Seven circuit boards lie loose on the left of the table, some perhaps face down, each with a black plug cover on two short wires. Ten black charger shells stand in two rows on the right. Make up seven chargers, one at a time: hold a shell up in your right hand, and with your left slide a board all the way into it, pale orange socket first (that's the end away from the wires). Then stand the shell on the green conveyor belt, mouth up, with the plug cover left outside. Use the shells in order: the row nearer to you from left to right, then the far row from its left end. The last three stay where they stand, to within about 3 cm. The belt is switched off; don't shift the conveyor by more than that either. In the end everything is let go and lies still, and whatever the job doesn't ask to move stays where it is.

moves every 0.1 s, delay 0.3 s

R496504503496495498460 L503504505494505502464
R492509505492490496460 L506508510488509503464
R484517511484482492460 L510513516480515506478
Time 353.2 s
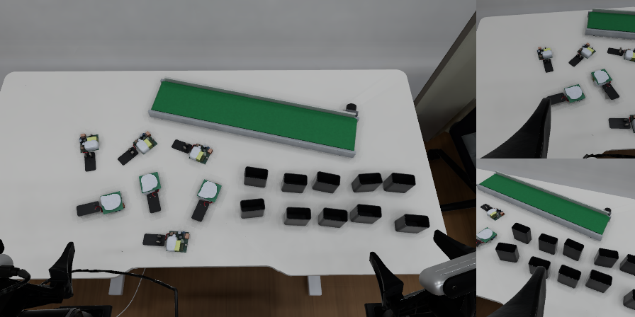C564 R564634280477553582595496530100 L424637279499556583600505498100

R479523515480476488479 L513515520476518507500
R473528520477472484491 L517518525471523509500
R470530522476470482500 L520521529468526510500
R468531525478469481500 L524524533468530509500
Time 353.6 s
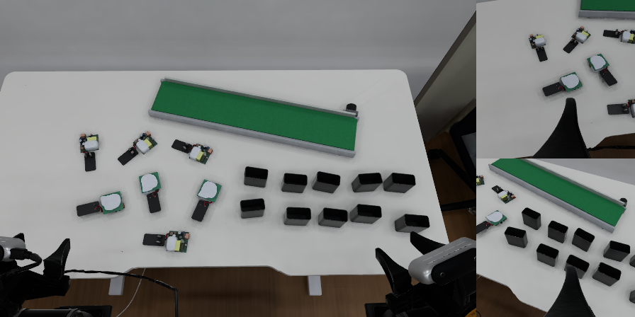C564 R561638281470564571590496542052 L426640282503568573599508488065

R466532527480469481500 L525526536469531509500
R463535530483468482500 L527529540471533508500
R461538532486468483500 L529531544473535506500
R456544536490466485500 L532536549477537504500
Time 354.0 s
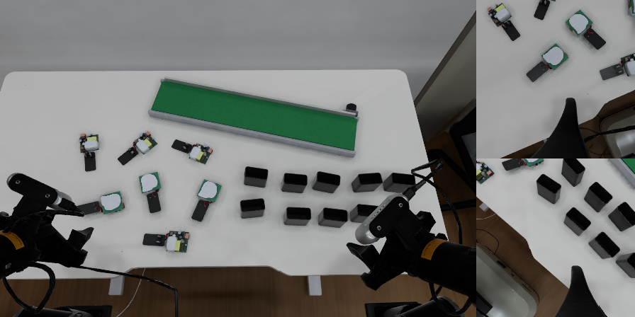C564 R551649287466587535570499571047 L432648291510590542590510457065

R452548539493464486500 L535539553480539502500
R449552541497463489500 L538543557485541499500
R447554542500463492500 L540545562489542497500
R450554540503466496500 L541547563494542494500
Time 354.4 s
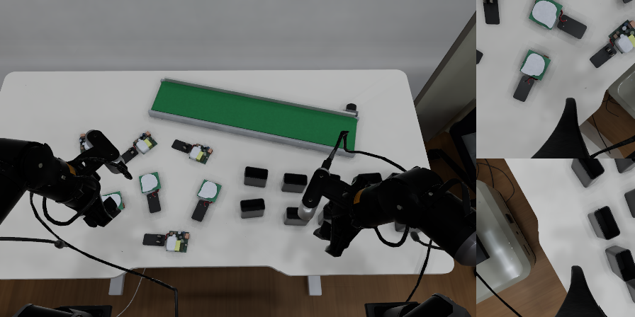C564 R539663297476597506541505591047 L440660306511599506566498425065

R453552537505469498500 L542547563497541492500
R467541525504479500500 L542547563501541491500
R478531515503487501500 L543547563504540490500
R490517507502494501500 L540544559507537490500
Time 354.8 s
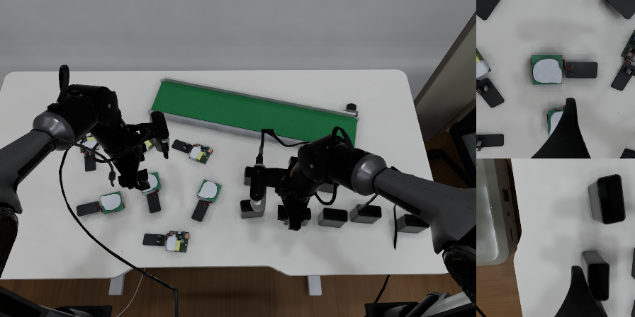C564 R523681310485599495503506600047 L452675326511599488526486405065

R494508504 L538541553508534490500
R496502502 L530531540507527492500
R496501501 L524523529506520493500
R497501501 L515512513503511496500
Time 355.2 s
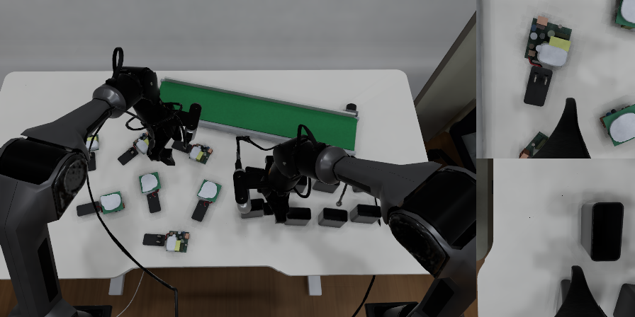C564 R517691315486599495489503599047 L464691348516598488483491402065

R497500501 L509505504501506497500
R497500501 L507501500499503498500
R498500500 L506500500
L506500498
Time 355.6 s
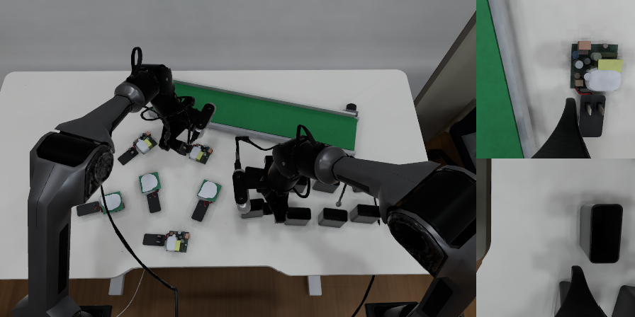C564 R517691315485599496488503599047 L470699357519598490463498407065

L505501496
L504501496
L503500497
L501500498
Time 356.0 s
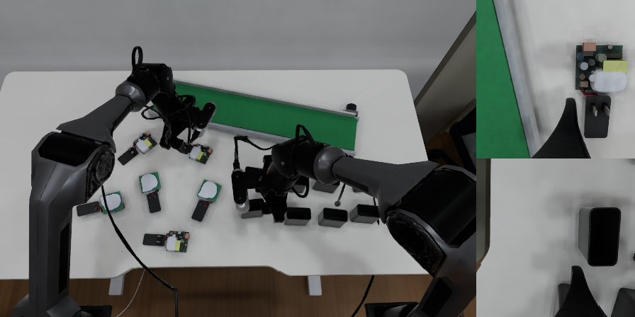C564 R516691315485599496488502599047 L471699358520598491462499408065

L500499500
L500500500
hold
R498504501 L499506501501499502500
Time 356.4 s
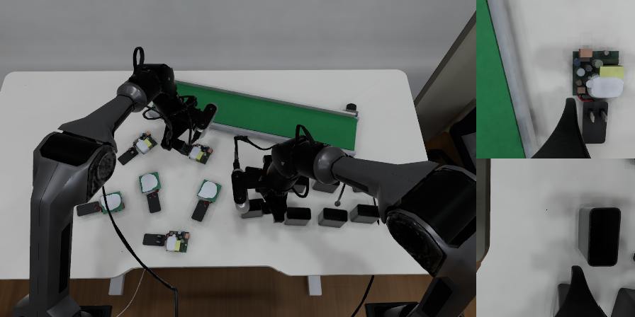C564 R516691315485599496488502599047 L471699357520597489461498408065

R496508502 L499512502502499503500
R493519502 L500524502502499503500
R490528503500501500500 L499534502502500503500
R491531503 L497534501501499503500
R493530502 L496528500
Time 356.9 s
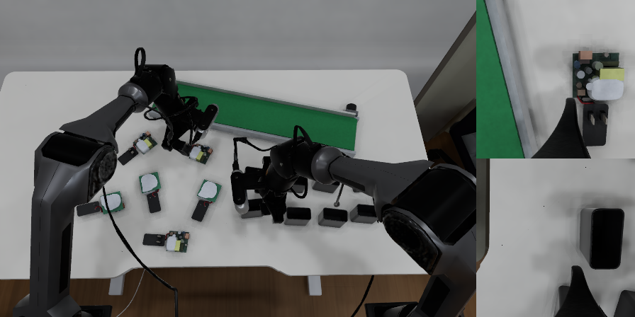C564 R515693315485599495488503599047 L472700357520597489461498408065

R495522502 L496516500
R496516502 L497508500
R497508501 L497505500
R498503501 L497504500
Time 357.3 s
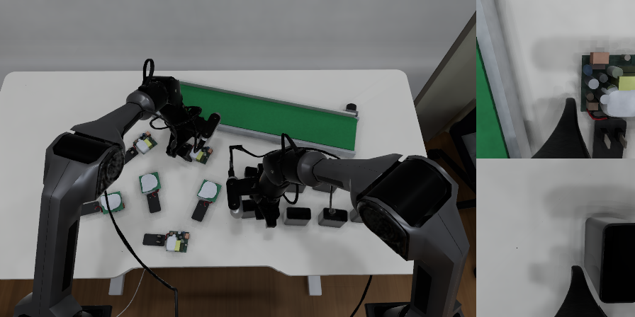C564 R513704315486599495488503599047 L472709357519598490461498408065

L497504500
L496504500
L497503500
L498502500
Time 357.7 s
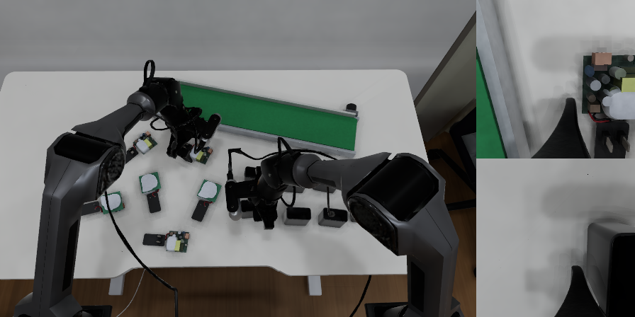C564 R513707315485599495489503599047 L472710357519598490461498408065

hold
hold
hold
hold
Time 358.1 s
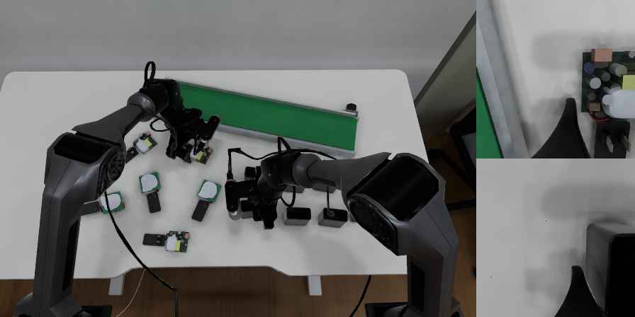C564 R512707315485599495489503599047 L472711357517598491461498408065

R500500500500500500483 L500500500500500500460
R500500500500500500483 L500500500500500500460
R500500500500500500491 L500500500500500500460
L500500500500500500460
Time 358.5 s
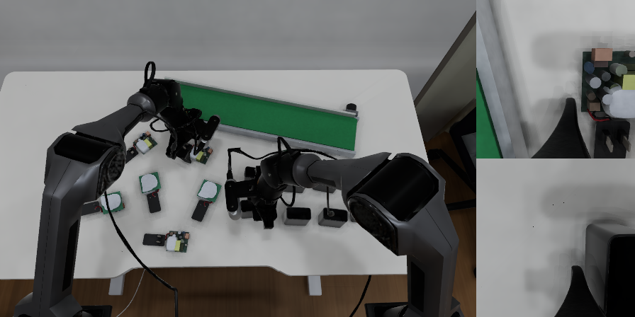C564 R512707316485599495488503599043 L472711357517598491461498408058

L500500500500500500460
L500500500500500500460
R500500500500504501500
R500500499500508502500
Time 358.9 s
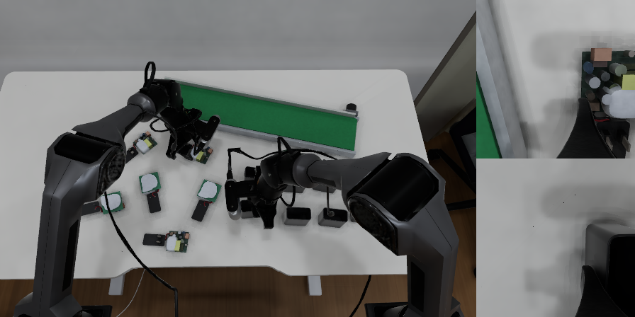C564 R512707316485599495488503599031 L472711357517598491461498408047

R500500497500517504500 L500495500
R501500495500524506500 L500490500
R500499495500532508500 L499478500
R498497496502536510500 L499466500
R497496496503538510500 L499464501
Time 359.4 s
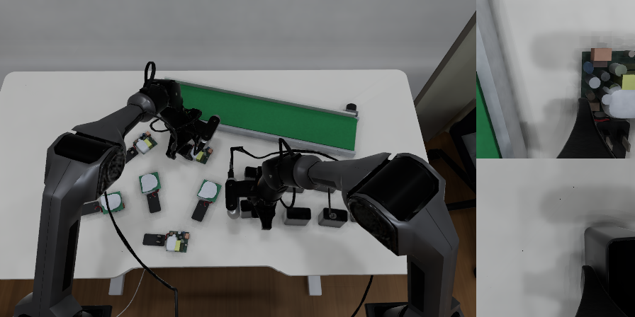C564 R512707315482598497498502600031 L472711357517598491461498408047

R498496496504539510500 L500467502
R498496497505539510500 L500477503
R498496498506539510500 L500485502
R498496498508539510500 L501489502
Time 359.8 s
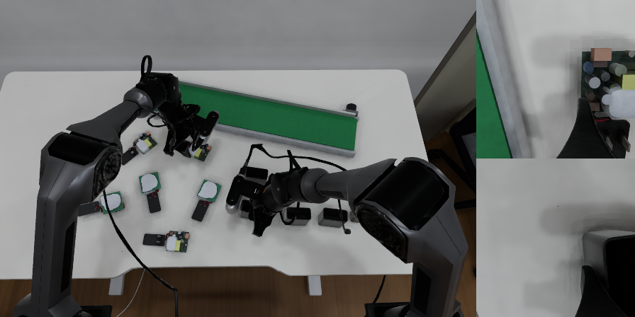C564 R511708314475596508535501594031 L471705356517598490462497408047

R498496499509539510500 L501490503
R499496500511538510500 L501490503
R500496500513537510500 L501490503
R503500499519530511500 L501491502
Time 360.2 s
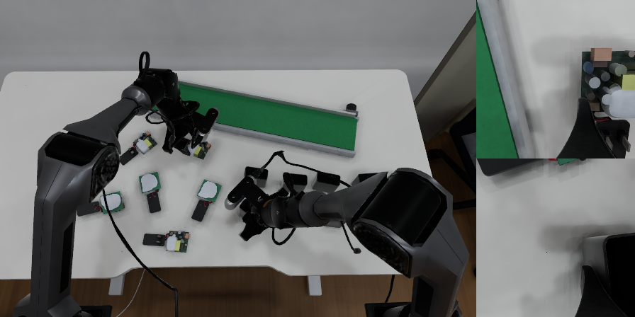C564 R510708312473593527570499572031 L471703356517598490462497408047

R505503497524525511500 L500494502
R506504496527511513500 L500497501
R505503496528500513500
R504501497522495511500
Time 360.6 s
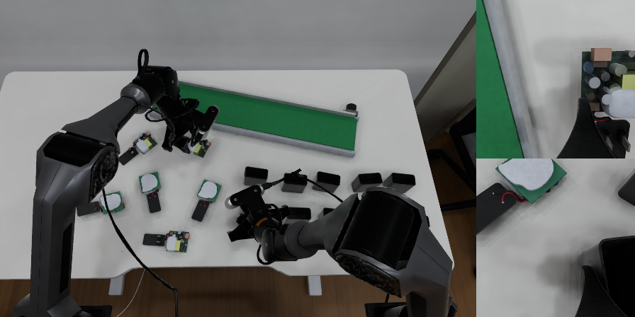C564 R509707312479583552591498541031 L471701357517598490462498408047

R501499497516494509500
R500498498509496506500
R500498498504498503500
R502499498
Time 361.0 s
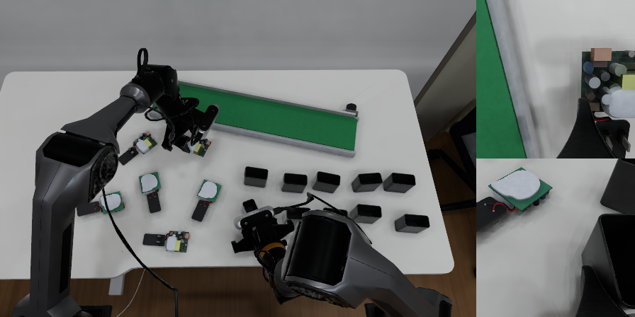C564 R510709312473562574593497536031 L471700357517598491461498408047

R502500498
R502500498
R502500498
R502500499
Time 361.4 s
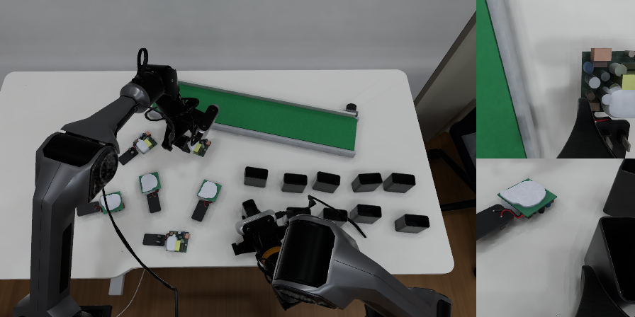C564 R509708312470557577592498538031 L471700357517598491461498408047

hold
hold
hold
hold
R500500500500500500508 L500498495499496499490
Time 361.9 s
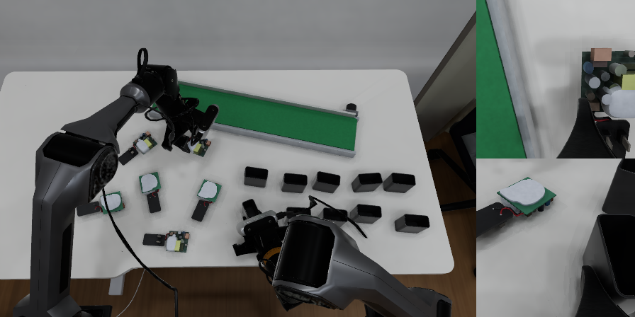C564 R510708312469557576592498539031 L471700357517598491461498408047

R501500500500500500508 L500496489497492498490
R501500499500500500505 L500492475492480496490
R501500498 L501490464488469495490
R502500496 L501486454485458494490
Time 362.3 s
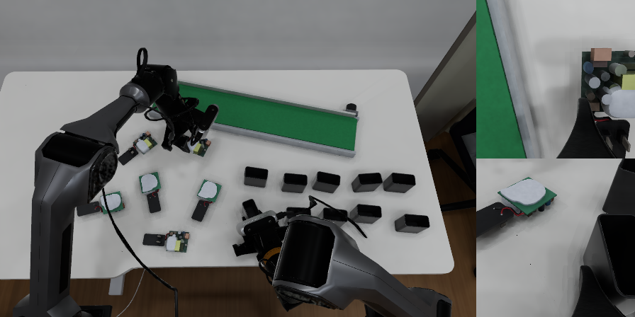C564 R510708312469557576592498539036 L471699357517598490462498407047

R502500493 L500484449483453493490
R502500493 L500482447482450493490
R502500495 L501482447481448494490
R502500498 L502482447481448495490
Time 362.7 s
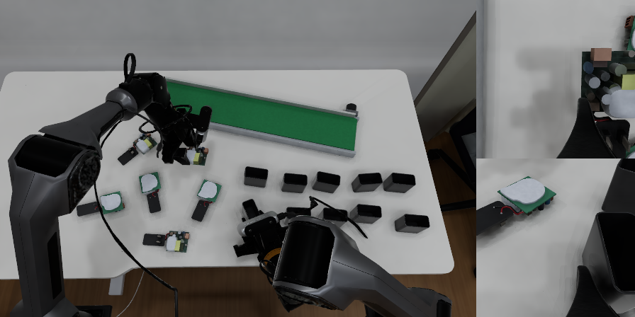C564 R510708311469557576592498539038 L471694344524596485493486401047

R502500499 L503482448480448495490
R502500500 L508484454482452496490
L513486460483455496490
R502500500 L518493479489470498490
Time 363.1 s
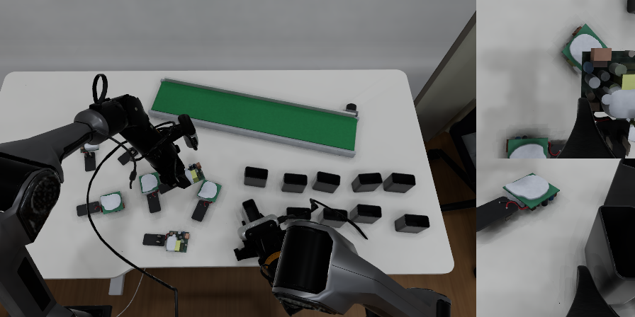C564 R510708309468557576592498540038 L470687325538591483543466416047

L521498494494483498490
L515502502498493499490
L508503503500496500490
L504503504
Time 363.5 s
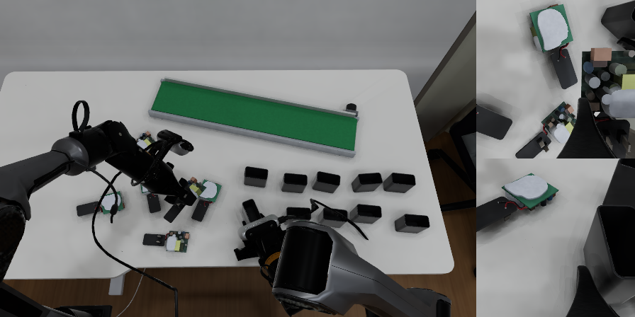C564 R510708309468557576592498539038 L475681314547587487572453449047

L503503504
L502503503
L502503503
L502503503
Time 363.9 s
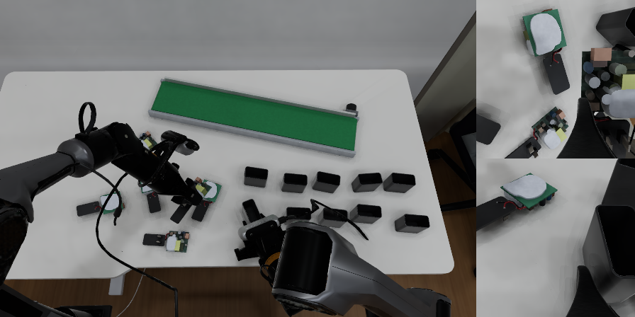C564 R511708309469557576592498539038 L476681314547587487573453450047

L502502502
L501502500
hold
hold
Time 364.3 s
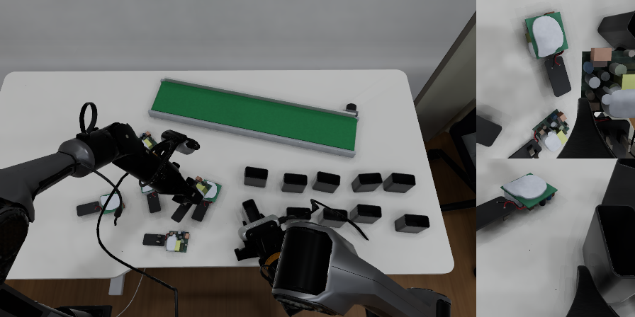C564 R511708309469557576592498539038 L477682315547587488573454450047

hold
hold
R500500500500500500463
R500500500500500500463
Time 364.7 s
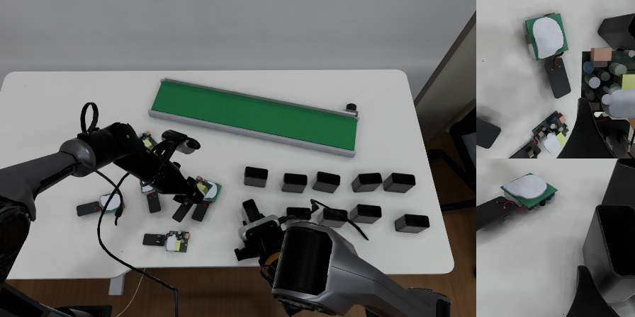C564 R511708309469557576592498539038 L477682315548587489574453451047

R500500500500500500473
R500500500500500500473
R500500500500500500473
hold
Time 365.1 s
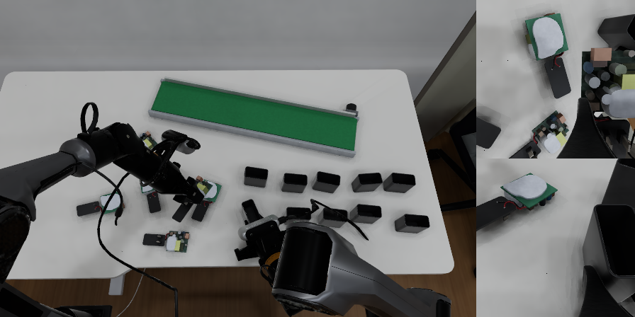C564 R511708309469557576592498539028 L477682315548587489574453451047

hold
R500492500
R500484500
R496470508504493492490
R491460516508485484490
R487462526514476473490
R486469532518470466490
R483476533521466462490
R479478534523464461490
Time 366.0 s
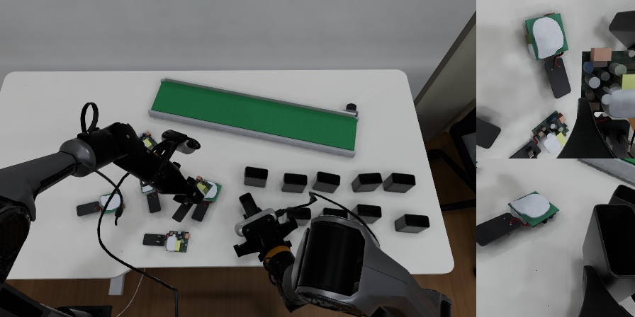C564 R510699312468556577588487546028 L477682315548587489574453451047

R477479534524464462490
R477480534526465462490
R477480533527465463490
R476479532528466463490
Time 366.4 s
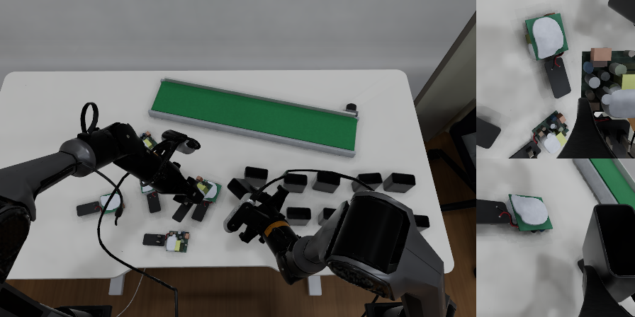C564 R507693322464555575552445565028 L477682315548587489574453451047

R471481527527468466490
R467483523526471468490
R468489511518481479490
R472496502509489488490
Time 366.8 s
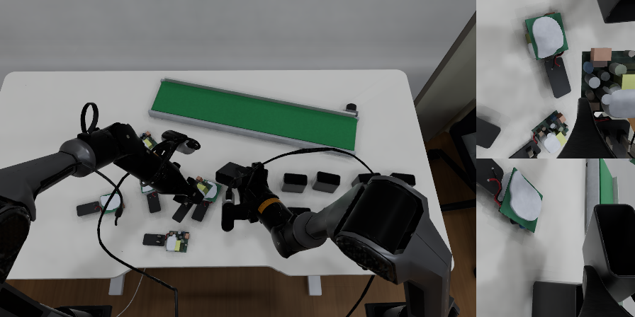C564 R501689332458552574497418557028 L477682315548587489574453451047

R482500498503496496490
R489499498
R494498501
R496496502
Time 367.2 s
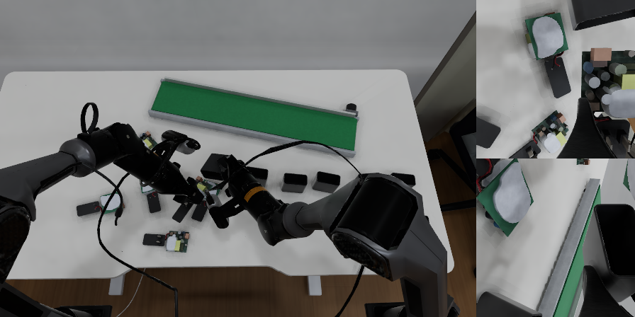C564 R492687336453549574467413537028 L477682315548587489574453451046

R496496502
R496496502
R496496502
R497498501
hold
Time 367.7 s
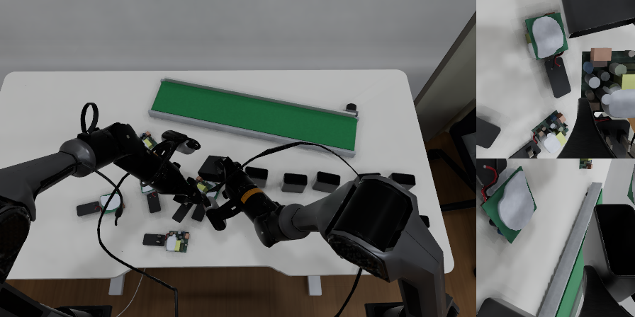C564 R491687336454549574467413537028 L477682315548587488574453451046

hold
hold
L502503504501500499490
L504506507
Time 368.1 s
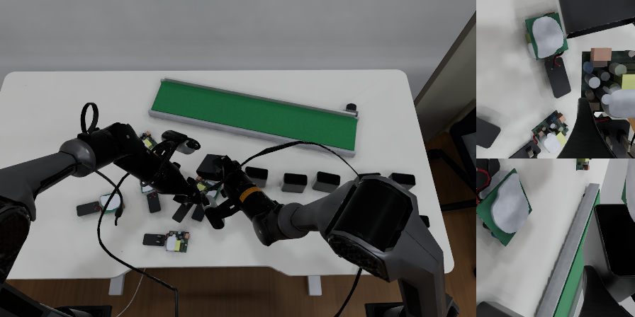C564 R490687336453549574467413537028 L477682315548587488574453451046

L505505510
L505503512
L505499513503502499490
L505498512503502499490
L505498510500497500490
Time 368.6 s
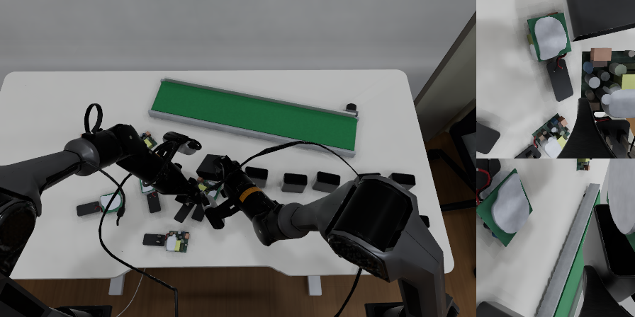C564 R490687336453549574467413537028 L478684316548587488574453453046

L504498510498493500490
L504498509496489500490
L504498509496487500490
L508498513498489502490
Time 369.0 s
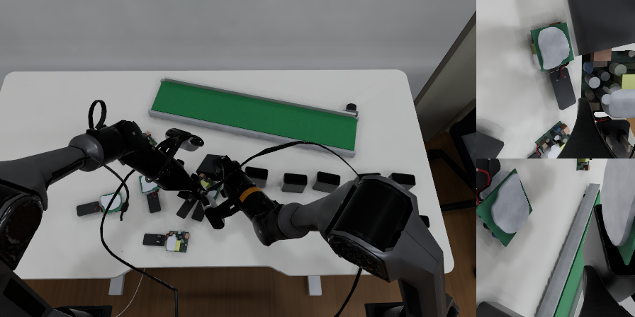C564 R490687336453549574467413537028 L479685318548587488575453453046

L512499517500492504490
L513499520501495504490
L511500520502498503490
L506499515
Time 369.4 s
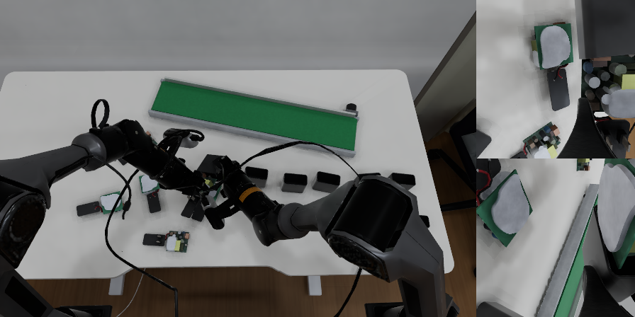C564 R490687336453549573467413537028 L480685319548587489580451466046

L502499510
L501498506
L500498505
L500498505
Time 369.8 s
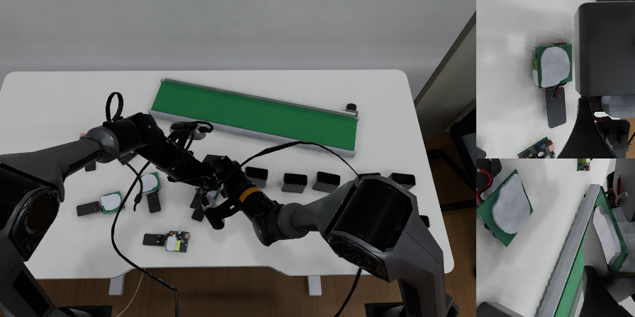C564 R490687336453549573467413537028 L484686324546588491583453469046

L500497504
L500498503
L500498502
L500499502
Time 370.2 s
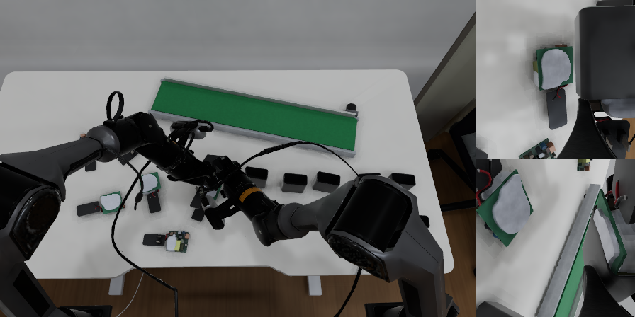C564 R490687336453549573467413537028 L484686324546588491583454469046

L500499501
hold
hold
hold
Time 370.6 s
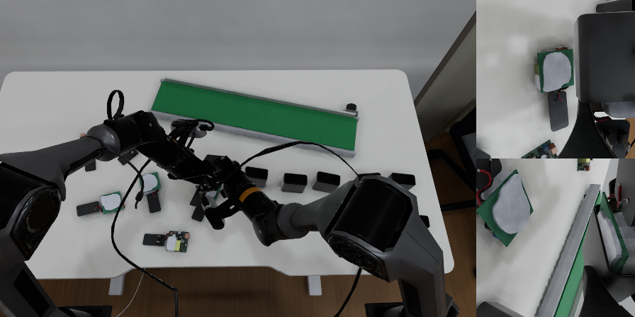C564 R490687336453549573467413537028 L484686325546589492583455468046

L500500500500500500514
L500500500500500500513
L500500500500500500512
hold
hold
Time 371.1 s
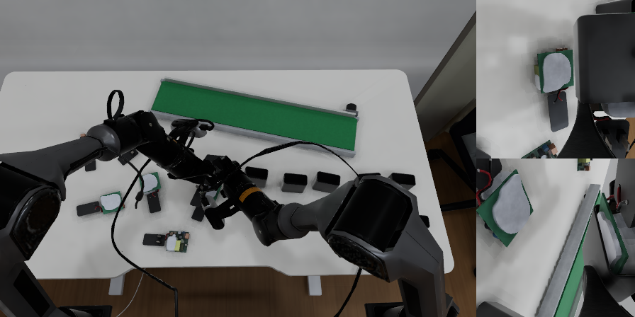C564 R490687336453549573467413537028 L484686325546589492583455467053

hold
L498499496501499501500
L496499492502497502500
L492499485503495503500
L493500487503496502500
L495501492502497501500
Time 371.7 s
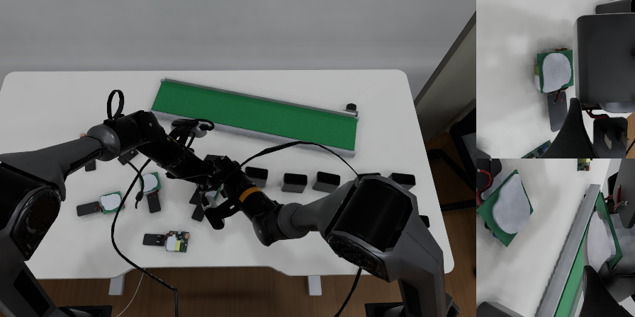C564 R490687336453549573467413537028 L484685325545589493583455468059

L497501496
L498501497
L499500497
L499500497
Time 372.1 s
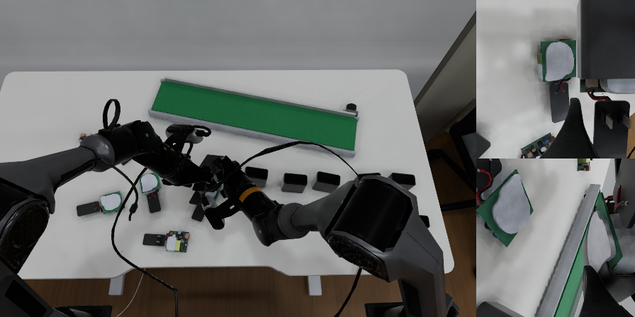C564 R490687336453549573467413537028 L482685322544590497585457469059

L500500497
hold
hold
hold
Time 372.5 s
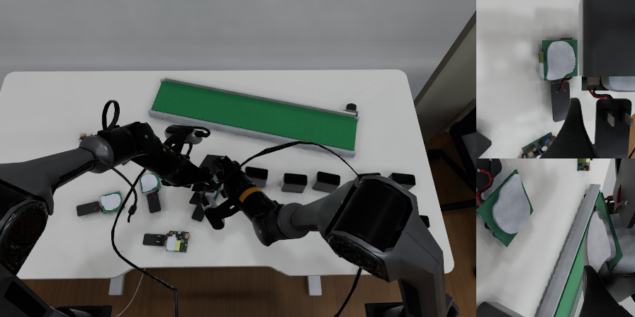C564 R490687336453549573467413537028 L482685322544590497585458470059

hold
L497501500499500501500
L494502501
L491505504500499502500
L487507508
L492508513
L499509518
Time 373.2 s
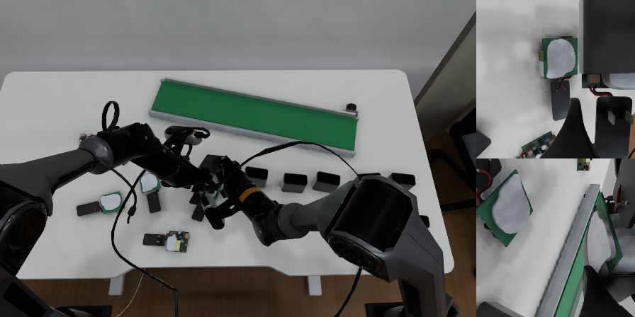C564 R490687336453549573467413537028 L481685321544590497585458470059

L503508520
L505506519501500501500
L504505516
L503505513
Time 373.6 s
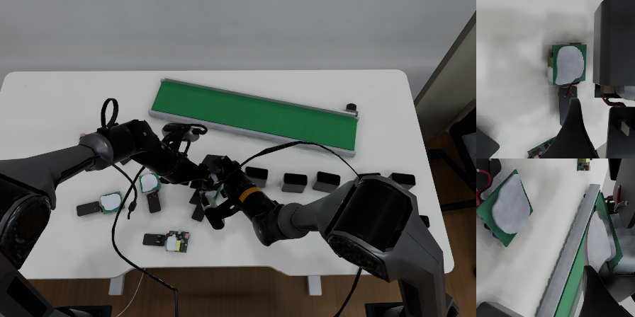C564 R490687336453549573467413537028 L481687326543590498586458471059

L499502504
R499500499 L495500497
R498500498 L489488495
R499500499 L484478493
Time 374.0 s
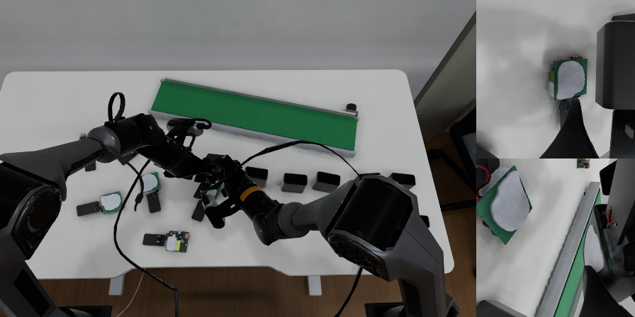C564 R491687336454549574467413537028 L482688328543590498586459471059

R500500500 L483476496
L485479497
L489489497
L492495498
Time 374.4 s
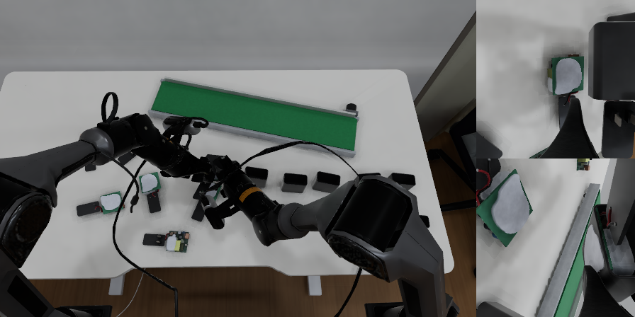C564 R490687336453549573467413537028 L480684328543590501586459470059

L495498501
L496499501
L496499502
L496499502
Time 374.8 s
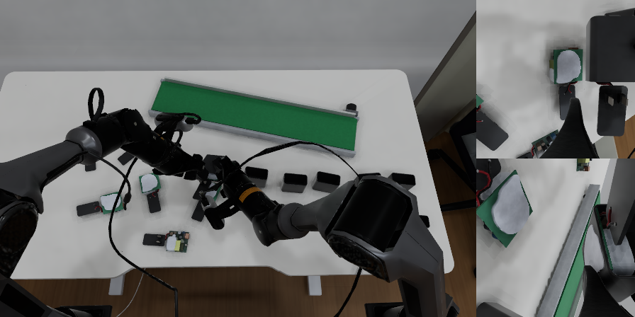C564 R490687336453549573467413537028 L478680327543590500586459471059

L497499502
L498499502
hold
hold
hold
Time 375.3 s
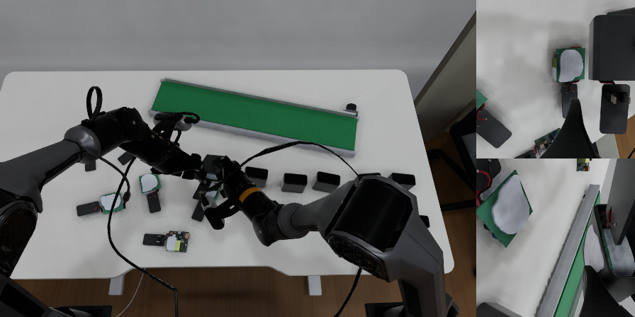C564 R490687336453549573467413537028 L477680327542591499587459471059

hold
R499500503498503503490 L494498498500500500505
R500500506496507506490 L487497496500501500505
R499501515491516514490 L471497485503508501500
R500503523486524521490 L459499475506515503500
R501506530482532529490 L462511464511529506500
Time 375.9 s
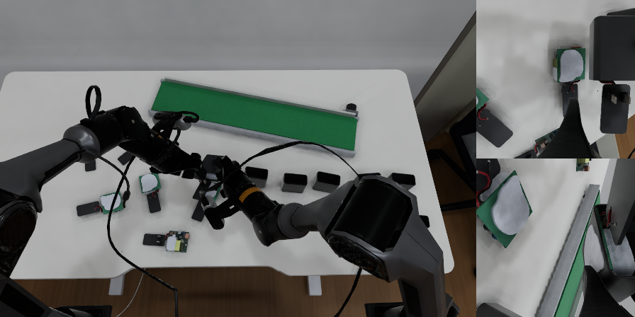C564 R490686336453549573468413537028 L476679327542591499587459471062

R502508532480535533490 L471520459516540508500
R503508534480537536490 L483528459518548509500
R503508535480537537490 L489530463519550509500
R503508534482536539490 L493530466518551508500
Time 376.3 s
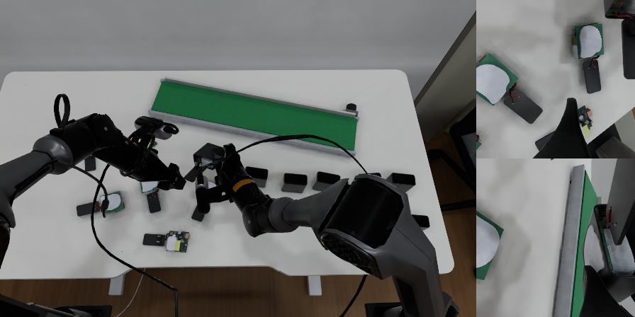C564 R489686343461548579501415552028 L464679320539592499581465453063

R503509533482536539490 L495529467517552508500
R503509532483535540490 L495527470515549507500
R502509531484534541490 L496525472513546506500
R502508529486532539490 L497519479509535504500
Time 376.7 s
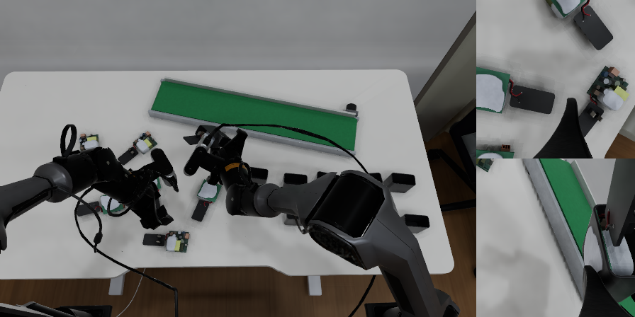C564 R489687354474549583556438555028 L460688307530595497546482413063

R501508526488529536490 L497514484506526503500
R501507520490522527490 L498510490503515502500
R501507514493516520490 L499507492501508502500
R500506507495508511490 L499506493500504501500
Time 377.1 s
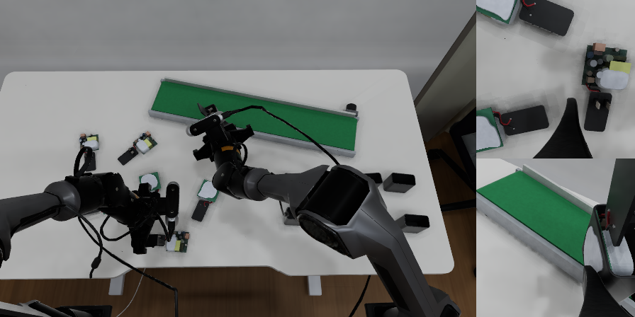C564 R489688365484552584592479531028 L459694300524597497503496400063

R499506503497503505490 L499506493
R499505501 L498506493
R499505501 L499505494
R500505501 L499504495
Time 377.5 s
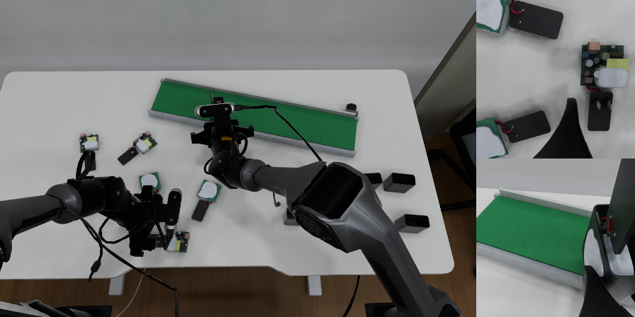C564 R490689369487554583599501515028 L459695299523597498494499400063

R500505501 L500502497
R500503500 L500501498
hold
hold
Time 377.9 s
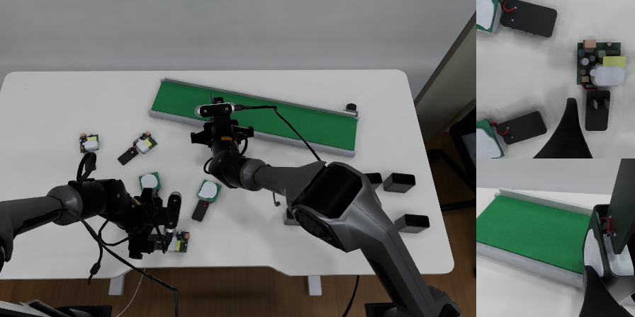C564 R489689369487555583599502515028 L458696298523597497493499400063

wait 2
R499501504 L502504500500500501500
R499502508 L503508499
R498506520 L504519498500500503500
R497509529500501499490 L505527498500499503500
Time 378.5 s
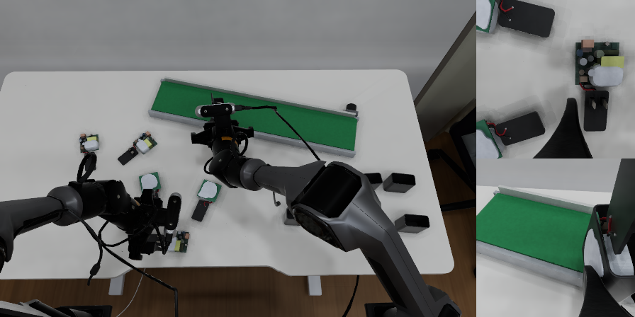C564 R489690369487555582599502514028 L458696297522597497492498400063

R496513534 L504530499
R497516534 L503528501
R498517523 L502521501
R499516513 L501516501
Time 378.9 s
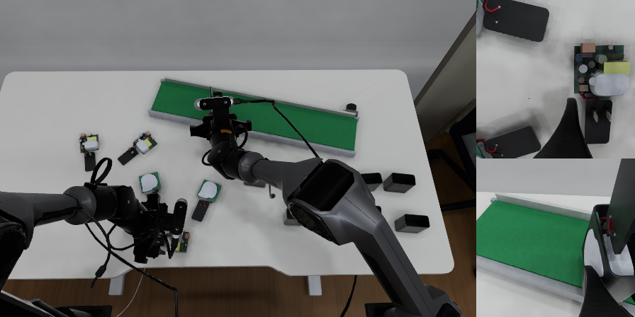C564 R488692376487555583599503513028 L459703296520598496492498400063

R498513504 L501508501
R497510501 L500504500
R498505500
R498501500
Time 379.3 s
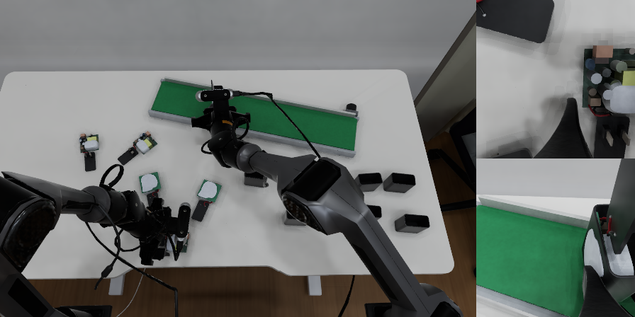C564 R488698384488555583599503512028 L460710297519598497493499400063

hold
hold
hold
hold
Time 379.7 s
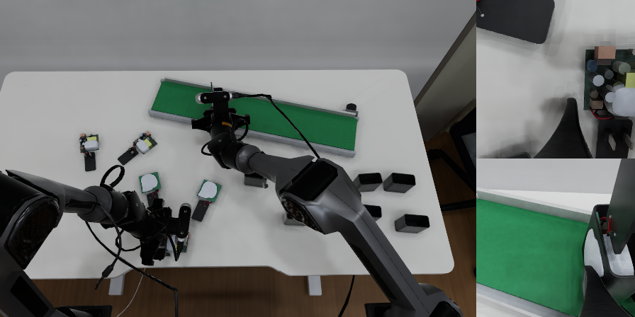C564 R488700384488555582599502512028 L460711297519598498493499400063

hold
hold
hold
hold
hold
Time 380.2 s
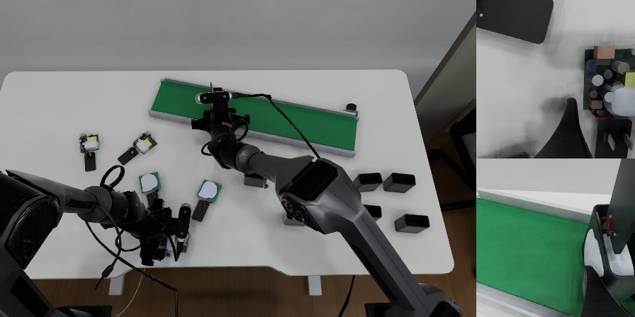C564 R488700384488555583599502513028 L460711297519598498493499400063

R500500500500499500519
R500500500500499500519
R500500500500499500517
hold
R502501500
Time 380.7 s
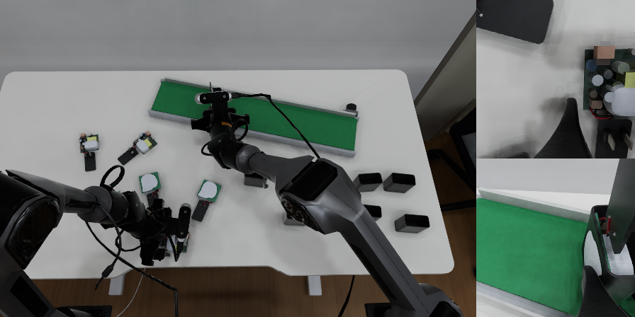C564 R488700384487555583599502514037 L460711297519598498493499400063

R502501500
R502501499
R501497496
R501493494
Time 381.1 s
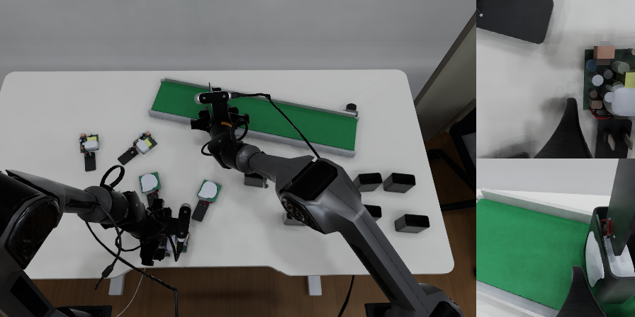C564 R487700384487555583599502514046 L460711297519598498493499400063

R503477482500499499500
R505464471
R516465459497489493500
R524472451494479487500
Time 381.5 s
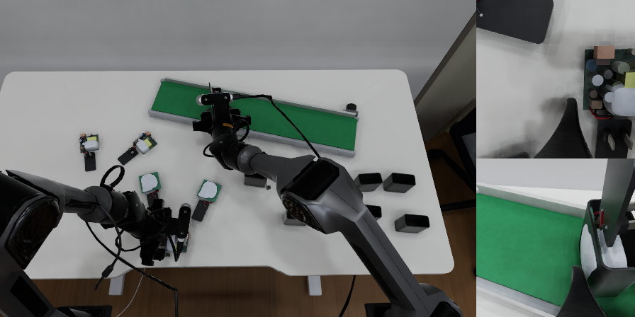C564 R489700382488556582599501514046 L460711297519598498493499400063

R537485443489468482500
R546494439486462480500
R552499436485459480500
R553501434485459480500
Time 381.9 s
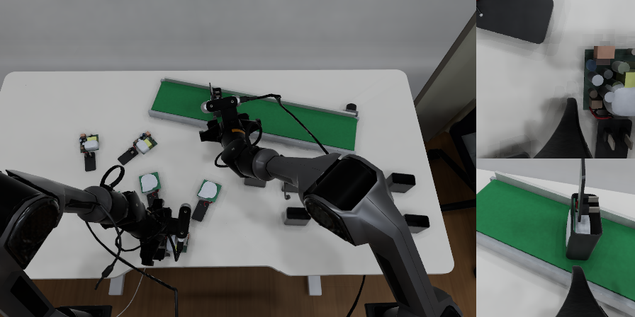C564 R495690368481562576596495528046 L460711297519598498493499400063

R554502433484459480500
R555502433484460481500
R556503432484460480500
R556503432483459479500
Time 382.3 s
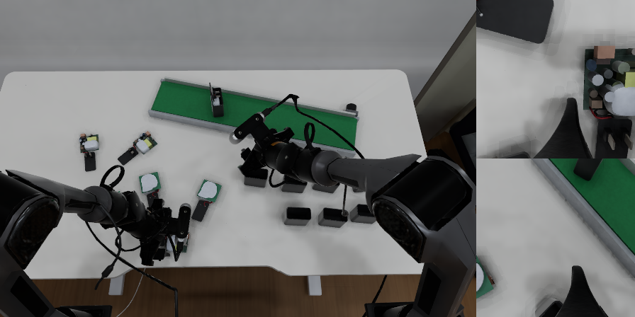C564 R512688347468580551572486568046 L460711297519598498493499400063

R554505435483461478500
R552507438483462477500
R535511456488472484500
R519514474492482490500
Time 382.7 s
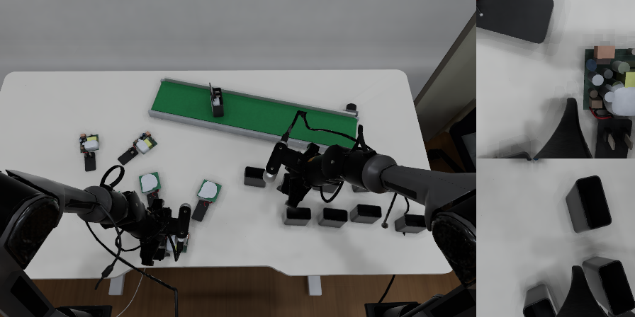C564 R530688325470593520533491594046 L460711297519598498493499400063

R506510490496491496500
R502506496498496499500
R500505497
R500504498
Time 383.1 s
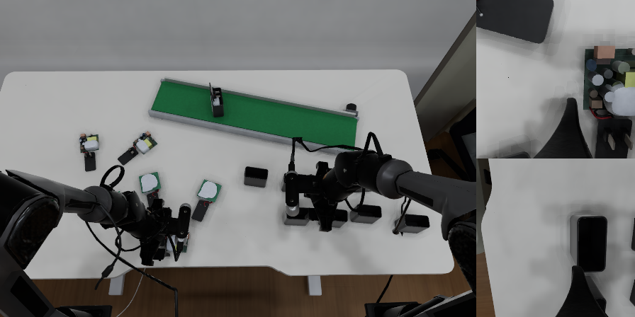C564 R541690312483599500504501600046 L460711297519598498493499400063

R500504498
R500504498
R499503499
R499502499
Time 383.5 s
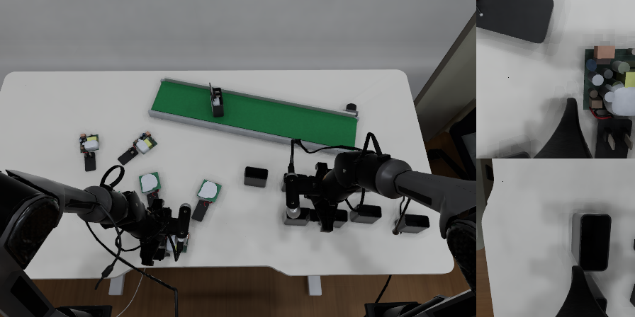C564 R541691311483599499501501600046 L460711297519598498493499400063

hold
hold
hold
R498506499500501500500 L501500500500500501460
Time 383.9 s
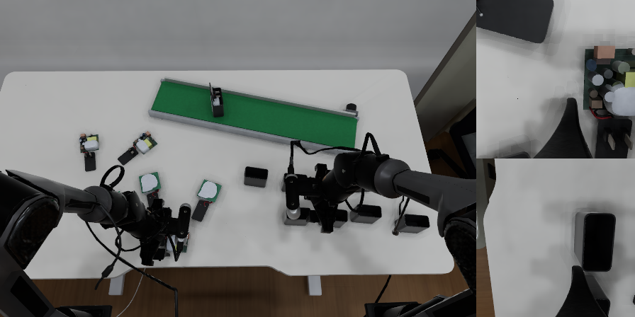C564 R541692311484599498501502600046 L460711297519598498493499400063

R497512499500502499500 L501500500500500501460
R496524499500503499500 L501500500500500501460
R494533500 L501500500501501500460
R494530500 L501495501500500499460
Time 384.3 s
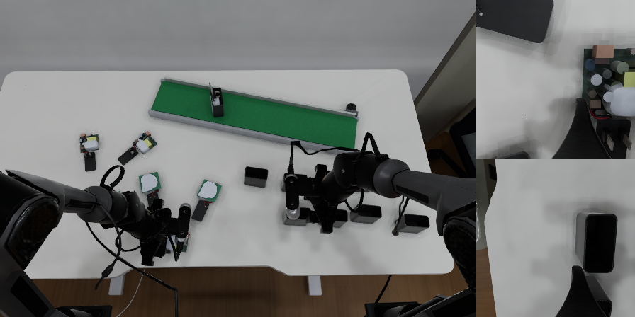C564 R541693311484599498501503600046 L460711297519598497493499400048

R495523501 L500490501500500499460
R496512501 L500478500
R497505501 L499467501
R498501500 L499468501
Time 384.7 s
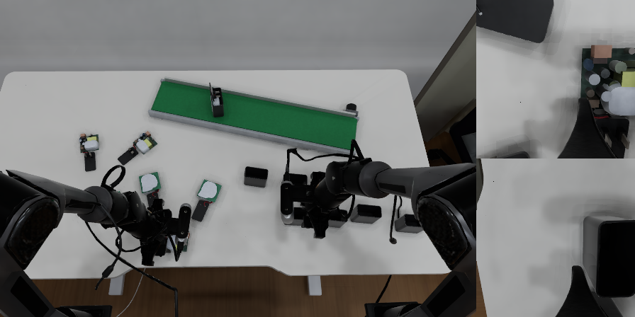C564 R540702310485599497505503600046 L460711297519598497493499400046

L499474502501501501490
L500483504
L502490505
L503493505
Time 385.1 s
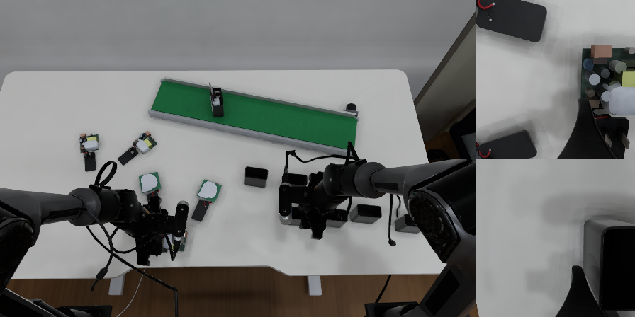C564 R540704310484599498505503600046 L459703296519598496493498400046

L504494506
L504494506
L504494506
L503495504
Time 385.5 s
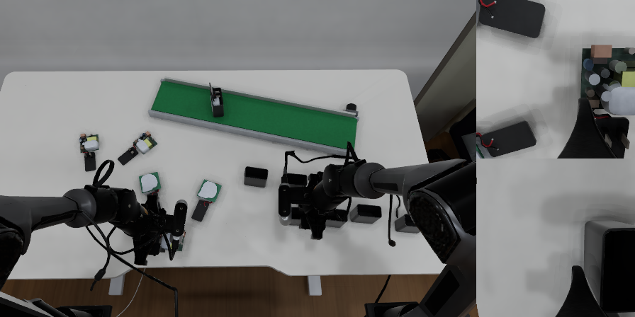C564 R540704310484599498504503600046 L459701295518598496493497400046

L502497502
hold
hold
hold
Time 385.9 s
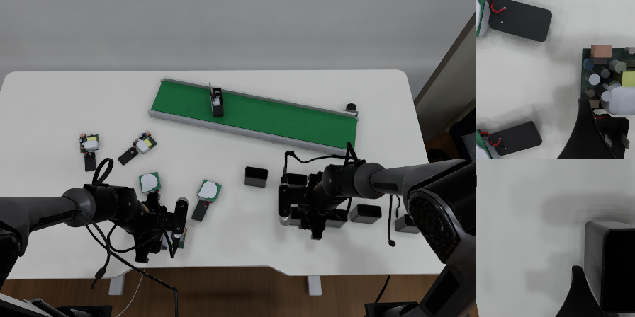C564 R540704310484599498504502600046 L460700297519598498493499400046

hold
R500500501500502501485 L501498502499495499490
R500500501500504501485 L503495504497491498490
R500500501500513502491 L507489510493479496490
R499500502500521503500 L511484515490468493490
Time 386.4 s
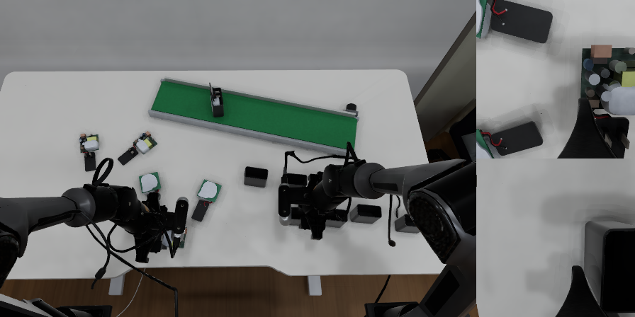C564 R540704310484599498504502600043 L460699297519598498493499400046

R498499503501531505500 L515479519486458491490
R497498505502538506500 L517475521483453490490
R497497506503541506500 L519473522479451489490
R496497507504543506500 L520473523476451488490
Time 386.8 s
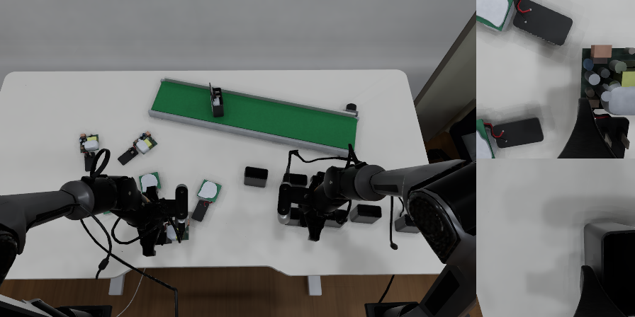C564 R539705310483598500517503598032 L463696300523597495514492401046

R496497508505542505500 L523475524476455488490
R496496509505542505500 L526479524475459489490
R497496510506543505500 L524488520482473492490
R496495510507543505500 L522496515489486495490
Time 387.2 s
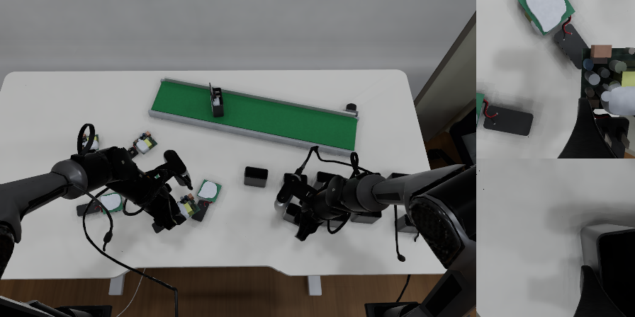C564 R539705310481598511557502582032 L469687308537592492558470424046

R497495511509543504500 L514501509495494498490
R497496511510542504500 L508502503498498499490
R499497510511541503500 L504502500
R500499509511540503500 L503502500
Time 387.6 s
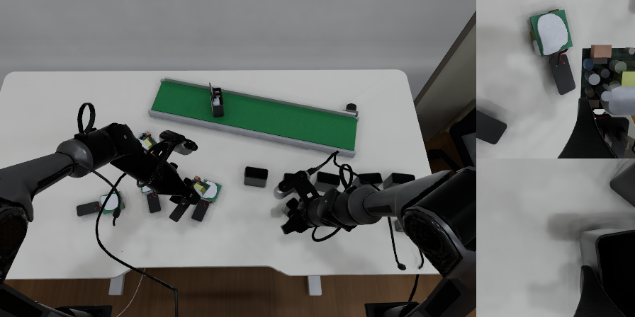C564 R537705312486596525587500549032 L476682315547588489574454450046

R500499509512534502500 L502502500
R499498510512530501500 L502502500
R498499510514520501500 L502502500
R498499509515513500500 L502502500
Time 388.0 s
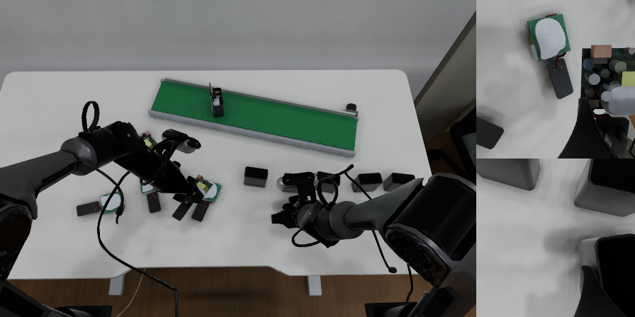C564 R537705314499592540600498508032 L477682315547588488574454451046

R498501507516503500500
R497501505517495500500
R498504502522494499500
R497506500526495499500
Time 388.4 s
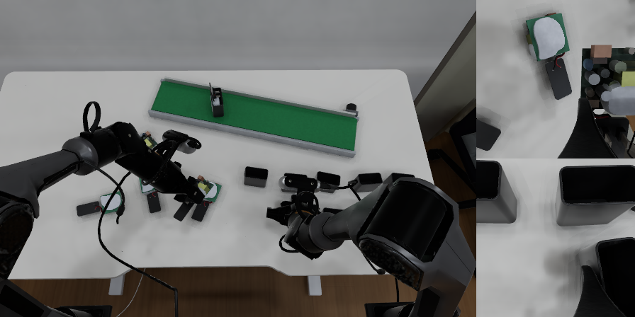C564 R537705316510585552599497487032 L477683315547587488574453452046

R497506499530497500500
R497504499531498501500
R497501500522499502500
R497498502512500502500
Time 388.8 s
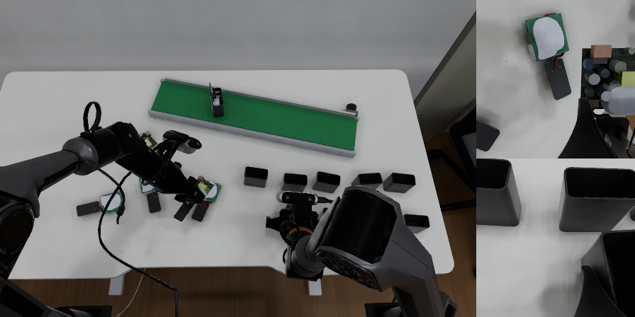C564 R537708317509570570600495492032 L477683315548587488574453452046

R497497504505501503500
R498498503502501502500
R498499503
R498499503
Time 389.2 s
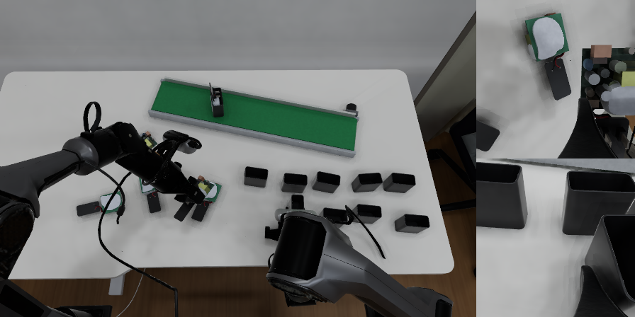C564 R537709316508554584600496494032 L478683315548587488574453452046

R498499502
hold
hold
hold
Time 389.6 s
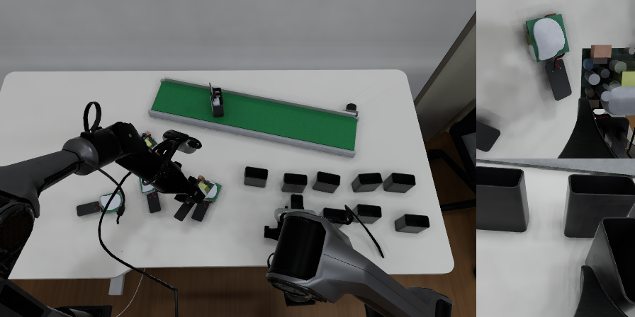C564 R536708316507553584600497493032 L478683315547587488574453452046

hold
R501500500500501500507
R501500500500501500507
hold
hold
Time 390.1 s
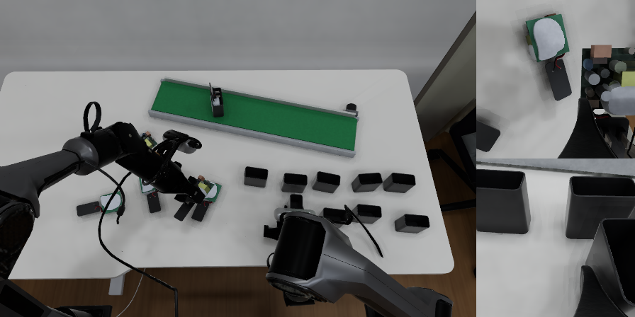C564 R536708317507553585600498493033 L478683315547587488574453452046

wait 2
R500500498
R500500496
R500500492498499500500
R500500489497498500500
R500500488496498500500
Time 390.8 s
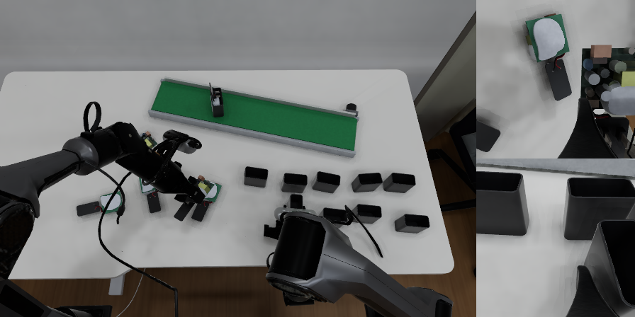C564 R536708317508552585600498492038 L478683315547587488574453452046

R501500489497499500500
R501499493
R501499496
R501499497
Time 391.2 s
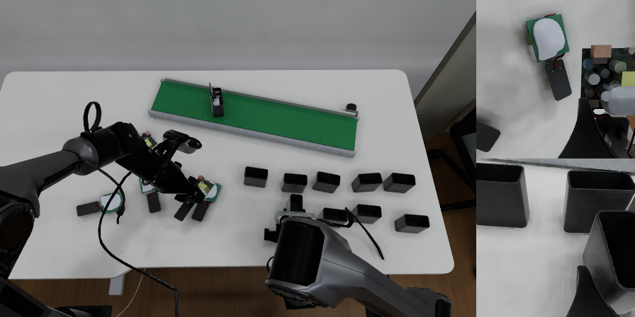C564 R536708314507554584600497493038 L478683315547587488574453452046

R501499497
R501498497
R501499497
R500499498
hold
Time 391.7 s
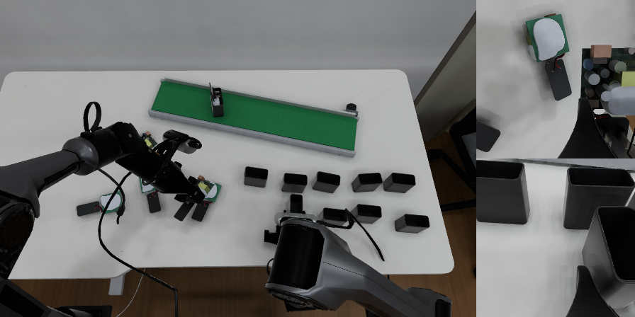C564 R536708314507554584600497493038 L478683315547587488574453452046

hold
hold
hold
hold
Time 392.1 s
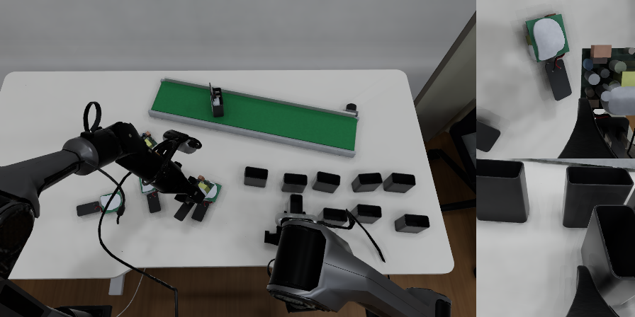C564 R536708313507555583600497493038 L478683315547587488574453452046

R500500500500500500462
R500500500500500500462
R500500500500500500473
R500500500500500500473
R500500500500500500473
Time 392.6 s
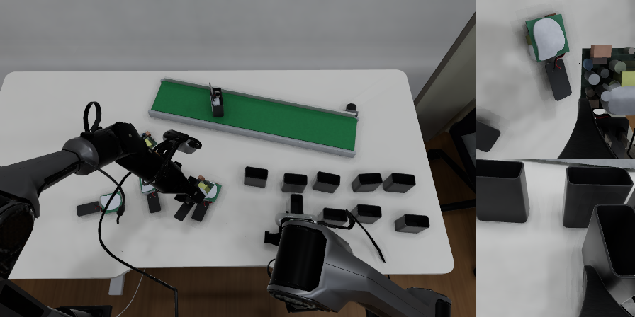C564 R536708313507555583600497493028 L478683315547587488574453452046

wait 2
R500491500
R500483500
R492468505498492494490
R485457510497484488490
R473458518497470478490
R467464524499460471490
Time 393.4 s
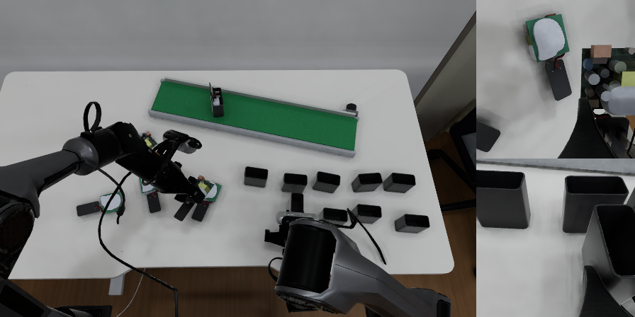C564 R535705313506555583600498494028 L478683315547587488574453452046

R462473526503454466490
R459477526507452464490
R458481526512453464490
R457482526515454464490
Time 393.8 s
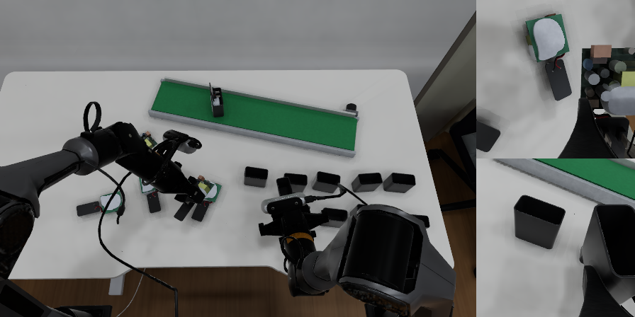C564 R528692318494559581594477524028 L478683315547587488574453452046

R458486526519456464490
R458488526521457465490
R458492526524458465490
R459498525525458464490
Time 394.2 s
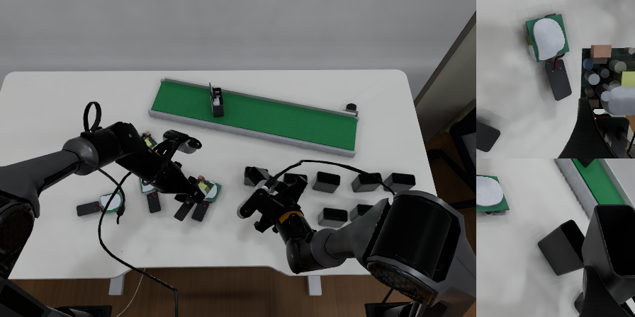C564 R517687326476558578555442560028 L478683315547587488574453452046

R455501520525462467490
R451503516525465469490
R456504507517477480490
R464504499510487489490
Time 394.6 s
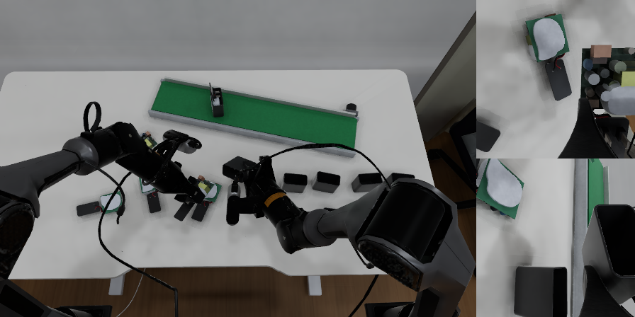C564 R502685335459552575491416554028 L478683315547587488574453452046

R477503497504495497490
R488502499
R495502502
R496500504
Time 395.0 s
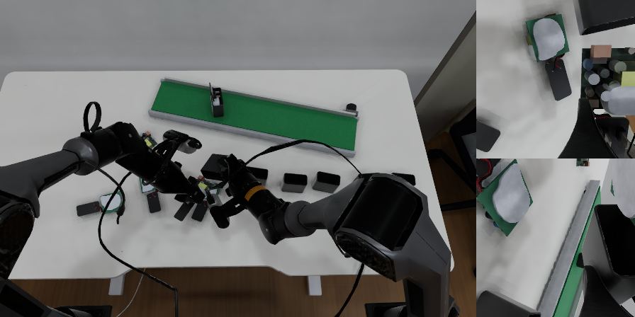C564 R492686336452550573467413538028 L478683315547587488574453452046

R497500504
R496499504
R497499503
R498499503
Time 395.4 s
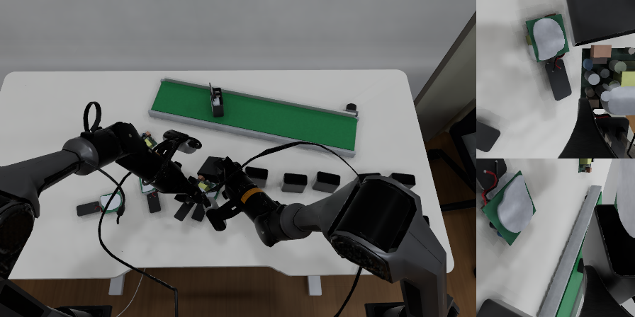C564 R490687335452550572467414538028 L478683315547587488574453452046

R499499502
hold
hold
hold
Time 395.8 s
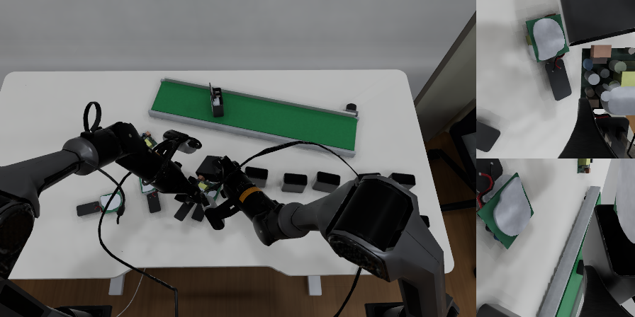C564 R490687336452549573467413537028 L478683315547587488574453452046

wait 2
L499500501
L498501503500501499490
L500502505
L501501508
L502500509
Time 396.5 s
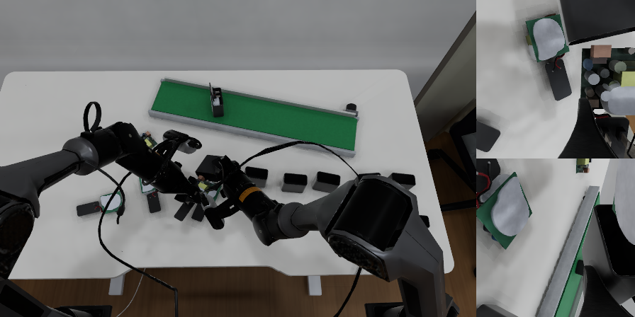C564 R490687336452549573467413537028 L478683315547587488574453451046

L502499509
L502499507498495499490
L502499507496490500490
L502499506494487500490
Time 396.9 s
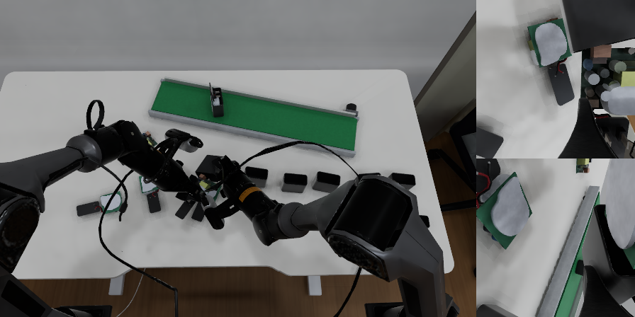C564 R490687336452549573467413537028 L478684317548587487573453451046

L502499507493485501490
L506500512496488502490
L511500516499490504490
L512500519501494504490
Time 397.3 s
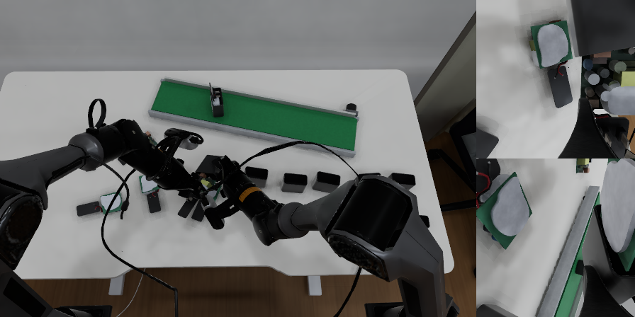C564 R490687336452549573467413537028 L479685318548587487577451458046

L510501520501496504490
L506500515
L502500509
L500499504
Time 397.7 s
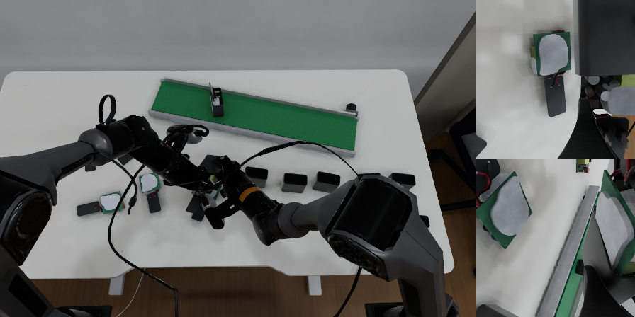C564 R490687336452549573467413537028 L482685322547588489582452468046

L499499503
L499499503
L499499503
L499499503
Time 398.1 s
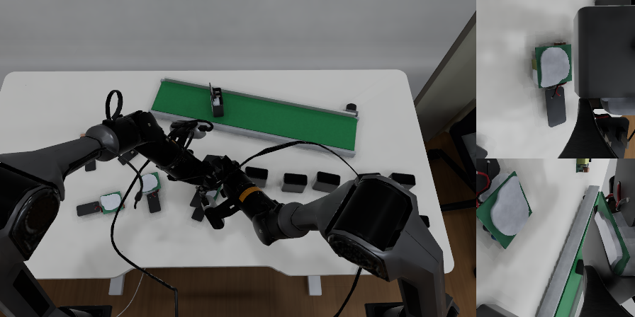C564 R490687336452549573467413537028 L483685324546588490583453469046

hold
hold
hold
hold
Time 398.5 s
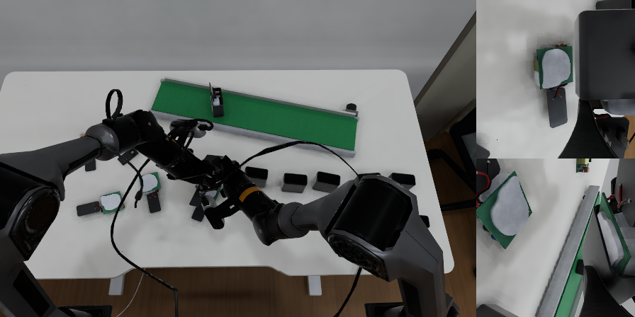C564 R490687336452549573467413537028 L483685325546589491583454468046

L500500500500500500514
L500500499500501500514
L500500499500501500513
hold
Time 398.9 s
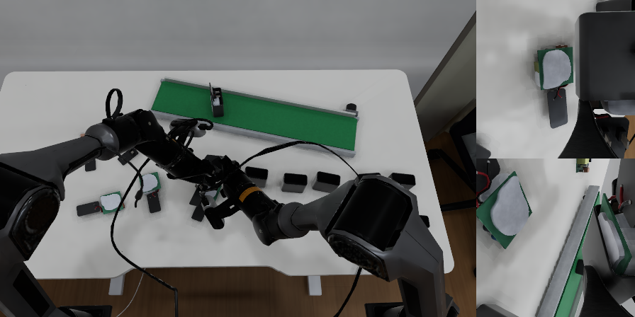C564 R490687336452549573467413537028 L483685325545589491583454468046

hold
hold
hold
L498500496499500501500
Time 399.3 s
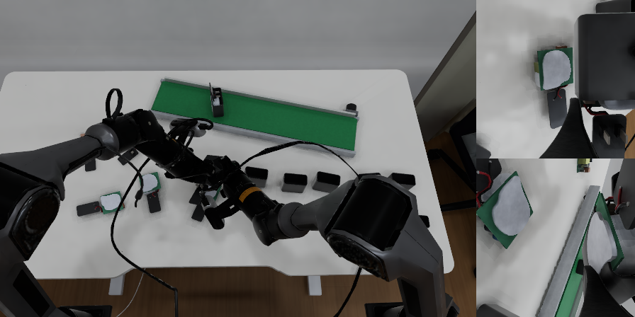C564 R490687336452549573467413537028 L483685325545589491583454468059

L497500492499500502500
L492500487499499504500
L487500483499498505500
L485503491501497503500
L484507501503496501500
L492508513505496499500
L500506520505497498500
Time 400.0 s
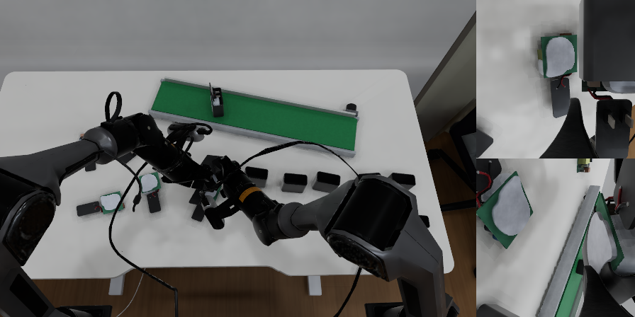C564 R490687336452549573467413537028 L481685321542590490585457469059

L506505521504497498500
L508504520503497498500
L508503517502497499500
L507502515502497499500
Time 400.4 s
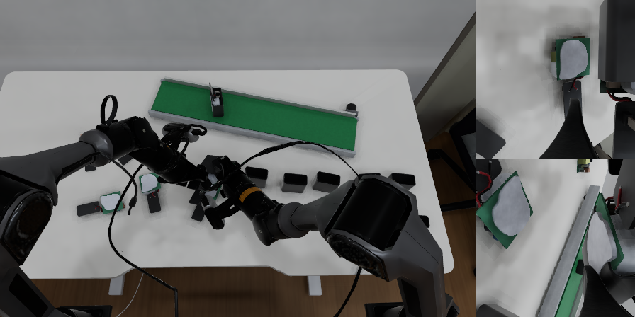C564 R490687336452549573467413537028 L479687324542591494585458469059

L503499505502498499500
L498497497
L491486494
L486475492
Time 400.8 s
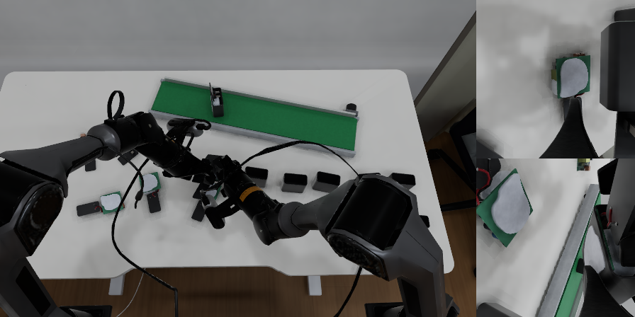C564 R490687336453549573467413537028 L481689328542590495585458469059

L485473495
L486477497
L489487497
L493493498
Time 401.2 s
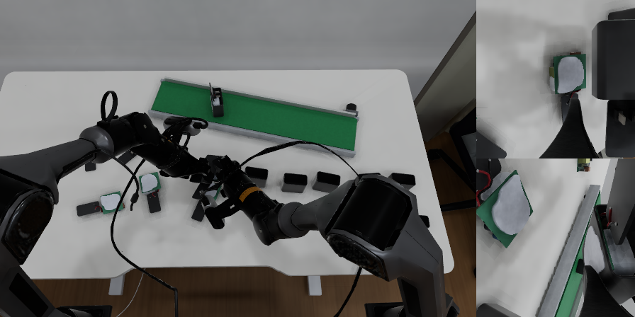C564 R490687336453549573467413537028 L480684327543590498585458468059

L496495499
L497496500
L497496501
L497496501
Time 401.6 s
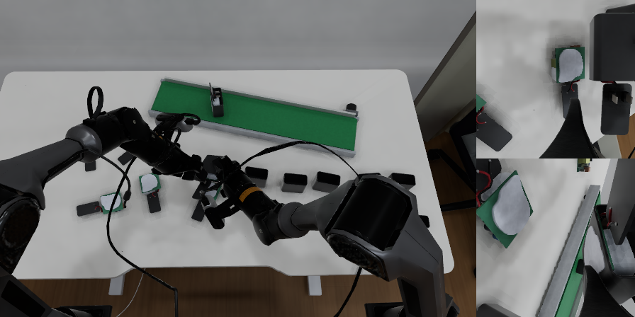C564 R490687336452549573467413537028 L477681327543590498585458469059

L498497500
L499498500
hold
hold
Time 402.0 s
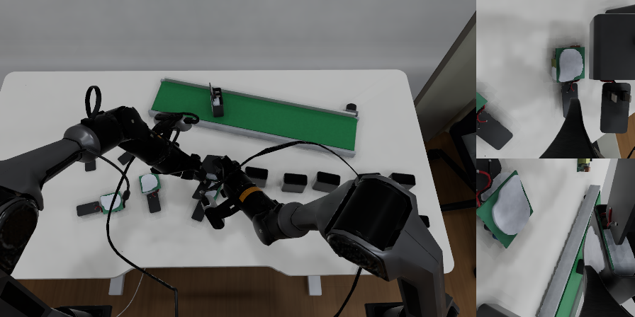C564 R490687336452549573467413537028 L476680327543590498586458469059

hold
R502500503498503502490 L492498497500500500505
R503500507495507505490 L484496495499500500505
R506500517490516514490 L464500491498495507500
R509501525486524521490 L448506487496489514500
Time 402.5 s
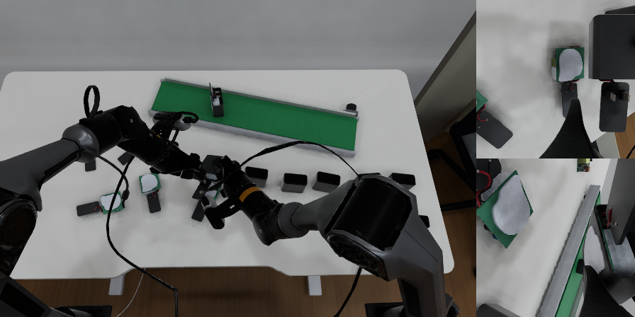C564 R490687336452549573467413537028 L476679327543590498586458470060

R513503532483531528490 L447518490496480523500
R517506537480535531490 L454528496497474528500
R518508538480537534490 L464535502501471528500
R518508538480537536490 L471537507506470526500
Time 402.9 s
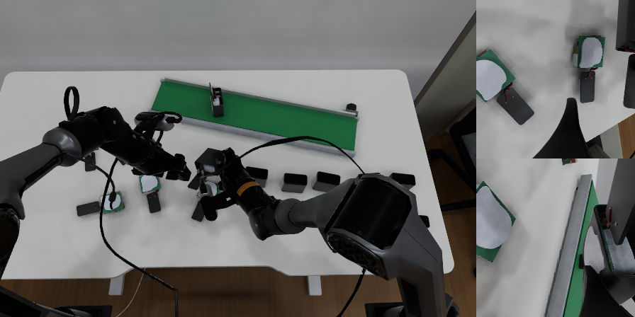C564 R490685340456548576487413548028 L465679325536593500591465477063

R517508537482537537490 L476537507508472520500
R517509536483536538490 L479536507509474516500
R517509536484536539490 L485528505508481510500
R517510537485536539490 L491522504506487506500
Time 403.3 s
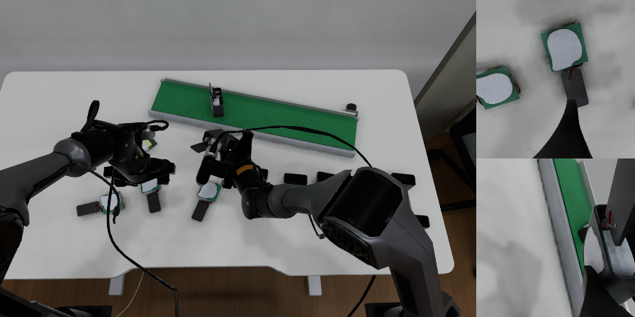C564 R494686353470549582540429558028 L452688325504600507600495508063

R516511539487535540490 L497514501503494502500
R515513541488534540490 L501509499
R511519541491526531490 L503507498
R508524540493518522490 L503506497
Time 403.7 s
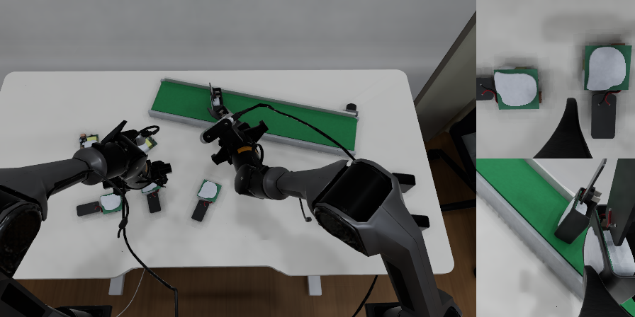C564 R498687364482551584584464540028 L446695328489598515595506531063

R504528529495509511490 L503506497
R502529519497504504490 L503506497
R502525509498502501490 L503505497
R502520504 L502504498
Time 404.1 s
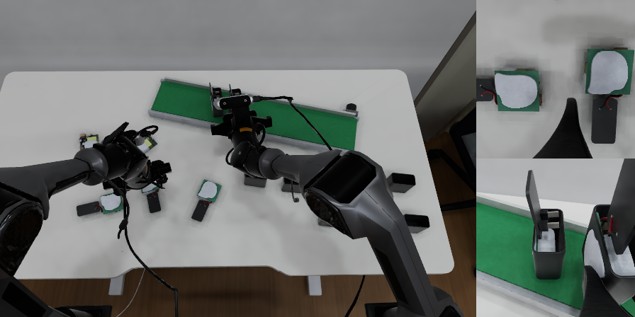C564 R501692378489552584599498515028 L445696328489598516594505532063

R502512502 L501502499
R502506502
R502502503
R502502503
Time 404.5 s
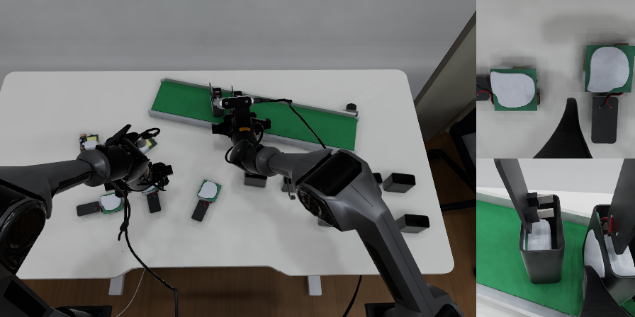C564 R501699380490554584599500512028 L446697327489598515595505531063

R503502503
R503503502
R502502501
hold
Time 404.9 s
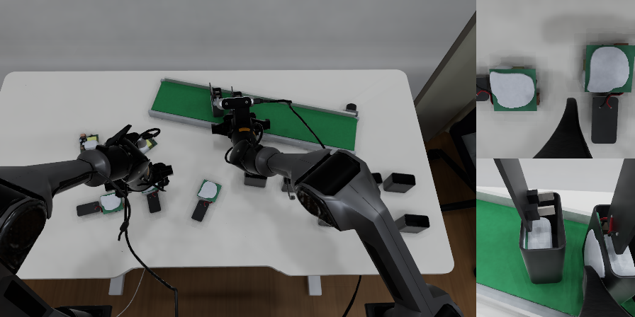C564 R501699381490554584599501512028 L446697327489598515595505531063

hold
hold
R500500500500500500519 L503506501501502501500
R500500500500500500519 L505511502501503501500
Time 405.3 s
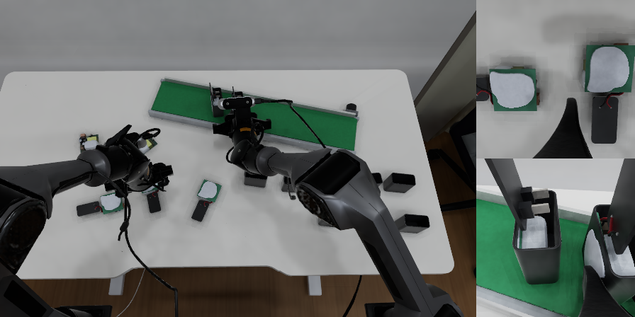C564 R502700381490554584599500512028 L446697327489598515595505531063

R500497497499500500516 L504523503
R501494493 L501531503
R504480480499499499500 L500529503
R507468467498498498500 L499523502
R523470451492487491500 L498512503
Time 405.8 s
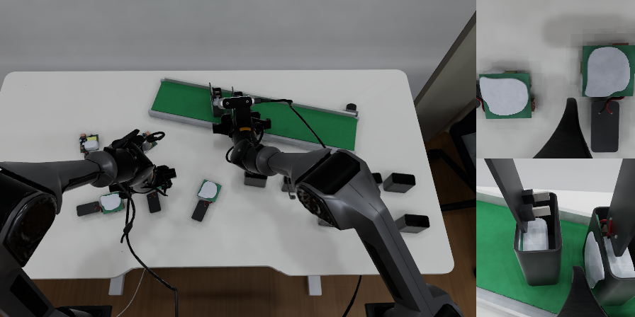C564 R502700381490554584599500512045 L447702327489598516596506529063

R536477441487477484500 L498505502
R548490434482468479500 L497501502
R555499433480464477500 L497500501
R558503432479463477500 L497500501
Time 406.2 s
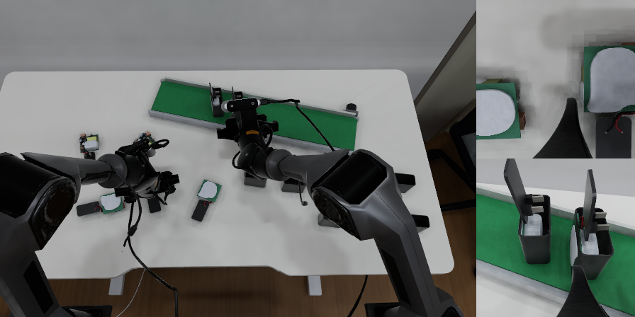C564 R506690371487558580598496519045 L448709328489598516596506528063

R558505431479463477500 L497500501
R558506430479463478500 L498500501
R559506429479463478500
R561506428478464477500
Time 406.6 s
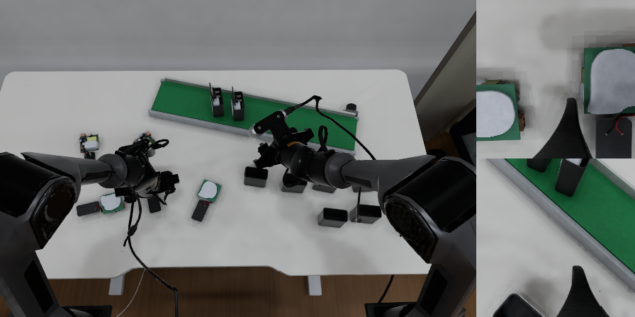C564 R524688350476578558582484555045 L448709328489598517596506528063

R562507427478464477500
R559508430477465478500
R556509434476467478500
R540512452481476485500
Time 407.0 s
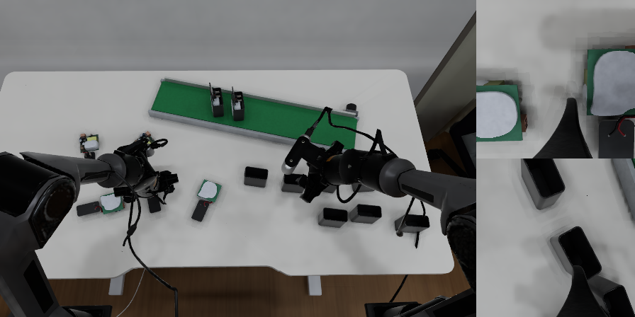C564 R543688329478593530549484586045 L447709328489598517596506528063

R526515468487485491500
R512512482492493496500
R505509487494497498500
R502506489496499499500
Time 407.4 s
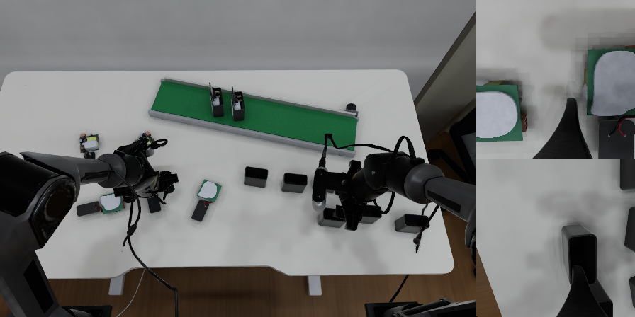C564 R558689312492600504516497599045 L447709328489598516596506528063

R502505491497499499500
R501505491497499500500
R501505490496500500500
R501504492497500500500
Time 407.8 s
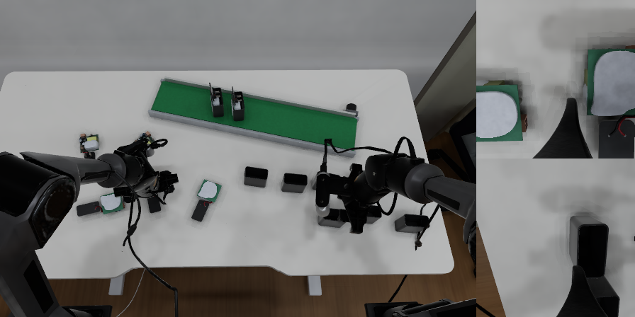C564 R560691311494600502512499599045 L447709328489598516596506528063

R501503495
R500501497
hold
hold
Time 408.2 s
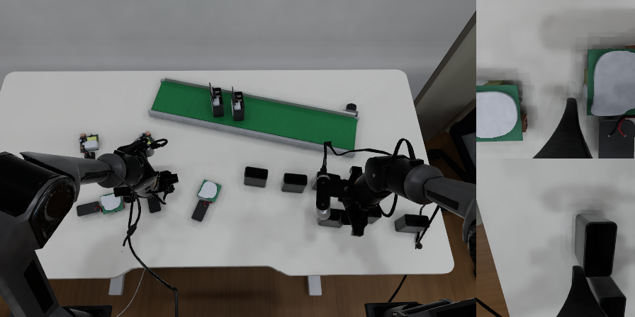C564 R560692309494600500511501599045 L447709328489598516596506528063

hold
R504505500 L500500500500500499460
R507511501 L500500500499500499460
R508523501 L500500500499500500460
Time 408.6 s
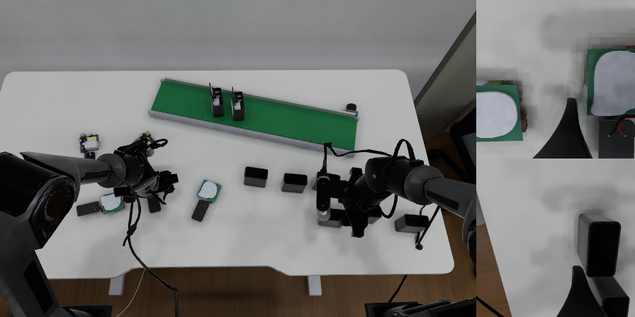C564 R560692309494600499512501599045 L447709328489598516596506528063

R506533503 L501499500500500500460
R503531504 L500495500500500500460
R501524504 L501490500500500500460
R500512504 L501478499
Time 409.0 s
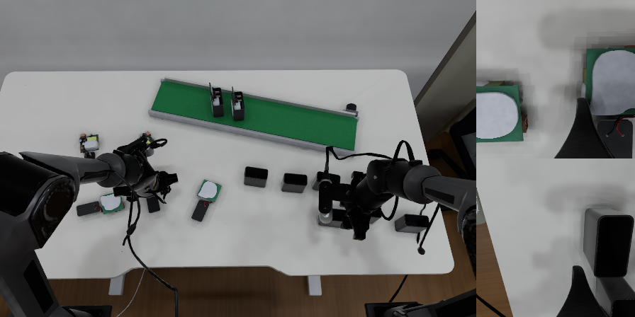C564 R562697308494600497512504599045 L447709328489598516596506528048

R500505503 L501466500
R500501502 L502466500
L503472500
L503483500
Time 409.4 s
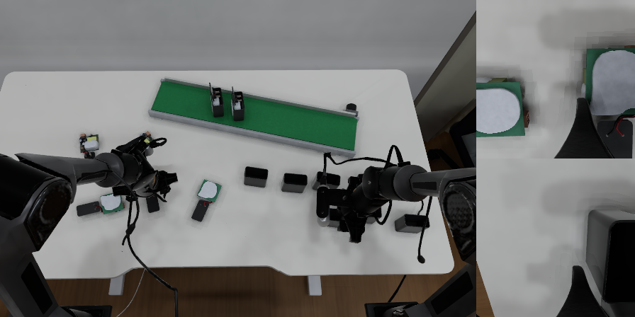C564 R563704309494600498512503599045 L447707328490598516596506529048

L503489501
L503493502
L503493502
L503494502
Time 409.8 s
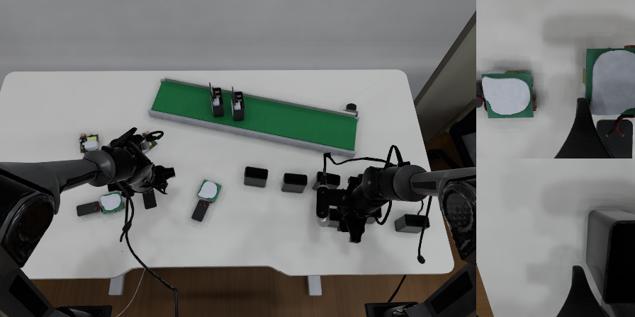C564 R563704309494600498512502599045 L447700327489598515595506529048

L503494502
L502495502
L502497501
hold
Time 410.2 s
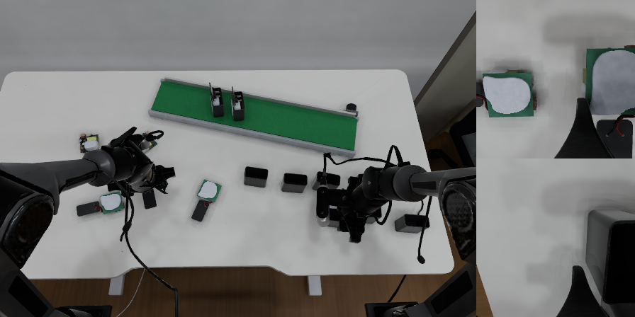C564 R563704309494600498512502599045 L447699328489598516596506529048

hold
hold
hold
R499500500500502500486 L502498498499503499490
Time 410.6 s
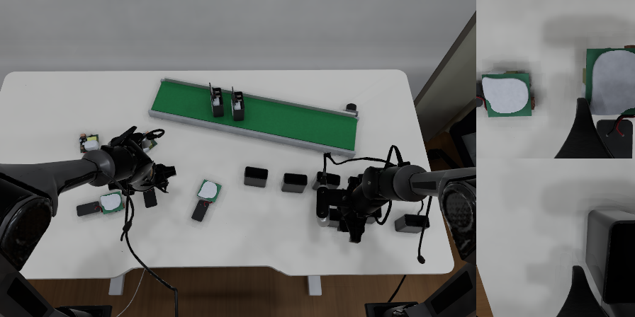C564 R563704309494600498512502599045 L447698328489598516596506528048

R499500500500504500486 L505496497498505498490
R498500500500513502492 L512492492495513496490
R497500499501522503500 L517489488492519494490
R495500499502532505500 L523485484490526491490
R494500500503539506500 L528483481489529487490
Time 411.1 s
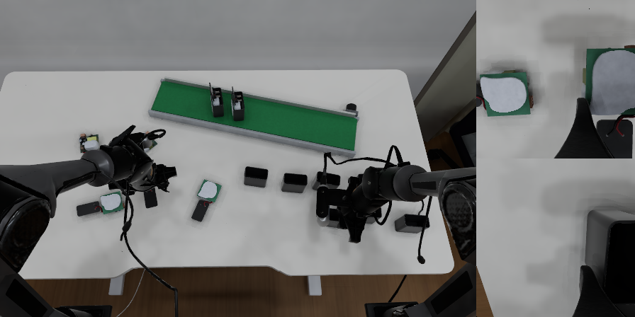C564 R563704309494600499514502599033 L449697327491598515597505525048

R493498503504543506500 L530482480490531483490
R493497506505544506500 L530481480491531480490
R492496507506544506500 L530481481494531476490
R491496507507543505500 L531480481496531473490
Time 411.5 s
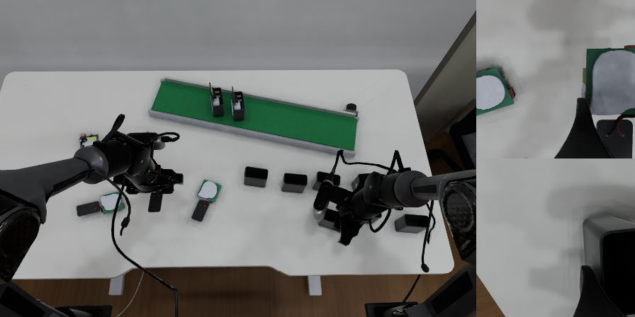C564 R561705307490599502546503589032 L456692322505600505600495497048

R491496508508543504500 L533481486499528472490
R492496508508544503500 L536482490501525473490
R493496509509544503500 L530488499502515481490
R493496510510544503500 L524495506501507490490
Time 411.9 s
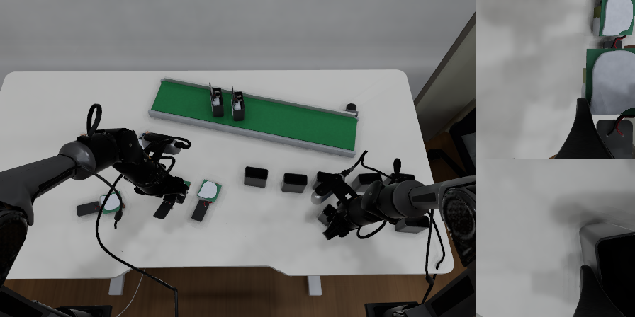C564 R559706308489599512582502558033 L466686315530595492589469465048

R494496511512543501500 L513502506499501497490
R495496510513543500500 L506504502
R497498508514540499500 L502505499
R498498508515537498500 L501505498
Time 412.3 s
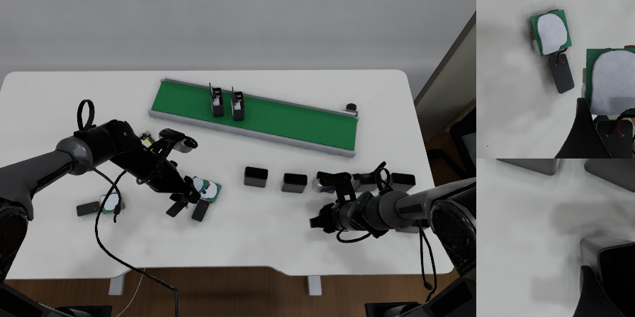C564 R557705310497597525599500514033 L476681315546588488574454450048

R497498510516530497500 L500504498
R496498511517525496500 L500504498
R497499510518512495500 L500503498
R497499509519501495500 L500502499
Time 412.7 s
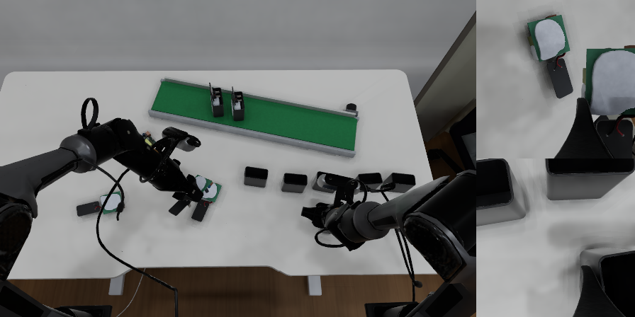C564 R557705312514592536596497471033 L477682316546588487573454450048

R497502509523494493500
R497504509526490491500
R498506508529493491500
R497505509531495492500
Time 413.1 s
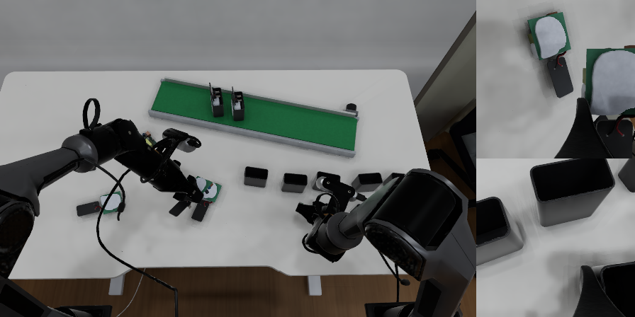C564 R556706314526582551591497458033 L477682316546588486574454451048

R496502506524498495500
R494499505516499498500
R494497502509500500500
R495498499505500501500
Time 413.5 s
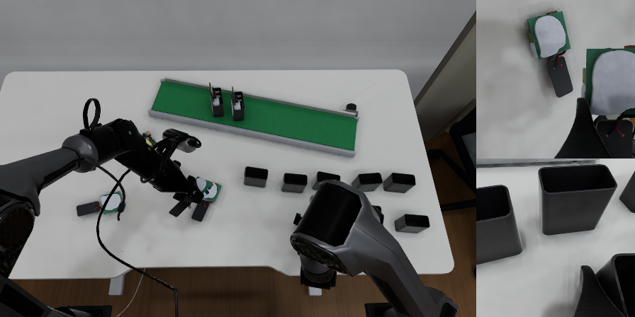C564 R557709316531561573594495465033 L477682315546588486574453451048

R494498497503500502500
R494498495
R494499494
R494499493
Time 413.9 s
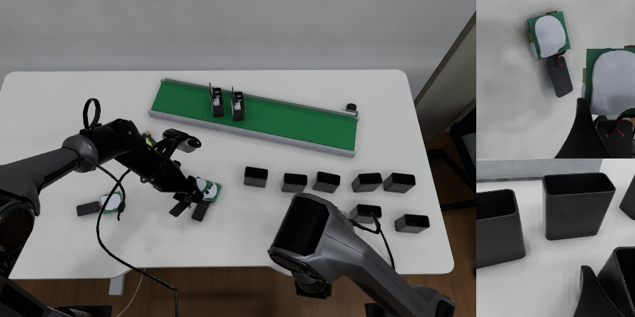C564 R557709316532553579594496465033 L477682315546588486574453451048

R496500495
R497501497
R498501498
R498501498
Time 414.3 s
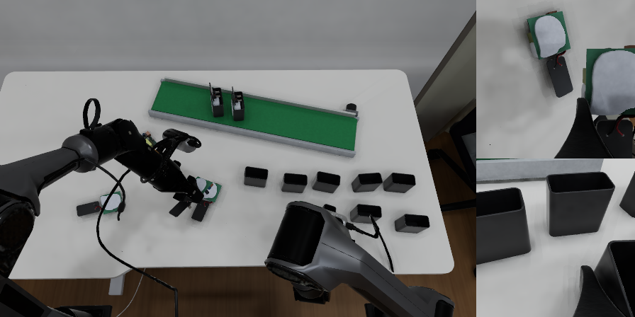C564 R555708314531552580594497466033 L477682315546588486574453451048

R498502499
R498502499
R498501499
hold
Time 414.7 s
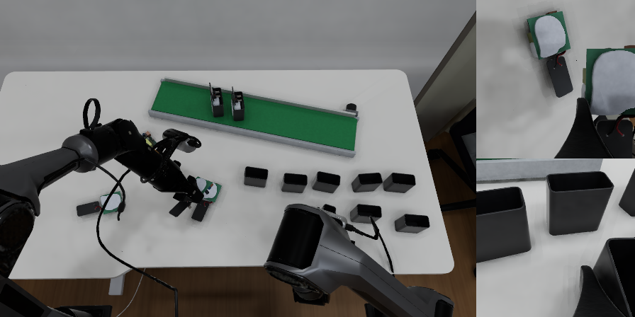C564 R555708314531552580594497466033 L477682315546588486574453451048

hold
hold
hold
R500500500500500500468
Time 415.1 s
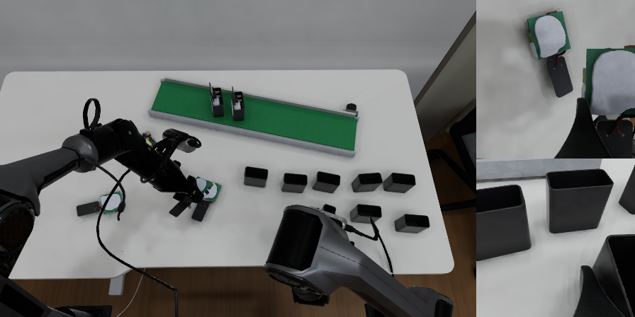C564 R555708314531552580594498465033 L477682315546588486574453451048

R500500500500500500468
R500500500500500500473
R500500500500500500473
R500500501500500500473
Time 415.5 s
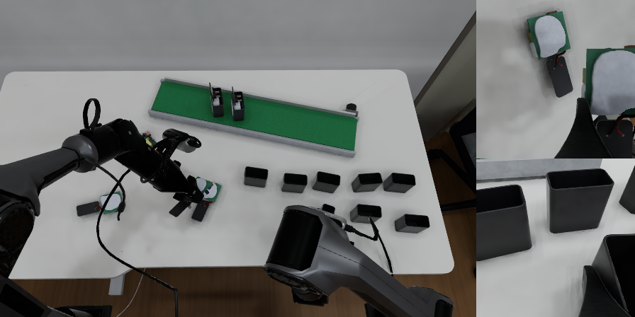C564 R555708314531552580594498465028 L477682315546588486574453451048

R500499501
R500498502
R502496507
R504494513
R505495518
R505497521
R503499518
R501500514
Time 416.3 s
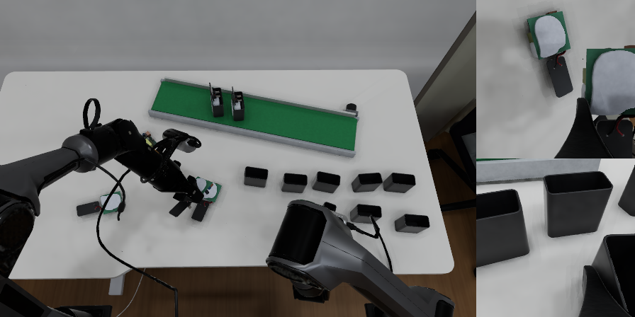C564 R556708315532553579593498464028 L477682315546588486574453451048

R499500508
R499500505
R499500503
R499500503
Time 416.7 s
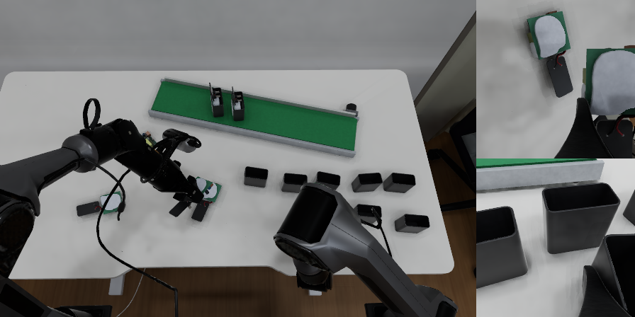C564 R558708320532553579593499464028 L477682315546588486574453451048

R499500503
R499500503
R499499502
hold
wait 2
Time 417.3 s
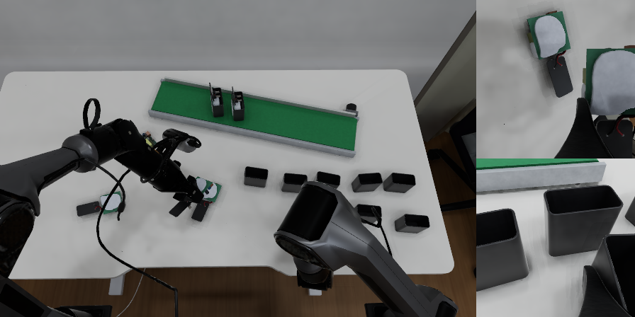C564 R558708320531552579593498464028 L477682315546588486574453451048

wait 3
R500500500500500500514
R500500500500500500512
R500500500500500500510
hold
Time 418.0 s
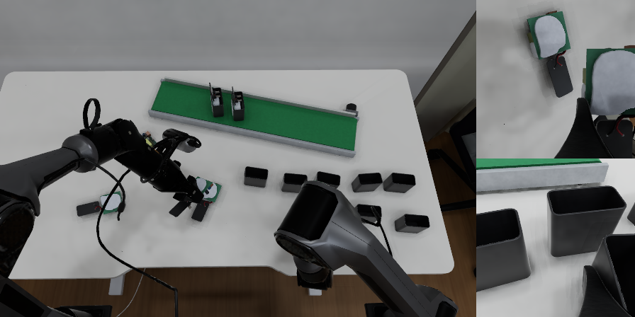C564 R557708321531552579594498465028 L477682315546588486574453451048

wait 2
R500500499
R500500498
R498500493
R497499488
R496499483
R497500480
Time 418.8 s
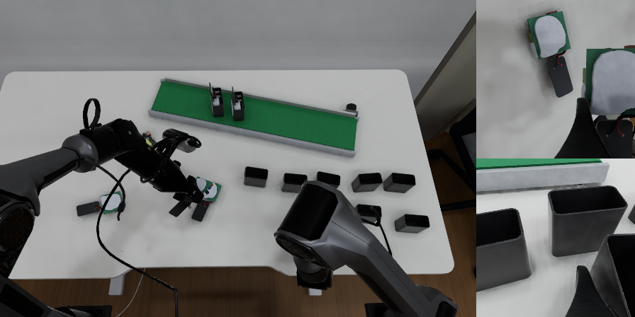C564 R557708321531552580594498465039 L477682315546588486574453451048

R500502482
R503502485
R505502490
R505502493
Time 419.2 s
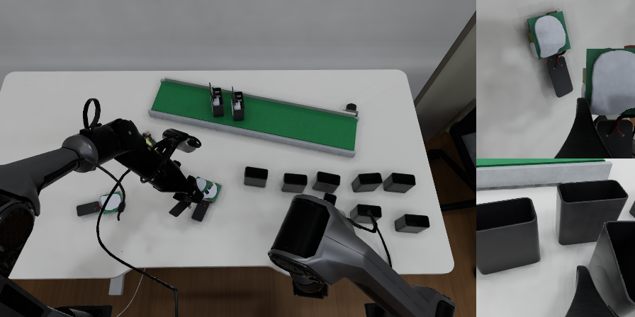C564 R554708317529551581594498467039 L477682315546588486574453451048

R506502495
R506502495
R506502495
R506502496
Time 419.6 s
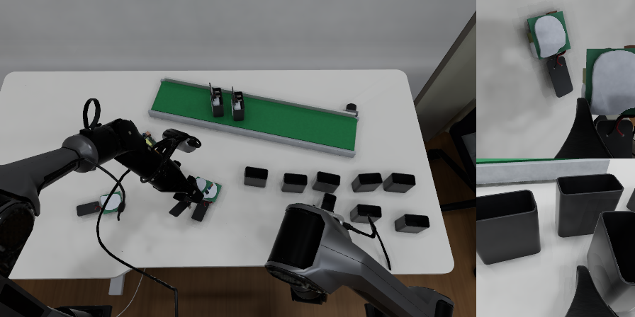C564 R553708315529551581594499466039 L477682315546588486574453451048

R505501497
R503501498
R502500499
hold
hold
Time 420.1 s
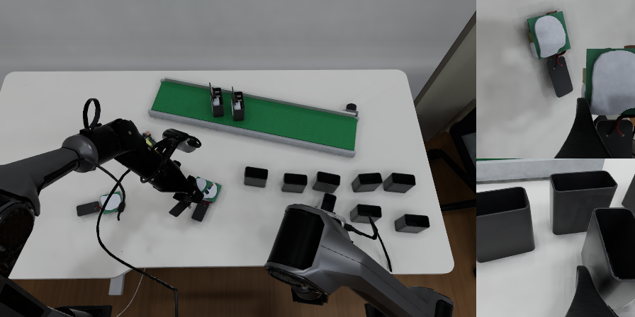C564 R555708314531552580594498465039 L477682315546588486574453451048

hold
hold
R499500500500500500462
R499500500500500500462
R499500500500500500473
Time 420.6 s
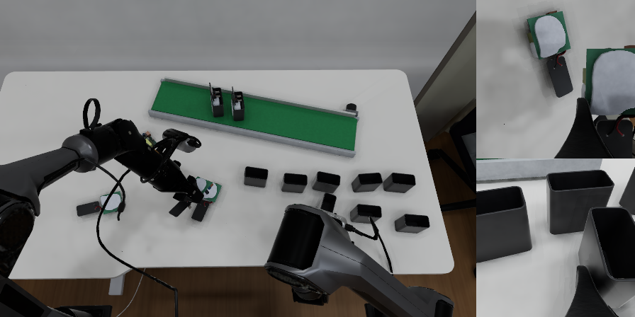C564 R555708314531552580594498465039 L477682315546588486574453451048

R499500500500500500473
R499500500500500500473
hold
hold
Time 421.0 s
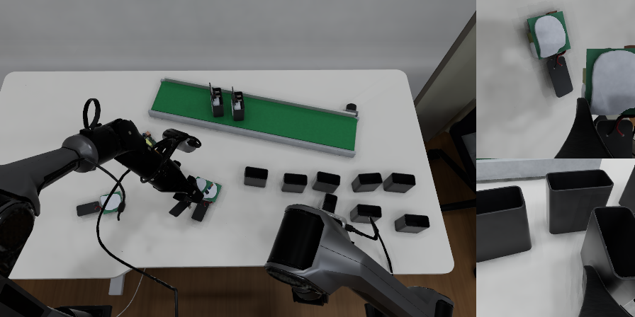C564 R555708314531552579593498465028 L477682315546588486574453451048

R499492501
R499484501500499499490
R493468503498496498490
R489456505495492497490
R478450509491484494490
R471449513488476490490
R466451516489468485490
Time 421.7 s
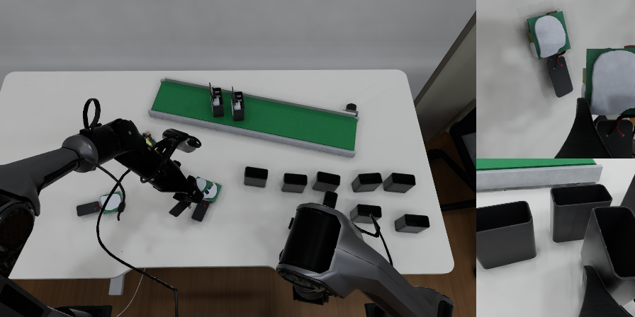C564 R553702314530553579594497467028 L477682315546588486574453451048

R463453517492463481490
R460458518496458476490
R454460520500455473490
R453467521505453470490
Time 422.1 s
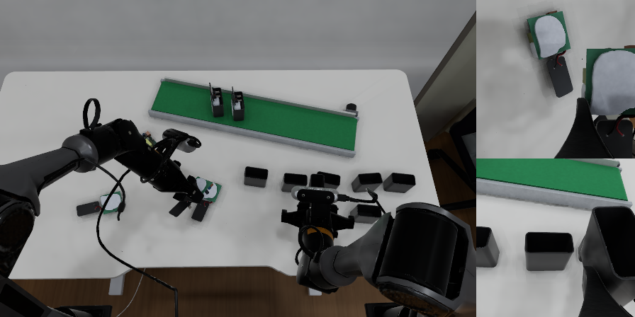C564 R544686318515561578599485493028 L477682315546588486574453451048

R453472522509453468490
R454481521513455467490
R454487522515456467490
R454499522518457467490
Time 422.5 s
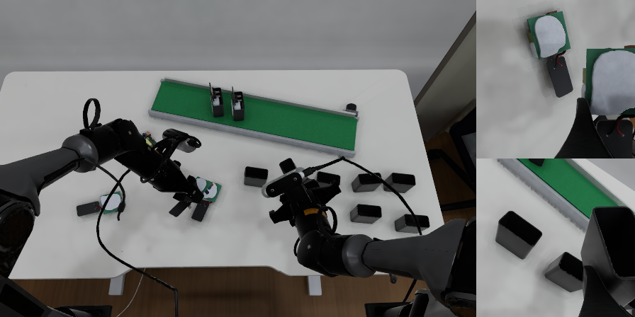C564 R531676323495562578582458539028 L477682315546588486574453451048

R453508522519457466490
R449517521520456468490
R446520522522456471490
R442521518521459476490
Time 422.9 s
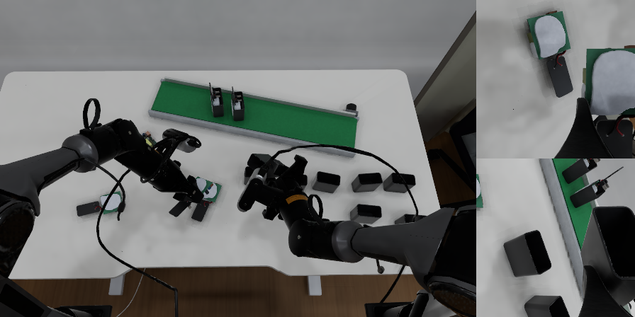C564 R517675330477557579534429561028 L477682315546588486574453451048

R439520514521462481490
R449511506515475489490
R461503500510487496490
R478496500505496500490
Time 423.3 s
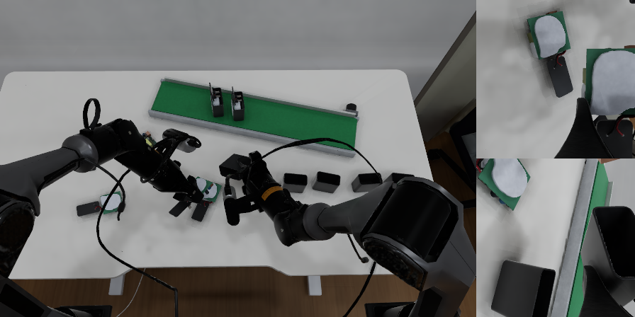C564 R501685335458554573480416550028 L477682315546588486574453451048

R487493501503499502490
R494493504503500502490
R496493505
R496493505
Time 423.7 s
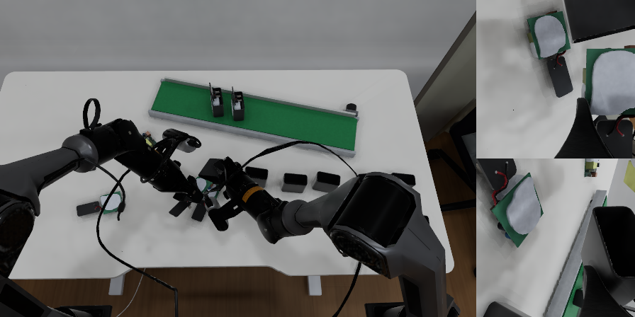C564 R490688335450552570465415539028 L477682315546588486574453451048

R496493504502500502490
R497494504
R498496503
R500497502
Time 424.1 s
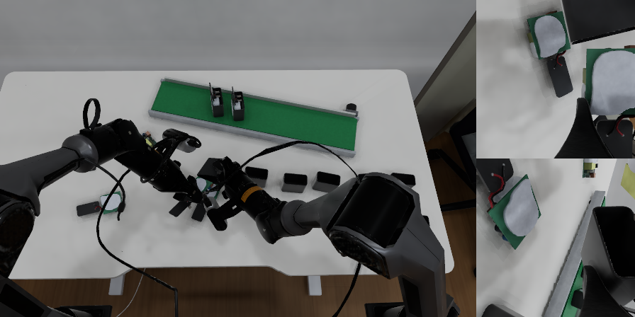C564 R490688335450551570466414538028 L477682315546588486574453451048

hold
hold
hold
L500502502500501497490
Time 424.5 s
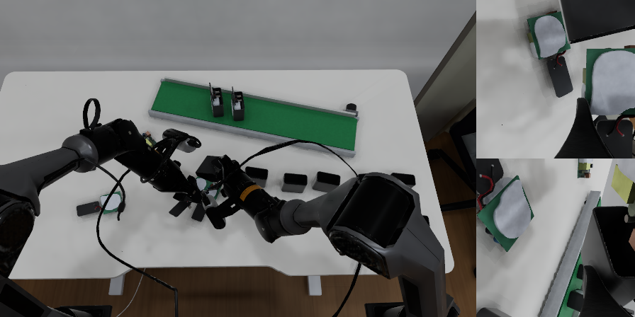C564 R489687336450550571466413537028 L477682315546588486574453451048

L500503504500501495490
L502503505500501495490
L503503507500501497490
L503502507
L503501506
L503501504498497500490
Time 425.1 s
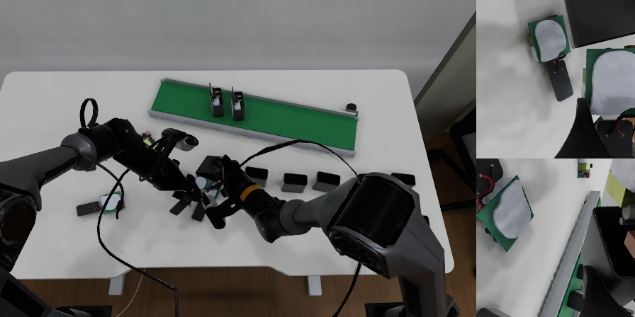C564 R489687336450550571466413537028 L477683317550586486572450452048

L503501503496493501490
L502501503494489501490
L503501504493487501490
L507500509496490503490
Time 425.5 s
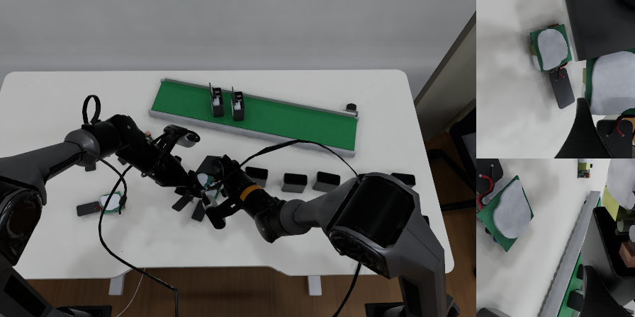C564 R489687336450550571467413537028 L478684319550585486572450453048

L511499514499492505490
L512501517500495505490
L510504517501498504490
L506505512
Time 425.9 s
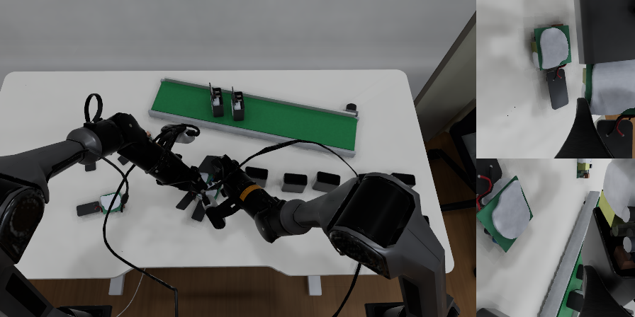C564 R489687336449550571467413537028 L480683321550585487579448467048

L503503506
L501502502
hold
hold
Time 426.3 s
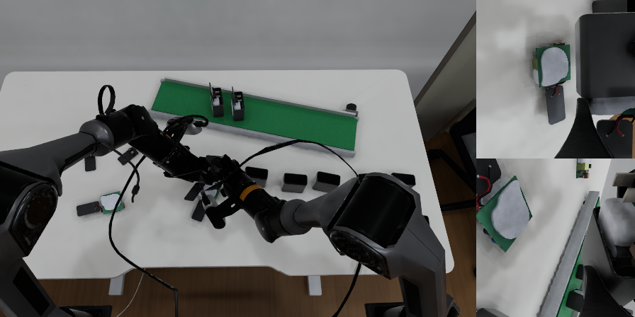C564 R489687336449550571467413537028 L482684325549586488581450470048

hold
hold
hold
hold
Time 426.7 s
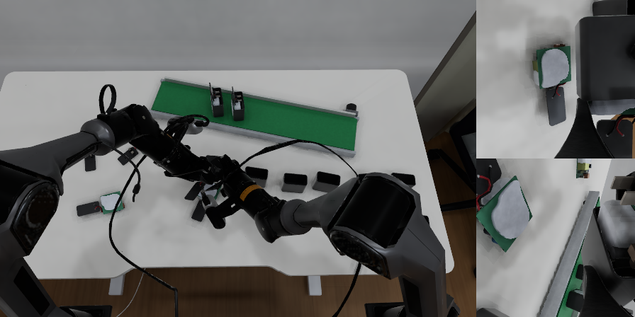C564 R489687336449550571467413537028 L482684325548587488581450469048

hold
hold
L500500500500500500514
L500500500500500500511
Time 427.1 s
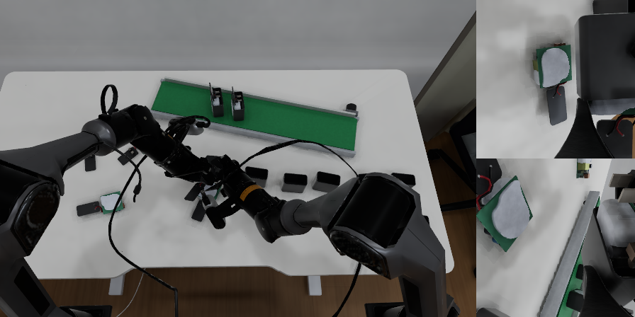C564 R489687336449550571467413537028 L482684325548587488581451468048

L500500500500500500510
hold
hold
hold
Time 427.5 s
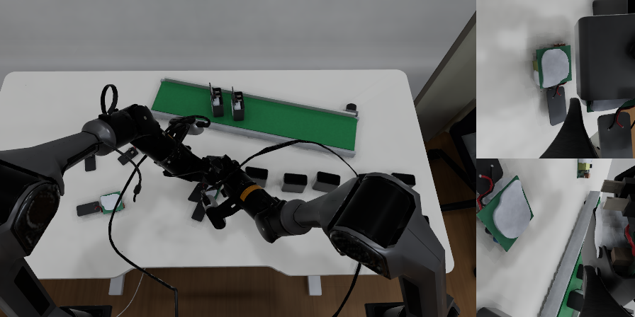C564 R489687336450550570467413537028 L482684325548587488581451468059

L499501496501499501500
L498502492502498501500
L495503485505496503500
L492503480506494504500
L491505489505495503500
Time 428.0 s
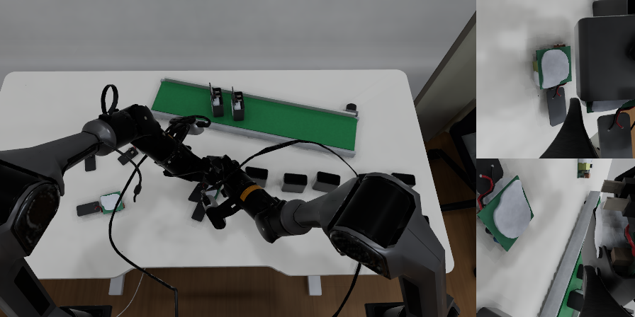C564 R489687336450550570467413537028 L483684325547587488581452468059

L489507500503497502500
L496507510
L501506515
L504506518
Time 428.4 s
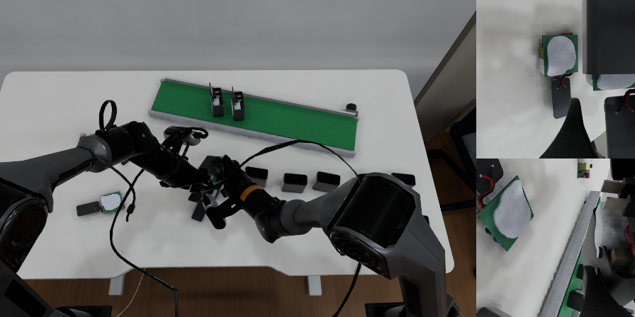C564 R489687336450550570467413537028 L481686321545589495584456469059

L506505518
L505504514
L504503511
R498500499 L499501501
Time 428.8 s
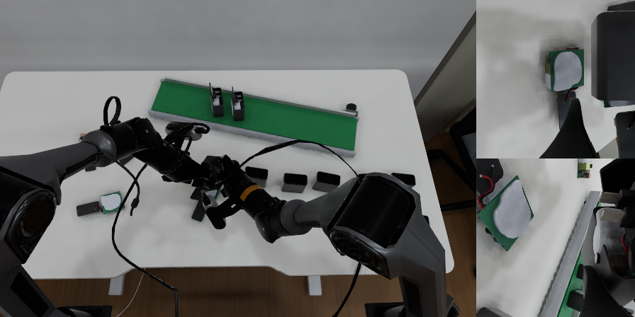C564 R489687336450550570467413537028 L482688326544590497585457469059

R497500497 L495499494
R496499497 L488488491
R497499498 L482477490
L482474494
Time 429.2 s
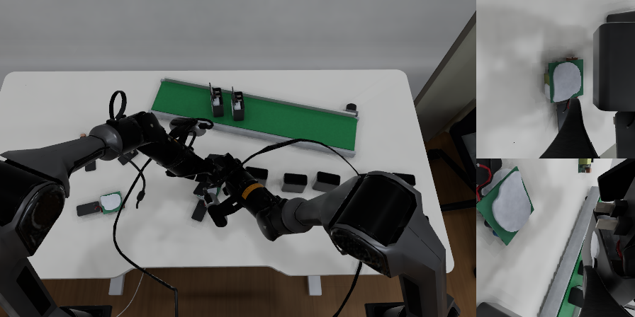C564 R490687337450550571467414538028 L483688328544590496585457469059

R501500502 L484477496
R501500502 L489488495
L493493496
L496496498
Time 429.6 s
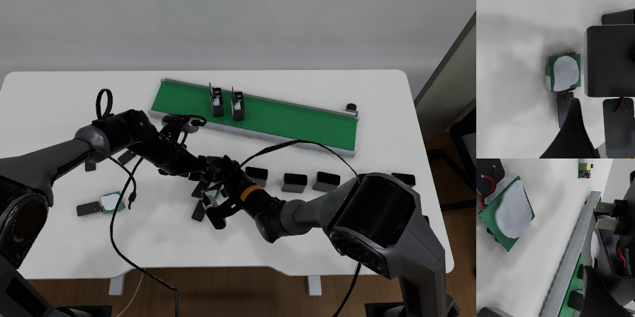C564 R489687336450550570466414538028 L479682327544590498585457468059

L497496498
L497496499
L497496499
L498497499
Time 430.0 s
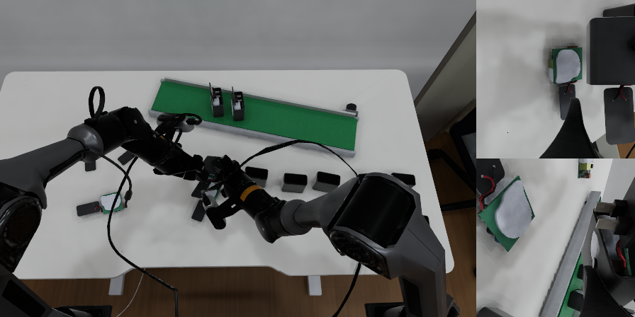C564 R489687336450550570466414538028 L478681326544590497585457469059

L498498499
hold
hold
hold
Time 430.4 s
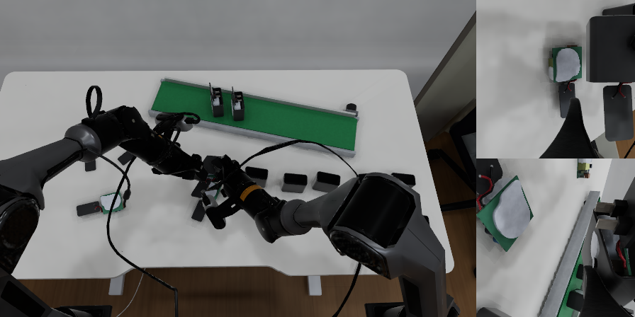C564 R489687336449550571467413537028 L477680326544590497585457469059

hold
R502500503498503503490 L493499497500500500505
R505501506496507506490 L485496495500500500505
R511501515490516513490 L464499498502502502500
R518502523486523519490 L447502503504505504500
R525502531482531527490 L439516521509511508500
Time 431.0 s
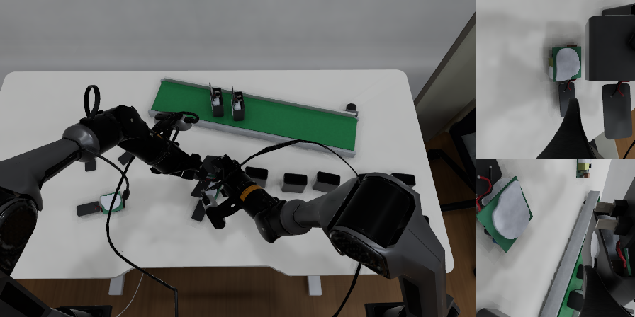C564 R489687336449550571468413538028 L476679326544590498585457470062

R529504533479535531490 L439527536513516512500
R530505534479537534490 L443536550516521515500
R529505534480537535490 L448541559517523516500
R529506533482537536490 L452540561517523516500
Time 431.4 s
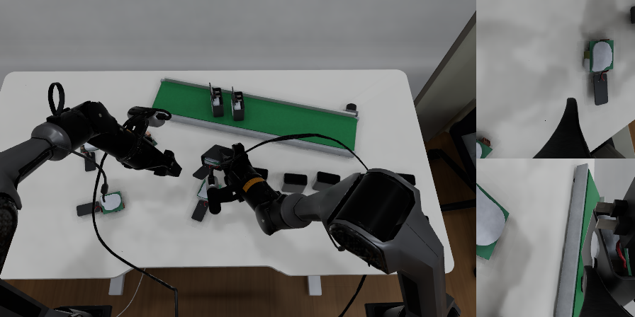C564 R494686343457549576499415553028 L460680330540592501585463463063

R529506532483537537490 L455539558516523515500
R529507532485537538490 L466530544513518512500
R528507533486537539490 L476522532510514509500
R527509536488536540490 L488513519506508505500
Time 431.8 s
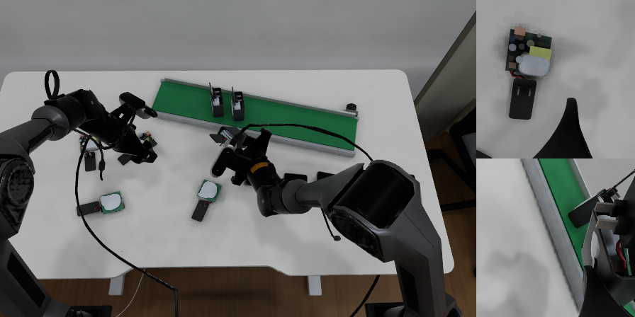C564 R503687355471549582553437556028 L443692347526596509578484439063

R527511537490535540490 L495507511503504503500
R520517538492527531490 L498505506
R513522537494519522490 L499504504
R505525527496509511490 L500504503
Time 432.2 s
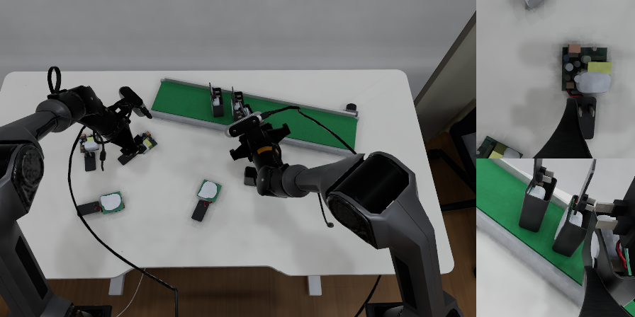C564 R511688366485549586592475531028 L436698357520597514570496428063

R501526517497504504490 L500504503
R500522507 L500503503
R499517503 L500502502
R500510501
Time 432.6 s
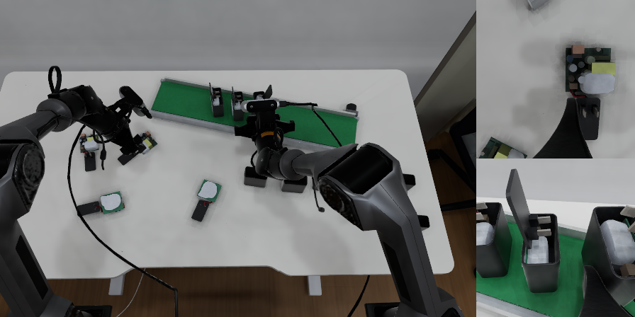C564 R516694378492550586600499510028 L435699357519597514569497428063

R500504501
R501501501
R500500500
hold
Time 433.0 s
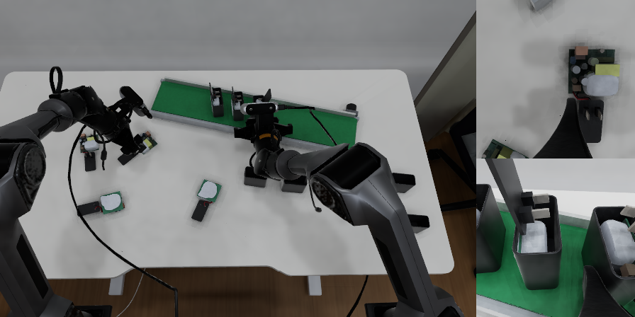C564 R515700379493551586600499509028 L435699358519597515569498428063

R501501500500499500519 L498504502
R501501500500499500519 L495509504
R501497497500499500516 L496521504
R501495493 L498530504
R505481479498499498500 L500529503
R507468466498498497500 L500523502
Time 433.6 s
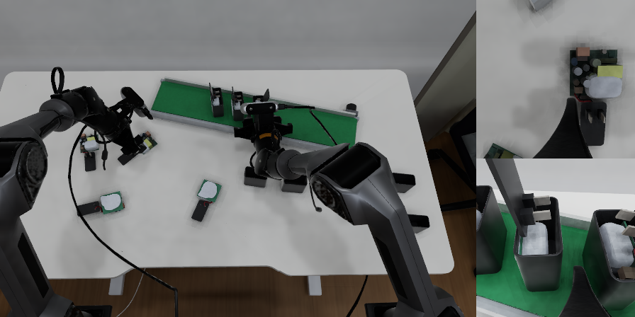C564 R515700379492551586600500510045 L435701358519597515568498427063

R526469452490488488500 L500512501
R541478443483477478500 L500505501
R556492439478469472500
R564501438476465469500
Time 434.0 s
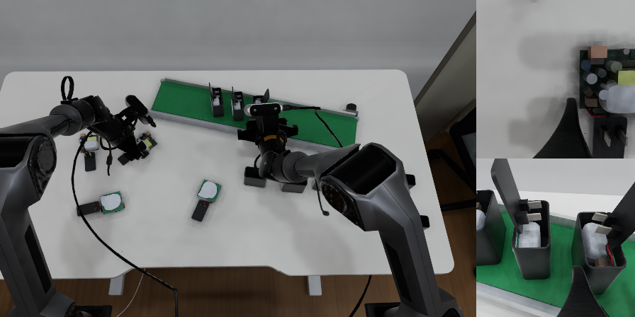C564 R518693373492552585599498511045 L435710359518597515568499426063

R565505437476463470500
R565506437476462471500
R566506436476462473500
R567506435476462474500
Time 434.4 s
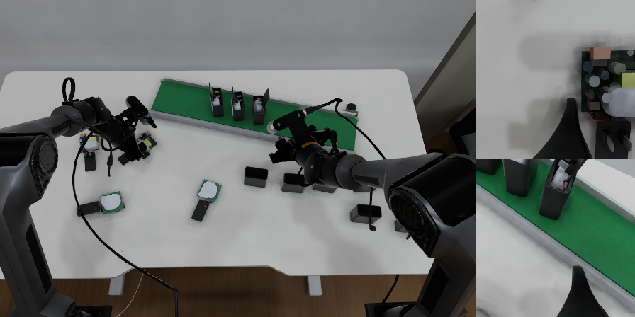C564 R535688354485573567587478544045 L435711359518597515568499426063

R566506434474462477500
R566506433472462478500
R563507436470464481500
R560508439469466483500
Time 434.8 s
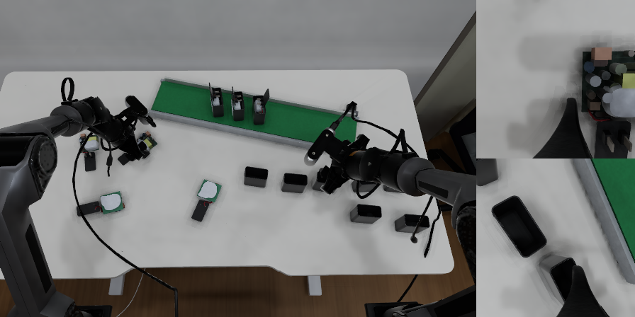C564 R557687336486591540554473580045 L435711359519597515569498427063

R541511458477476490500
R524515475485485495500
R509514487492494499500
R502509492495497500500
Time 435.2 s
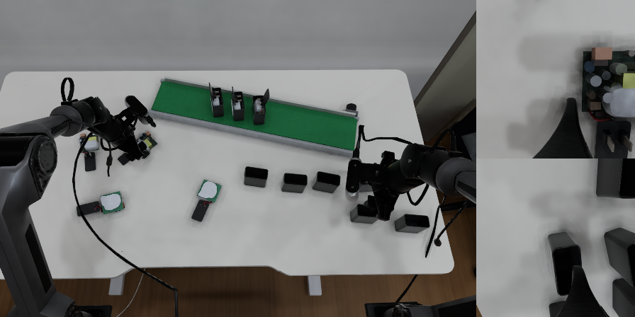C564 R577689318496600507517493598045 L435711359519597515569498427063

R500504494497499500500
R500503495
R499503495
R499503495
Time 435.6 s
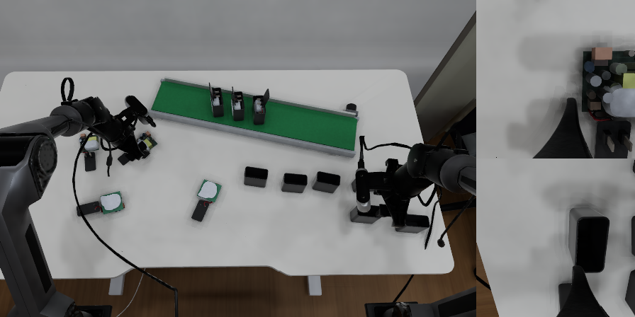C564 R581691314499600499508501600045 L435711359519597515569498427063

R499503495
R499502497
R499502497
R499501498
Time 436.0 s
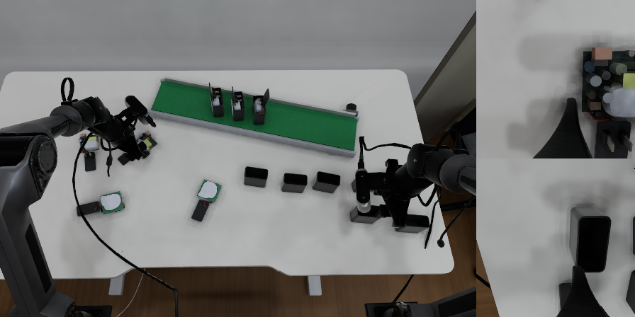C564 R582692314499600499508501600045 L435711359519597515569498427063

R500501498
hold
hold
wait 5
R503502497 L500500499500501500460
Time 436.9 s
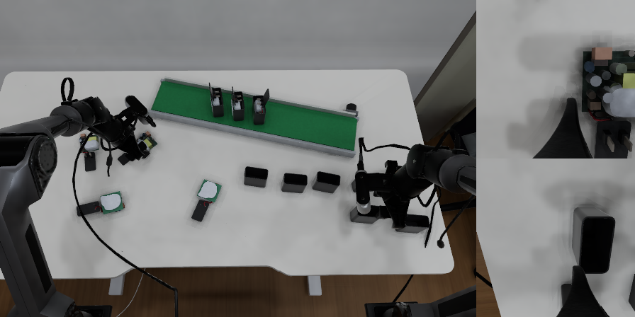C564 R582692313499600498508502600045 L435711359519597515569498427063

R506505494500501501500 L500500499500501500460
R506514495 L500500500500501500460
R504522498 L500500500500500500460
R502529500 L500495500500500500460
R501532501 L500489500500500499460
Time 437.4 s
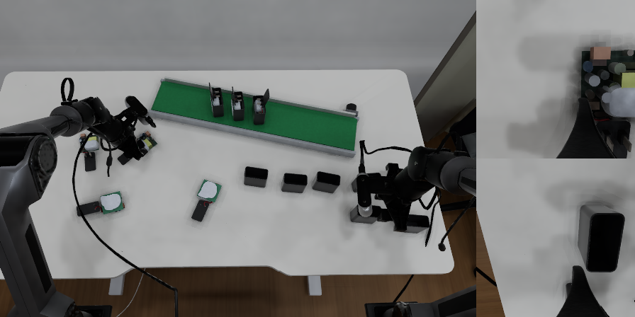C564 R583693311498600497507503600045 L435711359519597515568498427047

R501527502 L499478499
R501520503 L499466499
R500511502 L499465499
R500505501 L499470500
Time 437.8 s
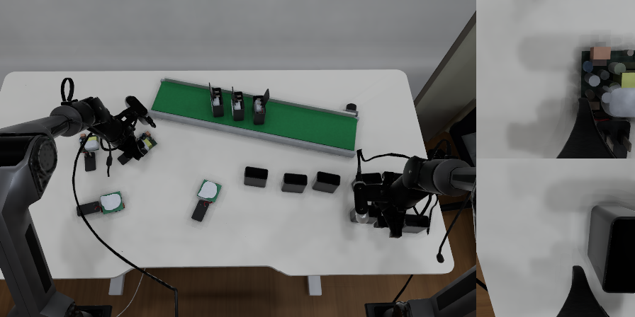C564 R583703310498600496507504600045 L435711359519597515568498427047

L499481500
L498487501
L498490503
L498491504
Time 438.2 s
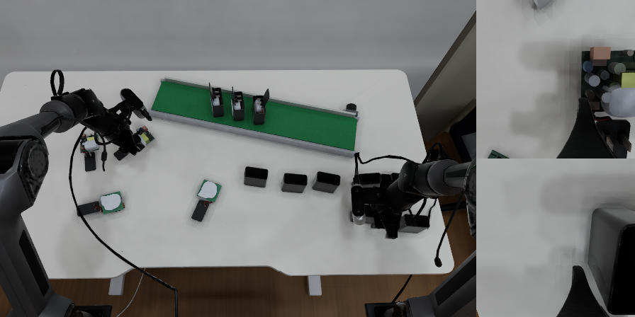C564 R583707311498600498507502600045 L435702358520597515568497427047

L498491504
L498491504
L499492504
L499494503
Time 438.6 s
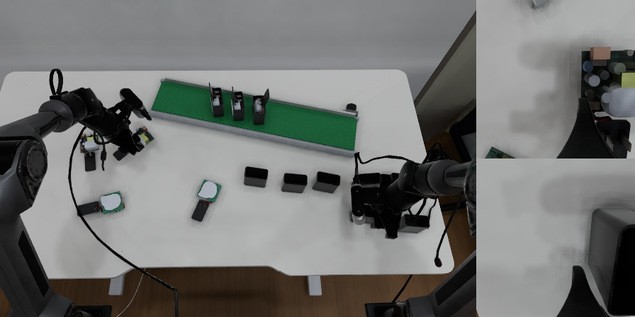C564 R583707311498600498508502600045 L435702358520597514568497427047

L500497502
hold
hold
hold
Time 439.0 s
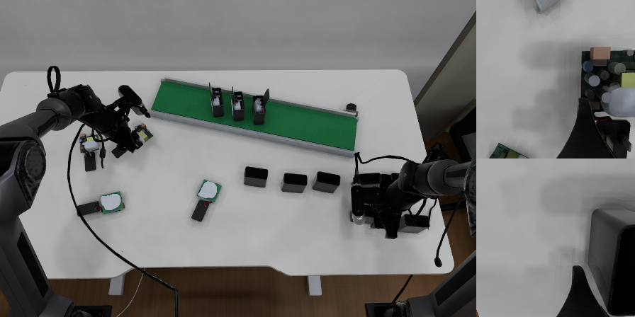C564 R583707311498600498508502600045 L434700359520597516568498427047

R500500500500500500485 L504499494499499499490
R500500500500500500485 L509497489498498498490
R500500499500508501491 L521492474494496495490
R499500497500515501500 L533490460491494492490
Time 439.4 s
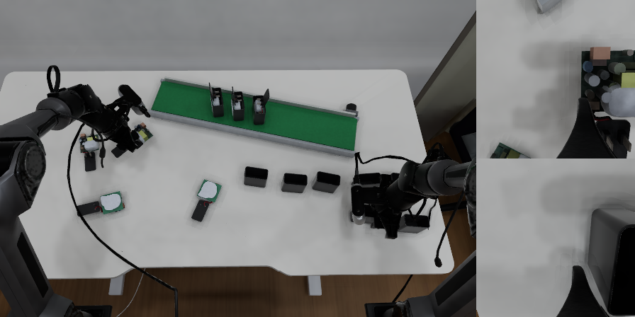C564 R583707311498600498508502600042 L434700359519597516568498427047

R499500495501526502500 L545486447488492488490
R498500494501533502500 L552483440486491486490
R497499494501538503500 L554482436485491486490
R497498496502540503500 L555481435485491487490
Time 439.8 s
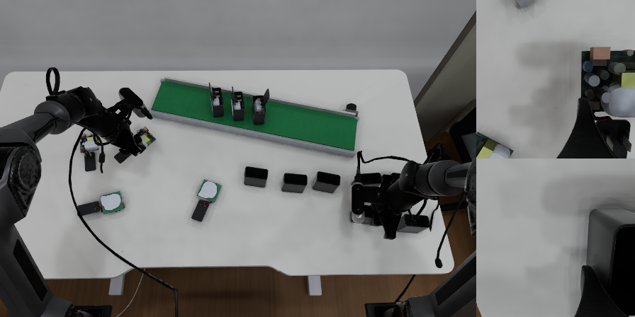C564 R583707311497600498517503599031 L439696352523597512571492430047

R496497497503540503500 L555482435484493487490
R495497498504540502500 L555481436484494487490
R495497498505541502500 L554483445485496489490
R494497499505541502500 L553485452487497490490
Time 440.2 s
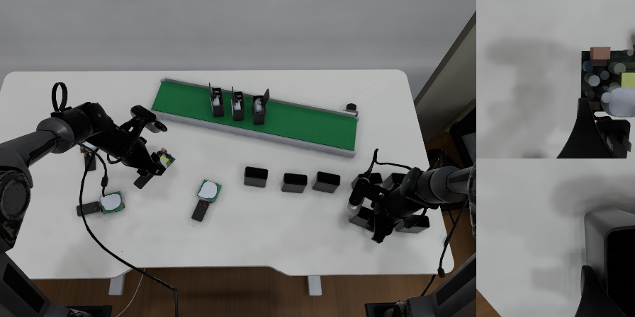C564 R582708308494600499554504584031 L455689333535594502575473440046

R493497500505541502500 L541492473491498494490
R492497501505540501500 L530498489494498496490
R492497502506540501500 L517501497496498498490
R493497502506540501500 L509502499
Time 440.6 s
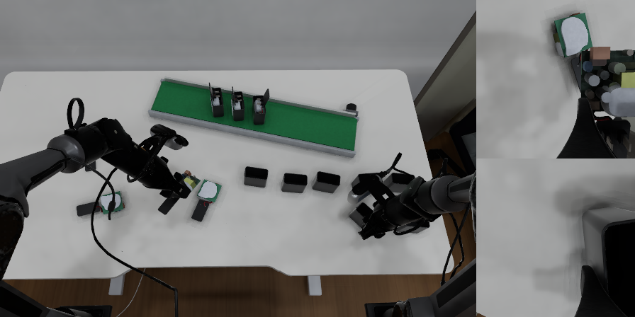C564 R581708306494600505585503553031 L471682318545589491574458447046

R493497503507540500500 L506503498
R493497504508540500500 L505504497
R493497504510540499500 L505504497
R493497505511539498500 L505504497
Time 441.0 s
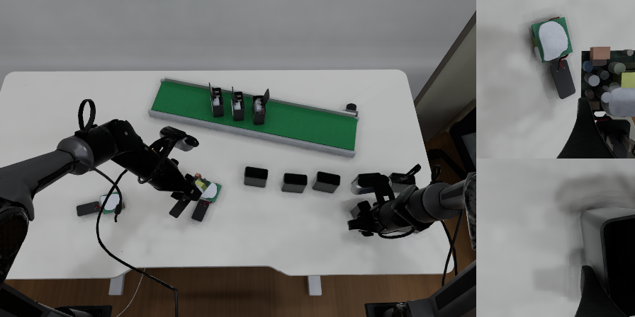C564 R579708306498599511599501512031 L476681316546588490574455449046

R494497506515535496500 L504503498
R496498506518531494500 L502501499
R499499506523523490500
R501500505527516487500
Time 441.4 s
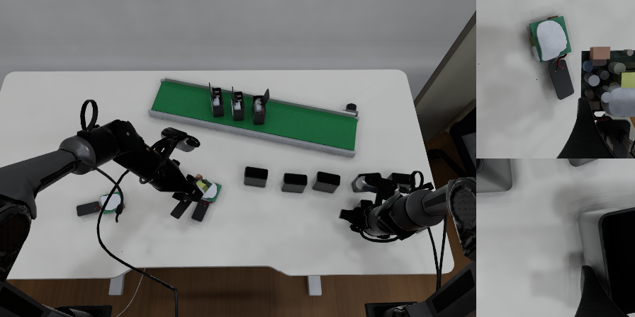C564 R576708307508598519595499470031 L477682316547588489574454450046

R501499506529508485500
R502497506530505485500
R501496506529502485500
R501496506529501486500
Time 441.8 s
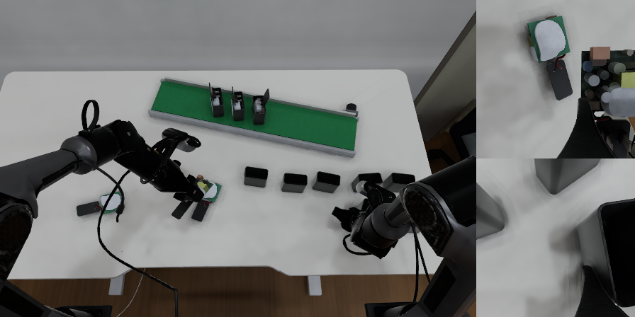C564 R576709308527588538585496448031 L477682316547587488574454451046

R501496505525501488500
R499496505521501491500
R497496503515501495500
R496497501511500497500
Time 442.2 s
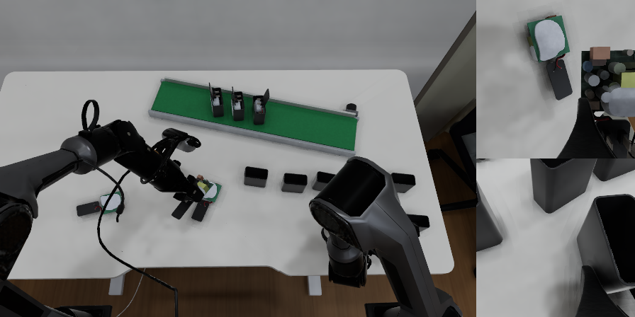C564 R577709309543567560584495446031 L477682316547587488574454451046

R496497499507500499500
R495498498504500500500
R495498499
R496499500
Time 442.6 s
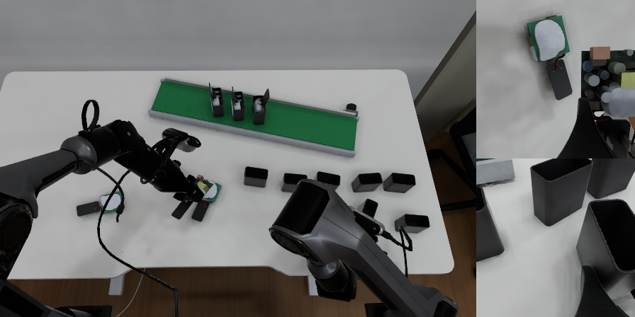C564 R577709309548554569583496445031 L477682316547587488574454451046

R497500500
R497501500
R497501500
R497501500
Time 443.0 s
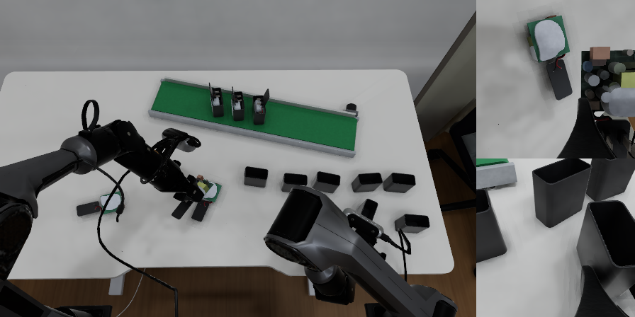C564 R577708309549552570583497445031 L477682316547587488574454451046

hold
hold
hold
hold
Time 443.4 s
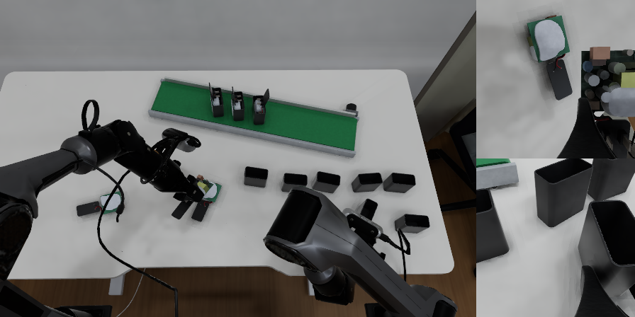C564 R576708309548552571583497445031 L477682316547587488574454451046

hold
R501500500500500500470
R501500500500500500470
R500500500500500500473
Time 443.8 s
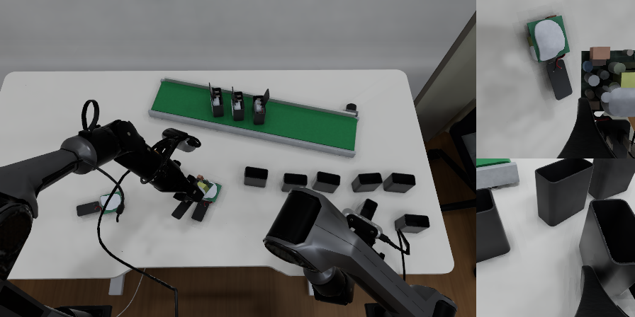C564 R576708309548552570583498445031 L477682316547587488574454451046

R500500500500500500473
R500500500500500500473
R500496500
R500492500
R497480501498498499490
R495468502497496499490
R481462507492486497490
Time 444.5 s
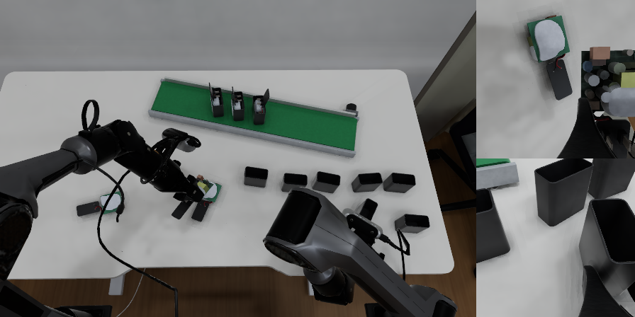C564 R576708309548552570583498444028 L477682316547587488574454451046

R469463512487478497490
R455468517485466491490
R447472520484457487490
R444477521487452481490
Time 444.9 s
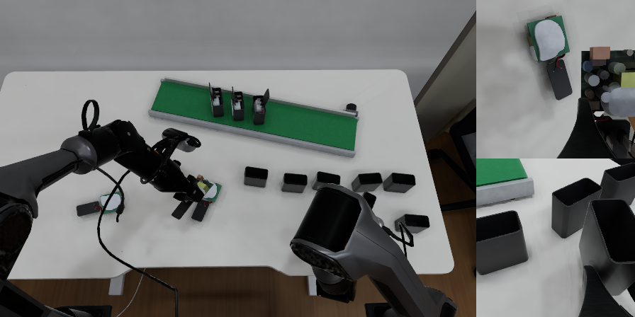C564 R571699311542556572587497451028 L477682316547587488574454451046

R442479522491450478490
R442481522497450475490
R443482522501451474490
R444483522505452473490
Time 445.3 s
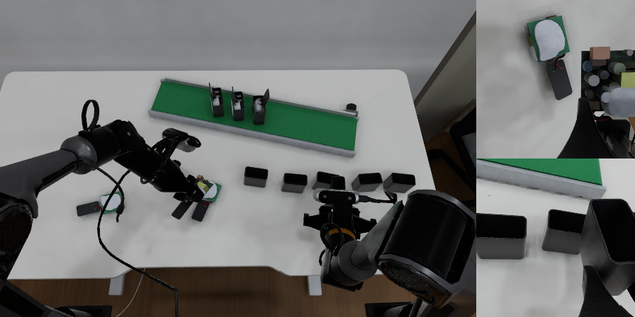C564 R556691316519565574598479494028 L477682316547587488574454451046

R445484522508452473490
R445485522511453473490
R445487522514454473490
R444491521517455472490
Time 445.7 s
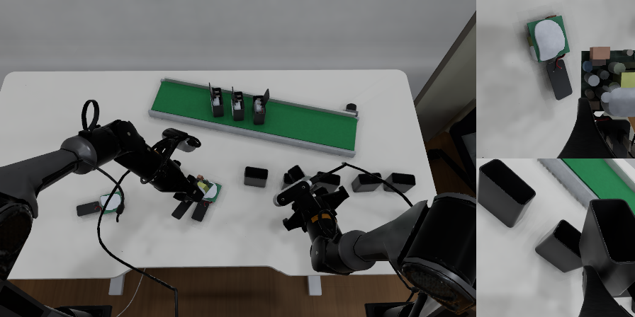C564 R539688323496565576577453544028 L477682316547587488574454451046

R444493521519455472490
R442494520522456473490
R441494520524457474490
R439495515524461478490
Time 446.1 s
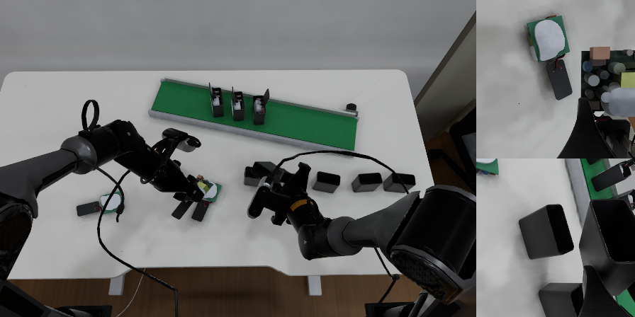C564 R519685331473559576523427565028 L477682316547587488574454451046

R438495511523466481490
R450495504516478489490
R462495498510489495490
R478495496505495499490
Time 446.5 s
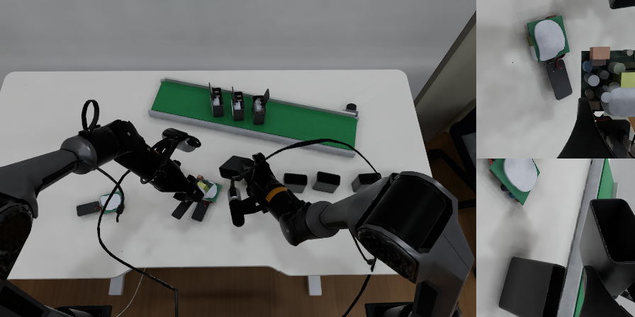C564 R503686335457554572480416551028 L477682316547587488574454451046

R489495499503498500490
R496494502
R497493503
R497493503
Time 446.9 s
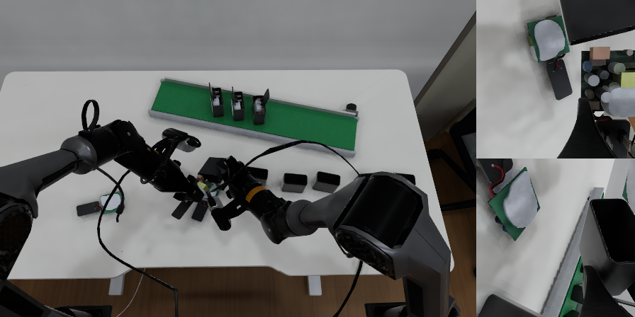C564 R492687335450551570466414539028 L477682316547587488574454451046

R497493503
R497493503
R498494503
R499495502
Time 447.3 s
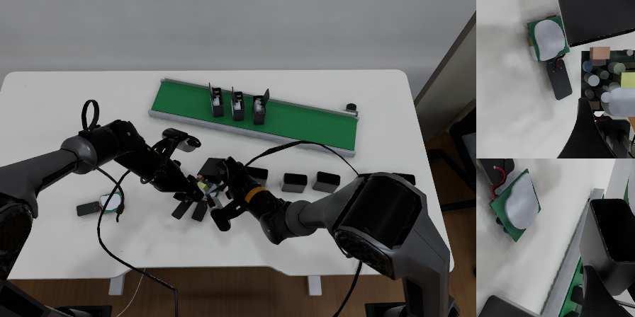C564 R492687335450551570465414538028 L477682316547587488574454451046

R499496501
R499497501
R499497501
R500497501
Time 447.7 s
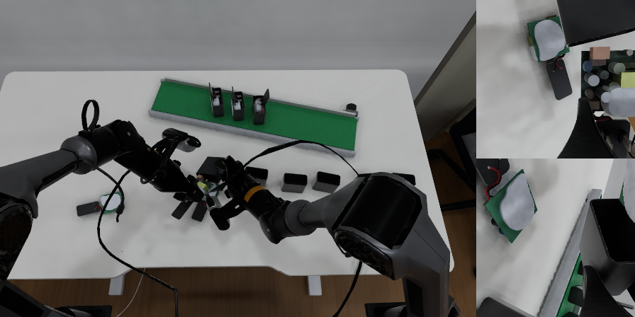C564 R491686335450550570466414537028 L477682316547587488574454451046

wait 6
L501503500500500498490
L501504500499501495490
L502505504499501496490
L502505506
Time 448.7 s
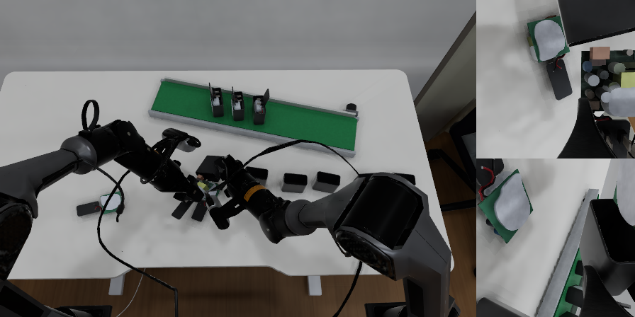C564 R491686335449550571466413537028 L477682316547587488574453451046

L502504507
L502502508
L502501507499496500490
L501501505496491500490
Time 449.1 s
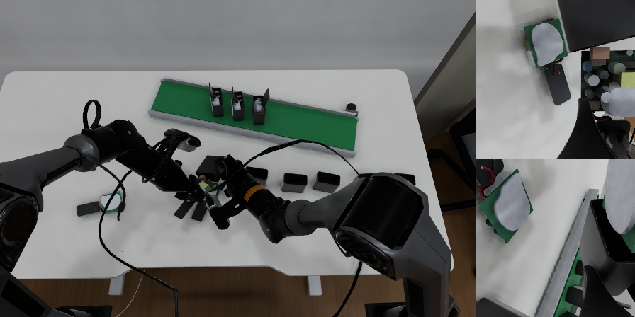C564 R491686335449550571466413537028 L478684317550586487572451451046

L501501505494488500490
L502501506494486501490
L506502510496488502490
L510502514498491504490
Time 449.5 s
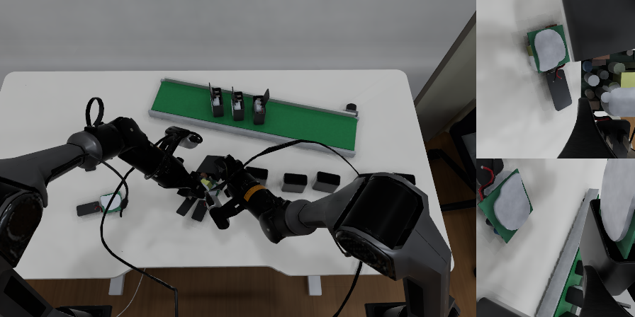C564 R491686335449550571466413537028 L479684318550585487574450455046

L511503517500495504490
L510504518501497504490
L505503513502499503490
L502502508
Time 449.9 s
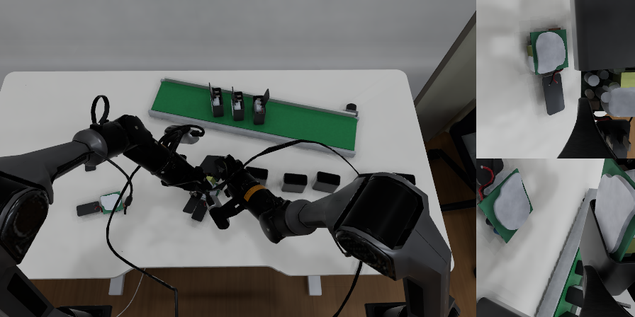C564 R491686336450550571466413537028 L482684321550586488579449468046

L500501504
L499501503
L499501503
L499501503
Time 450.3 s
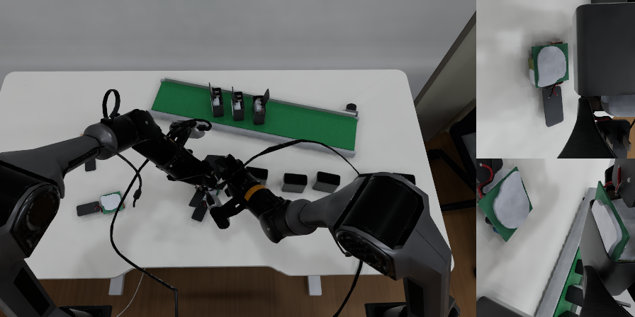C564 R491686336450550571466413537028 L484685324549587488581450469046

L499500503
L499500502
hold
hold
hold
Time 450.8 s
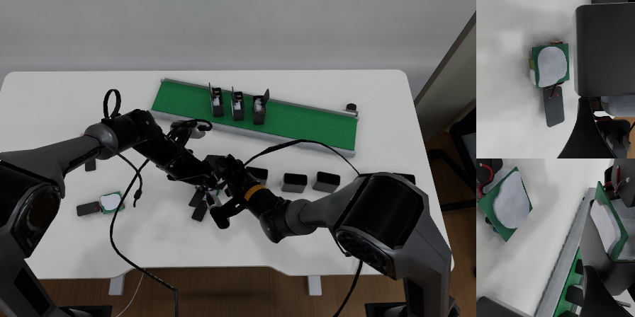C564 R491686336450550571466413537028 L484685324548587488581451468046

hold
hold
L500500500500500500514
L500500500500500499514
L500500500500500499512
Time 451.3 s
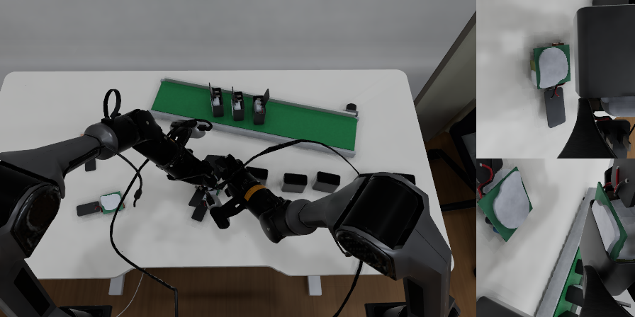C564 R491686336450550571466413537028 L483685324548587489581451468046

hold
hold
hold
L498499496501498500500
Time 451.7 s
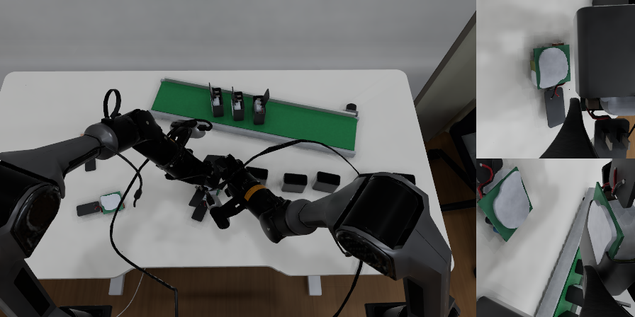C564 R491686336450550571466413537028 L483685324548587489581451468059

L496499492501496501500
L491499485503494502500
L488499481503493502500
L487504489502495501500
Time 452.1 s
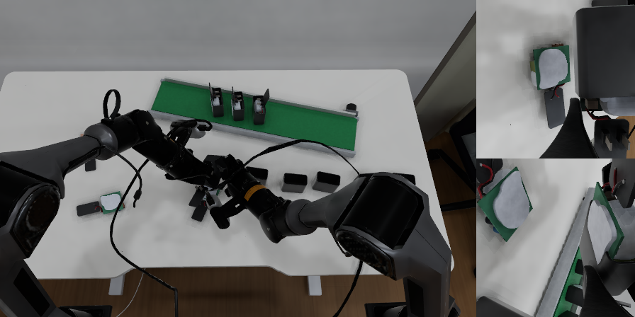C564 R491686336450550571466413537028 L483685324548587490581452468059

L486508500501497500500
L494508512
L502508518
L508508520
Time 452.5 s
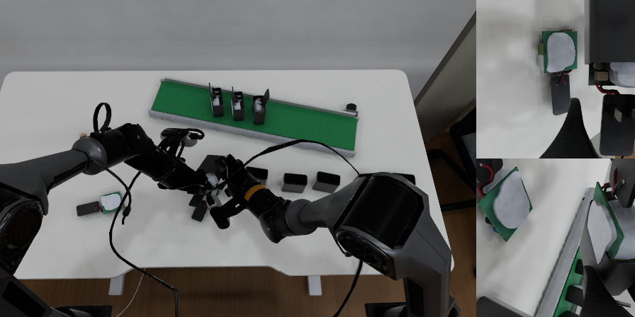C564 R491686336450550571466413537028 L480685320547588495584454470059

L510506519
L508505515
L507504511
L502502501
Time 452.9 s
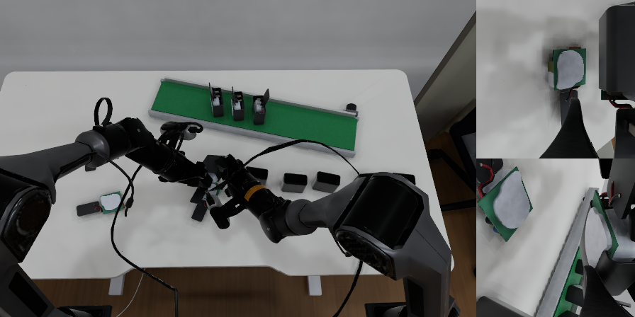C564 R491686336450550571466413537028 L480688326548588497584454471059

R497500498 L497499494
R497500498 L490487491
R498500498 L484477490
L484475494
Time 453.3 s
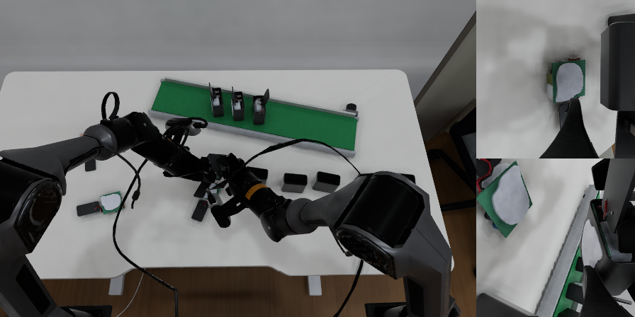C564 R492686336450550571467413537028 L481689328548588496584453471059

L485479495
L490489494497500501500
L494494495
L497497497
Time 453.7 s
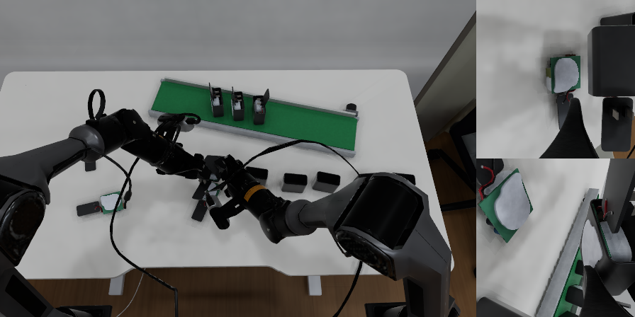C564 R491686335450550571466413537028 L478682328548588499584454470059

L497497498
L497497499
L497497499
L498498499
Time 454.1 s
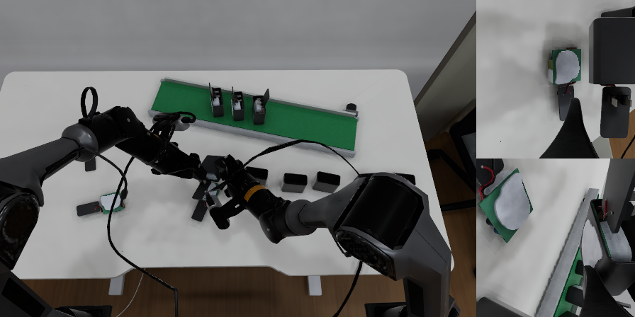C564 R491686335450550571466413537028 L477681327548588497584454471059

hold
hold
hold
hold
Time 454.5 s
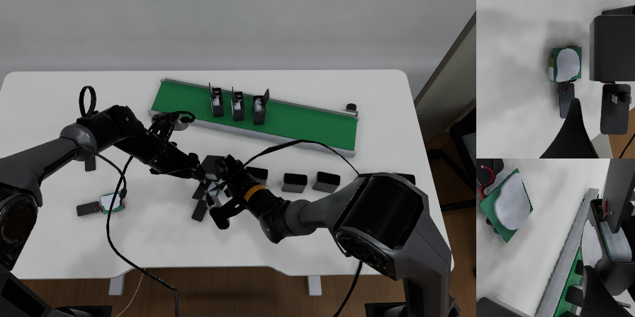C564 R491686335450550571466413537028 L476680327547588496584454472059

R504501503497504503490 L500500500500500500505
R507501506495507506490 L500500500500500500505
R516502513489516514490 L492498498
R524502520485523520490 L484495495
R533503526481531527490 L477501489500501510500
R537503528480535531490 L473511483500503521500
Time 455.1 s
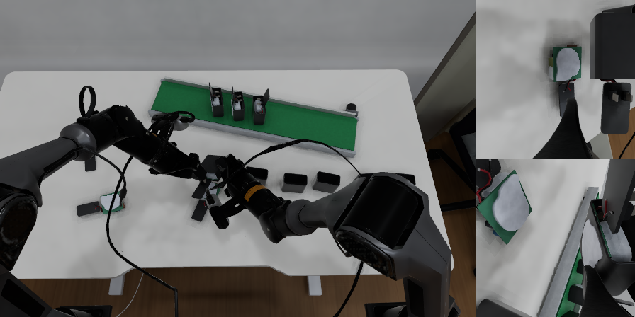C564 R492686336450550571471413540028 L476680327547588496584454472063

R539504529480537534490 L492527484504502530500
R539504529481537536490 L512538489508501534500
R539504530483537537490 L528542496514499528500
R538504530485537537490 L532544501517498522500
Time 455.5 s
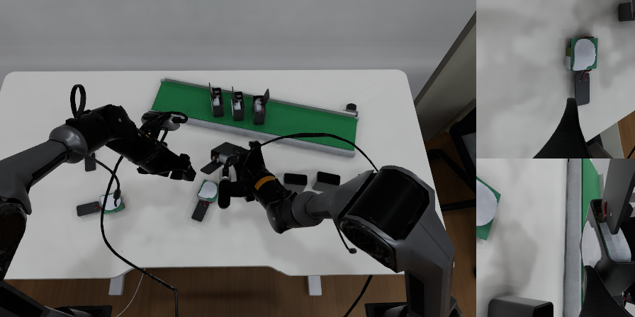C564 R502686344461551577512420559028 L470680325536593497589465470063

R537505531487537538490 L526535503515499513500
R537506531488537539490 L519527501511499507500
R537508533490537539490 L509517499506500503500
R536510535492536539490 L505511497
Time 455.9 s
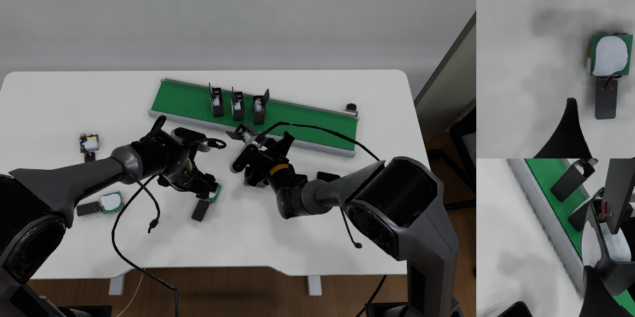C564 R514687353475551582565446554028 L477691323506599511595498468063

R526516537494528530490 L502508496
R517521538496520522490 L502508495
R507524529498510511490 L502508494
R502525519499504505490 L502508494
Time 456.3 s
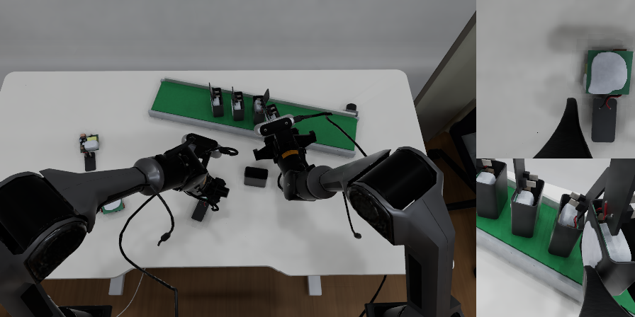C564 R526689364489551585596485522028 L480694324502598519595505469063

R499521509 L501507495
R498516504 L500504497
R499508503 L500502499
R499502504
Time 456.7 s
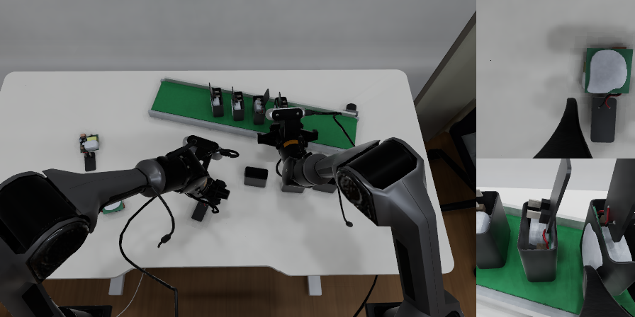C564 R530697372493552585600499508028 L480696323502598519595505469063

R500499503
R500499503
R500499503
R500499502
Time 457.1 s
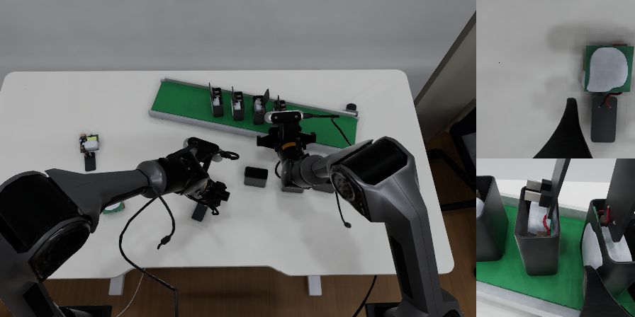C564 R529700373493552585600500508028 L480696323502598519595505468063

R500499502
hold
hold
hold
hold
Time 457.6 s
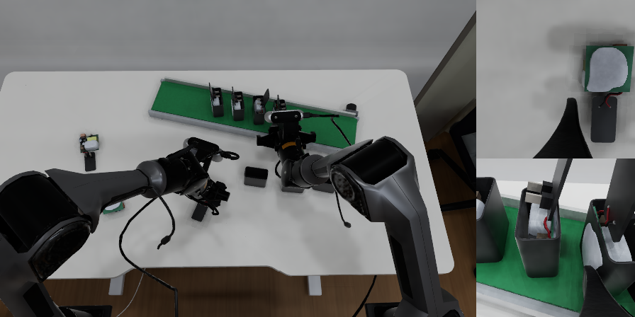C564 R529700373493552585600499509028 L480696323502598519595505468063

hold
R500500500500500500519 L502503499500502500500
R500500500500500500519 L505507498500503501500
R500497497499500500517 L505517499500503501500
R501496493 L503526500
R503483481 L502527502
R505472469 L501525502
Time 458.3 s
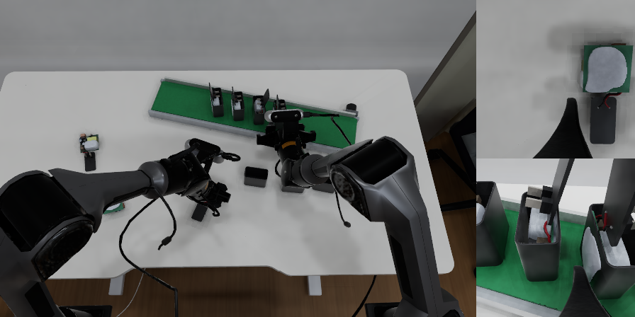C564 R529699374493551586600499509045 L481698322501598518594505467063

R523473454488506510500 L500518502
R538480445478510519500 L499514502
R553492440469518528500 L498508502
R561501439466523531500 L498504502
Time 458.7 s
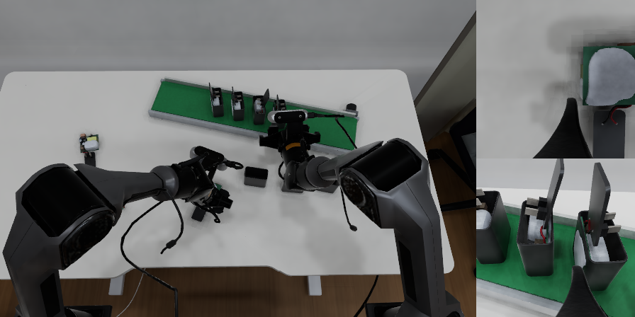C564 R531693368493551586600500508046 L482707322501598518593506465063

R562505439466529530500 L498501502
R562507439466533527500 L498500502
R561507439467536523500 L497500502
R560507439468538521500 L497500502
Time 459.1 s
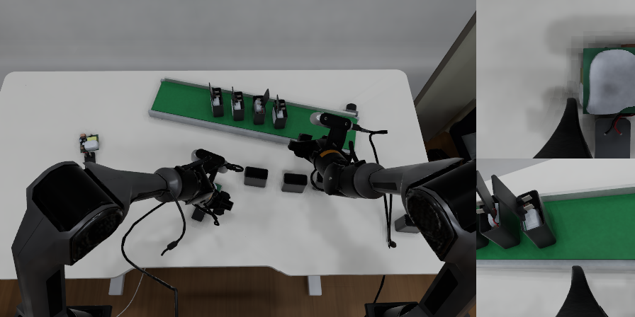C564 R547687351491570570594528483046 L482709322501598519593505464063

R557507439469541517500 L498500502
R556507439469545514500
R557507439469545508500
R557506441469545505500
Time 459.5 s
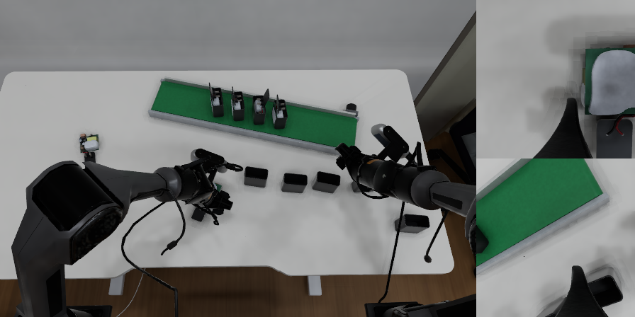C564 R568687335495588548568539438046 L482709323501598519593505465063

R551505448471543502500
R546505453473540500500
R531511466480527500500
R518517476486516500500
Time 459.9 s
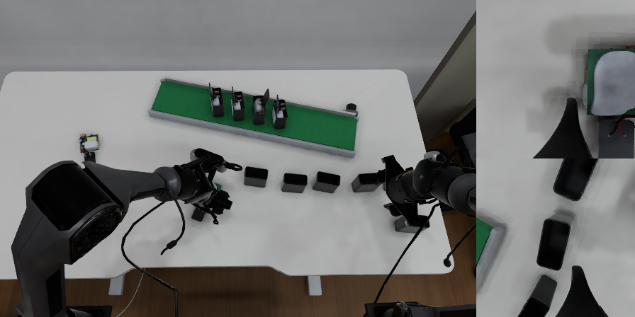C564 R589688316504599516517516403046 L482709323501598519594505465063

R506514485491506501500
R501508490495503501500
R499504493496501501500
R499503493497501501500
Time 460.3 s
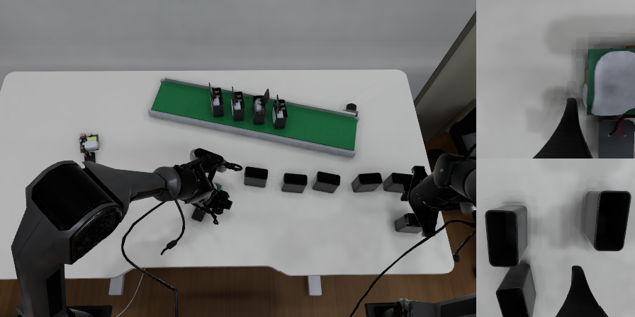C564 R597691309506600501494501400046 L482709323501598519594505465063

R498503493497501501500
R498503493497501501500
R498503493497501501500
R498502494
R499502495
R499501496
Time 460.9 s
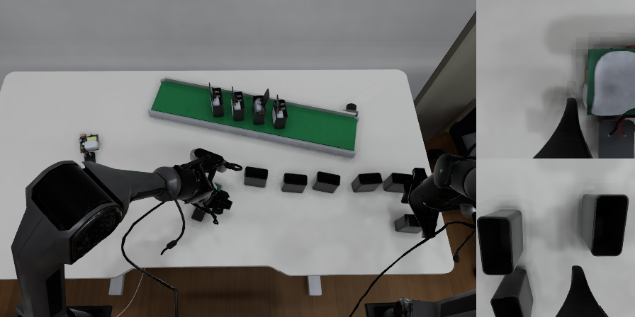C564 R597692309506600499493500400046 L482709323501598519594505465063

R499501496
R499501497
R499500498
hold
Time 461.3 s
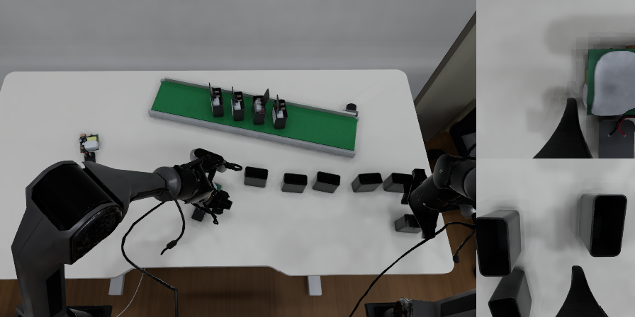C564 R597692308506600499493499400046 L482709323501598519594505465063

hold
hold
hold
R503503500 L500500500500500499460
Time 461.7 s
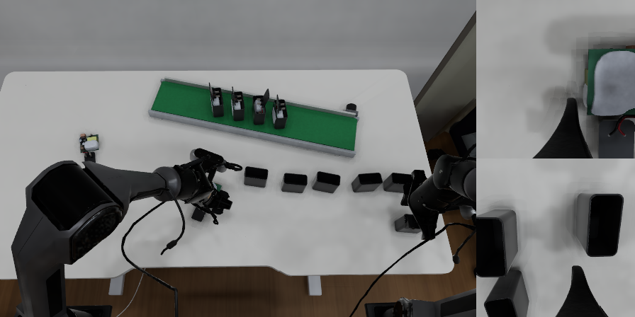C564 R597692308506600498493498400046 L482709323501598519594505465063

R505507500 L500500500500500499460
R507518499 L500500499500501500460
R508527500 L499500499500501500460
R507531502 L500495498500501500460
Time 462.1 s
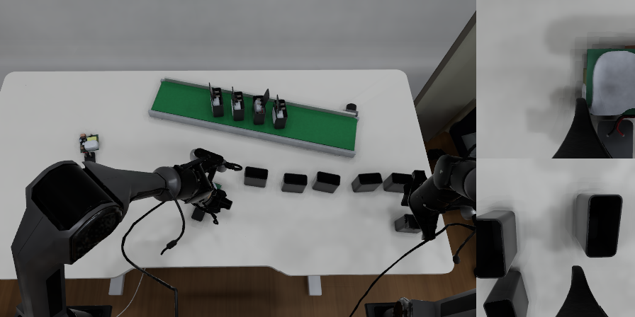C564 R597693307506600497492497400046 L482709323501598519594505465049

R505530504 L500490498500501500460
R504522505502498499500 L499478498
R503517505 L499467498
R503509504 L499467497
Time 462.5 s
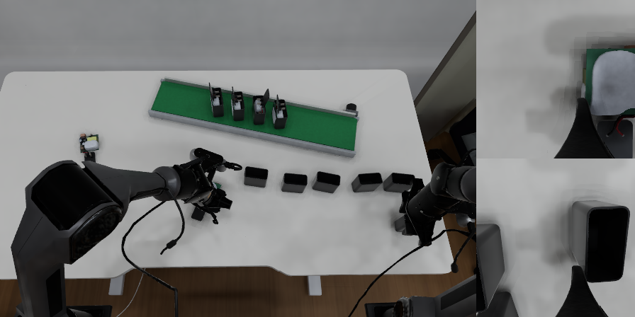C564 R599701305504600495490496401046 L482709323502598519594505465048

R502504503 L500473497
R502501503 L503483499
R501501503 L504489500
R501501502 L505491501
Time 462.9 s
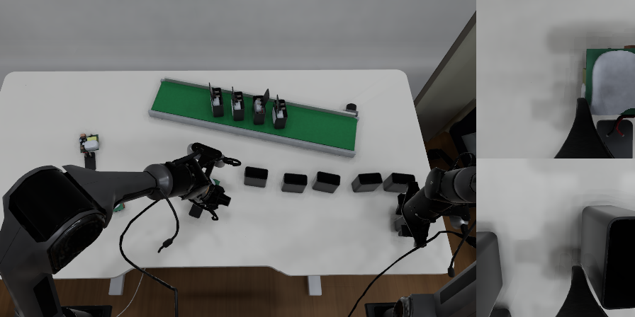C564 R599706306505600496491497400046 L481702323502598519594505465048

R501500502 L505492502
L506492502
L506492502
L505493502
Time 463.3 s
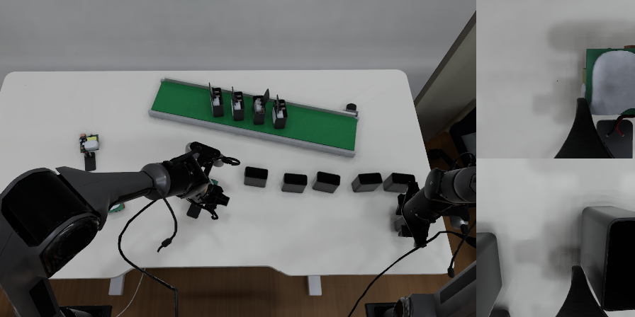C564 R599706306505600496491497400046 L480700322501598518593506465048

L502496501
hold
hold
hold
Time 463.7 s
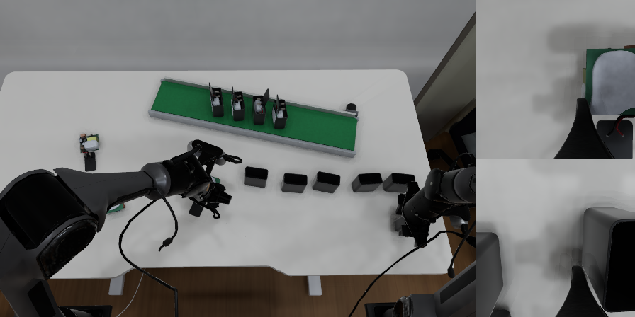C564 R600706306505600497492497400046 L482698323502598519593505465048

R500494500 L499498498498501500490
R500488501 L497496497496502499490
R499473496 L493490493492505497490
R497459490 L488486490489507495490
R492457477 L484482487486510490490
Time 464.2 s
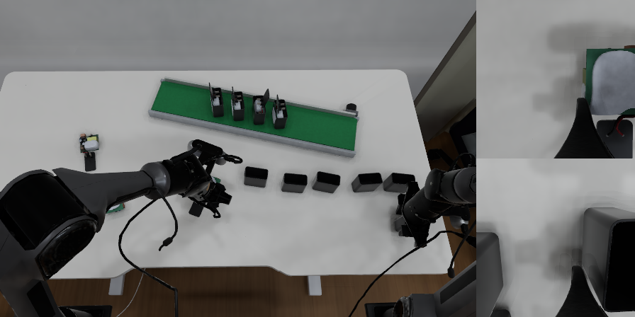C564 R600706306506600497492498400046 L482698322502598518593504464048

R488462464 L482479484484511486490
R489475466 L482478482484511480490
R492483474 L483479478484511477490
R495490487 L489482481488508474490
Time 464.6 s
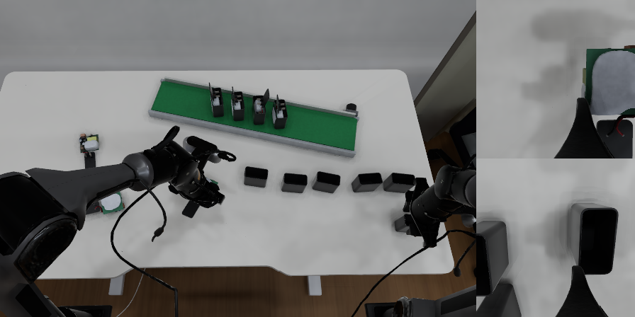C564 R599695303507600499493499400046 L479692319511599506589493456048

R497494494 L496483486491506473490
R499497498 L505490495494503481490
R499498499 L511496501497502490490
R499498499 L508501501498500497490
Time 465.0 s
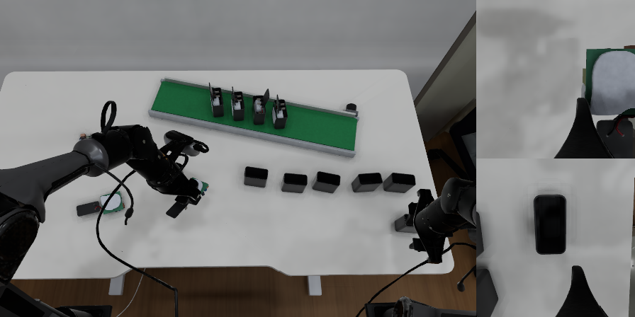C564 R596689296506600498492498400046 L474685315535593490579465451048

R499498499 L504503500
R499498499 L501504498
L501504498
L500505498
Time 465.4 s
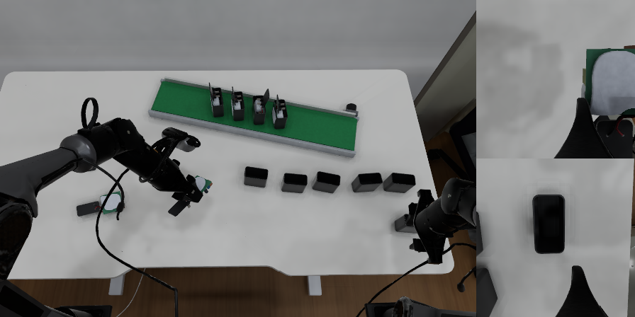C564 R596689295506600498492498400046 L476682316546588487573454449048

L500505498
L500504499
L500502499
hold
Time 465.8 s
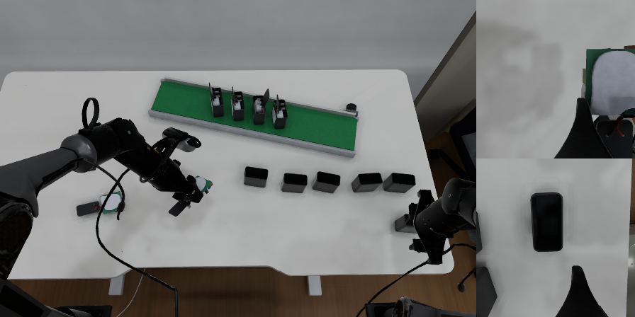C564 R596689295505600498492498400046 L476682316546588486573454450048

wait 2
R502501505
R503503510
R507506522
R509510532
R509512532
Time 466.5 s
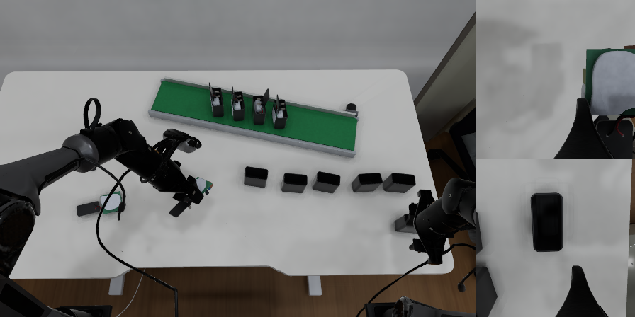C564 R596689295506600498492498400046 L477683315546588486573454450048

R507512527
R504511518
R502511512
R501511507
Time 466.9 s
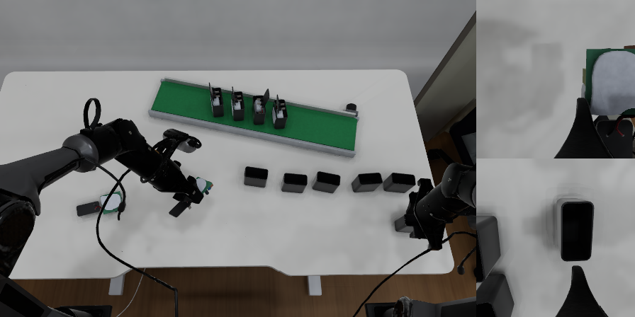C564 R598691303505600496492497400046 L477683315546588486573454450048

R501511506501499499500
R501513505
R501516504
R501523502
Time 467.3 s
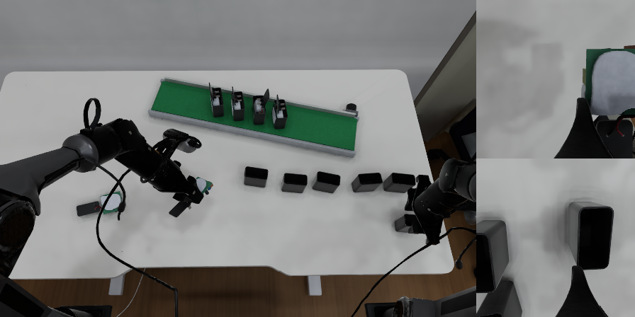C564 R599694305505600496492497400046 L477683315546588486573454450048

R500530501
R500528500
R500524500
R500515501
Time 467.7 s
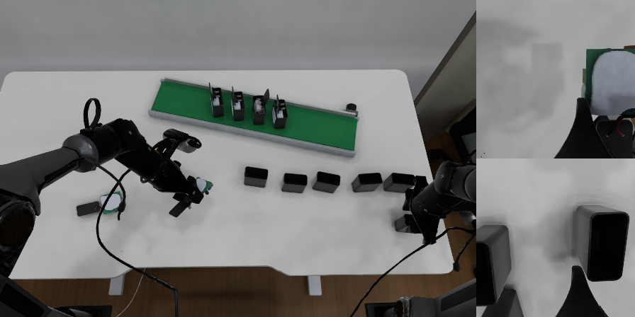C564 R600699306505600497492497400046 L477683315546588486573454450048

R499509501
R498505500
R498504500
R498504500
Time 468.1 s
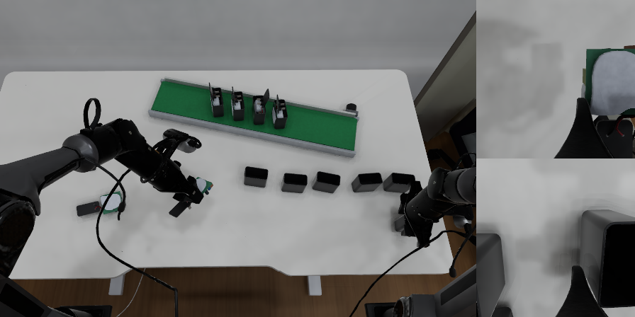C564 R600705306506600497492498400046 L477683315546588486573453450048

R499504500
R499503499
R499502499
hold
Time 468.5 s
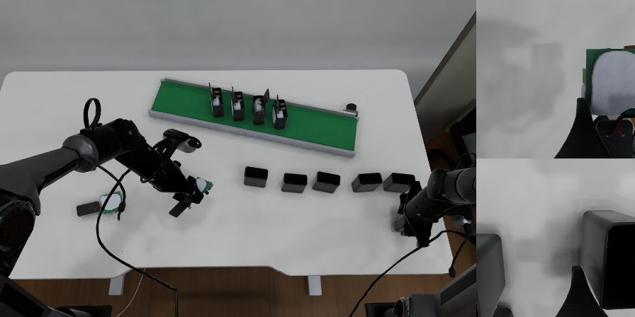C564 R600705306506600497492498400046 L477683315546588486573453450048

hold
hold
hold
R500500500500500500484
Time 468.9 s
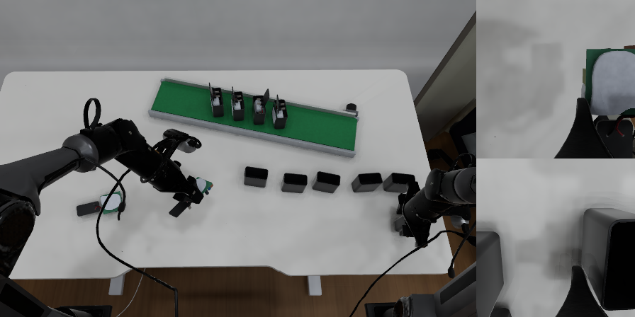C564 R600706306506600497493497400046 L477683315546588486573453450048

R500500500500500500484
R500500500500500500491
hold
hold
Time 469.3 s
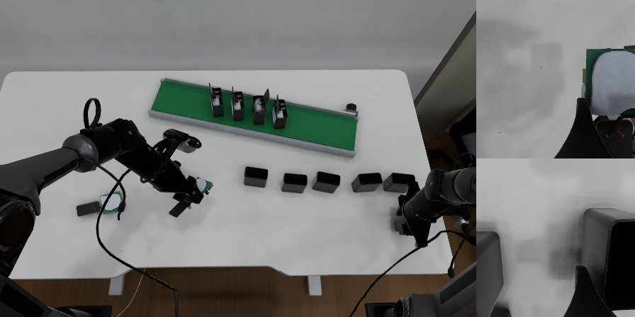C564 R600706306506600497493497400036 L477683315546588486573453450048

hold
R500500498500492499500
R500500497500484498500
R501500495500473497500
R502499495501466496500
R503498496502461495500
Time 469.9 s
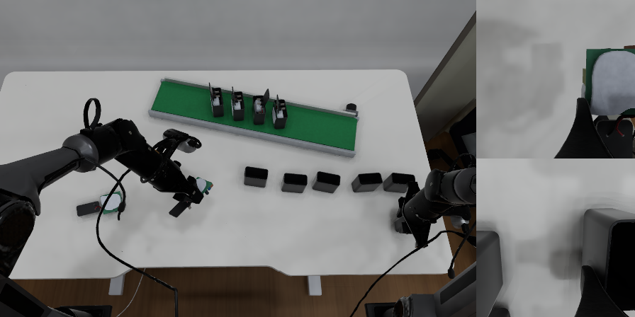C564 R600706306506600497496497400031 L477683315546588486573453450048

R504497498503459495500
R505497499504459495500
R506496500505459496500
R507496500506460496500
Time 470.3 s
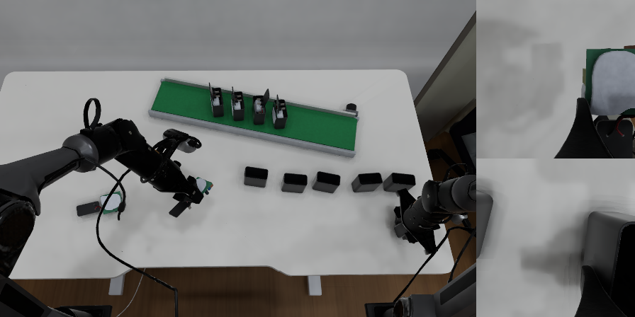C564 R600707303510600499531496405031 L477683315546588486573453450048

R508496500506459496500
R508497500507459496500
R509497501507459496500
R509496503509459496500
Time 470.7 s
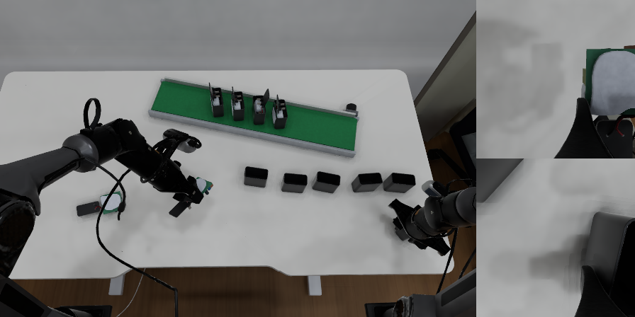C564 R601707301511599508569498427031 L477683315546588486573453450048

R509496503510460496500
R507497504514461497500
R507498505517462497500
R505499505522468498500
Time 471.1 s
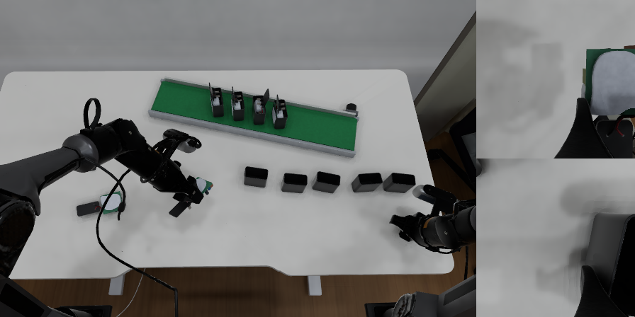C564 R604707301507598519593500464031 L477683315546588486573453450048

R504499505526473499500
R503499506531482500500
R502498507533488501500
R501497507534494502500
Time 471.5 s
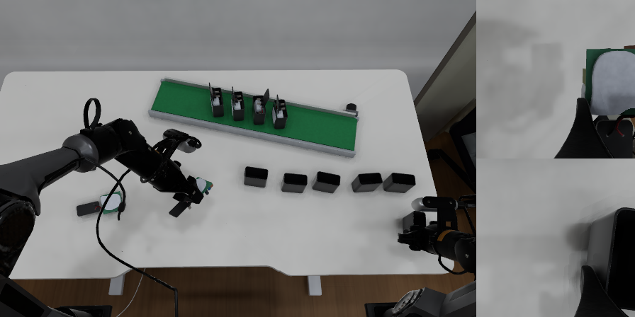C564 R606707301497592539600503501031 L477683315546588486573453450048

R502497506534497502500
R503496505530498501500
R505496505526499499500
R505496504517499498500
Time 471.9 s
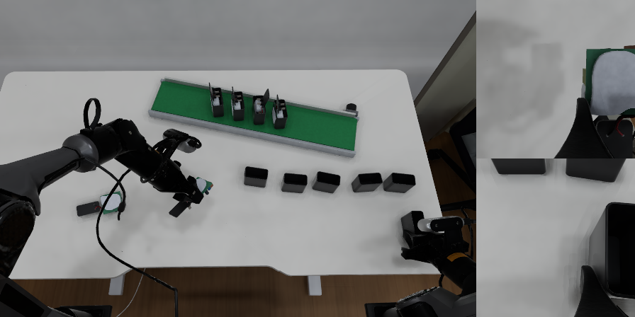C564 R606708303487573567599505513032 L477683315546588486573453450048

R505497503509500497500
R505497502504500497500
R505498501502500498500
R505499501
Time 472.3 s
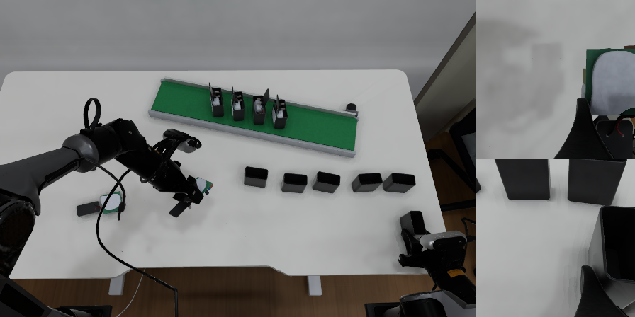C564 R605708304485554583599504515032 L477683315546588486573453450048

R505499501
R505499501
R503499501
R502500500
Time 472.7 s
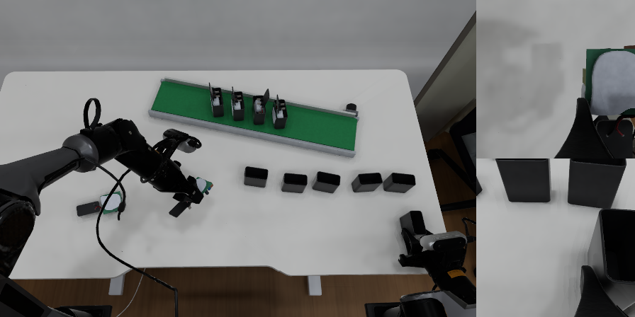C564 R605708304485553583599502516032 L477683315546588486573453450048

hold
hold
hold
hold
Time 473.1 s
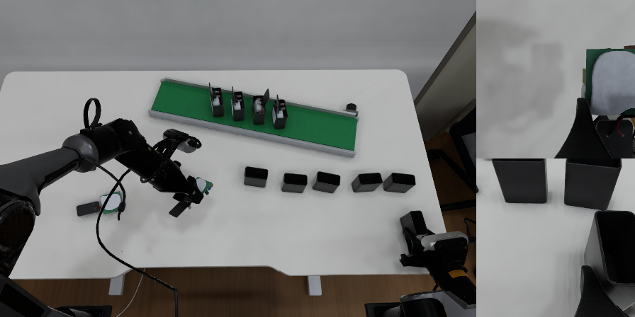C564 R606708304486553584599502515032 L477683315546588486573453450048

hold
R500500500500500500469
R500500500500500500469
R500500500500500500473
R500500500500500500473
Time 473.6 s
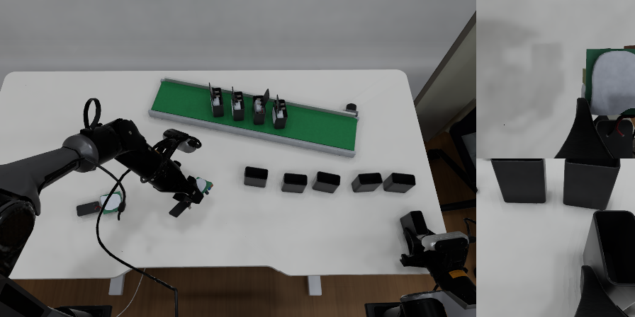C564 R606708304486553584599501515030 L477683315546588486573453450048

R500500500500500500473
R500495500
R499491500501500501490
R497476501
R493462502499500502490
R469458508496490494490
R446463513492480486490
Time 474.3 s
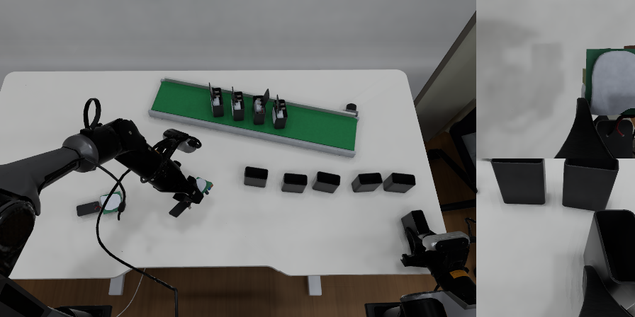C564 R607706304486552584599500516028 L477683315546588486573453450048

R434475516493471477490
R436484514496469473490
R442491514501467472490
R446493513505467472490
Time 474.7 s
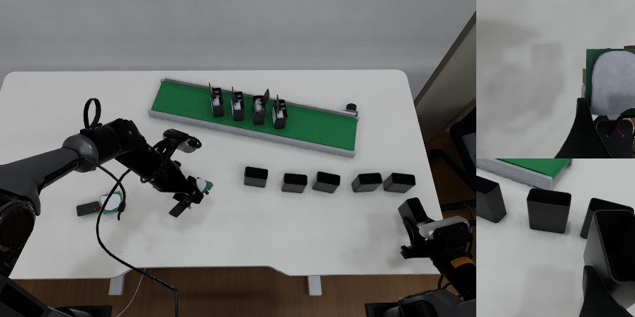C564 R597693308480556580595492529028 L477683315546588486573453450048

R447495514508467474490
R447495514510467475490
R445496515512468476490
R444496517514469477490
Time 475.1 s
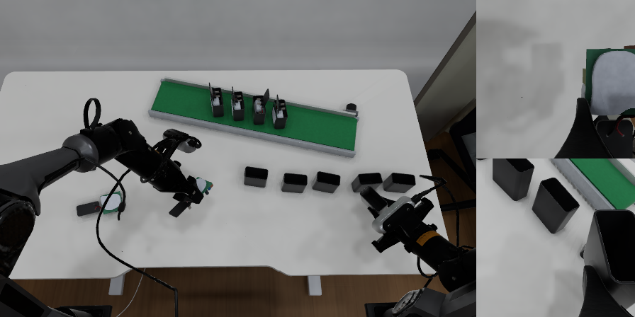C564 R576689314467562571569465563028 L477683315546588486573453450048

R441495521517470478490
R437494524519471480490
R431493525521474481490
R426494525521477482490
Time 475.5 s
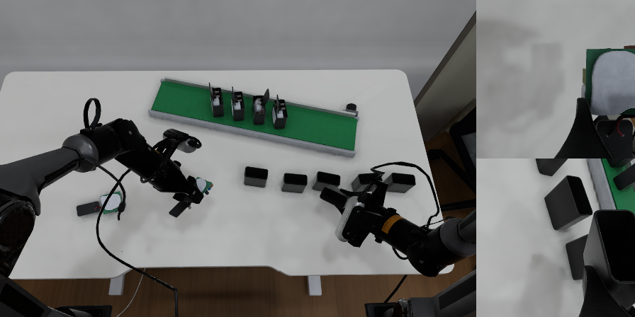C564 R556688318456564563528443577028 L477683315546588486573453450048

R424497525520482484490
R423497525519486486490
R422497523518491488490
R422498522517494490490
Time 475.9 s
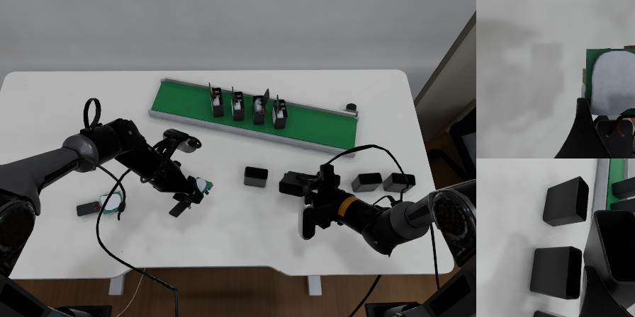C564 R533686326448559562489423563028 L477683315546588486573453450048

R426499517513498493490
R431500513510501495490
R449502504505502497490
R466504497502502498490
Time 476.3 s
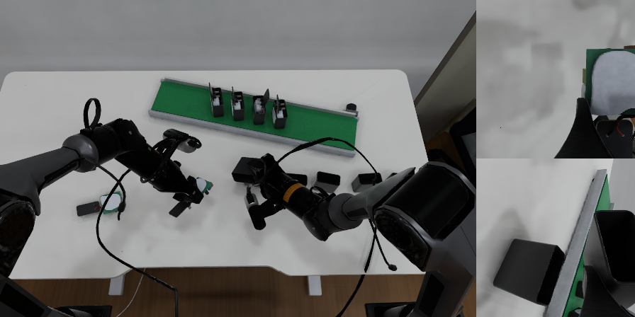C564 R506685335447552567470415542028 L477683315546588486573453450048

R483504494
R493503496
R497500498
R498499499
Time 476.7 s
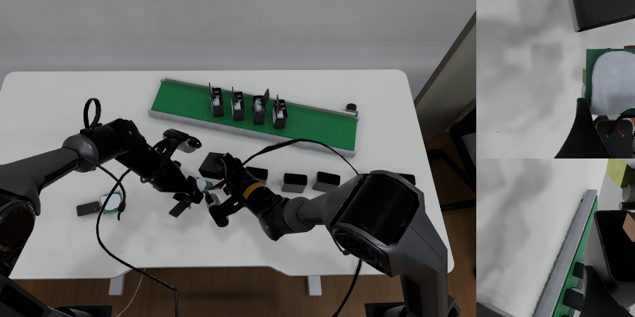C564 R490686337449549571466413535028 L477683315546588486573453450048

R497499499
R497499499
R498499499
hold
hold
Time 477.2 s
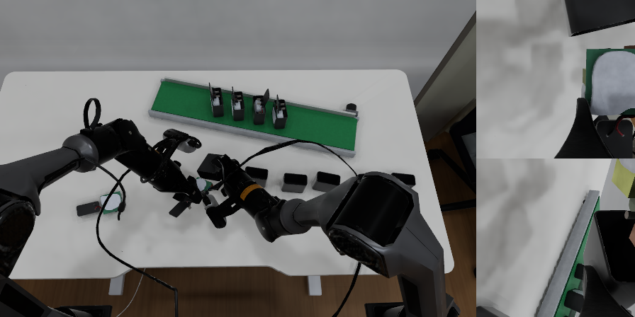C564 R489687337450549571465413536028 L477683315546588486573453450048

hold
hold
L502503503502500499490
L503506506504500498490
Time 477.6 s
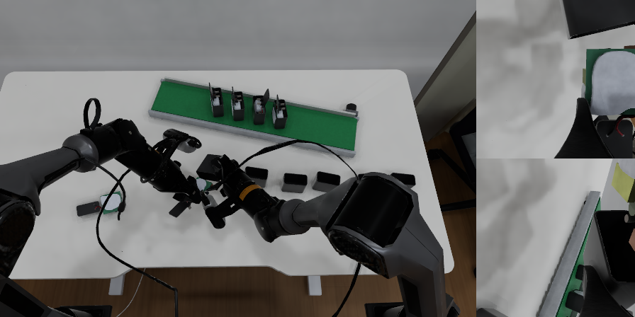C564 R489687336450550571466413536028 L477683315546588486573453450048

L503506508504500498490
L503506509503500499490
L502505509
L502503509
L503501510500496500490
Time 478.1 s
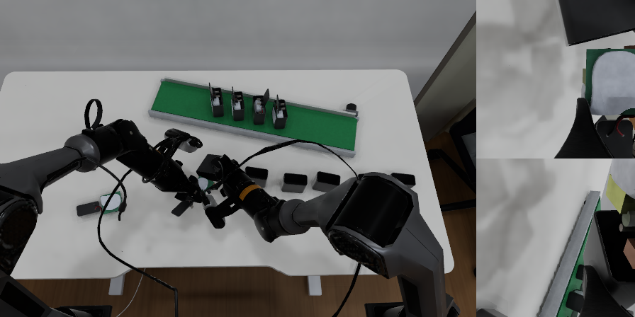C564 R489687336450550571466413537028 L478683316548587487572453450048

L502500509499492500490
L502500509497488500490
L502500509496486501490
L506499514497488503490
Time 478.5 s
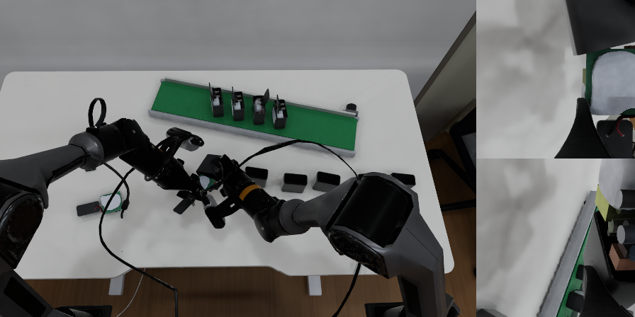C564 R489687336450550571466413537028 L478685318548587487573453451048

L510498518500491504490
L512500521502495504490
L511502520502498504490
L506502515502499503490
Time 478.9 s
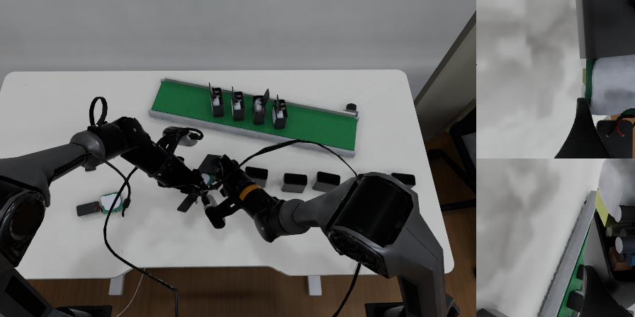C564 R489687336450550571466414537028 L480685320548587488579451464048

L503501509
L501500504
L501500503
L501500503
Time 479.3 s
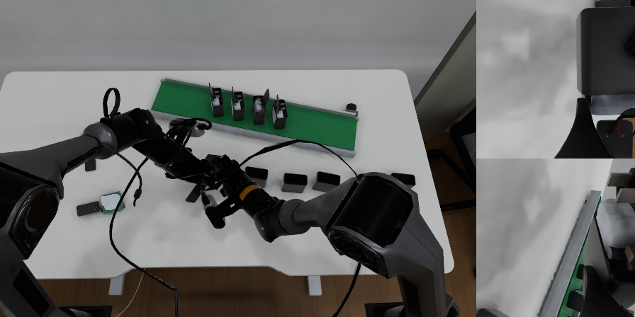C564 R489687336450550571466414537028 L483685325546588490582453468048

L501500503503502501490
L501500503
L500500502
hold
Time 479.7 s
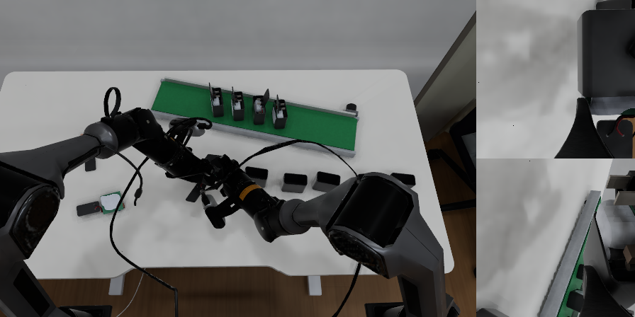C564 R489687336450550571466414537028 L483685325546588490582454467048

hold
hold
hold
hold
hold
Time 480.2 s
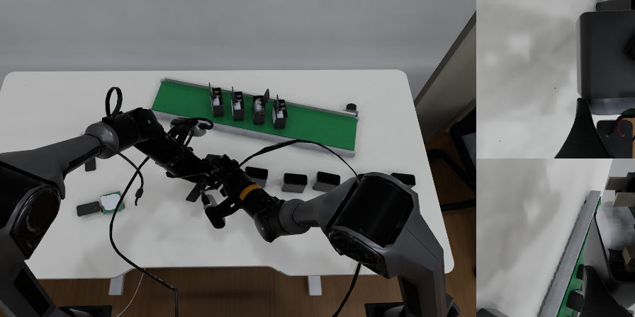C564 R489687336450550571466413537028 L483685325545589491582455466048

L500500500500500500514
L500500500500500500511
L500500500500500500510
hold
hold
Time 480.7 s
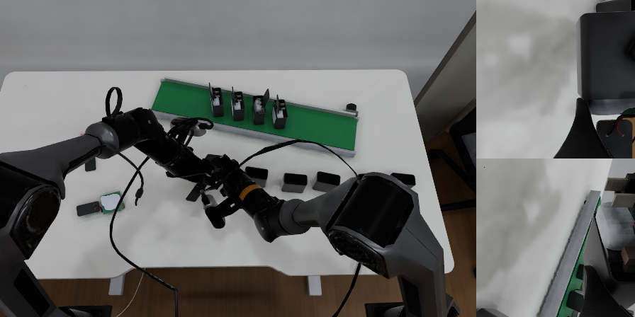C564 R489687336450550571466413537028 L483685325545589491582455466054

hold
L499501496499499501500
L497501492499498502500
L493503486500496503500
L488504481500494504500
L490506492502494503500
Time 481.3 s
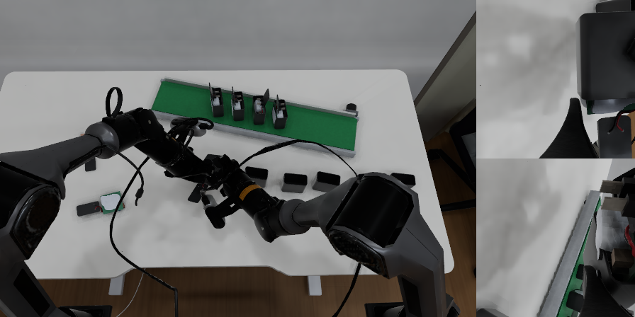C564 R489687336450550571466413537028 L483685325545589491583455466059

L494507505504495501500
L501506515504496499500
L505506517503497499500
L506506515502498499500
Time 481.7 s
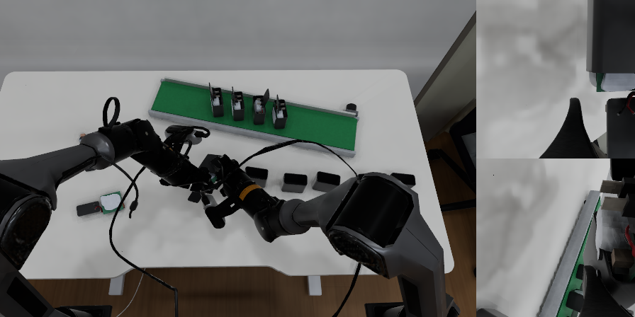C564 R489687336450550571466413537028 L480686322542590494585458469059

L506504515502498499500
L502501505
L497499496
L491488491
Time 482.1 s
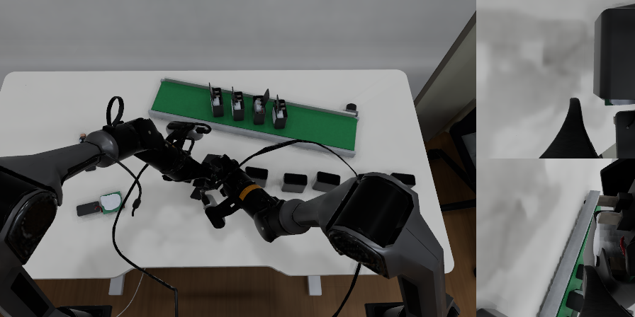C564 R489687336450550571466413537028 L481688326542591499586459469059

L485477489
L485475493
L485478494
L489489494497499500500
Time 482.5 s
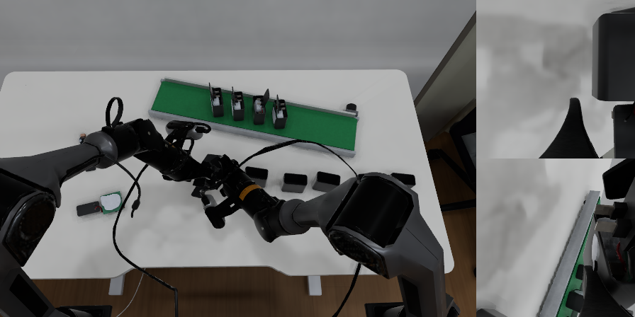C564 R489687336450550571466413537028 L481686326543590501586460468059

L493495496497499500500
L496498497
L497498498
L497498498
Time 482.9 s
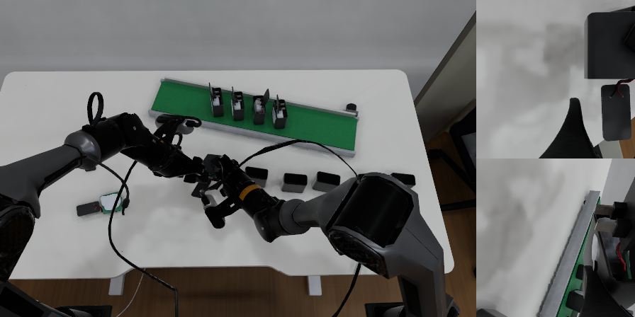C564 R489687336450550571466413537028 L478680326543590502586459468059

L497498498
L498498499
L499499499
L499499500
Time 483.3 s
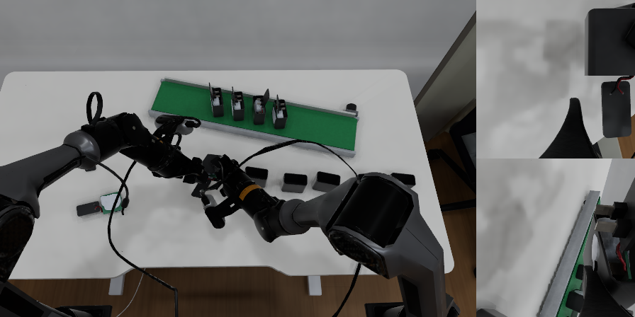C564 R489687336450550571466413537028 L477680325543590501586459468059

hold
hold
hold
hold
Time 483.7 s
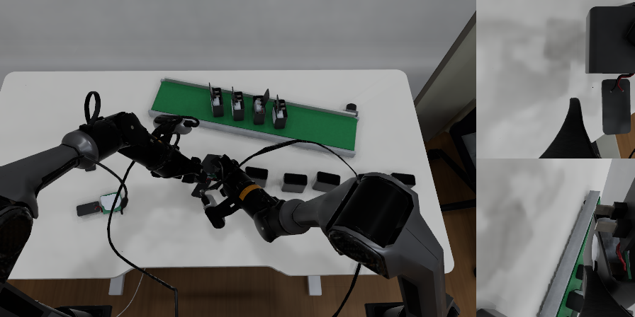C564 R489687336450550571466413537028 L477680325543590501586459469059

R505499503497503503490 L493498498500500500505
R510498505495506506490 L485496496500500500505
R522496511489515514490 L464497490503505502500
R535495517484521520490 L446500484505510504500
R546494523480528527490 L430513483511522510500
R552493527479532531490 L423523484516531514500
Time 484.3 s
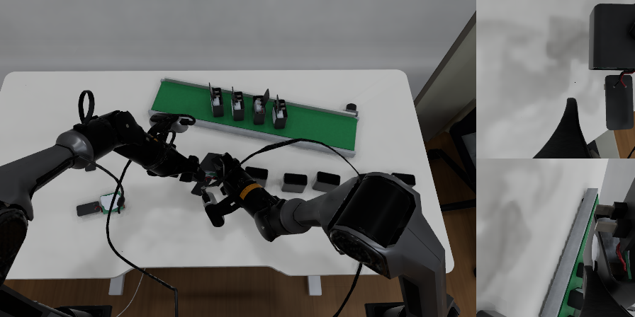C564 R490686337450549572472413541028 L474678325544590502586459470063

R553496527479534534490 L421533487518541518500
R553498526480534535490 L421538490519546520500
R552502525481534536490 L426538494517546520500
R552505525483534537490 L430538494513545519500
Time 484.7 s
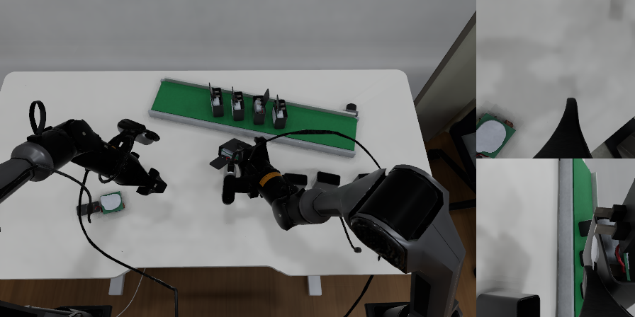C564 R504683345460549577515420559028 L452681321536593503580472447063

R552509525484533537490 L448531494507535514500
R553512525486533538490 L463524494504526510500
R552518527488533538490 L481515495501514505500
R551523530489533538490 L493511495500507503500
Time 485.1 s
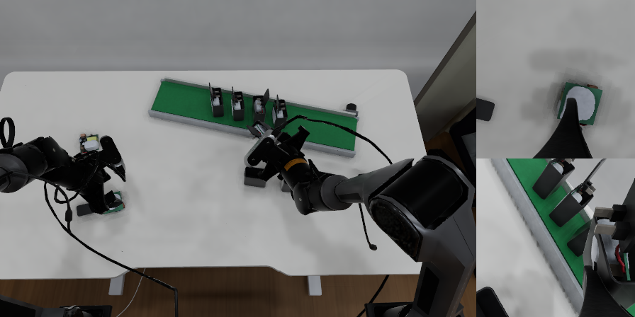C564 R522682354473550582567449554028 L427691320519598509548498413063

R535527534492524528490 L499508495499503501500
R520528538496516519490 L500508495
R506528529498506508490 L501507495
R500528519499501502490 L501507495
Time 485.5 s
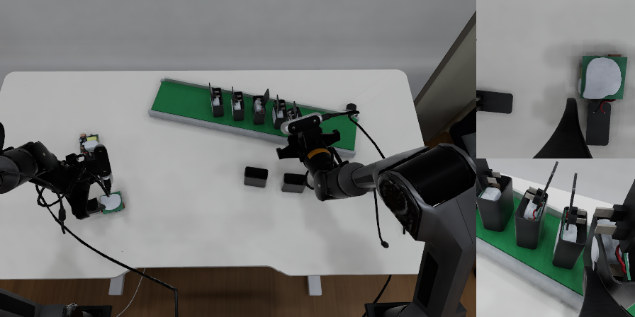C564 R539687363484551584597490524028 L420694320514598510534504406063

R499524508 L501506496
R499519503 L501504497
R500512501 L500502499
R501507501
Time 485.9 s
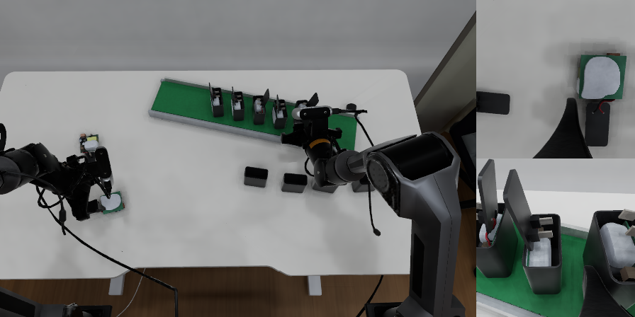C564 R542695372487551585599503513028 L420695319514599509533504406063

R500504501
R500503501
R500503501
R501504501
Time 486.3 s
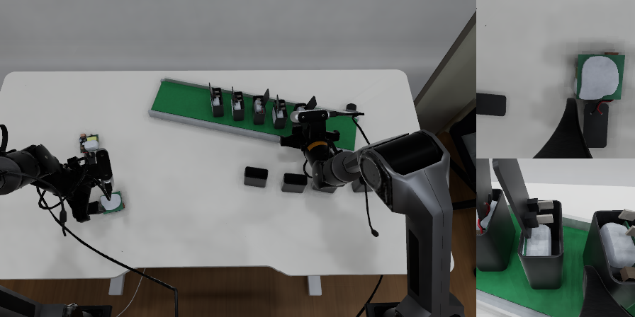C564 R542698372487552585599502514028 L420696318514599508533503405063

R501503501
R501502500
hold
hold
hold
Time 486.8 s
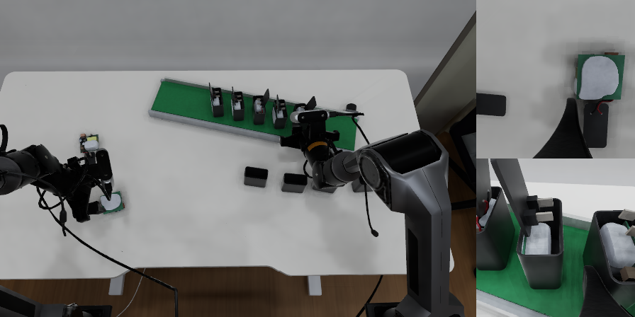C564 R542699373487552585599502514028 L420696318514599508533503405063

R500500500500500500519 L498506500
R500500500500500500519 L495512500500501500500
R500497497500500500516 L493525500500502500500
R501495494 L493535500
R503482481 L496533500
R505468469498500500500 L499525500
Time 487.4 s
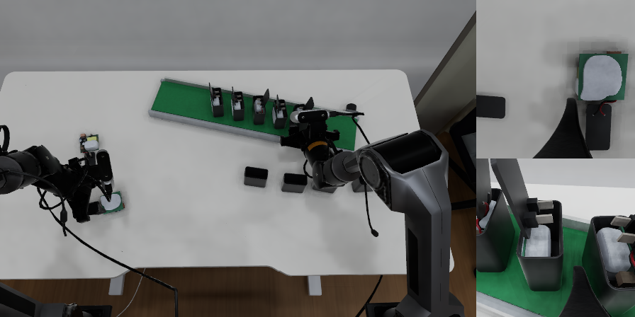C564 R542698373487551585599502514045 L420699318514599508531503405063

R498455462491492495500 L500513501
R490450460484485491500 L501506500
R483455462478478485500
R479461462476473481500
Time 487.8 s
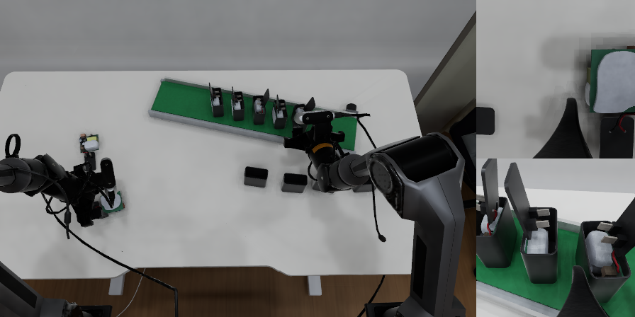C564 R544691368487551585599501515045 L418708319514599508530504405063

R477472462475467477500
R476476462475463474500
R476493460474461472500
R478506459474459471500
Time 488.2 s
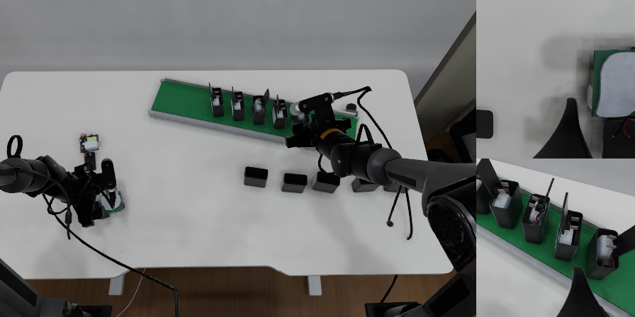C564 R538675359477569569592493538045 L418709319514599508530504405063

R478528457474458471500
R478547457473457472500
R480557458474459475500
R482558461475461478500
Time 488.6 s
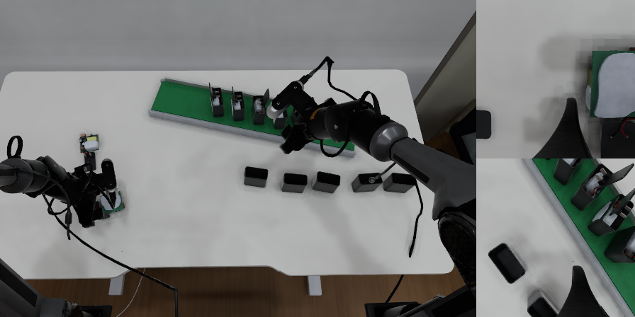C564 R530670350476589539565485575045 L418709319514599508531503405063

R488546472482474485500
R493534481489485491500
R497518488494494496500
R499508492496498498500
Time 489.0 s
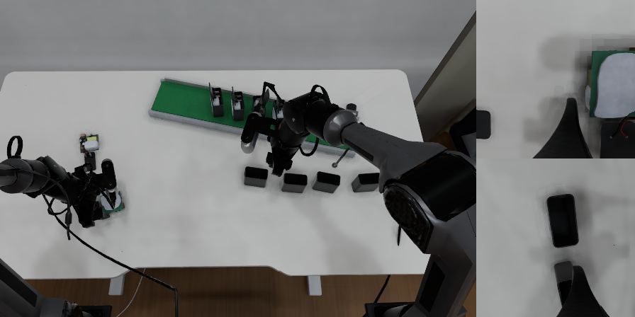C564 R522687339490599506523497597045 L418709319514599508531503405063

R500503493497499499500
R500502493
R500502493497499499500
R500502493497499499500
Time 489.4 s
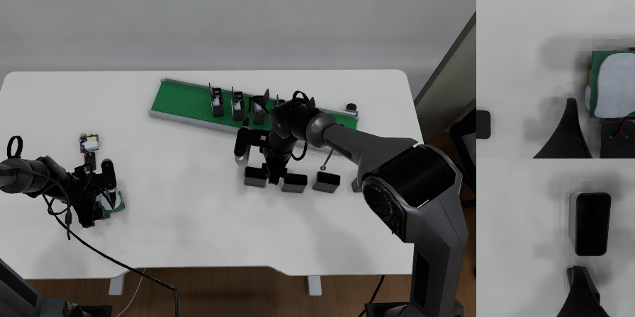C564 R521693337494600500515501599045 L418709319514599508531503405063

R501502494
R501501496
R500501496
R500501497
hold
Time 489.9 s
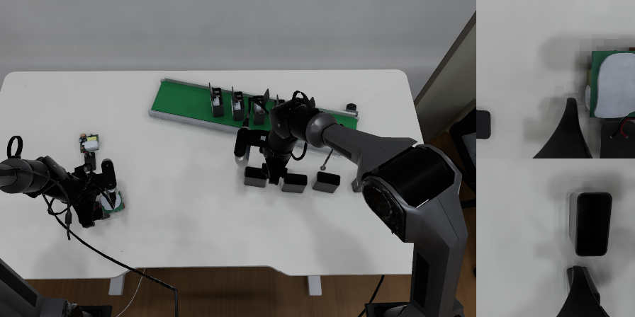C564 R521693337494600499515501599045 L418709319514599508531503405063

hold
hold
R496503498 L500500500500501500460
R494505498 L500499500500501500460
R491516497 L500499500500501500460
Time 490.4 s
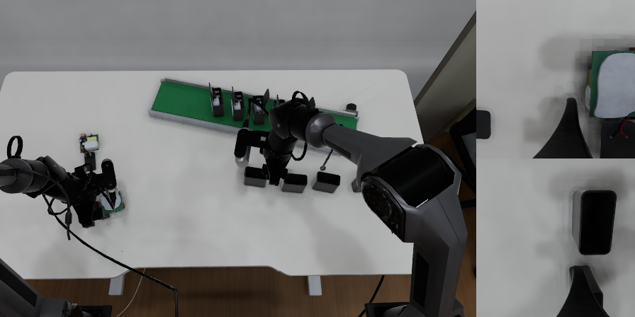C564 R521693336495600498515502599045 L418709319514599508531503405063

R489525499 L500500500500500500460
R491529500 L499495500500500500460
R494529502502502501500 L499490500500500500460
R497523503502503501500 L499478500
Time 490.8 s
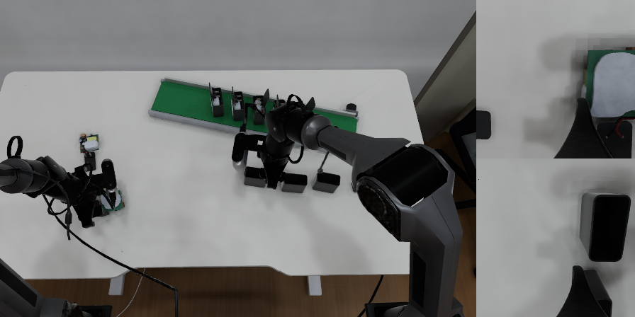C564 R520696334496600496513504599045 L418709319514599508530504405048

R498518502502502501500 L499467499
R499511502 L499468500
R499505502 L498473501
R500502501 L498483503
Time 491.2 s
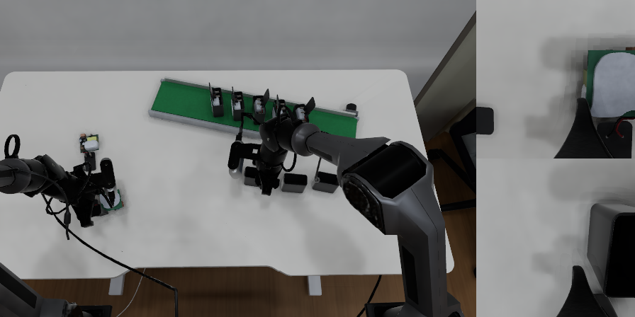C564 R518705334496600497514504599045 L418706318514599508530503405048

L498489503
L498493504
L498493505
L498494505
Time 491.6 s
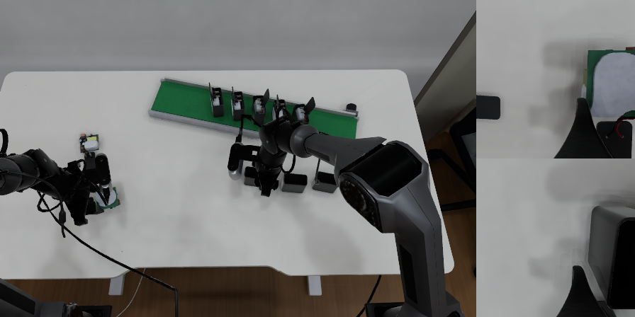C564 R518706334496600497514503599045 L418700317515599507530502405048

L498494505
L498495504
L499497502
hold
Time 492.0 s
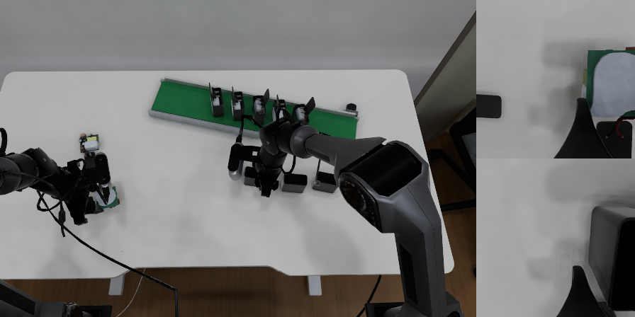C564 R518707334495600498514503599045 L418699318515599507530503405048

hold
hold
R500499500500500500485 L508497499499497498490
R500499500500500500485 L516495498498494496490
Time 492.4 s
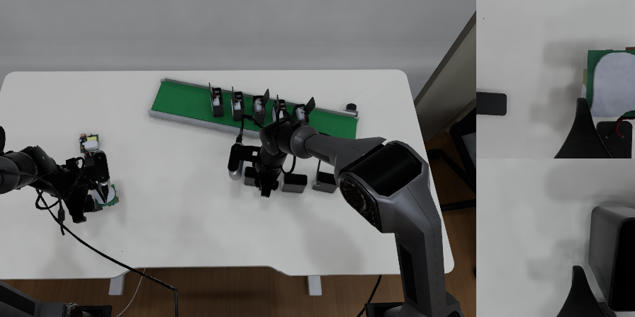C564 R518707334495600498515503599045 L418698318514599508530503405048

R498500498501509505491 L538489496494485492490
R497500496502517510500 L559484494490479487490
R495499494505527515500 L576479491485473484490
R493497496507533518500 L584476490482470482490
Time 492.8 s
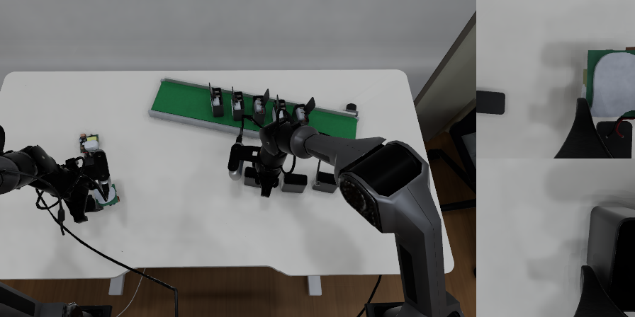C564 R518707334495600498515503599032 L420697318516599507534502406048

R492496498510536518500 L588475491479470483490
R491496499511537518500 L589474491477471484490
R491496500513538516500 L585476494476474487490
R489495499514538514500 L581480496476477490490
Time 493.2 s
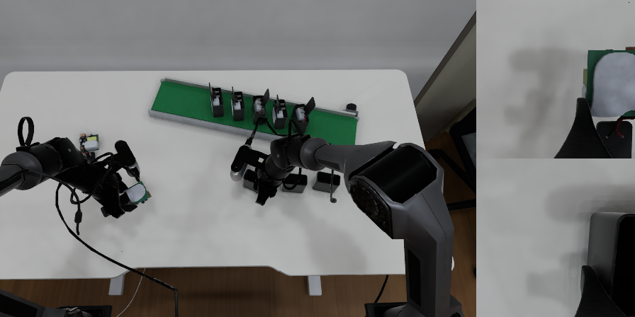C564 R516708330481598506542502591031 L443691316529596498557481420048

R489495500515538513500 L561490501482485493490
R490495501517537512500 L543497505489492496490
R493496503521531512500 L523502504495497498490
R495499503525524512500 L512503501
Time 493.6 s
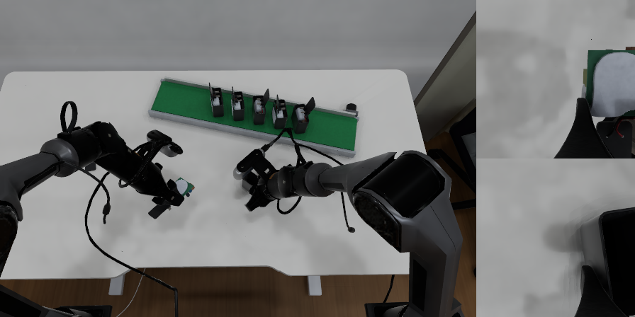C564 R514709329474592529575501566031 L469683315543589487572457445048

R498501504527514512500 L507502498
R499502503528506512500 L506502498
R499502503525501511500 L506502498
R497500503523499510500 L504502499
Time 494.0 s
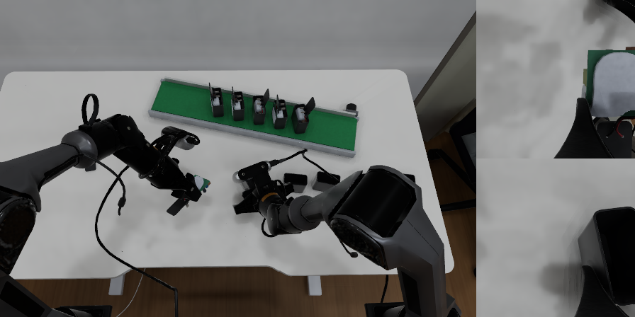C564 R511708329478579558593498537031 L475682316545588484574453451048

R496498502515499507500 L503501499
R497498501508498503500
R498499500503498501500
hold
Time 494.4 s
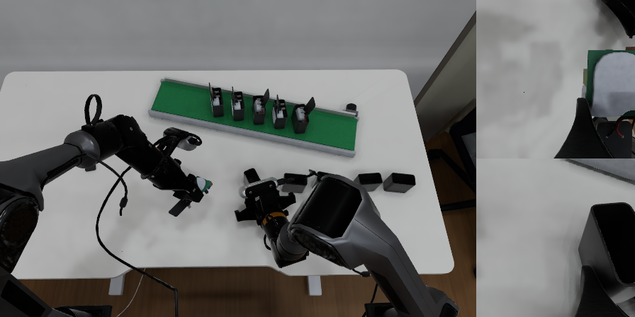C564 R512709330474558578595498533031 L477682316546587483574452452048

hold
hold
hold
hold
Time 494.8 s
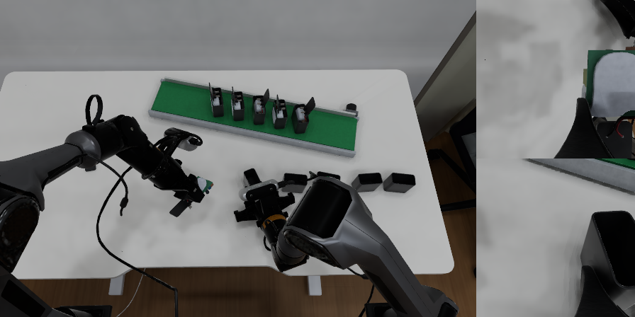C564 R511708331472553580594499533031 L477682316546587483573452452048

hold
hold
hold
R500500500500501500470
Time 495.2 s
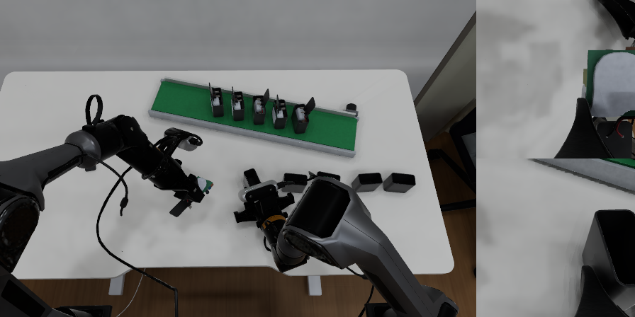C564 R511708330472553580594498534031 L477682316546587483573452452048

R500500500500500500470
R501500500499500500473
R501500500499500500473
R500500500500500500473
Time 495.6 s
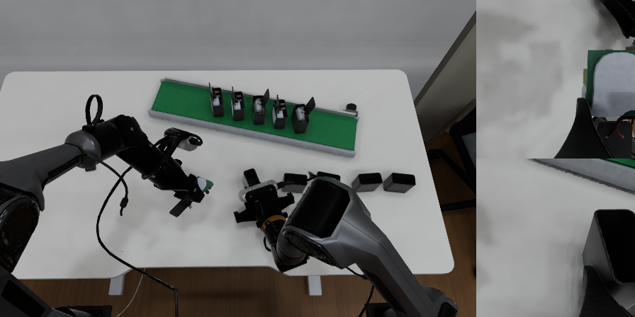C564 R511708330472553580594498535028 L477682316546587483573452452048

R499495500
R499490500
R497474502502494493490
R494460504505489486490
R489459508512478474490
R488466510516471466490
R487475512520466461490
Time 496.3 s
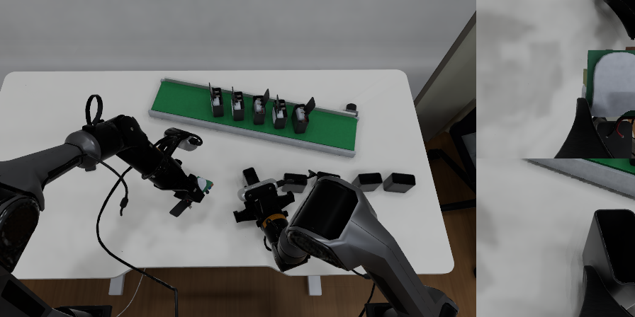C564 R510704330470554579592495538028 L477682316546587483573452452048

R483479512522464460490
R480480512524464460490
R479479513525464461490
R478479513527465462490
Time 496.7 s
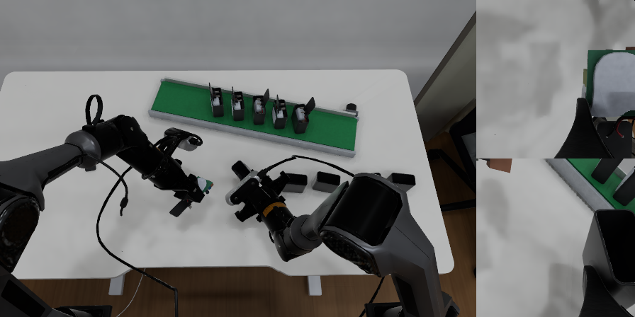C564 R507695333465554577567458561028 L477682316546587483573452452048

R478480512528465462490
R473481509528467465490
R469483506527469467490
R469488501518480479490
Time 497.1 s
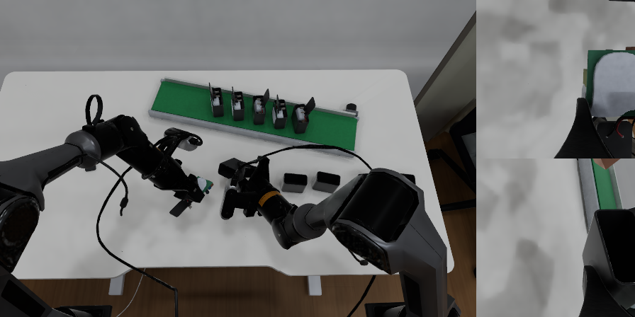C564 R501691336457552573513423563028 L477682316546587483573452452048

R471493496510489489490
R480496496504496497490
R490499498
R496500501
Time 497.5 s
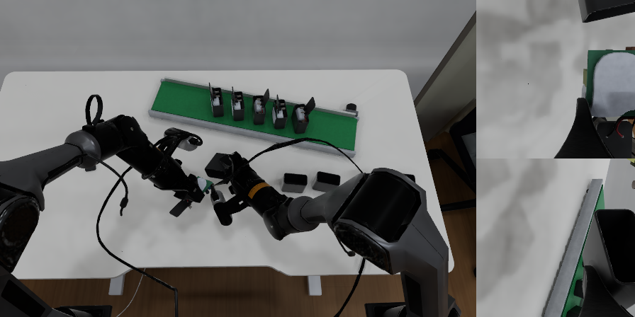C564 R493687337450550571469413539028 L477682316546587483573452452048

R498499502
R498498502
R498498502
R498498502
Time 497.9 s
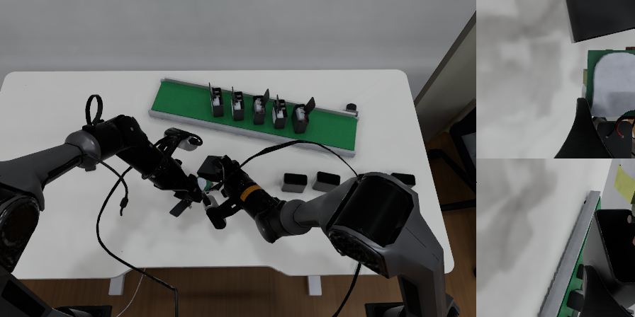C564 R489687336449550571466413537028 L477682316546587483573452452048

R498499501
hold
hold
hold
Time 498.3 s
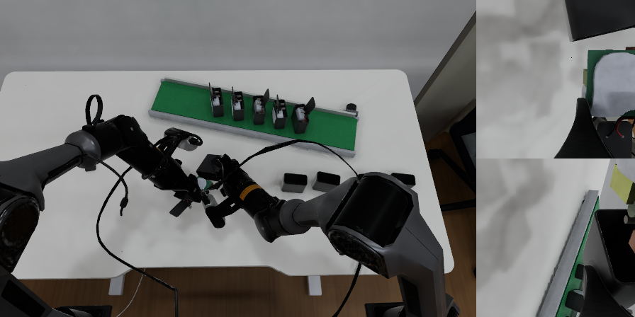C564 R489687337450549571467413536028 L477682316546587483573452452048

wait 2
L500501503501500499490
L500502506503499498490
L501503508
L501503509
L501504507
L501502508
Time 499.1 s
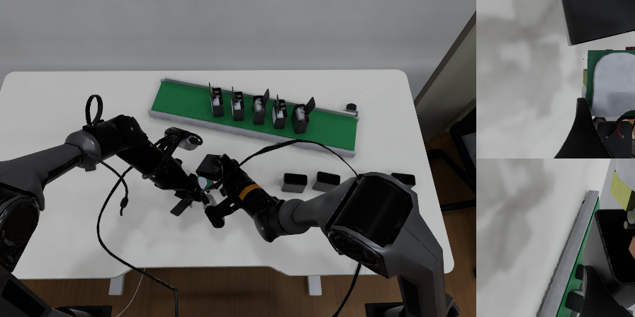C564 R489687337450549571467413537028 L477682317547587484573452452048

L502501508498496500490
L501500507496492500490
L501500506494488501490
L501500506494486501490
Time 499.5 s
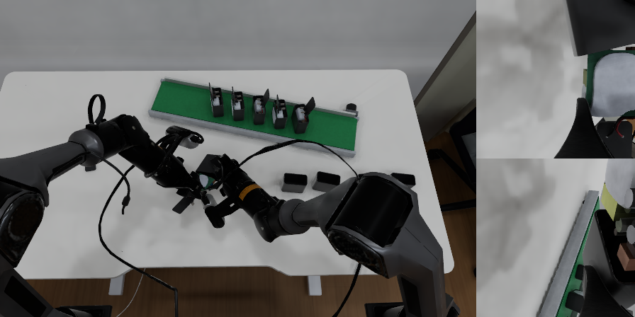C564 R489687337450549571467413537028 L478684318547587485573452452048

L505498511496489502490
L509497515499492504490
L510499518500495504490
L509501518501498503490
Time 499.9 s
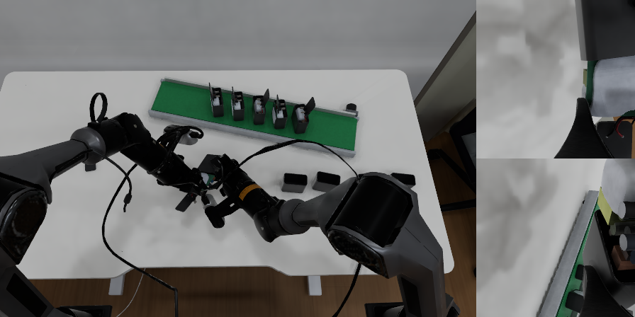C564 R489687337450549571467413537028 L479684320548587485579450463048

L505502512
L502502506
hold
hold
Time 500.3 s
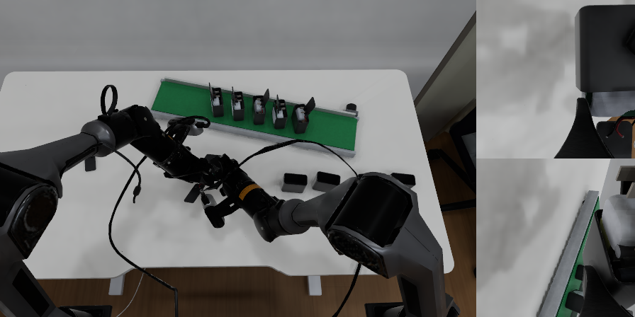C564 R489687337450549571467413537028 L482684325546588488582452469048

hold
hold
hold
hold
hold
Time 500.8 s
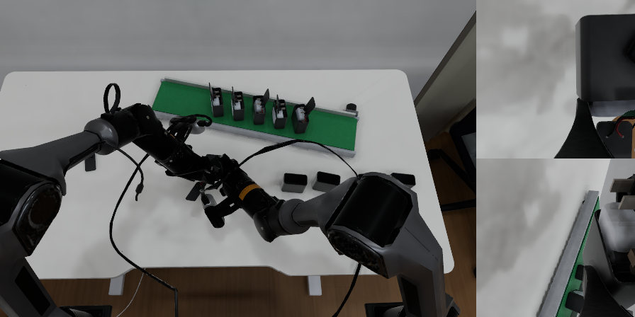C564 R489687337450549571467413537028 L483684326546588488582453469048

hold
L500499500500500500514
L500499500499500500511
L500500500499500500510
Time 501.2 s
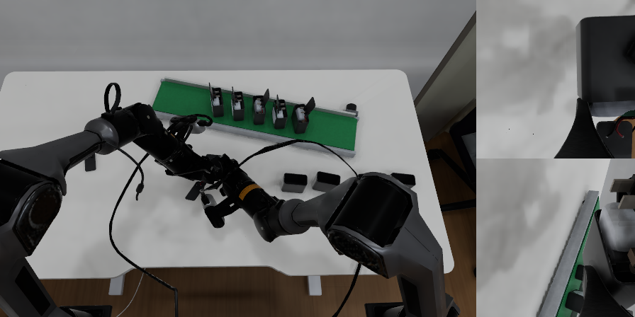C564 R489687337450549571467413537028 L483684326546588488582453468048

hold
L499501498
L499501498
L498501494500499502500
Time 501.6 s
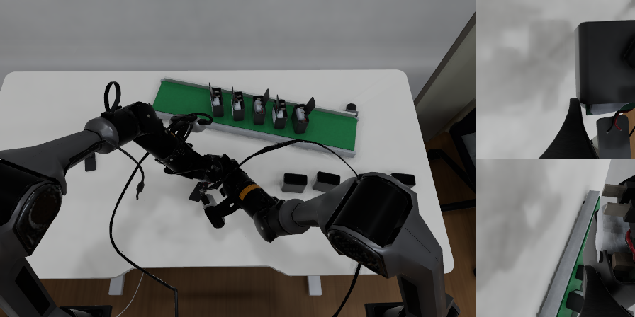C564 R489687336450549571467413537028 L483684327546588489582453468059

L496502491500498503500
L492504485502497504500
L489505483504496505500
L491505496506495503500
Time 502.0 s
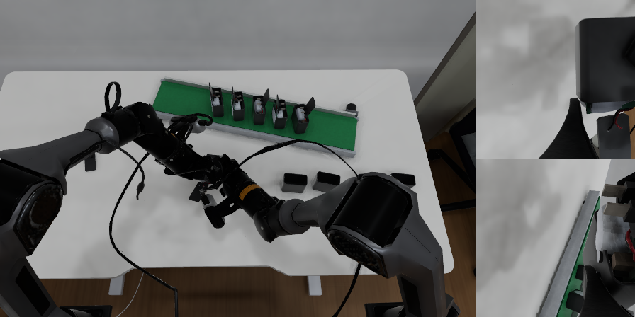C564 R489687337450549571467413537028 L483684326545588487583453469059

L494506509507495501500
L501505518507496499500
L505505521506497499500
L506505519505497498500
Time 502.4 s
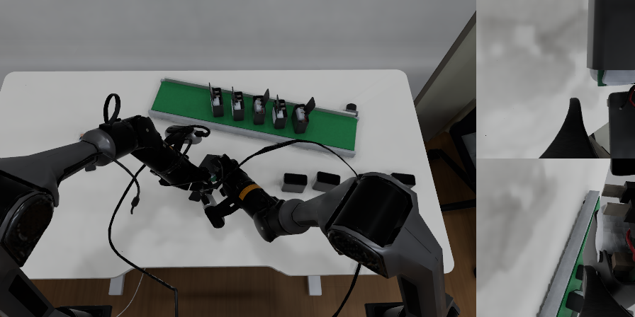C564 R489687337450549571467413537028 L480686321541590490586457471059

L507503518504498498500
L502499508504498499500
L498496499503499499500
L491486495
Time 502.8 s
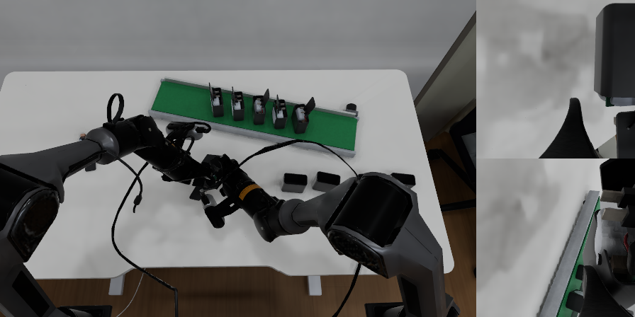C564 R489687336450549571467413537028 L481688325542591495586458471059

L485475493
L485473497
L486476498
L490487498
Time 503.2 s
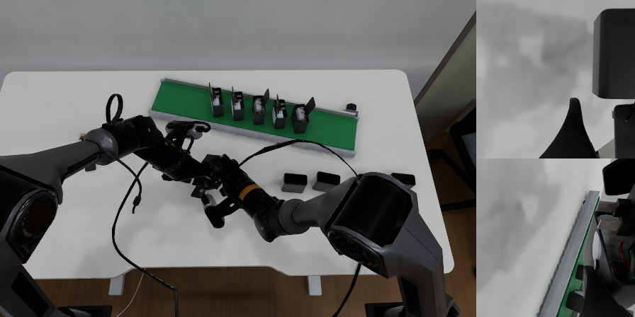C564 R489687336450549571467413537028 L481686326543590497586458470059

L494493499
L496495501
L497496502
L497496502
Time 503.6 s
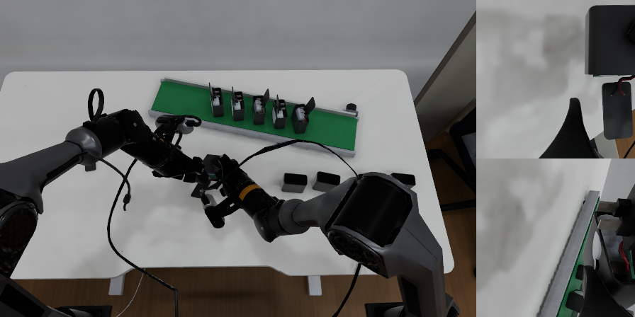C564 R489687336450549571467413537028 L477680325543590497586458470059

L497496502
L498497502
L499498501
hold
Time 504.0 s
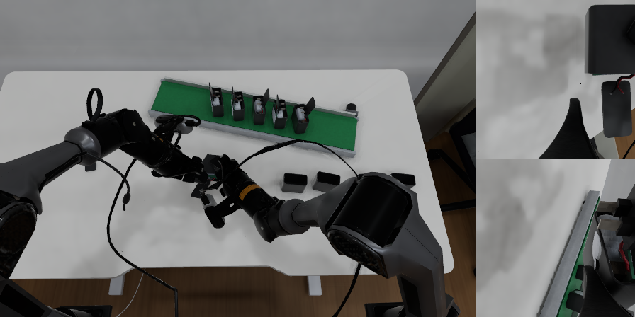C564 R489687336450549571467413537028 L477680325543590498586458470059

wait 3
R507500502497503503490 L493502503500498501505
R514500504494507506490 L486504505501496503505
R533499510488516514490 L469509512501492506500
R548496517483523522490 L455513518502488509500
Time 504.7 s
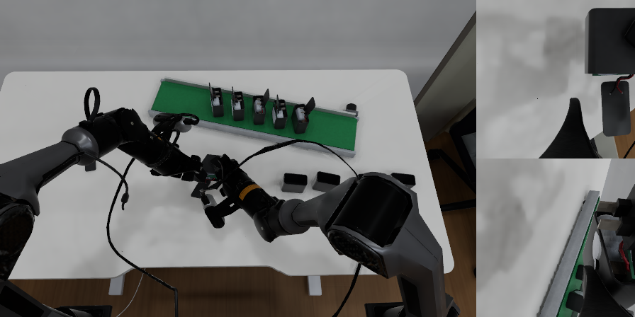C564 R489687336450550571467413537028 L477679325543590498586458471061

R561495522480531530490 L440518523502484511500
R565494523479534534490 L432521528504482513500
R567494523481536537490 L427523530504482514500
R567494522482537538490 L426525530503482514500
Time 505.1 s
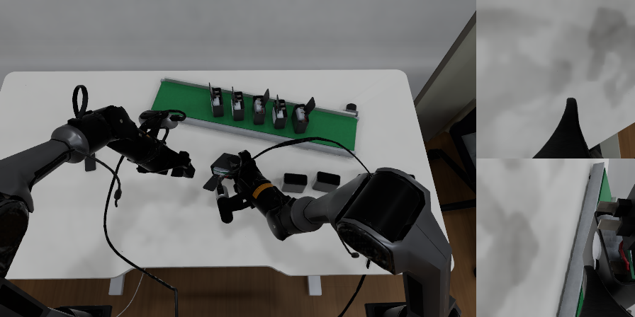C564 R500689339456553573488416554028 L467681329537593502591464478064

R565494522484537539490 L426526530503483513500
R564494522486538539490 L427524533504484513500
R564496524488538539490 L427523535506485513500
R564497525490538540490 L427522535506486513500
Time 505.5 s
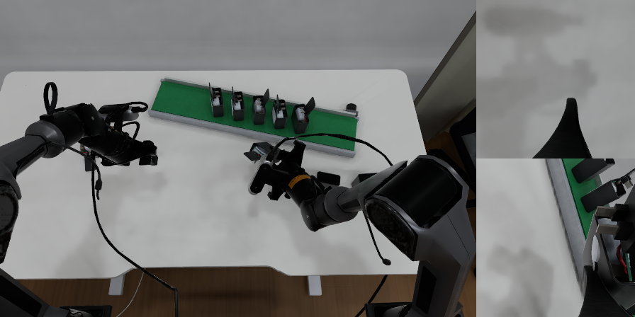C564 R523688345468554578544436563028 L443687338522597511598478496064

R560501533493536539490 L432521532506488512500
R556506539495534538490 L438519530506490510500
R534514543498523526490 L453515523505493508500
R515518543499512514490 L467511518504495506500
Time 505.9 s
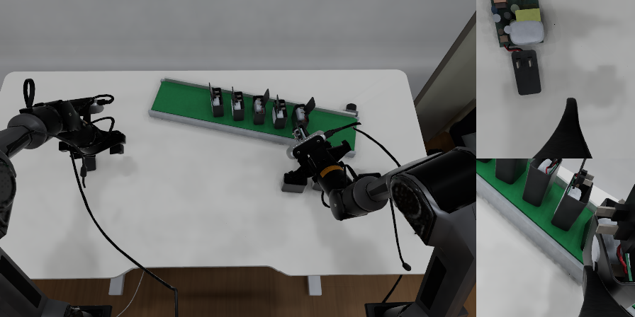C564 R545688353482554582589473537028 L420694348506598518599492513064

R501520534500503504490 L482507512503497503500
R496521525 L493504509
R498520514 L498503506
R500517507 L499503506
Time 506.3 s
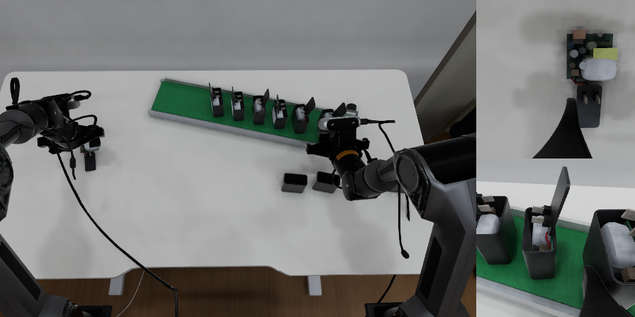C564 R557692365491552585599500511028 L404698354496598521598499521064

R501510504 L499503505
R501503504 L499503505
R500499505 L500502504
R500499504 L500501503
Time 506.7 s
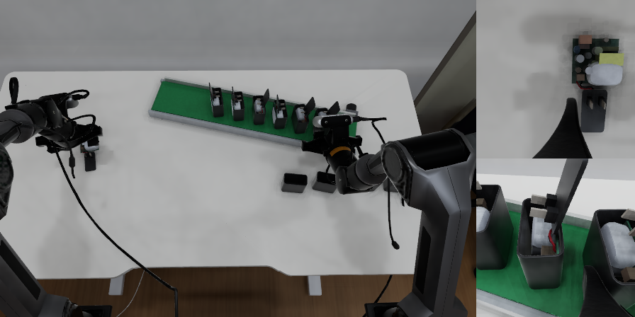C564 R556699369490553584599500512028 L403699355495597522598500522064

R500499504
R500499504
R501499503
R501499502
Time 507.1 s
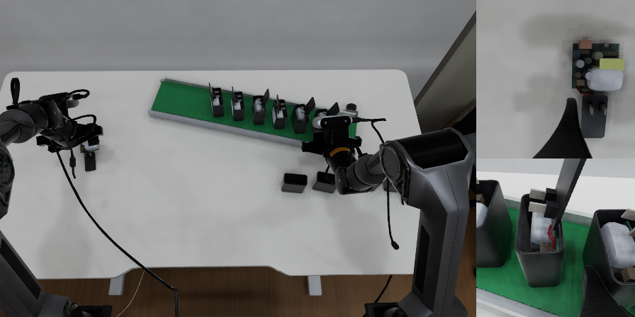C564 R556700369490553584599500512028 L403699356495597523598500522064

hold
hold
hold
hold
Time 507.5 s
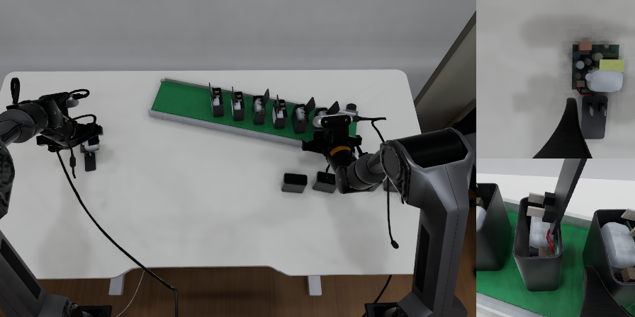C564 R556699370490553584599500512028 L403699356495597523598500522064

R500500500500500500519 L499506502
R500500500500500500519 L498511503500501500500
R500497497500500500516 L497522504
R501495494 L497529504
R502483482 L498527504
R504471470 L498521503
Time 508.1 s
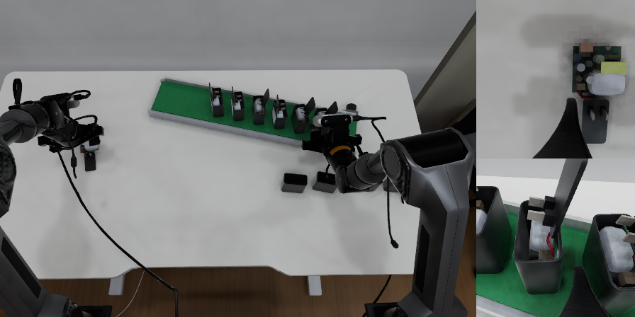C564 R556699370490552585599500512045 L403702357495597523598500522064

R498471459490491490500 L499511502
R492477454481482480500 L499503502
R487491454474473472500
R483502454470467468500
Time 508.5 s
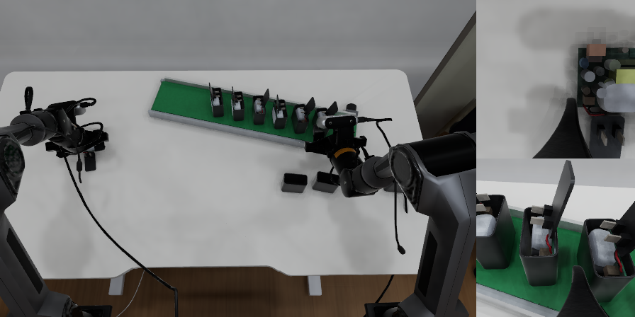C564 R557692365490552585599499513045 L403710357495597523598500522064

R483507457470464468500
R484505460471463469500
R486503462471462471500
R487502463471462472500
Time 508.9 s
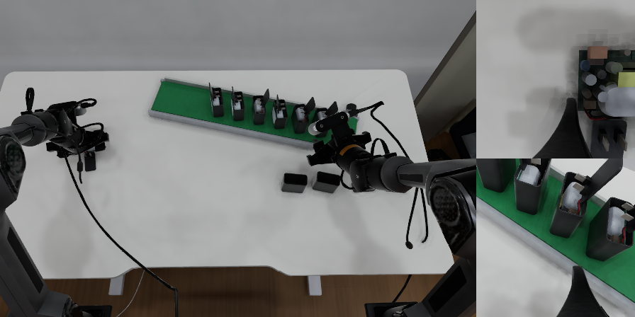C564 R553687353486574565589481541045 L403711358495597523598500522064

R488502463471460474500
R489503462470461475500
R491508463470463477500
R493510465470467478500
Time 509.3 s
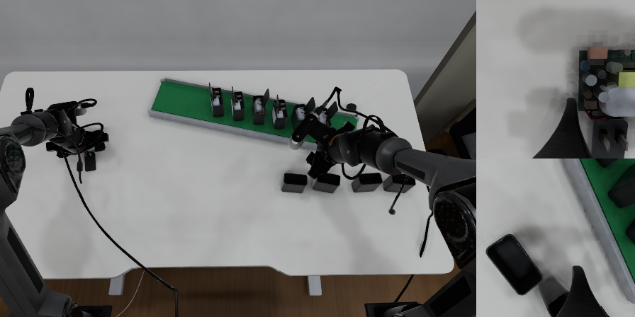C564 R548687344490593535556477579045 L403711358495597523598500521064

R496514473478477484500
R499517480486486490500
R501513487492494495500
R501508491495497497500
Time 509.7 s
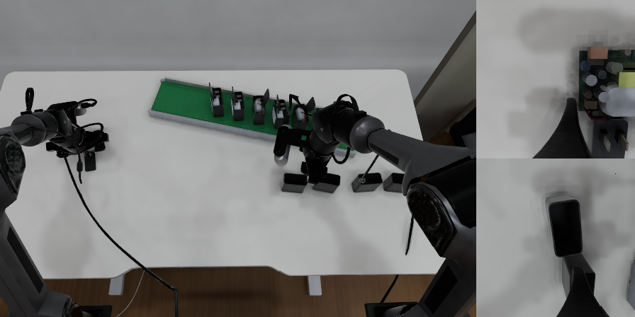C564 R543688336504600505518494598045 L403711358495597523598500520064

R501503493496498498500
R500502493497499498500
R501502493497499498500
R501502492497499498500
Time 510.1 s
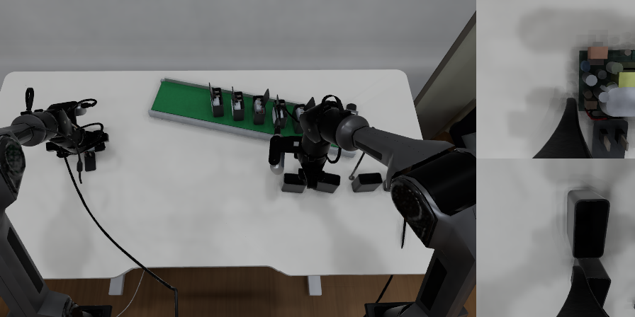C564 R543692334508600499510500600045 L403711358495597523598500520064

R501502493497499499500
R501501494
R501501496
R501501497
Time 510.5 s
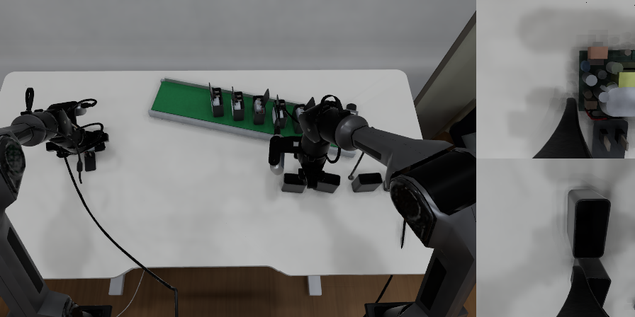C564 R543692334509600498509501600045 L403711358495597523598500520064

R500501498
hold
hold
R499504497499500498500 L500500500500500500460
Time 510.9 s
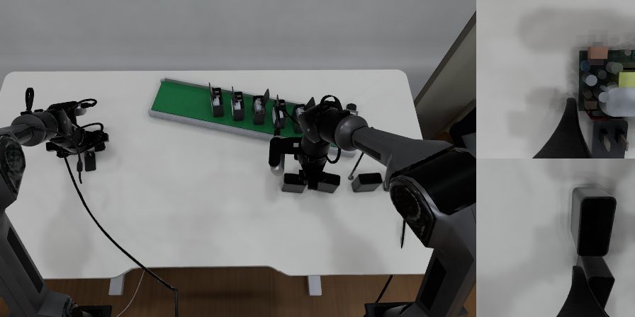C564 R543692333510599497509502600045 L403711358495597523598500520064

R497508496499501497500 L500500500500500500460
R496519496500501496500 L500500500500500500460
R496528497501501495500 L500501499500500500460
R498531500501501496500 L500496499500500500460
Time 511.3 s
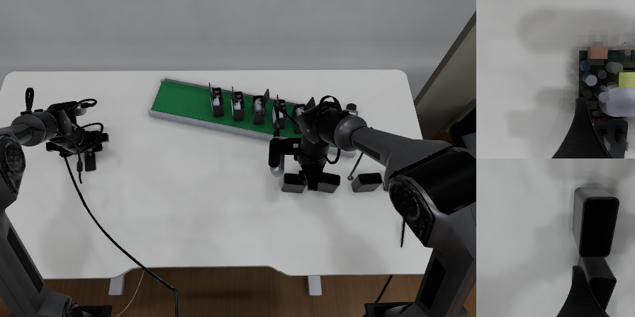C564 R543693332510599496508503600045 L402711358495597523598500521048

R499530502 L500491499499500500460
R499523504 L501479498
R499517504 L501468497
R499509505503501501500 L500468497
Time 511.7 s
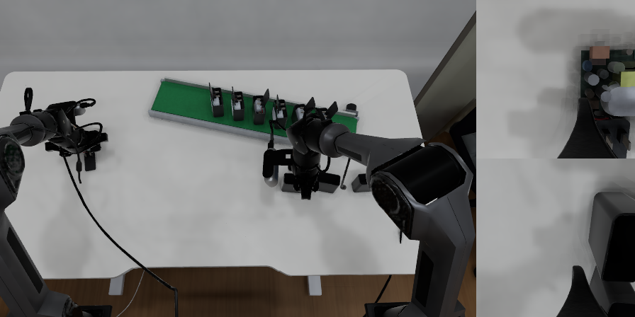C564 R542701330516598493508505600045 L402711358495597523598500521046

R499504504 L501474498
R500501504 L501485498
R500500504 L501493498
R500500504 L501496498
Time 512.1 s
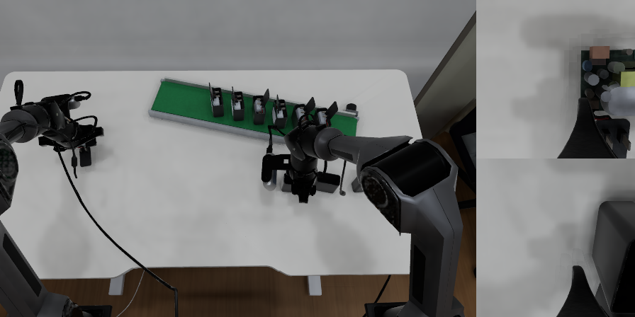C564 R542706330516599494509504600045 L402702358495597523598500521046

R499500504 L501497499
R500500503 L501497499
R500500502 L501497499
L501497499
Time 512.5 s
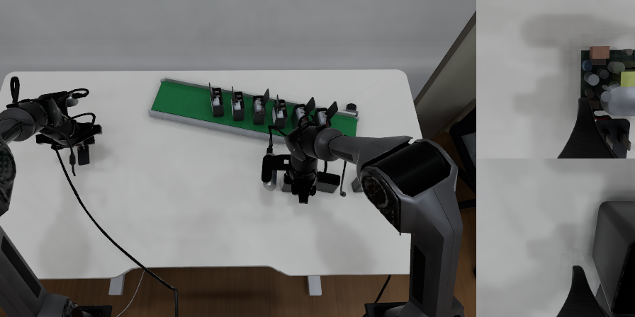C564 R542707330516599495509504600045 L402701358495597523598500521046

L501498500
hold
hold
hold
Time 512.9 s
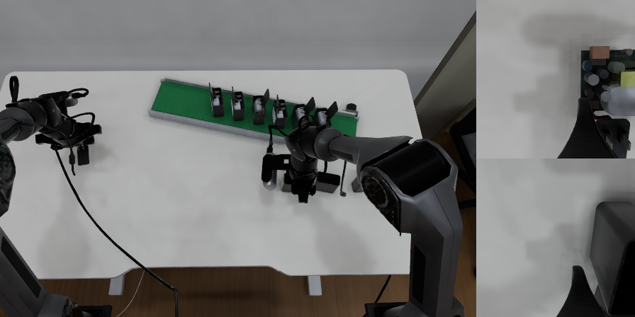C564 R542707330516599496509503600045 L402700357495597522598500521046

R500499500500500500485 L508499496500502499490
R500499500500500500485 L515497491499504498490
R499499496500502500491 L533493479496509495490
R498499493500505500500 L549492467493513492490
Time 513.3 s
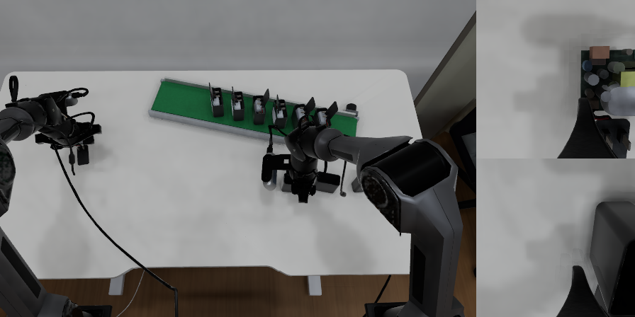C564 R542707330516599496509503600042 L402700357495597522598500521046

R498499488500509501500 L564490457492518489490
R496498485500512501500 L572489452492520488490
R493497483502520505500 L575488450492522487490
R491497482503526510500 L575488449492523486490
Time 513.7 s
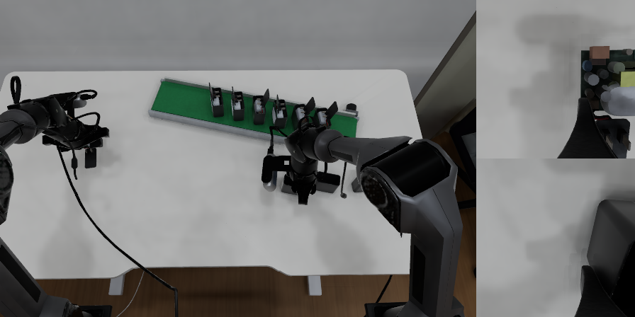C564 R543707329516599494512504599031 L412696352502598520599495512046

R489497486507531516500 L574487448493525485490
R488497491509533519500 L574487448494526485490
R489497496512534520500 L575487448494527484490
R490497500514535521500 L575487448495527484490
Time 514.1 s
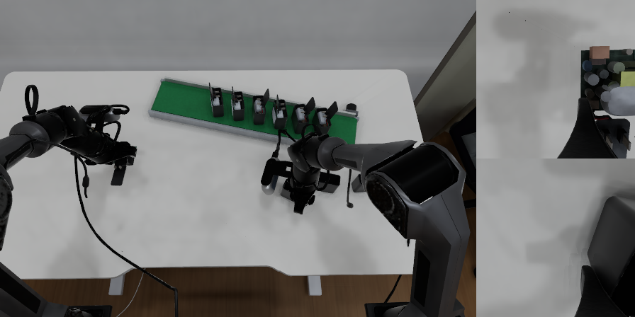C564 R542707323511599493532503595031 L436690338520597512598481489046

R490496501516536519500 L571488454495526485490
R490496503517536516500 L568490459495524486490
R490496504517537512500 L551495476496516491490
R489495503516538510500 L536499491497509495490
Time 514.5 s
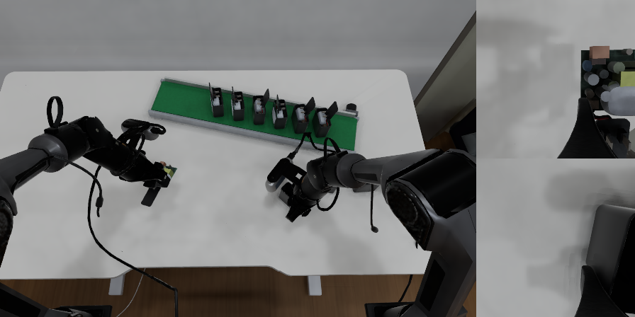C564 R538708319490599505564502577031 L460684323538592499586464463046

R489495504515540507500 L518503500498503498490
R491495504515540505500 L508505500
R493496504516539503500 L502506497
R495499502517538502500 L501506497
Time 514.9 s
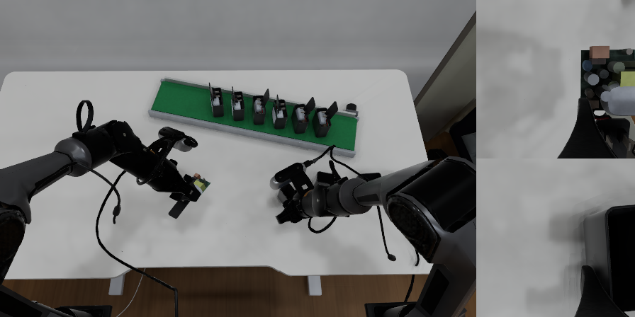C564 R535708318485595528589501545031 L476681316546588491574456449046

R497501501521533501500 L501505497
R497501503525529500500 L501505497
R498501504518519500500 L501504497
R499499505511511501500 L501503498
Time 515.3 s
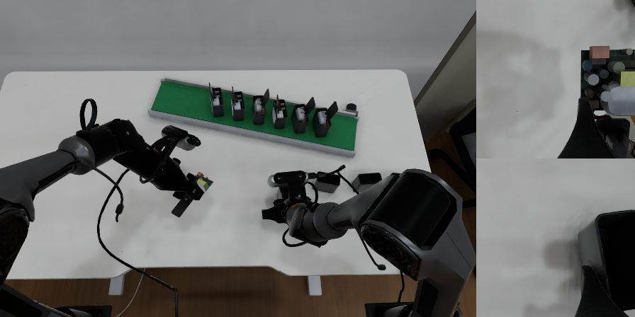C564 R532707319499587549600498506031 L477681317547588490573455449046

R500498504504505501500 L501502499
R500499503
R500499503
R499499503
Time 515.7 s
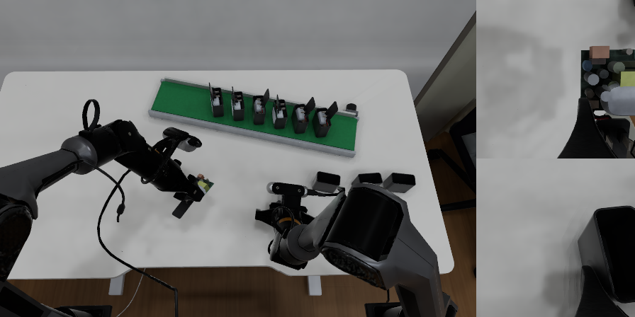C564 R532708319510577562599498486031 L477682316547588489574455450046

R499499502
R500500501
hold
hold
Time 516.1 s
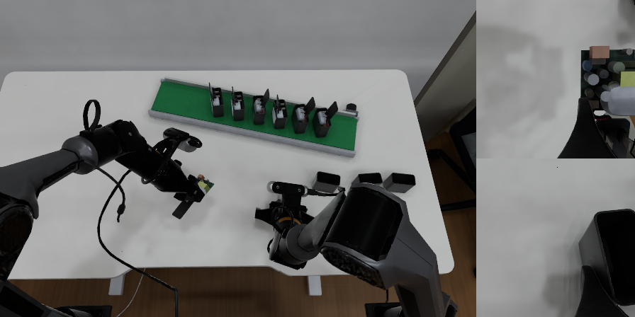C564 R531707320511577563599498485031 L477682316547588489574455450046

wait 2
R500500500501499499507
R500500500502499499507
R500500500505498499505
R499500499508498500500
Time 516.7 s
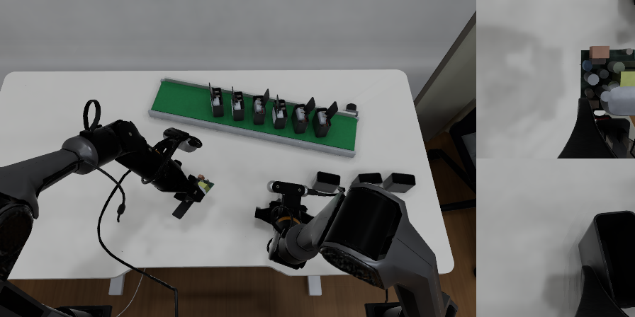C564 R532707320511577563599498485032 L477682316547588489574455450046

R499500498513496499500
R500500497516495498500
R501500496518494498500
R501499497518494498500
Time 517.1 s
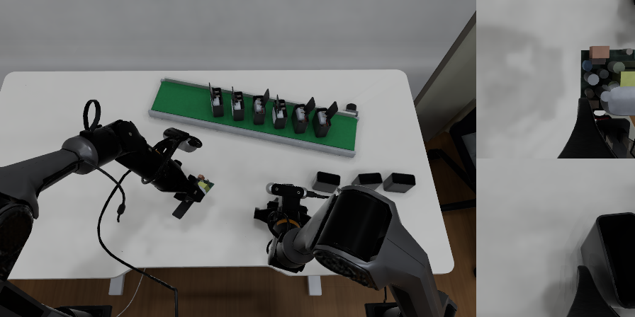C564 R531707320511572568599499485038 L477682316547588489574455450046

R500499498513495499500
R500499498509496499500
R501499498505498499500
R502499498502498499500
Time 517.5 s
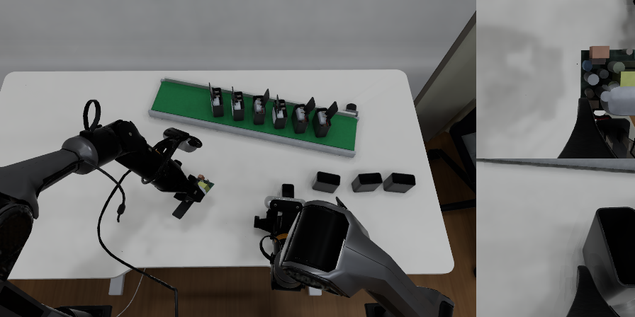C564 R531708320509558581599498490038 L477682316547588489574455450046

R502499499
R502500499
R502500499
hold
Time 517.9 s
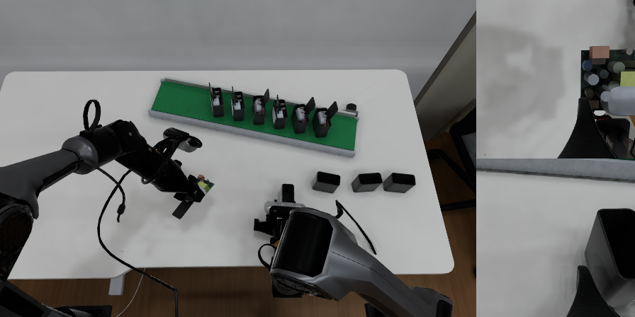C564 R530707320507553585600499492038 L477682316547588489574455450046

hold
hold
hold
hold
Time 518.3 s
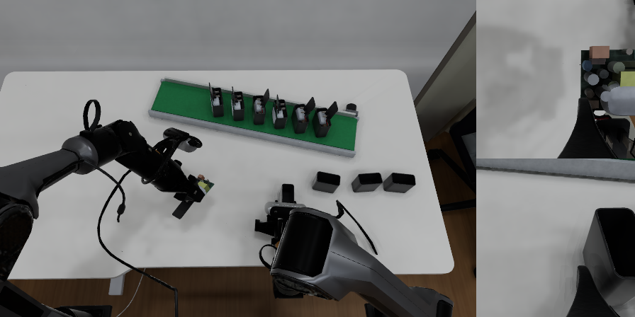C564 R531708320507553585600498493038 L477682316547588489574455450046

R500500500500500500463
R500500500500501500463
R500500500500501500473
R500500500500500500473
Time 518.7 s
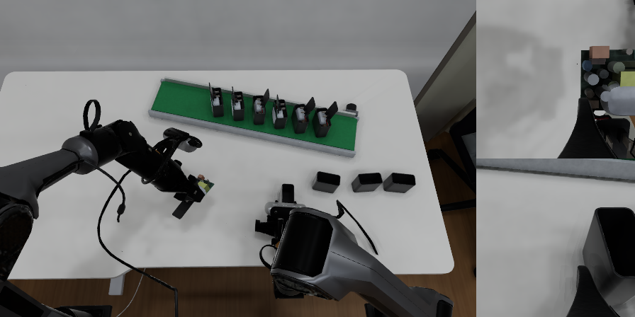C564 R531708319507553585600498493033 L477682316547588489574455450046

R499500500500500500473
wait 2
R500492500
R500484500
R492471505499490492490
R484463509497480484490
R475466513498468474490
R470473516500460469490
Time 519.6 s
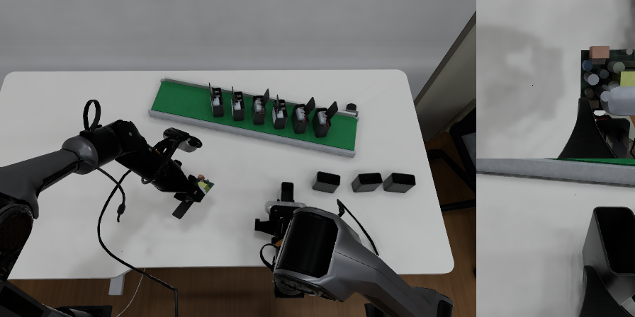C564 R530705320506552585600498494028 L477682316547588489574455450046

R467480517503457465490
R466484517506456465490
R467486517510456464490
R464485518512456465490
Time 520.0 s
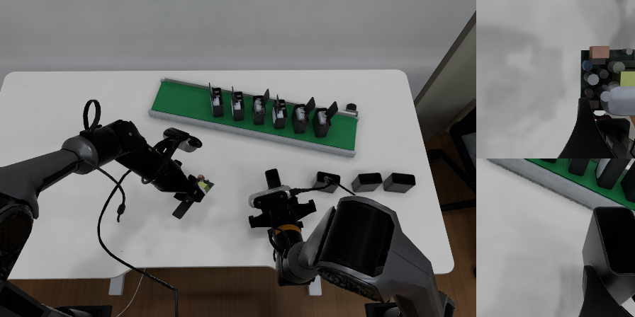C564 R523694324492554584592472527028 L477682316547588489574455450046

R462484518516457466490
R462483517518458467490
R462484516521459467490
R462484516523460467490
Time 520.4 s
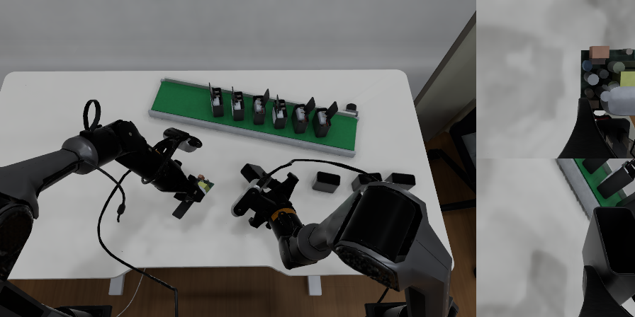C564 R514691330474555579552438560028 L477682316547588489574455450046

R459485513524463470490
R458488509523466472490
R463495502515478481490
R470501496508488489490
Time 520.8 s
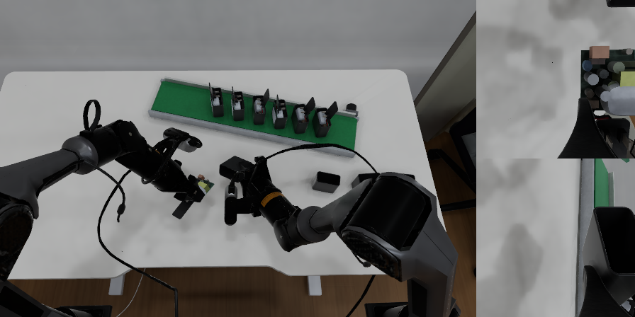C564 R502688335458552575497417556028 L477682316547588489574455450046

R482503495502495496490
R490502496
R496501500
R497500501
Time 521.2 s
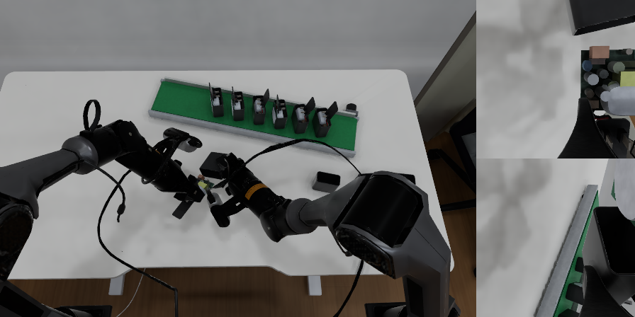C564 R491686336450549571467413537028 L477682316547588489574455450046

R498499501
R498499501
R498499501
R498499501
hold
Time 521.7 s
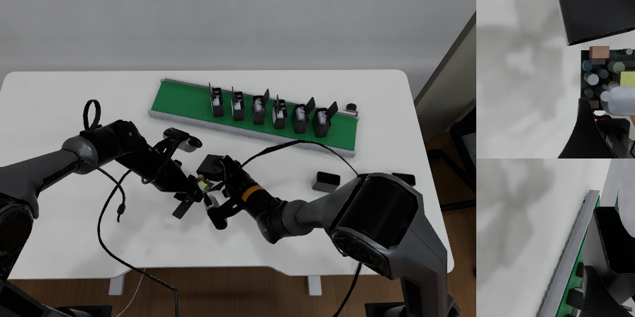C564 R490686336450550571467413537028 L477682316547588489574455450046

hold
hold
hold
L499501501
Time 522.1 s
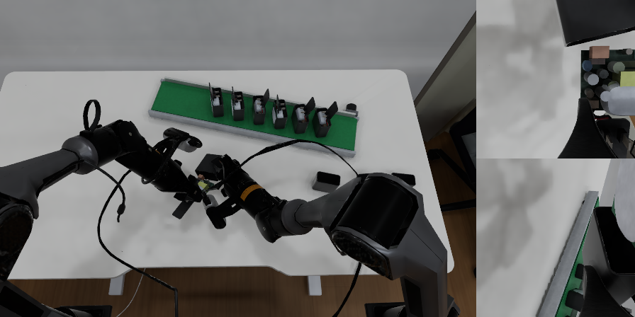C564 R489686336449550570467413537028 L477682316547588489574455450046

L499501503501501500490
L500502506
L501502508
L501502509
L501501508
L501501506499496500490
L500501505497492501490
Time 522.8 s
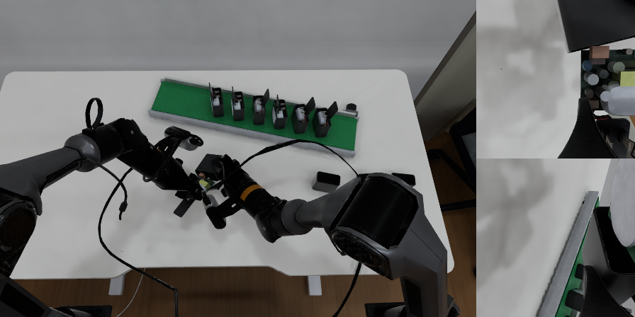C564 R489686336449550570467413537028 L478683318547588489574455450046

L501502504495488501490
L501502505494486501490
L506502510497489502490
L511502514499492504490
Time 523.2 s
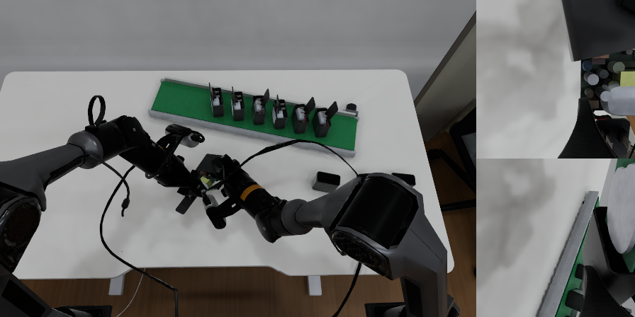C564 R489686336449550570467413537028 L478683319547588489576454453046

L512503517501495504490
L509504518501497504490
L505502513
L502501507
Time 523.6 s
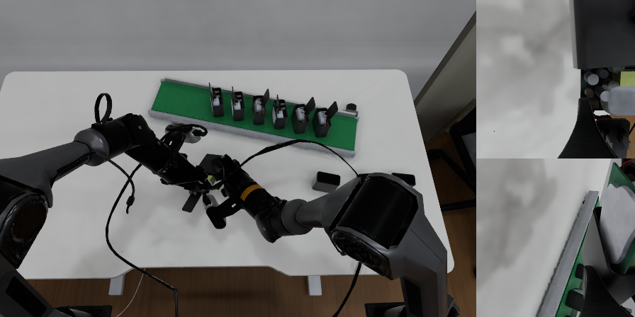C564 R489686336449550571467413537028 L481684321546588489581453466046

L499500503
L499501502
L499500502
L499500502
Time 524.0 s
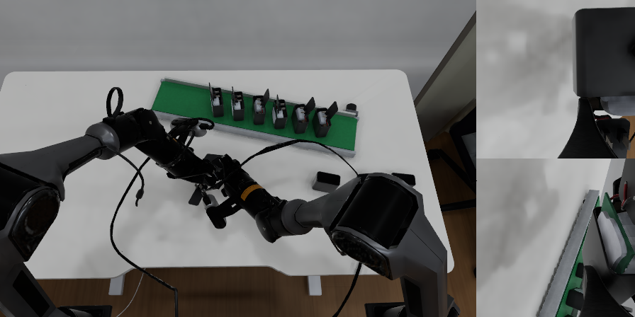C564 R490686336450550571467413537028 L483684325545589491583455468046

L499500502
hold
hold
hold
hold
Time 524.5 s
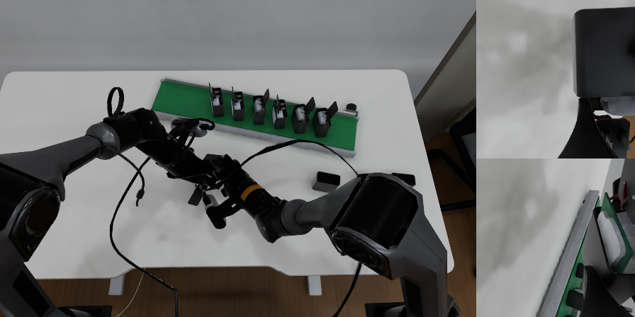C564 R489686336450550571467413537028 L483685325544589491583456466046

L499500500501500500514
L499500500501500500514
L500500500500500500512
hold
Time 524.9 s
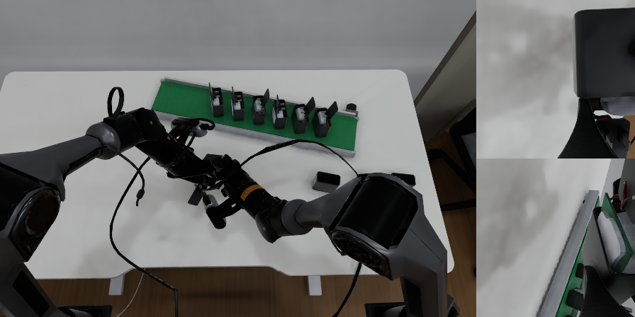C564 R489686336450550571467413537028 L483685325544589491583456466046

hold
hold
L498500495501499500500
L496500491502497500500
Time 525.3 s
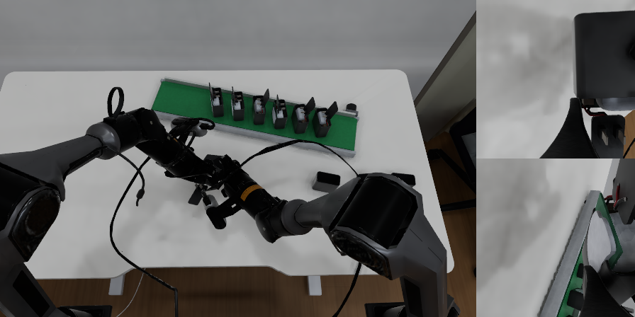C564 R490687336450550570467414538028 L483685325544589491583456466059

L491500485504495501500
L488501481505493501500
L486504491503494501500
L485508502501496500500
L494508514
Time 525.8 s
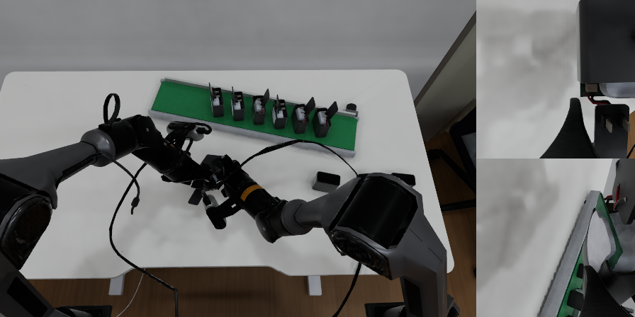C564 R489687336450550570467414538028 L481685322543590495585458467059

L501508520
L507508522
L509506521
L508505516
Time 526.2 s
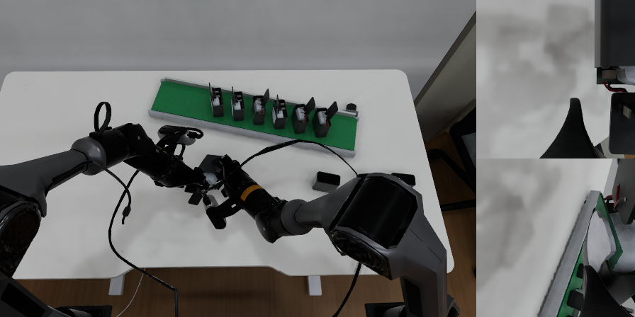C564 R489687336450550570467414538028 L478686323542591499586459469059

L506504512
L501502503
L497499496
R499500498 L491487494
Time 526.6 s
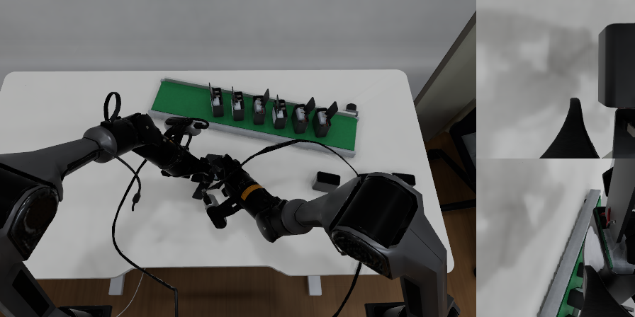C564 R490687336450550571467414538028 L481688328543590498586459469059

L485477492
L484475495
L485478496
L490489495
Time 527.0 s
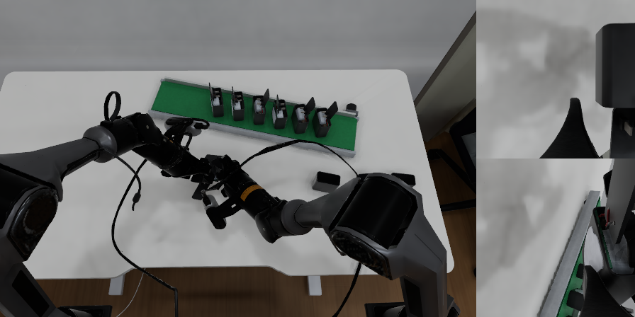C564 R489687336449550570467413537028 L480686328543590499586459468059

L494495496
L497497498
L497498499
L497498499
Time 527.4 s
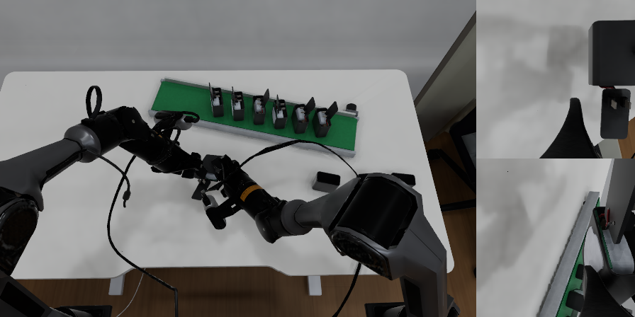C564 R489686336449550570467413537028 L477680328543590500586459469059

L497498500
L498498500
hold
hold
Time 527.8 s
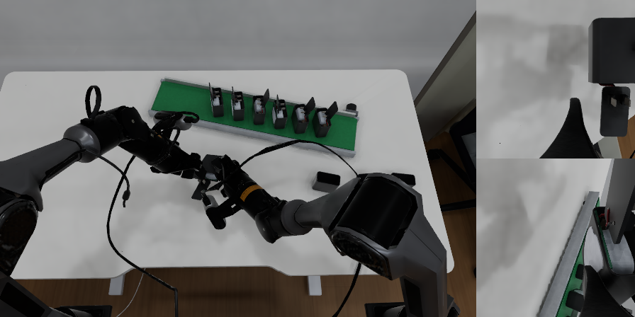C564 R489686336449550570467413537028 L476680327543590499586459469059

hold
hold
hold
R508500502498503503490 L495499499
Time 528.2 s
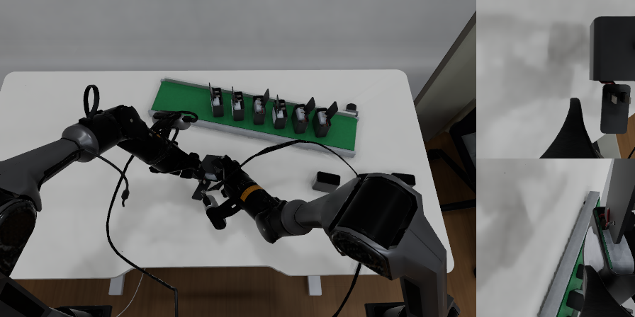C564 R489687335449550570467413537028 L476679327543590499586459470059

R516500504495506505490 L489498498
R538500509489514513490 L475495494
R556497514484521520490 L462493490
R572496518480529528490 L455493486
R579496520478534532490 L453493484
R581496520479536535490 L464496485
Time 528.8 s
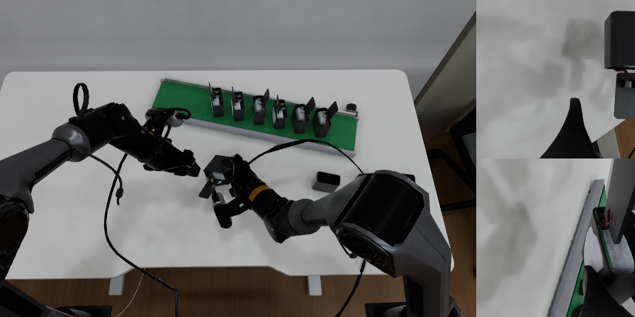C564 R497688336452552571477415547028 L471677328543590501586459471059

R581496519481537537490 L474498487
R579497518483538538490 L488501490
R577497518485538539490 L495503492
R575498520488538539490 L499504493
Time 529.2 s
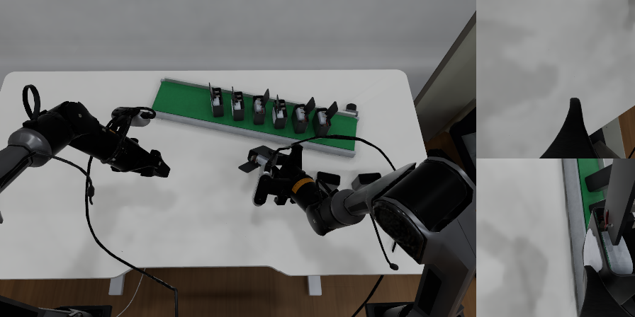C564 R524688342463555575527429565028 L457673326543590501587459471059

R575498522490539539490 L500504494
R571503529493537539490 L500504494
R568509534494535538490 L500504494
R543516540496523526490 L500503495
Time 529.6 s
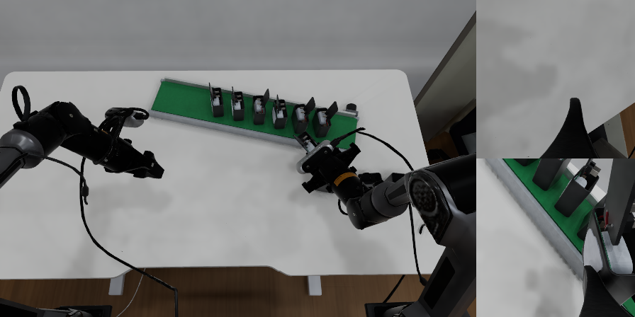C564 R550687348476554581579462549028 L455673325543590501586459471059

R520519542499513515490 L501502497
R503522534500504505490
R498525524
R499522513
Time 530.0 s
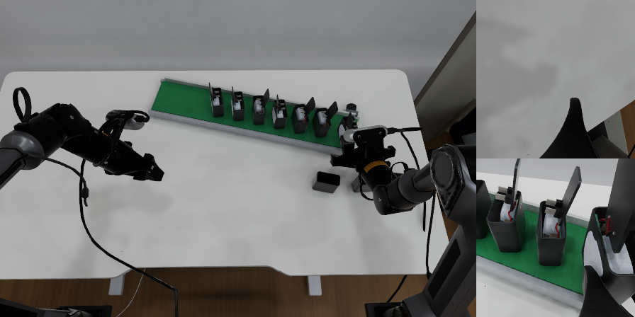C564 R570691360488551585599500514028 L455674324543590499586459470059

R499518507
R499510504
R500504504
R500500504
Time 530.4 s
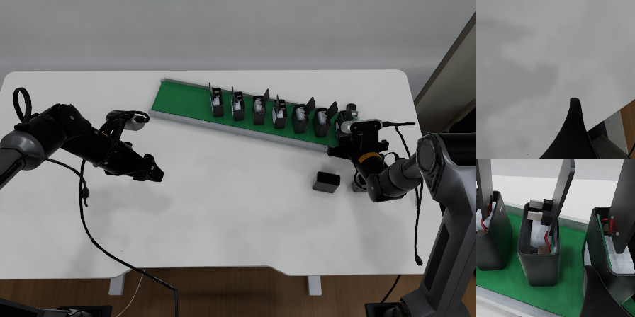C564 R570697365488552585599501514028 L455674324543590499586459470059

R500500503
R499501503
R500500503
R500500503
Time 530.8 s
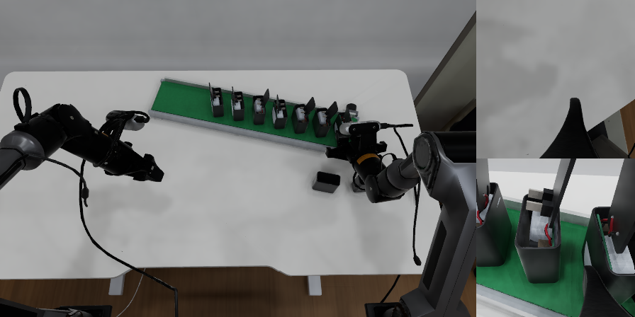C564 R570699365488552585599501514028 L455674324543590499586459470059

hold
hold
hold
hold
hold
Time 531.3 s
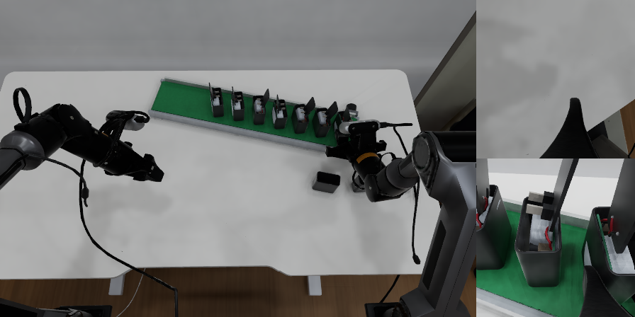C564 R570699366488551585599501514028 L455674324543590499586459470059

R500500500500500500517
R500500500500500500517
R500501499500500500515
R500501499
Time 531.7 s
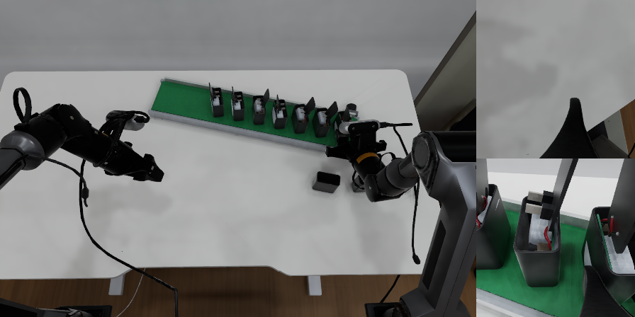C564 R570699366488551585599500514028 L455674324543590499586459470059

R500502499
R500502498
R500502498
R500498495
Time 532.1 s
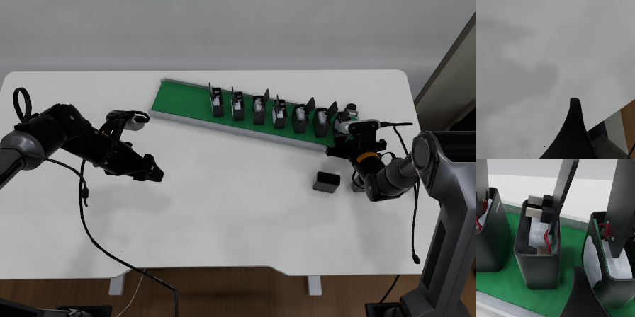C564 R570699366488551585599500514044 L455674324543590499586459470059

R501494492
R503479479
R505462468
R506448459
R508443455
R507455463
R505468473
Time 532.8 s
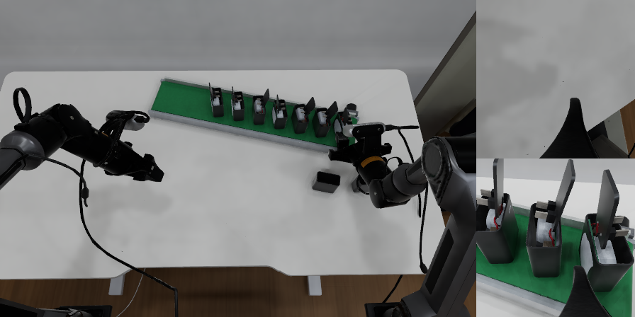C564 R570691360488551585599500514044 L455674324543590499586459470059

R503485484
R502494491
R502500495
R502501496
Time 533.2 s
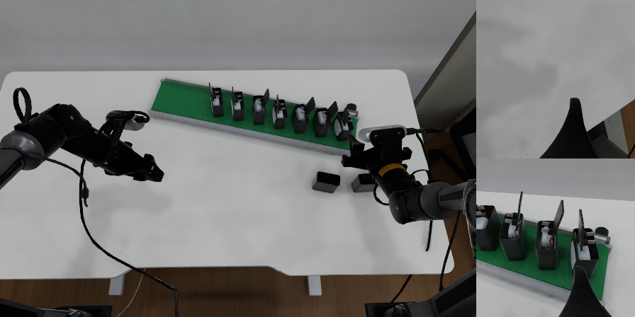C564 R571676350488550586599500514044 L455674324543590499586459470059

R502500496
R502500496
R501500497
hold
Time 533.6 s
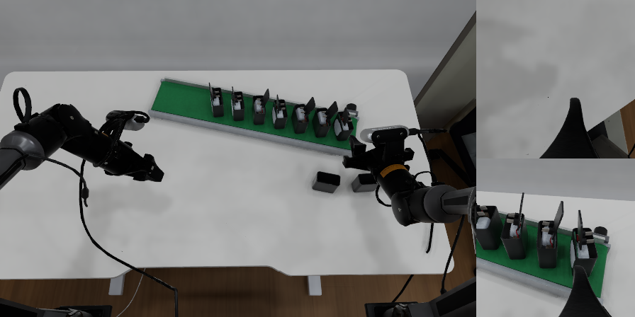C564 R572675349488550586599500514044 L455674324543590499586459470059

hold
hold
hold
hold
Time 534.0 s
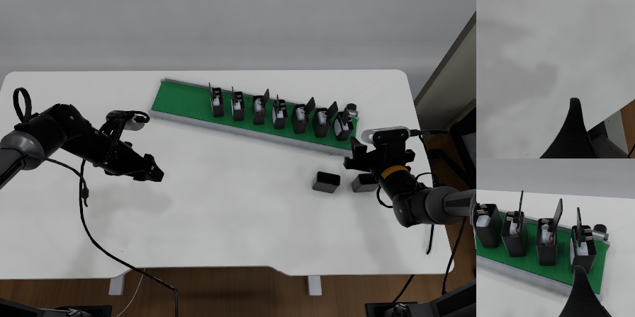C564 R572675348488551585599500514044 L455674324543590499586459470059

hold
hold
hold
hold
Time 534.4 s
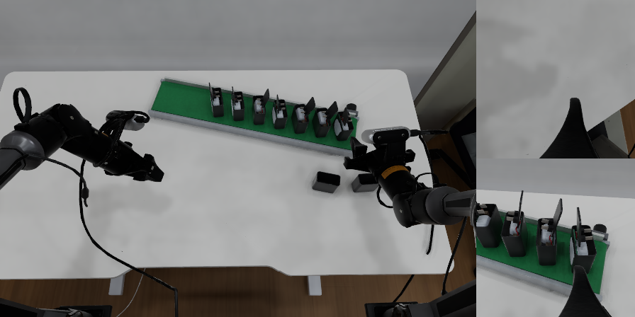C564 R572675348488551585599500514044 L455674324543590499586459470059

hold
hold
hold
hold
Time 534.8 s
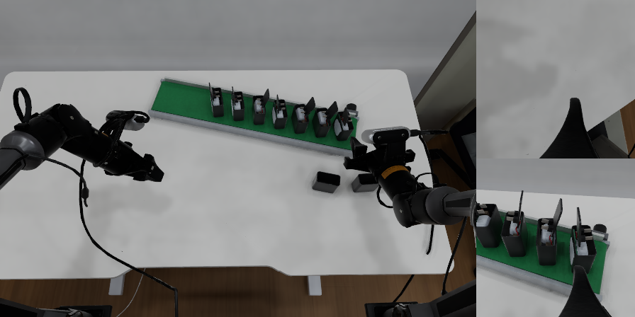C564 R572675348488551585599500514044 L455674324543590499586459470059

hold
hold
hold
hold
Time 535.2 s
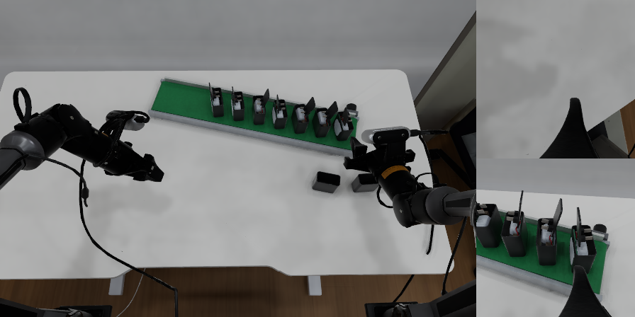C564 R572675348488551585599500514044 L455674324543590499586459470059

done
